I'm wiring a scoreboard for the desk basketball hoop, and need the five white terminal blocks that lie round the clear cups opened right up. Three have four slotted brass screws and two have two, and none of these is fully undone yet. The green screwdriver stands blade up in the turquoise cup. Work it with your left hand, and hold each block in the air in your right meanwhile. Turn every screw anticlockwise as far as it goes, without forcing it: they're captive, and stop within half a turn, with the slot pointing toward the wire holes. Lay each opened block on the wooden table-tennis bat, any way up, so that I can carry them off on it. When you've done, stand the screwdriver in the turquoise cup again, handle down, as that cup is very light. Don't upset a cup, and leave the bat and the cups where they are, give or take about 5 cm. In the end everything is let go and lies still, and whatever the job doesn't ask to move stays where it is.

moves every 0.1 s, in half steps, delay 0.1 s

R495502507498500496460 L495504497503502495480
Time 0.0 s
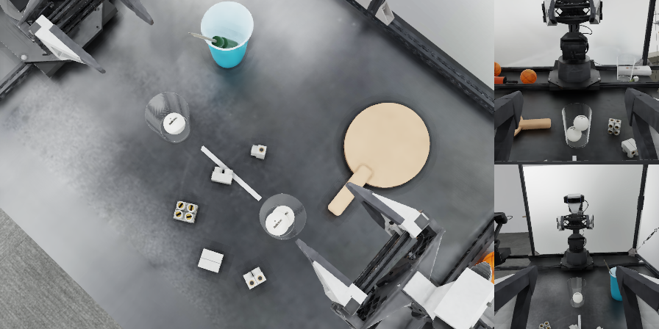C578 R521641268427495568433495426081 L462643320574495433433501426080

R492502512497502493460 L488506492510504490480
R480506530491502484470 L480512484515510481489
R467502545488502479489 L470514477520514475500
R457506558487504474500 L470516477524514473500
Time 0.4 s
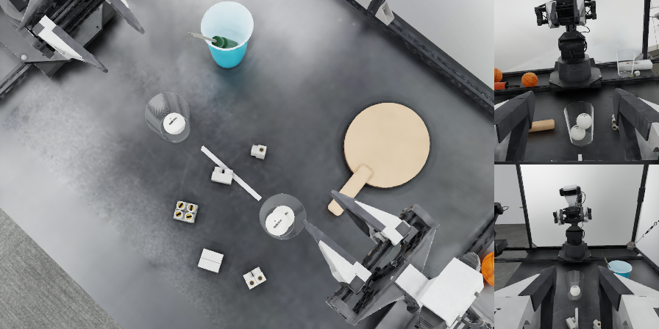C578 R519644272427505568431498427037 L459645318571493430431514429061

R453506565486504471500 L470520477523514474500
R464500548490502479500 L478514482515510481500
R463498550489504480500 L477512484514508483500
R459498556489504478500 L475514483518510481500
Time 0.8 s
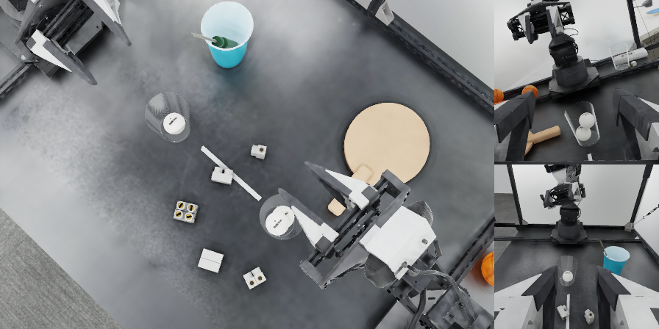C578 R513648280430522568431503428036 L456647316566493425430531435061

R462498552490504479500 L478514482515510486500
R461496553493504478500 L481512485513508485500
R457496558493506475500 L476514481515510481500
R460494555495504475500 L477514484514510483500
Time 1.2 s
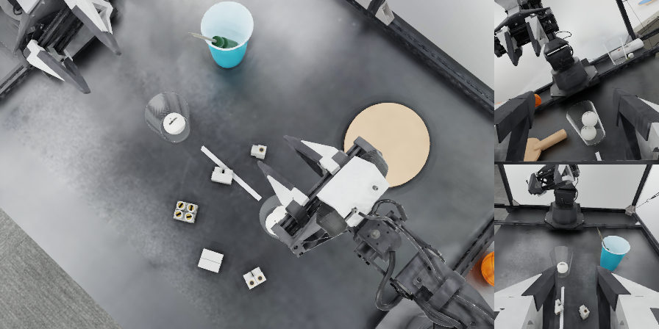C578 R507651290436538567429505429036 L452650313562493421432546443061

R455496554498502474500 L479512485513510485500
R450494558496500478500 L480514484516510484500
R449494557496500478500 L478514482517510483500
R449492557495504479500 L477514484516510484500
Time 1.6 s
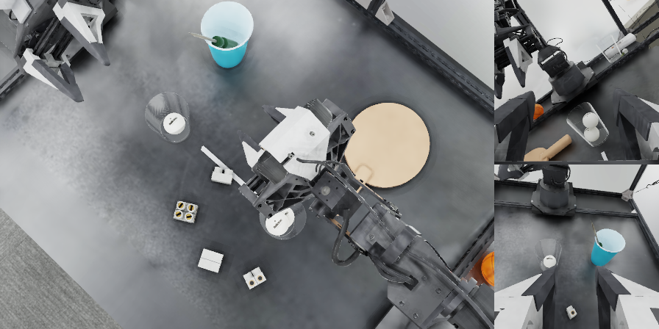C578 R499655303447554565430515430036 L448652310556495417436561453061

R447492559496504481500 L477516484516510484500
R445490559496504481500 L477516484516510484500
R446490560499504480500 L481514485512508486500
R446488560501506481500 L486510488508506491500
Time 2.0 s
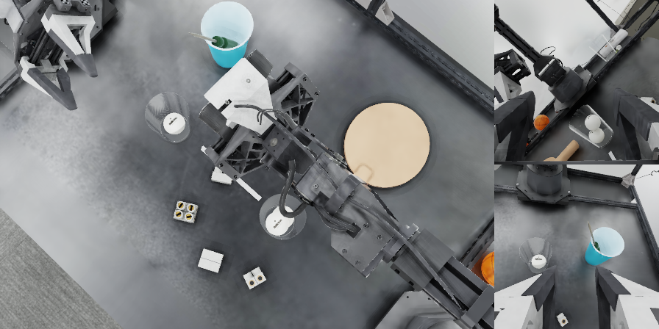C578 R491660314458565564430522432036 L444654308551497414441572463061

R445488559501506481500 L488510492507504493500
R445486559501508484500 L493506495519502469500
R448486561503510485500 L495504497532502447500
R449484560505510486500 L498500499537502436500
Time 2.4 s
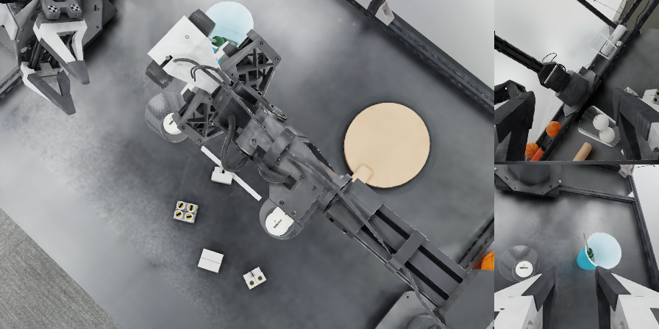C578 R484664325470571564430529434036 L443656307550498413453583471061

R456490557506512487500 L498500499542500429500
R462496554506512487500 L503500499540498428500
R470492547505512489500 L503498499533500438500
R478480528506508495500 L500496500521500463500
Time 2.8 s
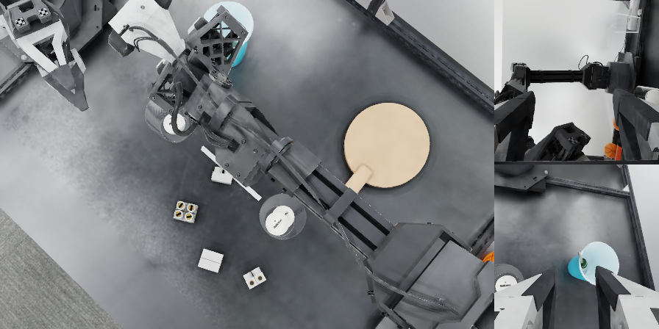C578 R478671337485575564430538440036 L443656306549499413502600499061

R486478517506506499500 L500498500521500463500
R491476513506504499500 L502496501521500459500
R491478513506506499500 L500494500521500459500
R494474513507504500500 L503496499519498465500
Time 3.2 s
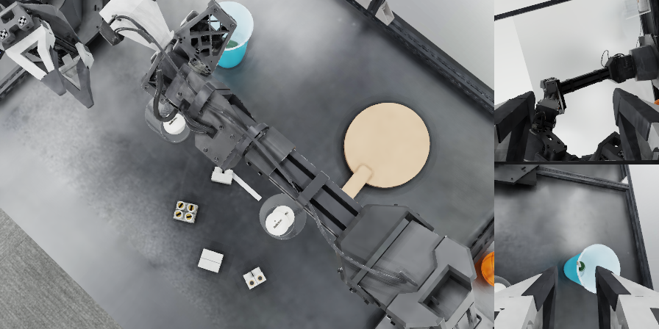C578 R477676340492577564430541442036 L443656307548499413529595515061

R494470508506504502500 L503496499514498473500
R494466508508504503500 L501496498509500480500
R497464508507504505500 L499496497504502491500
R498464506507502505500
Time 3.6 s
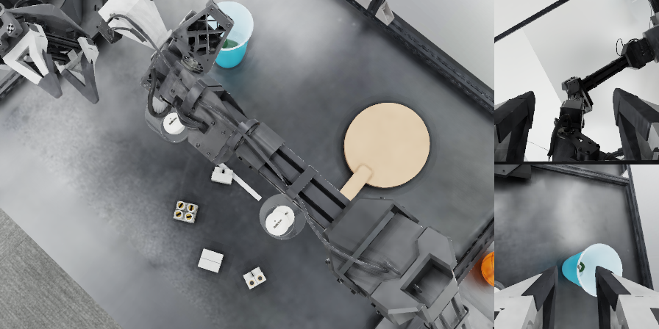C578 R477680342495577563430543443036 L443656306548499413543588522061

R499462504507502505500
R498460503507502505500 L503496502
R499456504508502506500 L503496502
R499450504510502507500 L504496501
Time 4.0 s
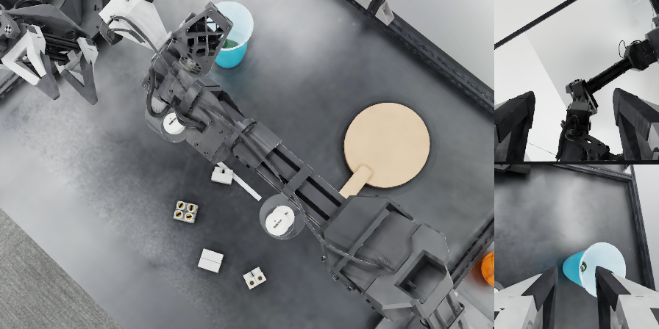C578 R477682342496578563430543443036 L443656306548499412543587522061

R499450504509500508500 L501496498
R497450501507500507500 L500496500
R500452500507500507500
R500456500507500505500
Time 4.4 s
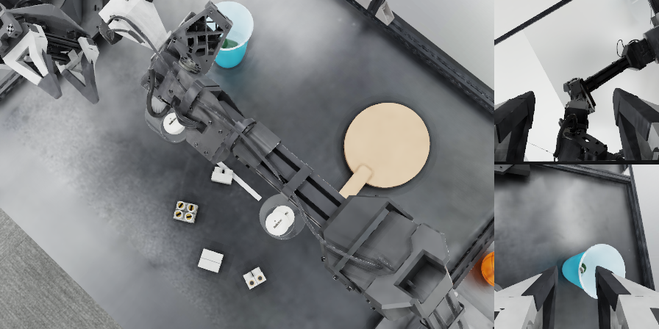C578 R477681343496577564430543443036 L443656307549499413542588522061

R500458500507500505500 L498496499
R498472499
R498484499
R498492499
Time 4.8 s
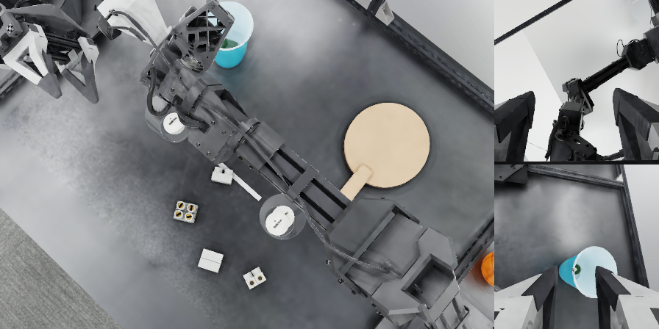C578 R477676343495575566429543445036 L443656307549499413542588522061

hold
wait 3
R503508502
R505516506
R512534508
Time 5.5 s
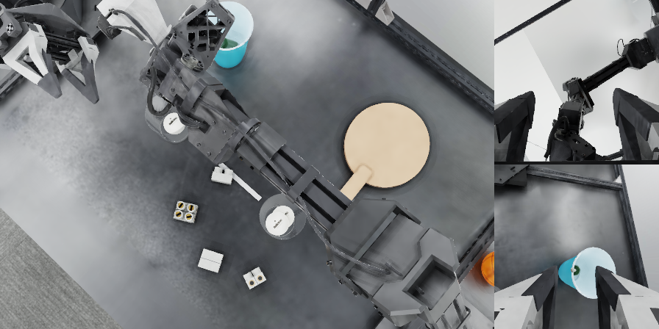C578 R477676343494575566429543445036 L443656307549499413542588522061

R519550511
R519540511
R521534512
R518532510
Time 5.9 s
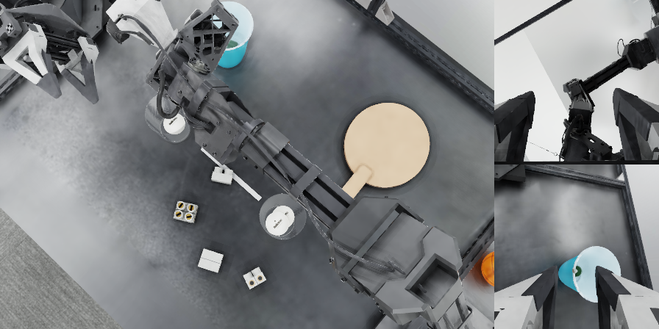C578 R479681345494575566429543445036 L443656307549499413542588522061

R516534509
R516532509
R513530506
R514528505
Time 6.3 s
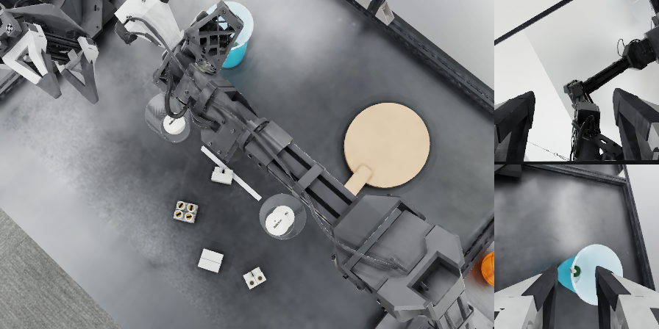C578 R480684346493574567429543445036 L443656307549499413542588522061

R514530505
R514532505
R514530505
R511524502497502498496
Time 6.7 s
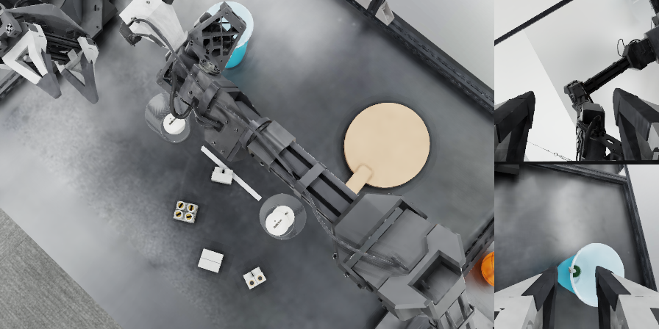C578 R481686346493574567428543445036 L443656307549499413542588522061

R509522501497502498496
R507522500
R507520500
R507522500
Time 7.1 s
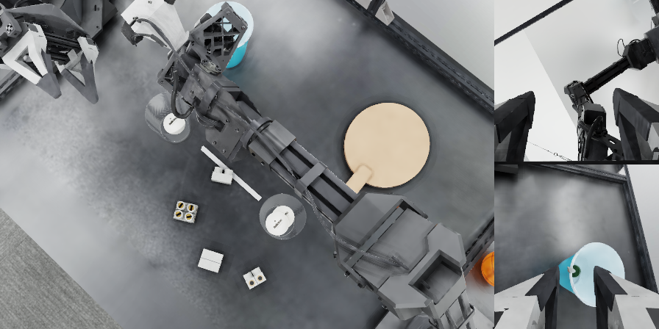C578 R481686346493574567428543445033 L443656307549499413542588522061

R507520500
R504516501497500498467
R504514501497500498467
R501514498497500498482
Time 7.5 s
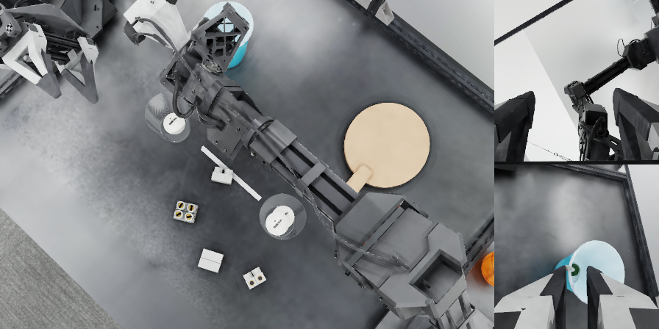C578 R482687346494575566428543445003 L443656307549499413542588522061

R500510500
R502510501
R500508500
R500506500
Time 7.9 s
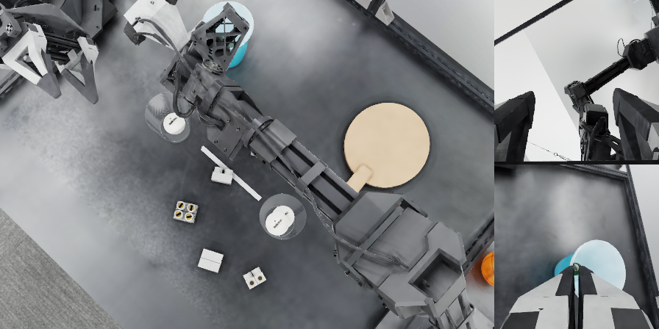C578 R482687347494575566429543445003 L443656307549499413542588522061

R500508500
R500506500
R500506500
R500506500
R500506500
R500506500
R502506501
R500506500
R500496500500498500498
R501488498
R500466493500492500498
R498440489500486500498
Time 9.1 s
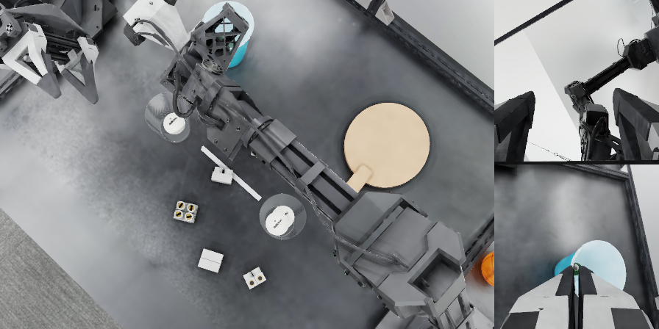C578 R482688346494575565431544443003 L443656307549499413542588522061

R496414485504484501498
R492388480508482503498
R491398484509486504498
R486398478512486501498
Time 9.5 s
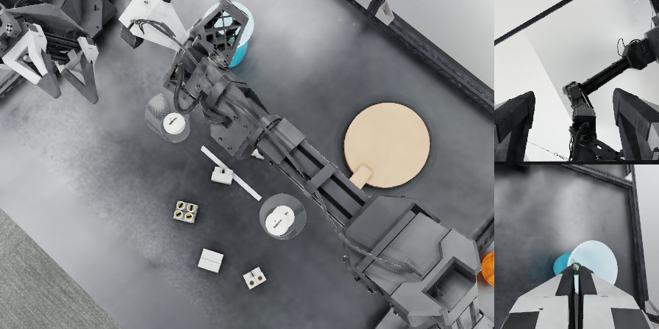C578 R482681344490577563437545436003 L443656307549499413542588522061

R479392471516482499498
R478400472513484502498
R477398467519480501498
R482398463524476497498
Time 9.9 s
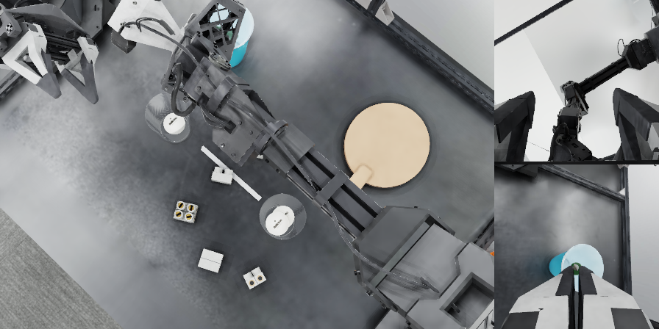C578 R481671341488575565445550433003 L443656307549499413542588522061

R492406458528470495498
R499420456531466494498
R503438456531462497498
R508448457531460497498
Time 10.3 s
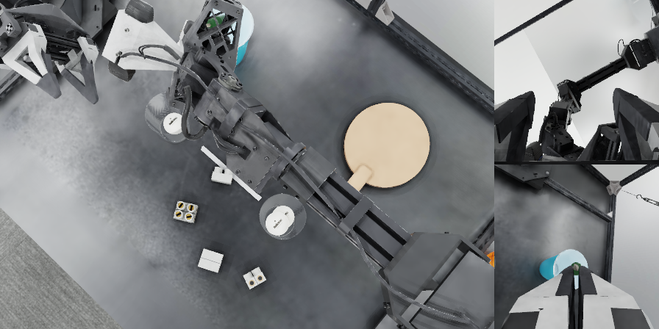C578 R481661335479566572459561432003 L443656307549499413542588522061

R511456456533460498498
R513460456533460498498
R515466457533460498498
R517470458530462499498
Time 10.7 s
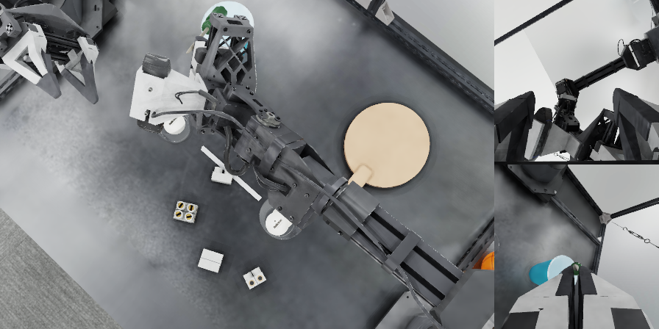C578 R483657328463554575478574436003 L443656307549499413542588522061

R517476458530462499498
R516480455530462499498
R516486453529460500498
R514488451529460500498
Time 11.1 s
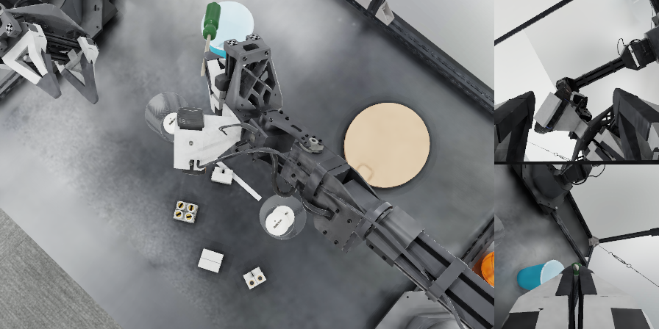C578 R486655320445541572495585448003 L443656307549499413542588522061

R514492449528460502498
R514496449529460503498
R514498449526464508498
R516500448523464509498
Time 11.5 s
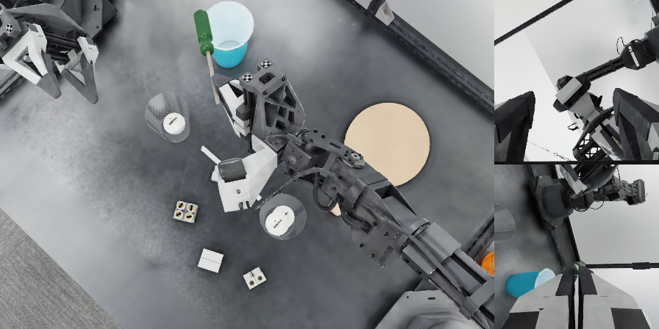C578 R489656313430531564507592462003 L443656307549499413542588522061

R516500445523462509498 L507500505500496500500
R514502444524460507498 L513500509500494500500
R515504443523458509498 L527502517500488500500
R515506443522458510498 L542498527500480500500
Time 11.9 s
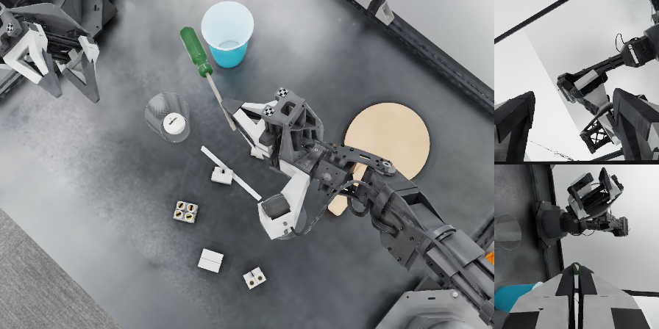C578 R492657304416520550510597478003 L444656307550499413542588523061

R515508443520458514498 L552500534500476500500
R515512443517458514498 L555502536500476500500
R514516449511462515498 L557500537499476502500
R513514453508466513498 L555500536499476502500
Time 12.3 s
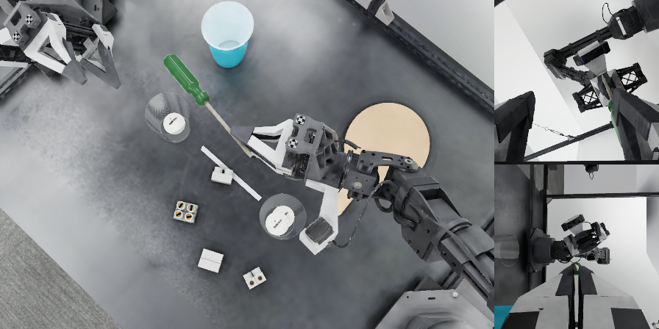C578 R495657293404507526506600496003 L454656313562499422538588529061

R509512465504476512498 L557498530500476500500
R508510478502484508498 L557498523500478500500
R504508488498492506498 L566496497498484499500
R502506494 L570496473498490499500
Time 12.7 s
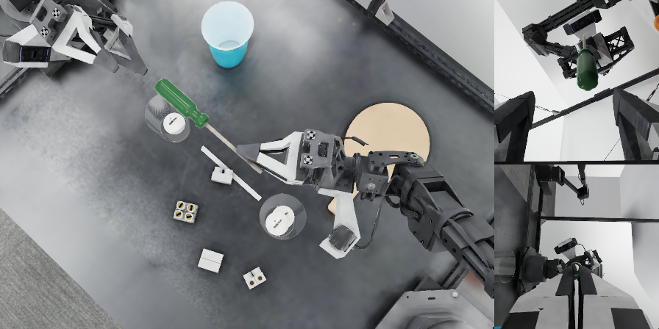C578 R496658289401501515501600501003 L463656316571499430534588534061

R499506497 L557496471498494499500
R498506499 L548496470
R498506499 L544496472
L541496472
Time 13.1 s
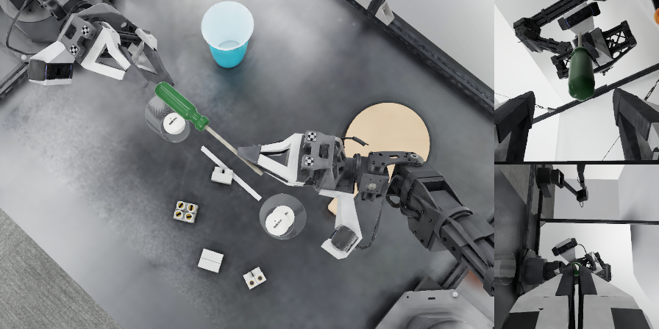C578 R496658288401501515501600500003 L471657311573499431533588534061

L533496477
L529496483
L521494488
L518494491
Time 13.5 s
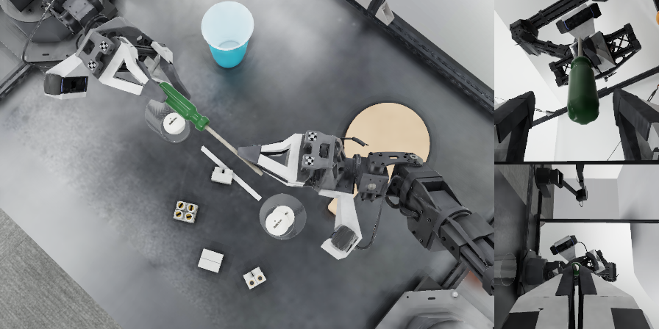C578 R496658289401500515500600499003 L477657306573499432533588534061

L516494491
L516494491
L516492491
L515492493
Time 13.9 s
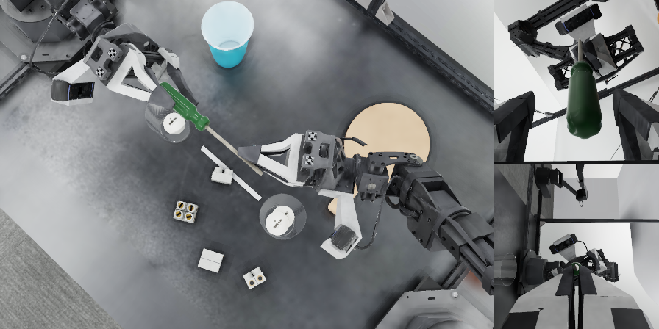C578 R496658289401500515500600499003 L480657304573499432533588534061

L509494497
L504494501
L503494502
L502494504
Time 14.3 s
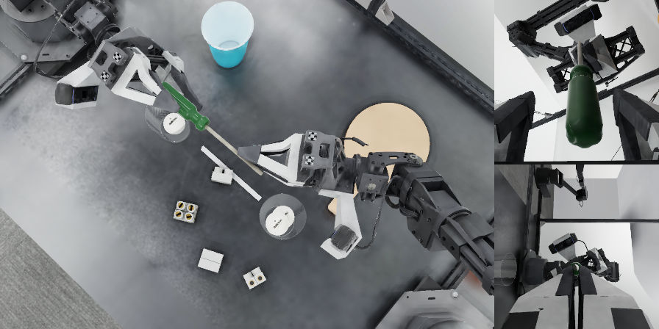C578 R496658289401500515500600499003 L481657303573499432533588534061

L502492504
L501494503
L501494503
L501494503
L499494502
L499496502
L501496503
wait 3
R500496500 L502500501500500500486
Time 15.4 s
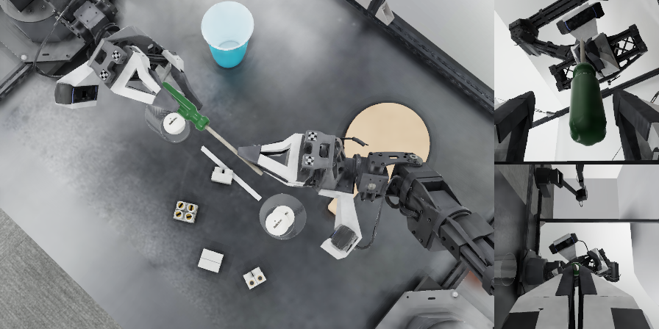C578 R496658289401500515500600499003 L480656303573498432534588534061

R502488501 L500500500502500501486
R503484502 L502500501499498502492
R502480501
R504478505
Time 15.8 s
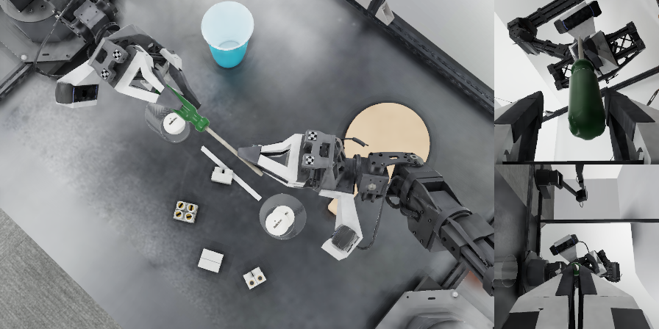C578 R496658288401501514500600497003 L481656304574499433533588534047

R501480506
R501482506
R501486506 L498502496
R501486506 L498502496
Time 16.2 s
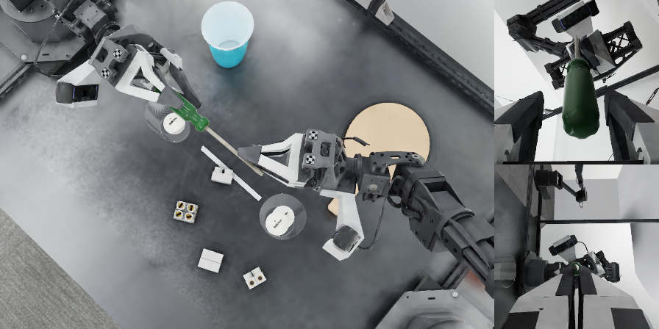C578 R496657288401501514500600497003 L481656304574498433533588534047

R501486506
R501488506
R502490504 L498504499
R502496504
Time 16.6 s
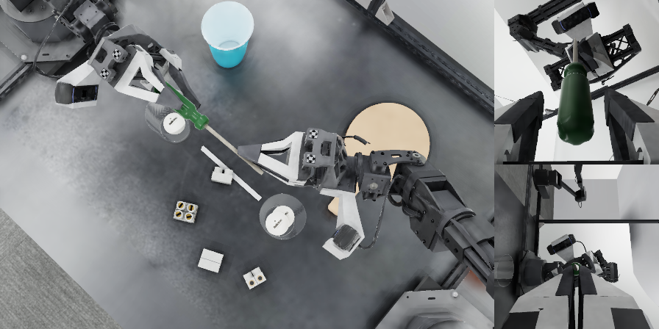C578 R496656288401500514500600498003 L481656304574498433533588534047

L500504500
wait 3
R502498501
R504496505
R504494505
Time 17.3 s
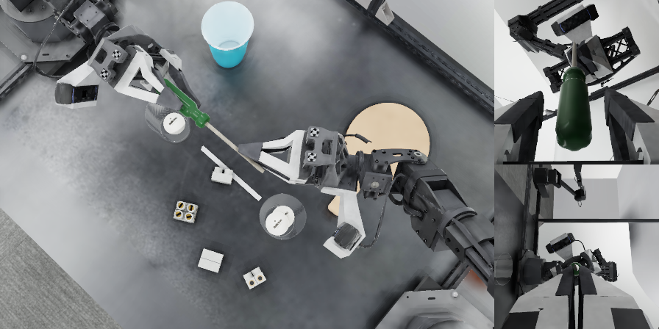C578 R497655289401500515500600498003 L481656304574498432533588534047

R504494505
R503496502
hold
hold
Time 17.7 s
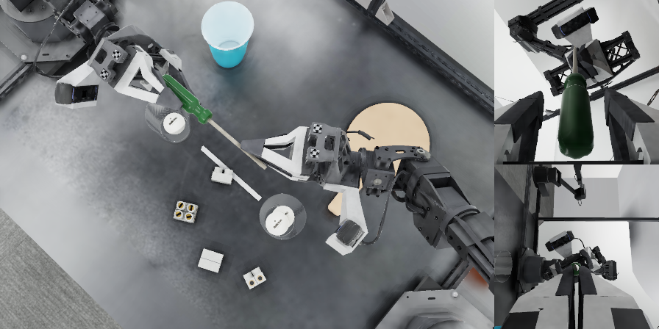C578 R498655290401501515500600499003 L481656304574498432533588534047

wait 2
R498498496 L500502500502500501490
R498498496 L500502500502500501490
R497500498 L500498500500500500460
R496500495 L500498500500500500462
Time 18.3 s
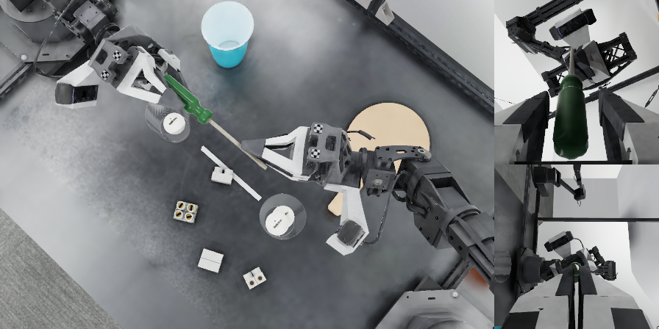C578 R498655290401500515500600499003 L481656304574499432533588534030

R497500498 L500498500501500498477
L500498500500500500478
L502498501500500500478
L502498501500500500478
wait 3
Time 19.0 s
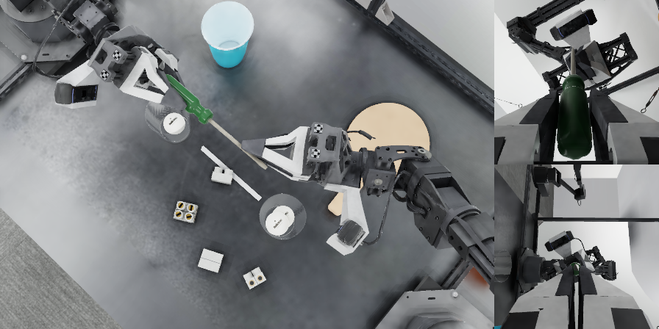C578 R498655290401500515500600499003 L481656303573499432533588534022

hold
R498502496500502500498
R495506494502506501498
R493506493502508504498
R493506493502510504498
R495506494501506503498
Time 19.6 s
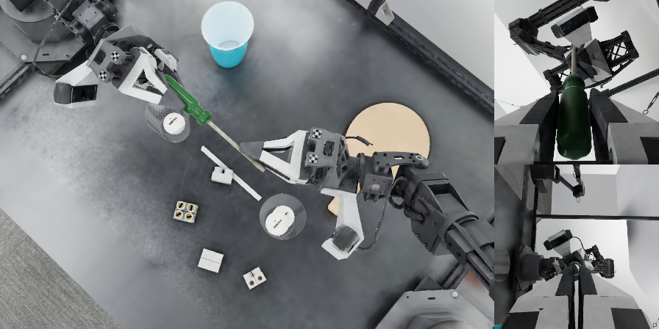C578 R497655289402499518499600501003 L480656303573499432534588535022

R496504495
R498504496 L505500503
R498504496 L503500502
R498504496
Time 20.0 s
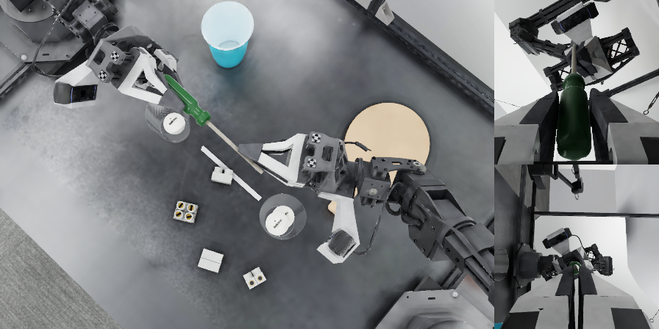C578 R497655289402498520498600501003 L480656303573499432534588534022

R499504497 L503500502
R499504497 L503502502
R498504496 L503502502
R496506495500502500498 L503502502
R496506492502506501498 L503500502
R492508490503508502498 L503500502
R494510488502506501498 L503502502
R494508491 L505502503
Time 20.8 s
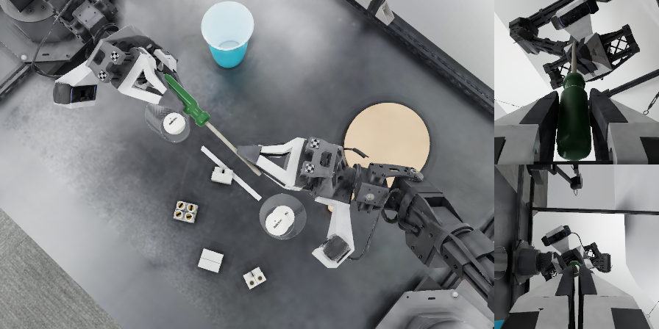C578 R496656288403496525497600503003 L480656303573499431534588534022

R497506493 L505502503
R497506493 L505500503
R499506494 L505502503
R497506493 L505500503
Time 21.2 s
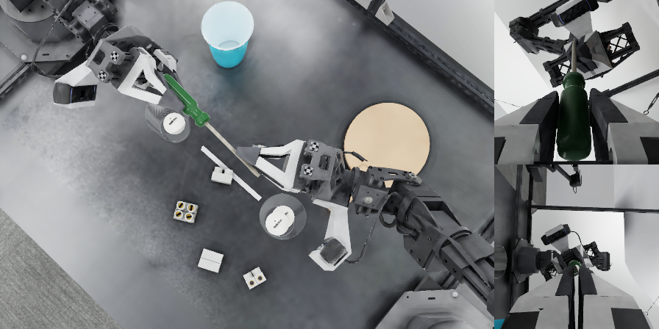C578 R496656288403496526497600503003 L480656303573499431534588534022

R497506493 L503500502
R497506493 L503500502
R499506494
R498504496
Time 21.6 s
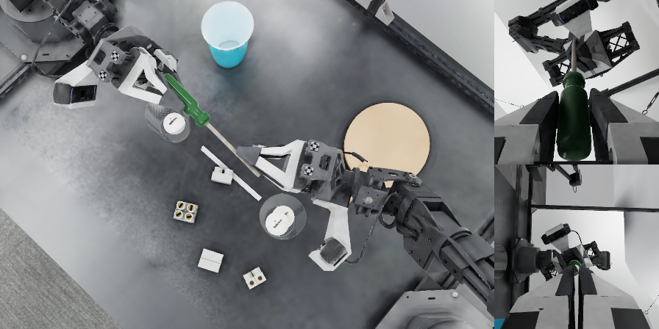C578 R496656288403496526497600503003 L480656303573499432533588534022

R497504493
R498504496
R498504496
R498502496
R498502496
R498502496
R498502496
R498502496
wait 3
R498500499500500500530
R500500500500500500530
R502498504501502503520
R512498518501508503500 L490502490
R512498518499508502500 L490502490
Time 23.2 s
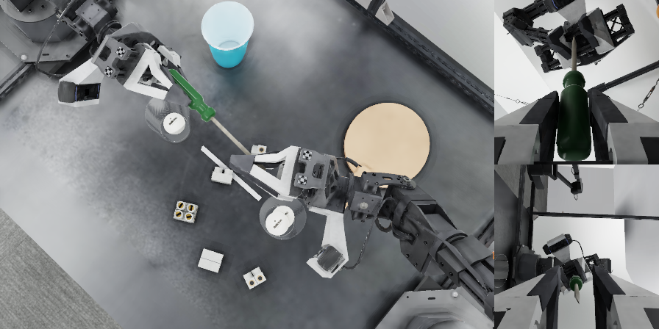C578 R494656285403496522497600503031 L482656305575499434532588535022

R511500515 L490500490
R508500513 L493500493
R507500505 L493500495
R506500499 L497502498
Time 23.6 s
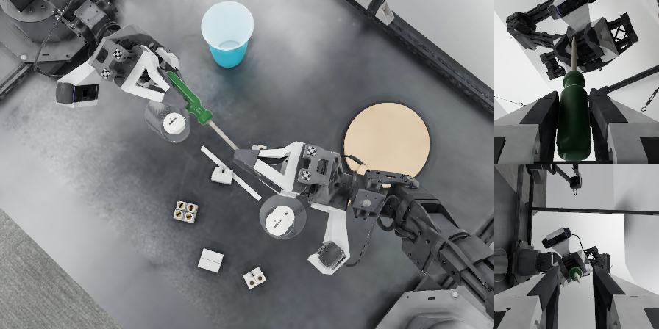C578 R495656287403496525497600503031 L481656304574499433533588534022

R521500480 L498508499
R537498465 L500510500
R550498452496502499530 L500510500472500527490
R554504443488502499530 L499510502443500555490
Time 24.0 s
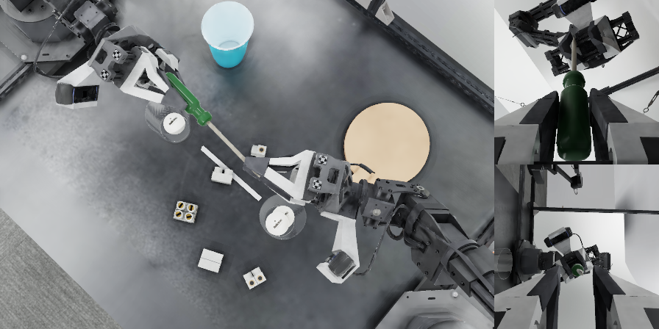C578 R500657283403497526497600502037 L481656303574498432531590531022

R540512450480508498517 L499508502426500568490
R524520458472512495500 L498510503424500571490
R508526467465514495500 L499512504426500573490
R498530472459514496500 L498514503424500574490
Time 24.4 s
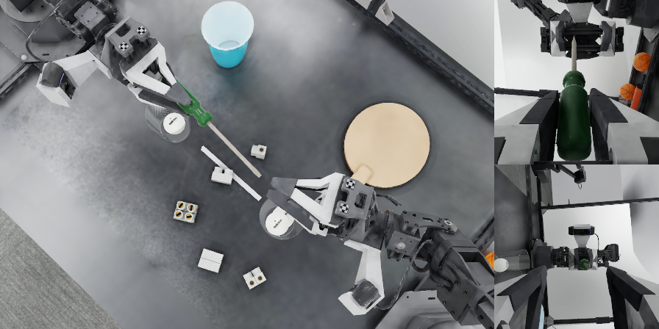C578 R507659275406503534498599486060 L481655303574497432486597480022

R492532473456514497500 L498514503426500573490
R493534475456516497500 L498514503424500574490
R494534477456516497500 L499516504424502574490
R493534475456514497500 L499514502426502573490
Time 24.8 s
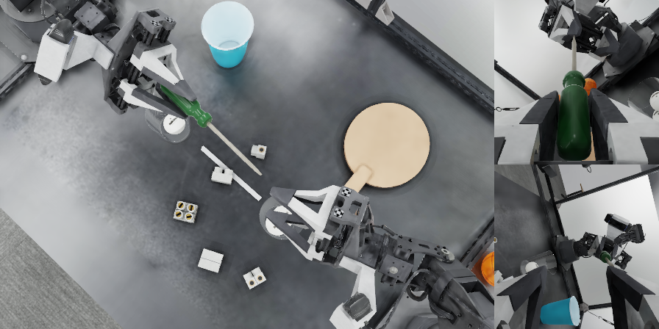C578 R506664271410514541496591460060 L481655303574497432447559439022

R493534475458514498500 L499512504427500571490
R493534475458516498500 L501514506427500574490
R494534474457516499500 L499514504455500547490
R494532474455516498500 L499514504485500519490
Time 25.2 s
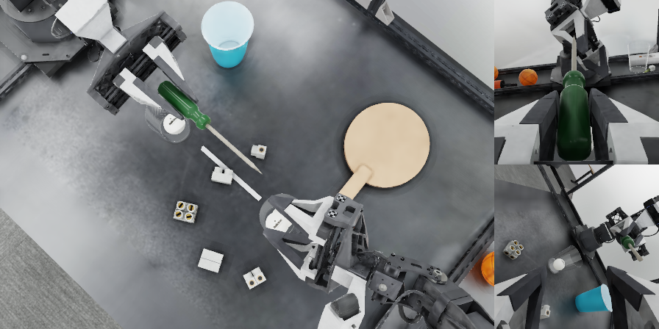C578 R506670268414526545491578438060 L481655303574497432432502426022

R494532477456516497500 L499514504
R494532477459516496500 L499512504
R491530477459518496500 L499512504
R490526479459518496500 L501512506
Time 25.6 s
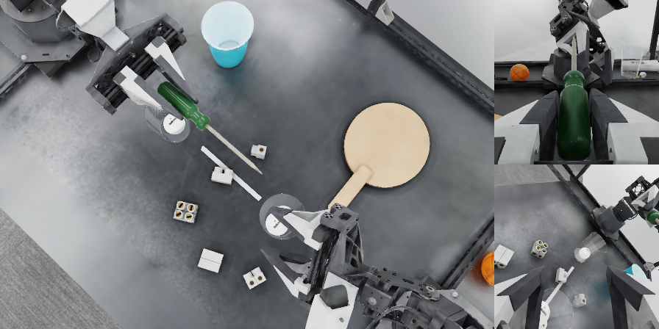C578 R506675264420538546485561422060 L481655303574497432432501426022

R490522479461518497500 L499512504
R489518480463520497500 L499508502
R486516481463522497500 L501504503
R486516478463522494500
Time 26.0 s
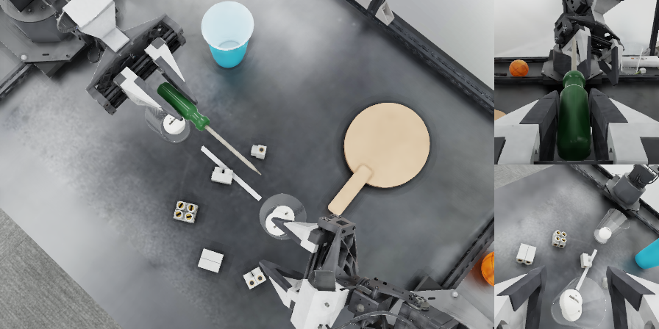C578 R506682260428553544473537411060 L480657303574499432432501426022

R488518479466524493500
R486518481470522491500
R486518481473520486500
R488518482470522487500
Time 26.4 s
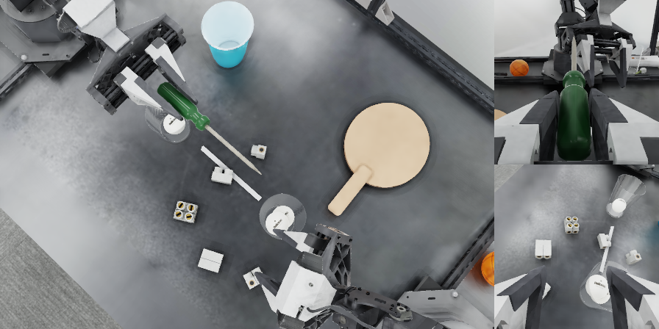C578 R506686257438567541459517411060 L481657303574499432432501426022

R488518482470526487500
R488518482470526487500
R485514483473526486500
R487514484473528486500
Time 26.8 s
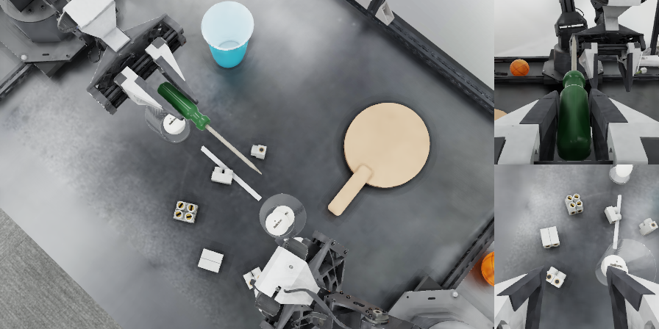C578 R506691254450578537445505417060 L481657303574499432432501426022

R488516482474528485500
R489516485475528483500
R489516485478528482500
R489514485479530481500
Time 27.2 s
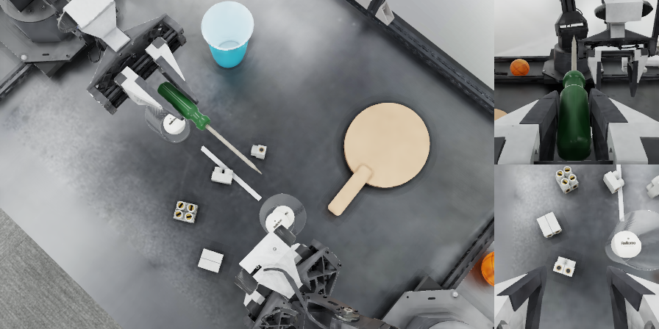C578 R506695251466589531429497430060 L481657303574499432432501426022

R489518488482528480500
R489520488482528480500
R488522489487520486500
R488518492494512491500
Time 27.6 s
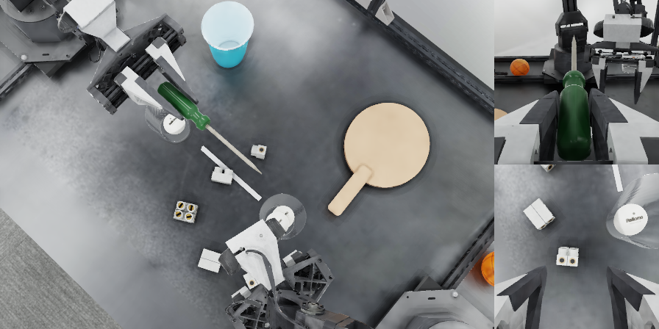C578 R506700248484596523415498448060 L481657303574499432432501426022

R489514495497506493500
R488512496
R488506499501500498500
R487504498
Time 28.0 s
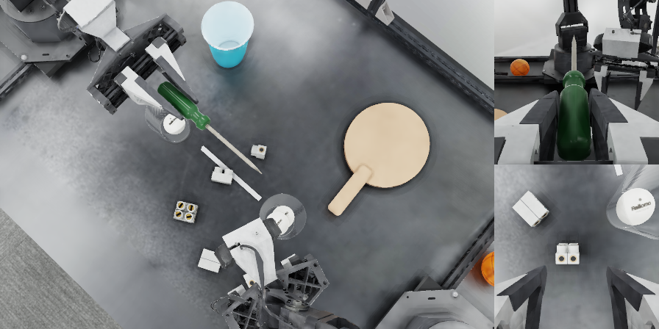C578 R506704247488597521412500453060 L481657303574499432432501426022

R488506499501498498500
R488508499
R487504501
R487500501503496502500
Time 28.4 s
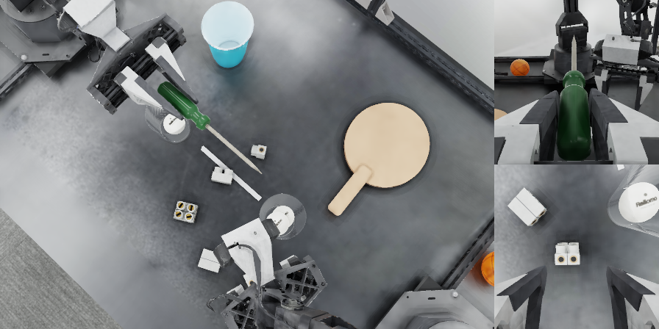C578 R506706247490597520411500454060 L481657303574499432432501426022

R489496502503494502500
R492494502504494501500
R493494500503494499500
R493496503503496499500
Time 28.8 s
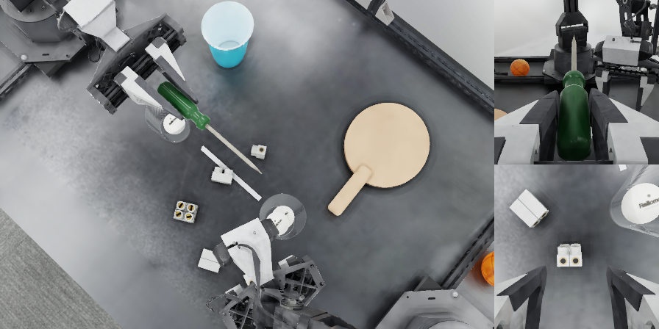C578 R505706247489597520411500454060 L481657303574499432432501426022

R494496501
R494496501
R496496499
hold
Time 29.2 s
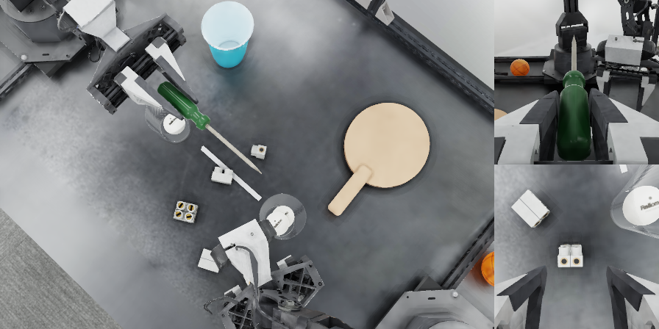C578 R505706247489597521412500453060 L481657303574499432432501426022

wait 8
R500514500
R502526501
R502540501
R506548499
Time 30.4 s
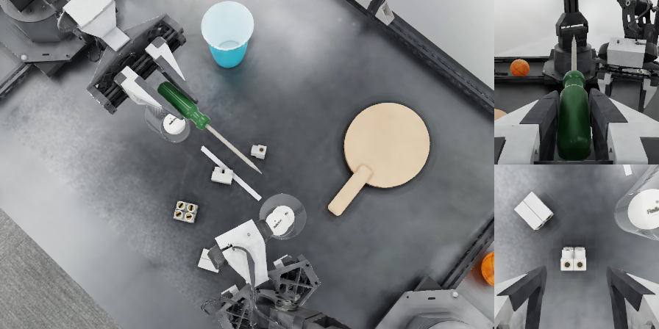C578 R503707247488597521412500452060 L481657303574499432432501426022

R507546500
R511536498
R511530498
R511526498
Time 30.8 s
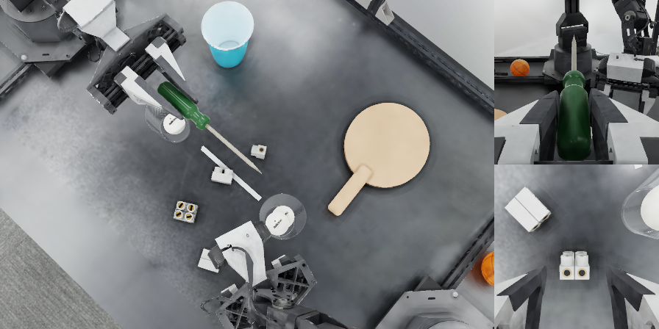C578 R503714247488597521412500452060 L481657303574499432432501426022

R511526498
R511524498
R511520498
R511518498
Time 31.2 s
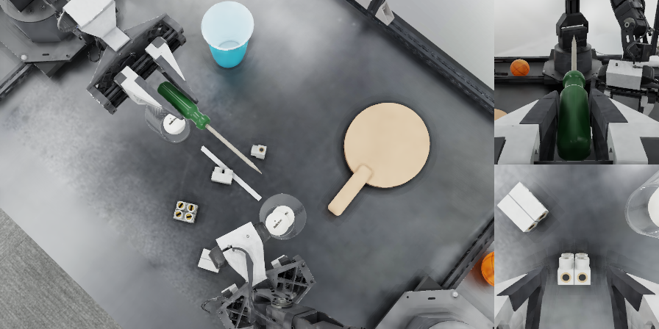C578 R503717247488597522412500452060 L481657303574499432432501426022

R511522498
R513518499
R511514498499500497495
R513510499499500497495
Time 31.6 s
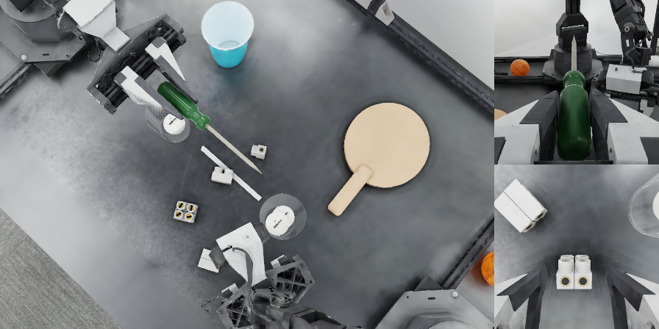C578 R503719247488597522413500452059 L481657303574499432432501426022

R513508499
R512506496
R512506496
R510506500
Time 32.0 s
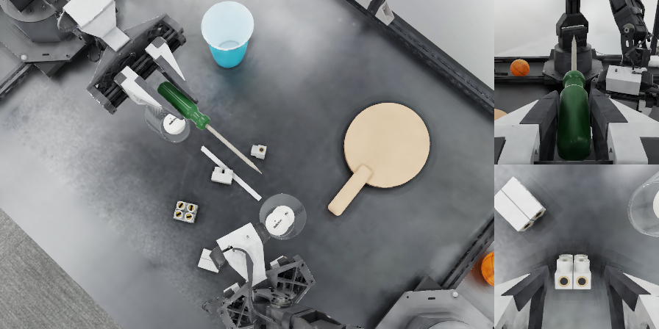C578 R504719247488597521413500452056 L481657303574499432432501426022

R504502501500500500492
R502500501500500500492
R502500501500500500495
hold
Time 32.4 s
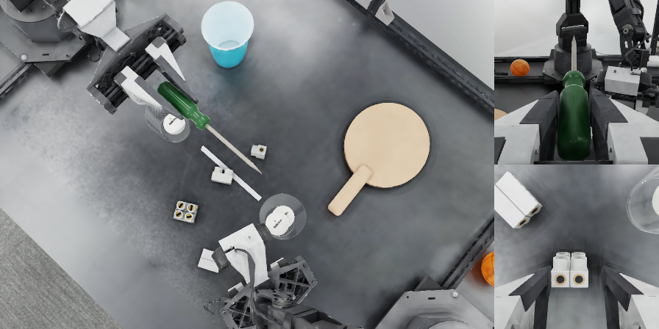C578 R504720247489597521413500451048 L481657303574499432432501426022

hold
hold
R500498500500500500460
R500498500500502500460
R500498500500500500466
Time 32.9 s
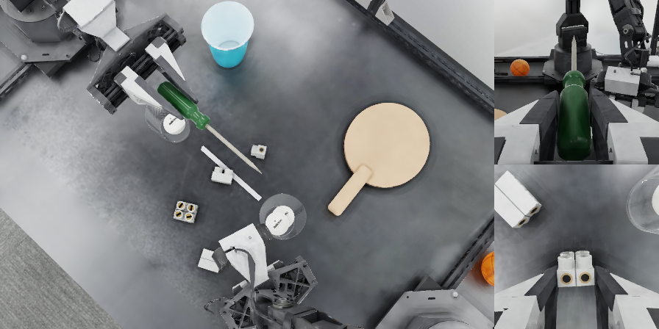C578 R504720247489597521413500452031 L481657303574499432432501426022

R500500500500500500469
R500500500500500500469
R500500500500500500469
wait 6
R500488500
R500476500
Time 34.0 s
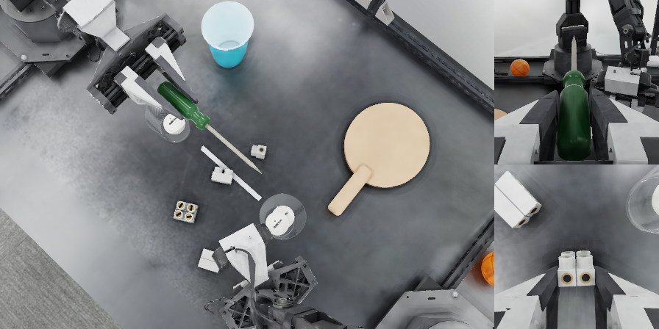C578 R505720247489597521412501452031 L481657303574499432432501426022

R499442504501496503490
R497414508501494503490
R501386520499490504490
R506372531499488504490
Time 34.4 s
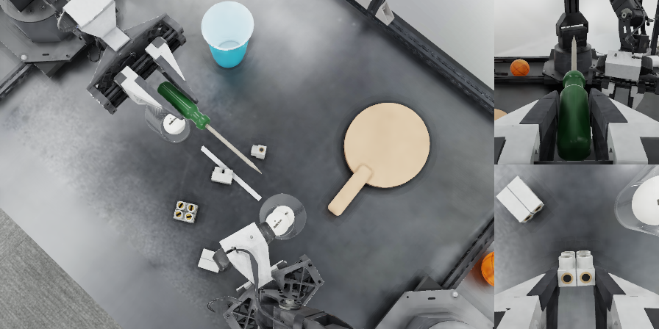C578 R507708247489597520415502447031 L481657303574499432432501426022

R515368542499486504490
R519370550499484504490
R525372556499484504490
R527374560499484504490
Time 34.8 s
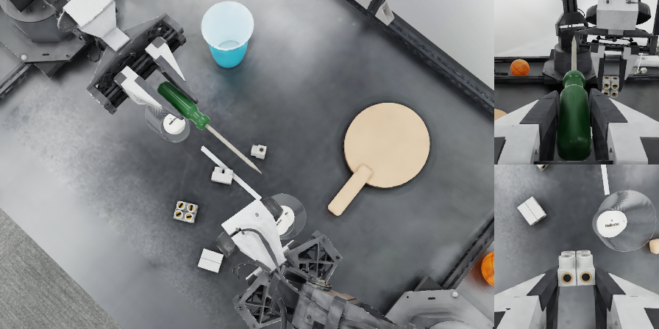C578 R511686255487598518423501437031 L481657303574499432432501426022

R517380567501484506490
R507384571501484506490
R489404572501488506490
R473426571501490503490
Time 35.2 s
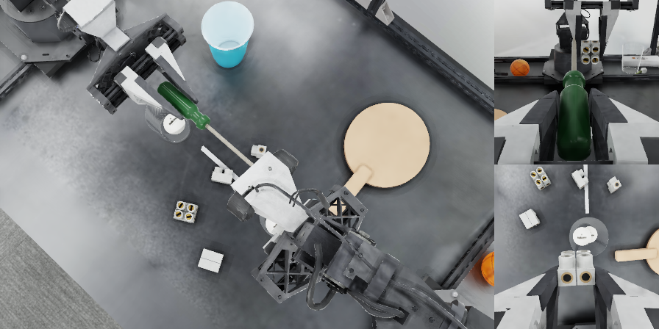C578 R514667266484597516430500429031 L481657303574499432432501426022

R470458550
R474480531
R478486521
R479488520
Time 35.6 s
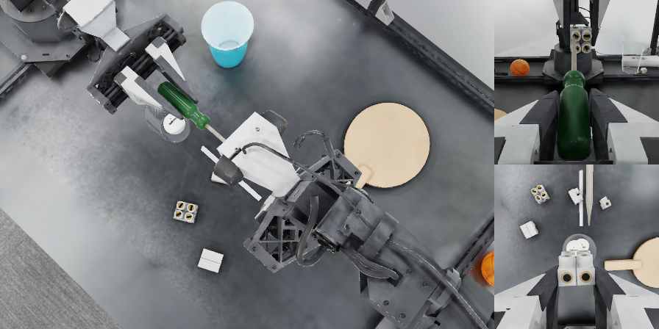C578 R510663273484597515432500427031 L481657303574499432432501426022

R484490516
R489492509
R492492509
R490492508
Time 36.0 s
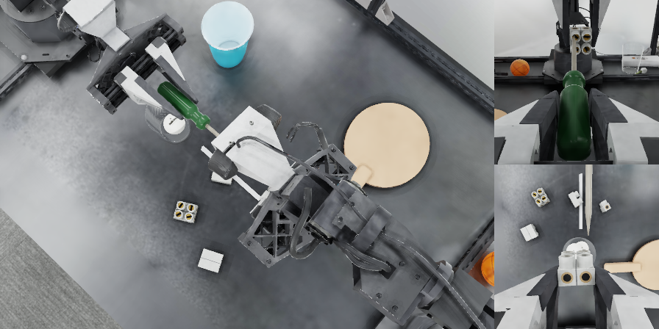C578 R510663273484597515432500427031 L481657303574499432432501426022

R490492508
R492492509
R494494505
R497494505
R498498503
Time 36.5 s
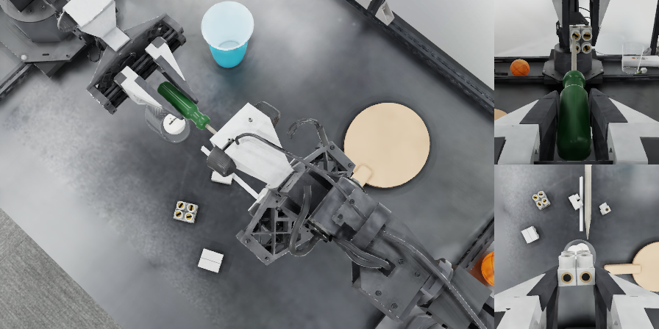C578 R509662274482597516432499427031 L481657303574499432432501426022

hold
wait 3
R499494502 L500500500532500471490
R501492503 L500500500564500442490
R498492506 L500498500579500428490
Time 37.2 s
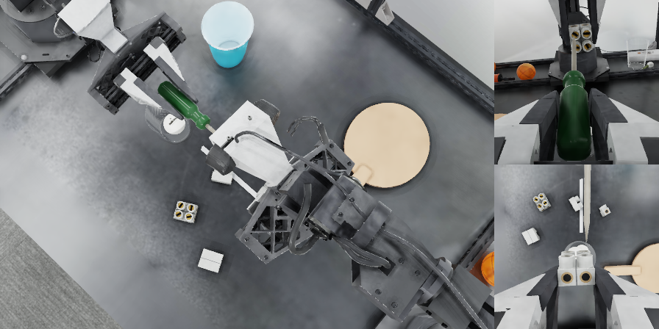C578 R508661275482597516432499427031 L480657303574499432435526429022

R499496509 L502500501581500425490
R495498507 L502496501582500423490
R495500504 L502496501582500423490
L502496501581498425490
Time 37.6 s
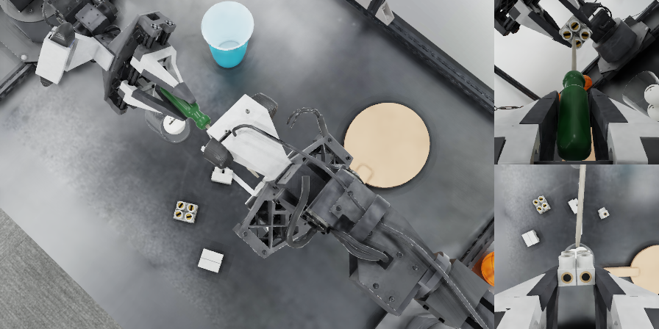C578 R508660276482597516432499427031 L480657303573499432459580455022

L502496501579498424490
L500494500578500425490
L500496500578500425490
L500496500580500426490
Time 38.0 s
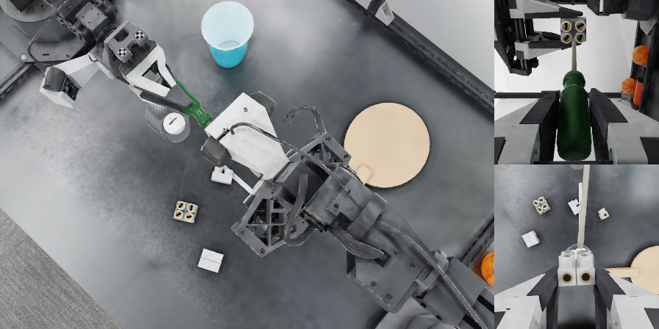C578 R507660276482597516432499427031 L481658304574499432507600506022

L500498500581500425490
L499496497549500454490
L501496498517500483490
L499496497
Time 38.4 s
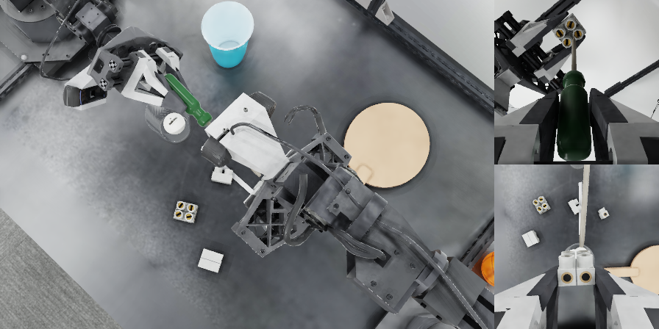C578 R508660276482597516432499427031 L481658304574499432543578545022

L499496497
L499496497
L499496497
L499496497
L499496497
L499496497
L499496497
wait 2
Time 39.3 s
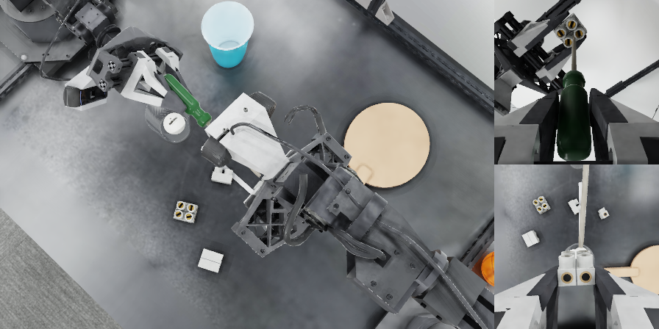C578 R508660276482597516432499427031 L481657304574499432543578545022

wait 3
R505504496
R510506490 L499502502503500499490
R508512488
R502514489
R500516490
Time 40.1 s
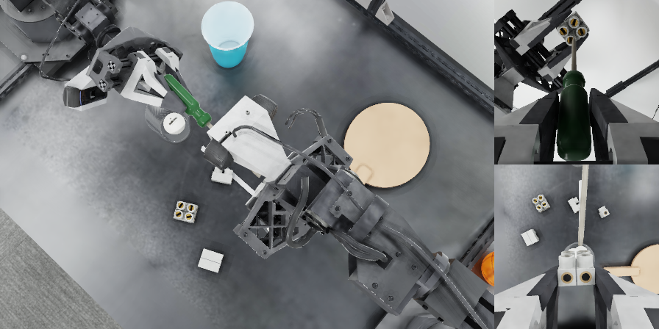C578 R508662276482597516432499427031 L481657303574499432543578545022

R497512493
R498506496
R497504498
R496504499
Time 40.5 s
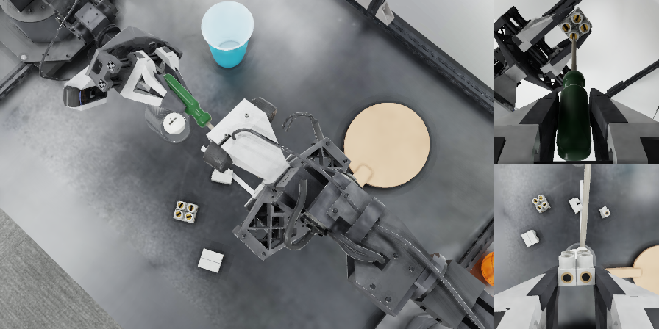C578 R508663276482597516432499427031 L481657304574499432543578546022

R496504499
R496504499
R496502499
R496500499
R497500498
R497498498
R497498498
hold
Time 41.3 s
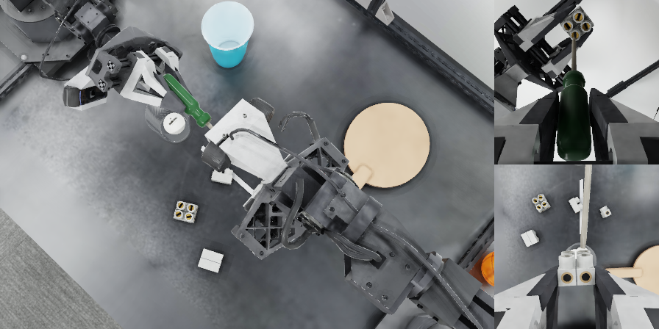C578 R507663276482597515432499427031 L481657304574499432543578546022

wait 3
R498502503
R495500504
R494500505
R493500507
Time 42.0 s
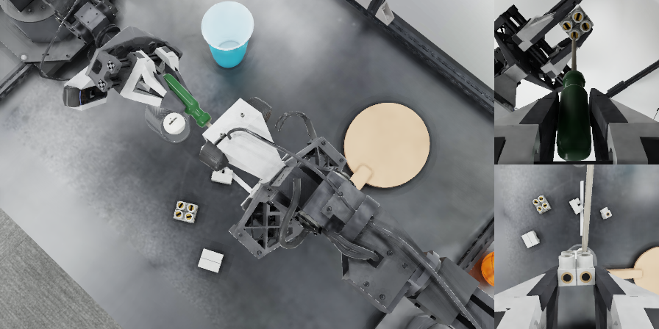C578 R506663276482597516432499427031 L481657304574499432543578546022

R495500504
R499500502
hold
hold
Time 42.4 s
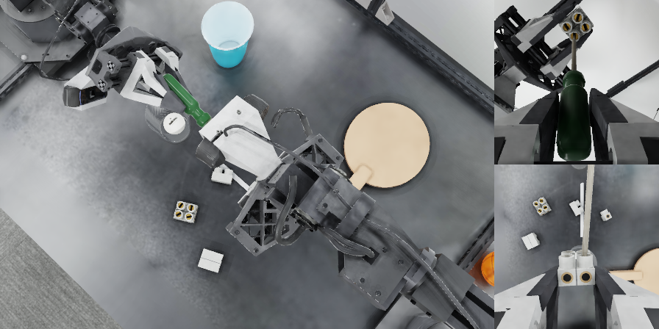C578 R506663277482597516432499427031 L481657304574499432543578546022

hold
R498500503
R495500504
R492502504
R492502504
R492502504
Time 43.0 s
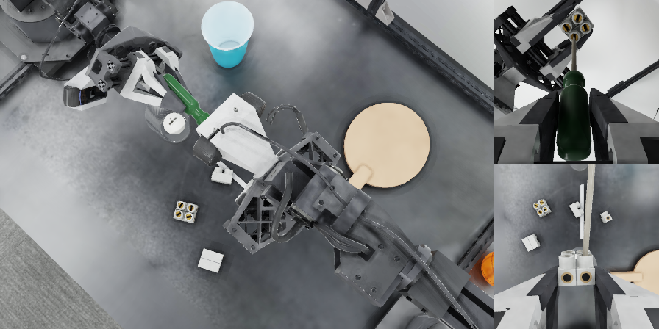C578 R505664277482597515432499427031 L481657304574499432543578546022

R491500506
R500500500
R500500500500500500490
R500498500
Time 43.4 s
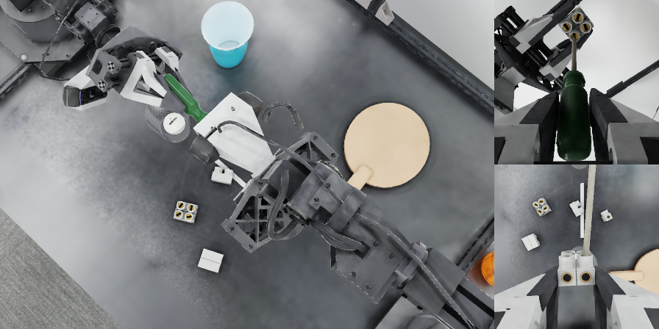C578 R505664277483597515432499427031 L481657304574499432543578546022

hold
L501498498469500527490
R498496499 L502496501437500556490
R499494502 L500498500420500571490
R501492503 L500500500417500574490
R499492504 L501498498417500574490
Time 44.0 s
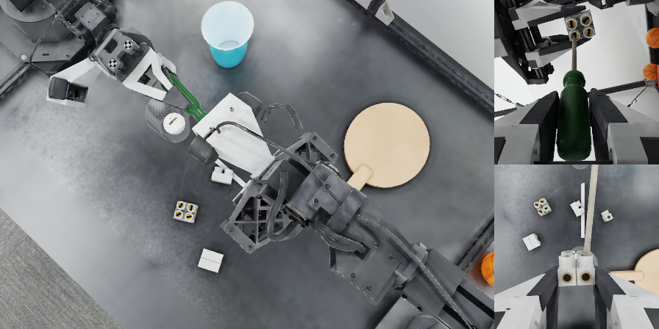C578 R504663277483597515432499427031 L481657304574499433505600504022

R501496506 L501498498417500574490
R501496506 L501498498417500574490
R501496506 L501500498417500574490
R501498506 L499500497417500574490
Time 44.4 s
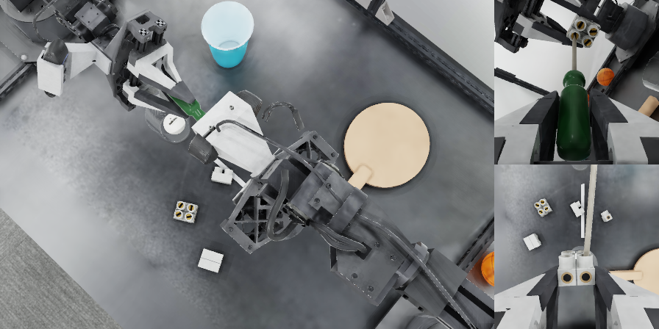C578 R504662277483597515432499427031 L481657304574500433464584460022

R504498505 L501496498417500574490
R503498507 L503496499416500573490
R504498508 L500498500417500574490
R504498508 L502498501417500574490
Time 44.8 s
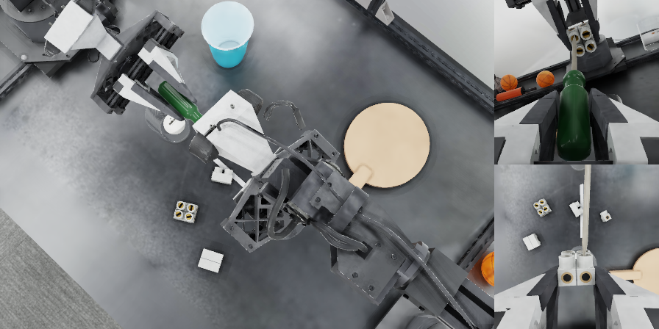C578 R505662278483597515431499427031 L480657303574499432433517427022

R504500508 L502500501417498574490
R503498507 L502500501450500544490
R501500506 L502500501481500516490
hold
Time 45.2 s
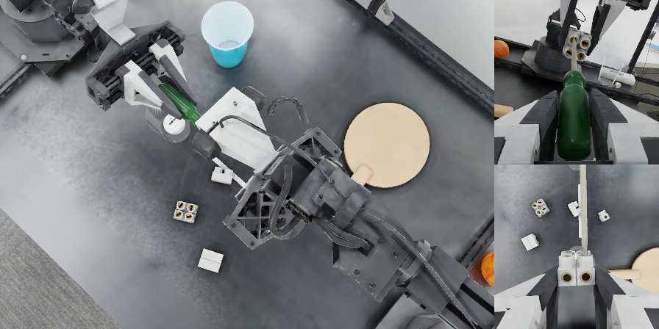C578 R505662278483597515431499427031 L480657303574499432435469430022

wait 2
R499500504
hold
R499498504
R507498497 L502502501504498498490
R517500490 L502500501506498495490
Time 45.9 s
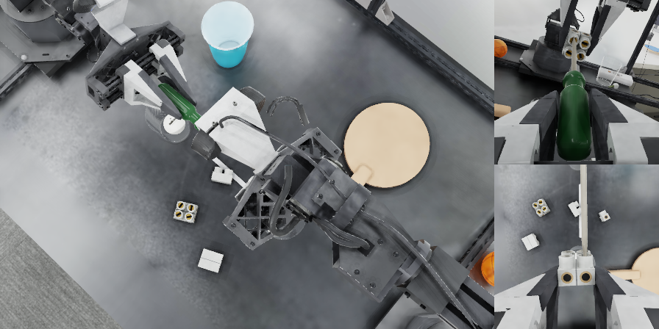C578 R505662278483597515431499427031 L480657303574499432435469430022

R520500485 L502500501520500482490
R525500481 L502502501533500469490
R524502490 L502502501557500449490
R522504500 L500502500568500440490
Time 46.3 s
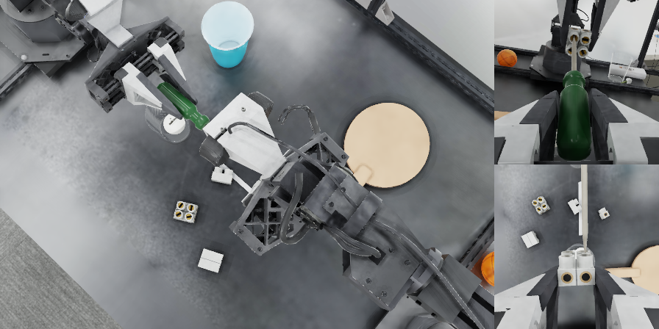C578 R508662276483597516432499427031 L480656303574499433433496426022

R518504505 L500502500551500455490
R519504508 L500502500554500450490
R519504508 L502502501572500435490
R514504505 L502502501583500426490
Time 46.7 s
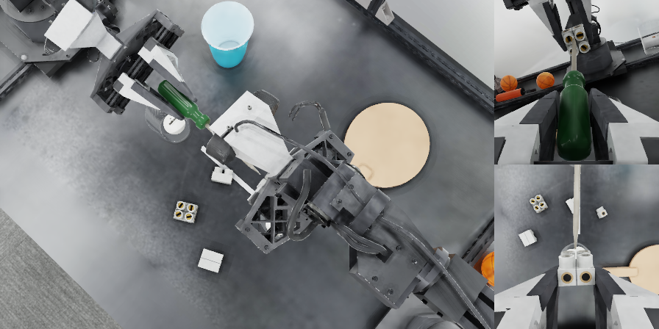C578 R509662277482597515432499427031 L480656303574498432439541432022

R509504504 L503502499583500426490
R505504503 L502502501583498426490
R502502504 L502500501583498426490
R502504504 L502500501580500426490
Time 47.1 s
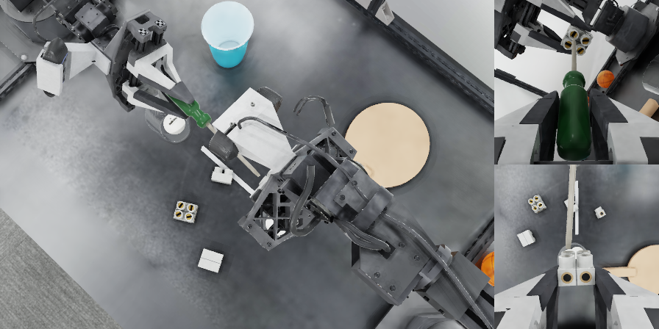C578 R509662278482597516432499427031 L480657303574499432475592471022

R502502504 L501500498580500426490
R502502504 L501498498551500455490
R503502502 L502498501520500482490
R503502502
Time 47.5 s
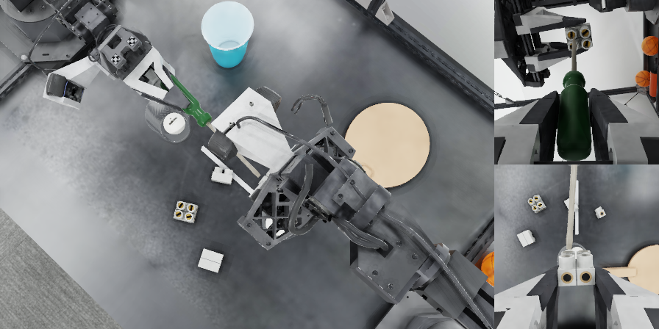C578 R509662278483597515432499427031 L480657303573499432512599511022

R505500503 L500496500
R503500502
L502496501
hold
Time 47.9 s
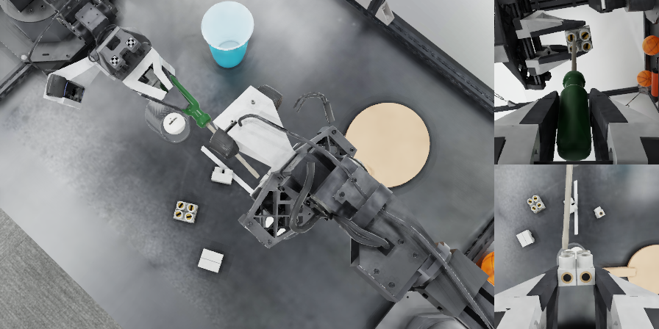C578 R510662279483597515432499427031 L480657303573499432513598512022

hold
R499502502
R497502505
R494502505
R494502505
R495502504
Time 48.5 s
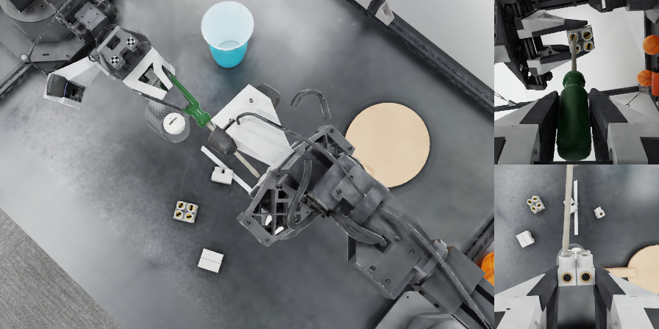C578 R509663279483597515432499427031 L480657303573499432513598512022

hold
hold
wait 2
R496496502
R495498504
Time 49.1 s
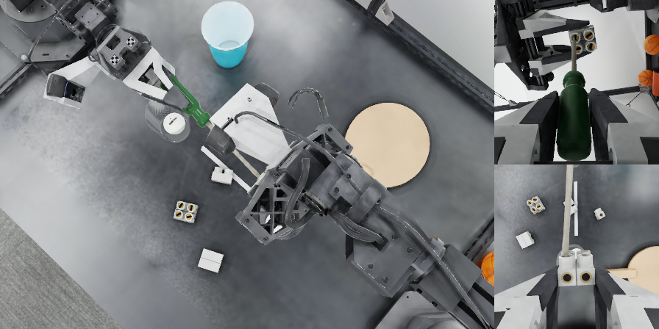C578 R509663280483597515432499427031 L480657303573499432513598512022

R493498503
R495498504
hold
hold
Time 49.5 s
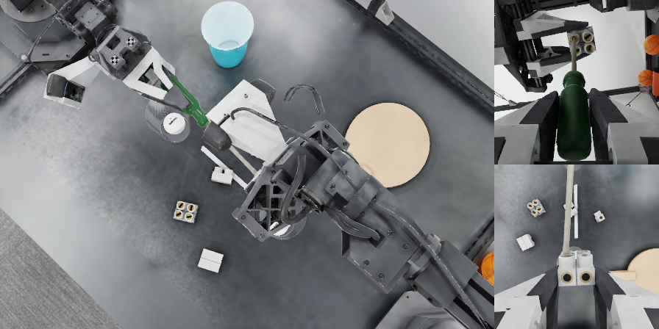C578 R508662281483597515432499427031 L481657303573499432513598512022

hold
hold
L500502500471500528490
R498498499 L500500500441500554490
R498496499 L500502500426500568490
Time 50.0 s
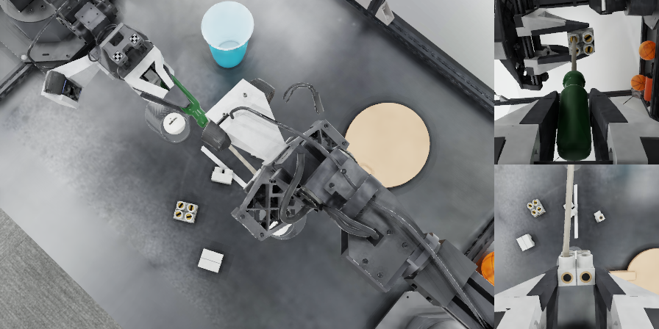C578 R508662281483597515432499427031 L481657303573499432497600495022

R500496500 L500500500422500570490
L500500500422500570490
R500498500 L500502500424500571490
L500502500424500571490
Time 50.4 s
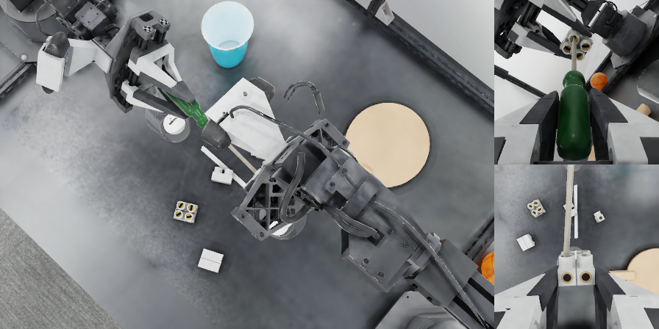C578 R508662281483597515431499427031 L480657303574499432459579454022

R500498500 L500504500424500571490
R502498501 L500500500422500570490
L498502499423500569490
R502500501 L498502499423500569490
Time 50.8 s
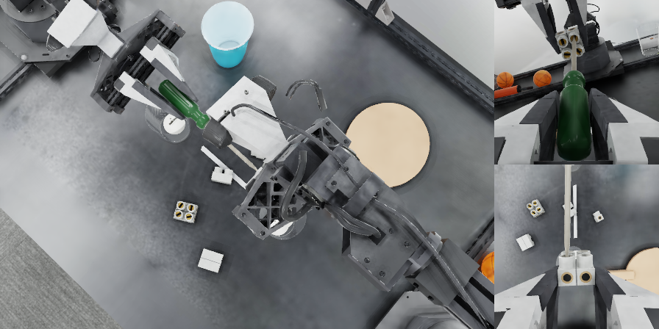C578 R508661281483597515431499427031 L481656304574499433433512427022

L498504499425500570490
L500506500453500543490
L498504499483500517490
L497506498
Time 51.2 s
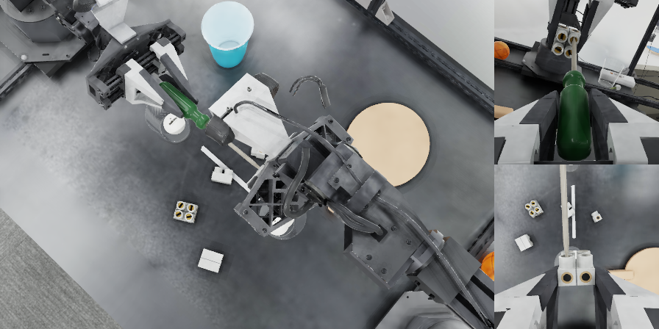C578 R509661282483597515431499428031 L481656304574499433436468430022

L499504497
L498506499
L498504499
L499504497
L498504499
L500504500
L500504500
L500504500
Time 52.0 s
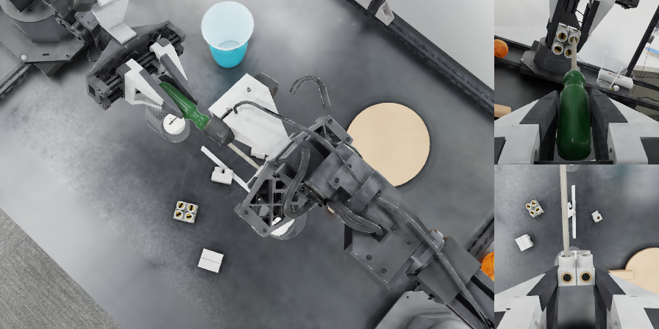C578 R508661281483597515431499427031 L481656303574499433436467430022

L498504499
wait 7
R506500495 L500500500502500497490
R514500490 L502502501506500495490
R519498484 L500500500520500482490
R521496483 L500498500532500468490
R516490491 L500496500556500447490
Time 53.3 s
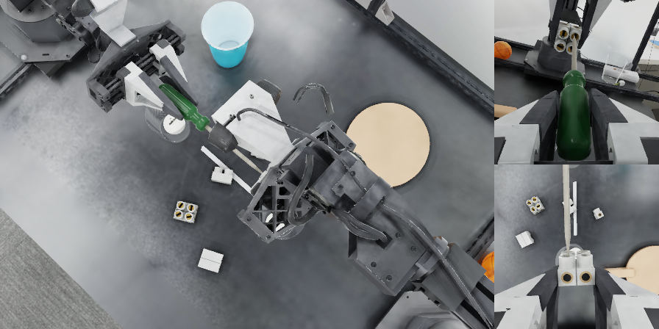C578 R510662279483597515432499427031 L481657303574500433434482427022

R511484495 L499494502570502434490
R508486498 L499496502552502449490
R506482502 L499492502557502442490
R504478505 L501492503573500429490
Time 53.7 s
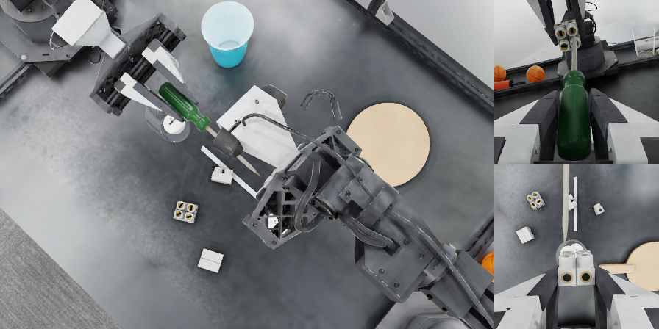C578 R511661278484598514432499427031 L481657303574500432437535431022

R500480507 L499494502585500420490
R499484509 L499494502587500417490
R498488511 L499492502587500417490
R498492511 L499490502586500418490
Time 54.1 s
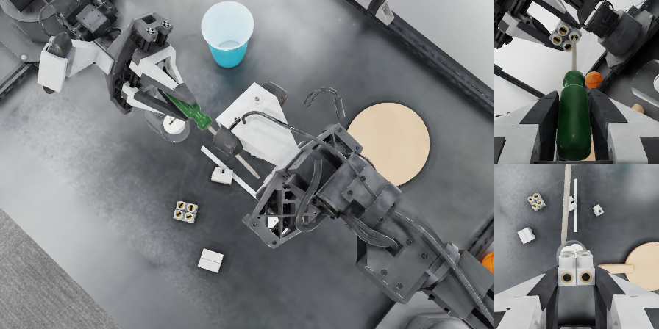C578 R511659278483597515432499427031 L481658303574500432473592471022

R499496509 L501490503586500418490
R500498507 L499490502586502418490
R500496507 L499488502584502417490
R500496507 L499486502584502417490
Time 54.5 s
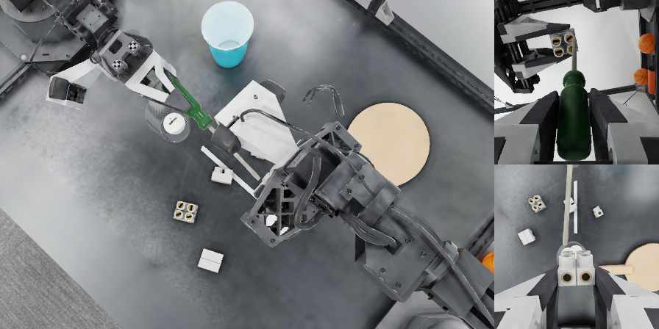C578 R510659279483597515432499427031 L481659303573501432525592529022

R501496506 L501484503584500417490
R501498506 L499486502584500417490
R502498504 L498482499549502446490
R502498504 L497482498516502477490
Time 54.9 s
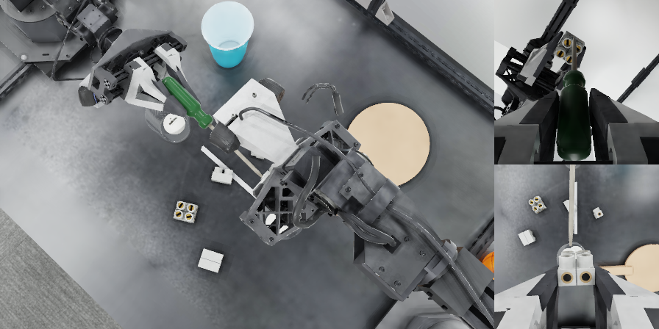C578 R510658279483597515432499427031 L481659304574501433559546566022

R503500502 L496482499500502493490
R502500504 L497484501
L497484501
L499484502
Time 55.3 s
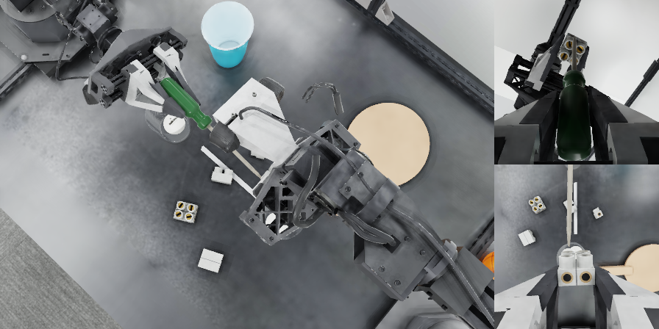C578 R510658279483597515432499427031 L481659304573501432560545566022

L498486499
L500488500
L500494500
L500496500
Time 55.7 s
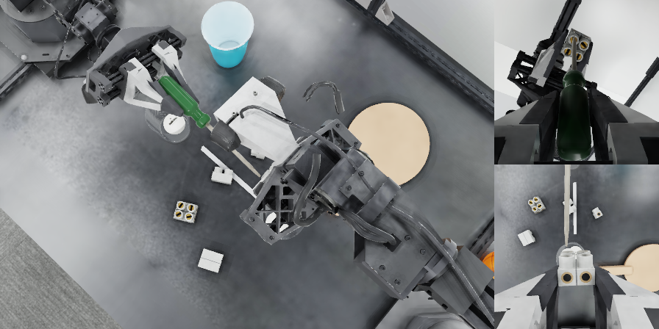C578 R510658279483597515432499427031 L481658304573500432561544566022

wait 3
R498502499
R496504502
R493504500
R490504500
R493502500
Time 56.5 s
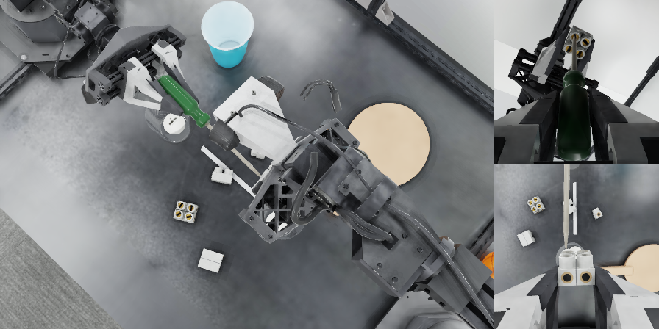C578 R510659280483597515432499427031 L481657304573499432561545565022

R494498498
R497498498
R497498498
R496498499
R496498499
R497498498
R497498498
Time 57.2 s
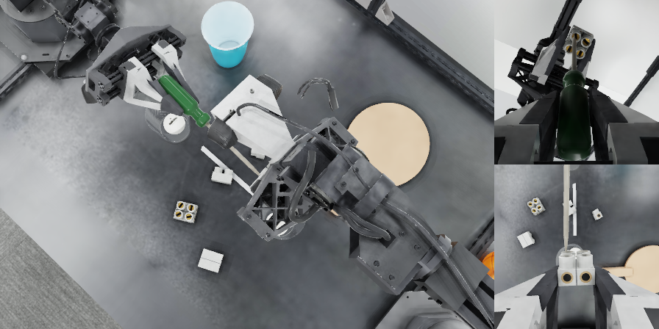C578 R509659280483597515432499427031 L481657304573499432561545565022

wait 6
R499500502
R496502502
R495502504
R495500507
R498500503
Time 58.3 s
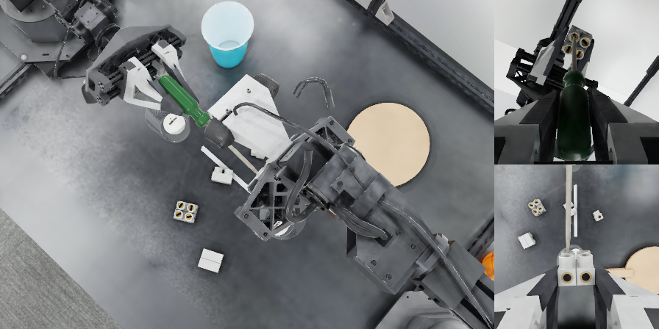C578 R508659281483597515432499427031 L481657304573499432561545565022

hold
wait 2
R499500502 L500502500468500529490
R497500501 L502500501436498558490
R497498498 L501500498420500574490
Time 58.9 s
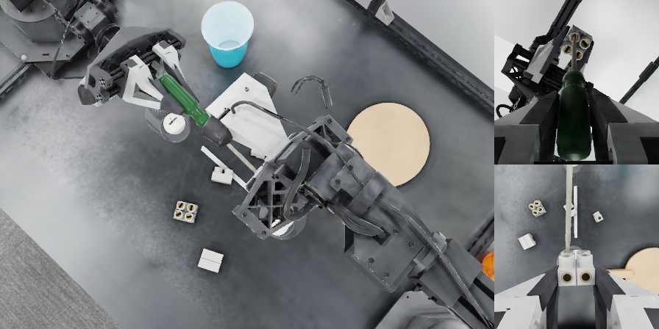C578 R508659281482597515432499427031 L481657304574499432552566555022

R498498499 L498502499416500576490
R500496500 L500502500415500577490
R502498501 L499502497415502577490
R502498501 L499502497415502577490
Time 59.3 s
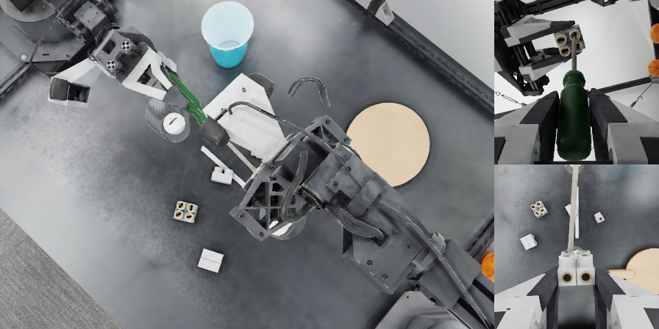C578 R507658280482597515432499427031 L481657304574499433508600506022

R502498504 L501502498416500576490
R504498505 L500504500418500577490
R504500505 L500502500415500577490
R504500505 L500500500415500577490
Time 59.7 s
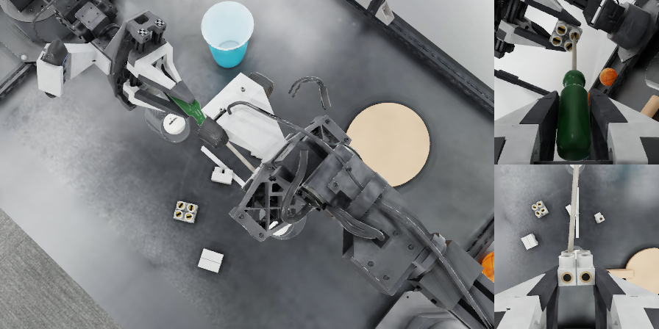C578 R507657280482597515432499427031 L481657303574499433465585461022

R504502505 L500502500415500577490
R504504505 L500502500415500577490
R505504506 L503502502415498577490
R507502507 L503504502416498576490
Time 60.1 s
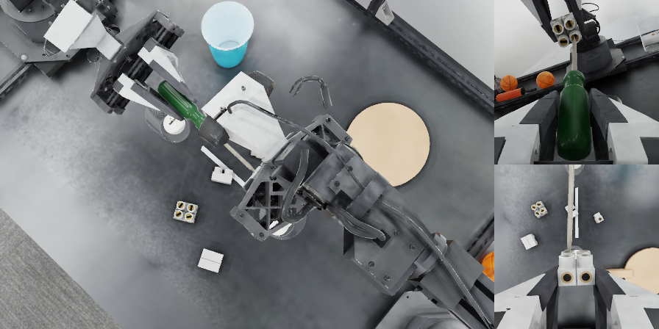C578 R507657280483597515432499427031 L480656303574499432435525429022

R505502506 L503502502416498576490
R502502504 L502506504450500548490
R502502504 L502506504482500519490
R502502504 L502504501
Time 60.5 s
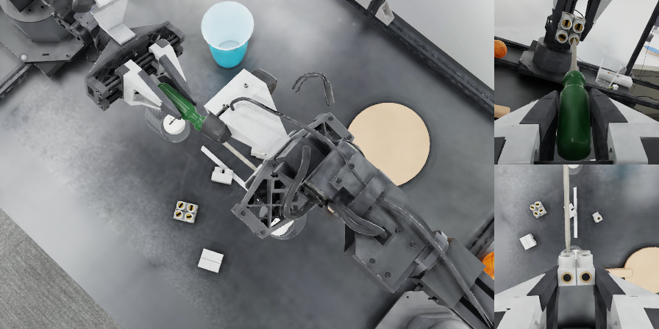C578 R508657281483597515431499427031 L480656303574499432436467431022

R502502504 L503508502
R502500504 L502506504
R503500502 L503504502
R502502504 L503504502
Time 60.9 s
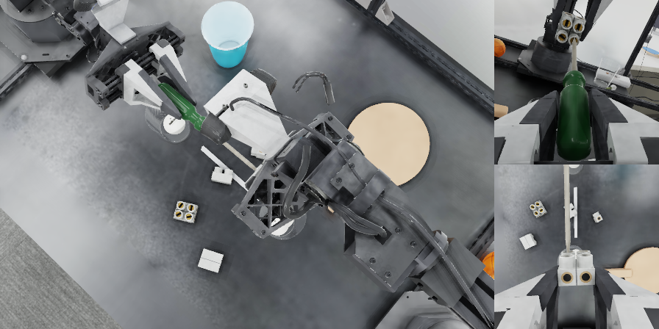C578 R508657281483597515432499427031 L480656303574499432436467431022

L502504501
L500506500
L500504500
R509500494 L500506500503500499490
R515500489 L500506500505500496490
R519500484 L500504500520500482490
R525500478 L500502500533500469490
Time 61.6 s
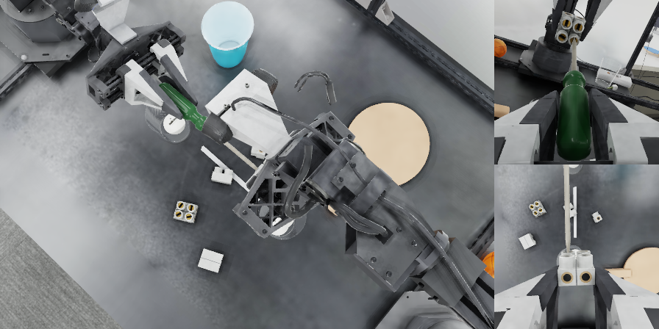C578 R508657281483597515432499427031 L481656303574499432435470430022

R514502476 L499504502551500455490
R500504476 L499504502557500449490
R493504478 L501504503550498456490
R490504476 L501504503551498455490
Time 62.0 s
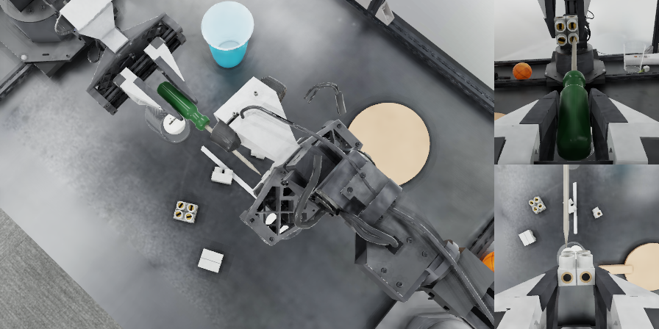C578 R509657278483597515431499427031 L481656303574498432433515427022

R490504476 L499504502556500451490
R493502478 L499504502551500455490
R494502484 L499504502558500448490
R497500491 L499504502569500438490
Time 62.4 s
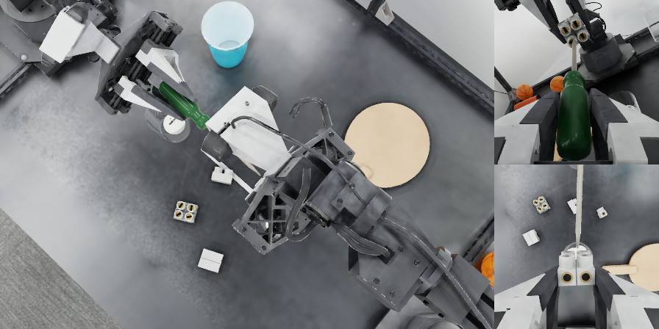C578 R508658276483597515432499427031 L480656303573498432446559440022

R496500495 L501504503577498431490
R495502497 L501502503577498431490
R495500497 L501502503577498431490
R495498497 L499500502577500431490
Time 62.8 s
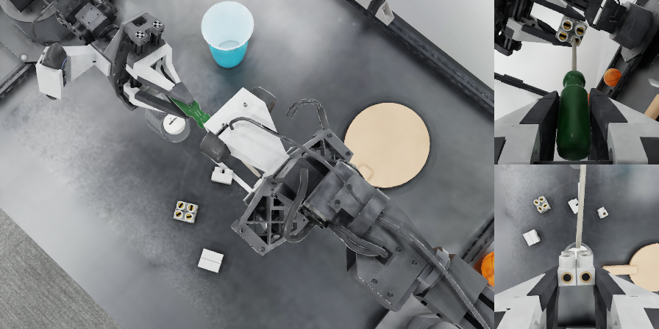C578 R508658277483597515432499427031 L481657303573498432479595475022

R496498495 L499502502577500431490
R496498495 L500500500575500430490
R496498495 L501496503546500459490
R496498495 L501498503516500484490
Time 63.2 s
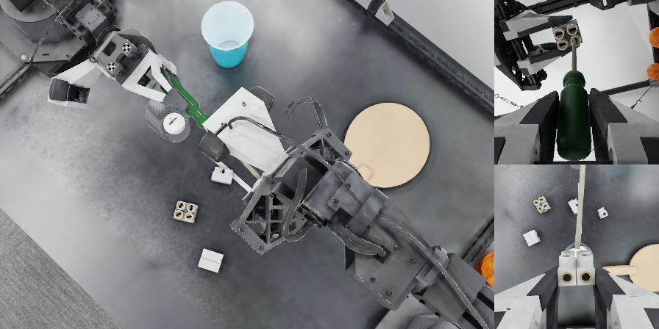C578 R507658277483597515431499427031 L480657303573499432525593525022

R498498496 L501498503
R498498496 L501494503
hold
hold
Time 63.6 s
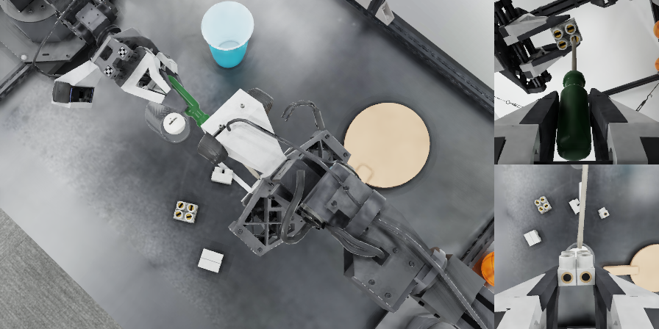C578 R507658276483597515432499427031 L481657303573499432526593526022

hold
hold
hold
hold
hold
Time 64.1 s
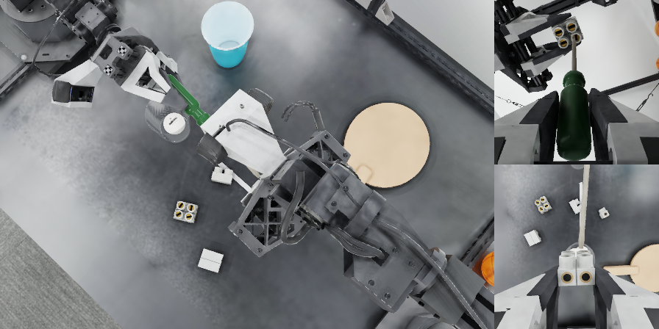C578 R507658276483597515432499427031 L481657303573498432526593526022

hold
R497496501
R497498501
R494496501
R493498500
R493500500
R497504501
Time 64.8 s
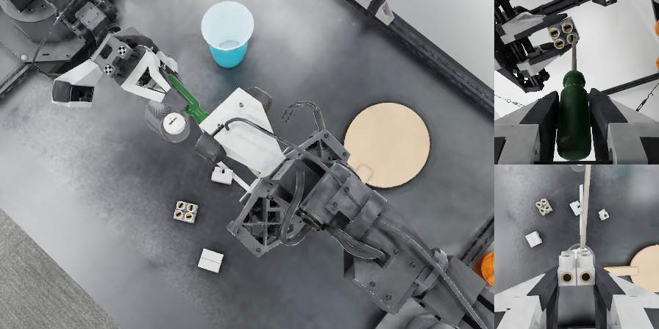C578 R506657276482597516432499427031 L481657303573498432526593526022

R499506502
R499508502
R499504502
hold
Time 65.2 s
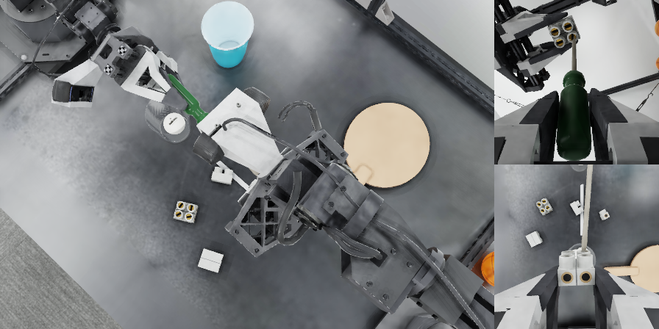C578 R506657276483597515432499427031 L481657303573498432527593526022

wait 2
R498500503
R495502507
R493502507
R494500508
R497498505
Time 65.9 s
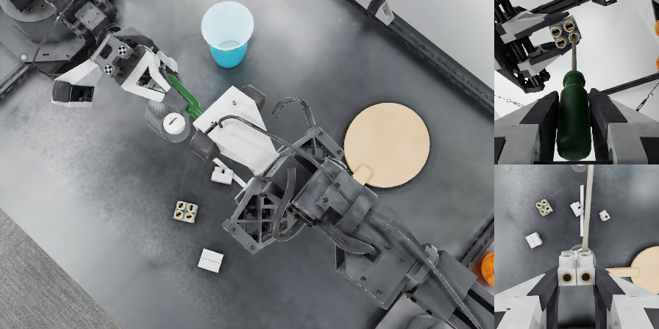C578 R505658277483597515432499427031 L481657303573498432526593526022

R499498504
hold
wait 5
L500502500470500530490
R499498502 L500502500436500561490
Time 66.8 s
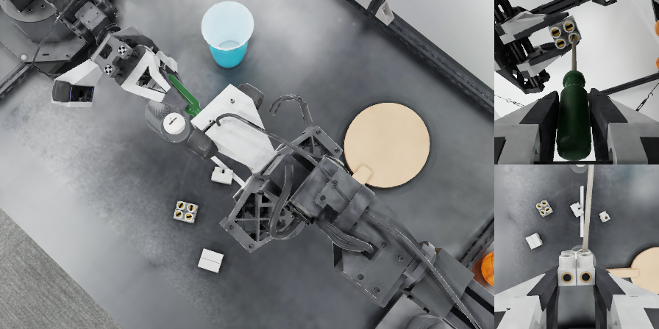C578 R505658277483597515432499427031 L481657303573498432521596520022

R499496502 L500502500419500575490
R500494500 L499500497415500577490
R499496502 L498500499415500577490
R499498502 L499502497415500577490
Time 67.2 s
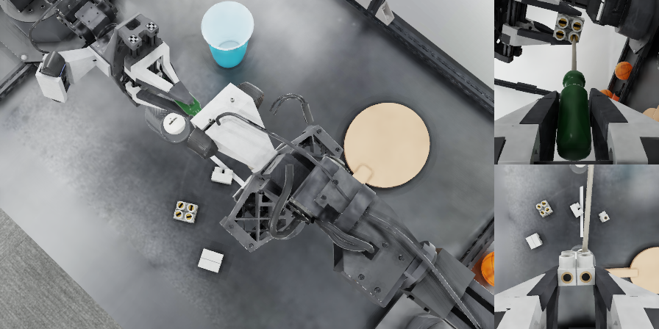C578 R505657277483597515432499427031 L481657304574499432471590467022

R499496502 L499502497415500577490
R502498501 L499502497415500577490
L499502497415500577490
R500500500 L499502497415500577490
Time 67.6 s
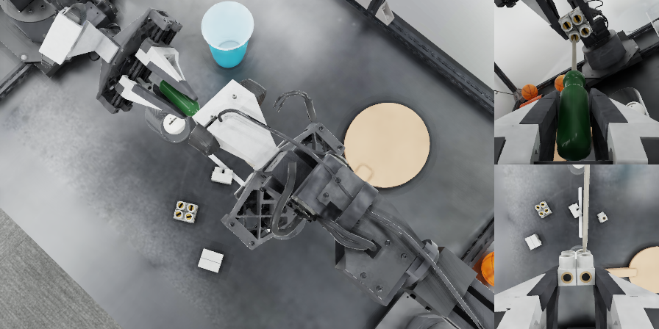C578 R505656278483597515431499428031 L481656304574499433437534430022

R500500500 L499502497415500577490
L499502497415500577490
L499502497448502547490
L499502497481502516490
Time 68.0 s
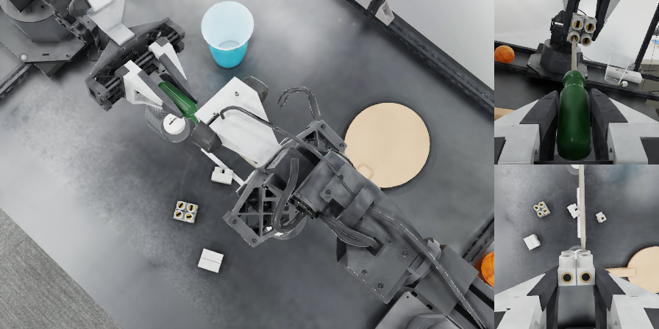C578 R506656279483597515431499428031 L481656304574499433436467430022

L499504497
L499504497
hold
hold
L499504497
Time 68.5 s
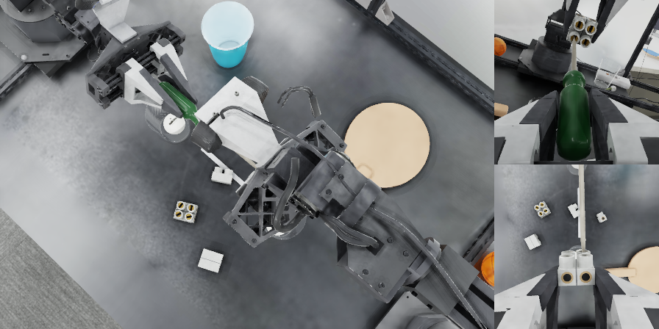C578 R506656279483597515431499427031 L481656304574499433437465431022

hold
hold
hold
hold
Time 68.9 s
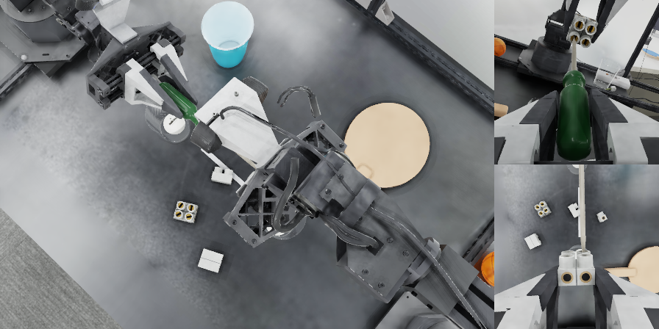C578 R506656278483597515431499427031 L481656303574499433436465431022

R509500494 L500502500505500496490
R516502487 L498502499510500492490
R541514482500502500490 L500502500524500480490
R566524478500506500490 L500502500535500471490
R577536495500510500490 L500502500534500472490
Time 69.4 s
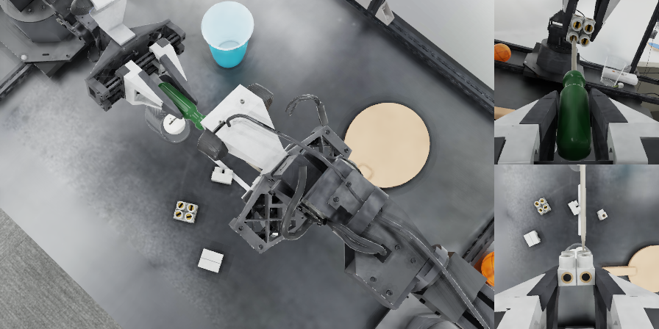C578 R510658276483597515432499427031 L480656303574499433434481428022

R579546513500512500490 L500500500526500477490
R571548520498512499490 L500500500521500480490
R563550524498510499490 L501498498514500487490
R562554530498510499490 L501500498506500495490
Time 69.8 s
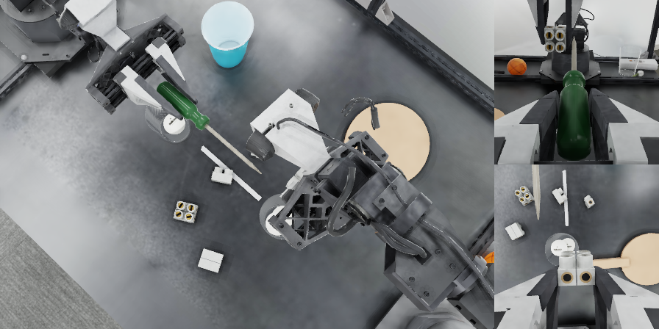C578 R521665279483597517429500430031 L480656303574498432432499426022

R559556534498512499490
R560556536498512499490
R559558538498512499490
R557564537497512501490
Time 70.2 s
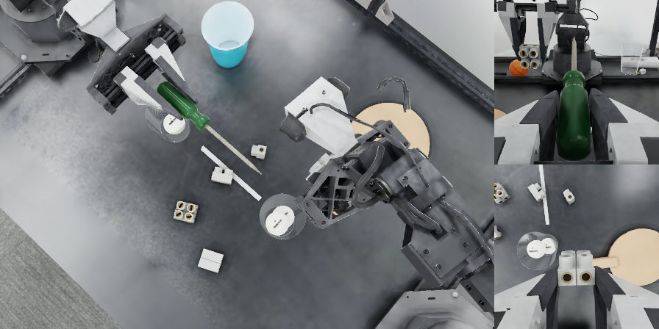C578 R529672286484597519426500433031 L480657303574499432432500426022

R557564537496512499490
R557564537496512499490
R557564534496512499490
R557566534496512499490
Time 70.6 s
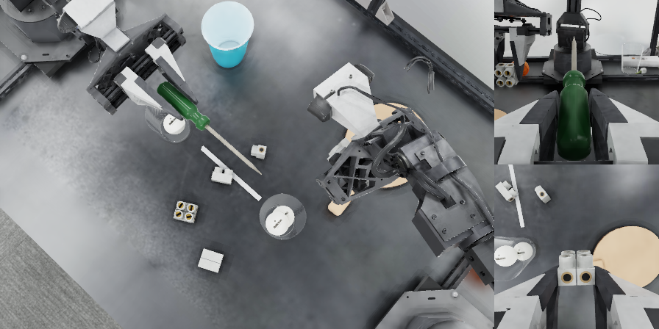C578 R537682294484597520422500437031 L480657303574499432432500426022

R558566533497512501490
R556566531497512501490
R551568528497512501490
R546572525496512499490
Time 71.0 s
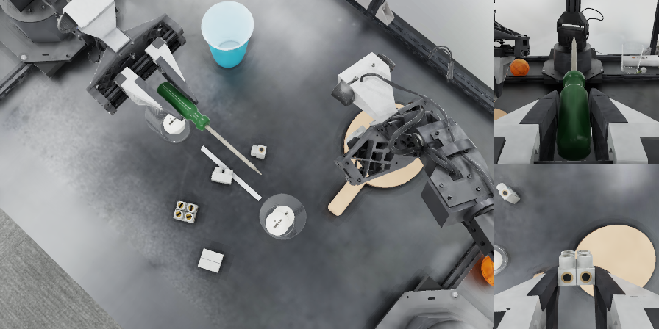C578 R547693302485597521419501441031 L480657303574499432432501426022

R540570520496510499490
R530550509496508499490
R523544501497508501490
R518544498497506501490
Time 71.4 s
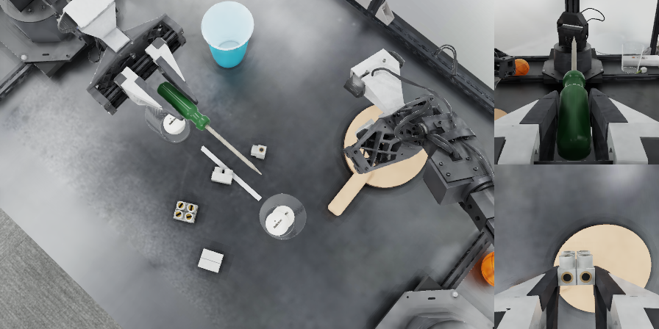C578 R551701306486597522417501444031 L480657303574499432432501426022

R517544497497506501490
R517538493496506499490
R515532493496504499490
R514528490496504499490
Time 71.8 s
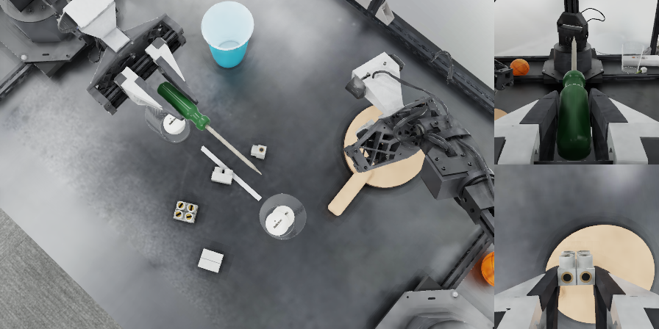C578 R553707308487597522416501445031 L480657303574499432432501426022

R512520489496504499490
R512520486494504501490
R511522488
R511524488
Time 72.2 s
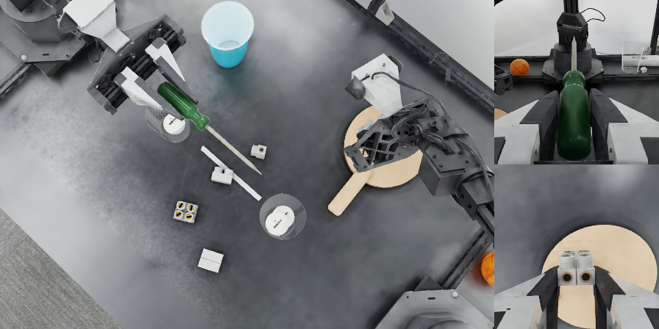C578 R553709308487597522416501445031 L481657303574499432432501426022

R511524488
R509518487
R510512485
R510508485
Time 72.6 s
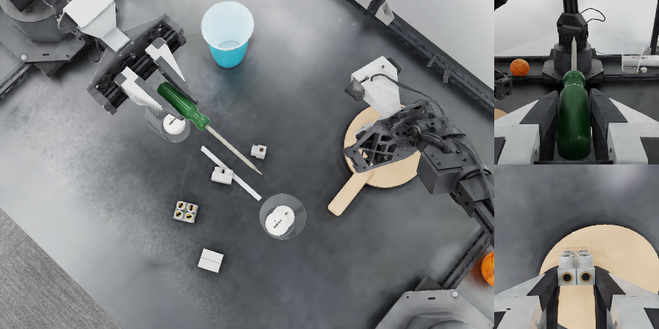C578 R553711308486597522416501446031 L481657303574499432432501426022

R507508486
R509508487
R507508486
R507504490
R505502493
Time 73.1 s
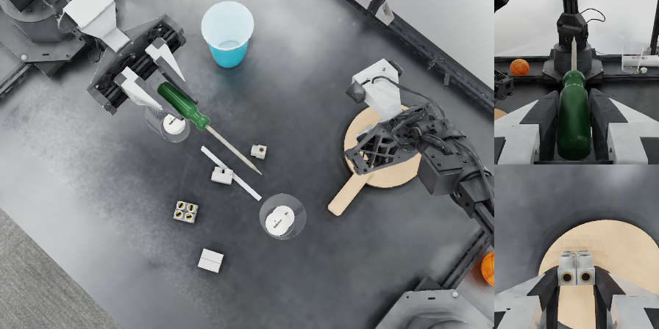C578 R554713307487597521416500446031 L481657303574499432432501426022

R502500497
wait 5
R500504500
R500510500
R499514502
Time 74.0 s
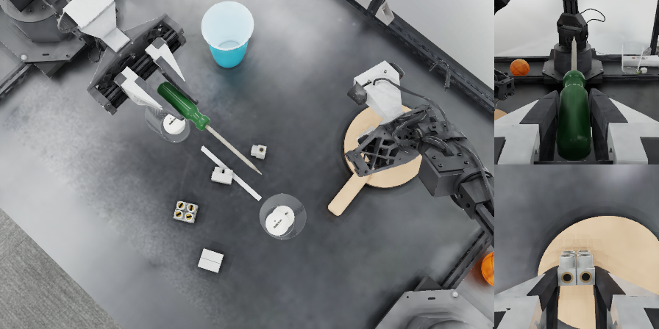C578 R554713306487597521415500447031 L481657303574499432432501426022

R499516502
R500520500
R499522497
R499522497
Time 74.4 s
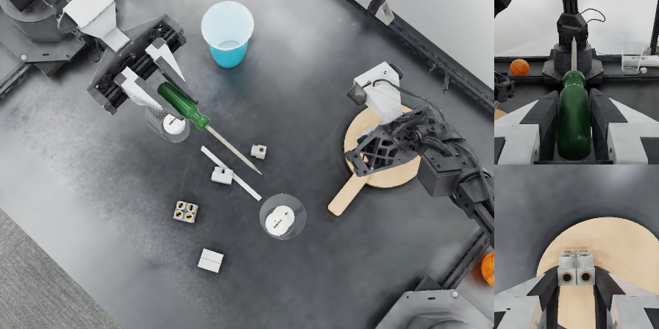C578 R554714307487597521415500447031 L481657303574499432432501426022

R499522497
R501520498
R501520498
R499518497
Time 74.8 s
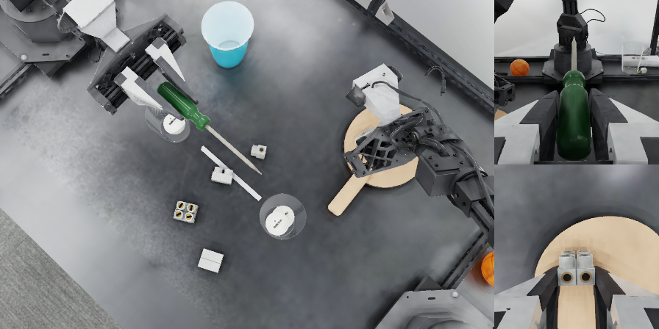C578 R554716307486597522415500448031 L481657303574499432432501426022

R499514497
R501514496
R499514494
R501514496
R500500500500500500490
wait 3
R500500500500500500516 L493492507
R500500500500500500516 L486484513
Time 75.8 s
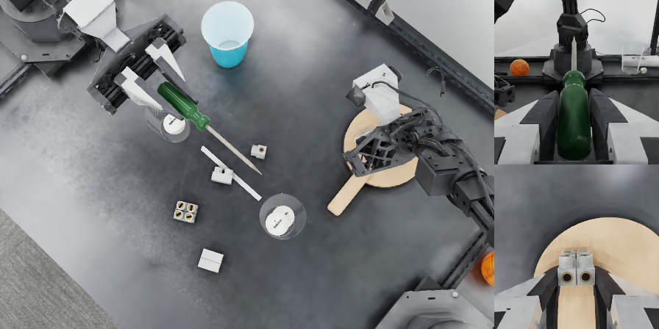C578 R554716307486597522415500448032 L481657303574499432432501426022

R500500500500500500513 L473460525
L463448535
L464458534
L463462535
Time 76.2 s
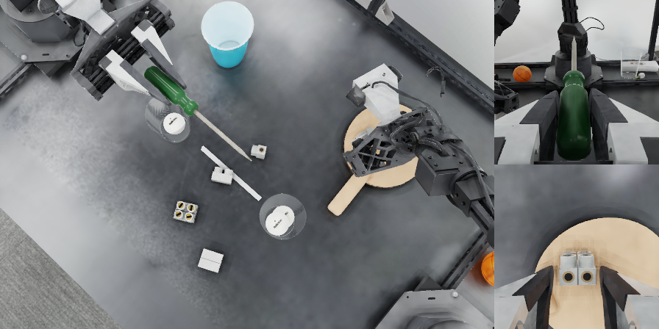C578 R554716307486597522415500448045 L476648308574498433433501426022

L459458538
L454452541
L468470529
R500498500 L471466528
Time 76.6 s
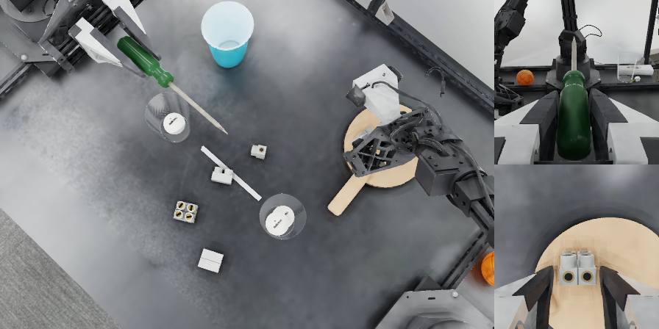C578 R554716307486597522415500448045 L469640314574498432432501426022

R500494500 L466454532
R500492500 L459438538
R500490500 L472454527
R499470502500498500500 L469450527
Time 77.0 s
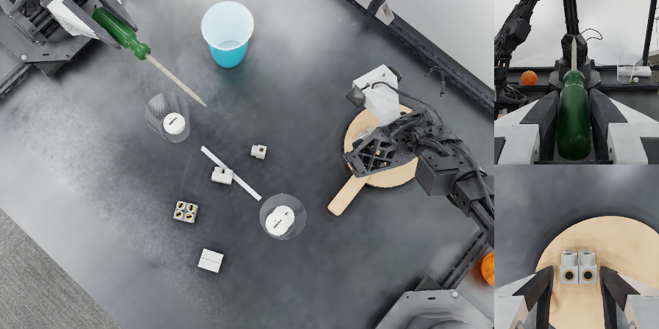C578 R554716307486597521415500448045 L464633319574499433433501426022

R498452503501496498500 L458442532
R497426508501490496500 L463448528
R493412510502484494500 L474464516
R492416512501484496500 L487480508
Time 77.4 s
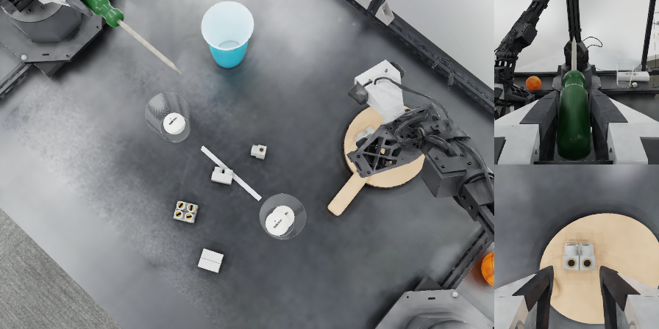C578 R555709305488597519417500445045 L458625325574498433433501426022

R477420509500480493500 L493488503
R464418507498476492500 L498494499
R457420502498474492500
R441434501498472492500 L504498501
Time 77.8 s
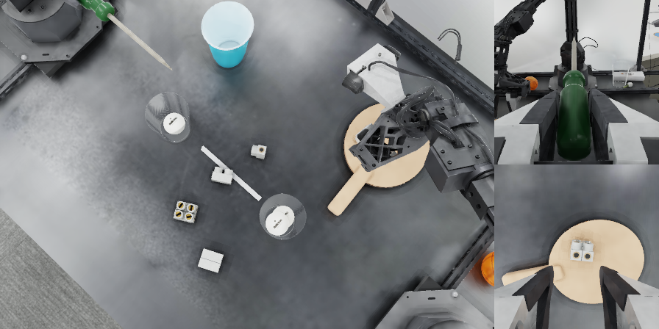C578 R551696305490599514425502434045 L456623326573499432432501427022

R428446502500472493500 L504498501
R421456501499472494500 L503498499
R418472499497474493500
R413484499496474492500
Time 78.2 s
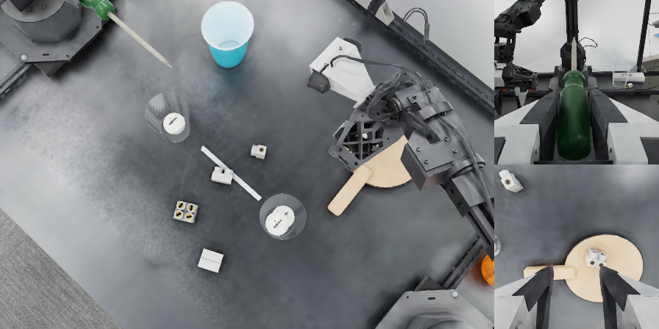C578 R541689305492599511435503424045 L456623326574498432432500426022

R409490498496474492500
R435492499496482495500
R435494499498482496500
R427500500496480495500
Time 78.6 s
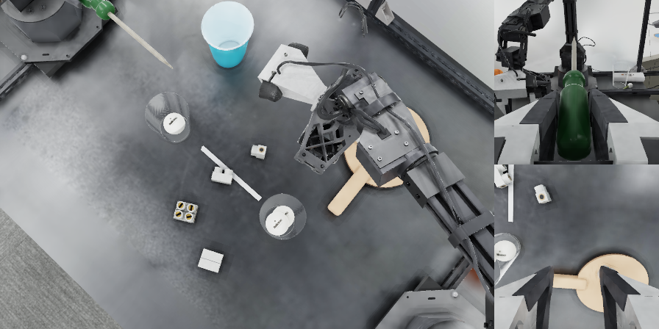C578 R528688304496600506446503416045 L456623326574498432432500426022

R412502497496474495500
R435500496497482498500
R443514497497480498500
R443528502497478498500
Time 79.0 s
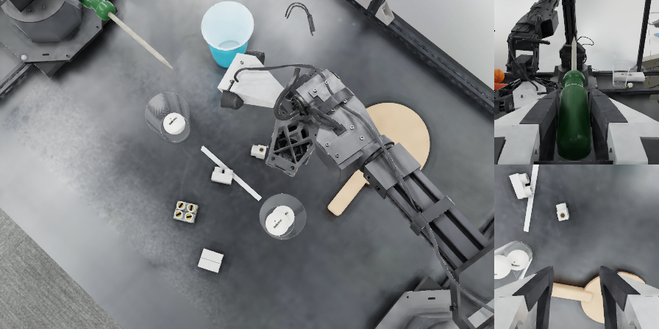C578 R517691303498600502457501410045 L456623326574499432432501426022

R438534498495476497500
R446534497497480498500
R463534497498486499500
R476528503500490500500
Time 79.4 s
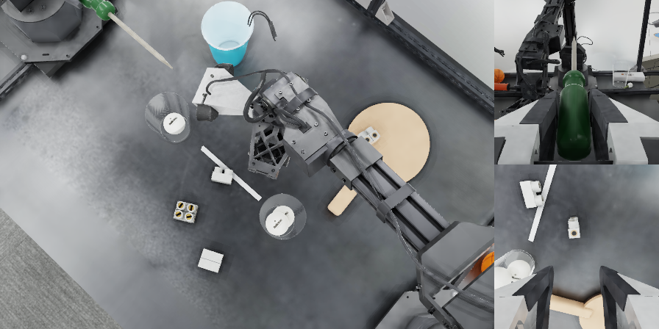C578 R511698302501600498467499406045 L456623326574499432432501426022

R481522504502492501500
R483516503502492501500
R483512500502492501500
R486512500
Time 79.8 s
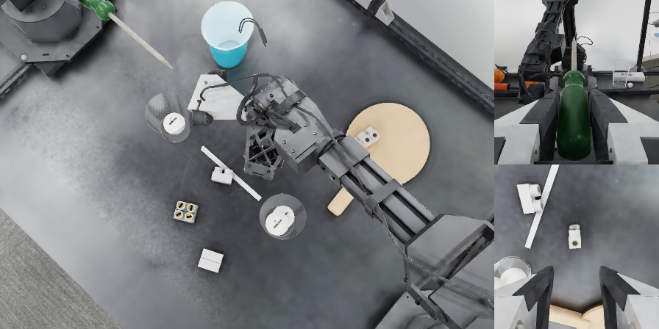C578 R509703303501600498470498405045 L456623326574499432432501426022

R488512499
R489512498
R492514497
R492508497
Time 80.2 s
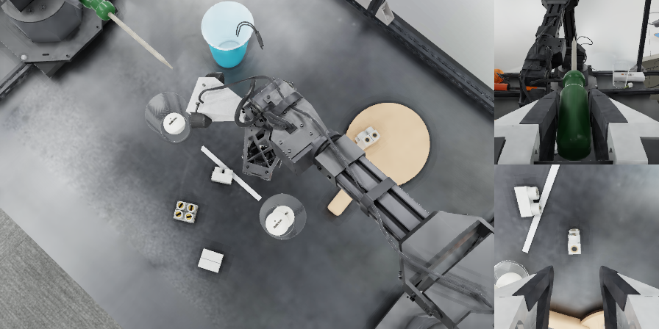C578 R508705303501600498471499404045 L456623326574499432432501426022

R493504495
R493500495
R493500495
R493500495
R493500495
R495498497
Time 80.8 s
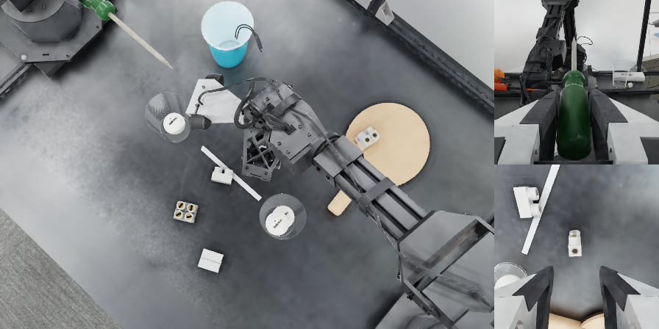C578 R508706303501600498471499404045 L456623326574499432432501426022

R496500499
hold
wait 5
R500512500
R500526500
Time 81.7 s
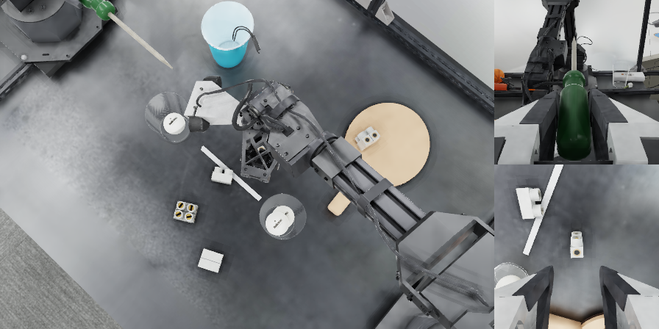C578 R507706302501600499472499404045 L456623326574499432432501426022

R500538500
R501544498
R503540499
R503528499
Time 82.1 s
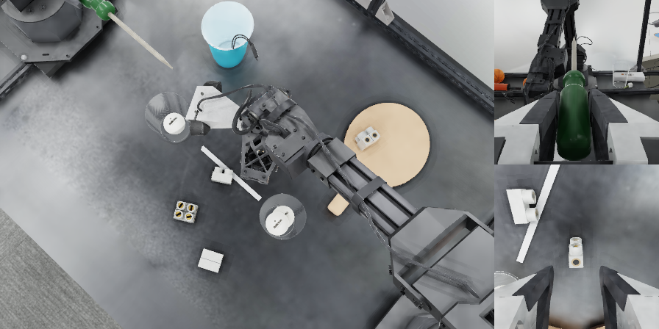C578 R507713303501600499472499404045 L456623326574499432432501426022

R503522499
R501522498
R503520499
R503518499
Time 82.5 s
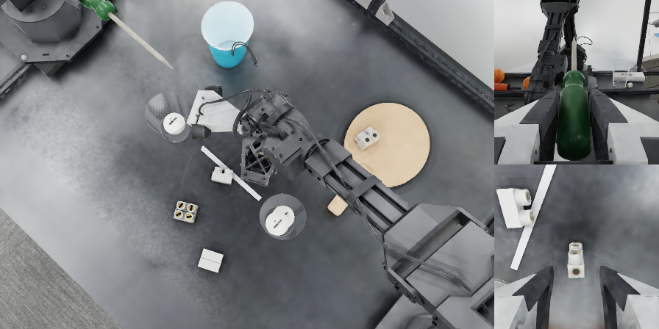C578 R507717303501600499472499404045 L456623326574499432432501426022

R501512498
R504512498
R502516497
R501514498
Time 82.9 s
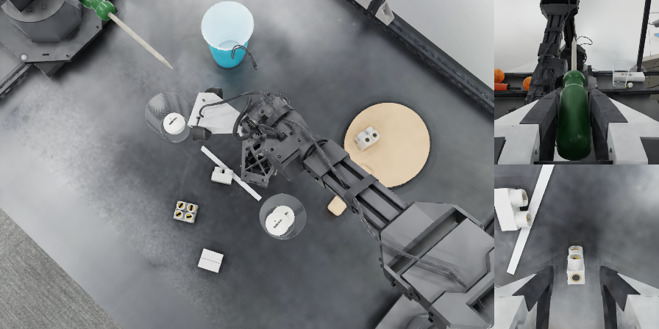C578 R507719303501600499472499404045 L456623326574499432432501426022

R503508499498500499494
R503502499498500499494
hold
hold
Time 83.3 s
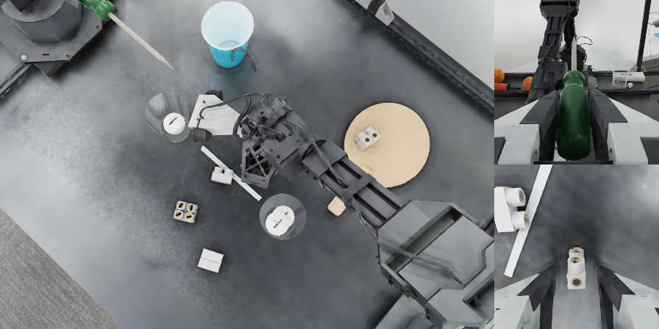C578 R507720302501600498472499404040 L456623326574499432432501426022

hold
hold
R500500500500500500492
R501500503500500500492
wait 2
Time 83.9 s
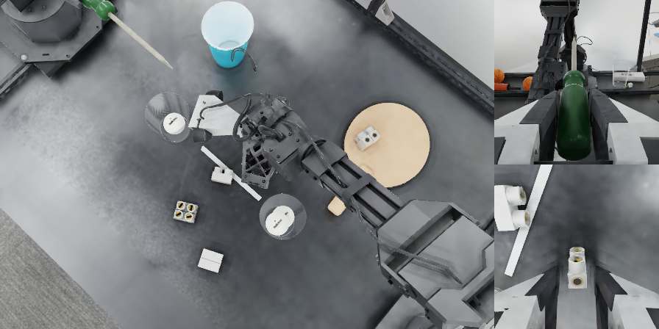C578 R507720302502600498473498404033 L456623326574499432432501426022

hold
R499496502
R500498500502500501467
R500498500502500501467
R499498502502500501482
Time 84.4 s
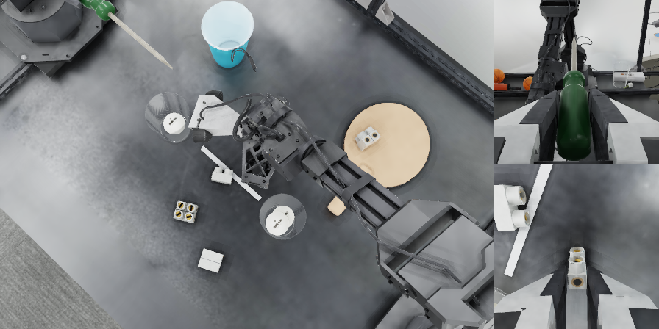C578 R507720302501600498473498404015 L456623326574499432432501426022

R500498500500500500486
R500498500500500500486
R500498500500500500486
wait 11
R500488500
R501478498
R501448498502504501490
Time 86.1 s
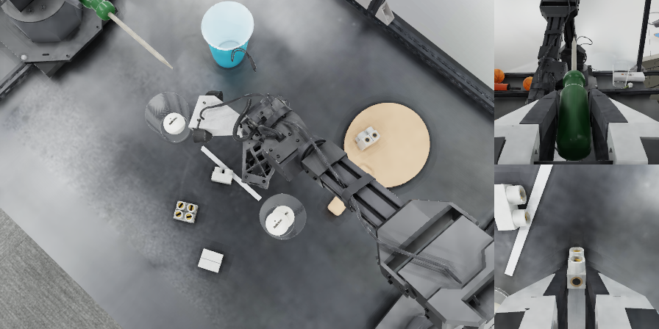C578 R508720302502600497473498404015 L456623326574499432432501426022

R499424497501508503490
R498436499502508504490
R500436490502510501490
R504428483502514501490
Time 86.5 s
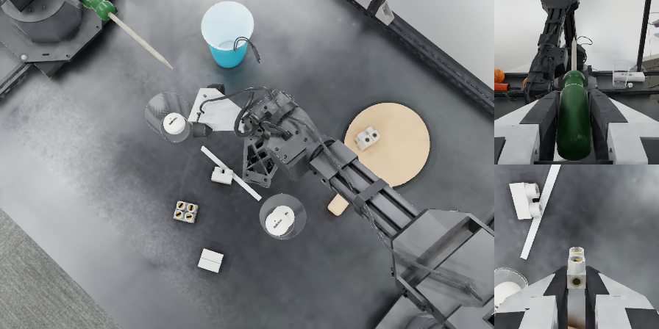C578 R509710300502600497469498405015 L456623326574499432432501426022

R503420478502514501490
R503422471503516502490
R506426460502516501490
R507430454502516501490
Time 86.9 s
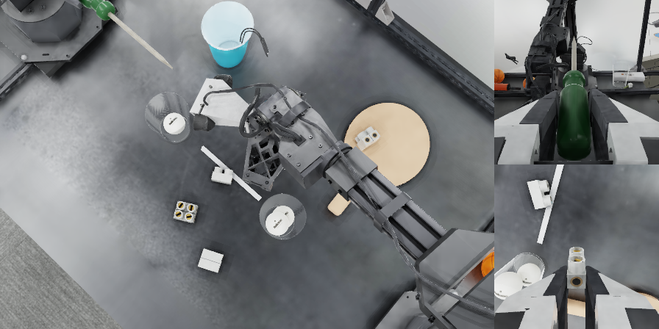C578 R510696296501600498459499409015 L456623326574499432432501426022

R515438447500516500490
R516440445498516499490
R516442445498516499490
R517444444498516499490 L505506496
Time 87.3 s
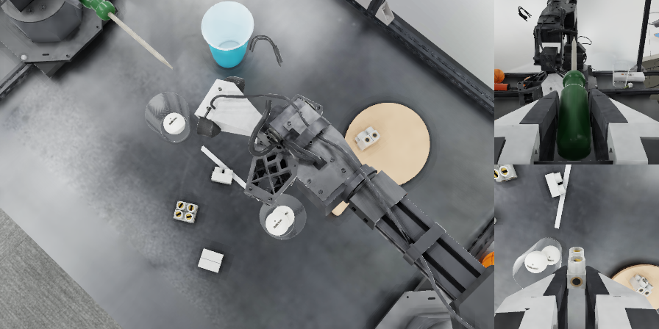C578 R513684288501600498449499414015 L456623326574499432432501426022

R515444443498516499490 L509512494
R515448443498516499490 L512518489
R510444446498518499490 L522540479
R505440450498518499490 L533558469
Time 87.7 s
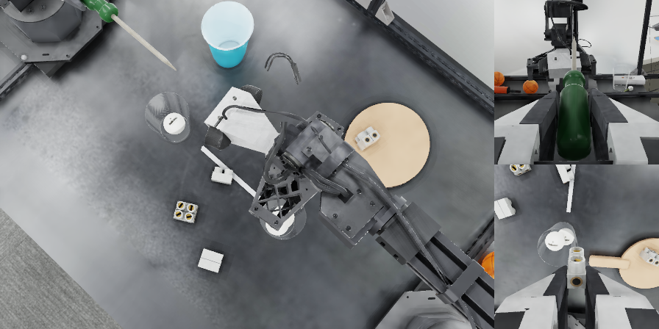C578 R516672279500600499440499420015 L458624324574497433433500426022

R503450461498514499490 L533556469
R489458480500510500490 L533558467
R480466494500508500490 L533564462
R476470500500508500490 L537570460
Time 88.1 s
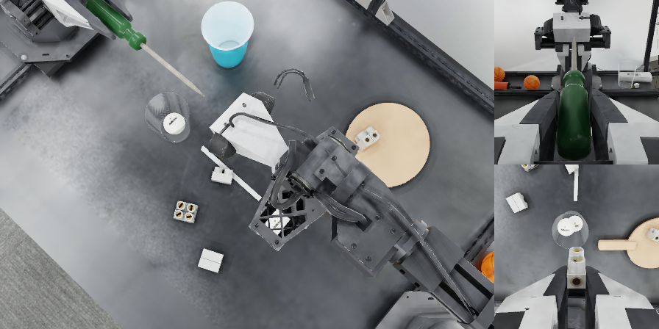C578 R516665274501600498435499424015 L464632319575498434434500425022

R479484502 L524552473
R480498508 L525552474
R478504511 L532556471
R478506511 L537562467
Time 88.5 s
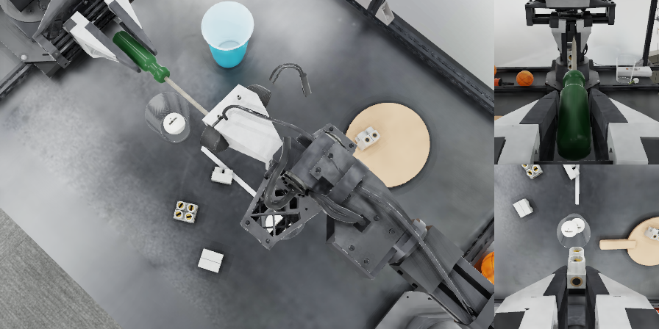C578 R514660274500600499433499426015 L470641313574498432432500426022

R482508509 L528550478
R487510505 L521542483
R489508505 L519538486
R491508503 L516536487
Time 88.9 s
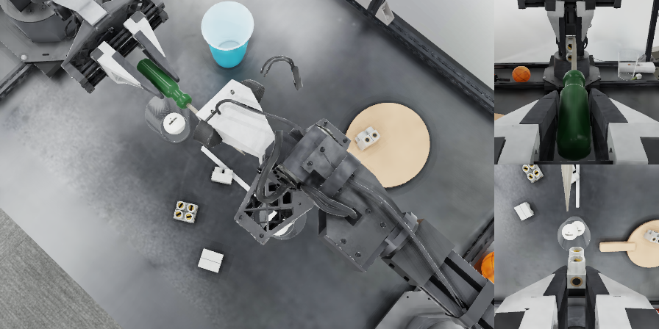C578 R512660275500600499432499426015 L476649307573499432432500427022

R491508503 L514530490
R492510502 L510522492
R491510503 L509516494
R493506503 L505508496
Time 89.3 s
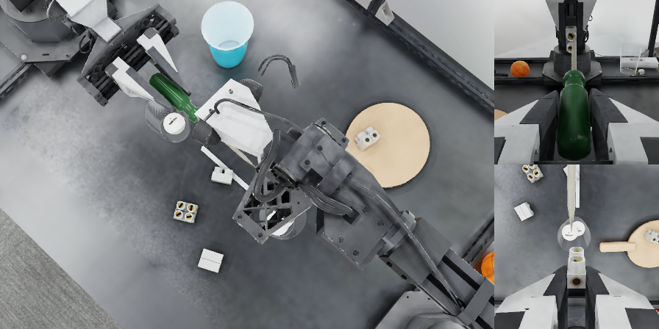C578 R512661276501600498432499426015 L479654305574499432432500426022

R494504501 L505504496
L505504496
L506504495
L506502495
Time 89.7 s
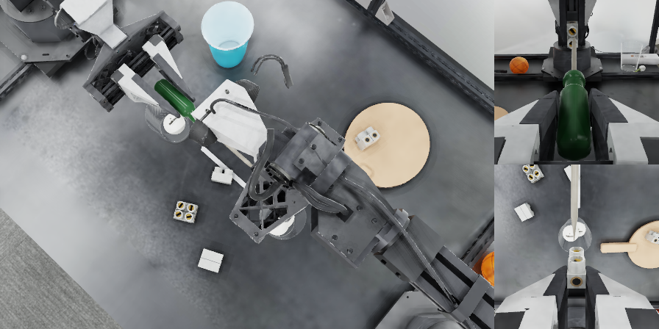C578 R511661276501600498432499426015 L480657304574500432432500426022

L505498496
L503492499
L500490500
L499490502
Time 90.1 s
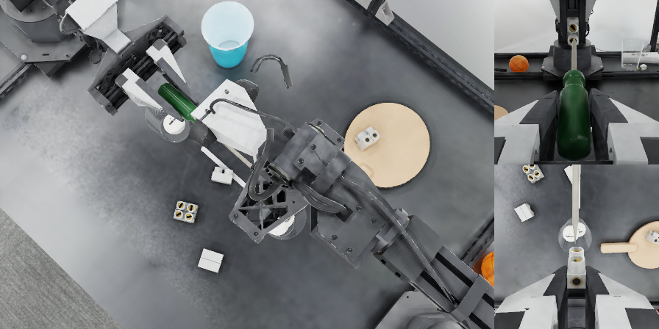C578 R511661276501600498432499426015 L481658303574500432432500426022

L499490502
L499490502
L499490502
L499490502
L499492502
L500494500
hold
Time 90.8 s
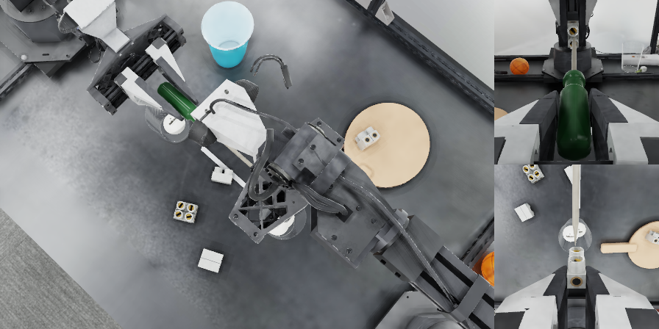C578 R511661276501600498432499426015 L480657303574499432432501426022

hold
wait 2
R503502499 L500502500530500474490
R503504495 L500502500559500446490
R502512494 L500500500570500437490
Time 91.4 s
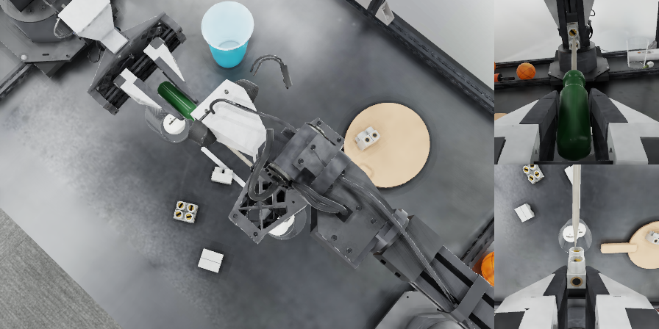C578 R511661276501600498432499426015 L480657303574499432435525428022

R503516492 L500500500566500439490
R503514492 L500500500549500454490
R501508496 L502500501554500450490
R499504497 L502502501566500439490
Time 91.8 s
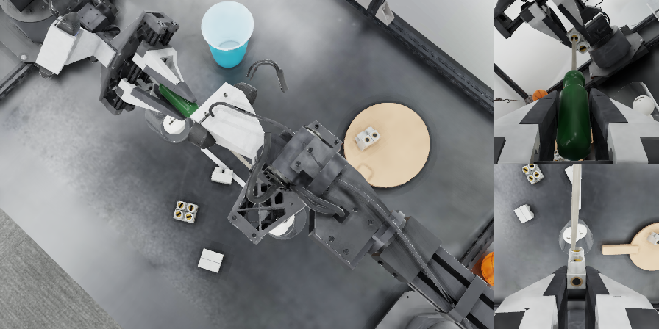C578 R510663275501600498432499426015 L480657303573499432450567445022

R498502499 L502502501577498431490
R498502503 L502502501577498431490
L500502500577500431490
L500500500577500431490
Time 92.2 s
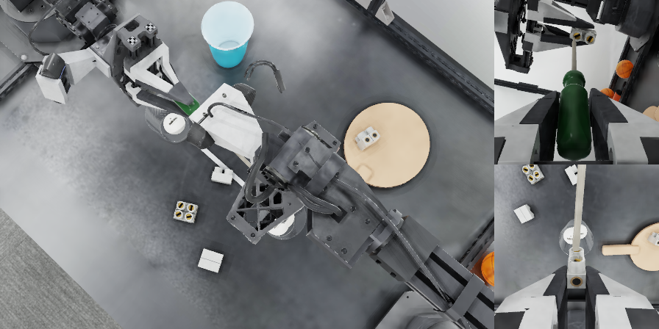C578 R510664276501600498432499426015 L481657303574499432490599488022

L500500500577500431490
L500498500575500430490
L501502498574500432490
L501500498574500432490
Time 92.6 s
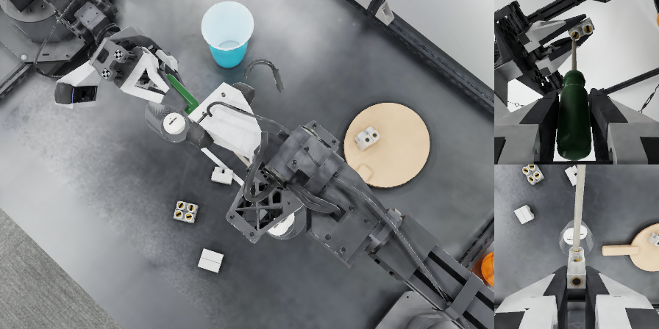C578 R510664276501600498432499426015 L481657304573499432541580543022

L500502500546500459490
L501502498517500485490
hold
hold
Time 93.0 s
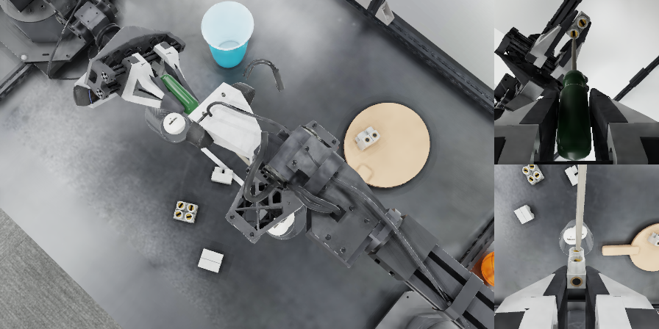C578 R510664276501600498432499426015 L481657304573498432554561558022

hold
hold
L498504499
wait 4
R498500503
R495498507
R494498505
R495498507
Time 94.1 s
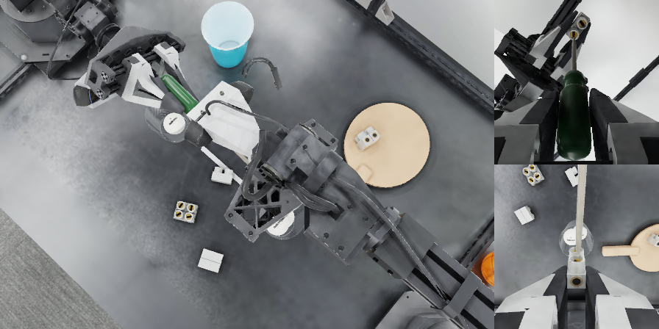C578 R509664276501600498432499426015 L481657304573499432554561558022

R497500505
hold
hold
hold
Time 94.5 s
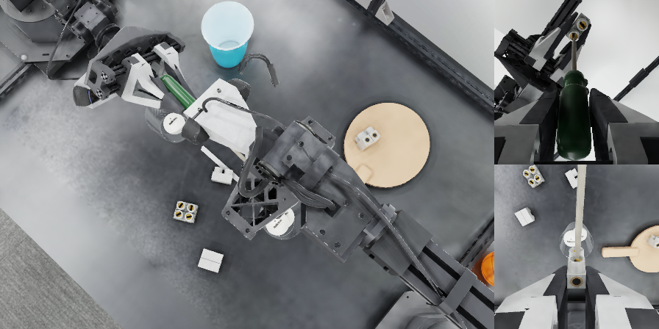C578 R509664277501600498432499426015 L481657304573499432554561557022

hold
R498500503
R495502504
R492502504
R491502506
R491502506
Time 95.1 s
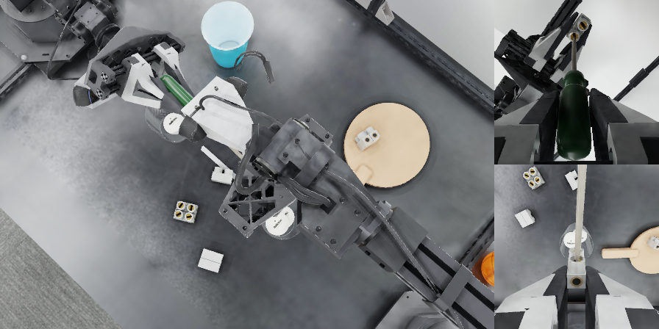C578 R508664278501600498432499426015 L481657304573499432554561557022

R491502506
R492504504
R500500500
R500500500500500500490
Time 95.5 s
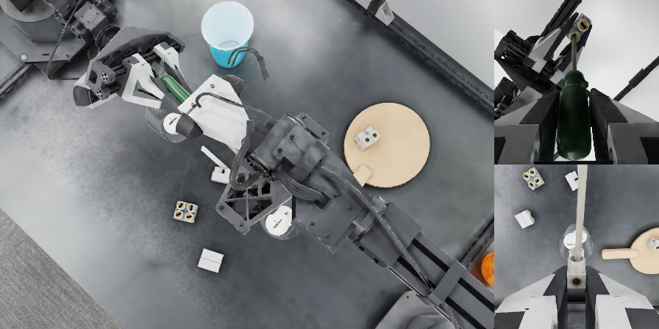C578 R507664278502600497432499426015 L481657304573499432554561558022

R499500497
hold
R497500501
R493500503
R491502503
R500500500
R500500500500500500490
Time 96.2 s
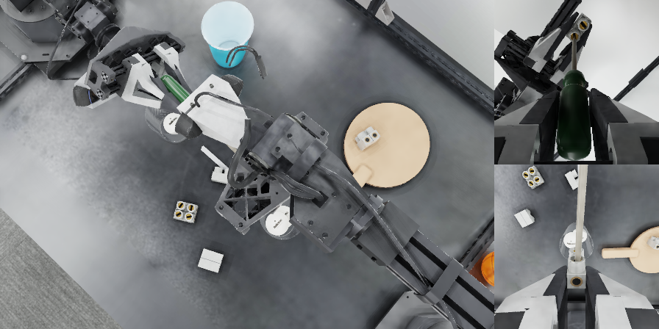C578 R507664278503600497432499426015 L481657304573499432554561558022

R500500500
hold
R500498500 L500500500466500532490
R498496499 L502500501431500562490
R497496501 L500500500415500577490
R497494501 L500500500413500581490
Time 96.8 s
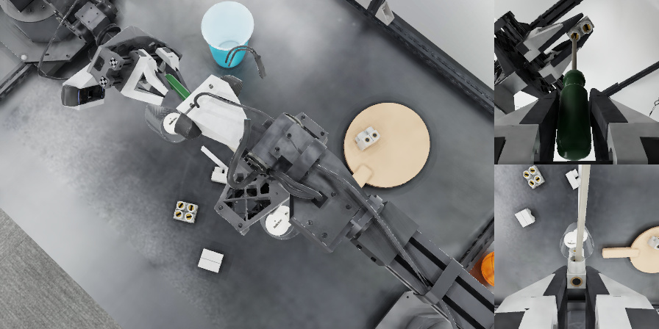C578 R507664278503600496433499426015 L481657304574499432529591530022

R496494502 L500500500412500582490
R498496503 L498500499410500581490
R499498502 L500500500413500581490
R499498504 L500502500413500581490
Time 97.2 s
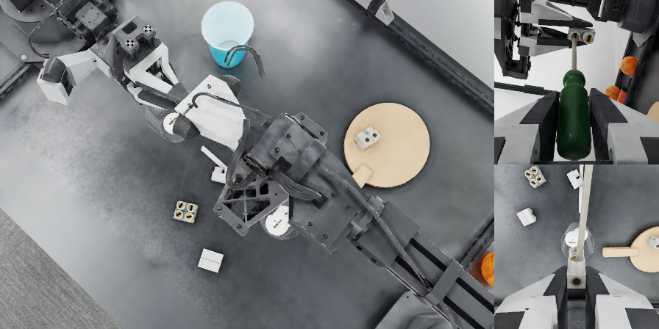C578 R507663277503600496433499426015 L481657303574499433482596479022

R499498504 L500500500410500581490
R499500504 L497498501410500581490
R501500506 L499498502411500580490
R501500506 L499496502411500580490
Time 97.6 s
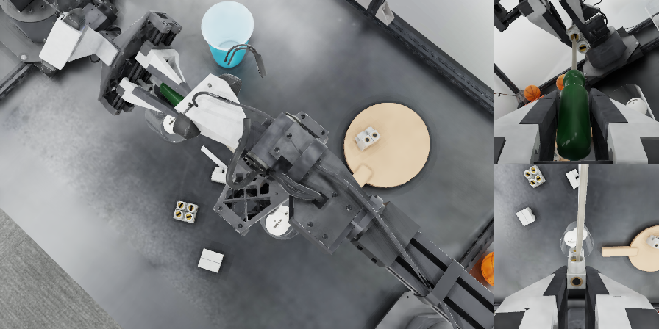C578 R507662278503600496433499426015 L481657303574500432440547435022

R501500506 L501498503411498580490
R499500504 L501498503411498580490
R499500504 L501500503446498550490
R498500503 L501502503480500518490
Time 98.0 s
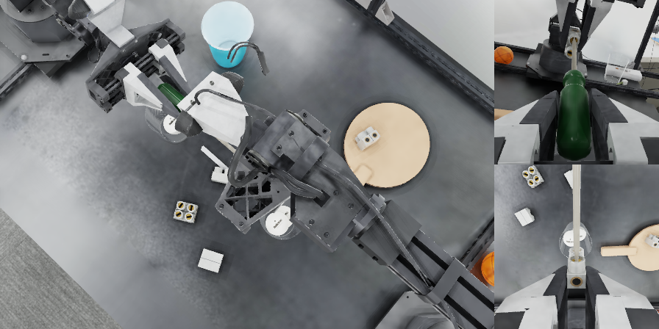C578 R508662278503600497432500427015 L481656303574499432436469430022

R498500503
R498500503 L502502504
R498500503 L502502504
R498500503 L501502503
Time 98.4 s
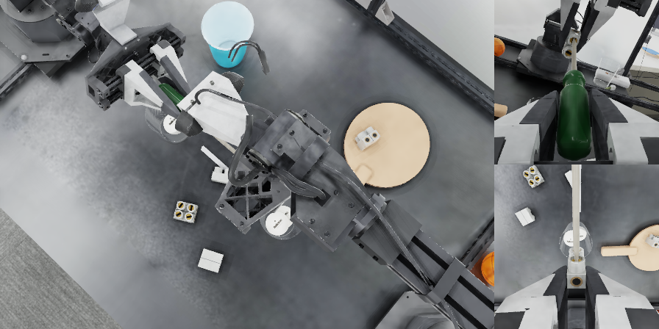C578 R508662278503600496432499426015 L480656303573499432436466431022

R498500503 L501502503
R498500503 L501504503
R504500498 L501504503505498496490
R511500491 L501502503509498494490
R515502486 L501502503522498482490
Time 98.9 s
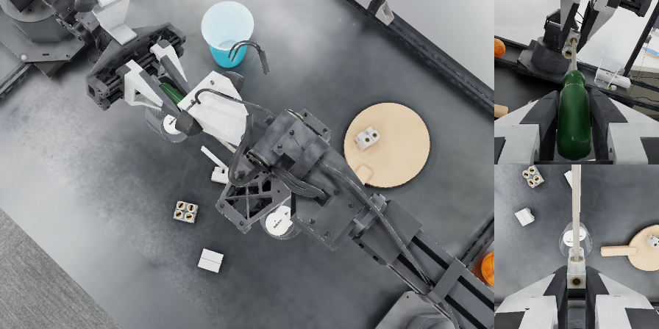C578 R508662278503600497432499426015 L481656303574499432436467431022

R520500482 L501502503534500472490
R516490484 L499500502556500451490
R511484488 L501502503568500440490
R507484490 L501500503557500449490
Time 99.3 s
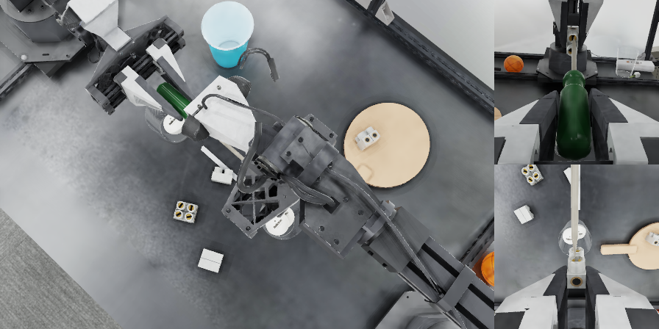C578 R510662277503600497432499427015 L480657303574499432432501426022

R503478492 L502500504561498443490
R502474494 L504500505575498430490
R500478493 L502500504554498450490
R499486494 L502502504557498449490
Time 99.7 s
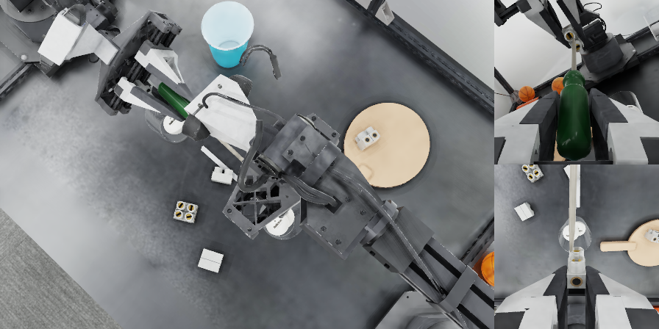C578 R510660276503600496432500427015 L480656303573498432446559440022

R497490498 L502504504574498435490
R494492498 L502504504588498422490
R493494500 L502504504589498420490
R494496498 L502502504589498420490
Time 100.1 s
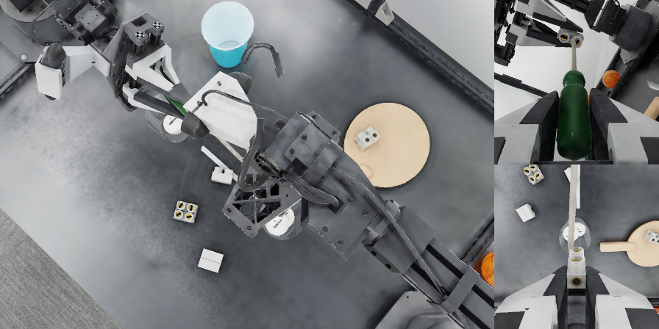C578 R510659277502600497432500427015 L480657303573498432479595475022

R497498498 L502502504589498420490
R499500494 L502502504555498453490
R499500494 L502500504521498483490
R499500494 L502500504
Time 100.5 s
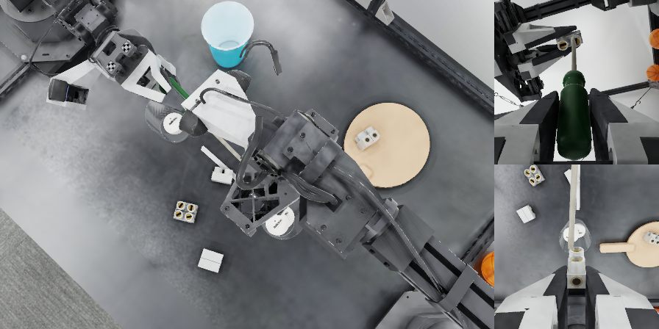C578 R509659277502600497432499427015 L480657303573499432520596520022

R499500494 L502496504
R499500494 L502496504
L502496504
L502496504
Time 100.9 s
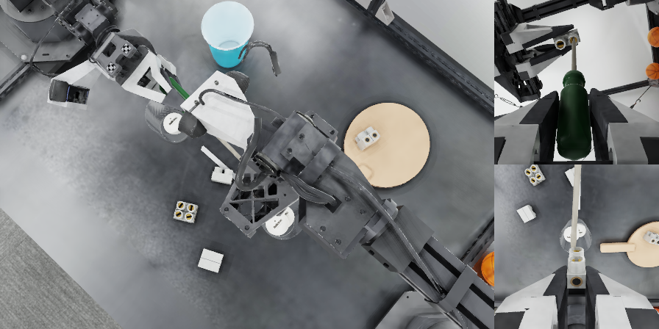C578 R509659277502600497432499426015 L480658303573499432520596520022

L502496504
L502498501
hold
hold
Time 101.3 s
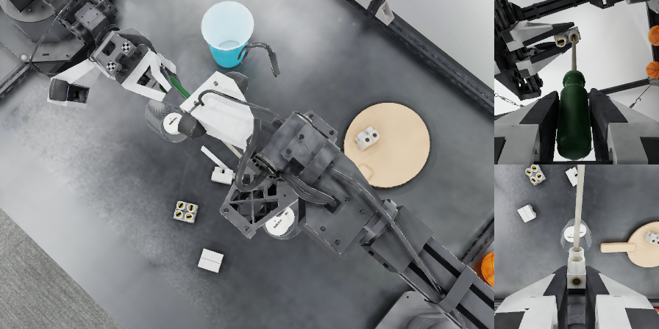C578 R509659277502600497432499426015 L481657303574499432520596520022

hold
R497498501
R495498504
R495498507
R494498505
R498500503
R498500503
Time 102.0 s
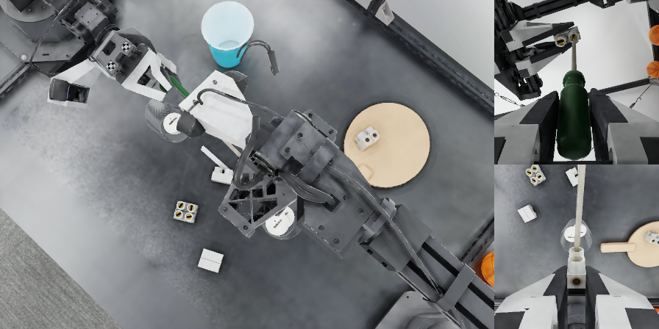C578 R509658277503600497432499426015 L481657303574499432520596520022

hold
R498500503
R498500503
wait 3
R498500503
R495500504
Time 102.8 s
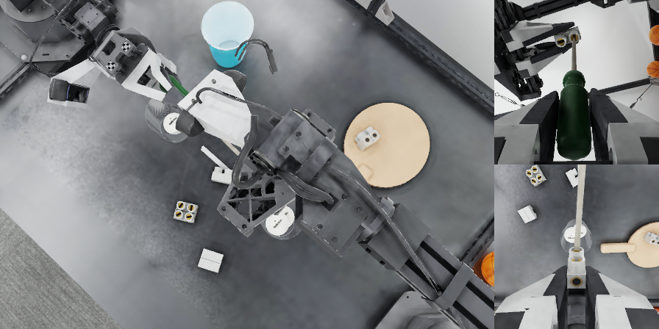C578 R508658277503600497432499426015 L481657303574499432520596520022

R493498507
R494498508
R498500503
hold
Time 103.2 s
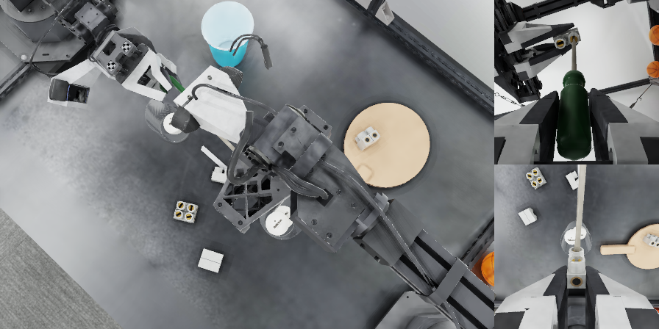C578 R507658278503600497432499426015 L481657303574499432520596520022

hold
hold
hold
R500500500
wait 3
R499500502 L499500502469500527490
R499498502 L497500501437500556490
R499496502 L498500499421500572490
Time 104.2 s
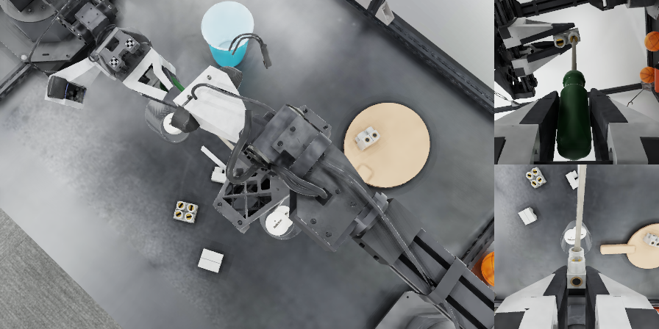C578 R507658278503600496432499426015 L481657303574499433503600502022

R496496502 L500500500417500574490
R498496503 L499498502417500574490
R498498503 L499500502417500574490
R498500503 L500500500417500574490
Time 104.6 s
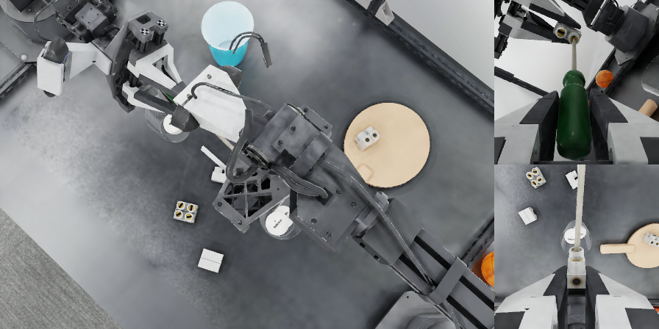C578 R507658278503600496432499426015 L481657303574499433458577452022

R498500503 L499500502417500574490
R499498504 L499500502416500576490
R499500504 L499500502416500576490
R498500506 L499500502417500574490
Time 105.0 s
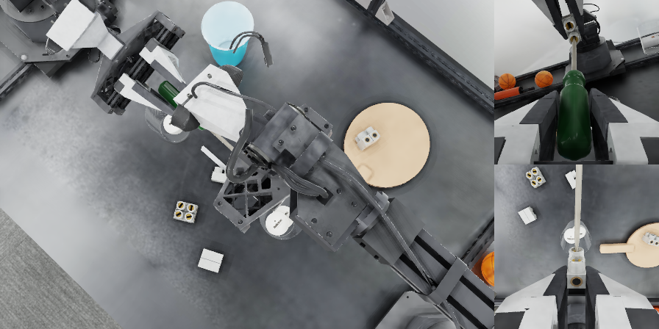C578 R508657278503600496432500426015 L481657303574499433434522428022

R498500506 L499500502420500574490
R498500506 L499502502449500545490
R499500504 L499502502481500516490
R498500503
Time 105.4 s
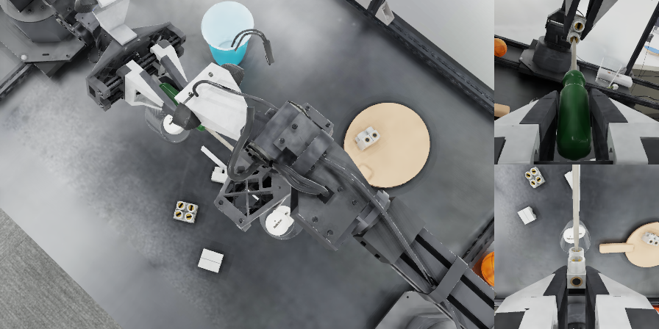C578 R508657278503600496432500427015 L481656303574499432436466431022

R497500505
R497500505
R497500505
R498502503
R497500505
R506502499 L499502502506500495490
R516502491 L499502502512500489490
R541512482500504500490 L499502502526500477490
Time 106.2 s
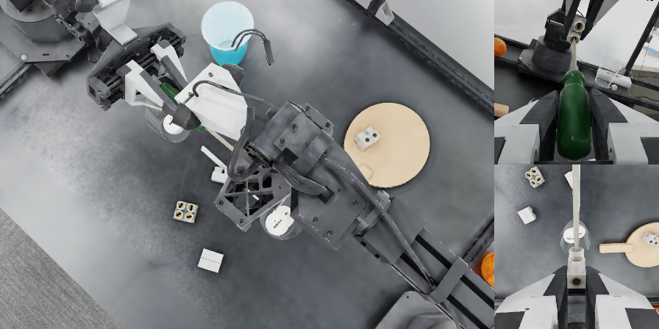C578 R508657278502600497432499426015 L481657303574499432436469430022

R568518476500508500490 L499500502534500468490
R557514484498508499490 L499500502526500477490
R561522496498510499490 L499500502519500484490
R568534503498512499490 L499500502517500485490
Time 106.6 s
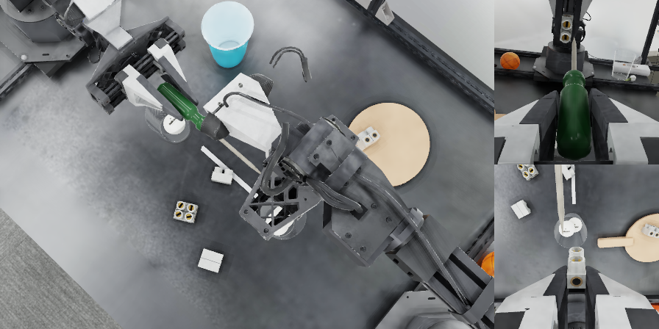C578 R515660276502600498430499429015 L481657303574499433433489427022

R573536507498514499490 L499502502517500485490
R576542513499516497490 L499500502511500488490
R572546518499516497490 L499498502505500493490
R573548524498516499490
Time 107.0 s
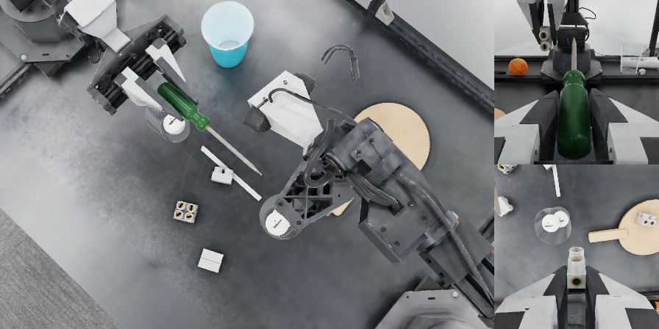C578 R527667279501600498424500435015 L481656303574498433432499426022

R572550526498514499490
R574550527497516498490
R572550526498516496490 L499502504
R571550524497516498490
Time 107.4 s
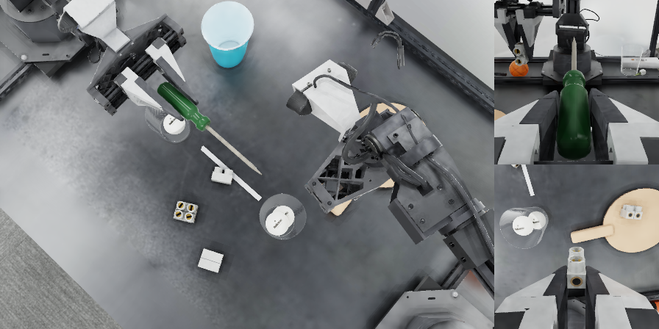C578 R539674285501600499418500443015 L481656303574498433433500426022

R571552524498516499490
R572554523497514498490 L497504501
R572558523495514497490 L497502501
R570558522495516497490
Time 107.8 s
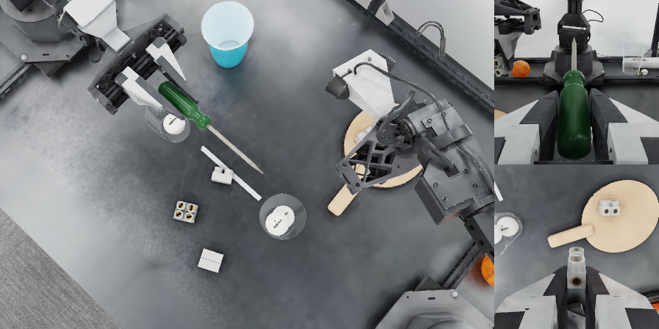C578 R550682291500600500414500450015 L481656303574498433433500426022

R570558522497516498490
R568558521496516499490
R568560521494516498490
R567560519494516498490
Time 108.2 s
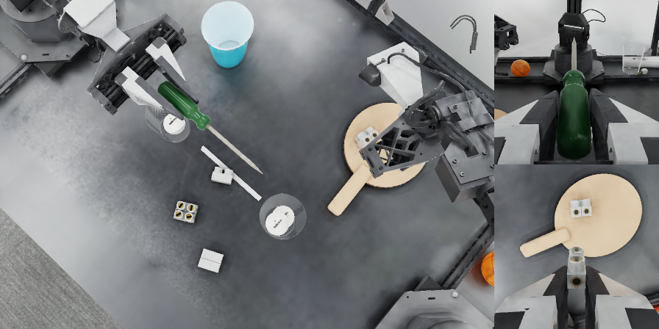C578 R559689296501600501410501457015 L481657303574499433433500426022

R562566516494514498490
R559568514496514499490
R550568508496512499490
R536548501496510499490
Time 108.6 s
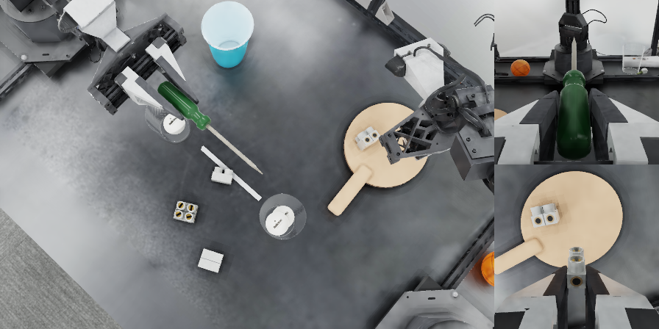C578 R570700302501600501406501466015 L481657303574499433433500426022

R523544494496506499490
R518546491493506500490
R517546490493506500490
R518540488493506500490
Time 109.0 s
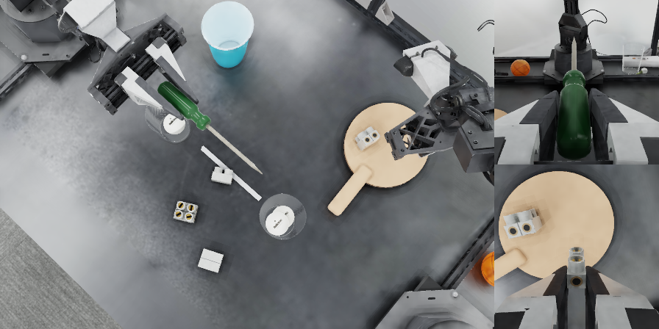C578 R573705304501600501405501468015 L481657303574499433433500426022

R515534489496504499490
R515530486496504499490
R510526485496504499490
R509528484493502500490
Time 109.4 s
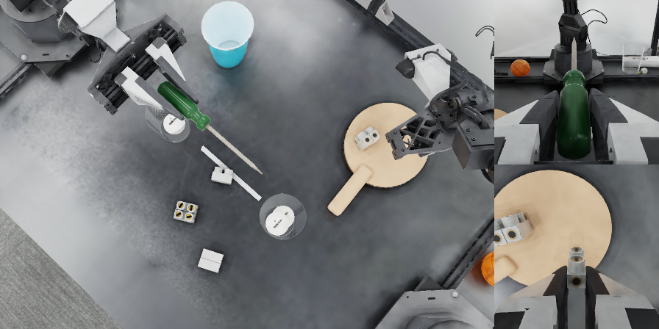C578 R574710304501600502405501470015 L481657303574499433433500426022

R510528482493502500490
R507526483493502500490
R507520483493502500490
R505514482
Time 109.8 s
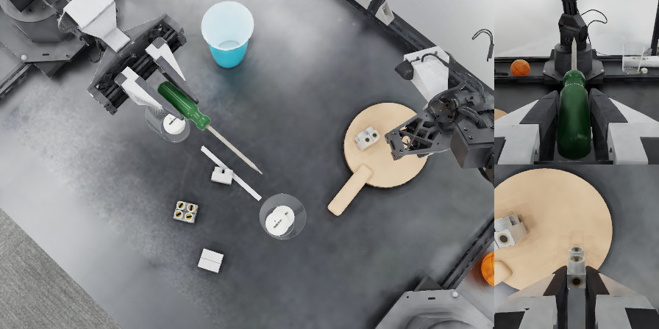C578 R575712305501600501405501470015 L481657303574499433433500426022

R507510483
R505510482
R505510482
R505510482
R505508486
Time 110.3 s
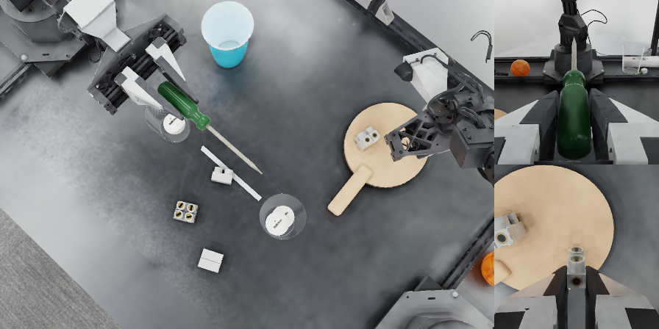C578 R575713304501600500405501470015 L481657303574499433433500426022

R504504491
R501502496
hold
hold
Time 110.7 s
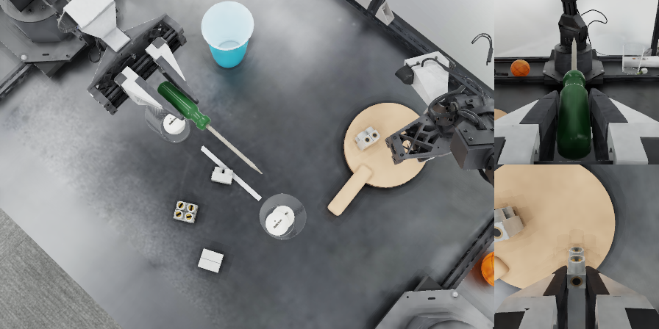C578 R575714302501600498404500471015 L481657303574499433433500426022

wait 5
R500506500
R500512500
R500516500
R502516501
R500514500
R500514500
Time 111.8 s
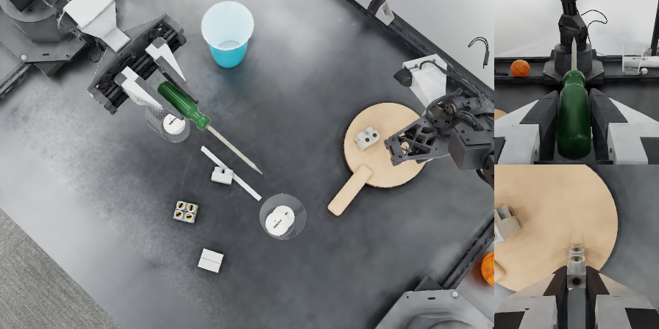C578 R575716302501600498404500471015 L481657303574499433433500426022

R500512500
R499512502
R500512500
R500500500
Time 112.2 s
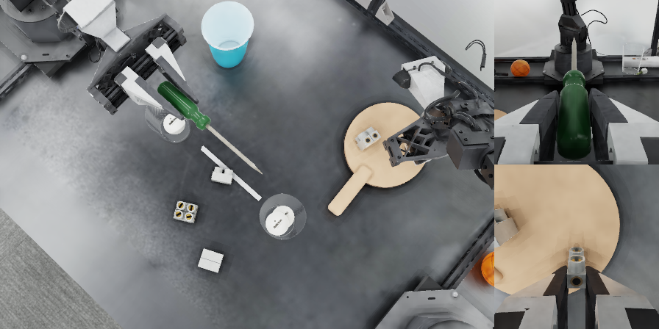C578 R575717302501600498404500471015 L481657303574499433433500426022

R500500500
R501500498
R503498499
R500496500
R501494503
R501494503
R499494504
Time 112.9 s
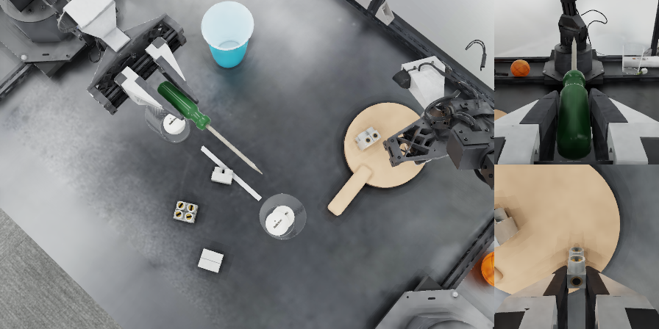C578 R575717302501600498404500471015 L481657303574499433433500426022

R499494504
R501494506
R501496506503500499516 L494492505
R499496504503500499516 L488484511
R499496504502500501512 L472466522
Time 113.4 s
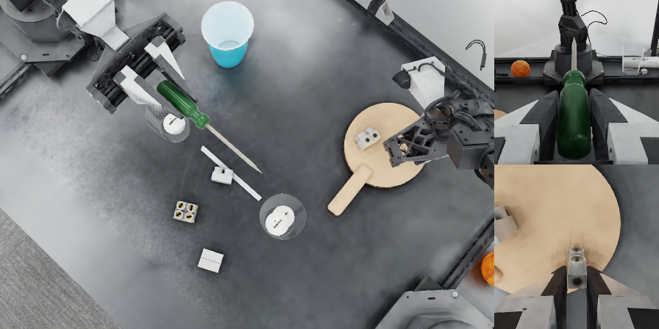C578 R575717302501600497404500471023 L480656304574498433433501426022

R499496504 L463452533
R499496504 L468460529
R499496504 L466462528
R501496503 L463458533
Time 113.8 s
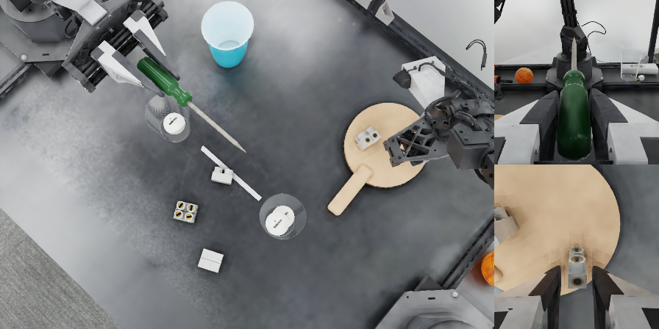C578 R575717302501600498404500471029 L475647309574497433433501426022

R501496503 L459450538
L471468524
R499494502 L474464523
R499492502 L469452527
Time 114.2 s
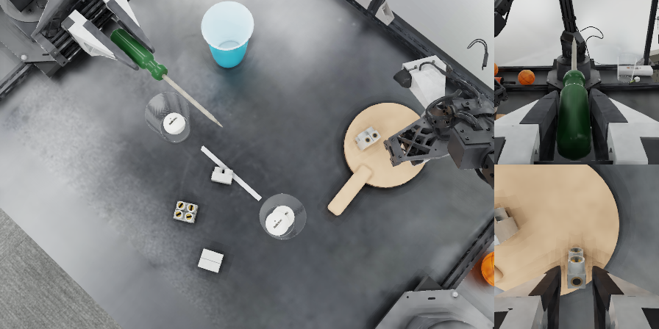C578 R575717302500600498404500471029 L467640316574499433433501426022

R500488500 L463436533
R500490500 L475450522
R496472499500502500500 L472448522
R492454497 L463438528
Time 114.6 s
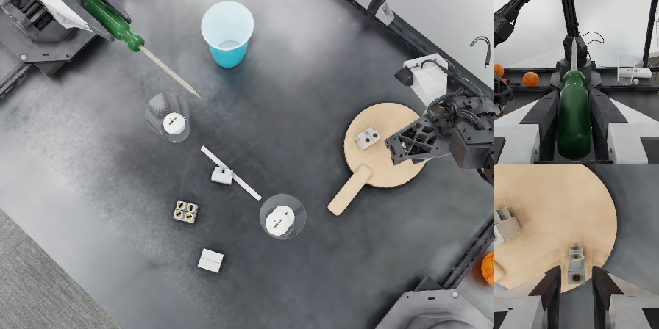C578 R575715303500600498404500471029 L462632321575499433433501425022

R469444496500508500536 L467444523
R447444492501512498536 L477458516
R447460492500508500522 L489474505
R438476491500506500500 L497486498
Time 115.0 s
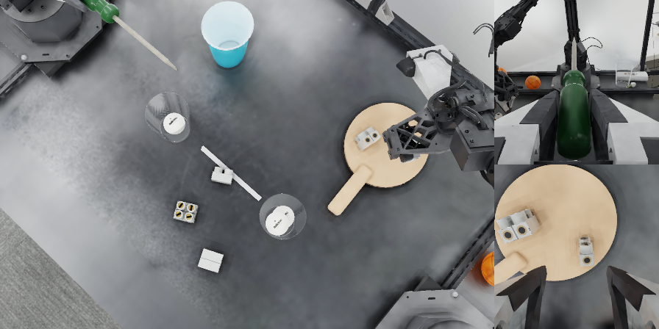C578 R569705302500600499403500477065 L456624326574498433433501426022

R429486490500510500500 L503490495
R415488490500510500500 L505494493
R435494492 L506492495
R438498491500506500500 L505492496
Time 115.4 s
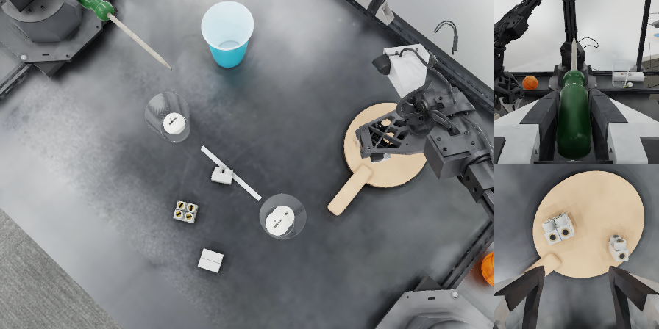C578 R558703300500600499401500483065 L455624326574498432432500426022

R431500491500510500500 L506494495
R416502488498510499500 L505494496
R432504489 L504498498
R436508487497506498500
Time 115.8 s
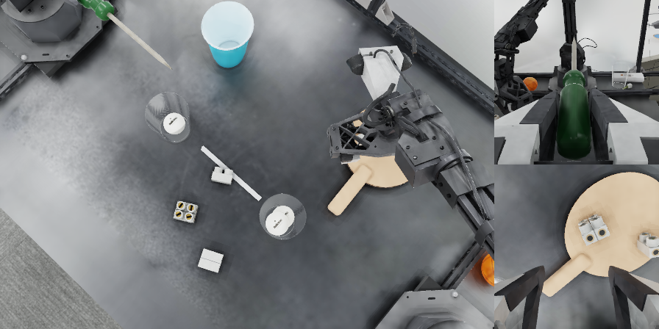C578 R546701299500600499401500489065 L456623326574498432432500426022

R429510487498510499500
R415508485498510499500
R431508487
R436508487498506499500
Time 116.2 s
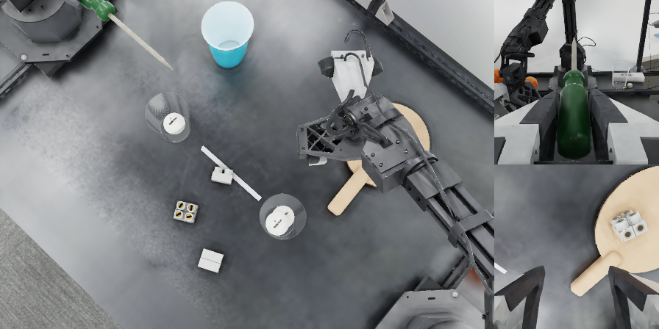C578 R536701298500600500400500496065 L456623325574498432432500426022

R430510488498510499500
R416510484497512498500
R434510486497506498500
R434510486497506498500
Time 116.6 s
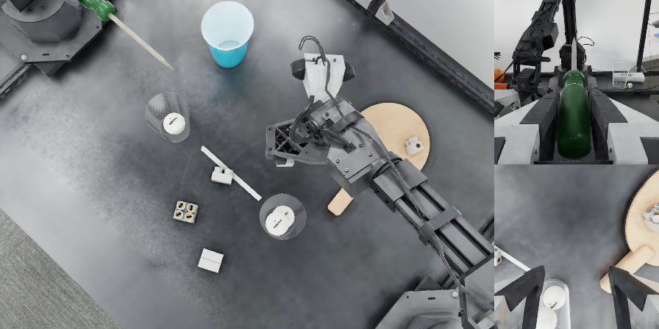C578 R523702296500600499400500503065 L456623326574498432432500426022

R429508487498510499500
R417508486499510497500
R434510486499506497500
R434512486498506499500
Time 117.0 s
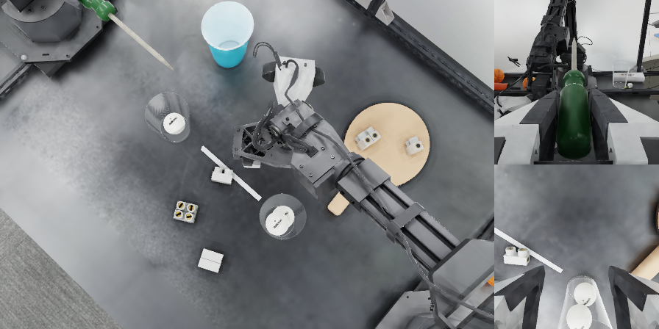C578 R511702295500600499401500510065 L456623326574498432432500426022

R430514488498510499500
R427516486499510497500
R438514484
R450518488499502497500
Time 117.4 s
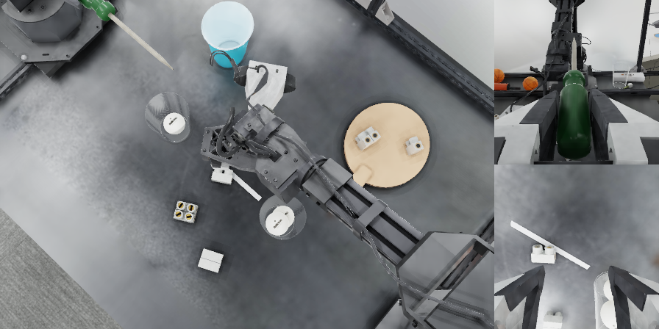C578 R499703294500600499401500516065 L456623326574498432432500426022

R461522490499504497500
R468522493
R471522492499502497500
R474518492
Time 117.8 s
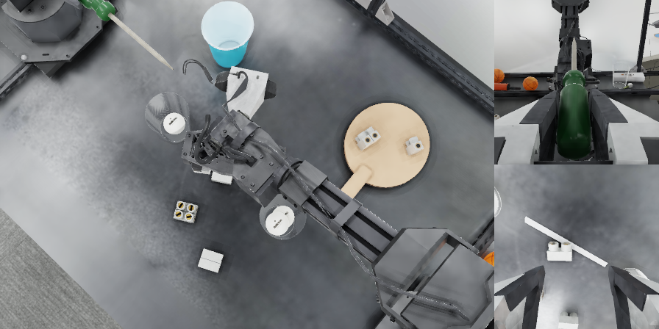C578 R495705293500600499402500519065 L456623326574498432432500426022

R477516494501502498500
R483516493
R485518494
R488520496
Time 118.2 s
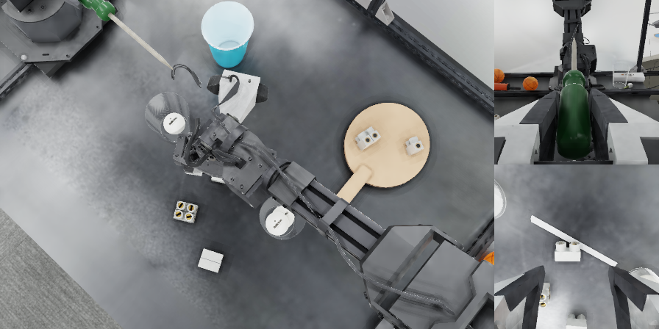C578 R491708293500600499402500520065 L456623326574498432432500426022

R489518495
R493512495
R493508495
R495508497
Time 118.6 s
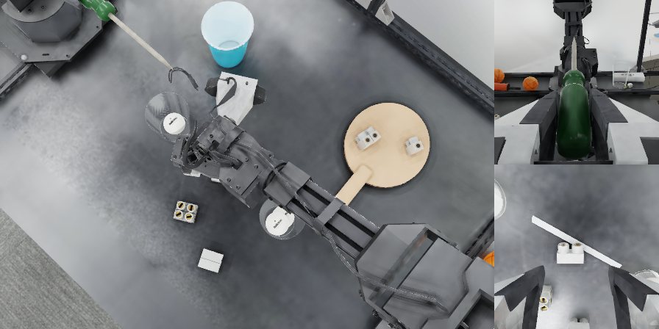C578 R491710293500600499402501520065 L456623326574498432432500426022

R496508495
R495504497
R495504497
R496504495
R498504496
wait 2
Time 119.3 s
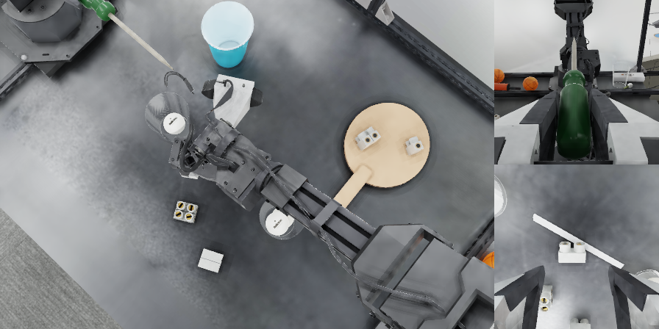C578 R490710292501600499402501520065 L456623326574498432432500426022

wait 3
R503512499
R503522499
R504534498
R506538495
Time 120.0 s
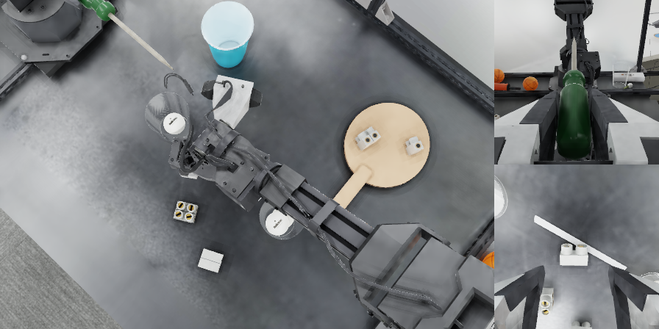C578 R489712292500600500402500520065 L456623326574498432432500426022

R506536495
R506524495
R506520495
R506520495
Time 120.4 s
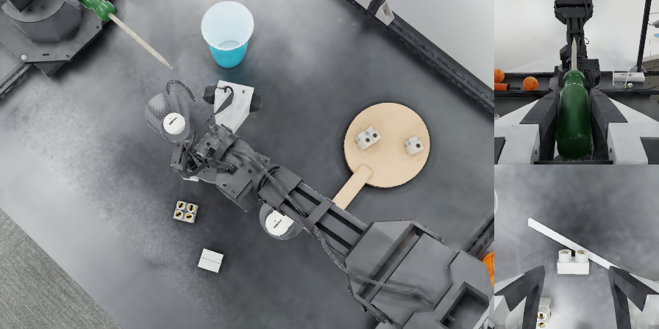C578 R490717292500600500402500520065 L456623326574498432432500426022

R506522495
R506520495
R505520496
R506520495
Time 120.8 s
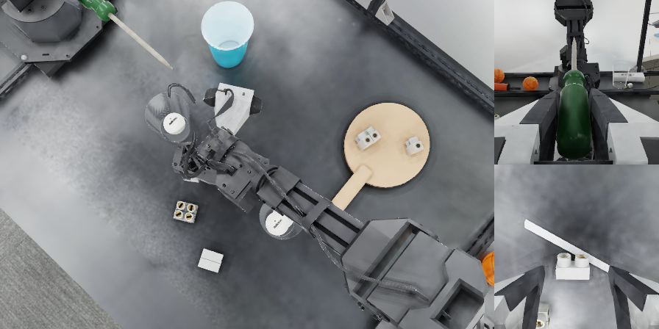C578 R490719292500600500402500520065 L456623326574498432432500426022

R506516495498500499494
R508510496498500499494
R505506496
R505504496
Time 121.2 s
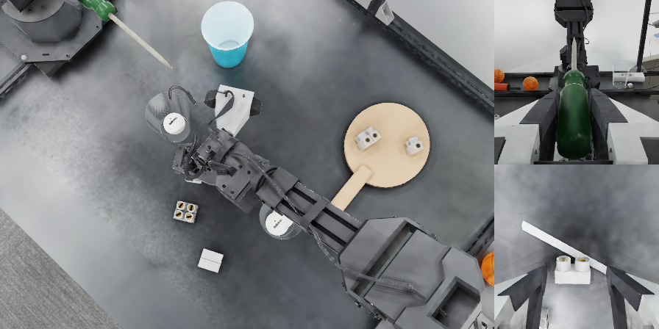C578 R490721292500600500402500520059 L456623326574498432432500426022

R506504495
R505504496
R505504496498500499492
R504502498498500499492
hold
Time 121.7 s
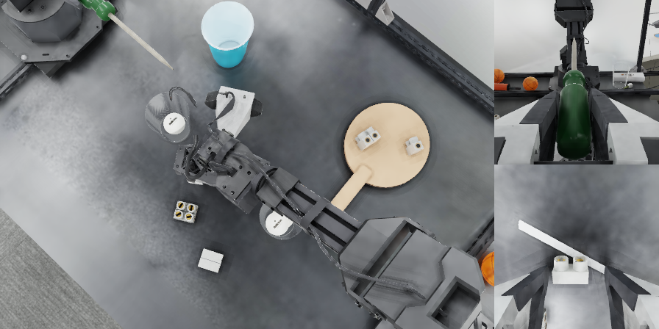C578 R490721292500600499402501520052 L456623326574498432432500426022

hold
hold
hold
R500500500500500500460
R500500500500500500460
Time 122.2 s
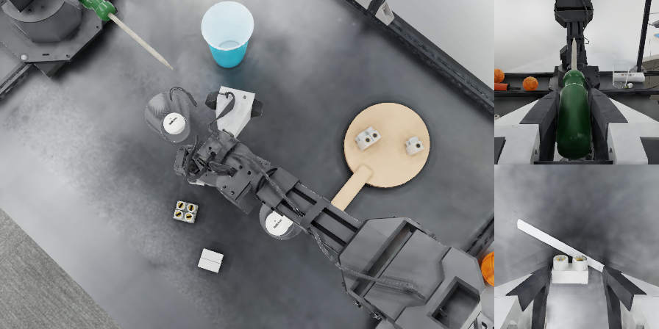C578 R490721291501600499402501520038 L456623326574498432432500426022

R500500500500500500462
R500502500500500500466
R500500500500500500466
R500500500500500500466
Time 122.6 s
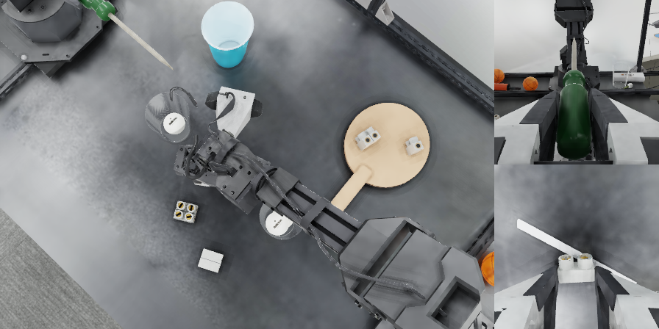C578 R490721291501600499402501520035 L456623326574498432432500426022

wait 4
R500490500
R500480500
R503450499500494500490
R501422498502486501490
R503400499504478505490
R503390499505474506490
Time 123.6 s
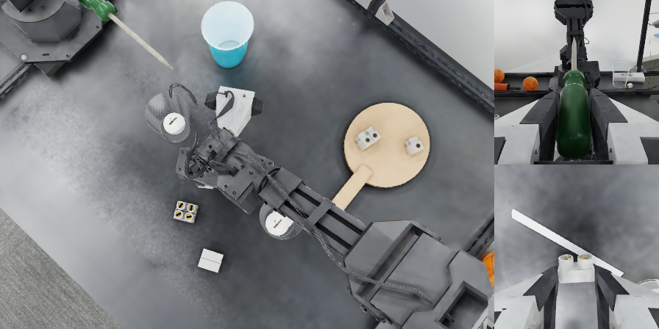C578 R492716290504600496401504514035 L456623326574498432432500426022

R503410499505478506490
R511414495505474506490
R520412489505470506490
R520426489504476505490
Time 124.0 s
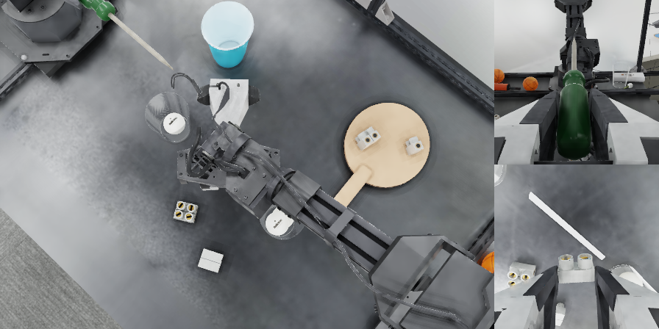C578 R494703288503600497400503497035 L456623326574498432432500426022

R526430484502476504490
R534430479501470503490
R530436484502476504490
R534438482502476504490
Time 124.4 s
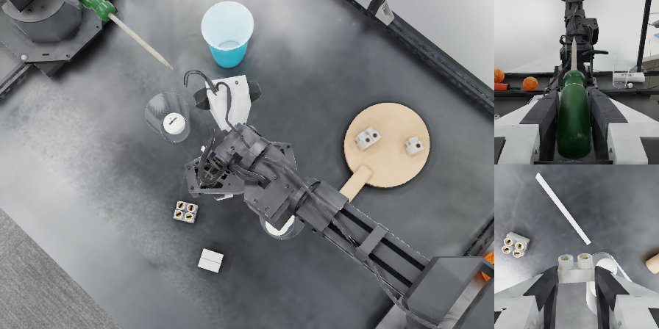C578 R499691284502600498403501477035 L456623326574498432432500426022

R539434478502472504490
R532442481502476504490
R534440479503476502490
R538436477502472501490
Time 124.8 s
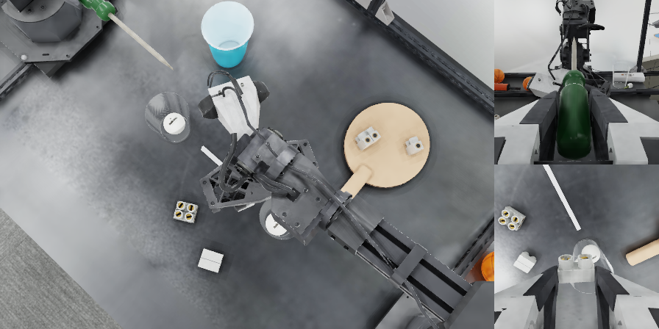C578 R505683281501600498407501463035 L456623326574498432432500426022

R532444481501476503490
R535444481501476503490 L506506495
R539438478501472503490 L511514491
R532446481502476501490 L511516491
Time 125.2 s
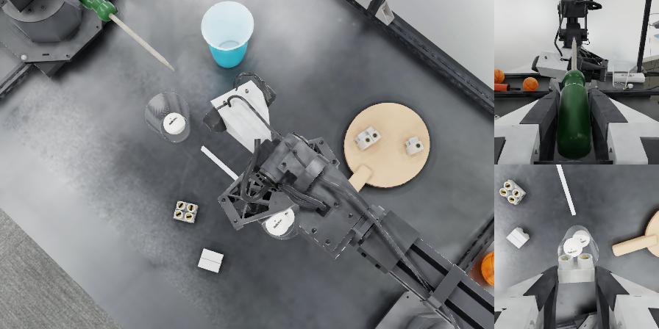C578 R511674277501600498415500447035 L457623325574498432432500426022

R526446487502476501490 L522538482
R522442489501474503490 L533558469
R516446494502478504490 L532558471
R503452507502486504490 L532560468
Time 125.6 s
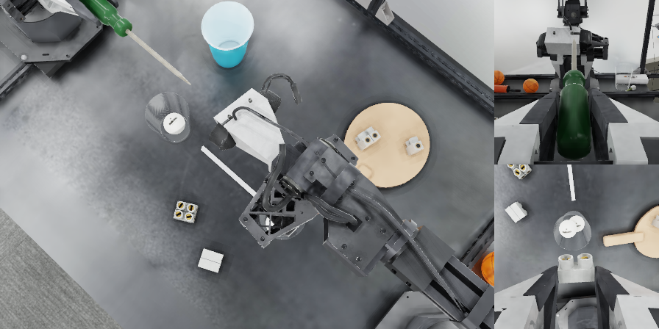C578 R516666273502600497425500434035 L461627322574497433433500426022

R493458514502488504490 L534566465
R487462518502488504490 L537572460
R487474515502492501490 L523552474
R487484515 L524552475
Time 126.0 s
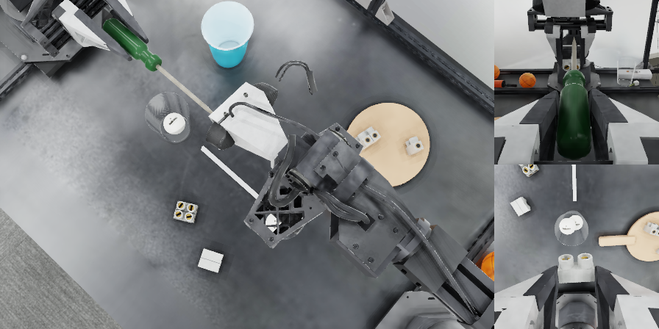C578 R515659274501600498431499427035 L468638315574498433433501426022

R486490517 L530560470
R483492517 L534564468
R487492515 L523550477
R490494510 L519542484
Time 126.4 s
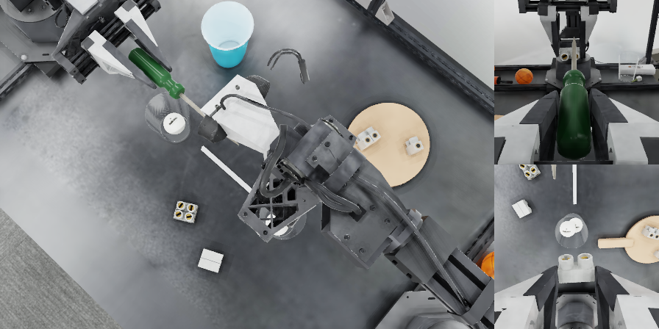C578 R513659276502600498432499427035 L475646309574498433433500426022

R494494508 L516540484
R494494508 L515538486
R494494508 L512530489
R493494507 L508522491
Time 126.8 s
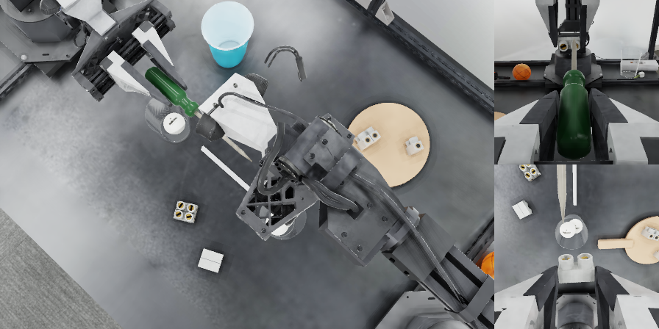C578 R513659277501600498432499427035 L478652306574499433433500426022

R497496505 L506516495
L502510497
L502506497
L503506495
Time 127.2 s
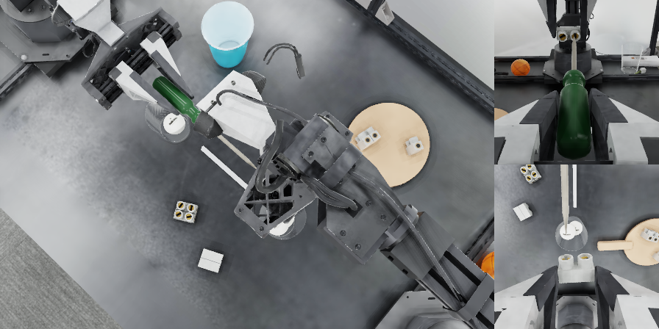C578 R513658277501600498432499427035 L479655304574500433433500426022

L505504493
L505504493
L502498497
L498494499
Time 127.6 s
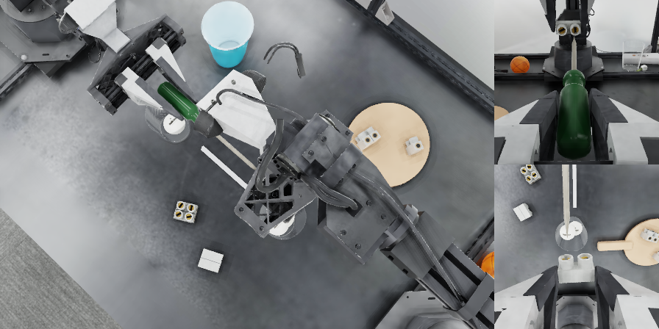C578 R513658277501600498432499427035 L481658303574500433433500426022

L497492501
L497492501
L496492502
L497490501
L496492502
L496492502
L497492501
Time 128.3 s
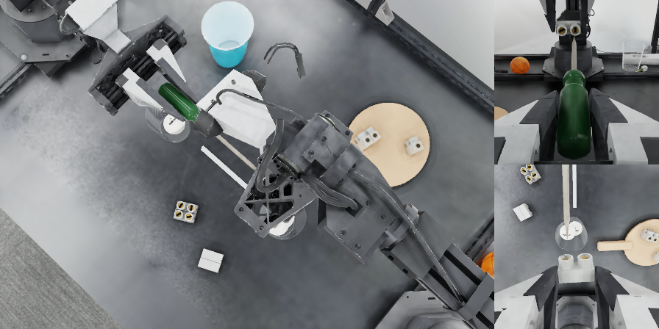C578 R513658277501600498432499427035 L481657303574499433433500426022

hold
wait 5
R498498503
R497500505
R495500507
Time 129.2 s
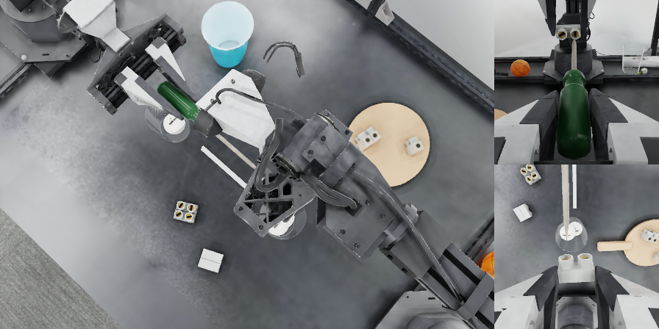C578 R512658277501600499432499427035 L481657303574499433433501426022

R494500508
R494502508
R494500508
R495500507
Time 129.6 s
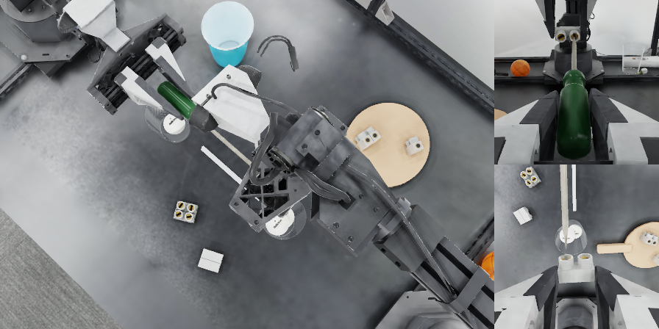C578 R511659279501600499432499427035 L481657303574499433433501426022

R495500507
R498500503
hold
hold
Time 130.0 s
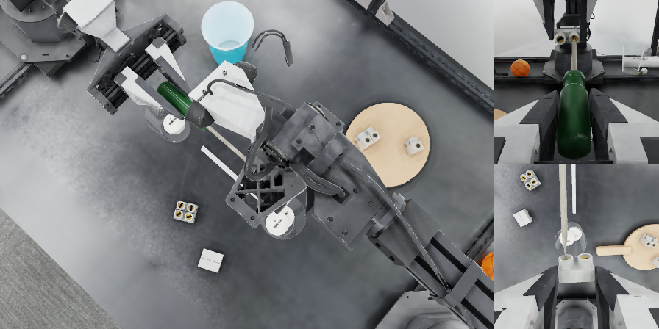C578 R510659280501600499432499427035 L481657303574499433433501426022

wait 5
R498498503
R495498507
R493498507
R493498507
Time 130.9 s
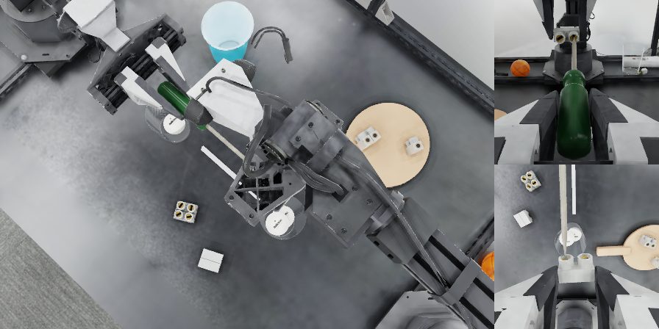C578 R510658280501600499432499427035 L481657303574499433433501426022

R493498507
R494498505
R494498505
R493498507
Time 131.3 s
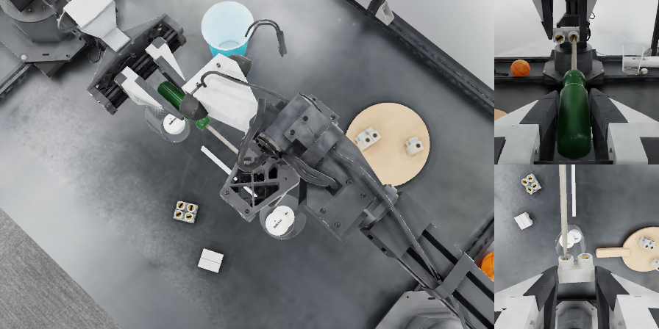C578 R508658282501600499432499427035 L481657303574499433433500426022

R491498506
R500500500
R500500500500500500490
hold
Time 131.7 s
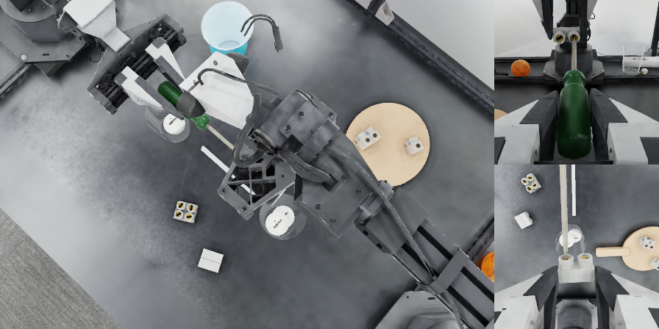C578 R508658282502600498432499427035 L481657303574499433433500426022

hold
R499500502 L500500500470500530490
R501502503 L500500500436500561490
R499502504 L500498500419500575490
R499502504 L498500499415500577490
R501502503 L500500500415500577490
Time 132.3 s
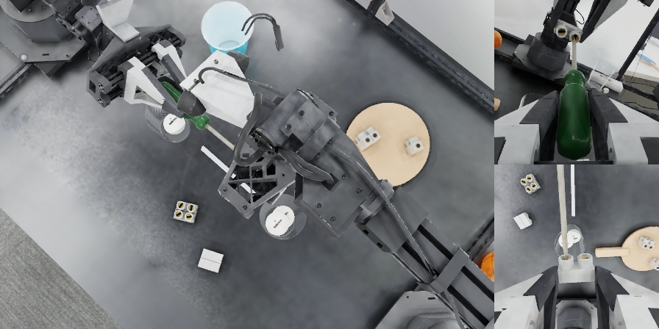C578 R509658282502600498432500427035 L481657304574499433446440441022

R499502502 L499500497415500577490
L500502500415500577490
R499504502 L501502498415500577490
R497506501 L503502499417500579490
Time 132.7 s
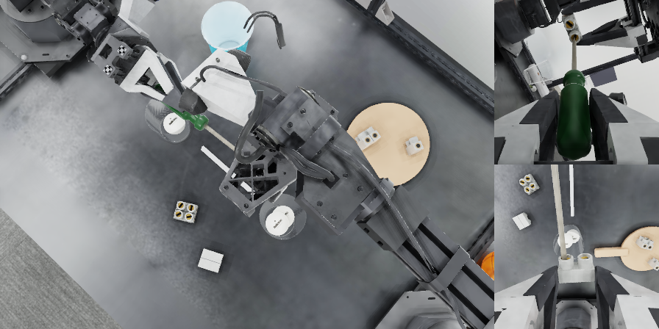C578 R509658283502600498432500427035 L481656304574499433488401489022

R497506501 L503502499418500577490
R498506499 L501504498450500548490
R498506499 L503506499482500519490
R498504499 L501504498
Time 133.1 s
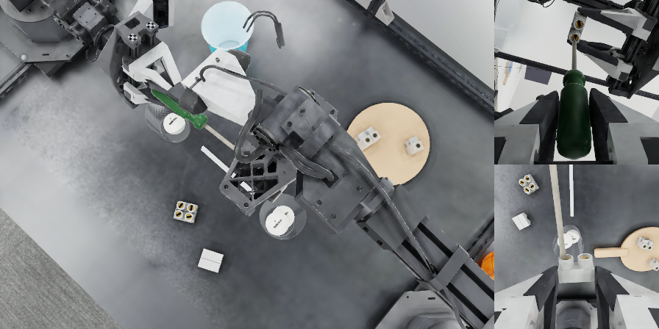C578 R509658283502600498432500427035 L481656304574498432521405525022

R498504499 L503506499
R498504499 L503506499
R498504499 L503506499
L501504498
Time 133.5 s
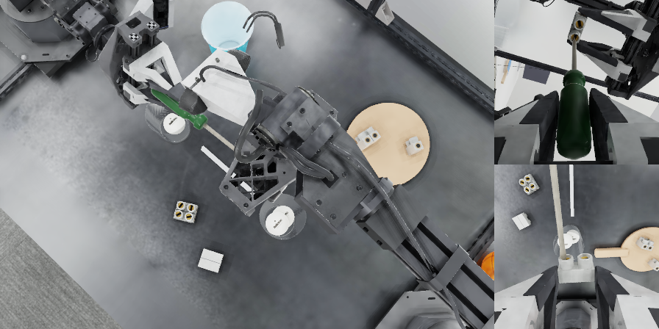C578 R509658283502600498432500427035 L481656304574499432521406525022

L501504498
L504504501
R507502493 L504504501504500498490
R513502485 L503504499509500494490
R519500479 L503504499522500482490
R526498477 L501500498533500469490
R509498472 L503498499553500451490
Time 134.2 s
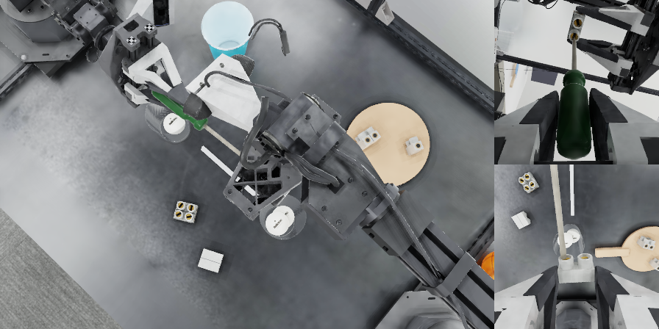C578 R511659281501600498432500427035 L481657304574499432512402514022

R495498472 L501500498560500444490
R489498473 L502500501558500448490
R488498472 L501502498557500449490
R490498476 L502502501557500449490
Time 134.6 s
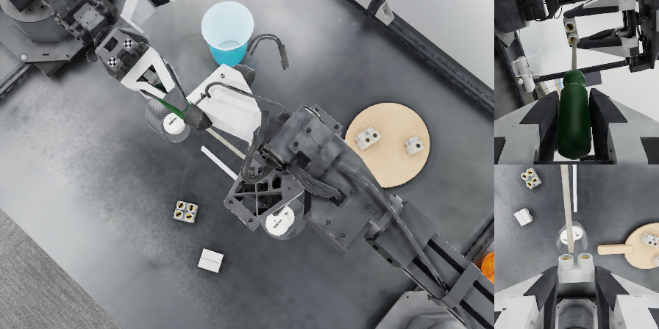C578 R509659278501600498432500427035 L480656304574499432478405477022

R490498476 L503502499554500450490
R494498481 L503500499539500464490
R496498488 L502502501554500450490
R497496493 L503504502577498431490
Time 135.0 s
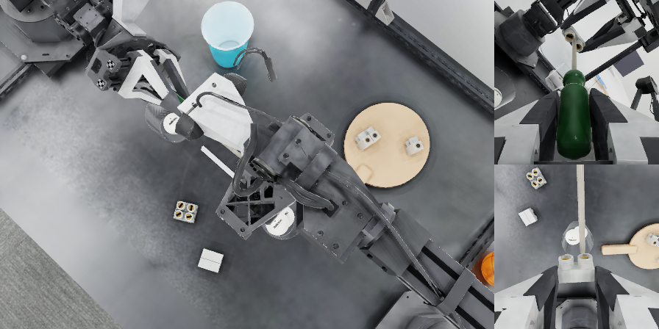C578 R508659277501600498432500427035 L480656303573499432456423454022

R496498495 L503502502587498419490
R494498498 L503504502590498419490
R494498498 L503504502590498419490
R495498497 L502504501590500419490
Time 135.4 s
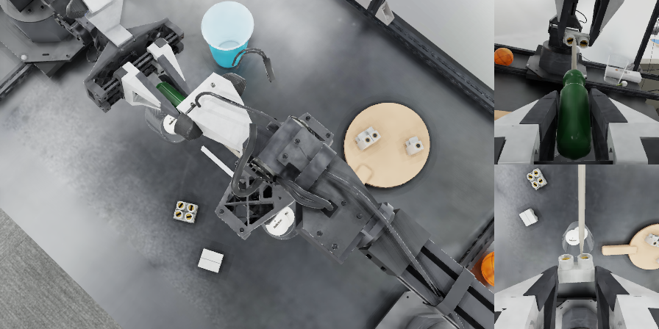C578 R507659277501600498432500427035 L480656303574498432432498426022

R498498496 L503504502589500420490
R498498496 L505504503589498420490
R499498494 L505504503589498420490
R499500494 L503502502589498420490
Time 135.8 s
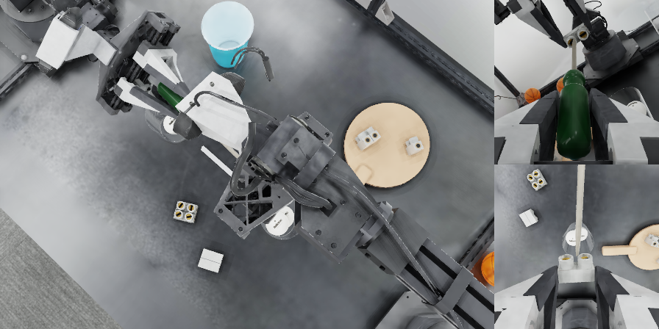C578 R507659277501600498432500427035 L480657303573498432448564443022

R498498496 L503500502554498450490
R498498496 L503498502520498482490
L505498503
L503498502
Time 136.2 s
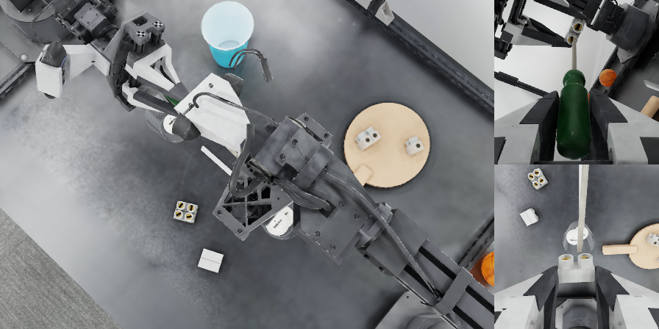C578 R507659276502600498432500427035 L480657303574499432471590468022

L504496501
L503498502
L503498502
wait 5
R497500501
R493498503
R491500503
R491502503
R493500503
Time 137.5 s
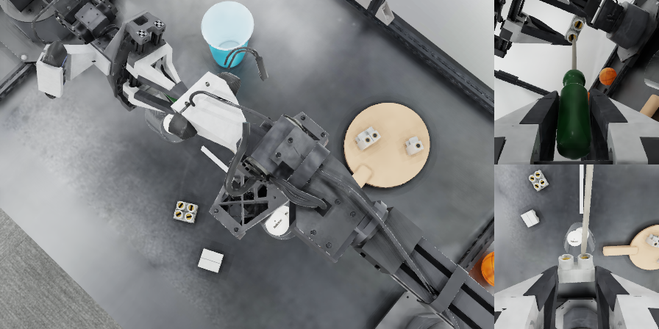C578 R506659277501600498432500427035 L480657303574499433471590467022

hold
hold
hold
hold
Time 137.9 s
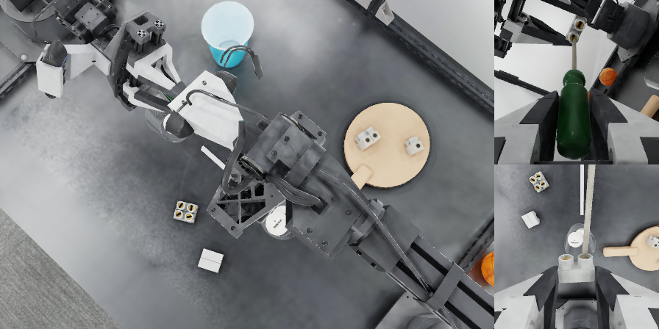C578 R505659277502600498432500427035 L480657303574499433471590467022

R499502502
R496502502
R495500504
R495500504
R496500502
hold
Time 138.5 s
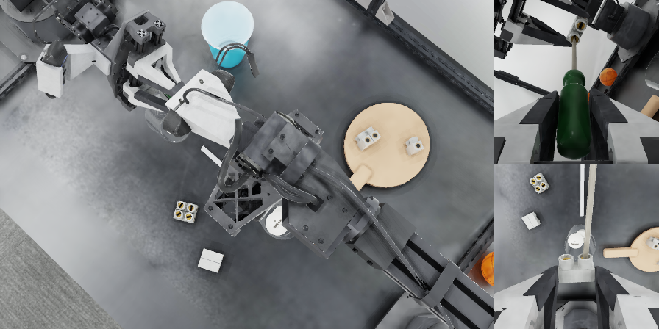C578 R505659277502600498432500427035 L480657303574499433471590467022

hold
hold
R497498501 L500500500468500529490
R498498503 L500500500436500558490
R499498504 L500500500420500574490
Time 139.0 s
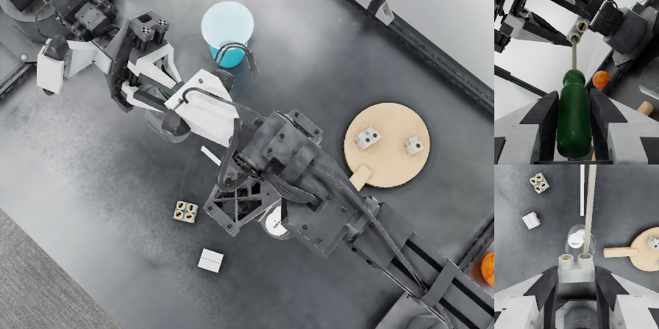C578 R505659277502600498432500427035 L480657303574499433456575451022

R499498504 L500502500416500576490
R500500507 L500502500416500576490
R500500507 L500502500416500576490
R500502507 L500500500417500574490
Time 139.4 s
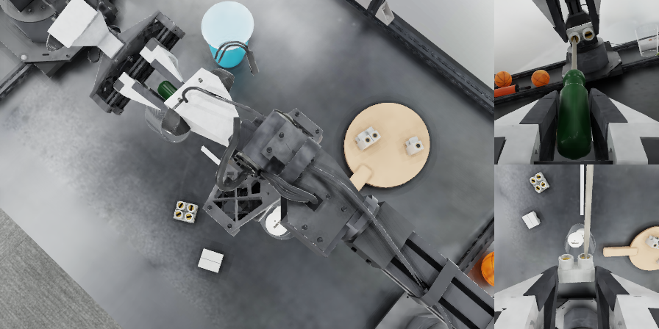C578 R505658277502600498432500427035 L480657303574499432433509427022

R502502508 L499502502419500575490
R503502509 L501500503419500575490
R500504510 L501502503419500575490
R502504508 L499500502419500575490
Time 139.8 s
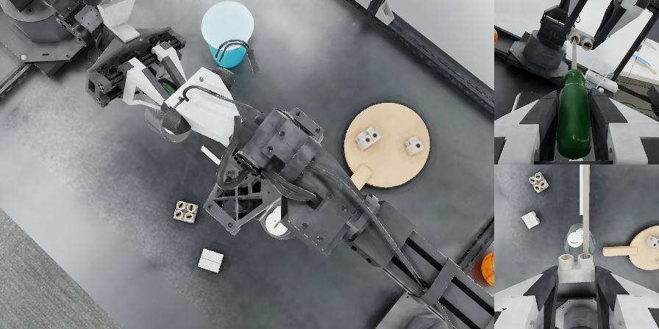C578 R505658278502600498431500427035 L480657303573499432447437443022

R502504508 L501500503419498575490
R500506510 L501500503419498575490
R500504507 L499500502419500575490
R500508507 L501502503420500574490
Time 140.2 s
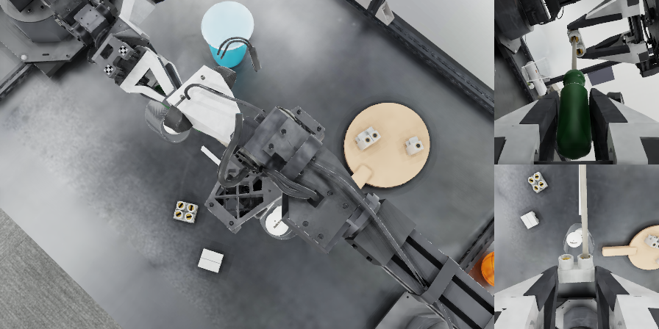C578 R505658278502600497431500427035 L481657303573499432491401491022

R498508506 L501502503420500574490
R498508506 L501500503452500545490
R499506504 L501502503484500516490
R500506507
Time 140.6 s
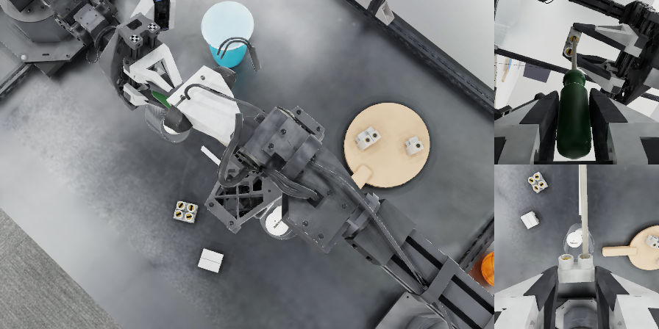C578 R505659278502600497431500427035 L481656303573499432523406526022

R500506507 L502502504
R500506507 L502504501
R500506507
R500506507 L502502504
R500506507
R509506501 L501502503508498496490
R518508495 L501502503511498491490
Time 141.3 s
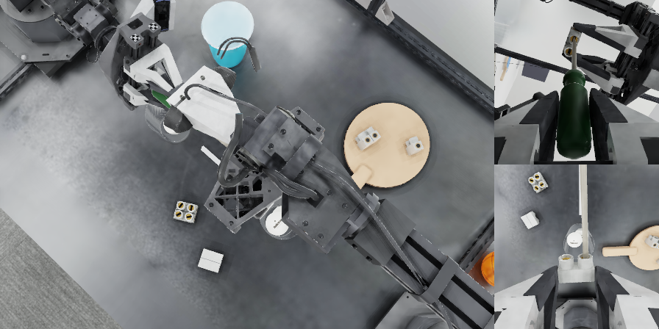C578 R505659278502600497431500427035 L481657303573499432523406526022

R545512492502506501490 L502500501525500478490
R571516488502514501490 L502498501536500466490
R585524507502522501490 L501498503548500455490
R587528526502528501490 L499500502554500450490
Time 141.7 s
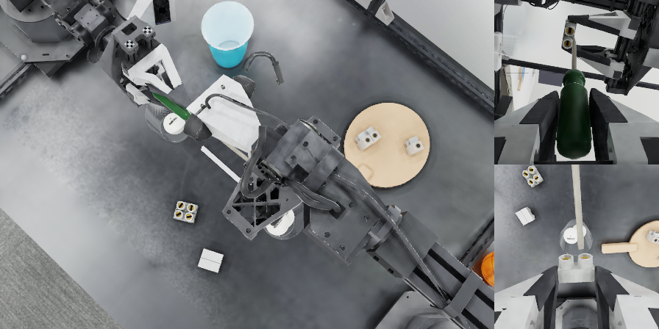C578 R513662277501600499428500431035 L481657303574499432506401508022

R579530530503528499490 L500500500553500451490
R573532536503528499490 L500500500553500451490
R567532544503528499490 L500502500553500451490
R570536551502530501490 L500502500554500450490
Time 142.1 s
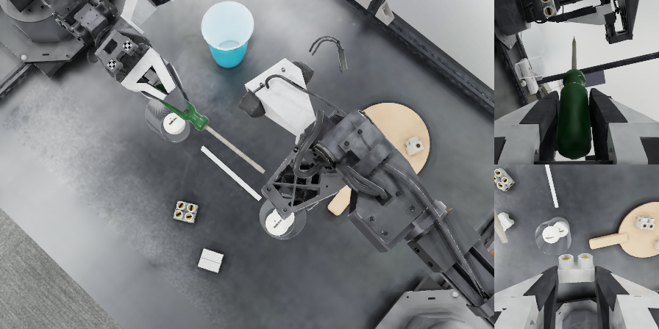C578 R524667283500600500418500443035 L481656303574499432477406476022

R552526534502520501490 L500504500537500467490
R551528532501520498490 L499502502537500467490
R552530538503522499490 L499506502546500461490
R564538549503528499490 L499504502553500454490
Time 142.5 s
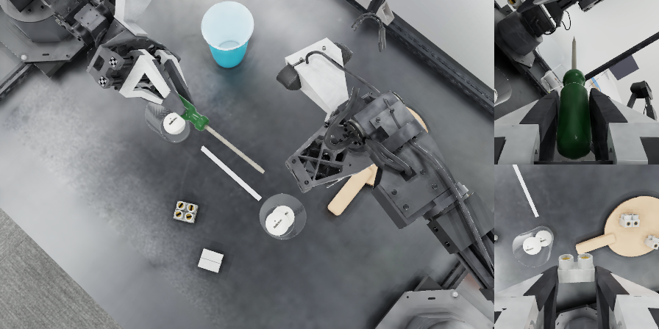C578 R532670290499600503411500454035 L481656303574499433457422454022

R551530535500522500490 L500504500536500469490
R551534535498520499490 L499502502537500467490
R554538538498522499490 L499502502546500459490
R563544546501526498490 L499504502553500451490
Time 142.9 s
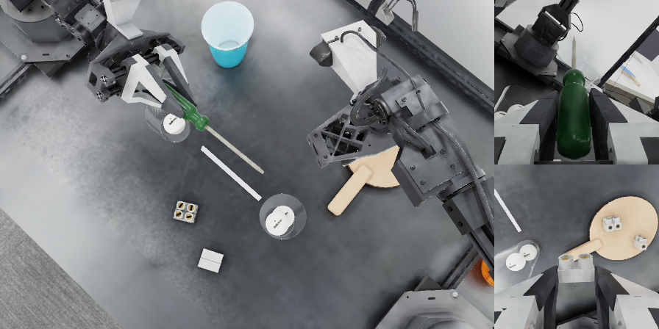C578 R539674297498600505407500464035 L481656303574499433444443439022

R549534531500520500490 L500504500536500469490
R549534531501518498490 L499504502536500469490
R553542536501520498490 L499504502546500461490
R561550542498524499490 L497506501555500453490
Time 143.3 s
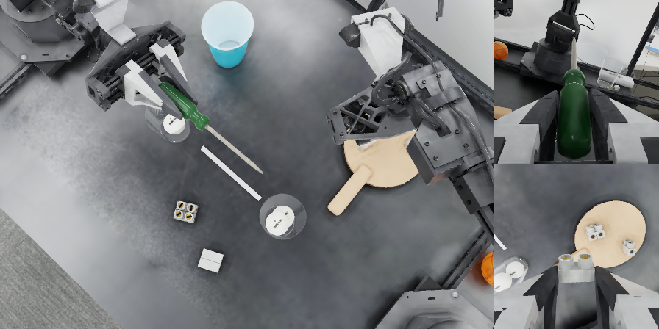C578 R546679304498600507403500476035 L481656303574498433435474429022

R548536529498518499490 L499504502536500469490
R543544522498516499490 L499502502516500487490
R539556524497514498490 L499502502506500495490
R546566529495516497490
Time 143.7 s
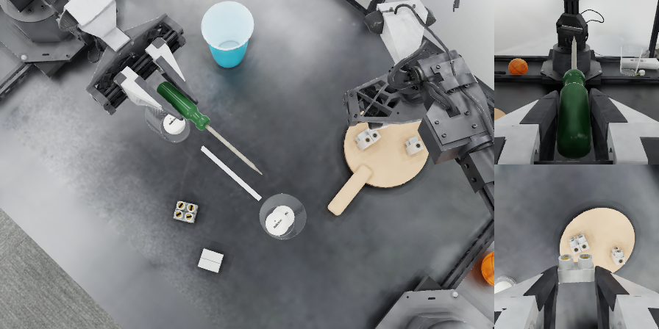C578 R553687311499600507401500487035 L481656303574499433433498426022

R543574522494516498490
R537582513492512497490
R529582508491510496490 L499506502
R522558500492506497490
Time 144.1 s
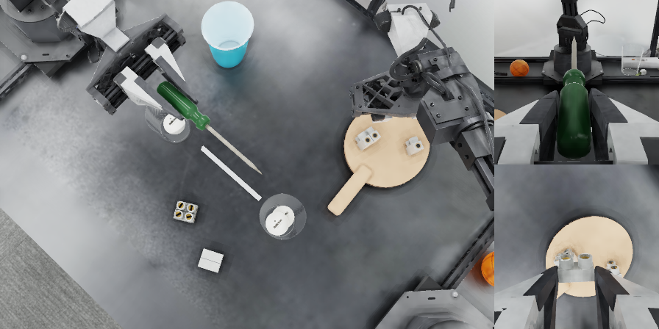C578 R558699316501600504400501494035 L481656303574499433433500426022

R517550497494504498490
R515546493494504498490 L499504502
R516546491494504498490
R515540493494504498490
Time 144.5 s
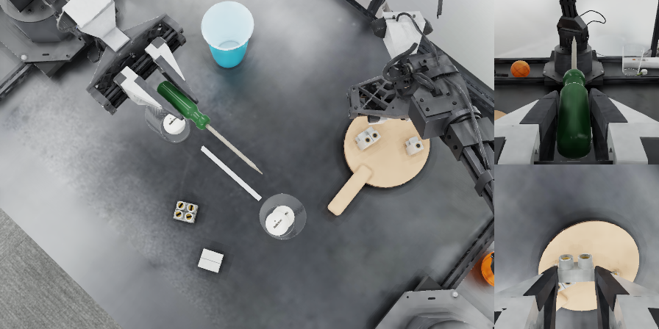C578 R559707316501600502400502495035 L481656303574498433433501426022

R513534492494502498490
R514528490
R514520490
R514518490
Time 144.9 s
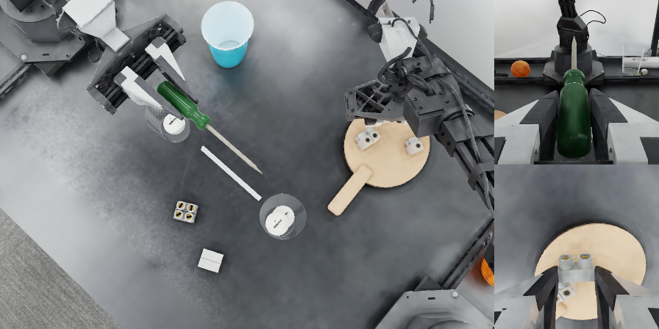C578 R559711316502600500400502495035 L481656303574498433433501426022

R514520490
R514524490
R514522490
R514516490
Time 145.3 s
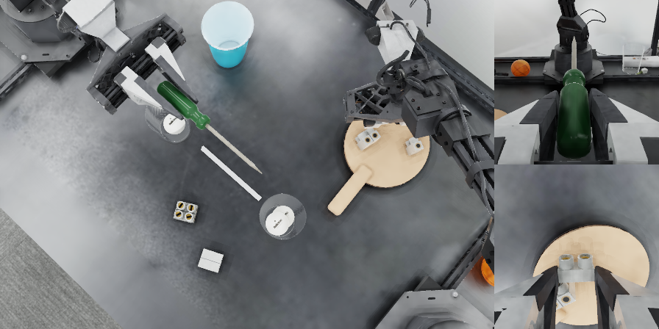C578 R559713316502600500400502495035 L481657303574499433433501426022

R514510490
R514506490
R514506490
R514506490
R514506490
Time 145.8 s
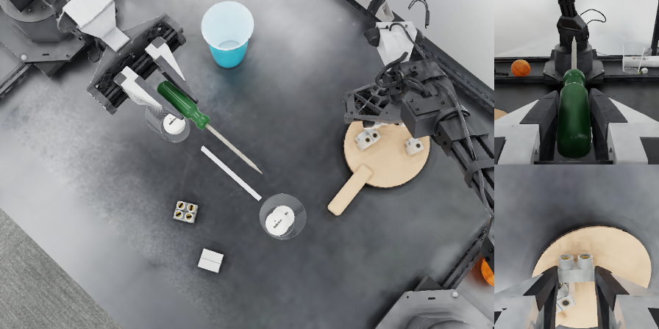C578 R559714316502600500400502495035 L481657303574499433433501426022

R510504492
R505502496
hold
hold
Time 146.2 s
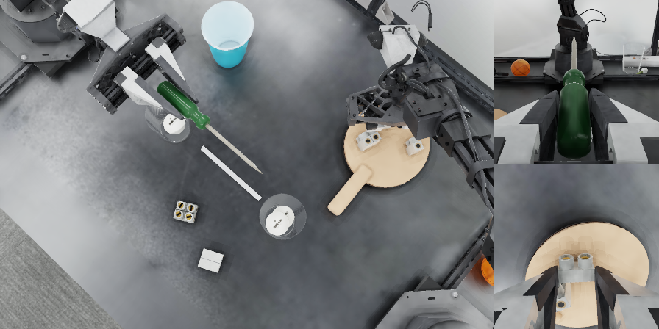C578 R560715315502600499400502496035 L481657303574499433433501426022

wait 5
R500506500
R502510501
R503514499
R501518498
R502520497
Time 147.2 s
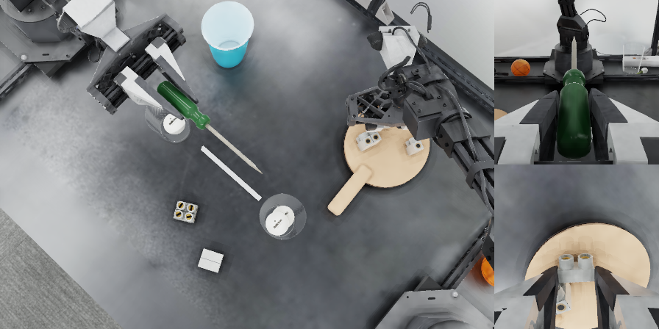C578 R560716315502600500400502496035 L481657303574499433433501426022

R501520498
R501518498
R501518498
R501518498
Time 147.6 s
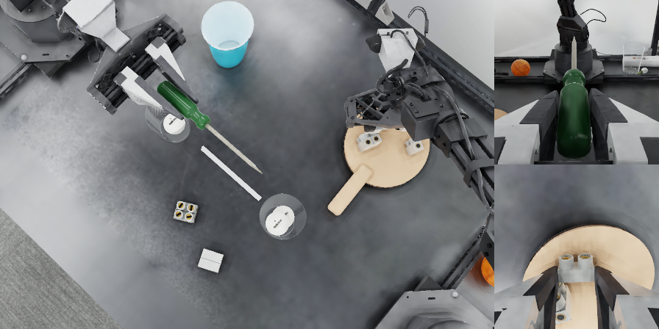C578 R560718315502600500400502496035 L481657303574499433433501426022

R501518498
R500500500500500500490
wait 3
R500500500500500500516 L491498506
R501500498500500500516 L484496513
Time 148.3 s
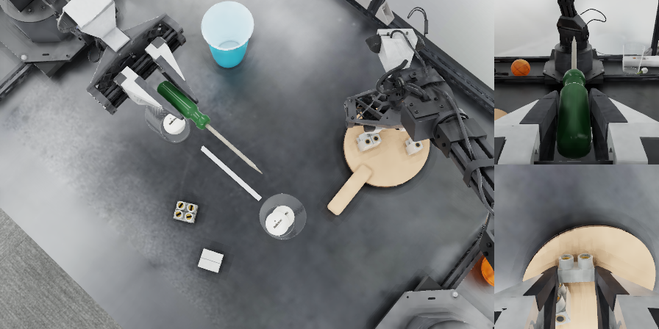C578 R560718315502600500400502496035 L480657304574499433433501426022

R501502498500500500513 L464486531
L451480546
L458484539
L457488541
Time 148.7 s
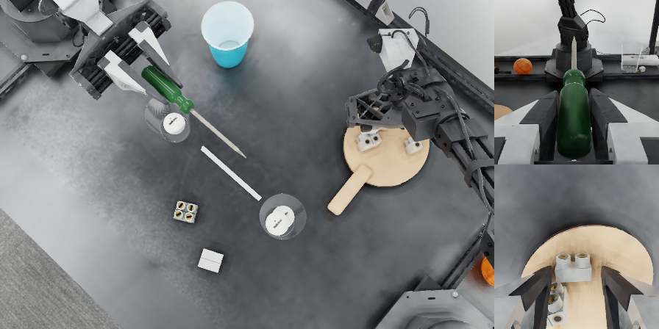C578 R561718315502600501400502496049 L474654309574498433433501426022

L449488545
L445486552
R498496499 L442484552
R500488500 L442486552
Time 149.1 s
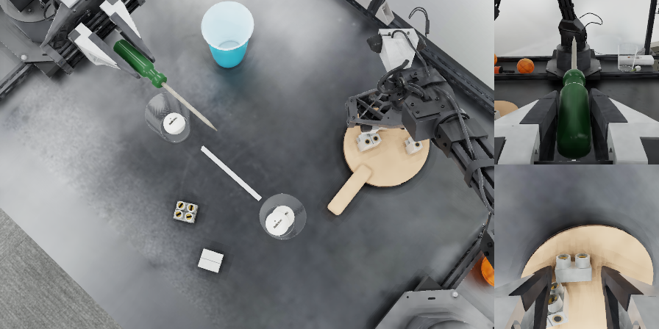C578 R561718315502600501400502496049 L465651317574498433433501426022

R499488502 L458494539
R497464501500496500500 L473500528
R496442502500494500500 L480502518
R494418505502488501512 L488502511
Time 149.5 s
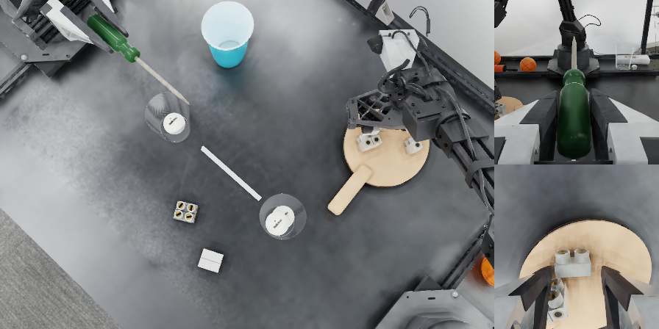C578 R561716314503600498400503496049 L457649324574497433433501426022

R492406509503482502512 L498506503
R490406508506482502507 L503508499
R477410499506480502500 L504506498
R465414488503476502500 L504506498
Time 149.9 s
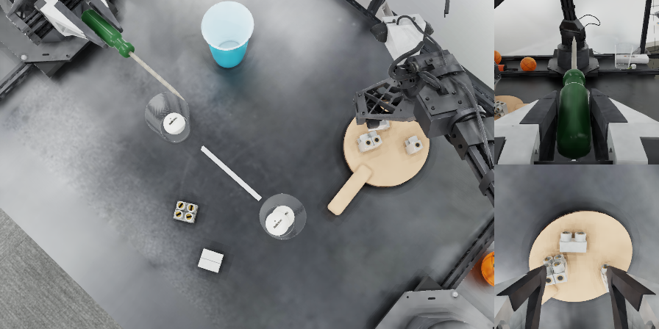C578 R561703313503600498401502487061 L456648326574497432432501426022

R460418484503474502500 L504506498
R447434475503472502500 L503504499
R439448465503474502500
R429458458503472502500
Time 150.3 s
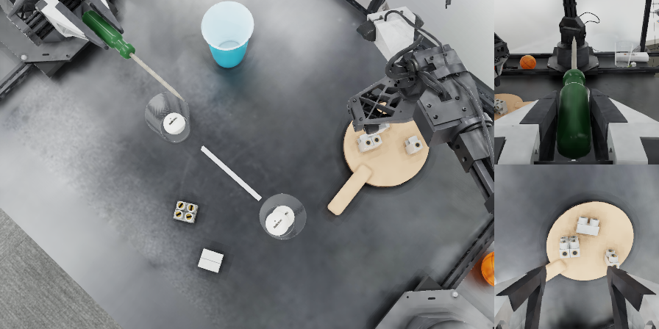C578 R555692309502600498404502473061 L456649325574498432432501426022

R426472452502472501500
R427484447500474500500
R428490446502474501500
R448494459502480501500
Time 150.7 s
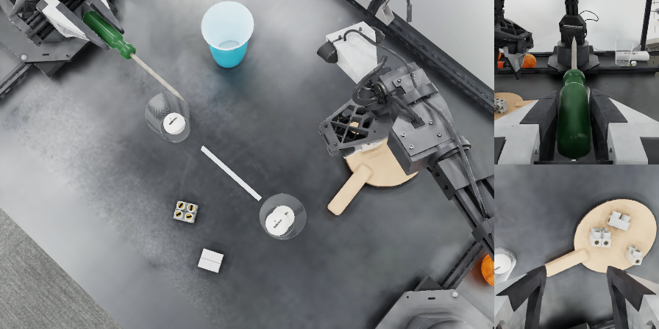C578 R541688300502600499410502457061 L456649325574499433433501426022

R448494462501482503500
R445496457499480502500
R432494448501476503500
R444496459502482501500
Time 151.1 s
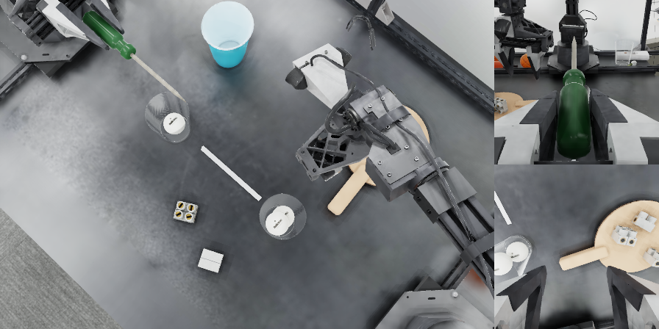C578 R534688294502600499415501448061 L456649325574499433433501426022

R444496459502482501500
R443498456500480500500
R433496449499476502500
R448496459499482502500
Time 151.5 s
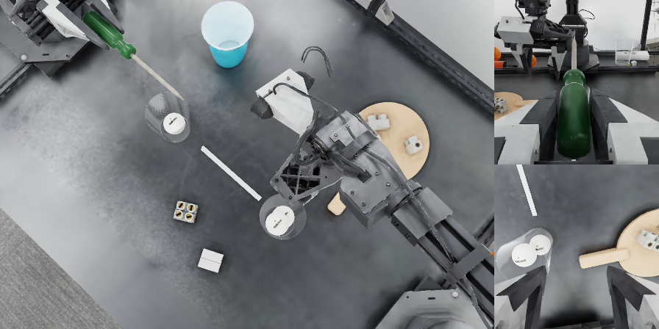C578 R523688285502600499422501437061 L456649325574499433433501426022

R446496458501482503500
R441496455500480500500
R430496447502476501500
R444496459501482503500
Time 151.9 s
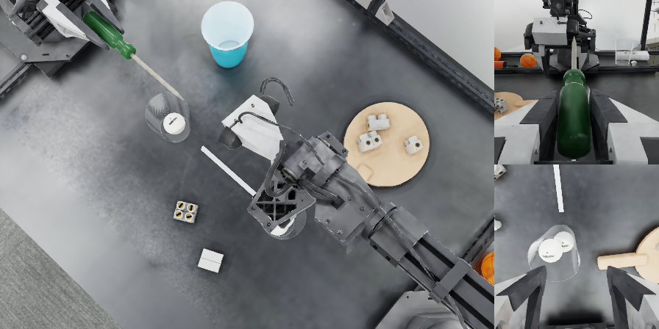C578 R516688278502600498429501430061 L456649325574499433433501426022

R443496463501482503500
R437498461499482502500
R425498451499478502500
R440498461500482500500
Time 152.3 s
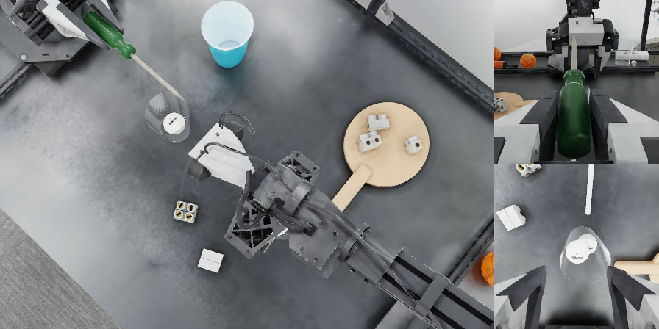C578 R507688271502600498437500422061 L456649325574499433433501426022

R443504463500482500500
R436510458501480503500
R428512450501476503500
R443508463501482503500
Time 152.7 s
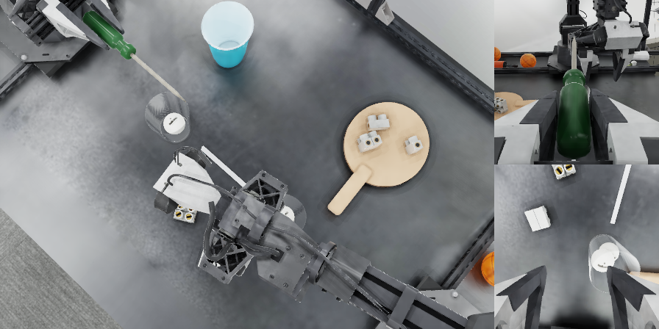C578 R496689262503600498448500415061 L456649325574499433433501426022

R449524468501480503500
R452540471501478503500
R450550470499476502500
R464532475499484502500
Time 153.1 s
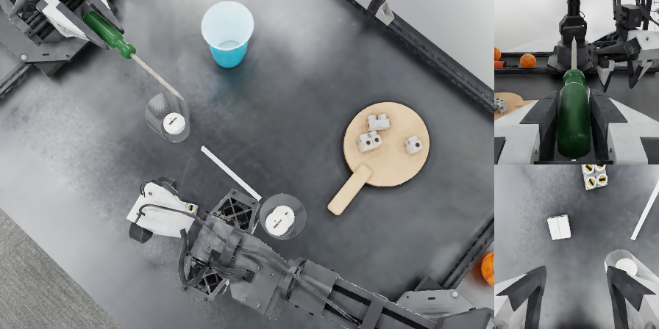C578 R490694258502600499456500410061 L456649325574499433433501426022

R476532486499488502500
R483534493501490503500
R486538493499490502500
R489536488500490500500
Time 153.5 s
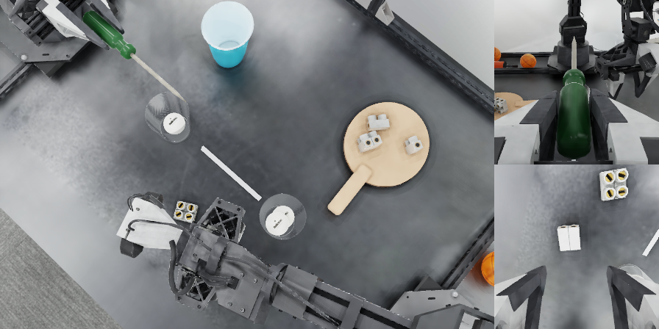C578 R486701256501600499463499407061 L456649325574499433433501426022

R491532489500492500500
R492528490500494500500
R494518491
R495516494
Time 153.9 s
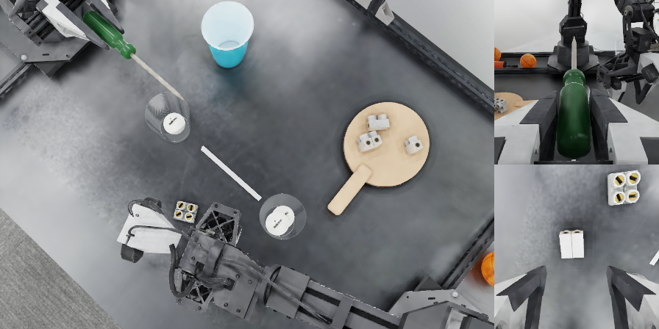C578 R486704255501600499464499407061 L456649325574499433433501426022

R495516494498494499500
R497522493498494499500
R497522493
R497516493
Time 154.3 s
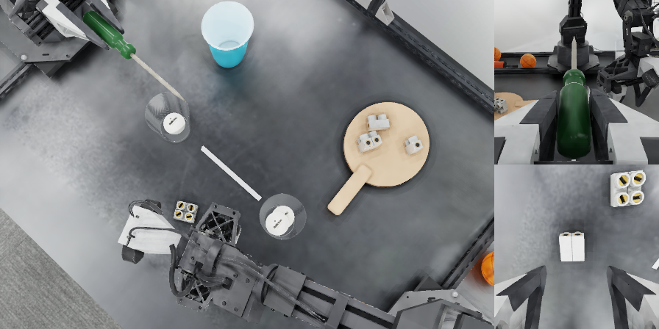C578 R485707255501600499466499406061 L456649325574499433433501426022

R496510495
R497506493
R497506493
R497506493
R496504495
R496502495
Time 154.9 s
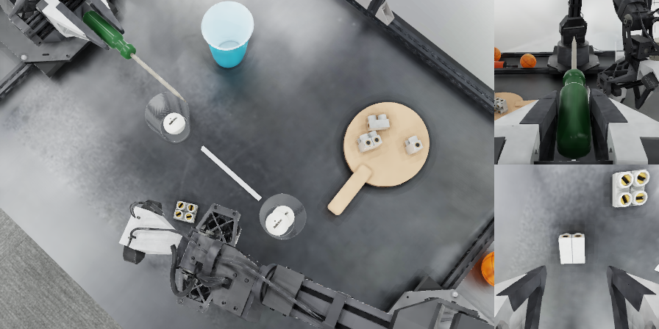C578 R485708255501600498466499406061 L456649325574499433433501426022

R498500496
hold
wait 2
R497512501
R497524501
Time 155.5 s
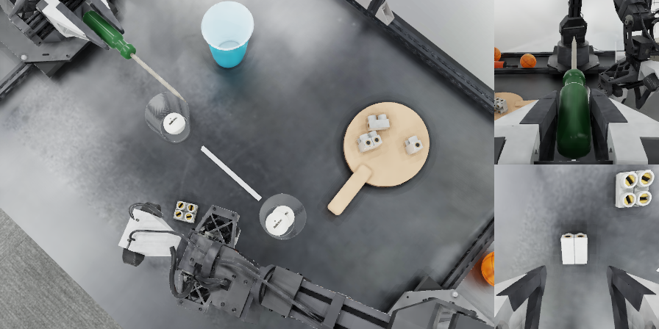C578 R485709255501600498467499406061 L456649325574499433433501426022

R500534500
R503538499
R504534498
R504522498
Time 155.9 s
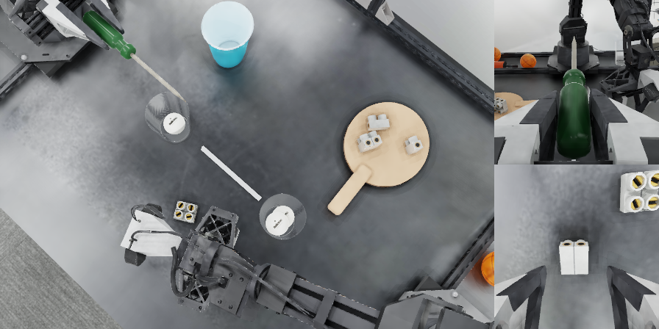C578 R485715255501600498467499406061 L456649325574499433433501426022

R503518499
R503518499
R503520499
R504518501
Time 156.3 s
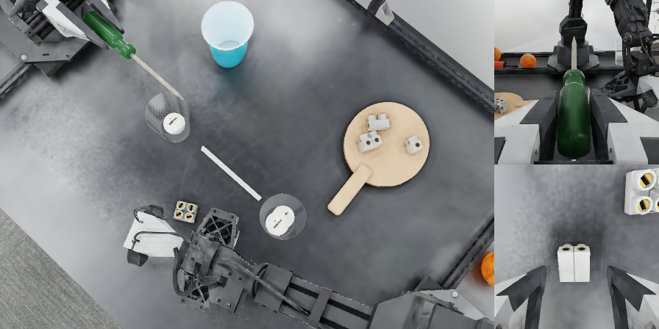C578 R485718255501600498467499406061 L456649325574499433433501426022

R504518501
R504516501
R506512499501500498494
R506508499501500498494
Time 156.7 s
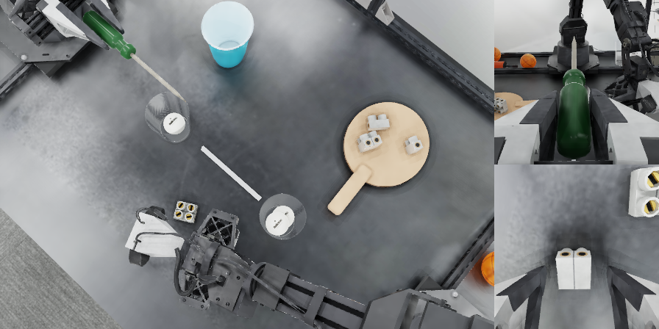C578 R485720255501600498467498406059 L456649325574499433433501426022

R503504499
R504502501
R506502499
hold
R503500499500500500492
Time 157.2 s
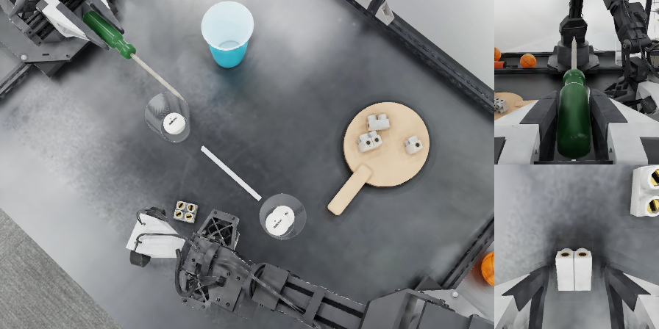C578 R485721254501600498467499406056 L456649325574499433433501426022

R500500500500500500492
hold
hold
hold
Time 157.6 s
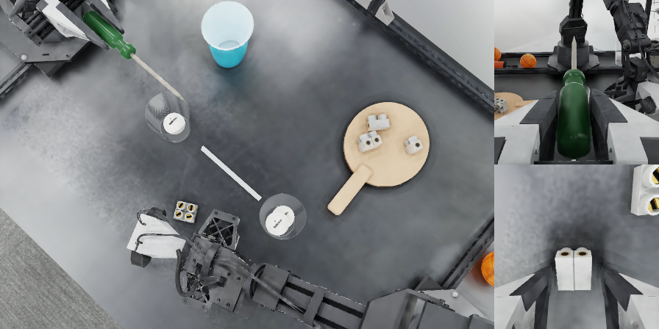C578 R485721254501600498467499406048 L456649325574499433433501426022

hold
R500500500500500500460
R500500500500500500460
R500500500500500500466
R500498500500500500469
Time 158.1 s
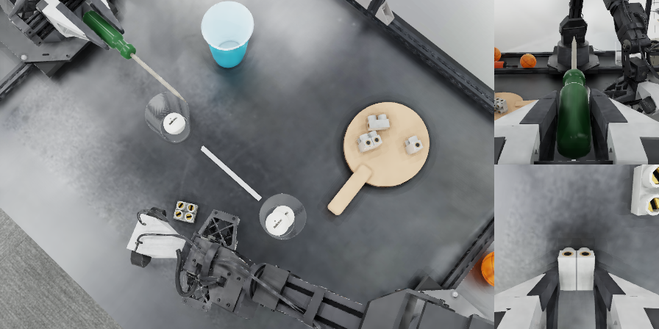C578 R485721254501600498467499406031 L456649325574499433433501426022

R500500500500500500469
R500500500500500500469
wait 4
R500488500
R500478500
R499454502502502508490
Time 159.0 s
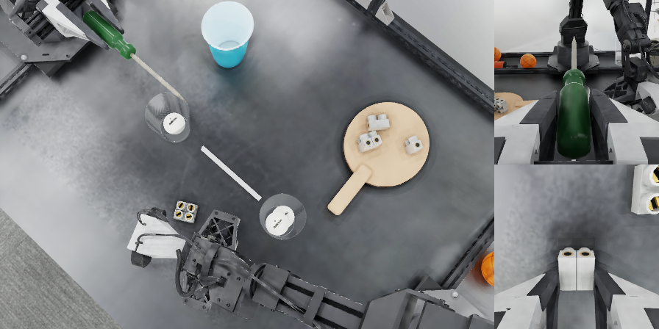C578 R486721254502600498467499406031 L456649325574499433433501426022

R495434504506502516490
R501426506511504527490
R505428506512504535490
R509434508514506539490
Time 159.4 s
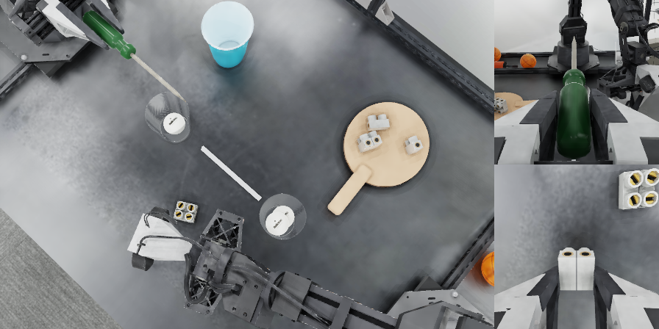C578 R486711254492600502467499406031 L456649325574499433433501426022

R513438514515508542490
R519444518515510542490
R522446518515510542490
R525448517516512543490
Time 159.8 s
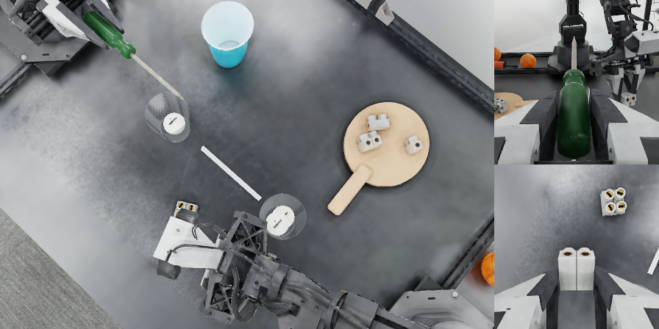C578 R488699256465593513463499407031 L456649325574499433433501426022

R528450519518512541490
R530452520518512541490
R531454522517512539490
R533456523519514540490
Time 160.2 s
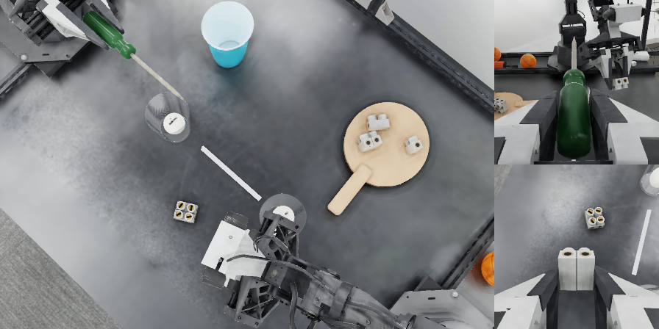C578 R493690258445579525458500409031 L456649325574499433433501426022

R534458521520514538490
R534456521520514538490 L510504492
R534458521521512536490 L517506485
R534460521521512534490 L534510468
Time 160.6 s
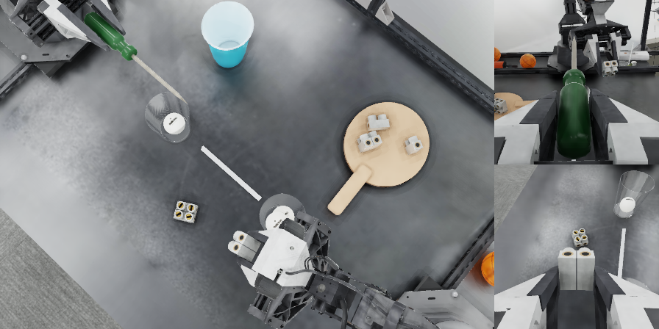C578 R498683260432563537451499413031 L457650325574499432432501426022

R531460522522512532490 L551512455
R524474519514512522490 L541506462
R522478518511514520490 L543506459
R523480516510514521490 L547506453
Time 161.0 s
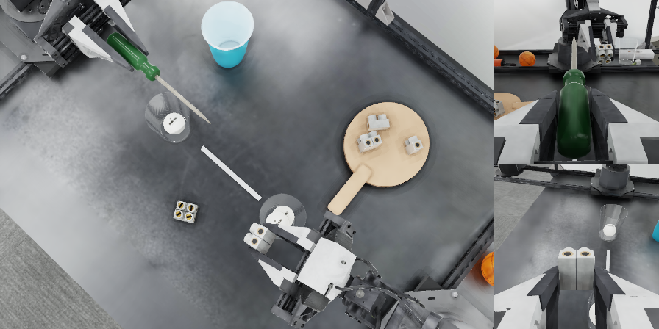C578 R503675263424545547448501415031 L465653318574500433433500426022

R525476517511514522490 L553510444
R528470519516514526490 L554510443
R530466523518514527490 L555510441
R524476521514512519490 L538504456
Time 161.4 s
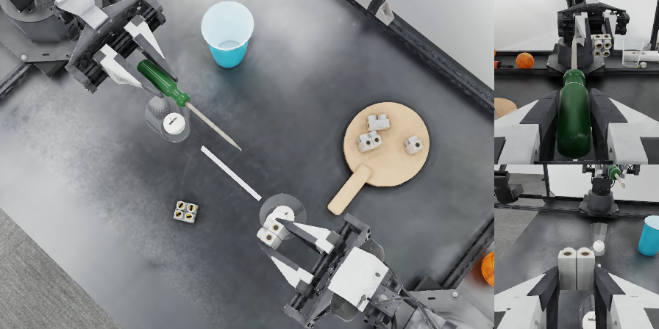C578 R507669264422528556442500419031 L475656310575500433433500425022

R520474528515514520490 L524498468
R516472533515514520490 L516496477
R513476531513512516490 L508494481
R503488531509510508490 L501492488
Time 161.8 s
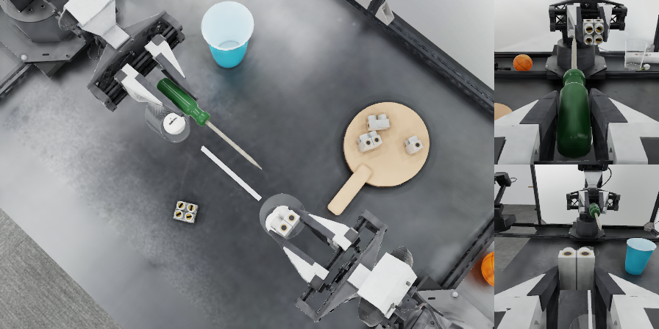C578 R511661269424509564436499423031 L481658304575500433433500425022

R494496530507508505490 L497490493
R491496530504506505490 L496488495
R492492529504506505490 L495488494
R492490526504506505490 L493488495
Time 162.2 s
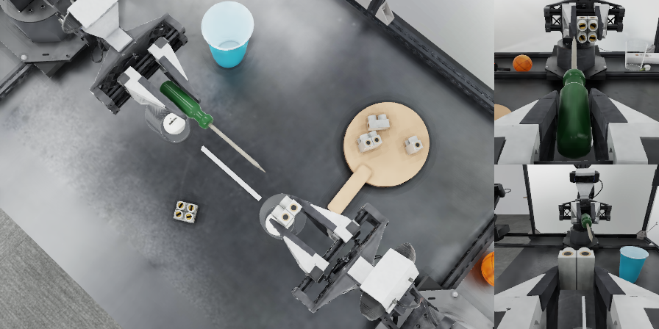C578 R510660271425505566434499425031 L481658304575500433433500425022

R490492525503504502490 L493488495
R486496524 L495490497
R486496524 L496492499
R488498521502504501490 L497492501
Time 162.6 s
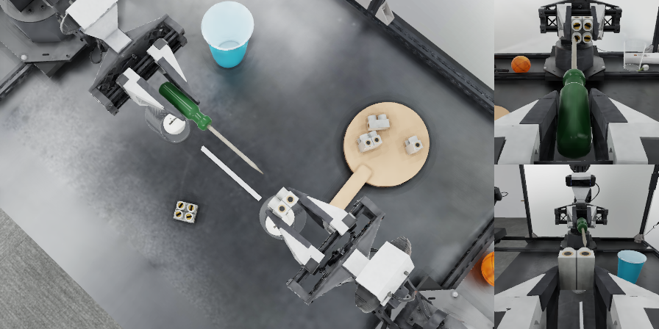C578 R509660274426503567433500426031 L481658303574500433433501426022

R492498519 L497494501
R495498514
R495498511
R496500509
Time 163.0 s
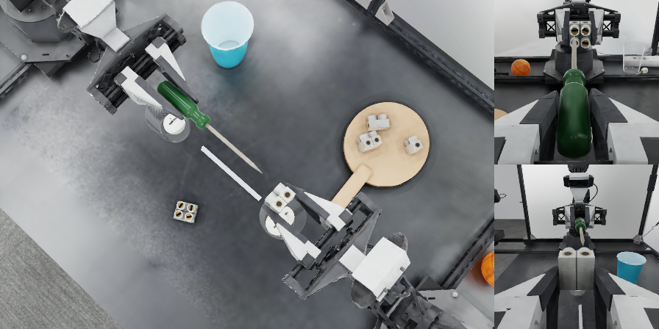C578 R508659275426502568432499426031 L481657303574499433433501426022

R496500509
R494500508
R497498508
R499498504
hold
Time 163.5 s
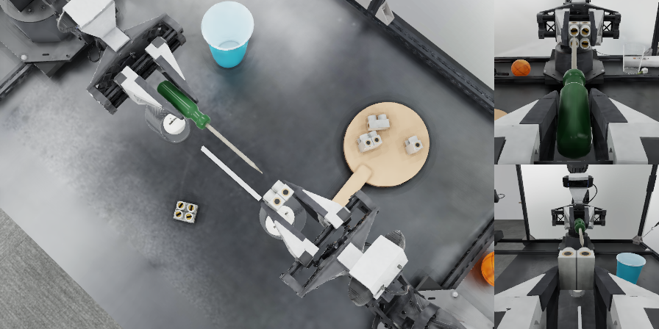C578 R508659276427502568432499427031 L481657303574499433433501426022

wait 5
R496504499 L500500500527500475490
R491510499 L500502500555500453490
R492508497 L500500500547500457490
R489506498 L502500501553500451490
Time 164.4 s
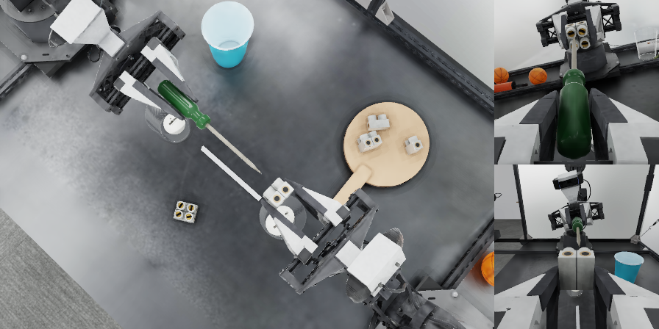C578 R508660277428502569431500428031 L480657303574499433437532430022

R485508497 L502500501566500439490
R487506498 L502500501578500430490
R487502498 L503500502579500428490
R491500496 L503498502577498427490
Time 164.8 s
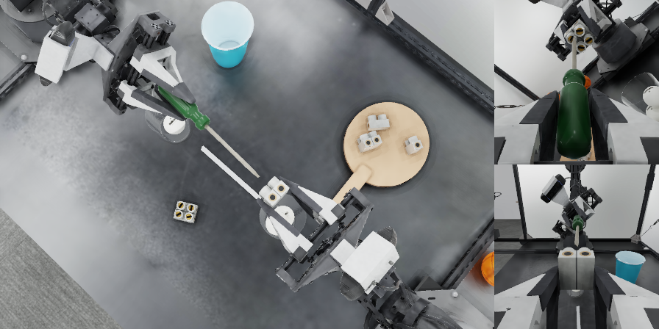C578 R506661278428502569431500428031 L480657303573499432458578454022

R493498495 L505498503577498427490
R495498494 L505498503545498456490
R495502494 L503498502515498486490
R495502494 L505498503
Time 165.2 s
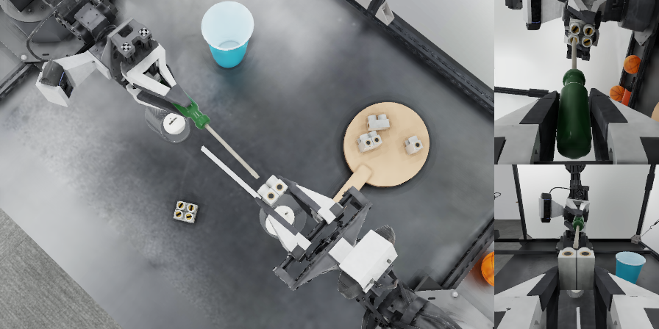C578 R506661278428502569431500428031 L480657303573499432494599491022

R496500495 L503498502
R497500493 L503498502
R498500496
hold
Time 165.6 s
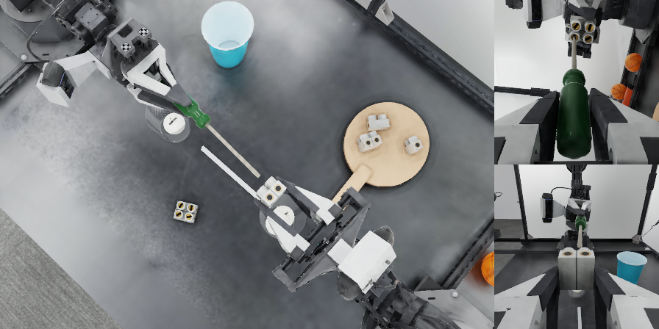C578 R506661278427502569431500427031 L480657303574499432494599491022

hold
hold
R497498501
R496498502
R493496503
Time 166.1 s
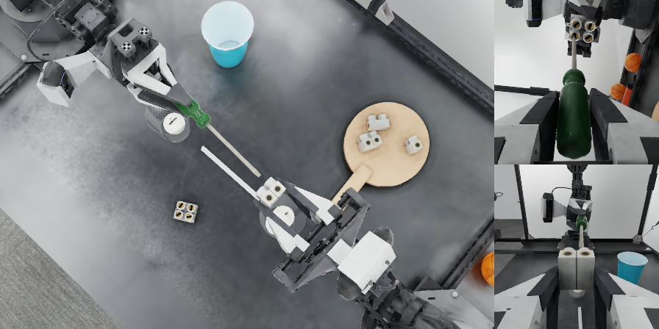C578 R505661277427502568432500427031 L481657303574499433493599490022

R494498505
R497500505
R498502503
R498502503
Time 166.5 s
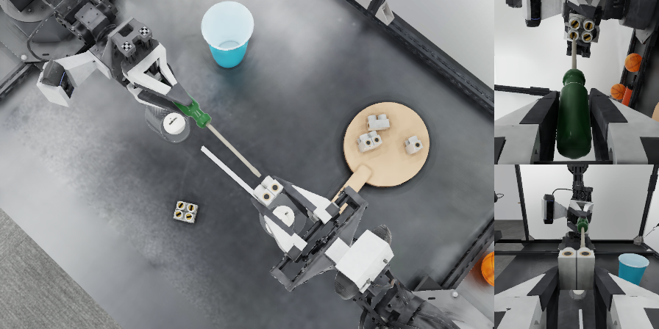C578 R505661278427502568432500427031 L481657303574499433493599490022

hold
R499504502
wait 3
R498500503
R494500505
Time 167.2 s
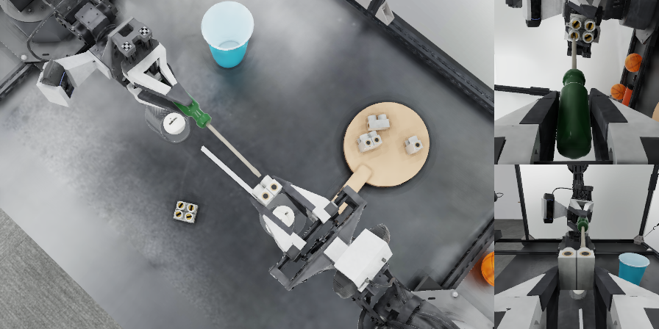C578 R504661278427502568432500427031 L481657303574499433493599490022

R493498507
R491498506
R492498504
R492498504
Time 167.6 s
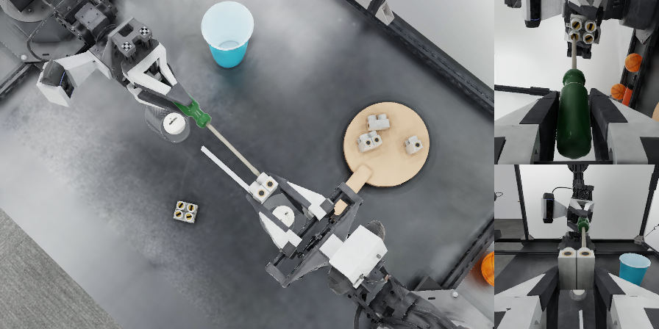C578 R503661279427503568432500427031 L481657303574499433493599490022

R491500503
R488496504
R488498504
R500500500
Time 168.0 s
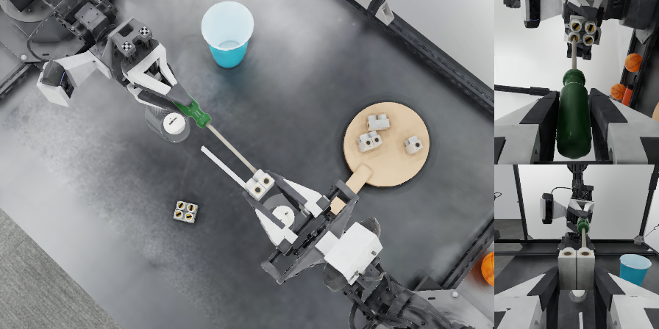C578 R502661280427502569431500427031 L481657303574499433493599490022

hold
hold
R501498498
R503500495
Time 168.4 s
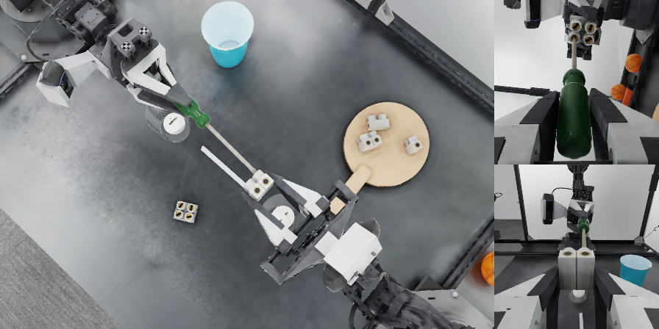C578 R502661280427502568432500427031 L480657303574499432493599490022

R505500496
R505502496
R506500499 L500502500472500527490
R506500499 L500502500441500554490
R506500502 L500502500426500568490
R507500505 L500504500424500571490
R507500505 L502502501422500570490
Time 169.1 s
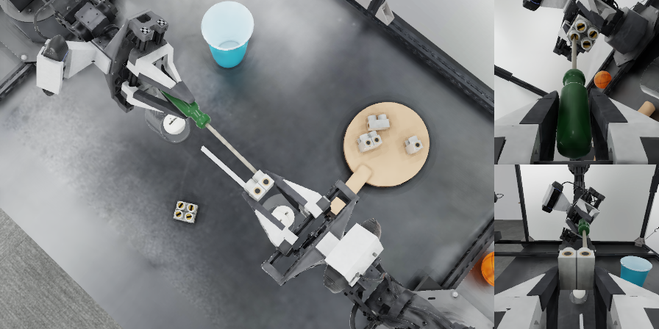C578 R502660280427501568432500427031 L480657303574499433457576451022

R507500505 L500500500422500570490
R505500503 L500500500422500570490
R505502503 L498502499422502570490
R505502503 L500502500423500569490
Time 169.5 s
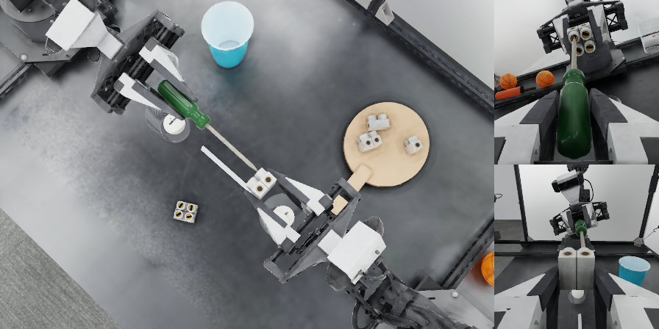C578 R502660280427502568432500427031 L480657303574499433435523428022

R503502502 L500502500425500570490
L500504500454500541490
L500502500484500516490
L500504500
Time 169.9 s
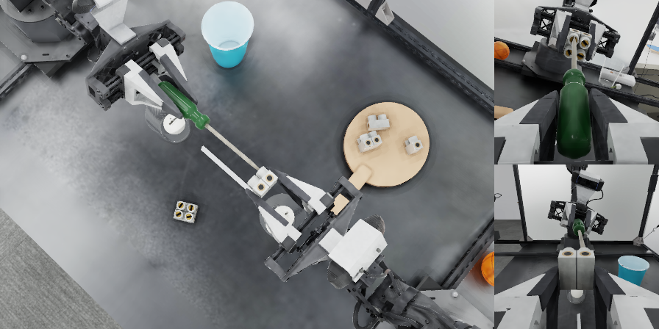C578 R503660281427502568432500427031 L481656303574499433436470430022

hold
hold
hold
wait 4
L500500500497500501490
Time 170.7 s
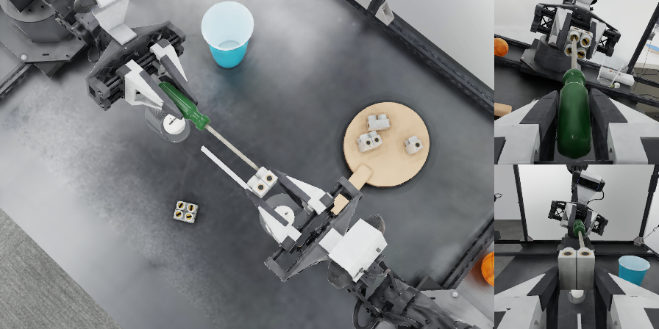C578 R503660281427502568432500427031 L481657303574500433436469430022

L498500499494500505490
L500502500490500508490
L500502500488500511490
L500500500488500511490
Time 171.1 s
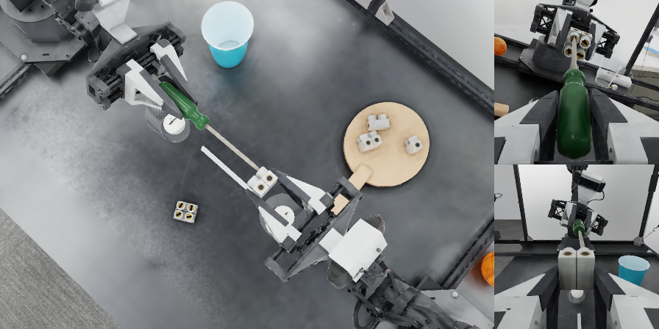C578 R503660281427502568432500427031 L481656303574499433437464431022

L500500500489500509490
L500500500500500500490
L500500500500500500490
hold
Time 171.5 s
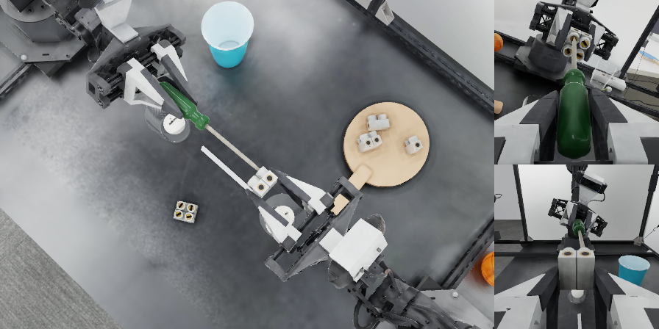C578 R503660281427502568432499427031 L481656303574499433438461432022

hold
R508500491 L500498500501500498490
R517500485 L500498500502500497490
R520498482 L500498500517500483490
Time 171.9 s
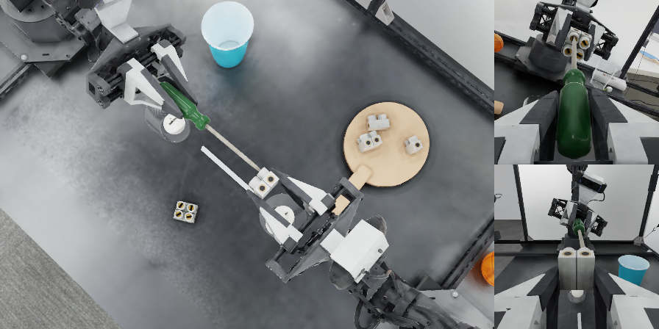C578 R504660280427502568432500427031 L481656303574499433437462432022

R517498483 L500498500530500470490
R515502496 L500498500555500448490
R511506505 L499502502568500440490
R509506508 L500502500555500453490
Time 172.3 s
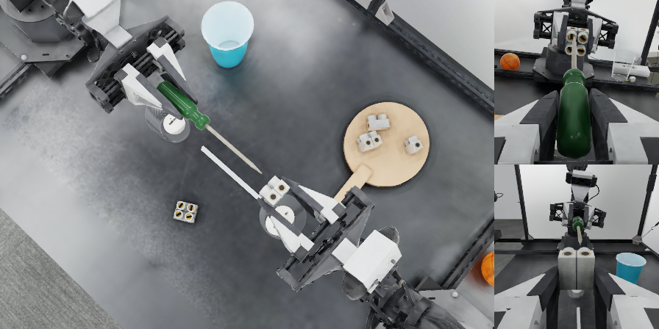C578 R507661278427502568432500427031 L480656303574499432432503426022

R509506511 L502500501560500444490
R506508512 L502496501575500430490
R502506511 L500498500585500420490
R498504511 L500498500586500421490
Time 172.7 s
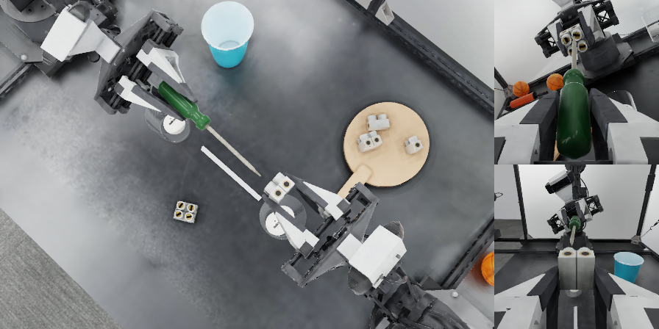C578 R509661280427502568432500427031 L480657303573499432447562442022

R493502507 L502496501586500421490
R492500509 L501496503586500421490
R494496508 L501496503585500420490
R493492507 L502496501585500420490
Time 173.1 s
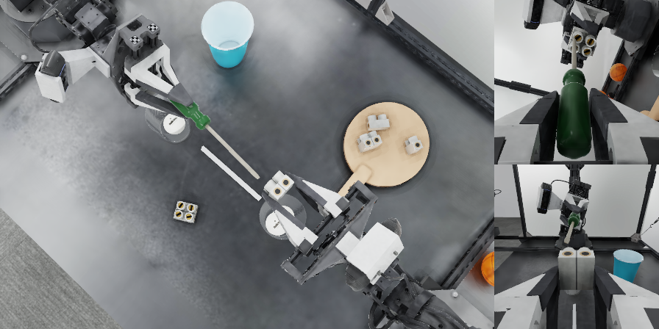C578 R508663280427503568432500427031 L480657303573500432494600493022

R494492505 L503496502585500420490
R495490507 L503496502586500421490
R495488507 L501498503553498451490
R495488507 L502496501517498483490
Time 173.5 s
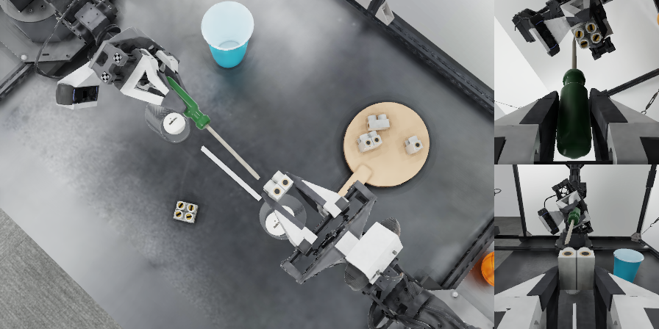C578 R508663280427503568432500427031 L481657303573500432536585538022

R497490505 L501496503
R499496504 L498496499
hold
L498496499
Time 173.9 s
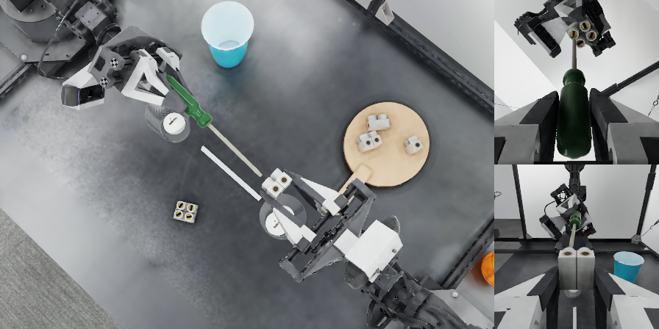C578 R508662281427502568432500427031 L481657304574500433539581543022

L498496499
L497496498
hold
hold
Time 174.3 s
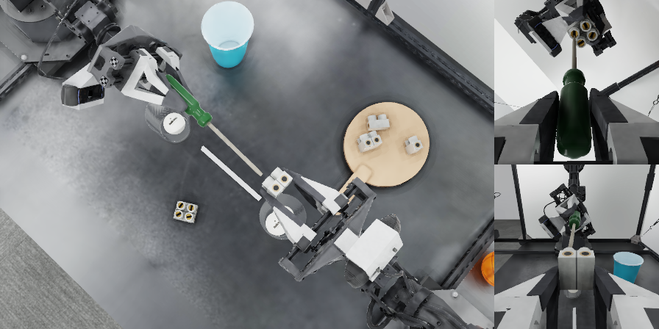C578 R508662281427502568432500427031 L481657304574499432539582542022

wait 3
R497500501
R496500502
R493498503
R492496504
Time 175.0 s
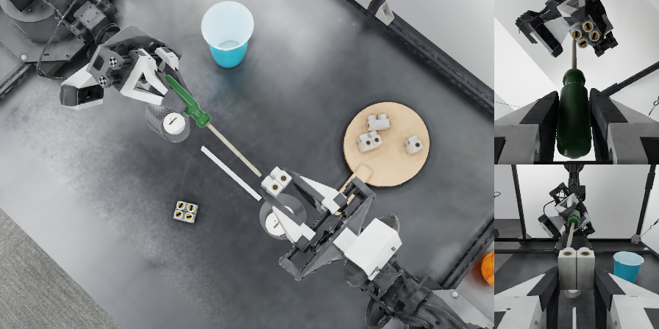C578 R507662281427502568432500427031 L481657304574499432539582542022

R492496504
R491498503
R494498501
R496498499
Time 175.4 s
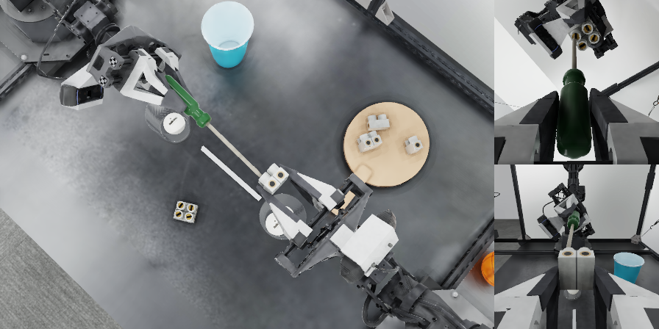C578 R506661282427502569431499427031 L481657304574499432539582542022

hold
R497498498
hold
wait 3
R498498496
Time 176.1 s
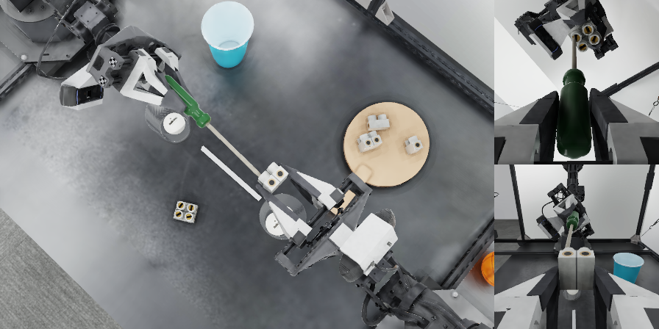C578 R506661282427502569431499427031 L481657303574499432539582542022

hold
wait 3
R499498502
R496498502
R494500501
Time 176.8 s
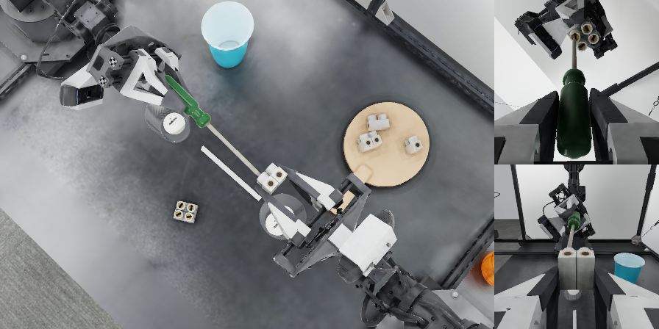C578 R506661282427502568432500427031 L481657303574499432539582542022

R493502503
R496502502
R498502503
hold
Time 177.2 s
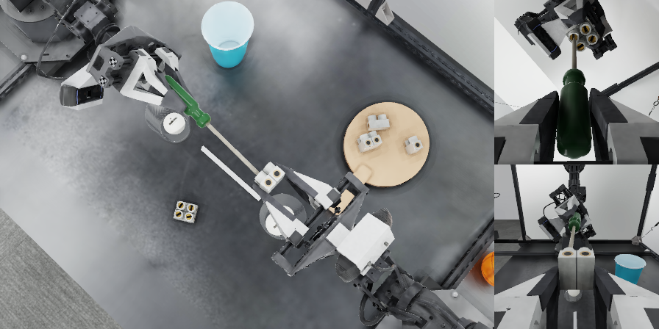C578 R505661282427502568432500427031 L481657303574499432539582542022

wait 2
L500502500471500528490
R497500501 L500502500439502557490
R497498501 L500502500421500572490
R499498502 L503502502419500575490
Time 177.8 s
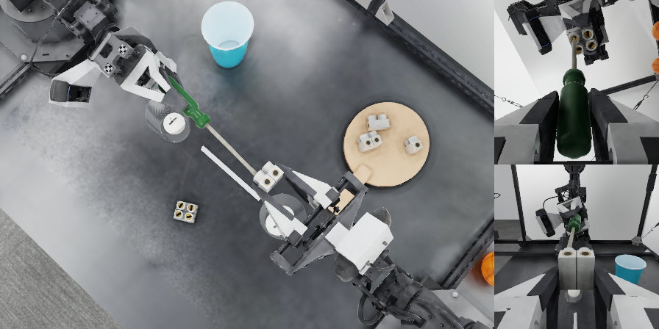C578 R505661282427502568432500427031 L480657303573499432512599512022

L502502504417500574490
R502500501 L503504502419500575490
R502498501 L502502501419500575490
R503500502 L502504501419500575490
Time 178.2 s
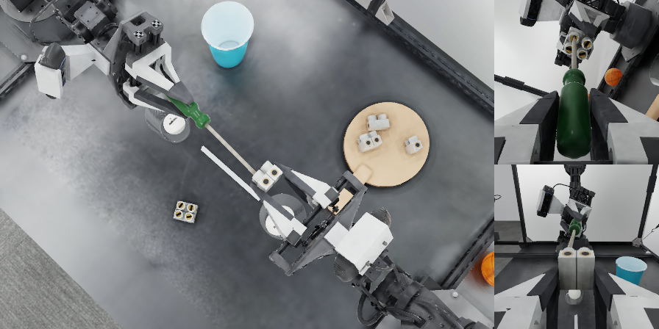C578 R504660283427501568432500427031 L480656303573499432463584459022

R502502504 L502506504419498575490
R505502506 L502506504419498575490
R504502505 L502504504419498575490
R505504506 L503506502419498575490
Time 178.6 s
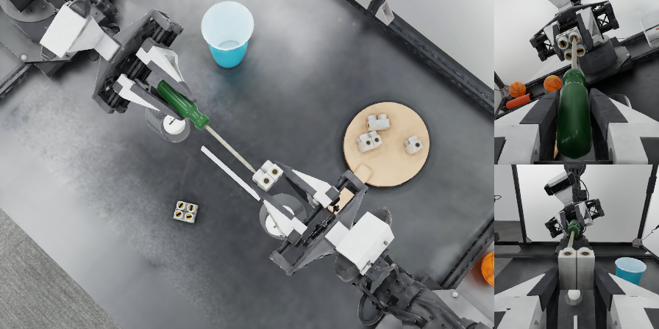C578 R505659283427501568432500427031 L480656303573499432434525429022

R504504505 L503504502419498575490
R504506505 L502506504419500575490
R504506505 L502506504449500545490
R502506504 L503506502483498515490
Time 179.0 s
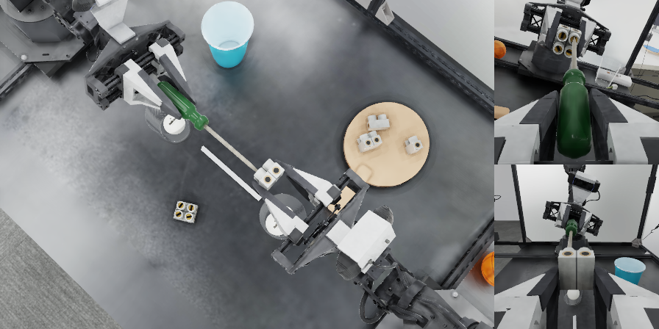C578 R505659283427501568432499427031 L480655303573499432436464432022

R504504505 L502508504
R504504505 L502508504
R503504502 L502510504
R502504501 L502508504
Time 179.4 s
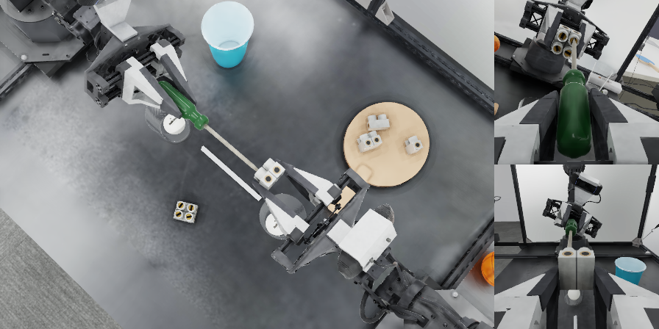C578 R505659283427501568432499427031 L480655303574498432438458434022

R502506504 L502508504
R502506504 L502510504
R502506504 L502508504
R509506497 L503508502510500492490
R517506490 L503508502520500485490
R522506486 L502510504533500474490
R527504482 L501510503540500467490
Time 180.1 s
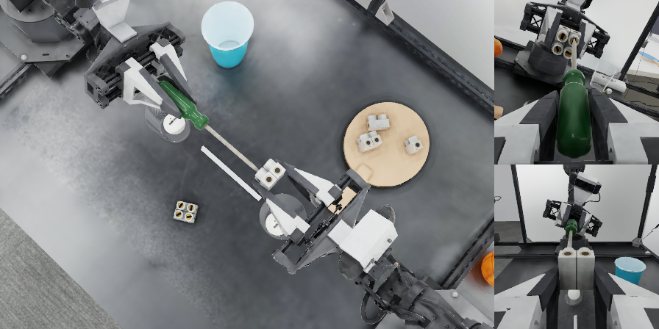C578 R506659283427501568432499427031 L480655303573498432436466431022

R517498485 L502510504557498449490
R510494490 L502510504568498440490
R505496493 L504510505556498451490
R500492493 L502512504562498448490
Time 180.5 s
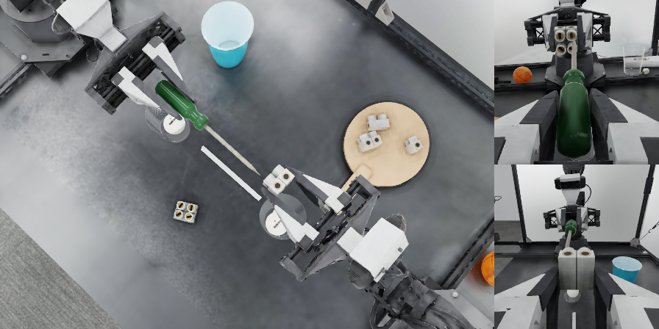C578 R508657281427501568432500427031 L480655303573497432433511427022

R500490493 L504510505574498435490
R501490496 L504510505553498454490
R497490501 L504508505556498451490
R495494504 L505508506573498436490
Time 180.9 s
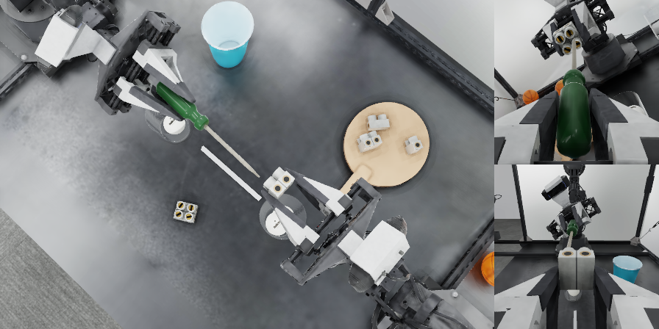C578 R508657280427502568432500427031 L480655302573498432448563442022

R492496504 L505508506586498425490
R492498504 L504506505588498422490
R495500504 L504504505586498421490
L504502505583498421490
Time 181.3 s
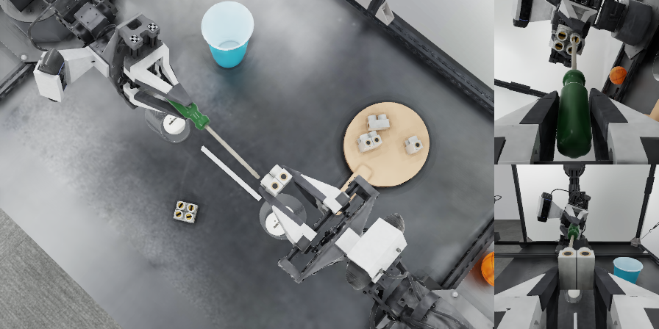C578 R507656281427502568432500427031 L480657303573499431486598483022

L504500505552498453490
L504500505520498482490
L504502505505498496490
L502502504
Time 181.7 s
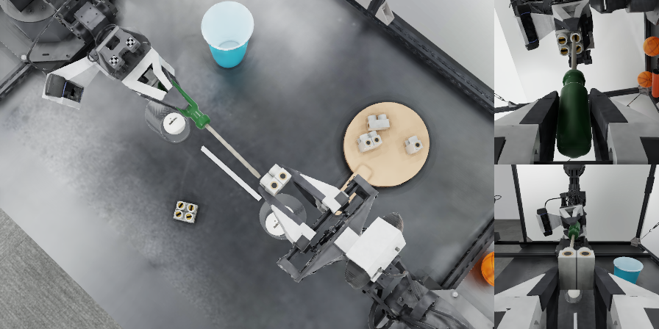C578 R507656281427502568432500427031 L480657303573499432513598512022

hold
L502500504
L502502504
hold
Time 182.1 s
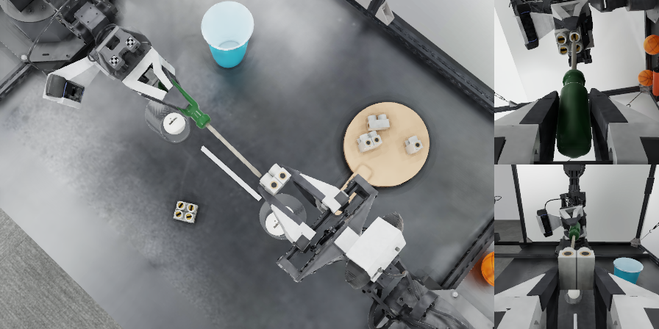C578 R507656281427502568432500427031 L481657303573499432513598513022

R499500502
R498498503
R495496507
R495498507
R498502506
hold
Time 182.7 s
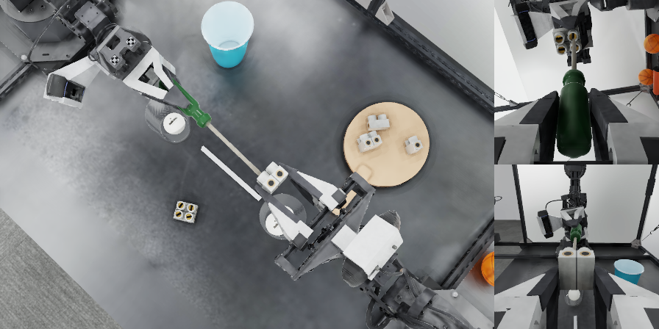C578 R506656281427502568432500427031 L481657303573499432513598513022

hold
hold
R502502504
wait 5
R503502499
R507502497
R507502497
R507504500
R507504500
R509504501
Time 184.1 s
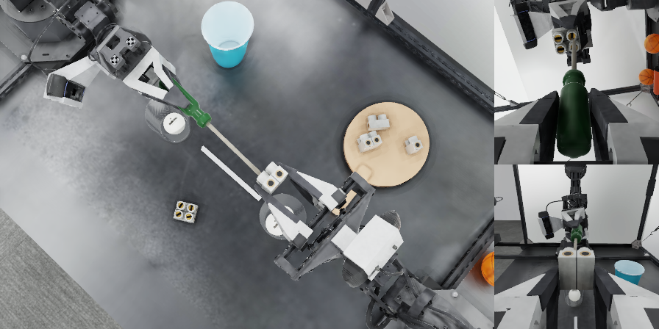C578 R506655281426501568432500426031 L481656303573499432513598513022

R509504501
R509506501
R509504501
R509506501
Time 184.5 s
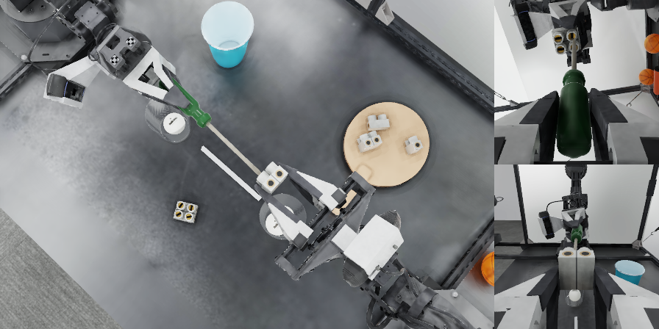C578 R506655281427501568432500427031 L481656303573499432513598513022

R507506500
R504508498
R503504499
hold
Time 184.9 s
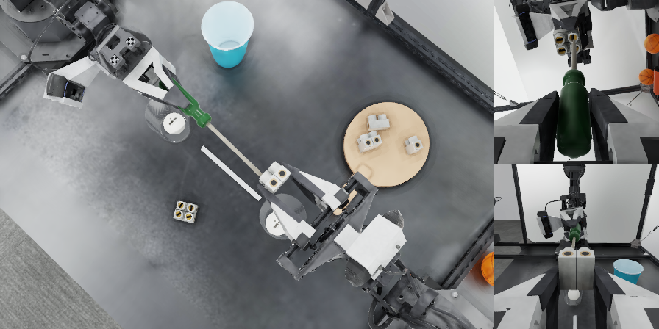C578 R507656281427502568432500427031 L481656303573499432513598513022

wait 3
R496498502
R493498503
R493498503
R493498503
R493496503
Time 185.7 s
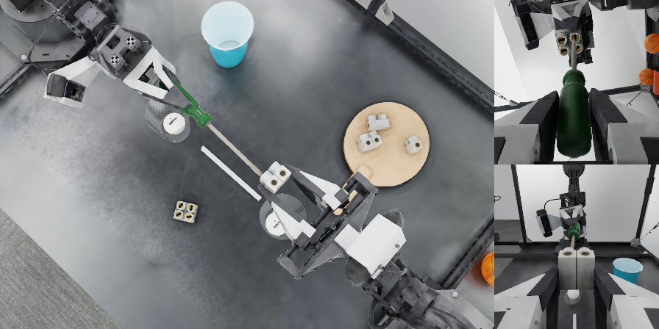C578 R507656282427502568432499427031 L481656303573499432513598513022

R493496503
R494494501
R494494501
R494494501
R496496502
R497496501
hold
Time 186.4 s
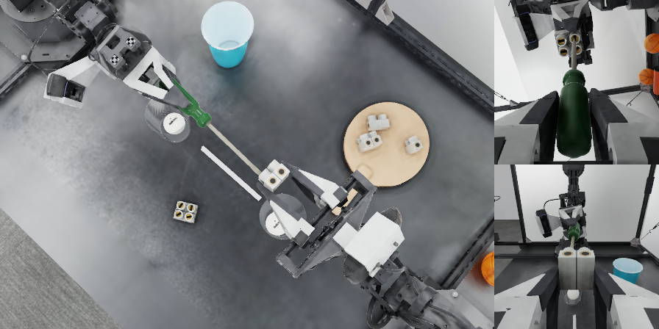C578 R506656282427502569431499427031 L481656303573499432513598513022

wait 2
R497500501
R494500501
R493502503
R493498503
R496498502
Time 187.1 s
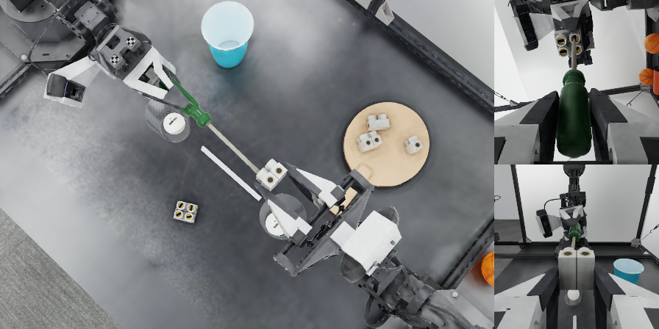C578 R506656282427502568432500427031 L481656303573499432513598513022

hold
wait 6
R499500502 L498498499469500527490
R499500502 L500498500440500556490
R499498502 L500500500422500570490
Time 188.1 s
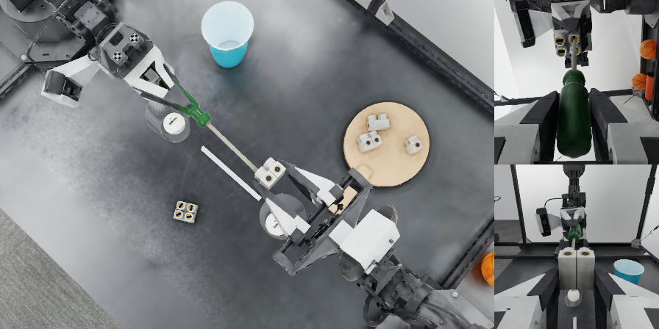C578 R505656283427502568432500427031 L481656303573499432497600495022

R498496503 L500500500420500574490
R499498502 L500500500420500574490
R499500502 L502500501421500572490
R501498503 L502502501421500572490
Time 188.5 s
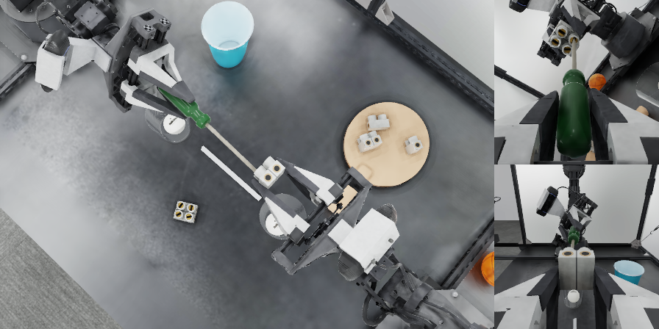C578 R505655283427502568432500427031 L480656303573499432453571448022

R502500504 L502502501421500572490
R505502503 L502502501420500574490
L502500501420498574490
R503500502 L503500499421498572490
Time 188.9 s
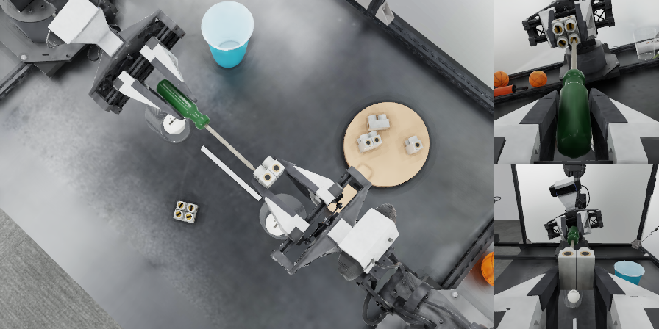C578 R505655283427502568432500427031 L480656303573499432433517428022

R503500502 L503500499421500572490
L503500499450500544490
L502500501481500516490
hold
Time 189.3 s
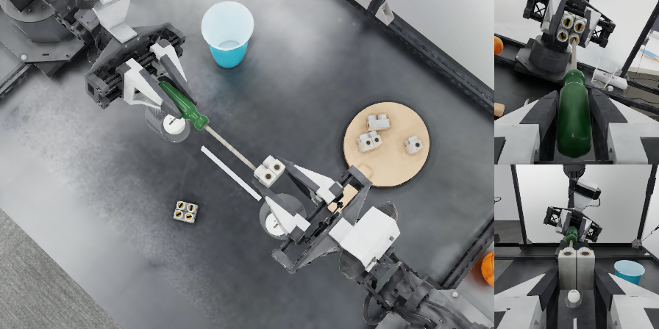C578 R505655283427502568432499427031 L480656303573499432437462432022

hold
hold
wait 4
R507498493 L501500498507500493490
R515498486 L501500498515500486490
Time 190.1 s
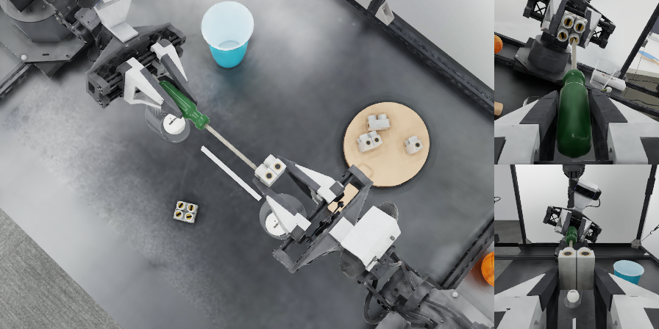C578 R505655283427502568432499427031 L481656303574498432437462432022

R520500482 L500498500527500475490
R520506482 L500498500537500467490
R506512480 L499500497556500451490
R495516482 L498500499564500442490
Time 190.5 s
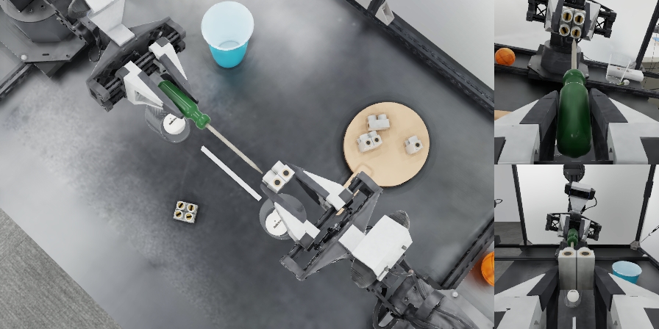C578 R508654281427501568432500427031 L481656304574499432433486427022

R488514482 L498498499554500450490
R485514480 L498498499555500448490
R486516481 L498498499561500443490
R489516485 L498498499554500450490
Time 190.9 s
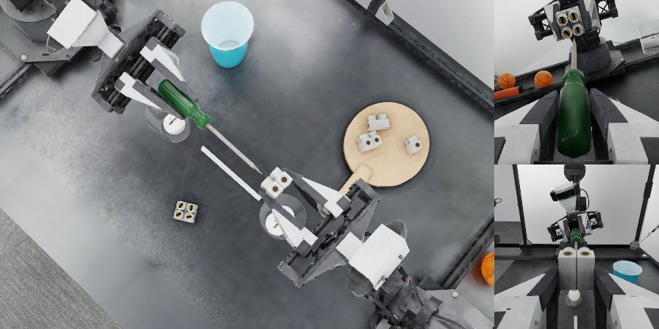C578 R507654279427501569431500427031 L481657303574499433438537431022

R490514490 L498498499563500444490
R492514497 L499496497574500432490
R491512499 L498496499584502424490
R490510500 L498494499585502423490
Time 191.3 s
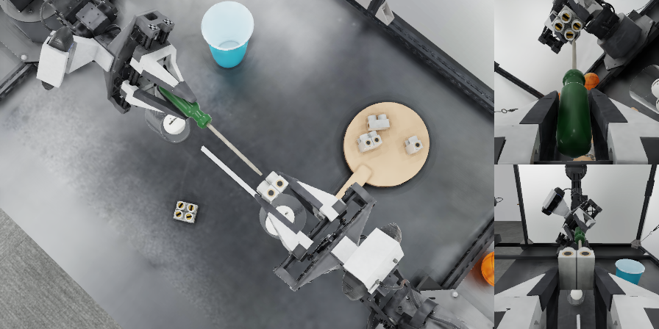C578 R506655278427501569431500427031 L481658303573500432469589466022

R491506499 L500494500583500421490
R493502500 L500490500582500420490
R494500498 L499488497582500420490
R494500498 L499490497582502423490
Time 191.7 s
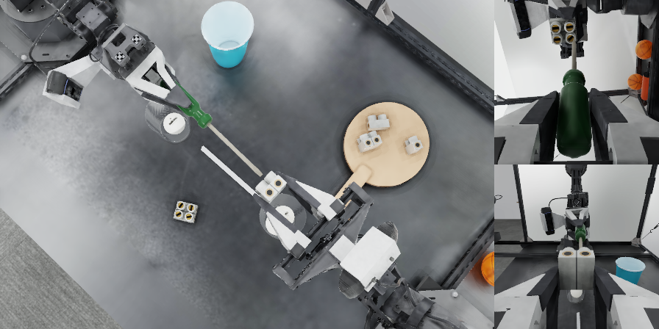C578 R505656278427502569431500427031 L481658304574500432519596521022

R494500498 L498490496582502423490
R494500498 L498488496583502421490
R496498499 L498486496550502449490
R495498497 L498486496516500480490
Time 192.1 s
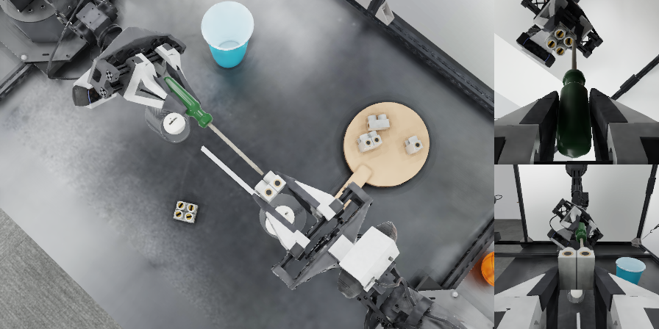C578 R505656279427502569431500427031 L481659304574501432555558560022

L498484496500500493490
L496484495
L495486494
L495488494
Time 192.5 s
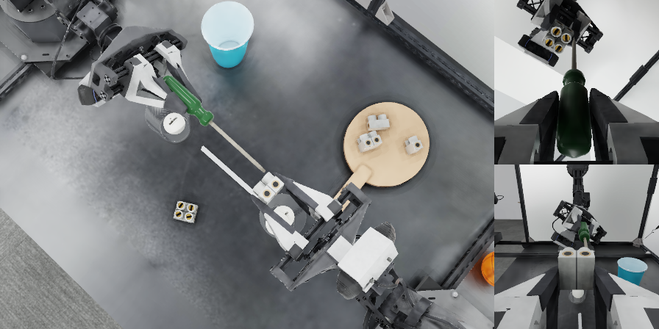C578 R505656278427502568432500427031 L482658304574500433555557561022

L496488495
L498490496
L499492497
L499494497
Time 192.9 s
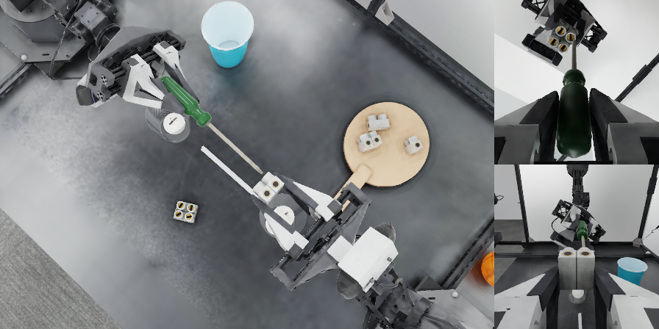C578 R505656278427502568432500427031 L481657304574499433556556561022

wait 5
R498498503
R495498507
R496498509
R496500509
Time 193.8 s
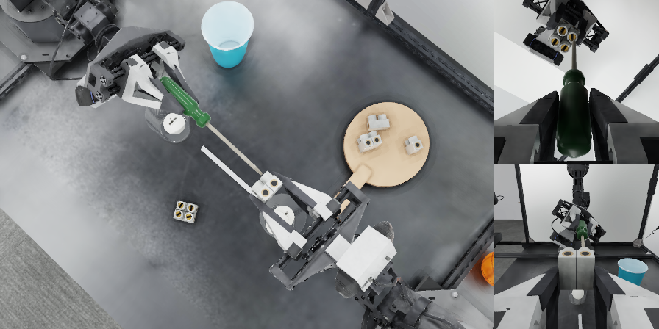C578 R504656278427502568432500427031 L481657304574499432556556560022

R499500509
R502502508
R504500508
R504500505
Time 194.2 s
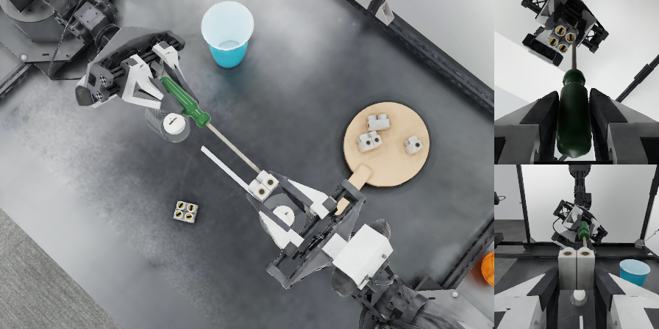C578 R503656279426502568432500426031 L481657304574499432556556560022

R505502506
R504502508
R504502505
R505500506
R504502505
R503502507
R504502505
R504502505
hold
R502502504
R507502497
R512500494 L502500501503500499490
R512502494
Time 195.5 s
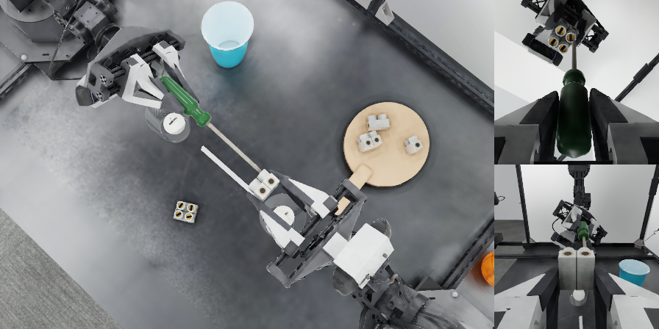C578 R504655279427501568432499427031 L481657304574499432556556561022

R512504489
R515508486
R511510488
R505512489
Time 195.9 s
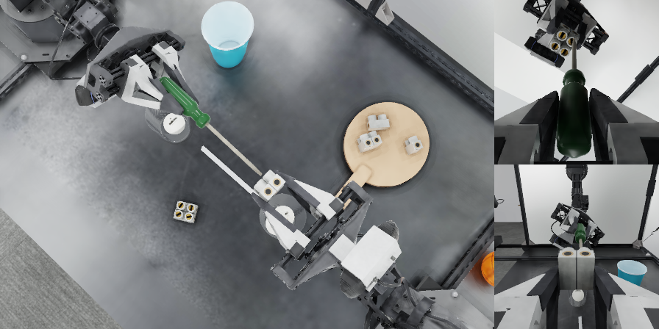C578 R505654278427501569431499427031 L481657303574499432557556561022

R502512489
R501512491
R498510492
R495510494
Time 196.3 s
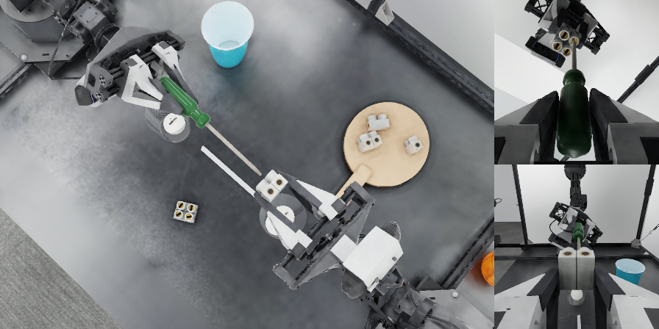C578 R506655279428501569431499428031 L481657304574499432557556561022

R493510495
R492508497
R493504495
R495500494
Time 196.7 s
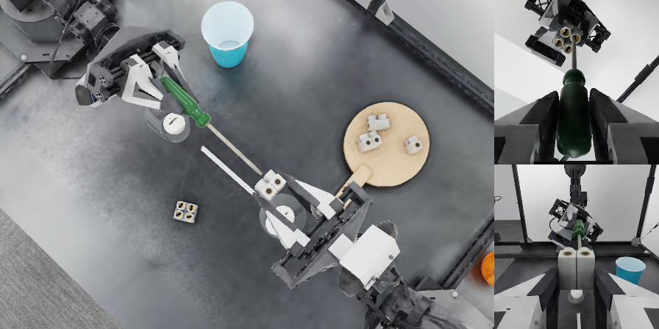C578 R505656279428502569431499428031 L481657304574499432556556561022

R496500495
R495500494
R496498495
R496500495
R496500495
R498500496
hold
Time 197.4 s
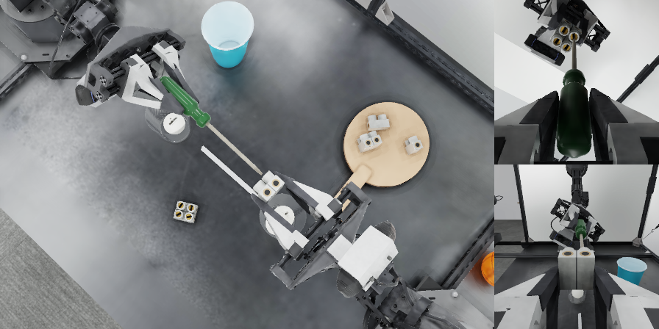C578 R505656278427502569431499427031 L481657304574499432556556561022

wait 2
R497500501
R496500502
R494500505
R494500505
R495498504
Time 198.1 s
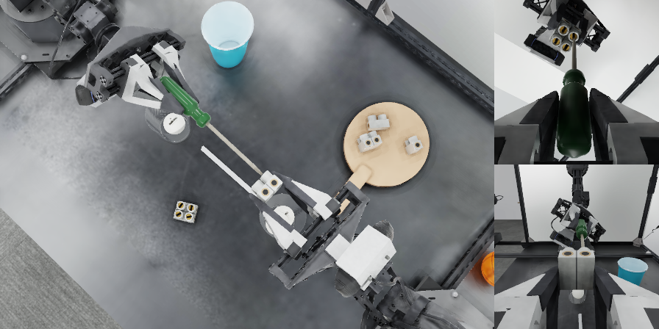C578 R504656279427502568432500427031 L481657304574499432556556561022

hold
hold
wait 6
R499502504
R498502506
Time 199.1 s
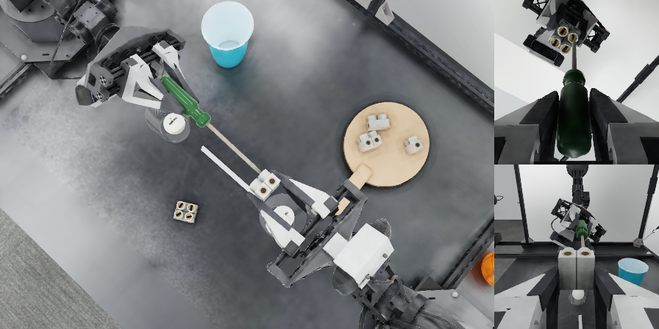C578 R503656279427502568432500427031 L481657304574499432556556561022

R497502508
R496502509
R500502507
R500500500
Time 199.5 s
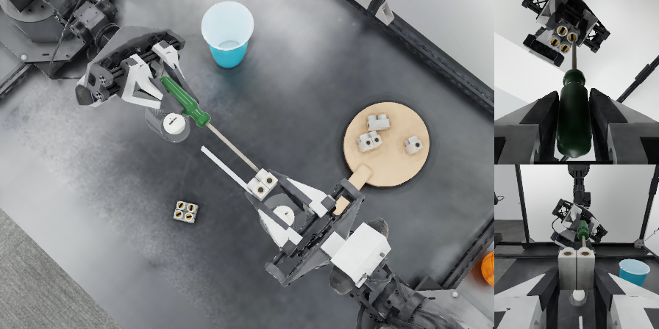C578 R503656279427502568432500427031 L481656304574499432557556561022

hold
R503498499
hold
R504500498
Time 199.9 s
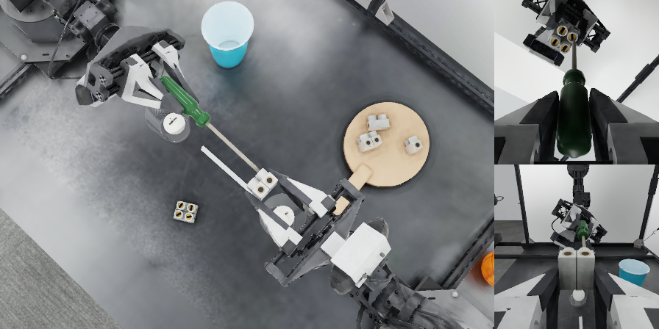C578 R503656279427502568432500427031 L481656304574499432557556561022

R505500496
R505502496
R504504498
R506504499
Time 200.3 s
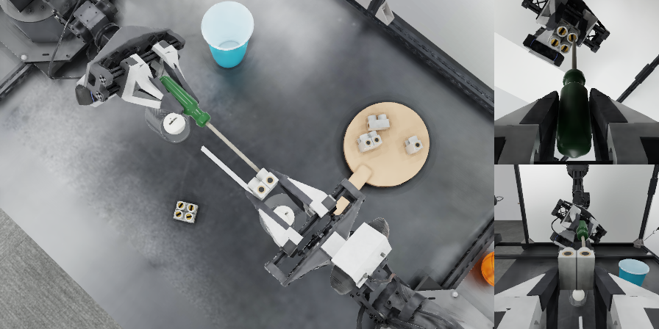C578 R503656279427502568432500427031 L481656304574499432557556561022

R507506500
R507504500
R506506499
R507504500
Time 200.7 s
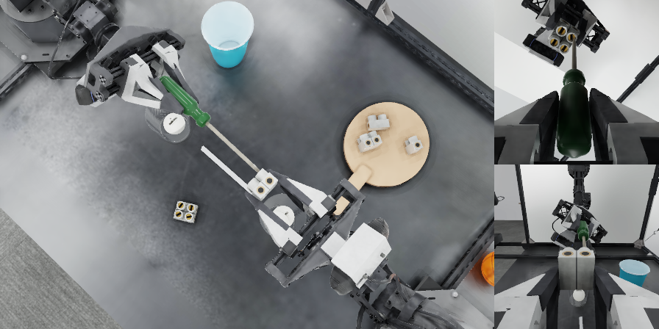C578 R503656279427501568432500427031 L481656304574499432557556561022

R507506500
R507504500
R504504501
R503502502
R503504499
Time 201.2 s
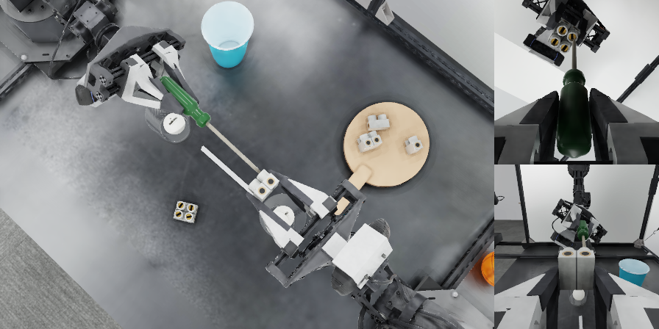C578 R503656279427502568432500427031 L481656304574499432557556561022

R502502501
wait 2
R499498504
R498498506
R495500507
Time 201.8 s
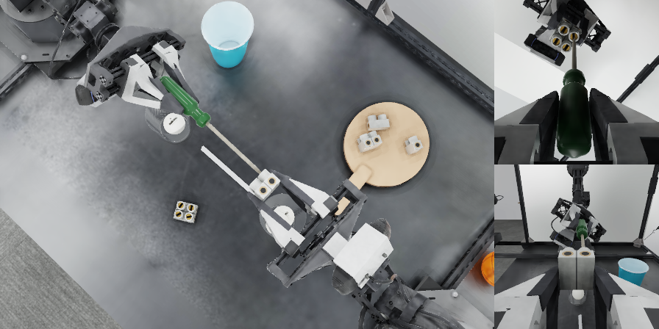C578 R504657279427502568432500427031 L481656304574499432557556561022

R493500507
R492498504
R492494504
R495494504
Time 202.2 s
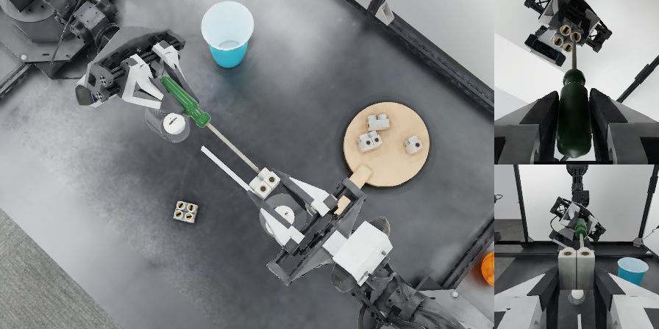C578 R503657280427502568432500427031 L481657304574499432556556561022

R495494504
R495496504
R496494502
R496496502
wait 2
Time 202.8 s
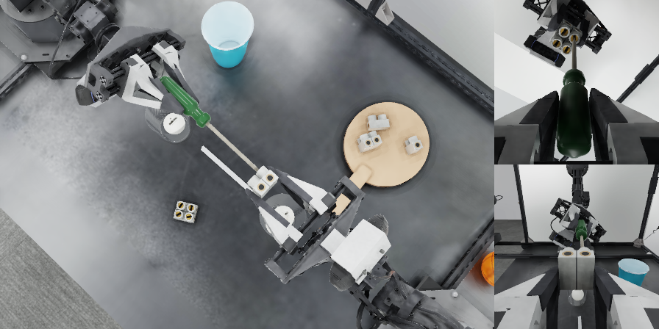C578 R503657280427502568432500427031 L481657304574499432556556561022

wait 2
R500498500 L500500500468500529490
R498496499 L499500497437502556490
L498500499421500572490
R498498499 L500500500420500574490
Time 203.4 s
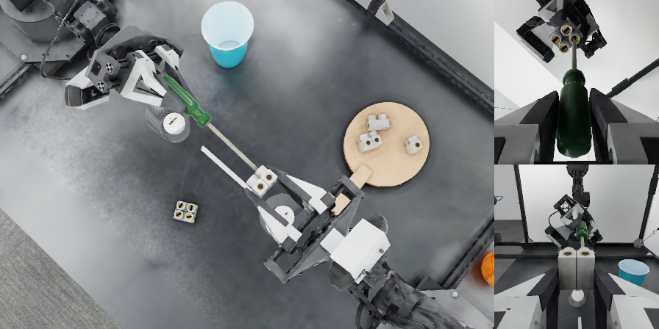C578 R503656281427502568432500427031 L481656304574499433536585538022

L499502497419500575490
L498500499417500574490
R499498497 L498500499417502574490
L497502498417502574490
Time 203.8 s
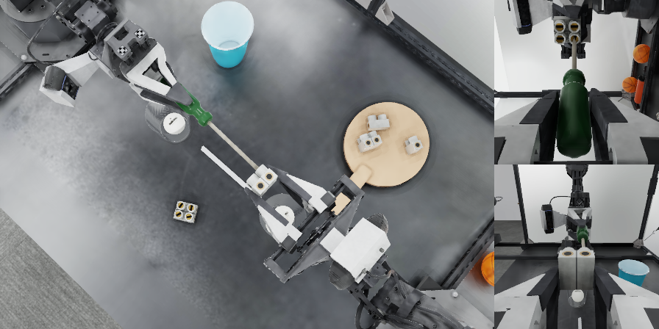C578 R503656281427501568432500427031 L481656304574499433489598486022

R498498499 L497502498417502574490
L497502498417502574490
R500500500 L497502498417502574490
L497500498417500574490
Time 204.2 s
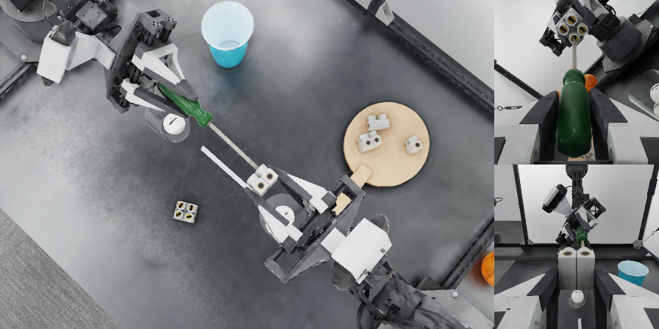C578 R503655280427501568432499427031 L481656304574499433447561441022

R501502503 L497500498419500575490
L496500499419500575490
R501502503 L497500501417500574490
L499500502417500574490
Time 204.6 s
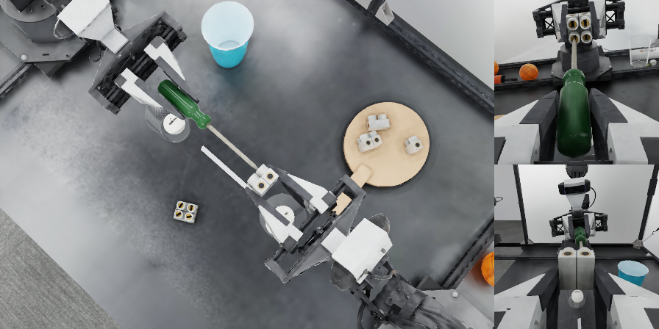C578 R503655281427502568432500427031 L481656303574499433433493426022

L497500501449500545490
L497500501481500516490
hold
hold
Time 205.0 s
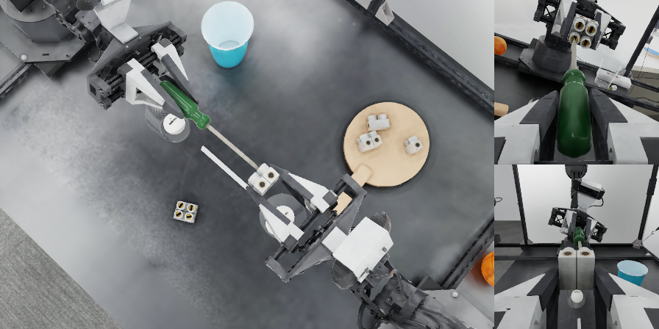C578 R503655281427502569431499427031 L481656303574499433437465431022

hold
R507502493 L500500500502500497490
R518504488 L497502501508500491490
R542512478491502499490 L497500501522502479490
R563526473482504497490 L498502499533502469490
R576538485473510496490 L497504501555500453490
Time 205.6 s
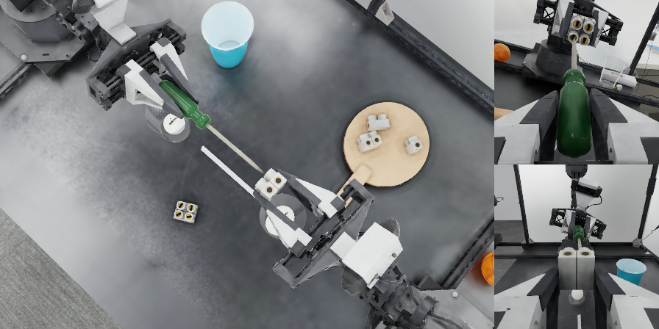C578 R508655278427504569431497427031 L481656303574498432433479428022

R580550497468514493490 L499504502569500438490
R558544501476512493490 L499502502553500451490
R555548509474514492490 L499504502557500449490
R556554514467518492490 L501502503570500437490
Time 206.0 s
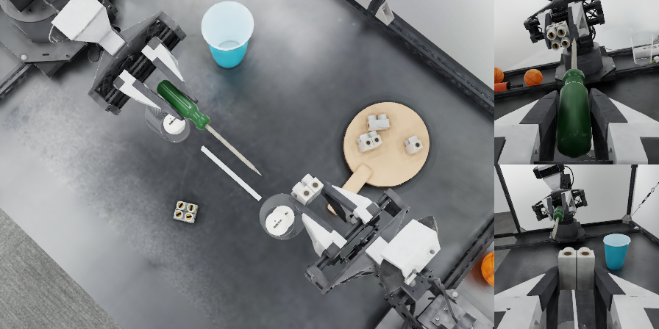C578 R518660278432515572427488433031 L481656303573498432435525429022

R565560523462524488490 L501504503582500428490
R563562524462524488490 L501504503584498424490
R558554525462524491490 L501502503584498424490
R555546526463526494490 L501500503581500425490
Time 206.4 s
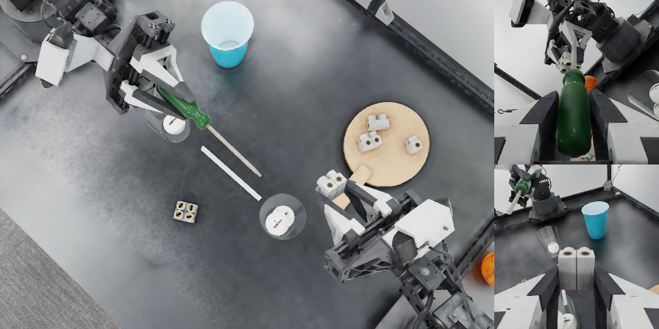C578 R530671281445538574417478449031 L481657303574499432468587463022

R553544525463526494490 L499500502580500426490
R552542524464526492490 L499498502581500425490
R549542524464526492490 L499500502583500426490
R549540524464526489490 L499498502583500426490
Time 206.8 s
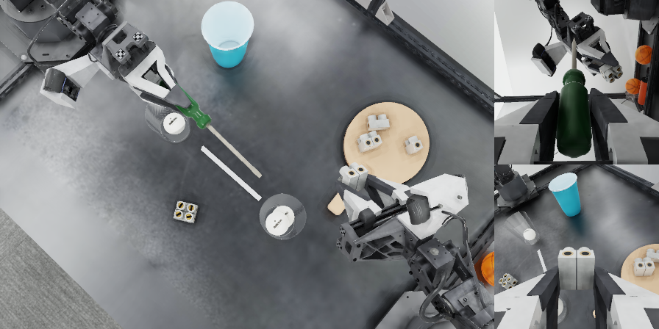C578 R539678285458556571410471469031 L481657303573499432516597516022

R548540521464524489490 L501498503549500454490
R548538521465524491490 L500494500517500483490
R547536520464526492490 L500494500
R545536519463526494490
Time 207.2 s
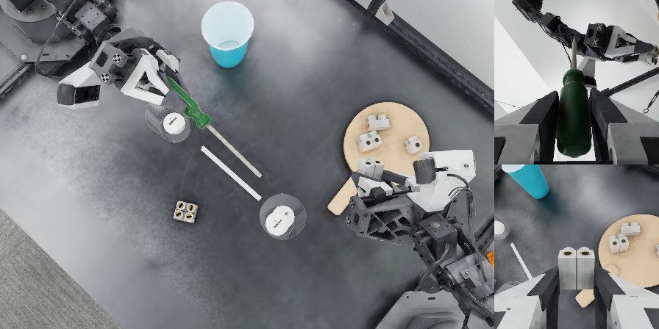C578 R547685288471573562405471490031 L481657303573500432534587536022

R545536519464526492490
R547532520466526493490 L500496500
R544534518463524494490 L500496500
R544534518463526494490 L502496501
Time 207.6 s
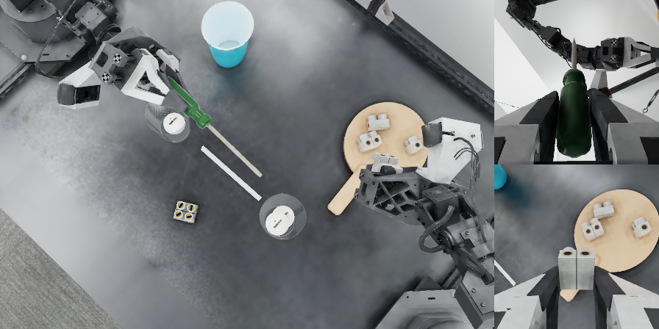C578 R553691291481585549404474508031 L481657303573500432534587536022

R542534517463526494490 L500496500
R540534516463524494490
R540536516463524494490
R540538513463524494490
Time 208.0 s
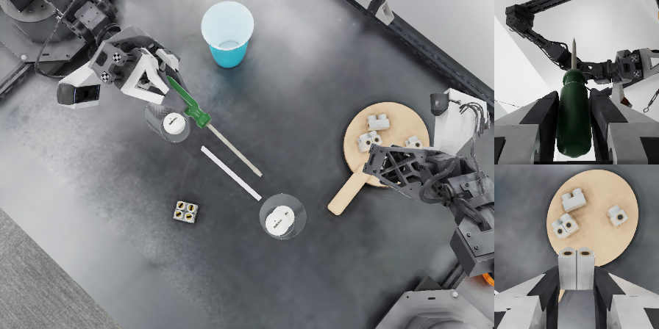C578 R561698294491596528406483531031 L481657303573499432534587536022

R534542511464522492490
R529544508466518493490
R521530505476512496490
R515526503483508496490
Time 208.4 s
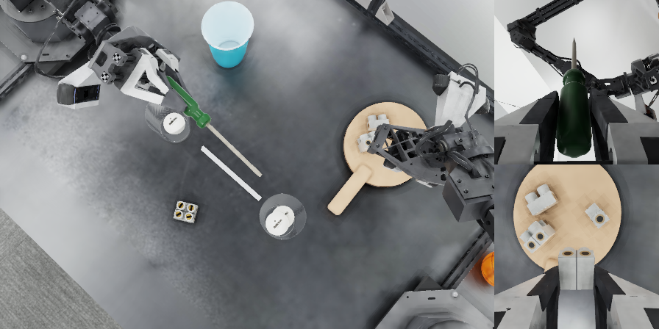C578 R565706295496600508410493543031 L481657303573499432535586536022

R509524501488506496490
R509522501489504498490
R509518501492504497490
R509514501494504498490
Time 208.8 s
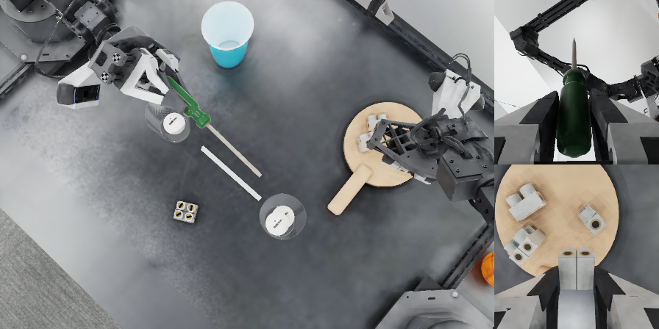C578 R566710295498600501411498546031 L481657303573499432535587536022

R507514500
R507512500
R506514499498502499490
R506510499
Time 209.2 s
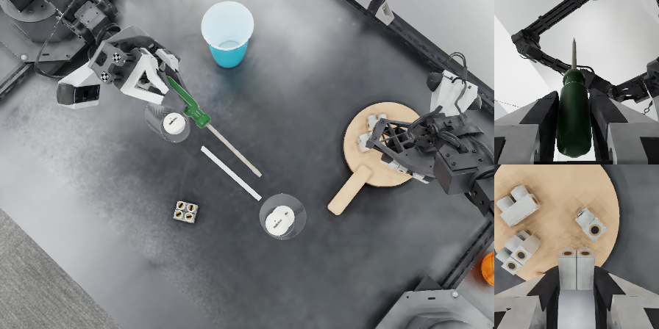C578 R566712296498600499411498546031 L481657303573499432535587536022

R504504498
R505500496
R505498496
R507498497
R505498496
R504498498
R502500497
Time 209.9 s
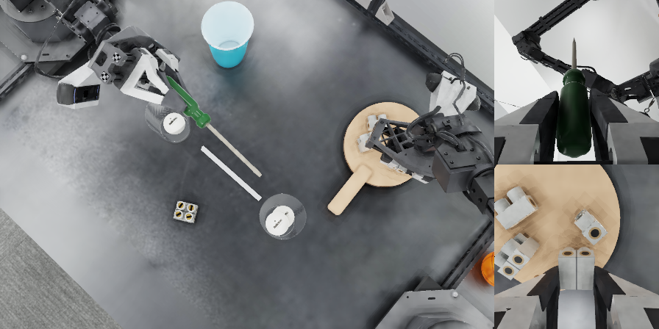C578 R566714296498600499412499547031 L481657303573499432535587536022

R502498497
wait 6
R500506500
R500512500
R500516500
R500520500
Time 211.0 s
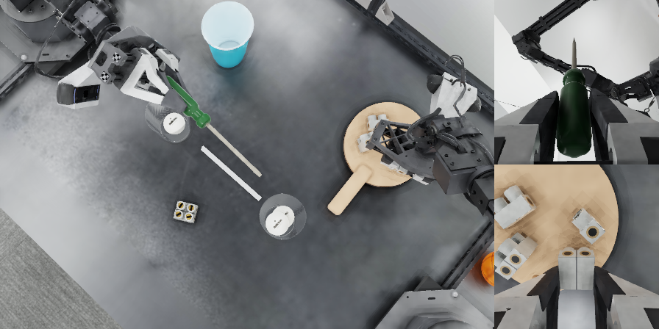C578 R567714296498600500412499547031 L481657303573499432535587536022

R501522498
R500520500
R501520498
R501520498
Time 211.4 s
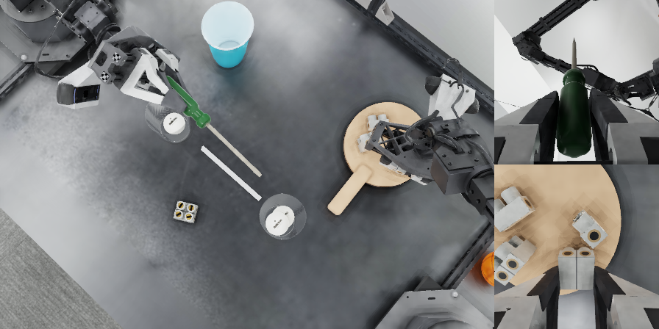C578 R567716296498600500412498547031 L481657303573499432535587536022

R499522497
R500520500
R499516497
R500500500500500500490
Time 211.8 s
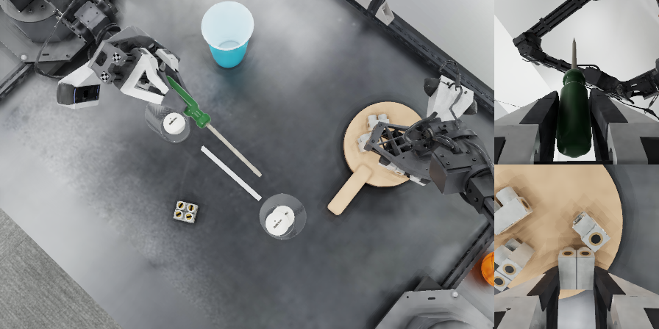C578 R567717296498600500412498547031 L481657303573499432535587536022

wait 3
R500502500500500500515 L493502507
R500500500500500500515 L486502513
R500502500500500500513 L470506530
L453514543
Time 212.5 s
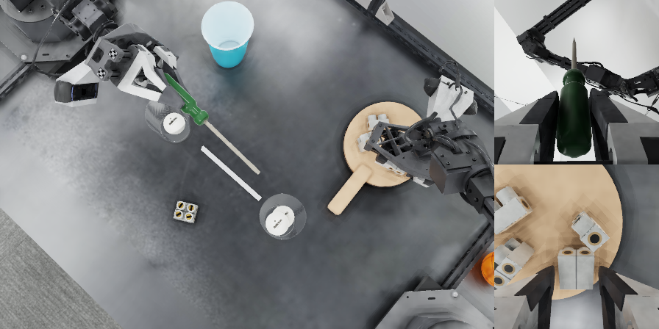C578 R567717296498600500412498547045 L479655305573498432536586535022

L446516550
L444518553
R500494500 L457518541
R500488500 L471518528
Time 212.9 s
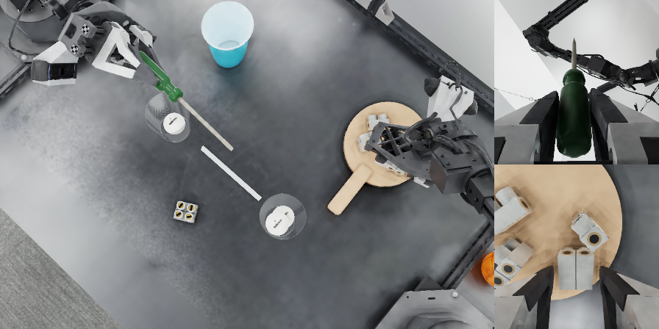C578 R567717296498600500412498547045 L470654313573497432536586535022

R499464502503500499500 L484522516
R499442502506500499500 L494520508
R495422507513496499520 L499518504
R490412510517496497520 L499518502
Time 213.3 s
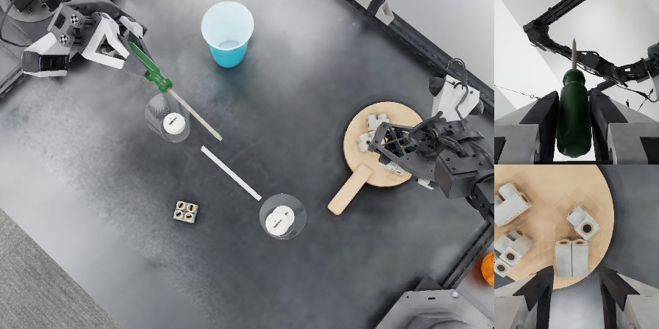C578 R568711294499600501412499547054 L468655315573497432536586535022

R488416511518494495511 L501520503
R471418507521492495500 L499518502
R459420503523492494500 L501516503
R452422503525492495500 L500512500
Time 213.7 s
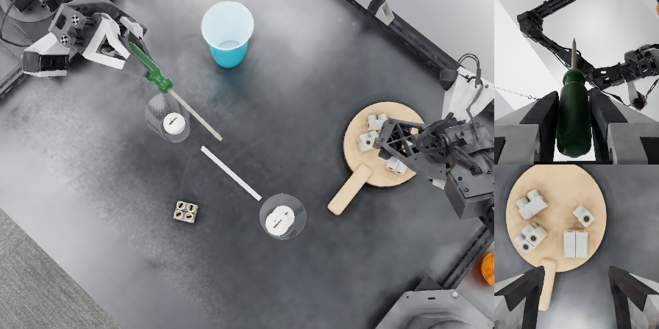C578 R565697294502599512411497546065 L468656315573498432535587535022

R439440497523492494500 L502510501
R427454493525492493500 L500504500
R418464489525490493500
R413480486523488491500
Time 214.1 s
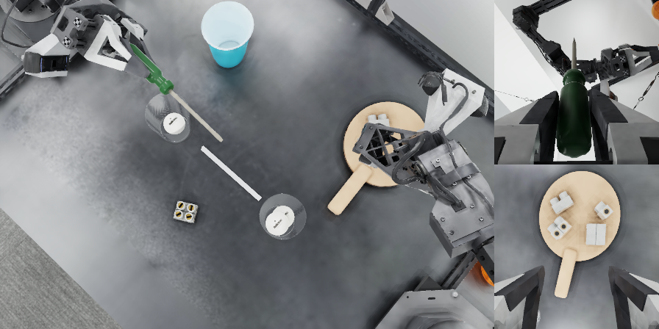C578 R554689293506596526410494544065 L468657315573499432535587536022

R415488485521490490500
R414494484521490490500
R437498488515490493500
R439502490513490492500
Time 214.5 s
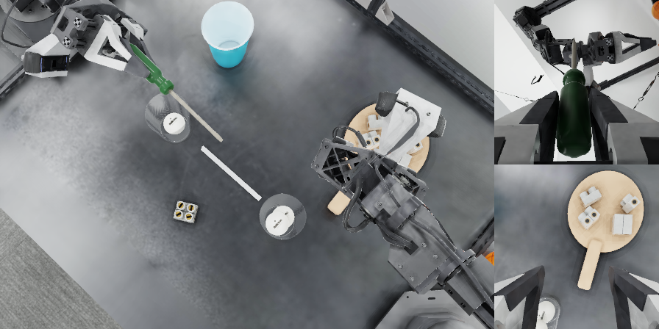C578 R540687290509592538408492539065 L468657315573499432535587536022

R431504487516492491500
R415504483520490489500
R431500487516490491500
R434494491516492491500
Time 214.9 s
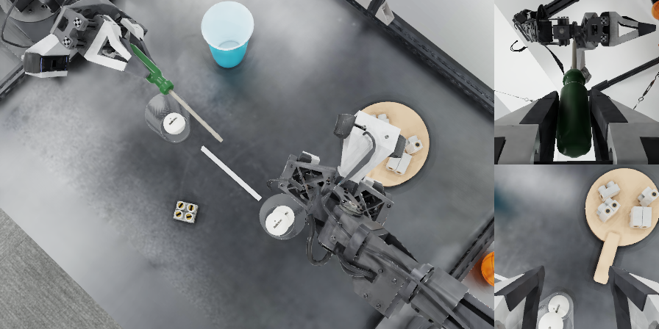C578 R530688287512588546407493536065 L468657315573499432535587536022

R427492493518494491500
R411492487520492492500
R428494489516492494500
R430492488517494493500
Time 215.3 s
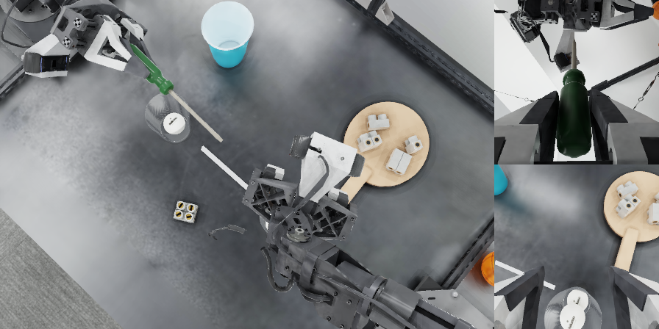C578 R520688286514583554406494535065 L468657315573499432535587536022

R425492489518494491500
R411494485521492490500
R430492488516492494500
R431492487517494493500
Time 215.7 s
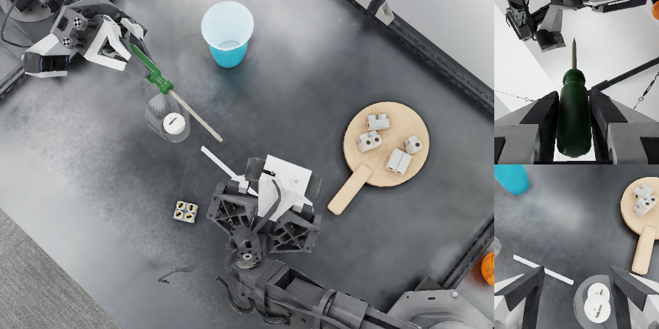C578 R509688284517577562405495532065 L468657315573499432535587536022

R424490487520496492500
R410492482523494491500
R429490483516494494500
R433496485516494494500
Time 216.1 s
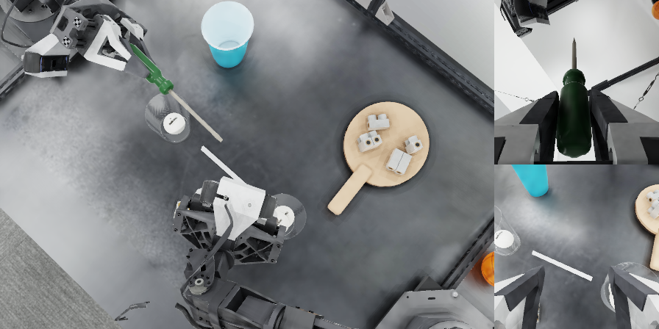C578 R496688281519568570404497529065 L468657315573499432535587536022

R424500487520496492500
R413502481523496491500
R435498482518496495500
R443514485518494495500
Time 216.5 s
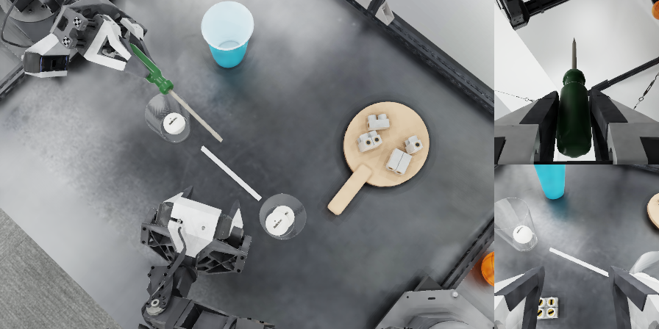C578 R485690279522560577404499528065 L468657315573499432535587536022

R445530489521496495500
R445540489522496493500
R456536487518496495500
R468532490512496496500
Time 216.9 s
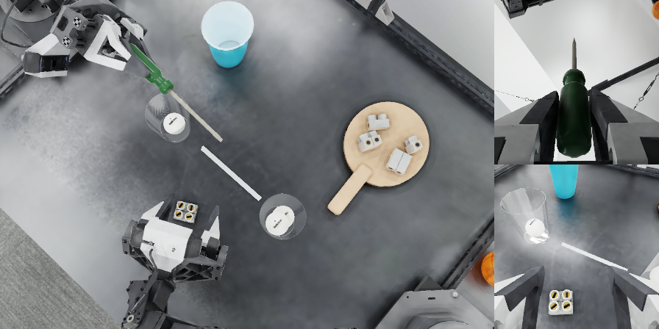C578 R478698278523551583404501527065 L468657315573499432535587536022

R477524494511496498500
R483520496510498500500
R485512494508498498500
R485508494507496500500
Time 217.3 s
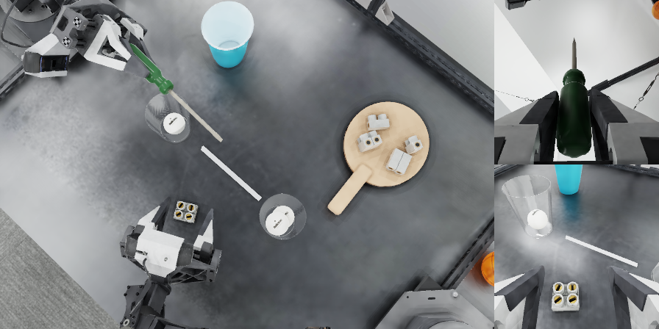C578 R476704278524547585404502527065 L468657315573499432535587536022

R486498493506496502500
R486498493
R488502492
R489504495
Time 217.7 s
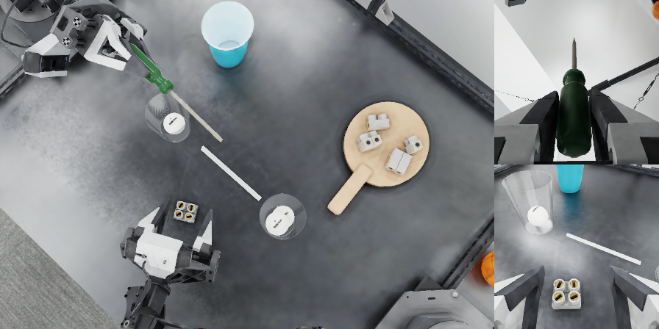C578 R476706278524546585404502526065 L468657315573499432535587536022

R489506495
R489500495
R490494493
R490490493
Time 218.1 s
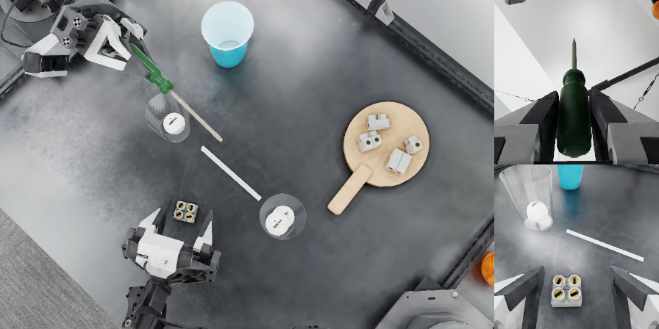C578 R476708278524546585403502526065 L468657315573499432535587536022

R490490493
R490490493
R489490495
R492492494
R493492495
R496494499
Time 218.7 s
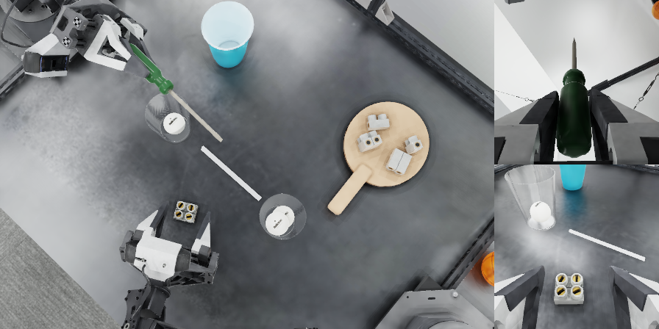C578 R475708277523546586403501525065 L468657315573499432535587536022

R499496502
hold
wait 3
R499510502
R501522503
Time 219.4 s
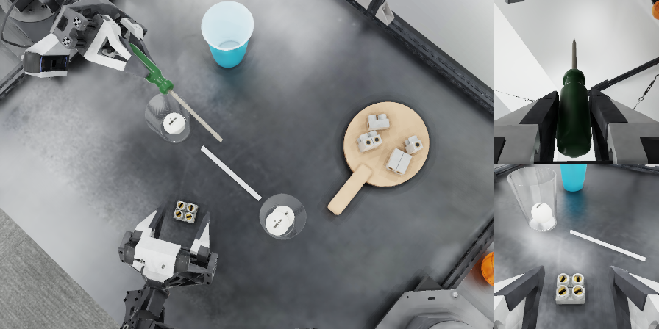C578 R474707277523545586403501525065 L468657315573499432535587536022

R502538501
R502542501
R502540501
R501530503
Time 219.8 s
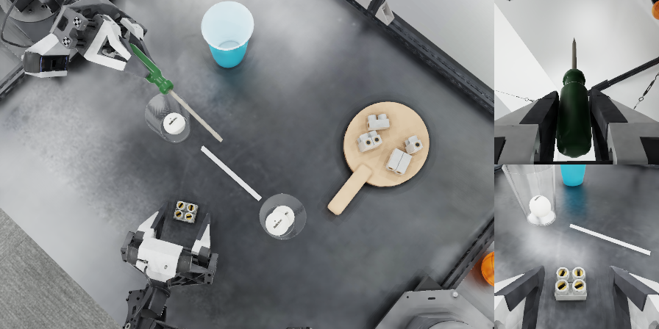C578 R474712277523545586403500525065 L468657315573499432535587536022

R501524503
R502524501
R502524501
R502522501
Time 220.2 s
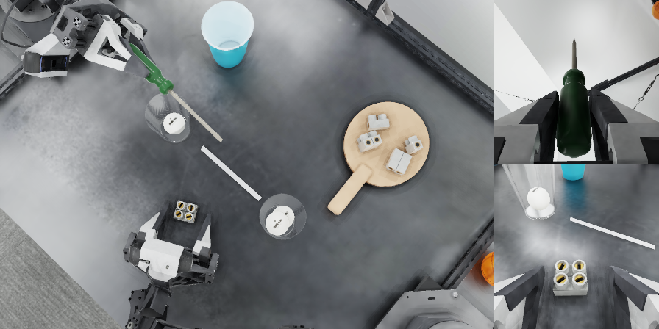C578 R474716277522545586403500525065 L468657315573499432535587536022

R502522501
R503524502
R503518502499500497494
R502512501499500497494
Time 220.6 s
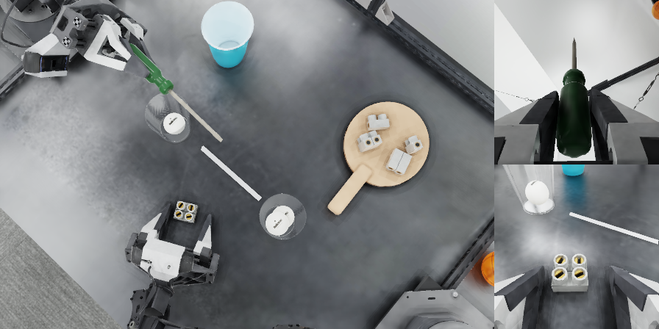C578 R474719277522545586403500525063 L468657315573499432535587536022

R501508503
R502506501
R503506502
R503506502
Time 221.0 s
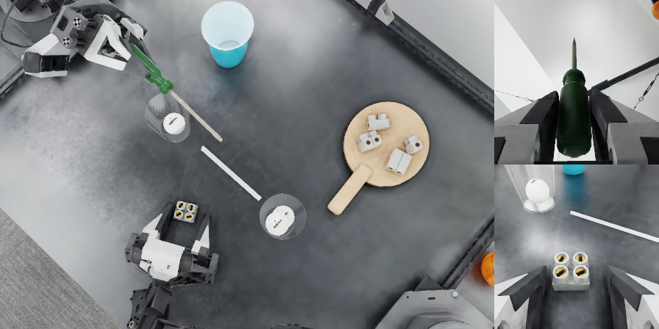C578 R474719277522545586403500525060 L468657315573499432535587536022

R504506501499500497492
R502502501500500500492
R502504501
hold
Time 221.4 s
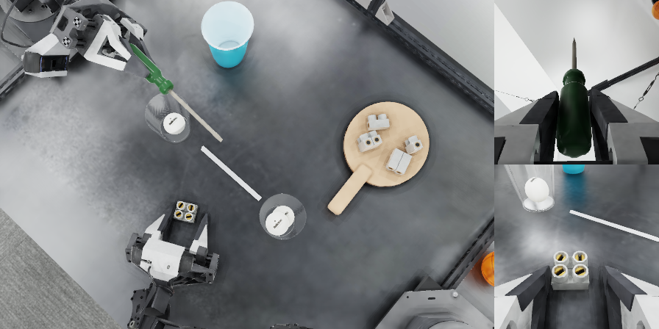C578 R474719277523545586403501525052 L468657315573499432535587536022

hold
hold
R503502499501500498460
R503500499500500500460
R502502501500502500462
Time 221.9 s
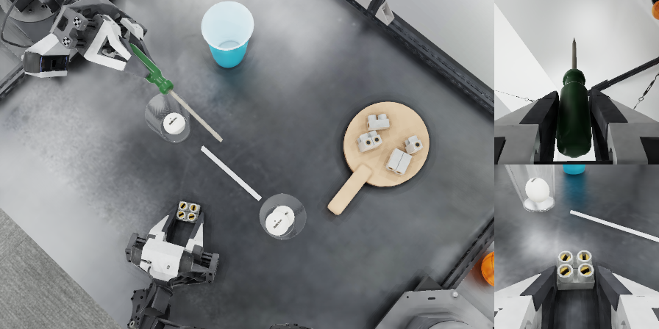C578 R474719277522545587403501525036 L468657315573499432535587536022

R503502499500502500465
R501500498500500500465
R500500500500500500465
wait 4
R501490498
R501478498
R501456498492500494490
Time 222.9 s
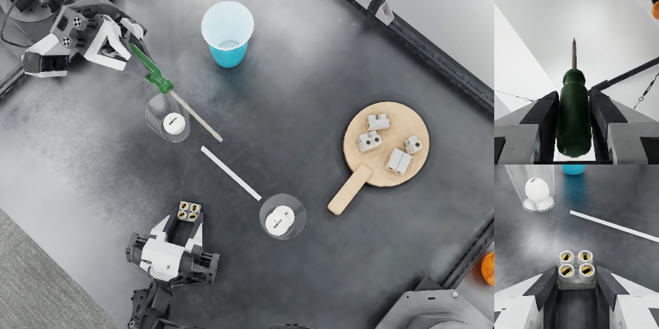C578 R474719277523544587403501525035 L468657315573499432535587536022

R503432499487500491490
R506414499480498491490
R512412504474498489490
R519418504469498486490
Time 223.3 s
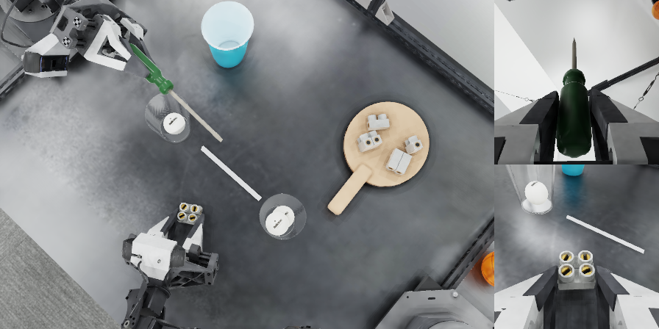C578 R476710276526553581403514522035 L468657315573499432535587536022

R526428501466496486490
R530432499463496487490
R534434497463494487490
R539440496465494488490
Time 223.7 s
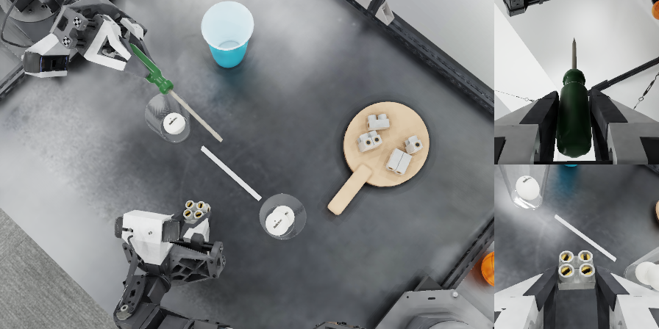C578 R481701274531567567406531512035 L468657315573499432535587536022

R542444495465492488490
R545448495464490489490
R548450494462490488490
R547450496462490491490
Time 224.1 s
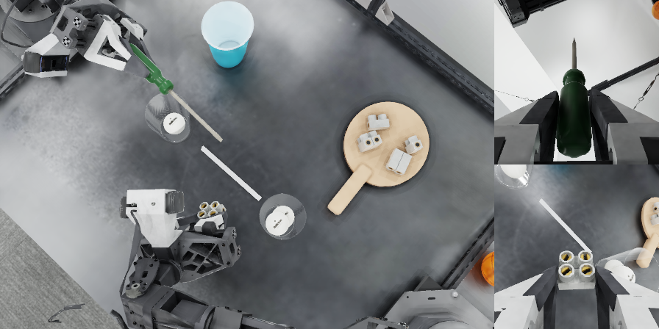C578 R488694273534578552409542497035 L468657315573499432535587536022

R548452494462490491490
R549454492463490494490
R549454492463488494490
R549454492462486495490
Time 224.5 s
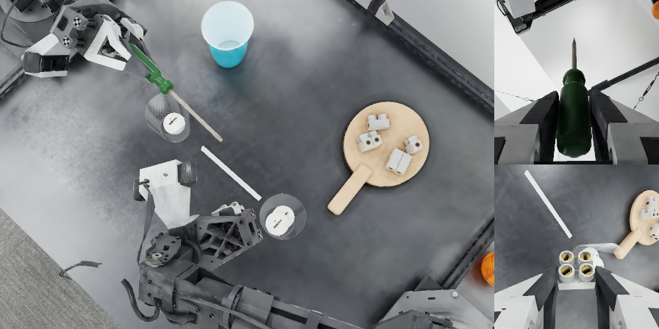C578 R495688271536586537413545481035 L468657315573499432535587536022

R549454492462486495490
R549454492462486498490 L507500493
R547456491461486500490 L514502487
R545454492463486501490 L530502470
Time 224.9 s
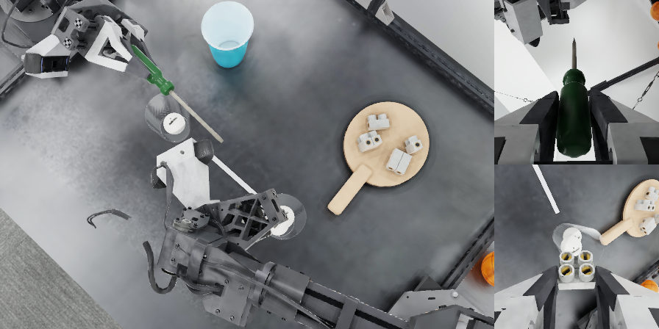C578 R505681269538591515418541459035 L469659315573500432534587537022

R545454492462486503490 L547496457
R541456494465486505490 L556496447
R537454496467488506490 L560496442
R526462498475492507490 L547494450
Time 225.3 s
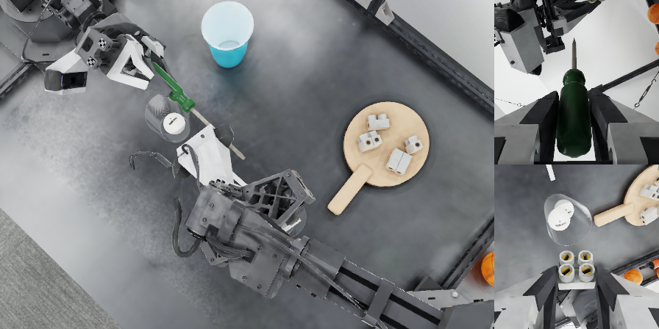C578 R513676267538592496423529443035 L478660307574501433533587537022

R527462497474490509490 L544492450
R528460495472488510490 L544490450
R523466499480492508490 L532490461
R518462505479492510490 L520488470
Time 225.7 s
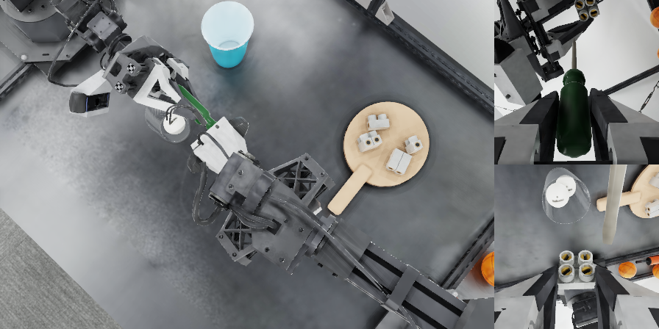C578 R518671266537591484426519435035 L485661301574501433533587537022

R516460509475488512490 L514488476
R513466509479490510490 L511486481
R501474516485494507490 L505484486
R490482518489496505490 L500484490
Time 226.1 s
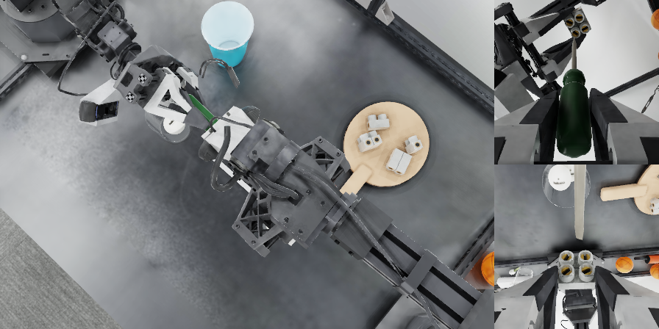C578 R521665267534590473430506429035 L488662299574501433533587537022

R487488518489496505490 L498484492
R489488519491496506490 L498484492
R490492515494498505490 L498486492
R489494512 L497486493
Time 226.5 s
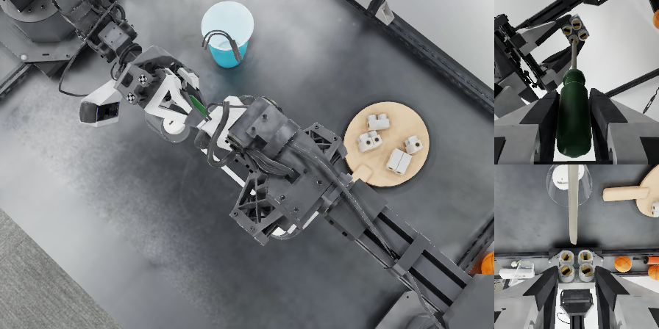C578 R520664269534589469431501428035 L488661298574501433533587537022

R486496513 L498492496
R484496516 L498494499
R486496513 L498494499
R492496509
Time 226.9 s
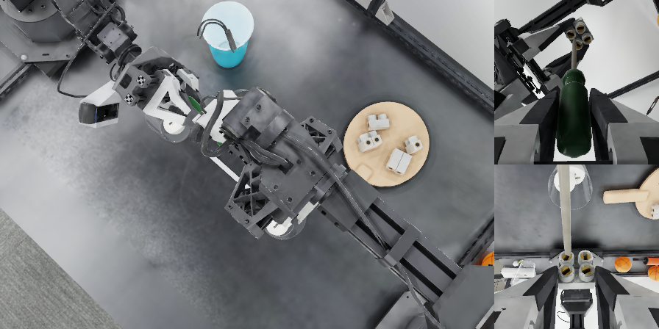C578 R518664271534589469431501428035 L488660297573500432534587537022

R494498505
R495498507
R497498505
R497498505
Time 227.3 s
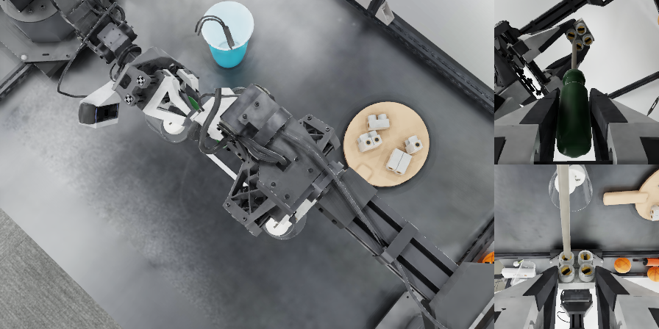C578 R518663271533589468431500427035 L488660297573500432534587536022

R498498503
hold
hold
hold
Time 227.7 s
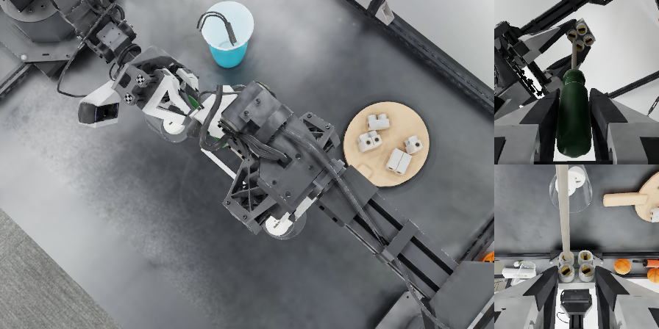C578 R518663272533589469431500427035 L488660297573499432534587536022

hold
R501500498 L500502500474500523490
R505500496 L500502500447500549490
R505498496 L502502501434500561490
R505498496 L502502501431500564490
R503498499 L502504501431500564490
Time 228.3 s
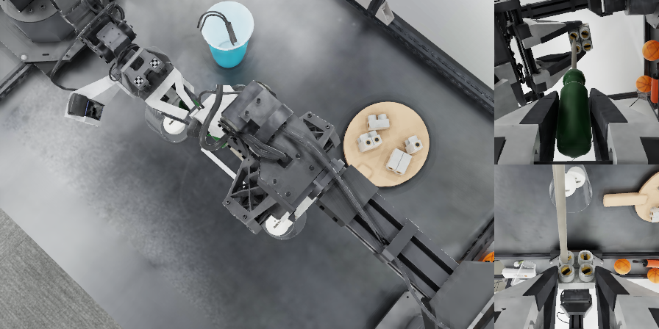C578 R518663272533589469431499427035 L487659297573499432506600505022

R502498501 L502504504431498564490
R498498503 L502504504431498564490
R497498505 L502506501431500564490
R497500505 L500506500458500539490
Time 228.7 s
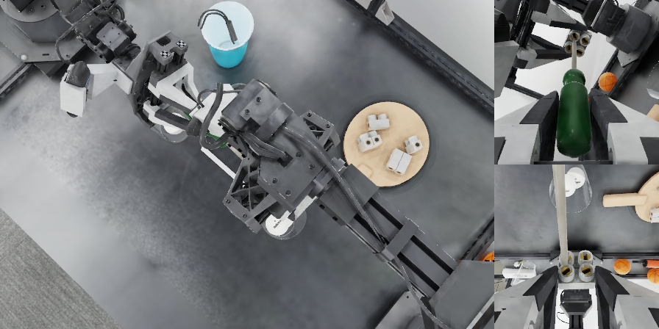C578 R518663272532589469431499427035 L487659297574499432462582457022

L502506501484500516490
L500508500
L500508500
L500508500
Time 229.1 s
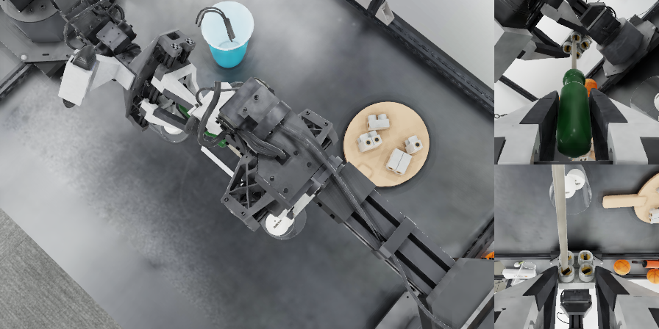C578 R517663272532589469431499427035 L487659297574498432457576451022

L502508501
L502508501
L502508501
L500508500
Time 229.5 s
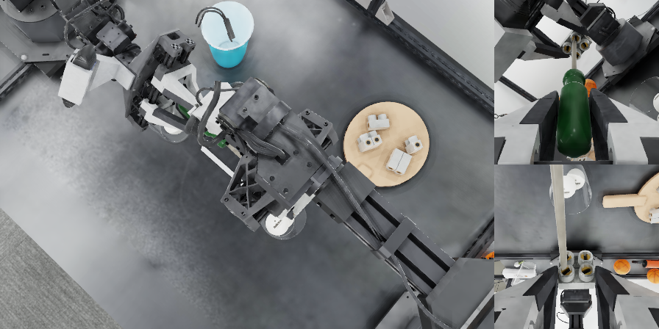C578 R517663272533589468431499427035 L487659297573498432457576451022

L501506503
L501504503
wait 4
R499498502
R498498503
R493500503
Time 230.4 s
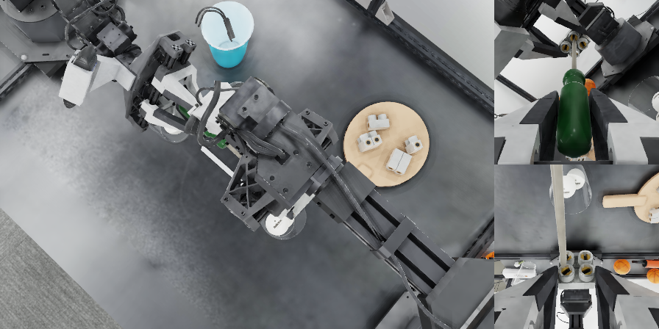C578 R517663273532589469431499427035 L487659297573499432456576451022

R493500503
R496500502
hold
hold
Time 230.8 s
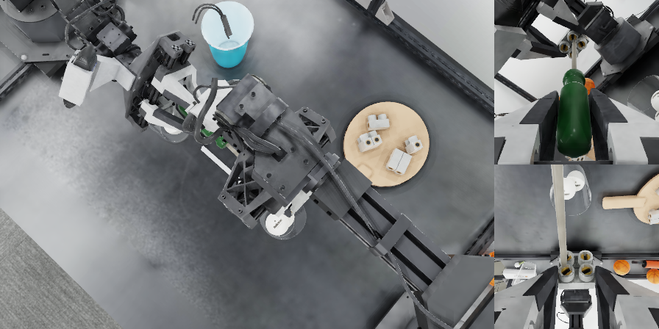C578 R517663273532589468431499427035 L487659297573499432456576451022

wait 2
R496500502
R495500504
R491500506
R491500506
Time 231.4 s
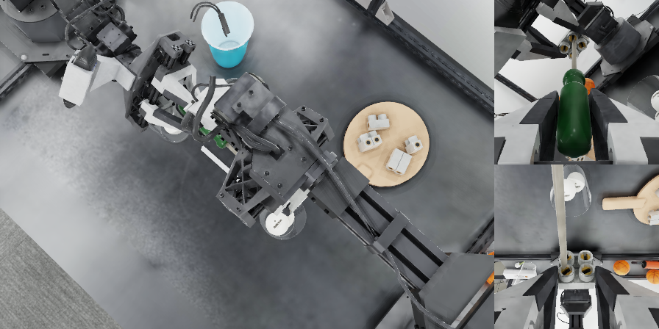C578 R516663274532589468431499427035 L487659297573499432456576451022

R489500505
R489498505
R500500500
R500500500500500500490
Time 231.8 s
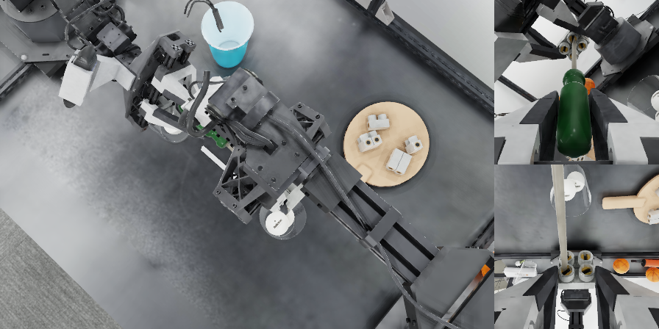C578 R515663274534588467431499427035 L487660297573499432456576451022

R500500500
hold
R502500497
R503500495
R503500495
R502502497
R505500496
R505500496
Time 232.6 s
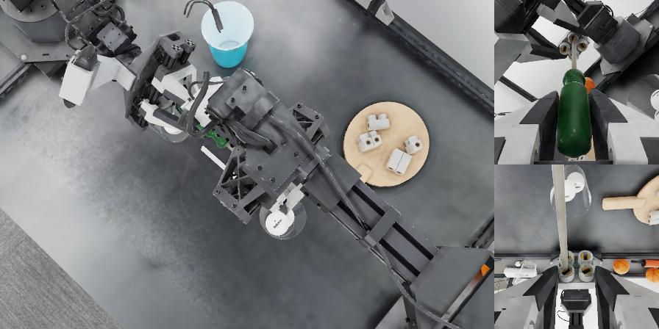C578 R515663274534588467431499427035 L487660297574499432456576451022

R503500495
R505498496
R505496496
R506498495
R505496496
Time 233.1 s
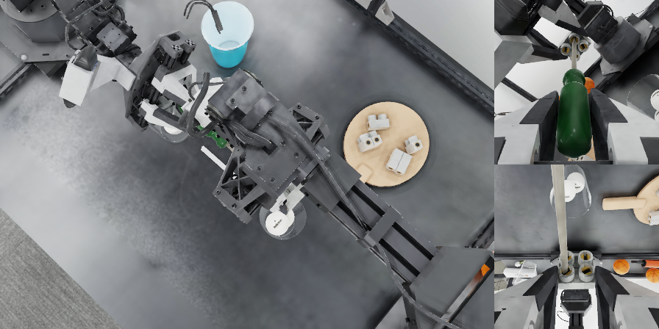C578 R516664274534588467431499427035 L487660297574499432456576451022

R502498497
R501496498
hold
hold
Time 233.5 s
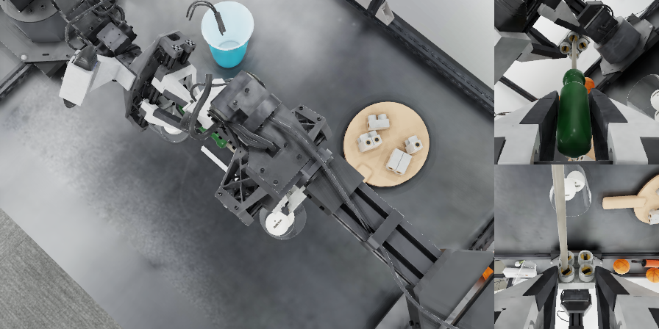C578 R516663274534588467431499427035 L487660297574499432456576451022

hold
R496500502
R492500504
R488500506
R485500507
R484502509
R484504509
R500500500
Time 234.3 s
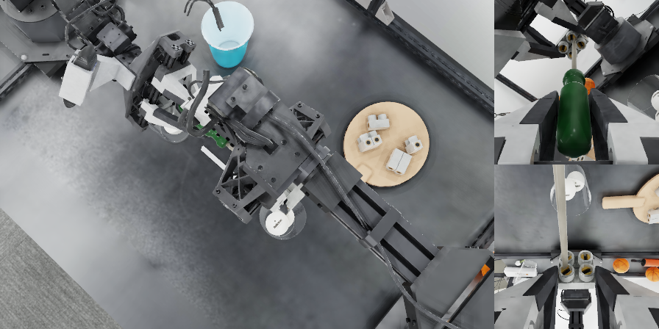C578 R515662274534588467431499427035 L487659297574499432456576451022

R500500500500500500490
hold
hold
hold
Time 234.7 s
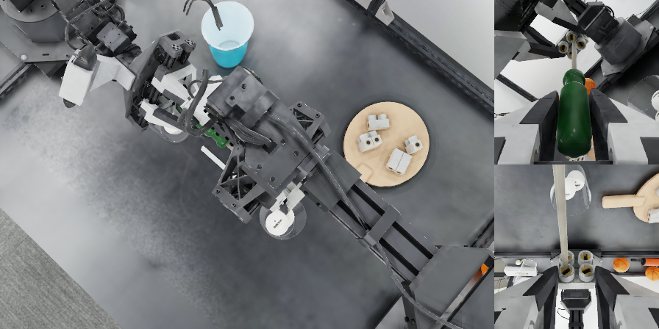C578 R515662274534588467431499427035 L487659297574499432456576451022

R494502501
R492504504
R489504505
R488504506
R500500500
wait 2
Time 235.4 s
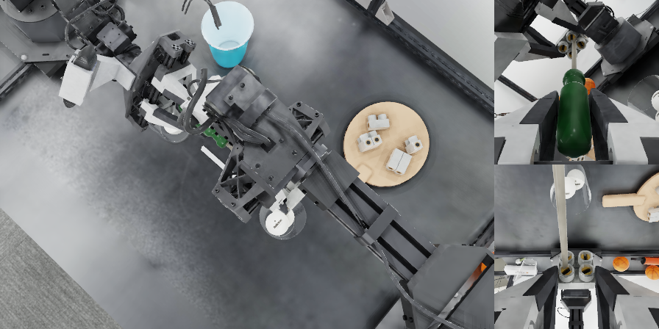C578 R515662274535587466431499427035 L487660297574499432456576451022

hold
hold
R506498495
R512498489
R512498489 L500500500501500498490
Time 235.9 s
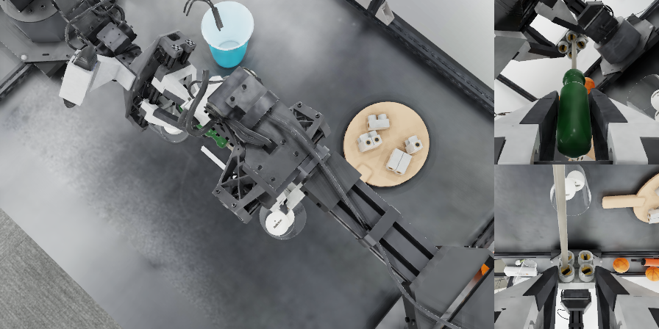C578 R516662274534588467431499427035 L487660297574499432456576451022

R512500489 L501498498502500497490
R512502489 L501498498505500493490
R511502488 L499498497505500493490
R507504493 L498498499
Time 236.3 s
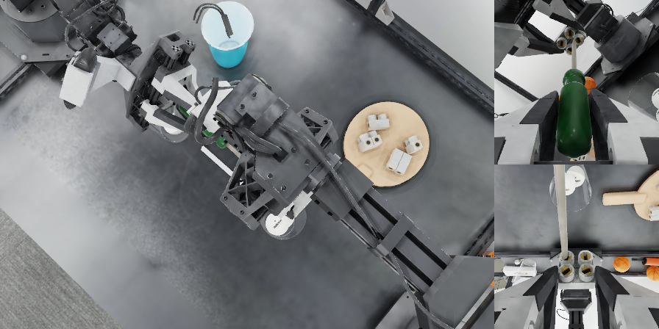C578 R518662272533588468431499427035 L487660297574499432458578453022

R505504496
R504504498
R501504498
R500504500
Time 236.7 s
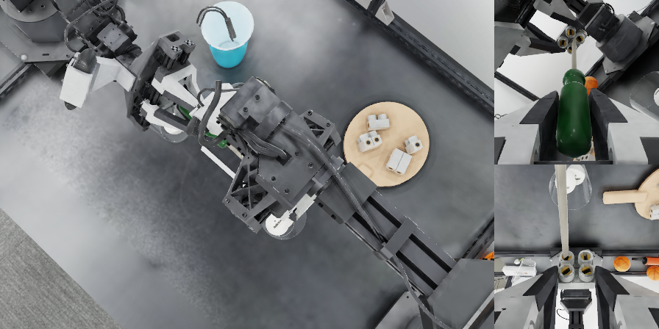C578 R518662272533588468431499427035 L487660297574499432458578453022

R498506503
R495504504
R494504505
R494504505
R494506505
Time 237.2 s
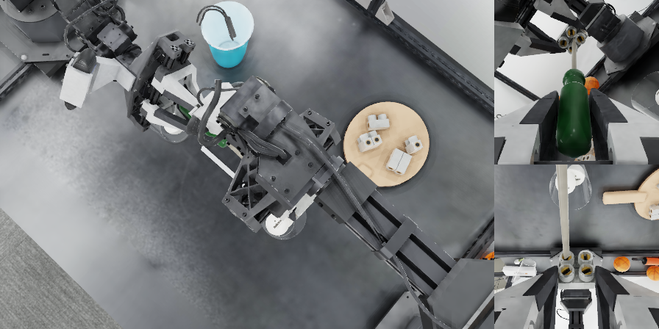C578 R518661272533589468431499427035 L487660297574499433459578453022

R495508504
R495506504
R497506505
R495506504
R499504502
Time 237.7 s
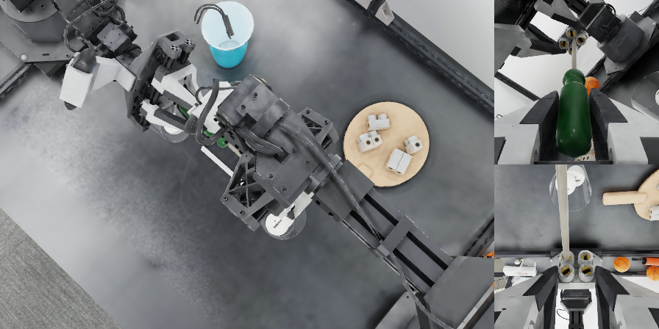C578 R517662272534588467431499427035 L487660297574499433459578453022

hold
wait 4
R498502503
R495504504
R494504505
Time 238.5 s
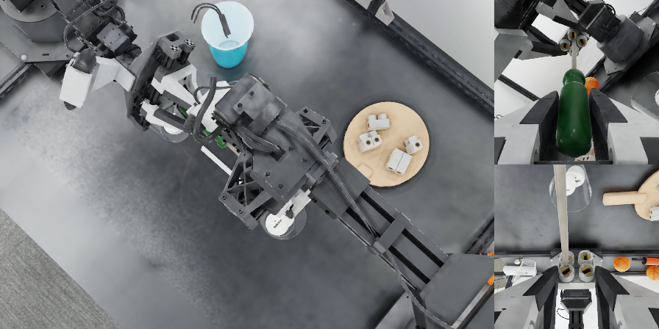C578 R517662273534588467431499427035 L487660297574499432459578453022

R495502507
R497502505
hold
hold
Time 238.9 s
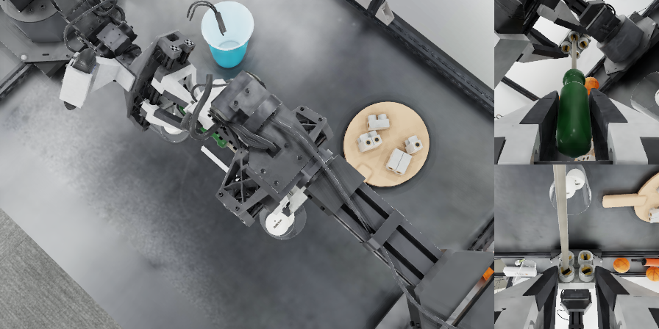C578 R516663273534588467431499427035 L487660297574499432459578453022

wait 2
R498498503
R495498507
R494496505
R492498504
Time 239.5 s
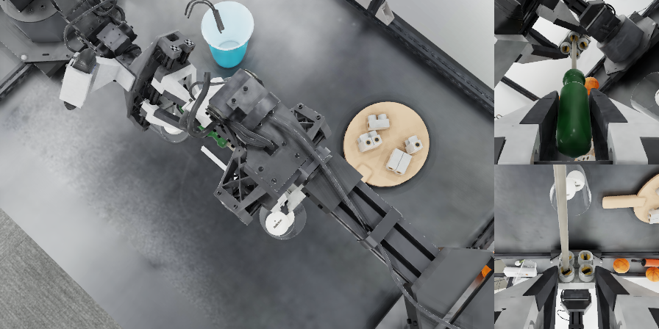C578 R516663274534588467431499427035 L487660297574499432459578453022

R492498504
R492498504
R492498504
R500500500
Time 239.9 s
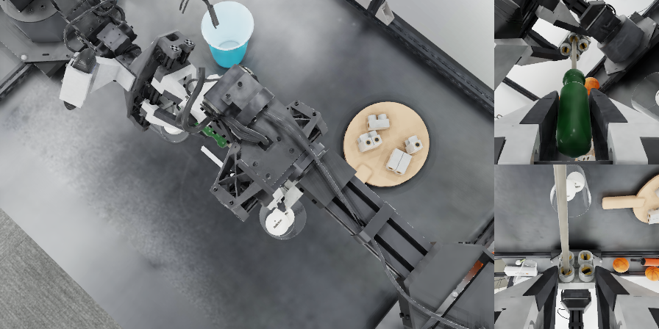C578 R515662275535587466431499427035 L487659297574498433459578453022

R500500500500500500490
R499500497
hold
R502500501 L500500500466500532490
L500500500431500564490
R501498503 L500500500413500581490
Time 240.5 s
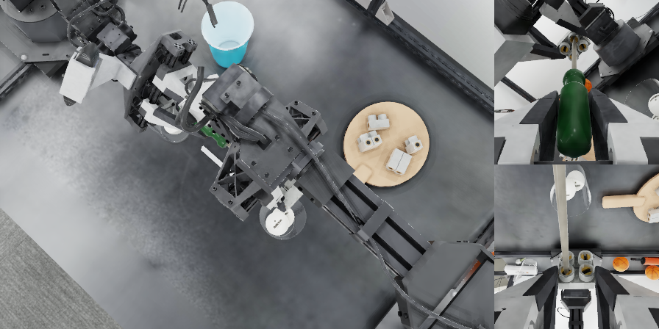C578 R515662275535587466431499427035 L487659297574498433450565443022

R502500504 L502502501410500584490
R502500504 L500500500409500583490
R502500504 L502500501409500583490
R502500504 L502500501409500583490
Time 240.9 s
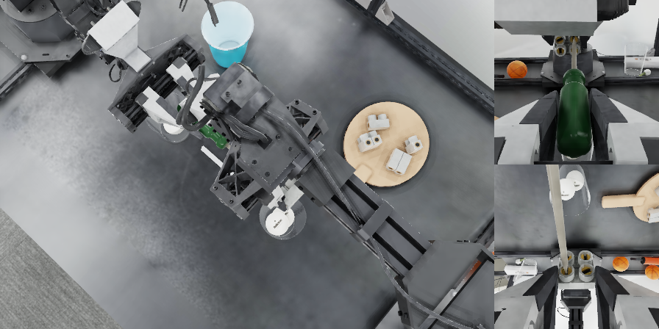C578 R515662275535587466431500428035 L487659297574499432433490427022

R501500503 L502500501409500583490
R502502504 L502500501409500583490
R501502503 L500502500412500582490
L502502501412500582490
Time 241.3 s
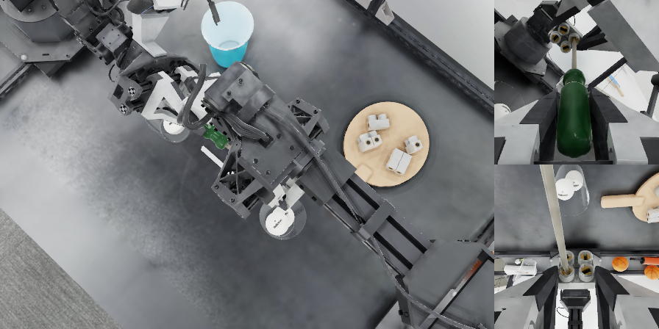C578 R515662275535587466431500428035 L487659297574499432459420457022

R501504503 L502502501412500582490
R499504502 L500504500412500582490
R499506502 L500502500412500582490
R499506502 L500502500446500550490
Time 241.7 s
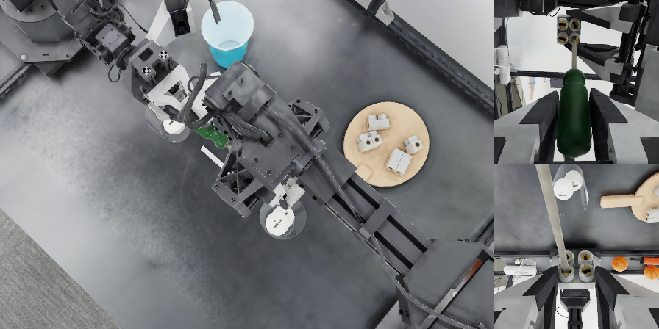C578 R516662276535587466431500428035 L488659298574498432518404521022

R499506502 L502504501482500519490
R499506502
R499506502 L502504501
R499506502 L502504501
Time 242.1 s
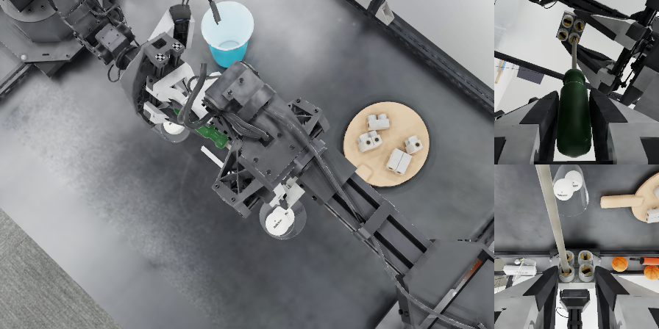C578 R516662276535587466431500427035 L488659298574498432525408529022

R499506502
R500504500
R500504500
R499506502
R500506500 L502504501
R499506502
R506504495 L502502501507500497490
R514504487 L502504501513500492490
R520502482 L502500501526500477490
R525494478 L502498501536500466490
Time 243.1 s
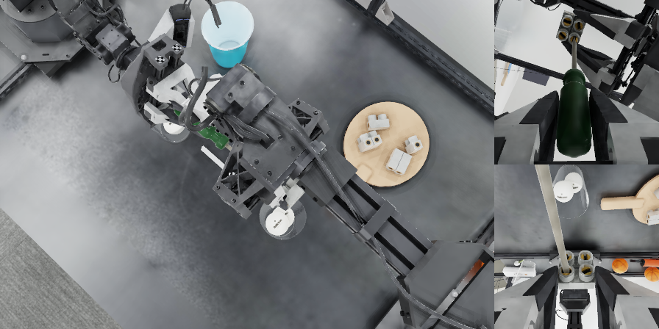C578 R516664275535587466431500427035 L488660298574500432521405523022

R517484483 L502498501550500452490
R511476488 L501498498557500445490
R507474490 L502500501553500451490
R503472492 L502502501552500453490
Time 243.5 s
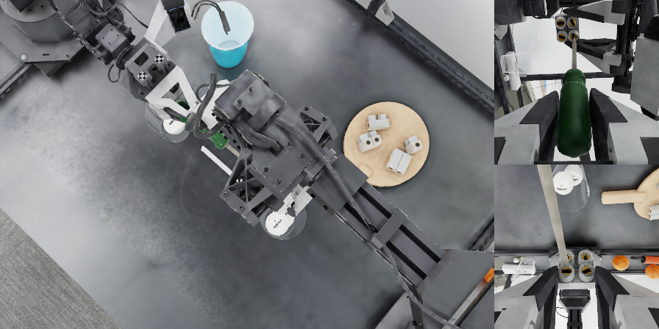C578 R518662273536587466431500427035 L487659298574499433490401491022

R502472494 L502500501558500448490
R500476493 L502502501554500450490
R498482496 L502504501561500443490
R497486498 L503502502573498434490
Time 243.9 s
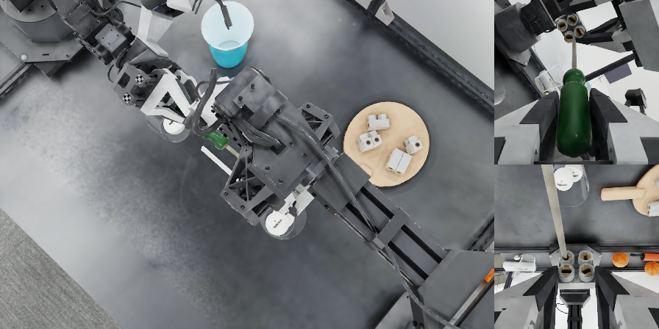C578 R518659273536587466431500427035 L487659297574498432460419458022

R496490499 L503504502582498428490
R493494500 L503506502583498426490
R496498499 L503502502583500426490
L503502502581500425490
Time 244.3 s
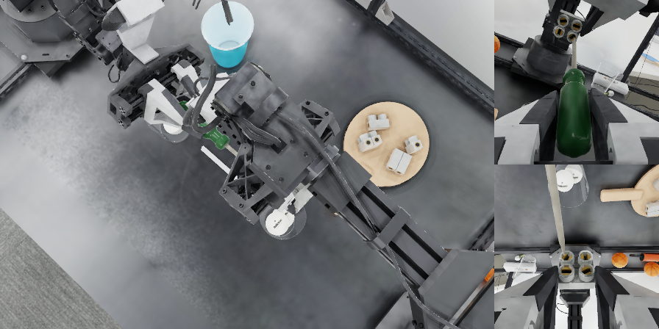C578 R517658274535588467431500427035 L487659297574499432434477429022

L505502503580500426490
L505502503580498426490
R498500496 L505502506551498455490
L505502506520498482490
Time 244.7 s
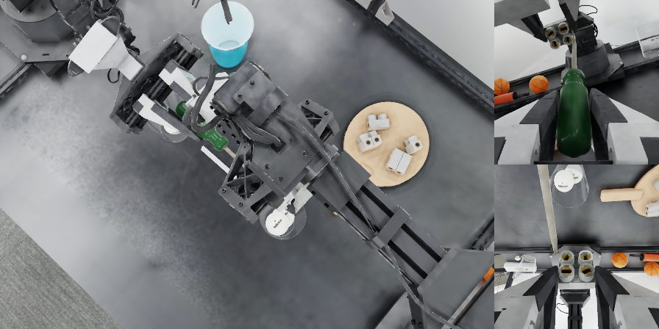C578 R517658274535587466431499428035 L486659296573498432438540433022

L505502506505498496490
L505500506
L505502506
L507502507
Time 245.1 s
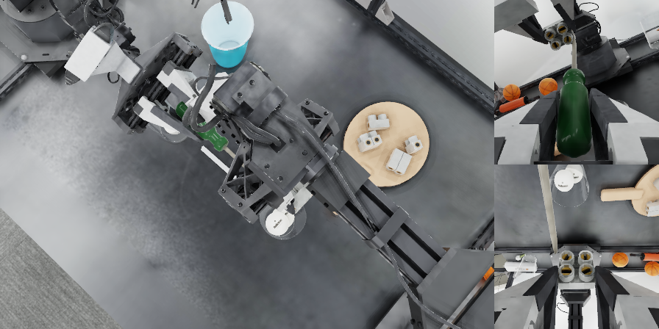C578 R517658274535587466431499428035 L487659296573499432438542433022

L505502506
L503502502
hold
hold
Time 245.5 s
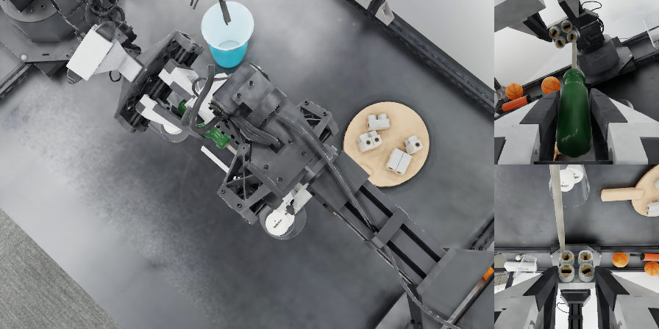C578 R517658273535587466431499428035 L487659297574499432439542433022

hold
R497500501
R494500501
R492500502
R491500503
R493500503
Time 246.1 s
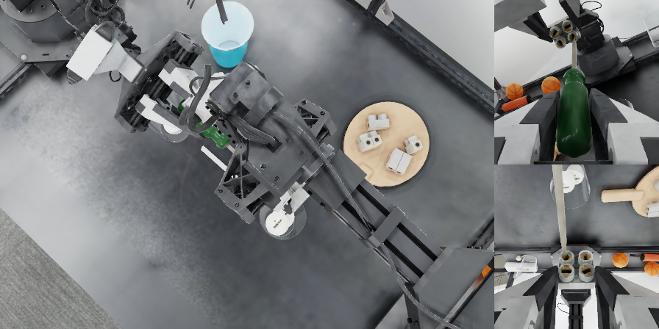C578 R516658274535587466431500428035 L487659297574499432439542433022

hold
hold
hold
hold
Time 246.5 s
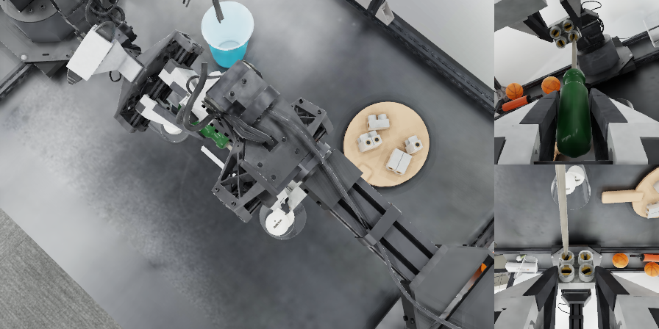C578 R516658274535587466431500428035 L487659297574499432439542433022

R497502501
R496502502
R495500504
R495500504
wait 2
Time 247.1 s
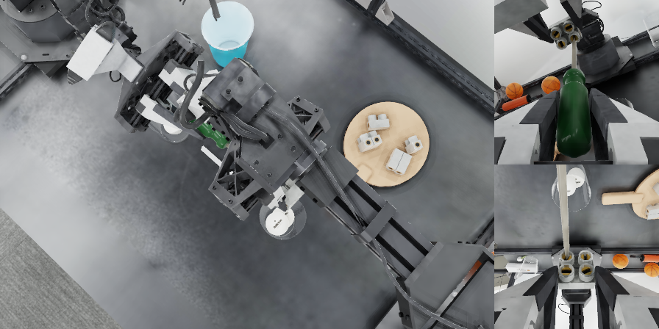C578 R515658275535587466431499428035 L487659297574499432439542433022

hold
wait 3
R499500502 L499500502466500532490
R501500503 L500500500432500563490
L499502502415500577490
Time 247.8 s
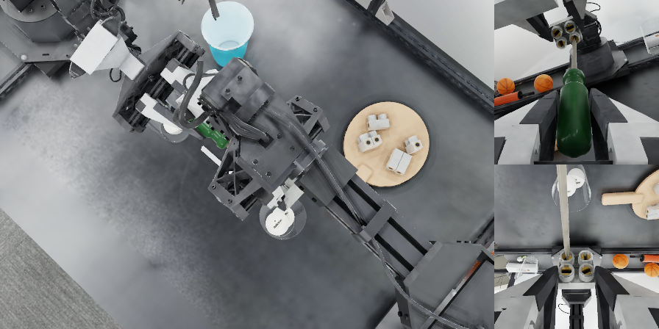C578 R515658275535587466431499428035 L487659297574499432433516427022

R501500506 L499500502413500581490
R502500504 L501500503410500581490
R502500504 L500500500410500581490
R502502504 L501500503413500581490
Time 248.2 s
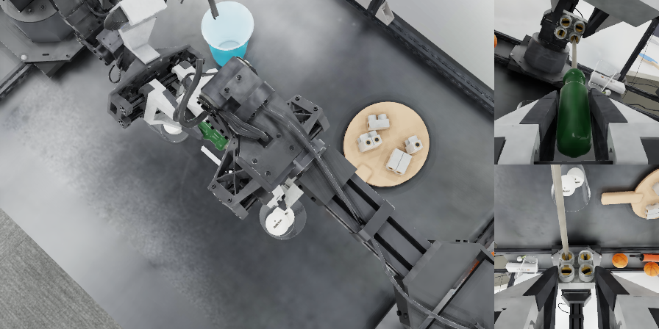C578 R515658275535587466431500428035 L487659297573499432445441441022

R502502504 L502500504413498581490
R502504504 L501500503413498581490
R502504504 L502500504413498581490
R501506503 L502502504413498581490
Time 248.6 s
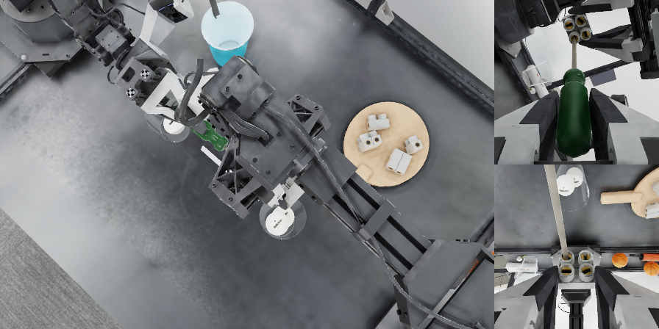C578 R515658275536587466431500428035 L487659297573499432483403484022

R501506503 L502502504413500581490
R501506503 L502504504448500551490
R501504503 L502504504481500521490
R501504503 L502504504
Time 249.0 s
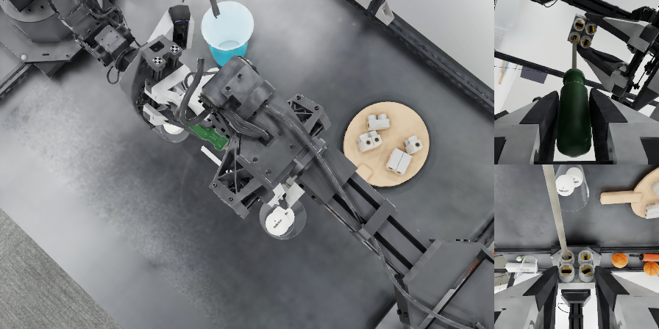C578 R515658275536587466431500428035 L487659297573498432524407528022

R501504503 L504502505
R501504503 L504502505
R501504503 L504502505
R501504503 L502502504
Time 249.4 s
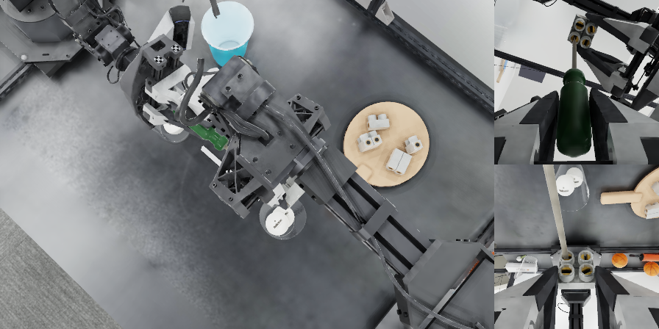C578 R515658275536587466431500428035 L487659297573498432524407528022

R501504503 L502502504
R501504503 L502504504
R501504503 L502502504
R501504503 L502504504
R501504503 L501504506497498505490
R501504503 L502502504494498508490
R501504503 L502504504492498512490
L500500500500500500490
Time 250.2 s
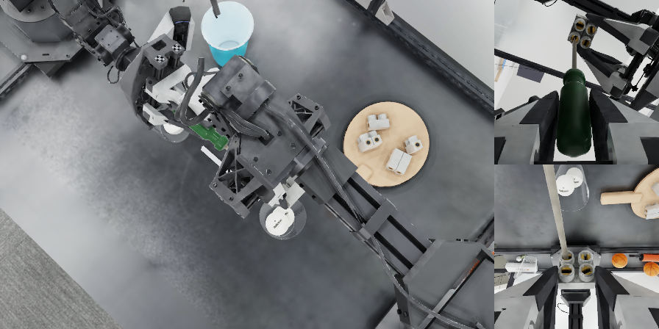C578 R515658275535587466431500428035 L487659297573498432526408530022

L500500500500500500490
R501504503
R501504503
R508504496 L500502500504500498490
R515504489 L500500500508500496490
R521500483 L500500500522500482490
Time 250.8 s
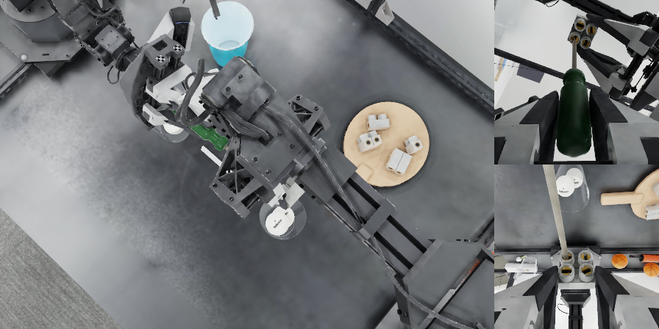C578 R515660275535588466431500428035 L487660297573500432527408529022

R525494478 L501496503533500469490
R511488476 L499494502549500454490
R499488477 L499496502555500448490
R491488477 L497494501550500452490
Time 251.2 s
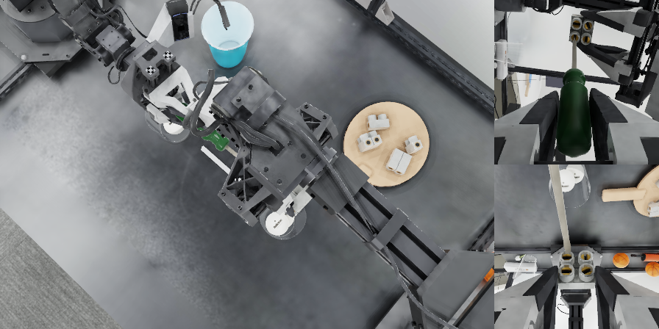C578 R517660272535587466431500428035 L488660297574500433502400502022

R490488479 L497496501548500455490
R492488480 L498494499550500452490
R493486483 L497498498553502451490
R495488487 L497494498534502468490
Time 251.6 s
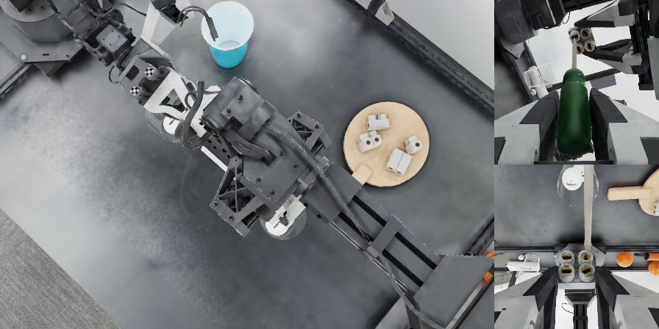C578 R515659269536587466431500428035 L488660297575500433474408470022

R497488493 L497496498544502457490
R497488501 L497494498564502439490
R496490502 L497498498576502429490
R495494504 L498500499580502426490
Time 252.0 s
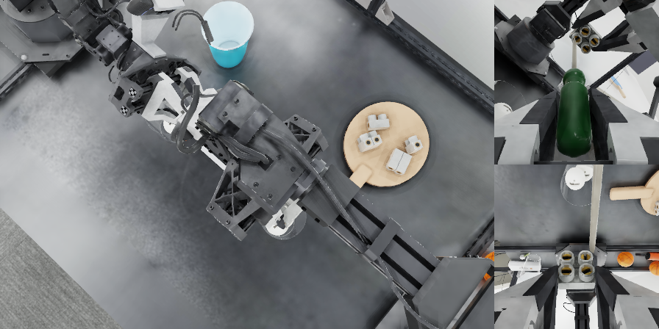C578 R514658269535587466431499427035 L488659297575499433447438441022

R496496502 L497500498580502426490
L497502501582500428490
L499502502551500455490
L499502502520500482490
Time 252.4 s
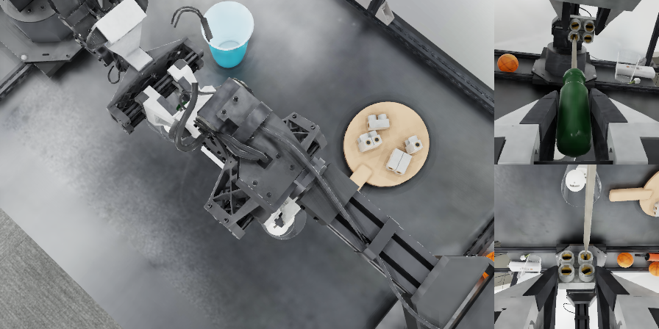C578 R514658269535587466431499427035 L487659297574499433433497426022

hold
hold
hold
hold
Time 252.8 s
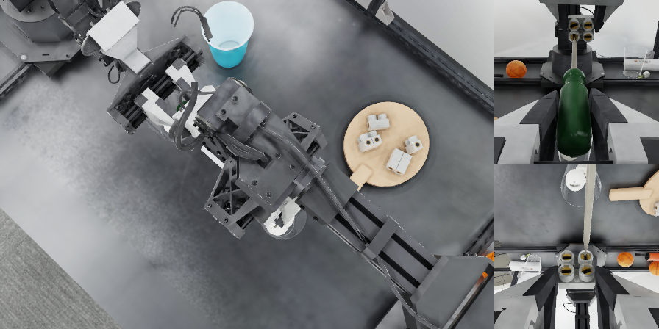C578 R514658269535587466431500428035 L487659297574499433433499426022

R497500501
R495500504
R494498505 L499504502
R494498505
R496498502
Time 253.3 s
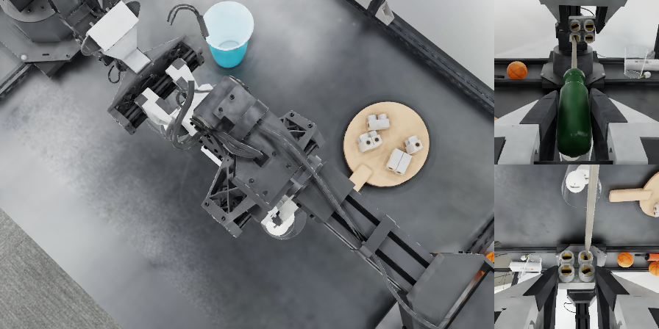C578 R513658270535587466431500428035 L487659297574498433433499426022

hold
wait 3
R499500502
R497500505
R498498506
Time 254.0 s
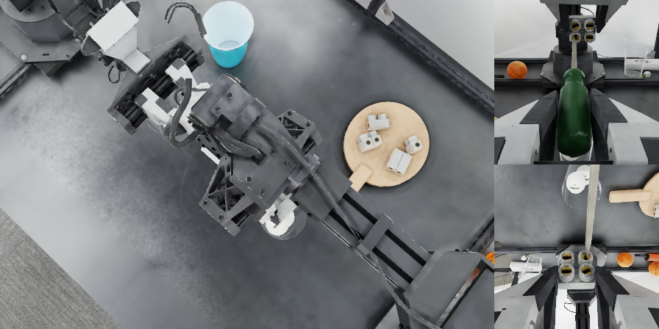C578 R512658270535587466431500428035 L487659297574499433433500426022

R497500508
R497500505
hold
hold
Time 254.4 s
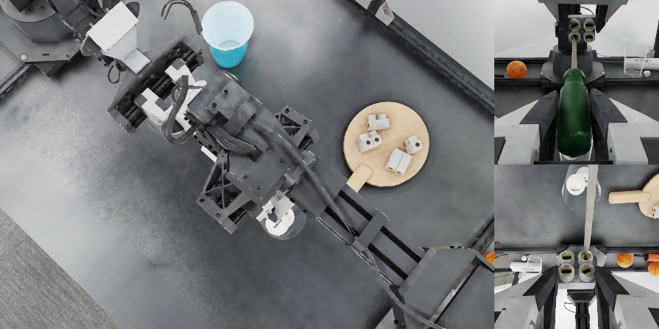C578 R512657271535587466431500428035 L487659297574499433433500426022

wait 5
R502500504 L500500500466500532490
R502500504 L500500500434500561490
R502500504 L502500501415500577490
R501502503 L500500500413500581490
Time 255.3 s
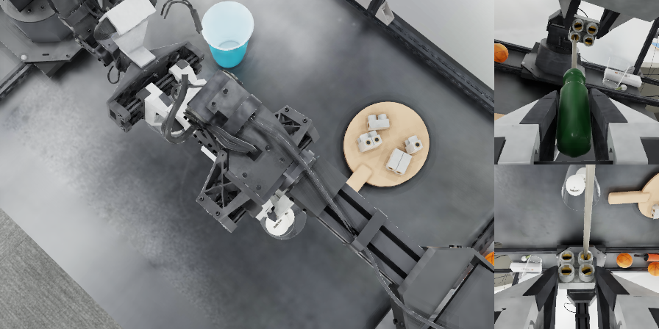C578 R512658271535587466431500428035 L487659297574499433440455434022

L500500500413500581490
R501500503 L500498500413500581490
R501500503 L502498501413500581490
R502500501 L502498501413500581490
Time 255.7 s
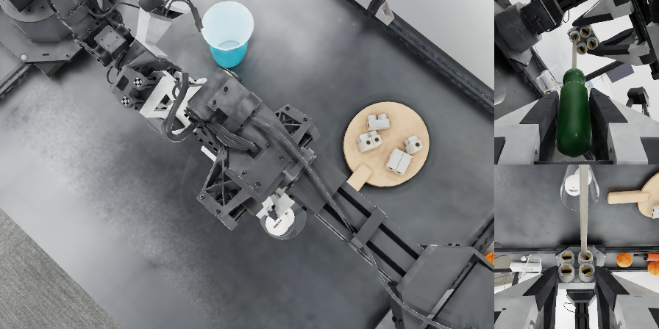C578 R512658272536587466431500428035 L487659297574499432479405478022

R500502500 L503500502414500579490
L502500501414500579490
L504500501449500550490
L502502501482500519490
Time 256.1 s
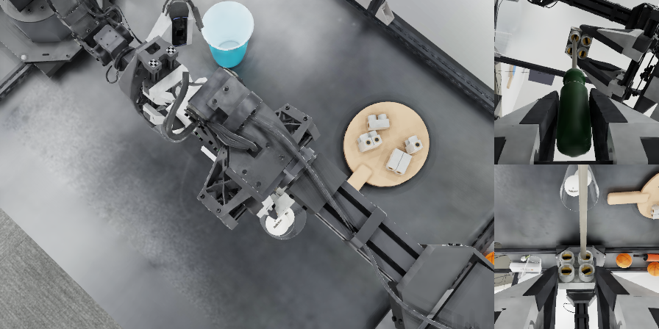C578 R512658272535587466431500428035 L487659297573498432524407528022

L504502501
L503502502
L503502502
L504504501
L504502501
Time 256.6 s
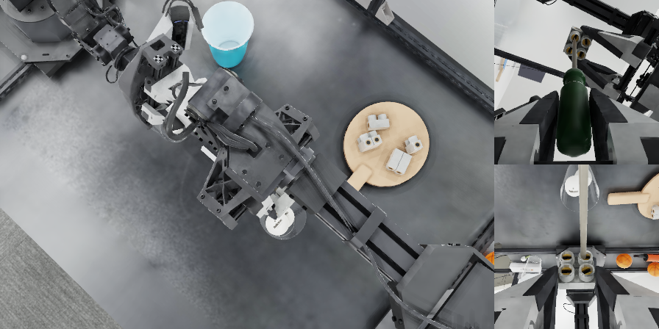C578 R512658272535587466431500428035 L487659297573499432526408529022

L503500502
L502502501
L504500501
R509498494 L504502501505498496490
R517498485 L503500502511498491490
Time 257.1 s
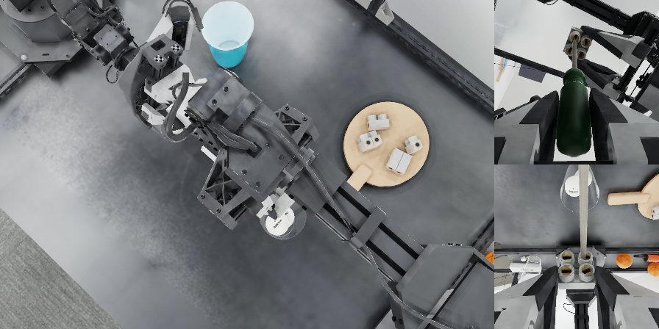C578 R512659272535587466431500428035 L487659297573499432526408528022

R522496482 L503498499525500478490
R522494479 L503498499534500468490
R513506482 L499494497551500450490
R505512486 L499494497559502443490
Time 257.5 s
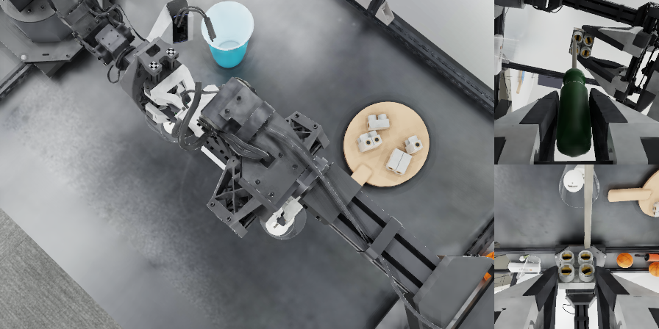C578 R515659270535588467431500428035 L487660298574501433512401512022

R500514490 L498494496550502452490
R498514489 L498496496552502449490
R496512488 L498496496563502441490
R496508488 L498496496551502450490
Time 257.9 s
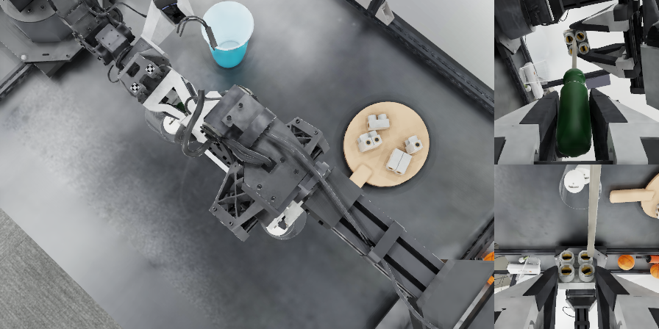C578 R515662269534588466431499428035 L487659297574500433474408471022

R496504492 L498496496557502445490
R495500497 L498498496570502434490
R494500498 L499496497578500425490
R493498500 L498498496581500425490
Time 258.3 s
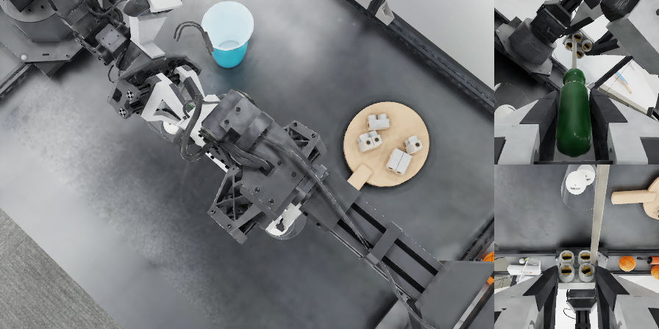C578 R514662268534588467431499427035 L487659297574500433448437442022

R493500500 L498496496581502425490
R494502498 L498498496580502426490
R496502499 L498496496580502426490
R494502498 L499496497579502424490
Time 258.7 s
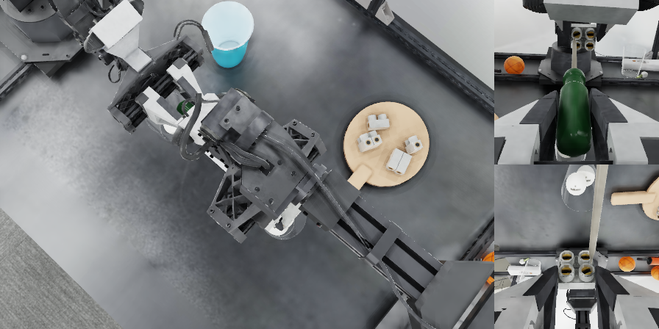C578 R514662269534588467431499427035 L487660297574500433434513426022

R494502498 L497498498579502424490
R497502498 L499496497578500425490
L498498499580500426490
L498498496579500428490
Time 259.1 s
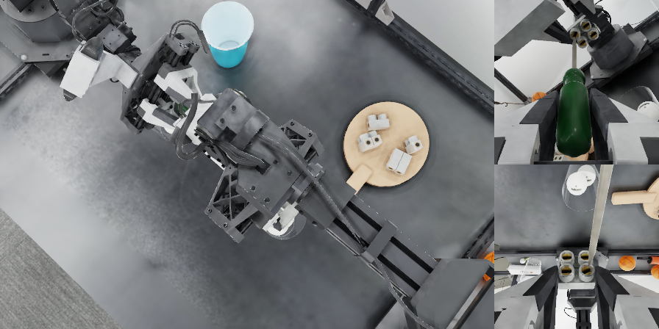C578 R513662268535588466431500428035 L487660297574499433453570447022

L498496496548502455490
L498494496517502483490
L498494499
L500492500
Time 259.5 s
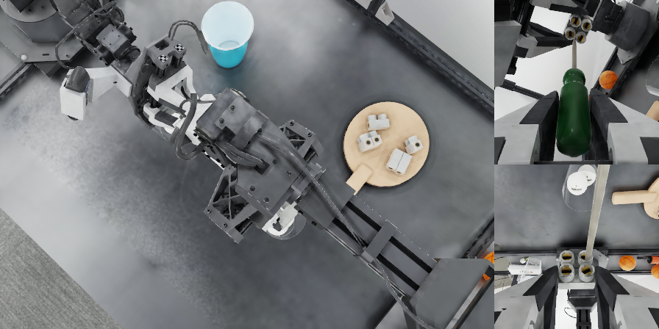C578 R513662268535587466431500428035 L487660297574500432473592470022

L498494499
L498492499
L498492499
L498492499
L498494499
L500494500
L500496500
L499496497
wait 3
R498502503
R495502507
R494502508
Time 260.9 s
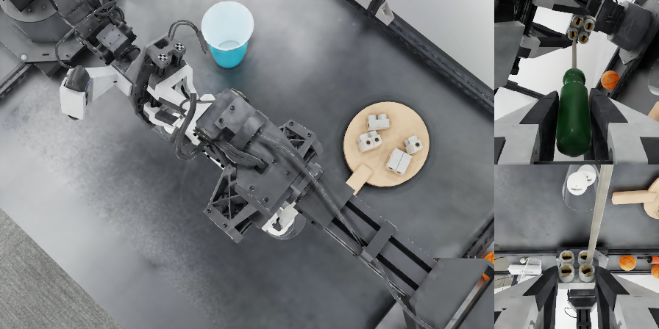C578 R513663269535587466431500428035 L487660297574499432474592470022

R494502508
R497500508
R499498504
hold
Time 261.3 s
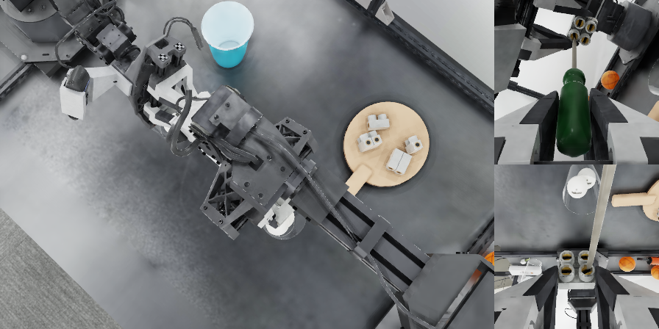C578 R512663269535587466431500428035 L487660297574499432474592470022

R502498504
R501498503
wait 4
R499500504
R498502503
R497500505
R497500505
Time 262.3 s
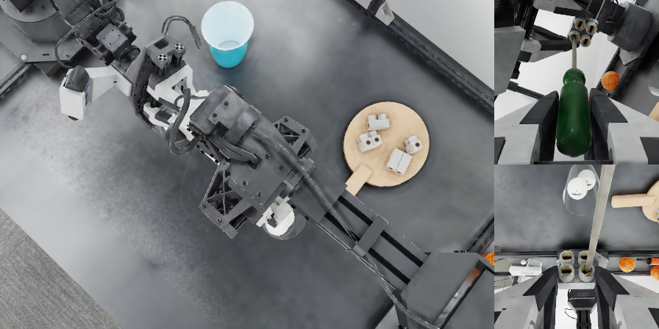C578 R512663270535587466431500428035 L487660297574499432474592470022

R498500503
hold
hold
hold
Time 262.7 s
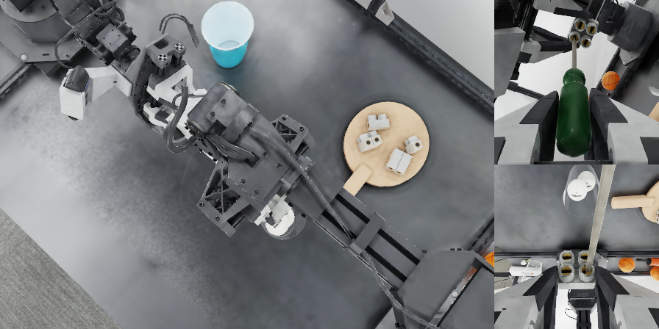C578 R511663270535587466431500428035 L487660297574499432474592470022

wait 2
R501500503 L502500501467500531490
R501498503 L499500502434500561490
R501498503 L500500500416500576490
R501498503 L501500503414498579490
R501498503 L501502503413498581490
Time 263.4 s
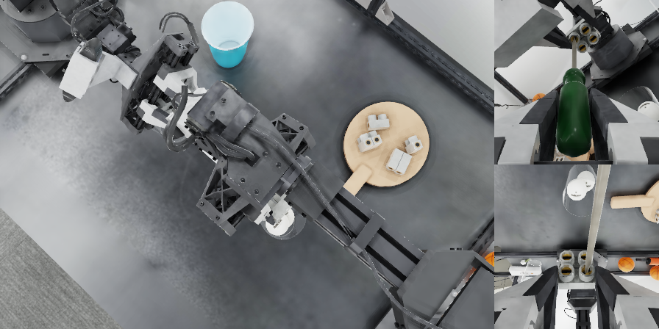C578 R511662271535587466431500427035 L487659297574499433441549435022

R501500503 L502502501413498581490
R501500503 L501502503413500581490
R502498504 L501502503414500579490
R502500504 L502500504415500577490
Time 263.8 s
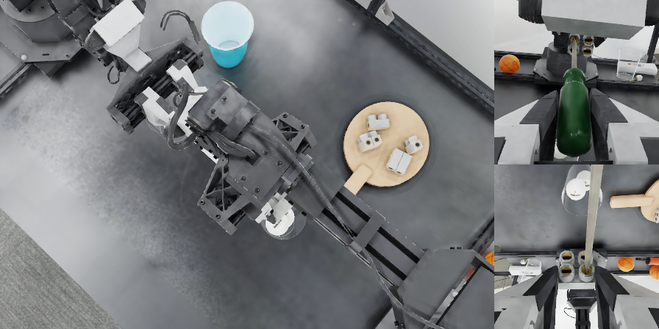C578 R511662271535587466431500428035 L487659297574499433434481427022

L502500504415498577490
R501500503 L501502503415498577490
R501502503 L502502504415500577490
R502502501 L502500504415500577490
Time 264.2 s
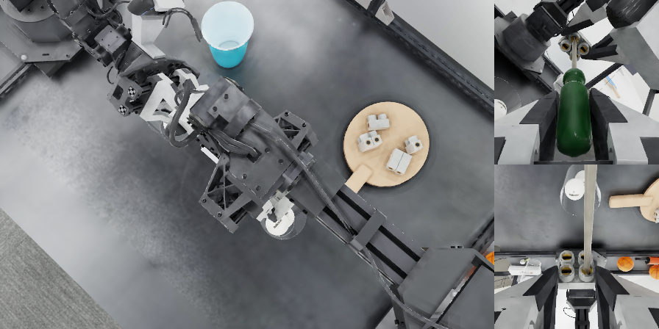C578 R512662271535587466431500428035 L487659297574499433462417459022

L502502501417500579490
R501504503 L502502501417500579490
R502506501 L502502501417500579490
R500504500 L503504502450500548490
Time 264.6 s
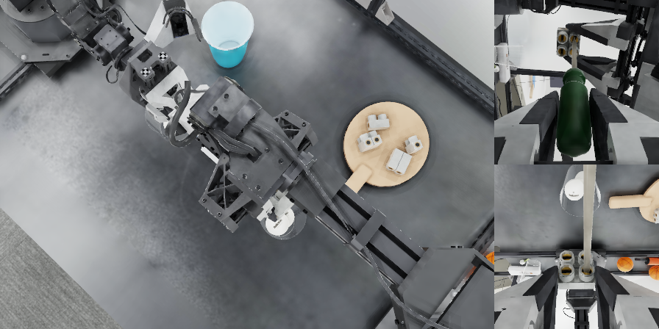C578 R512662272535587466431500427035 L487659297574499432519404521022

R500504500 L502504501483500517490
R501504498 L503506502
L503504502
R502504501 L503506502
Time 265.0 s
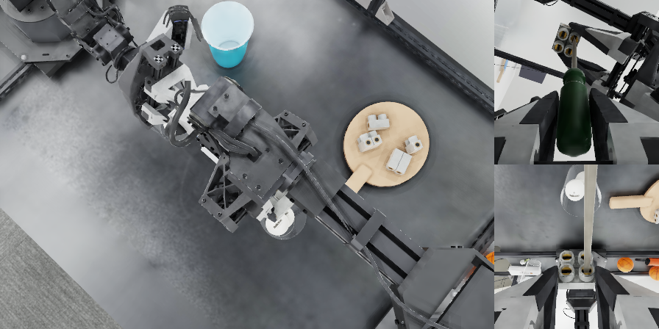C578 R512662271535587466431499427035 L487659297573499432526408529022

L503504502
L502504501
L503504502
L502504501
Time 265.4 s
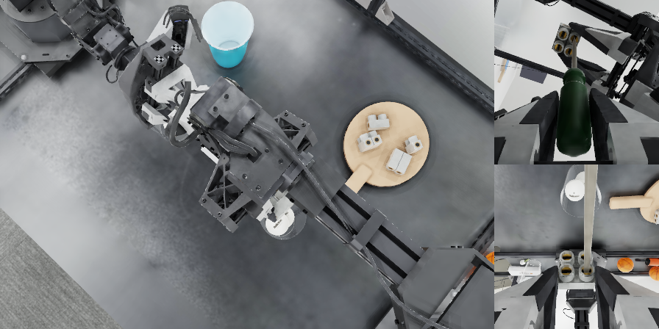C578 R512663271535587466431499427035 L487659297573500432526408528022

hold
hold
R509500494 L502502501505500496490
R516500487500502500490 L502502501507500493490
R534496479502512501490 L500498500522500479490
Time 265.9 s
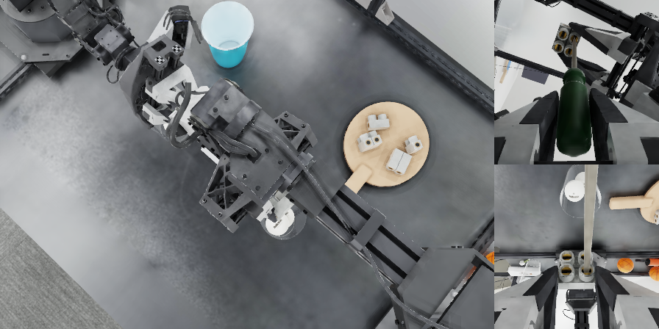C578 R512664271535587466431500428035 L487660297573501432525407526022

R549494475506520502490 L500496500533500467490
R553492486509530504490 L498496499555500448490
R554492496511538505490 L498498499573500434490
R549494507512542508490 L497498498581500425490
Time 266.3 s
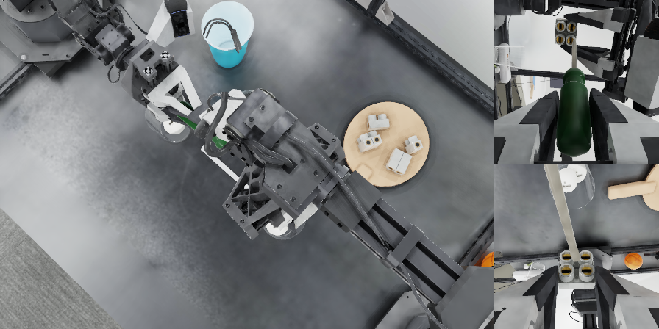C578 R521664269529589465420502440035 L488659297574500433495400495022

R544496513513544509490 L497500498582500423490
R538498519513544509490 L497500498582502423490
R536498522512544508490 L495502497583502426490
R533498526512544508490 L497502498584502424490
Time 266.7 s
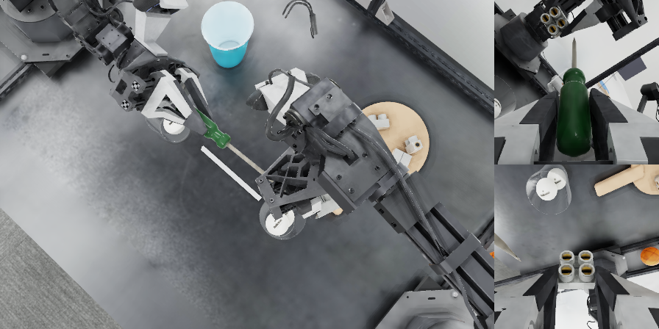C578 R528664272515593467407502464035 L487659297574499433451431447022

R533498526512546508490 L497504498584500424490
R531500526512546508490 L497502498584500424490
R531500526512544508490 L498502499583500426490
R531500526510544507490 L498504499583500426490
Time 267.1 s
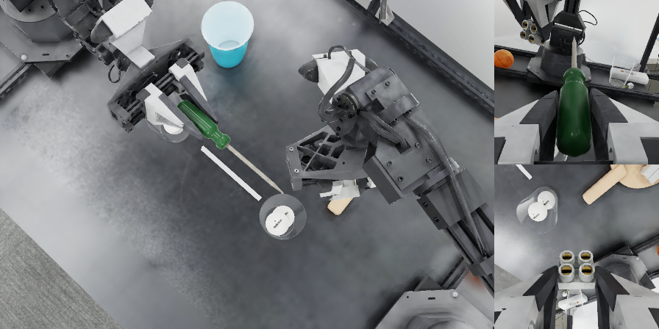C578 R533665277504596471401500488035 L487659297574499433433489426022

R531500526510544507490 L498504499583500426490
R531500526510544507490 L497502498583500426490
R530500528510544507490 L497502501583500426490
R530500528509546508490 L498504499583500426490
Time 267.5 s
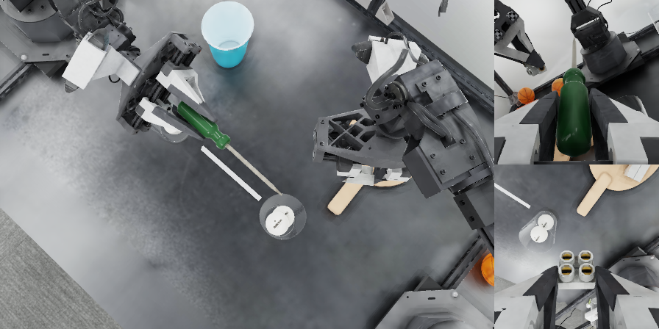C578 R539665283492597479402496518035 L487659297574498433451566444022

R528500529509546508490 L498502499582500428490
R531500529509544508490 L499502502580500426490
R530500530509544508490 L499502502580500426490
R531500529507544507490 L500500500548500455490
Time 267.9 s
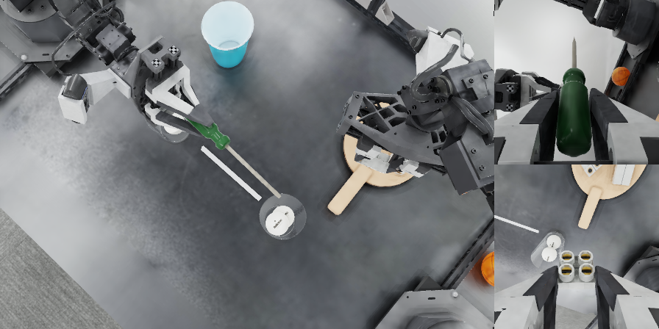C578 R544666288483598488411490545035 L487659297574498432495599491022

R530502530507546507490 L498500499519500484490
R530502530506546509490
R532502532508544510490
R533502530508544510490
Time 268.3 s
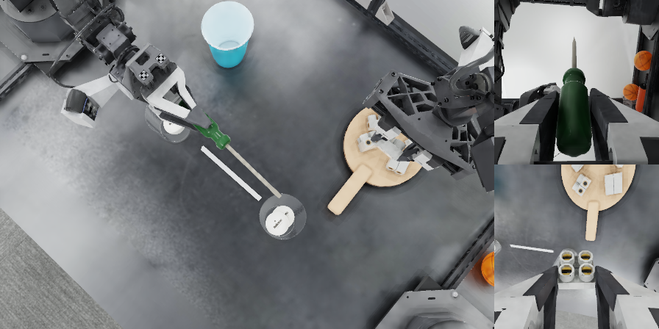C578 R549666293477597497425485565035 L487659297574498432502600500022

R532502532506544509490
R532500532506546509490
R532500532508546510490
R533502533506544512490
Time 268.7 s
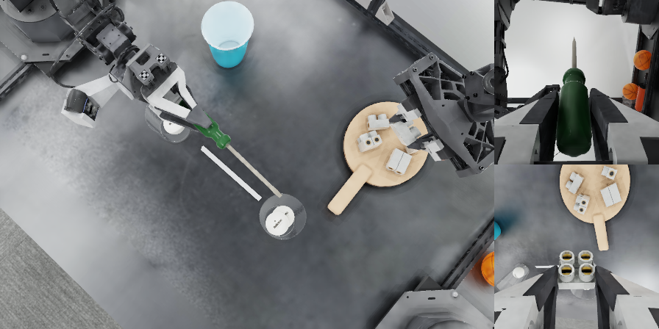C578 R555667299473596508447478582035 L487660297574498433502600500022

R533502533505544511490
R533504533505544511490
R533506533504544512490
R533510533504544512490
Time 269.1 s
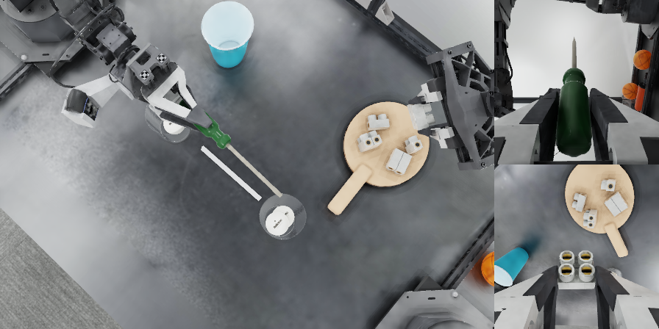C578 R562668306471593520477472593035 L487660297574498433502600500022

R533514533503544514490
R532522532500544514490
R529532532497544515490
R525544527493542514490
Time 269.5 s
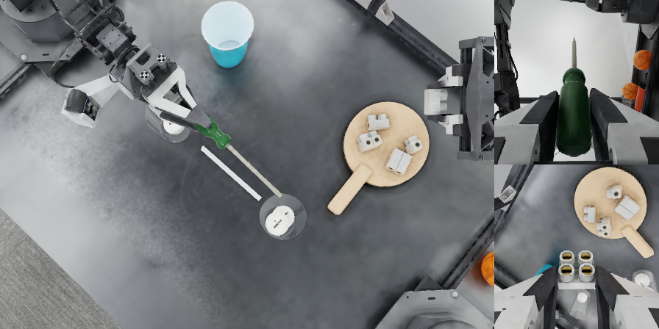C578 R568670311471591530506470595035 L487660297574498433502600500022

R521550522491542516490
R516552516491540516490
R512550511491534513490
R507544507492528512490
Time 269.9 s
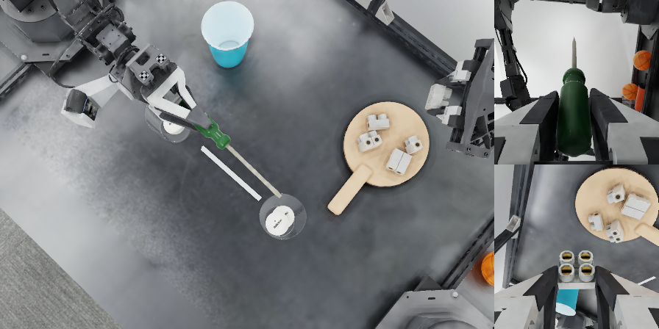C578 R571677314471590533529475592035 L487660297574498432502600500022

R502536504492522509490
R501532503493518507490
R500526500493514507490
R500524500494512505490
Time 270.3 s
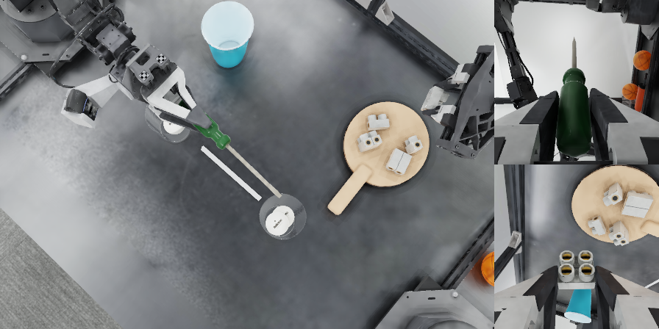C578 R572683315471589534543480588035 L487660297574498432502600500022

R500524500495514507490
R500526500494514505490
R500524500494512505490
R498518499495506504490
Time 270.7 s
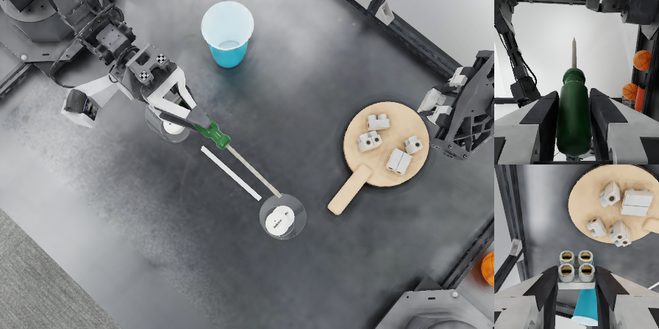C578 R572685315471589535549482585035 L487660297574498432502600500022

R501510498
R500508500
R500508500
R499508497
R499508497
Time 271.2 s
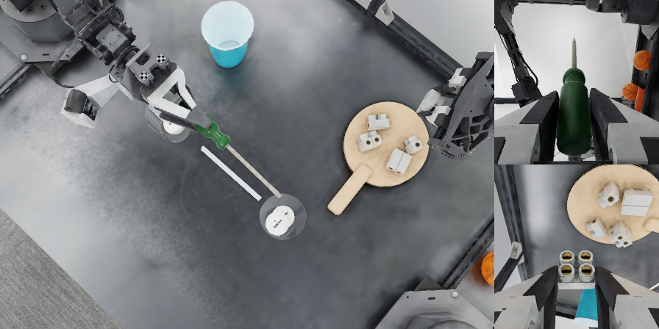C578 R572686315471589535551483585035 L487660297574498432502600500022

R501506498
hold
hold
hold
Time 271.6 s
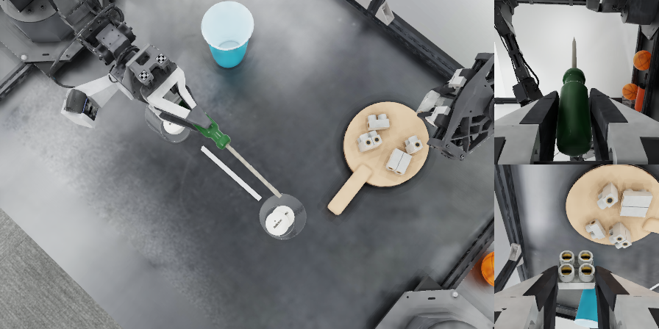C578 R572687315471589534551484585035 L487659297574498432502600500022

hold
R498522499497514505490
R500544500492530512490
R499558502488538514490
R501560503488540514490
R499564502489538512490
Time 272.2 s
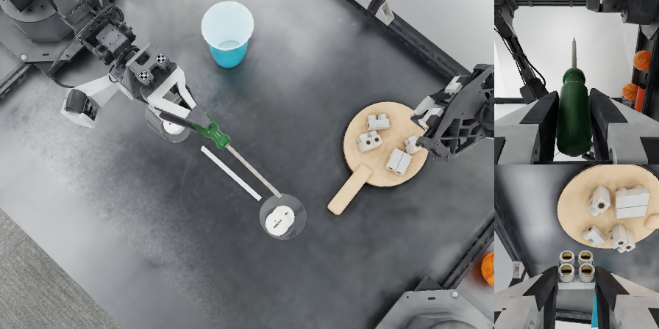C578 R572696314471590534569495572035 L487659297574498432502600500022

R499560502490534510490
R497542501494524508490
R497536501497516505490
R496532499498512503490
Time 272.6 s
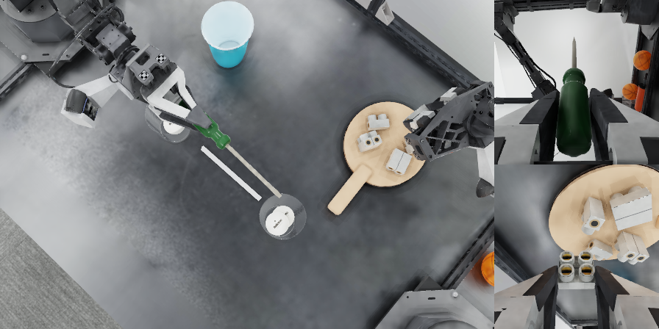C578 R572704314473590535580501560035 L487659297574498432502600500022

R496530499496510502490
R496524499496506502490
R494520498499504502490
R494514498
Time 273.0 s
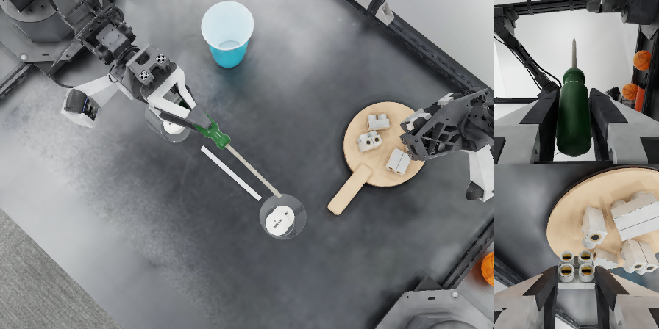C578 R573709314474590535584504554035 L487659297574498432502600500022

R494514498
R493514500500500500490
R491516499
R493514500
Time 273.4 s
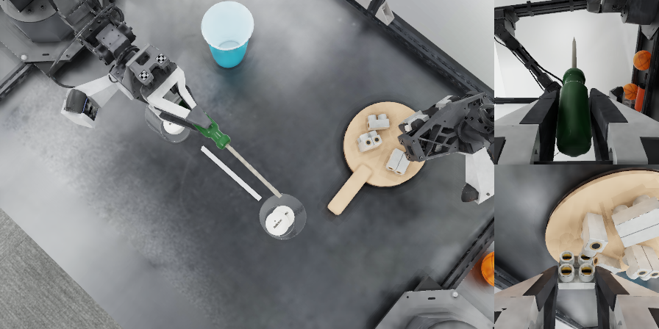C578 R573711315474590535585504552035 L487660297574498432502600500022

R492508497
R491502499
R492502497
R493500500
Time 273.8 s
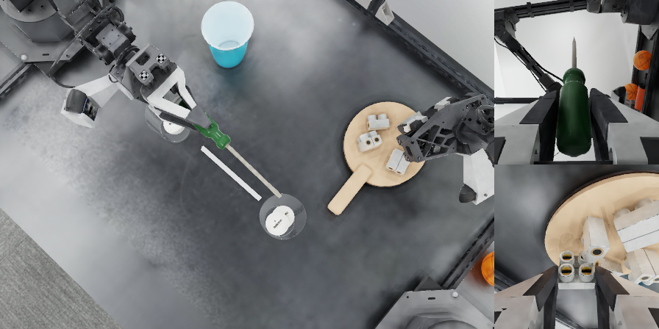C578 R573713314474590535586504552035 L487660297574498432502600500022

R491500499
R494500498
hold
hold
hold
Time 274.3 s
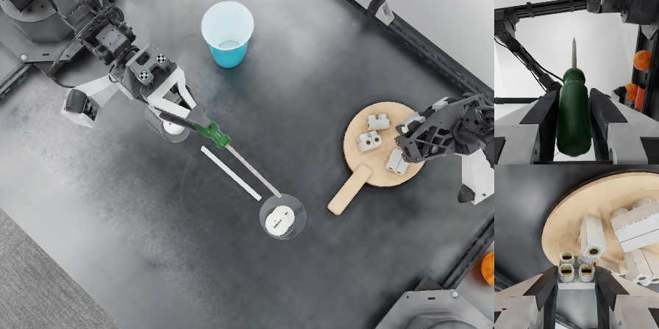C578 R572713314474590535585504553035 L487660297574498432502600500022

R500506500
R500512500
R500516500
R500516500
R498516499
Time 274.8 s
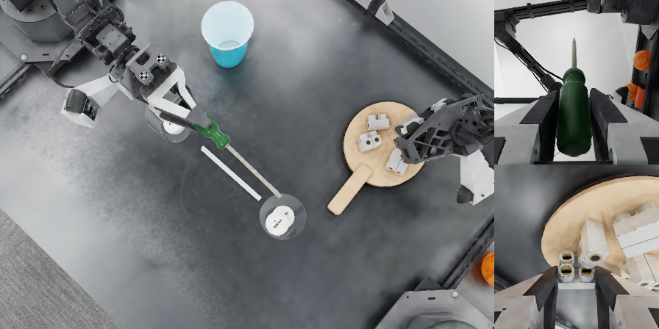C578 R572715314474590535585504553035 L487660297574498432502600499022

R498514499
R498512499
R498512499
R499516497
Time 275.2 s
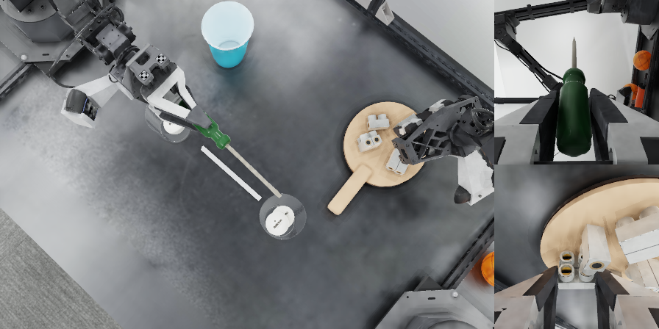C578 R572716315474590536585504553035 L487660297574498432502600499022

R500500500
R500500500500500500490
R501500498
hold
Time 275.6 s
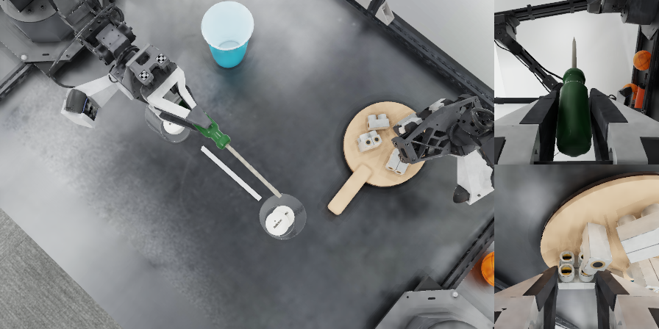C578 R572716315474589536585504552035 L487660297574498432502600499022

R499502497500500500517
R501500498500500500517
R501502498500500500514
hold
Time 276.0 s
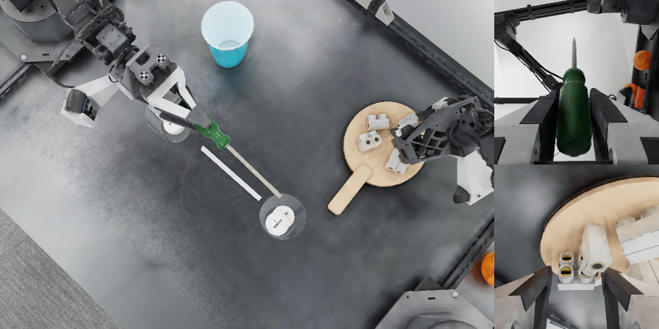C578 R572716315474589536585503553050 L487660297574498432502600499022

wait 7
R500492500
R502484501
R501462503
R499438504503500499500
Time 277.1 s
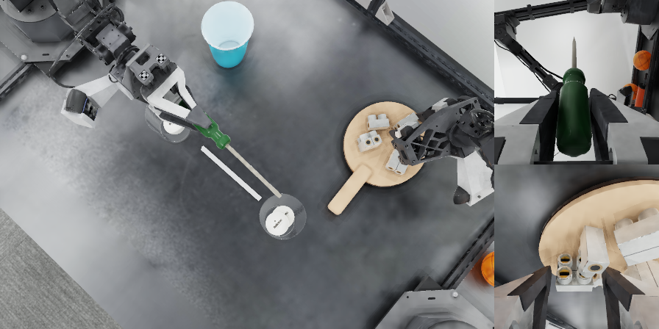C578 R572716314474590535585504553050 L487660297574498432502600499022

R502418508511494495485
R502410511517488490485
R502416511523482484492
R499424512528478480500
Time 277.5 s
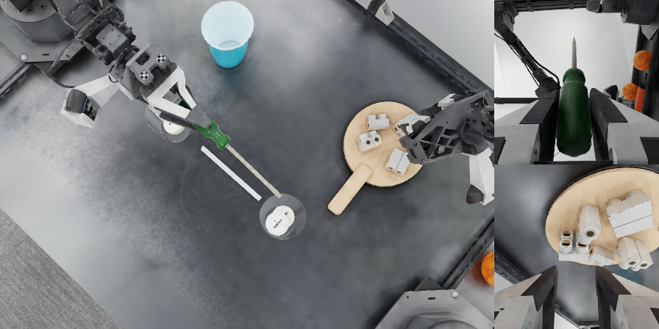C578 R572703314476589539582497557036 L487660297574498432502600499022

R496432512533476477500
R498442506533476477500
R498444503533474474500
R496446502533474474500
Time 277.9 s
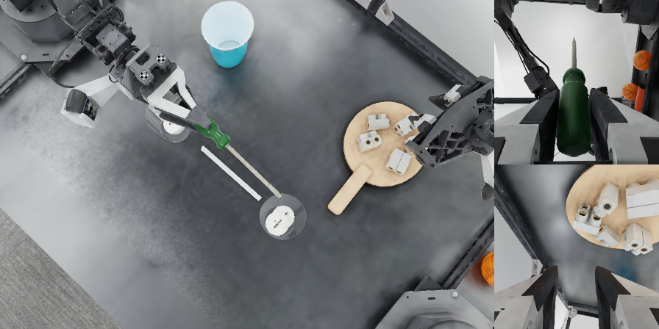C578 R572694315480584551572477565036 L487660297574498432502600499022

R494446501533474474500
R492448497531476473500
R490450493531476473500
R485452490529474472500
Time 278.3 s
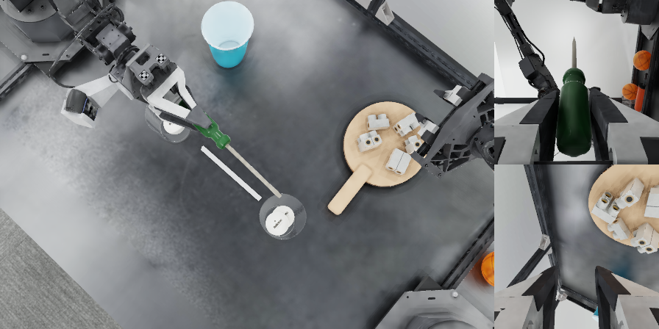C578 R572686315485576563556454569036 L487660297574498432502600499022

R482454487529472472500
R478458482528472470500
R474464477528472470500
R473468476528472470500
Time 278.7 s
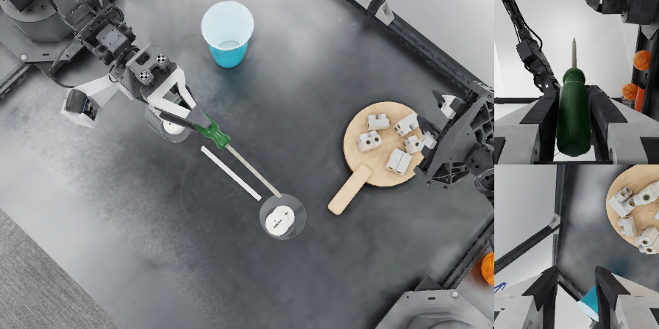C578 R568678311486566573532433567036 L487660297574498432502600499022

R471474475526472469500
R469478471526472469500
R467482470524470468500
R467486470524470468500
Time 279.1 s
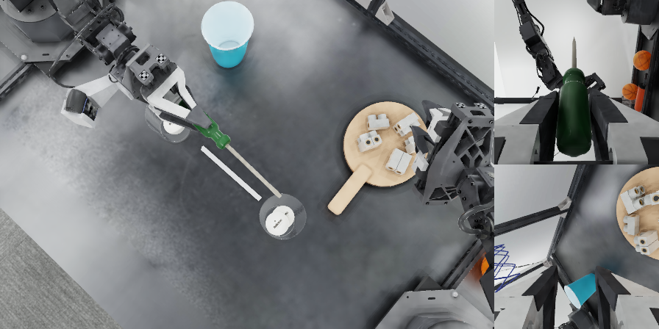C578 R564674306484559579512421560036 L487660297574498432502600499022

R467486470526470469500
R467488470526470469500
R466488469526470469500
R466488469526470469500
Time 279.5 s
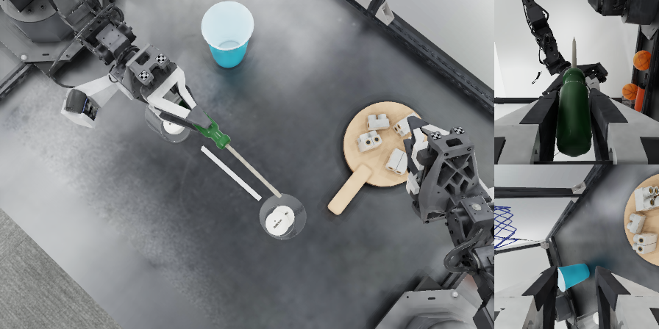C578 R558672300478548585484413546036 L487660297574498432502600499022

R463488469527470468500
R463490469527472468500
R466490469528470470500
R476494481518480481500
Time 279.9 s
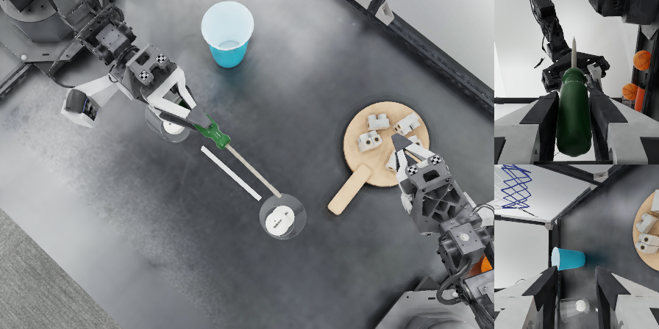C578 R553670294470539587462412527036 L487660297574498432502600499022

R486496493508490491500
R493500500502496497500
R495502504
R495502504
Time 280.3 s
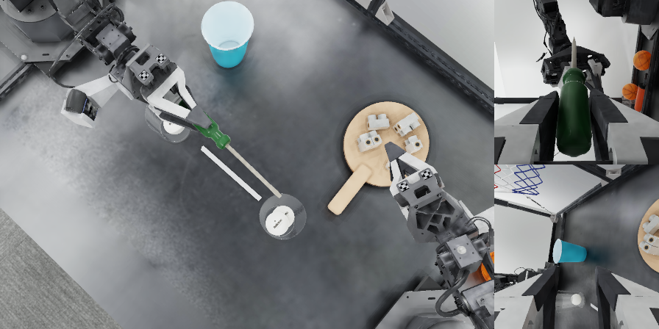C578 R551669292468537587459412522036 L487660297574498432502600499022

R495502504
R496502502
hold
hold
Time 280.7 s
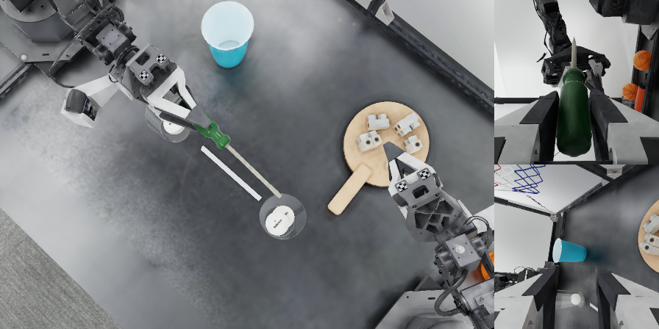C578 R551669293468537587458412522036 L487660297574498432502600499022

R490496493508494491500
R481490485516488484500
R476490479520484482500
R472492473521486483500
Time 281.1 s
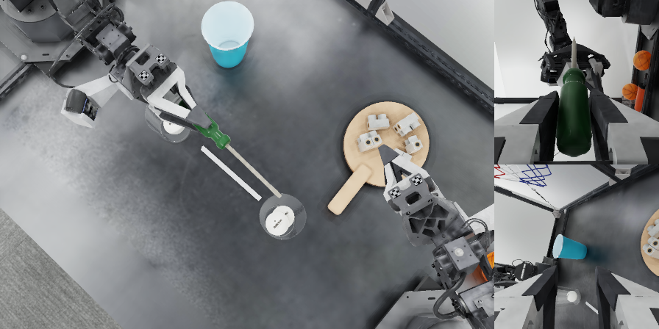C578 R548668291464533587448415511036 L487660297574498432502600499022

R472490471524484483500
R469490464524482483500
R468490461527480482500
R470490462527480482500
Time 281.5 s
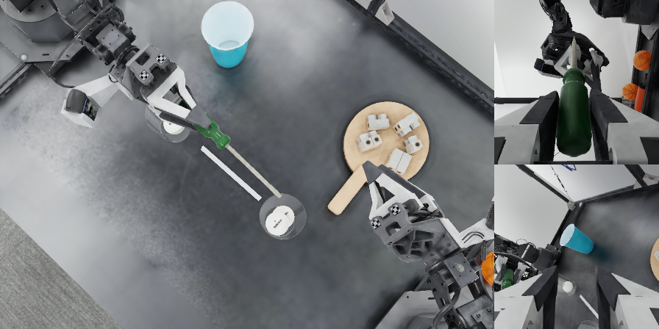C578 R542666285456524587436424489036 L487660297574498432502600499022

R470492462528480480500
R468492461528478480500
R468492461530478482500
R468492461531478480500
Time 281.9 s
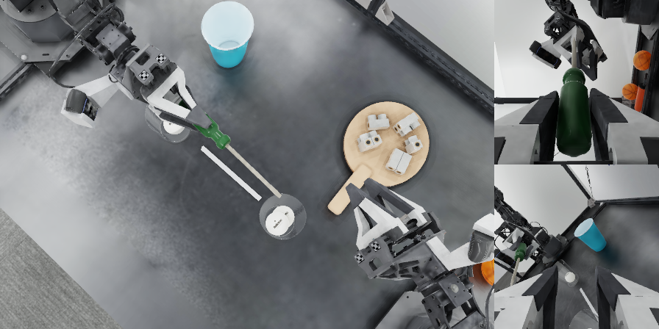C578 R536664279447515584430437466036 L487660297574498432502600499022

R467492460532478478500
R467492460534478479500
R464492461532478481500
R464492461532478481500
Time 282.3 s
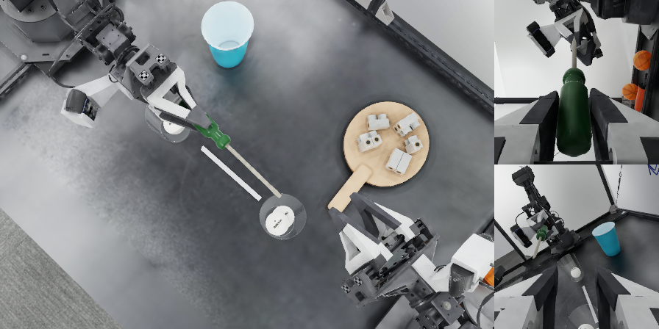C578 R531662273438506578428455447036 L487660297574498432502600499022

R459496467531480480500
R458498473530480477500
R454500490529486476500
R452498506528490473500
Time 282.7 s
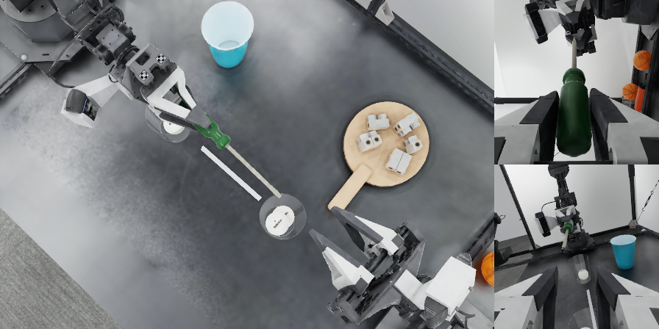C578 R523661267428501570431482430036 L487660297574498432502600499022

R442494528522494479500
R442492545515500486500
R451492546510502492500
R459492542
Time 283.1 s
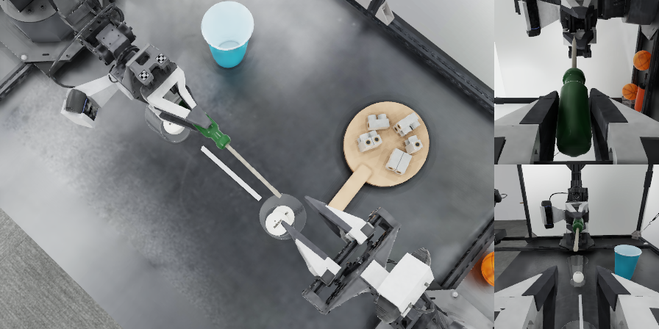C578 R514661272427503568432498427036 L487660297574498432502600499022

R466488539
R472488534
R478488531
R483488527
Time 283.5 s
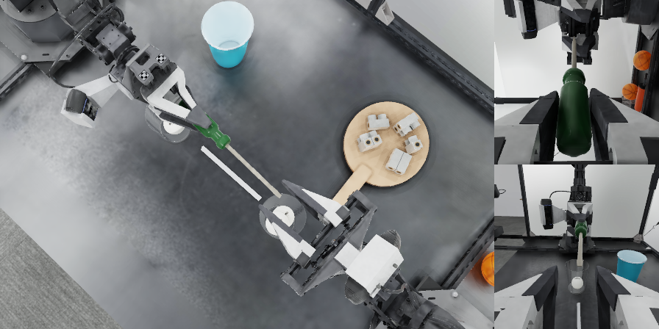C578 R507662277426503567433501426036 L487660297574498432502600499022

R489488524
R495486518
R496488517
R495488518
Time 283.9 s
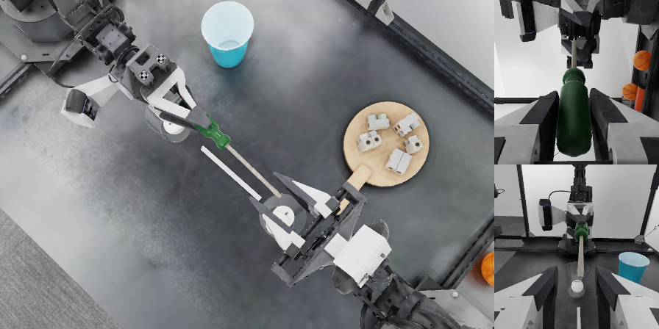C578 R504662279426503567433501426036 L487660297574498432502600499022

R494488520
R494486520
R499486516
R501486513
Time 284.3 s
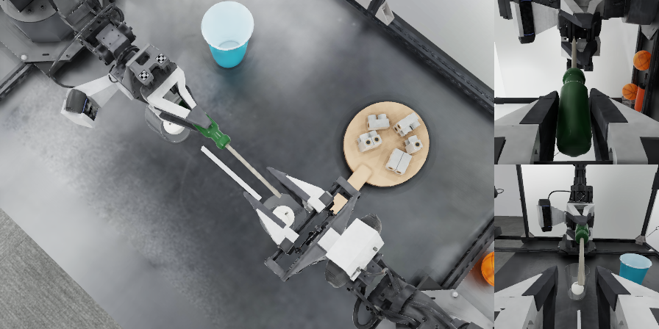C578 R502662281426503567433501426036 L487660297574498432502600499022

R505486511
R506488509499504504464
R504488508499502504464
R504486508499502504479
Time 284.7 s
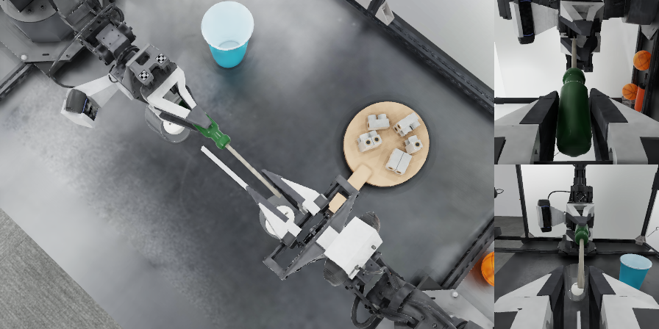C578 R502662282426503568432501426006 L487659297573498432502600499022

R502488504501502503495
R502490504501502503495
R501490503501500503495
R500492500
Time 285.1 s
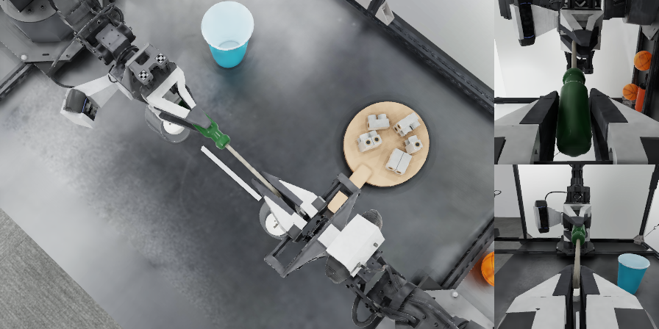C578 R503662282427503568432500427005 L487659297574498432502600499022

R499494502
R500494500
R500496500
R500494500
R498494499
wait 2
L500502500500500500535
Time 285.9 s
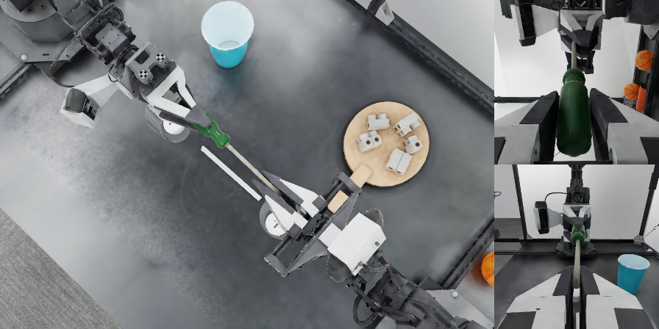C578 R503661282427503568432500427005 L487659297574498433502600499022

L500502500500500500535
L502502501500500500528
R501512498 L502502501500500500508
R503512499
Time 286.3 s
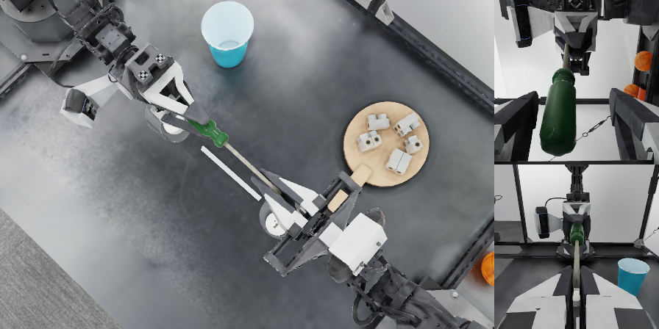C578 R503659282427501568432500427005 L487659297573498432502600500056

R501512498
R501512498
R501510498 L493500507
R503510499 L485500514
R503508499 L466498532
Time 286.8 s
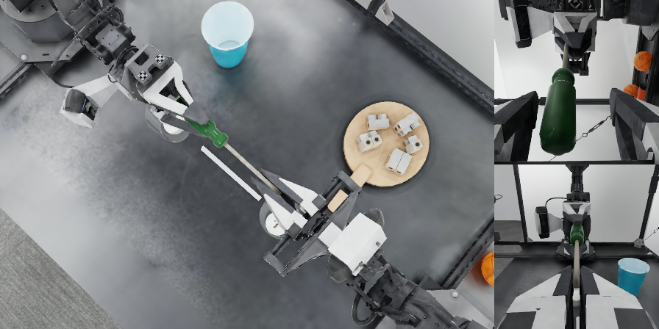C578 R502659282427501568432500427005 L487660297573498432502600500056

R502504501 L449490550
L458492539
R503502502 L458492544
R505502503497502498495 L449496550
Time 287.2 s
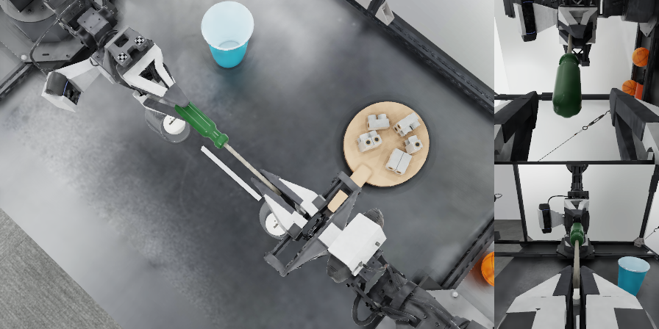C578 R503660282426502568432500426005 L479659304573498432502600499056

R507498507 L441492557
R505496506 L461496539
R507486522496506495495 L461498539
R507482536490508490495 L453498547
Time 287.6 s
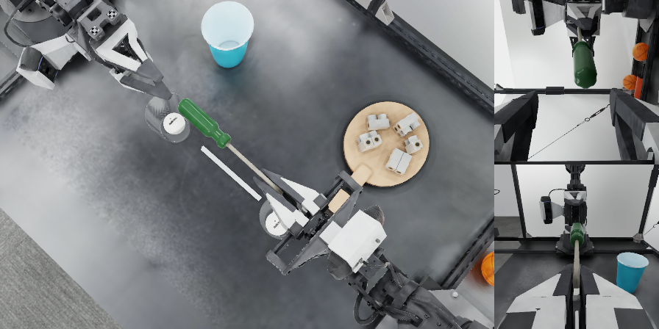C578 R504662283427506569431499427005 L470658312573497432503600499056

R505478535493508493495 L459496542
R502470553489508488495 L471500531
R496468570481510482495 L477504523
R497470557487508486495 L487504515
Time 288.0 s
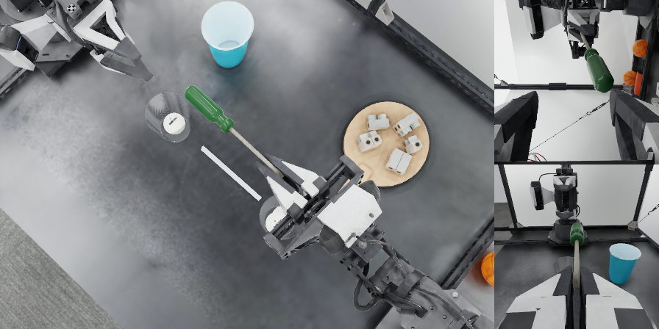C578 R504661290431518570428499430005 L464656318573497432503600498056

R496474555484508484495 L495506507
R492474565479508481495 L501506503
R491468579473510476495 L502506501
R492470582470512477495 L502506501
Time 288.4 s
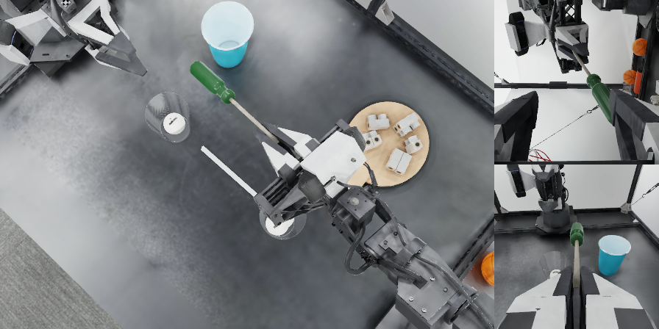C578 R503659302439538569425498434005 L463656319573497432503600499056

R495470581471512475495 L502506501
R496470580476510471495 L502506501
R500472578474508475495 L500506500
R501476576473508476495
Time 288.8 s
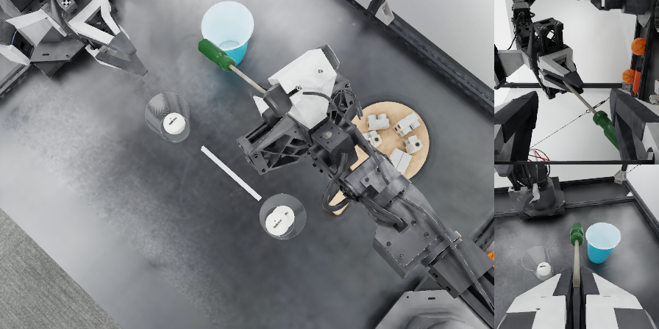C578 R502658314450558564421498439005 L463657320573497432503600499056

R502478572473508479495
R504480561476508481495
R503478548483506486495
R504480539490504490495
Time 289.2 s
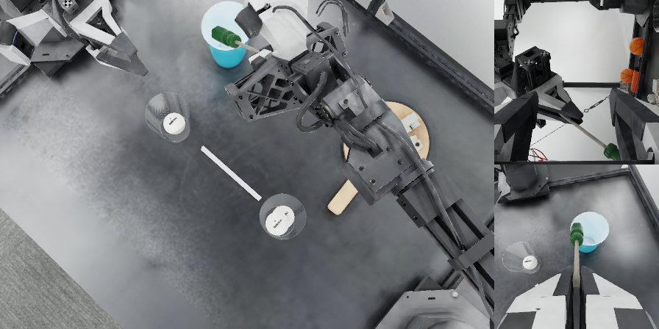C578 R502659326463577552417499444005 L463657320574498432502600499056

R504480532493504495495
R505478528495504497495
R506476523497502498495
R504474519499502497495
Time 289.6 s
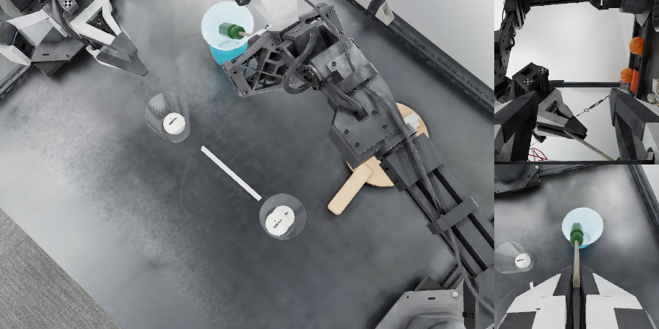C578 R503661331468582547416499446005 L463657320574498432502600499056

R503472514
R501472516502500501495
R503472517502502501495
R505474518
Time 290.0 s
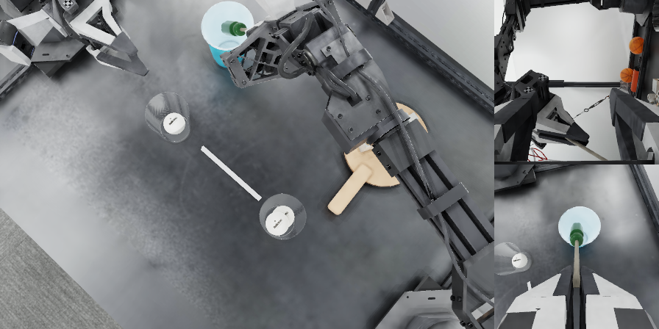C578 R503662333470584545416499446005 L463657320574498432502600499056

R502472511
R503470507
R502468504
R502466504
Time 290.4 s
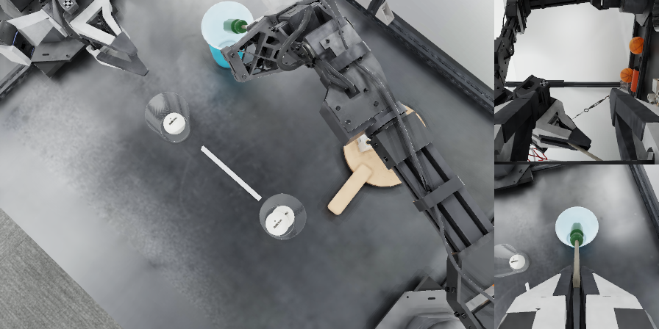C578 R503662334471584545415499447005 L463657320574498432502600499056

R502468504
R502466504
R501474503
R500478500
R501482498
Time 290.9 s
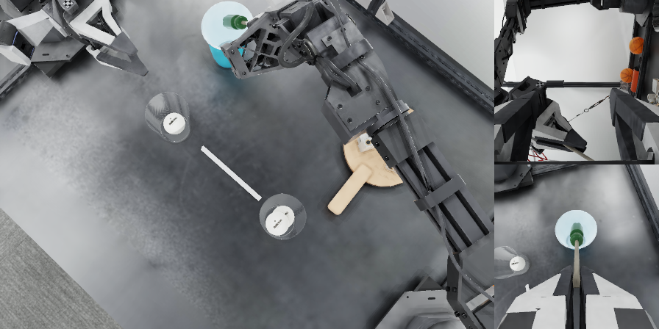C578 R503660335470584546415499447005 L463657320574498432502600499056

R501486498
R500490500
R500492500
R500496500
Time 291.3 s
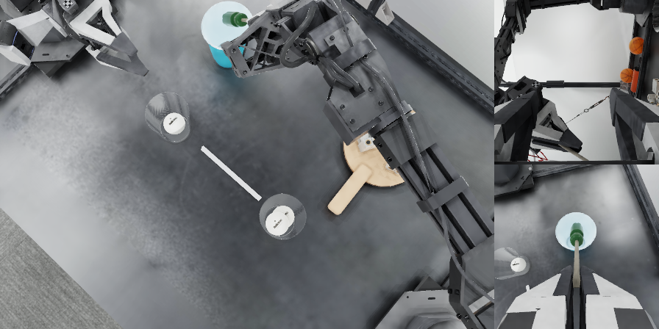C578 R503659335470583547415499447005 L463657320574498432502600499056

hold
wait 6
R497512505495500497495
R494526508492500494495
R487554518487500491495
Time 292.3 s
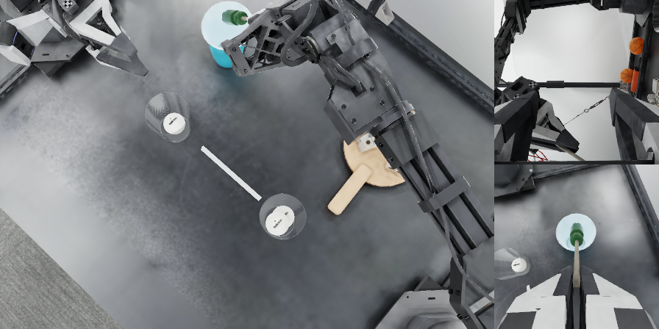C578 R503658335470583547415499447005 L463657320574498432502600499056

R483578525482500487495
R481590531479500488495
R482584529481500489495
R486562520485500490495
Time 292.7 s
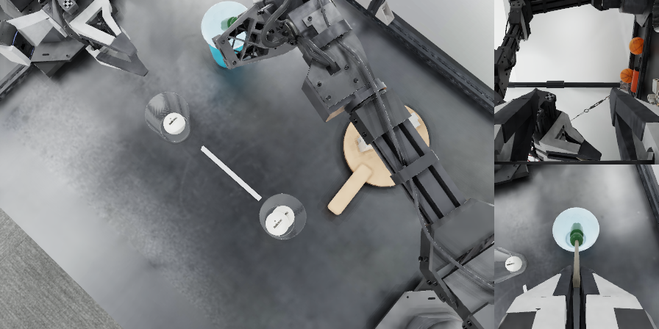C578 R500669339475589538415499447005 L463657320574498432502600499056

R491554516488500492495
R491550513490500493495
R491550513490500493495
R490544510490500493495
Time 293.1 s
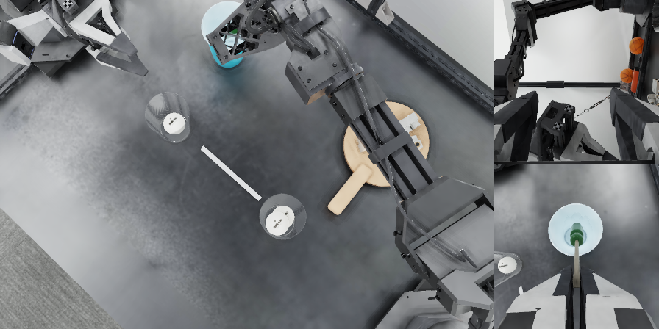C578 R499675342478592534415499447005 L463657320574498432502600499056

R493538507492500494495
R494534505493500495495
R495532504493500495495
R495532504493500495495
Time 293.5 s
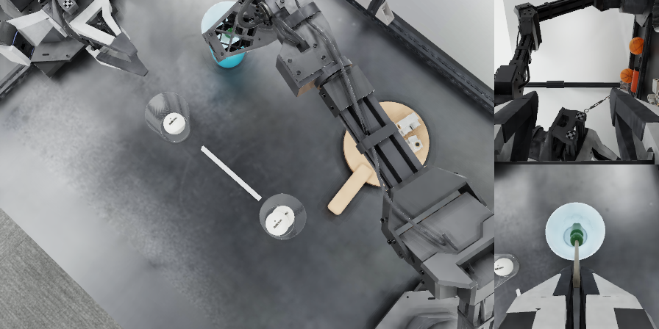C578 R498678343480593531415499447005 L463657320574498432502600499056

R495532504495500497495
R496530502495500497495
R496522502
R497518501
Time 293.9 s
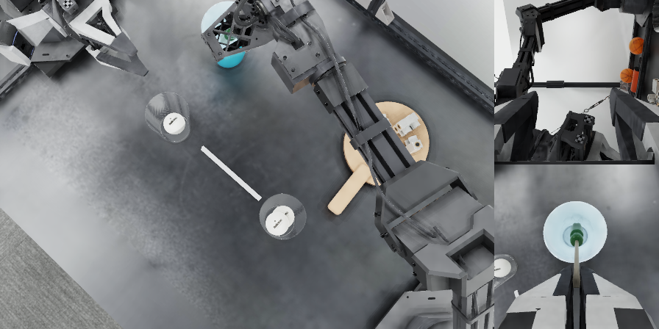C578 R498681344481594530415499447005 L463657320574498432502600499056

R498518499
R499516497
R499516497
R498514499
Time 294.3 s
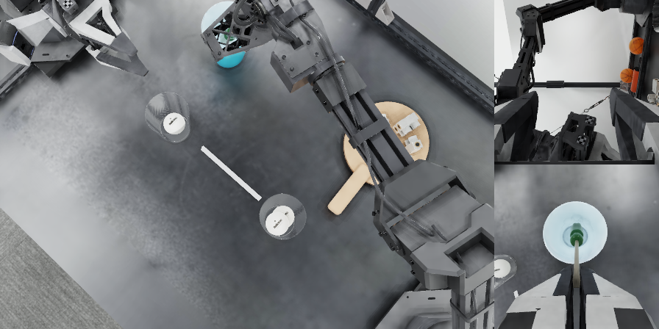C578 R498682344481594529415499447005 L463657320574498432502600499056

R498510499
R499506497
hold
hold
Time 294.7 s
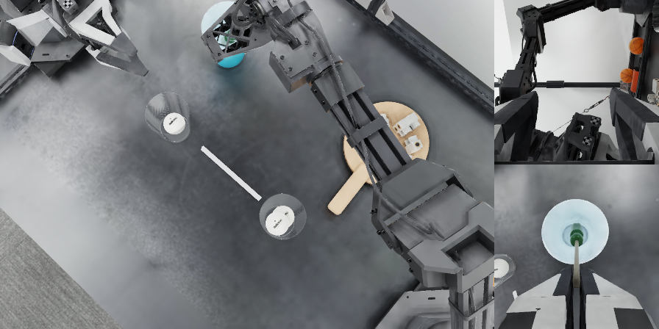C578 R498683344481594528415499447005 L463657320574498432502600499056

hold
R500506500
R500512500
R498514499
R501518498
R499522497
R502518497
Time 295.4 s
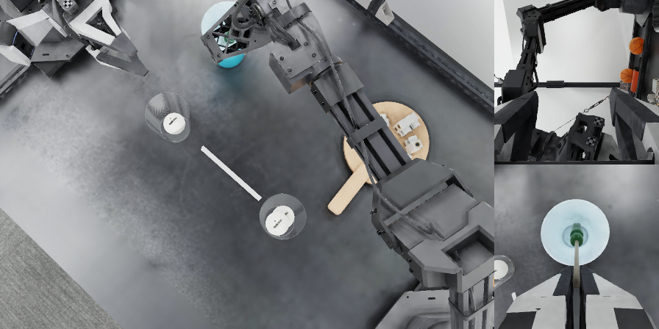C578 R497684344481594529415499447005 L463657320574498432502600499056

R499516497
R499518497
R499518497
R501518498
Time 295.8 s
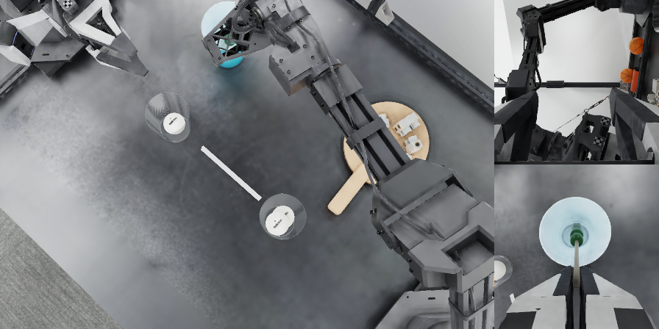C578 R497686344481594529415499447005 L463657320574498432502600499056

R499518497
R501520498
R502522497
R500500500500500500495
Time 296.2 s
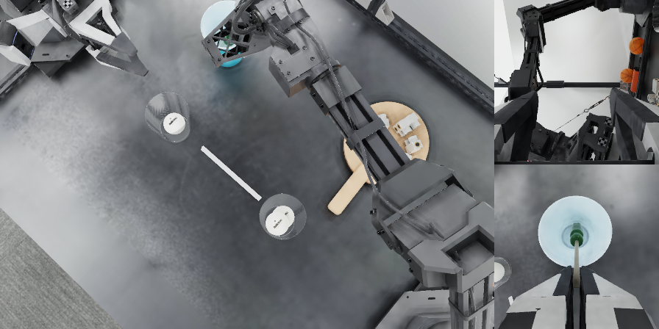C578 R497687345480593530415499447005 L463657320574498432502600499056

R500500500
hold
R501504498
R499504497
R499504497498500499514
R501504498498500499507
R501504498497500498532
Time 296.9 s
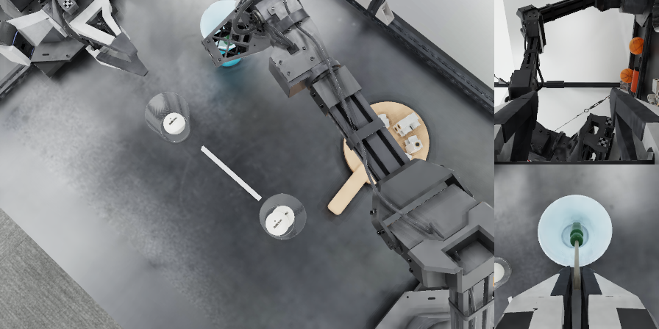C578 R497688345481594530415499447011 L463657320574498432502600499056

R500500500496500499526
R500492500497500501515
R499486497
R504464491
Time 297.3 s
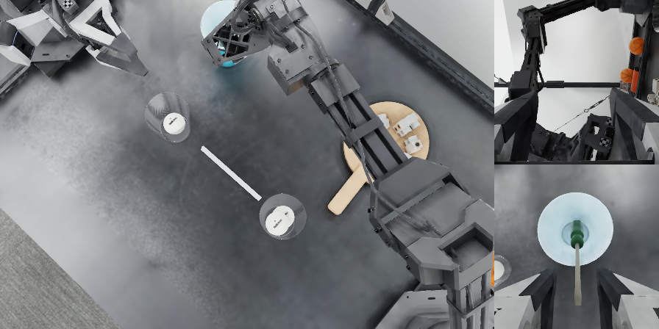C578 R497688344482594528415499447039 L463657320574498432502600499056

R509442484
R519422472
R525406464
R522428464
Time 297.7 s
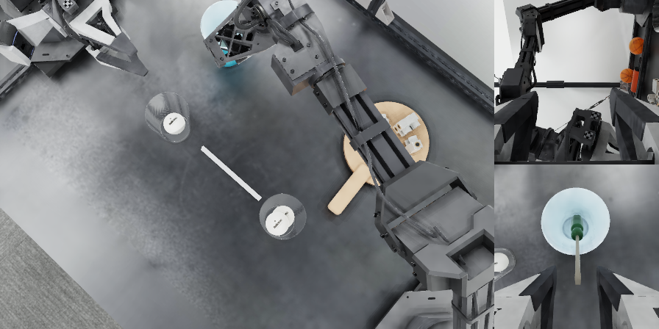C578 R500679341482594527415499447039 L463657320574498432502600499056

R517456473
R513476477
R513480482
R513480482
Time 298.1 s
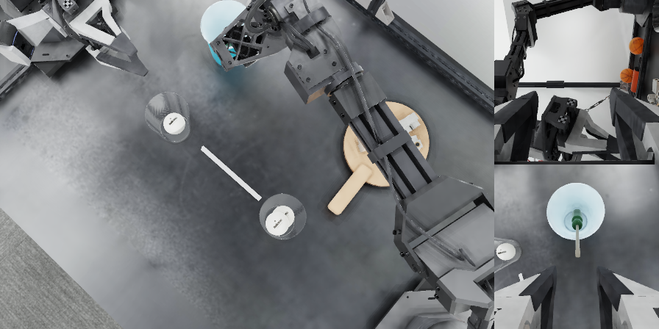C578 R502675337482594527415499447039 L463657320574498432502600499056

R511480484
R507482486
R504486491
R503486495
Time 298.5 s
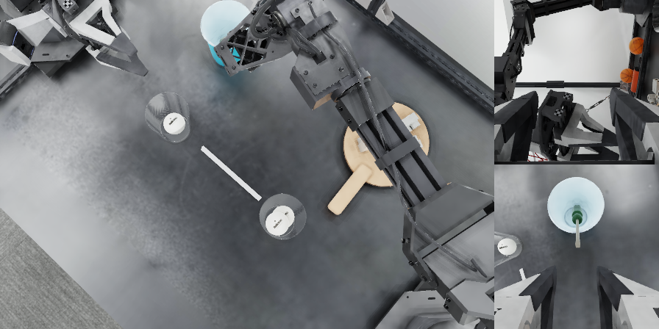C578 R503674335482594527415499447039 L463657320574498432502600499056

R502488494
R503488495
R501488496
R502490497
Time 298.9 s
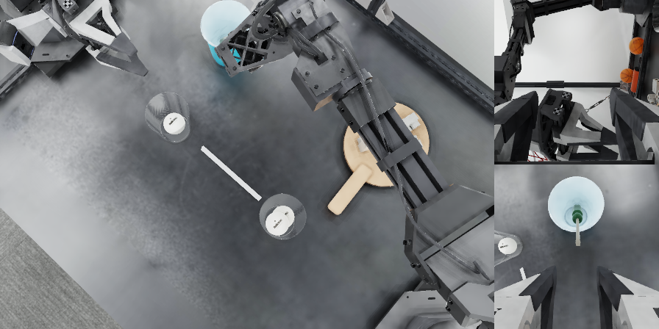C578 R503673335482594527415499447039 L463657320574498432502600499056

R501496498
hold
hold
hold
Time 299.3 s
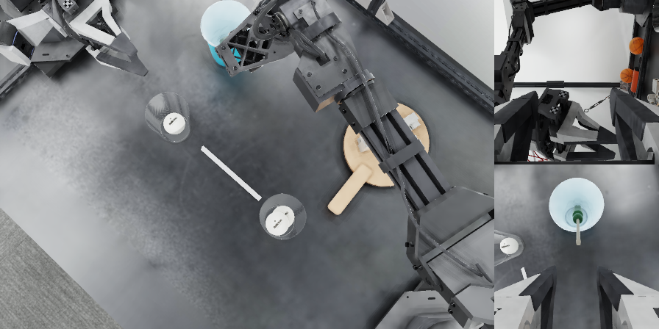C578 R503673335481594528415499447039 L463657320574498432502600499056

hold
hold
hold
hold
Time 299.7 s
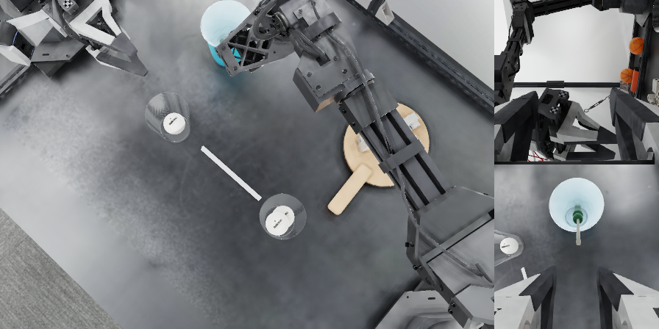C578 R503673335481594528415499447039 L463657320574498432502600499056

hold
hold
hold
hold
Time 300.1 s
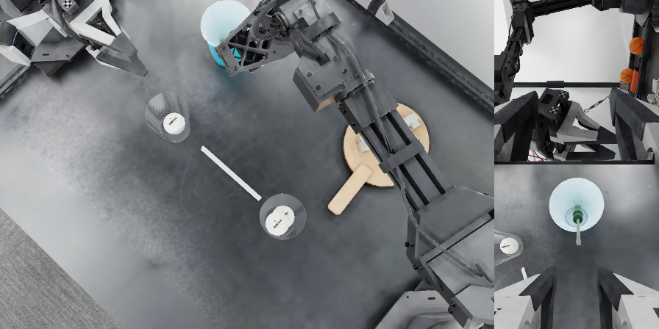C578 R503673335481594528415499447039 L463657320574498432502600499056

hold
hold
hold
hold
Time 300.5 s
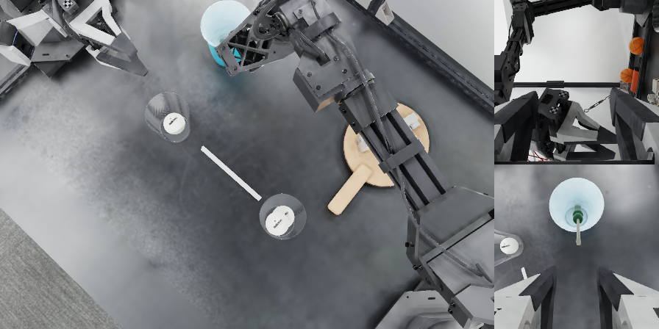C578 R503673335481594528415499447039 L463657320574498432502600499056

done
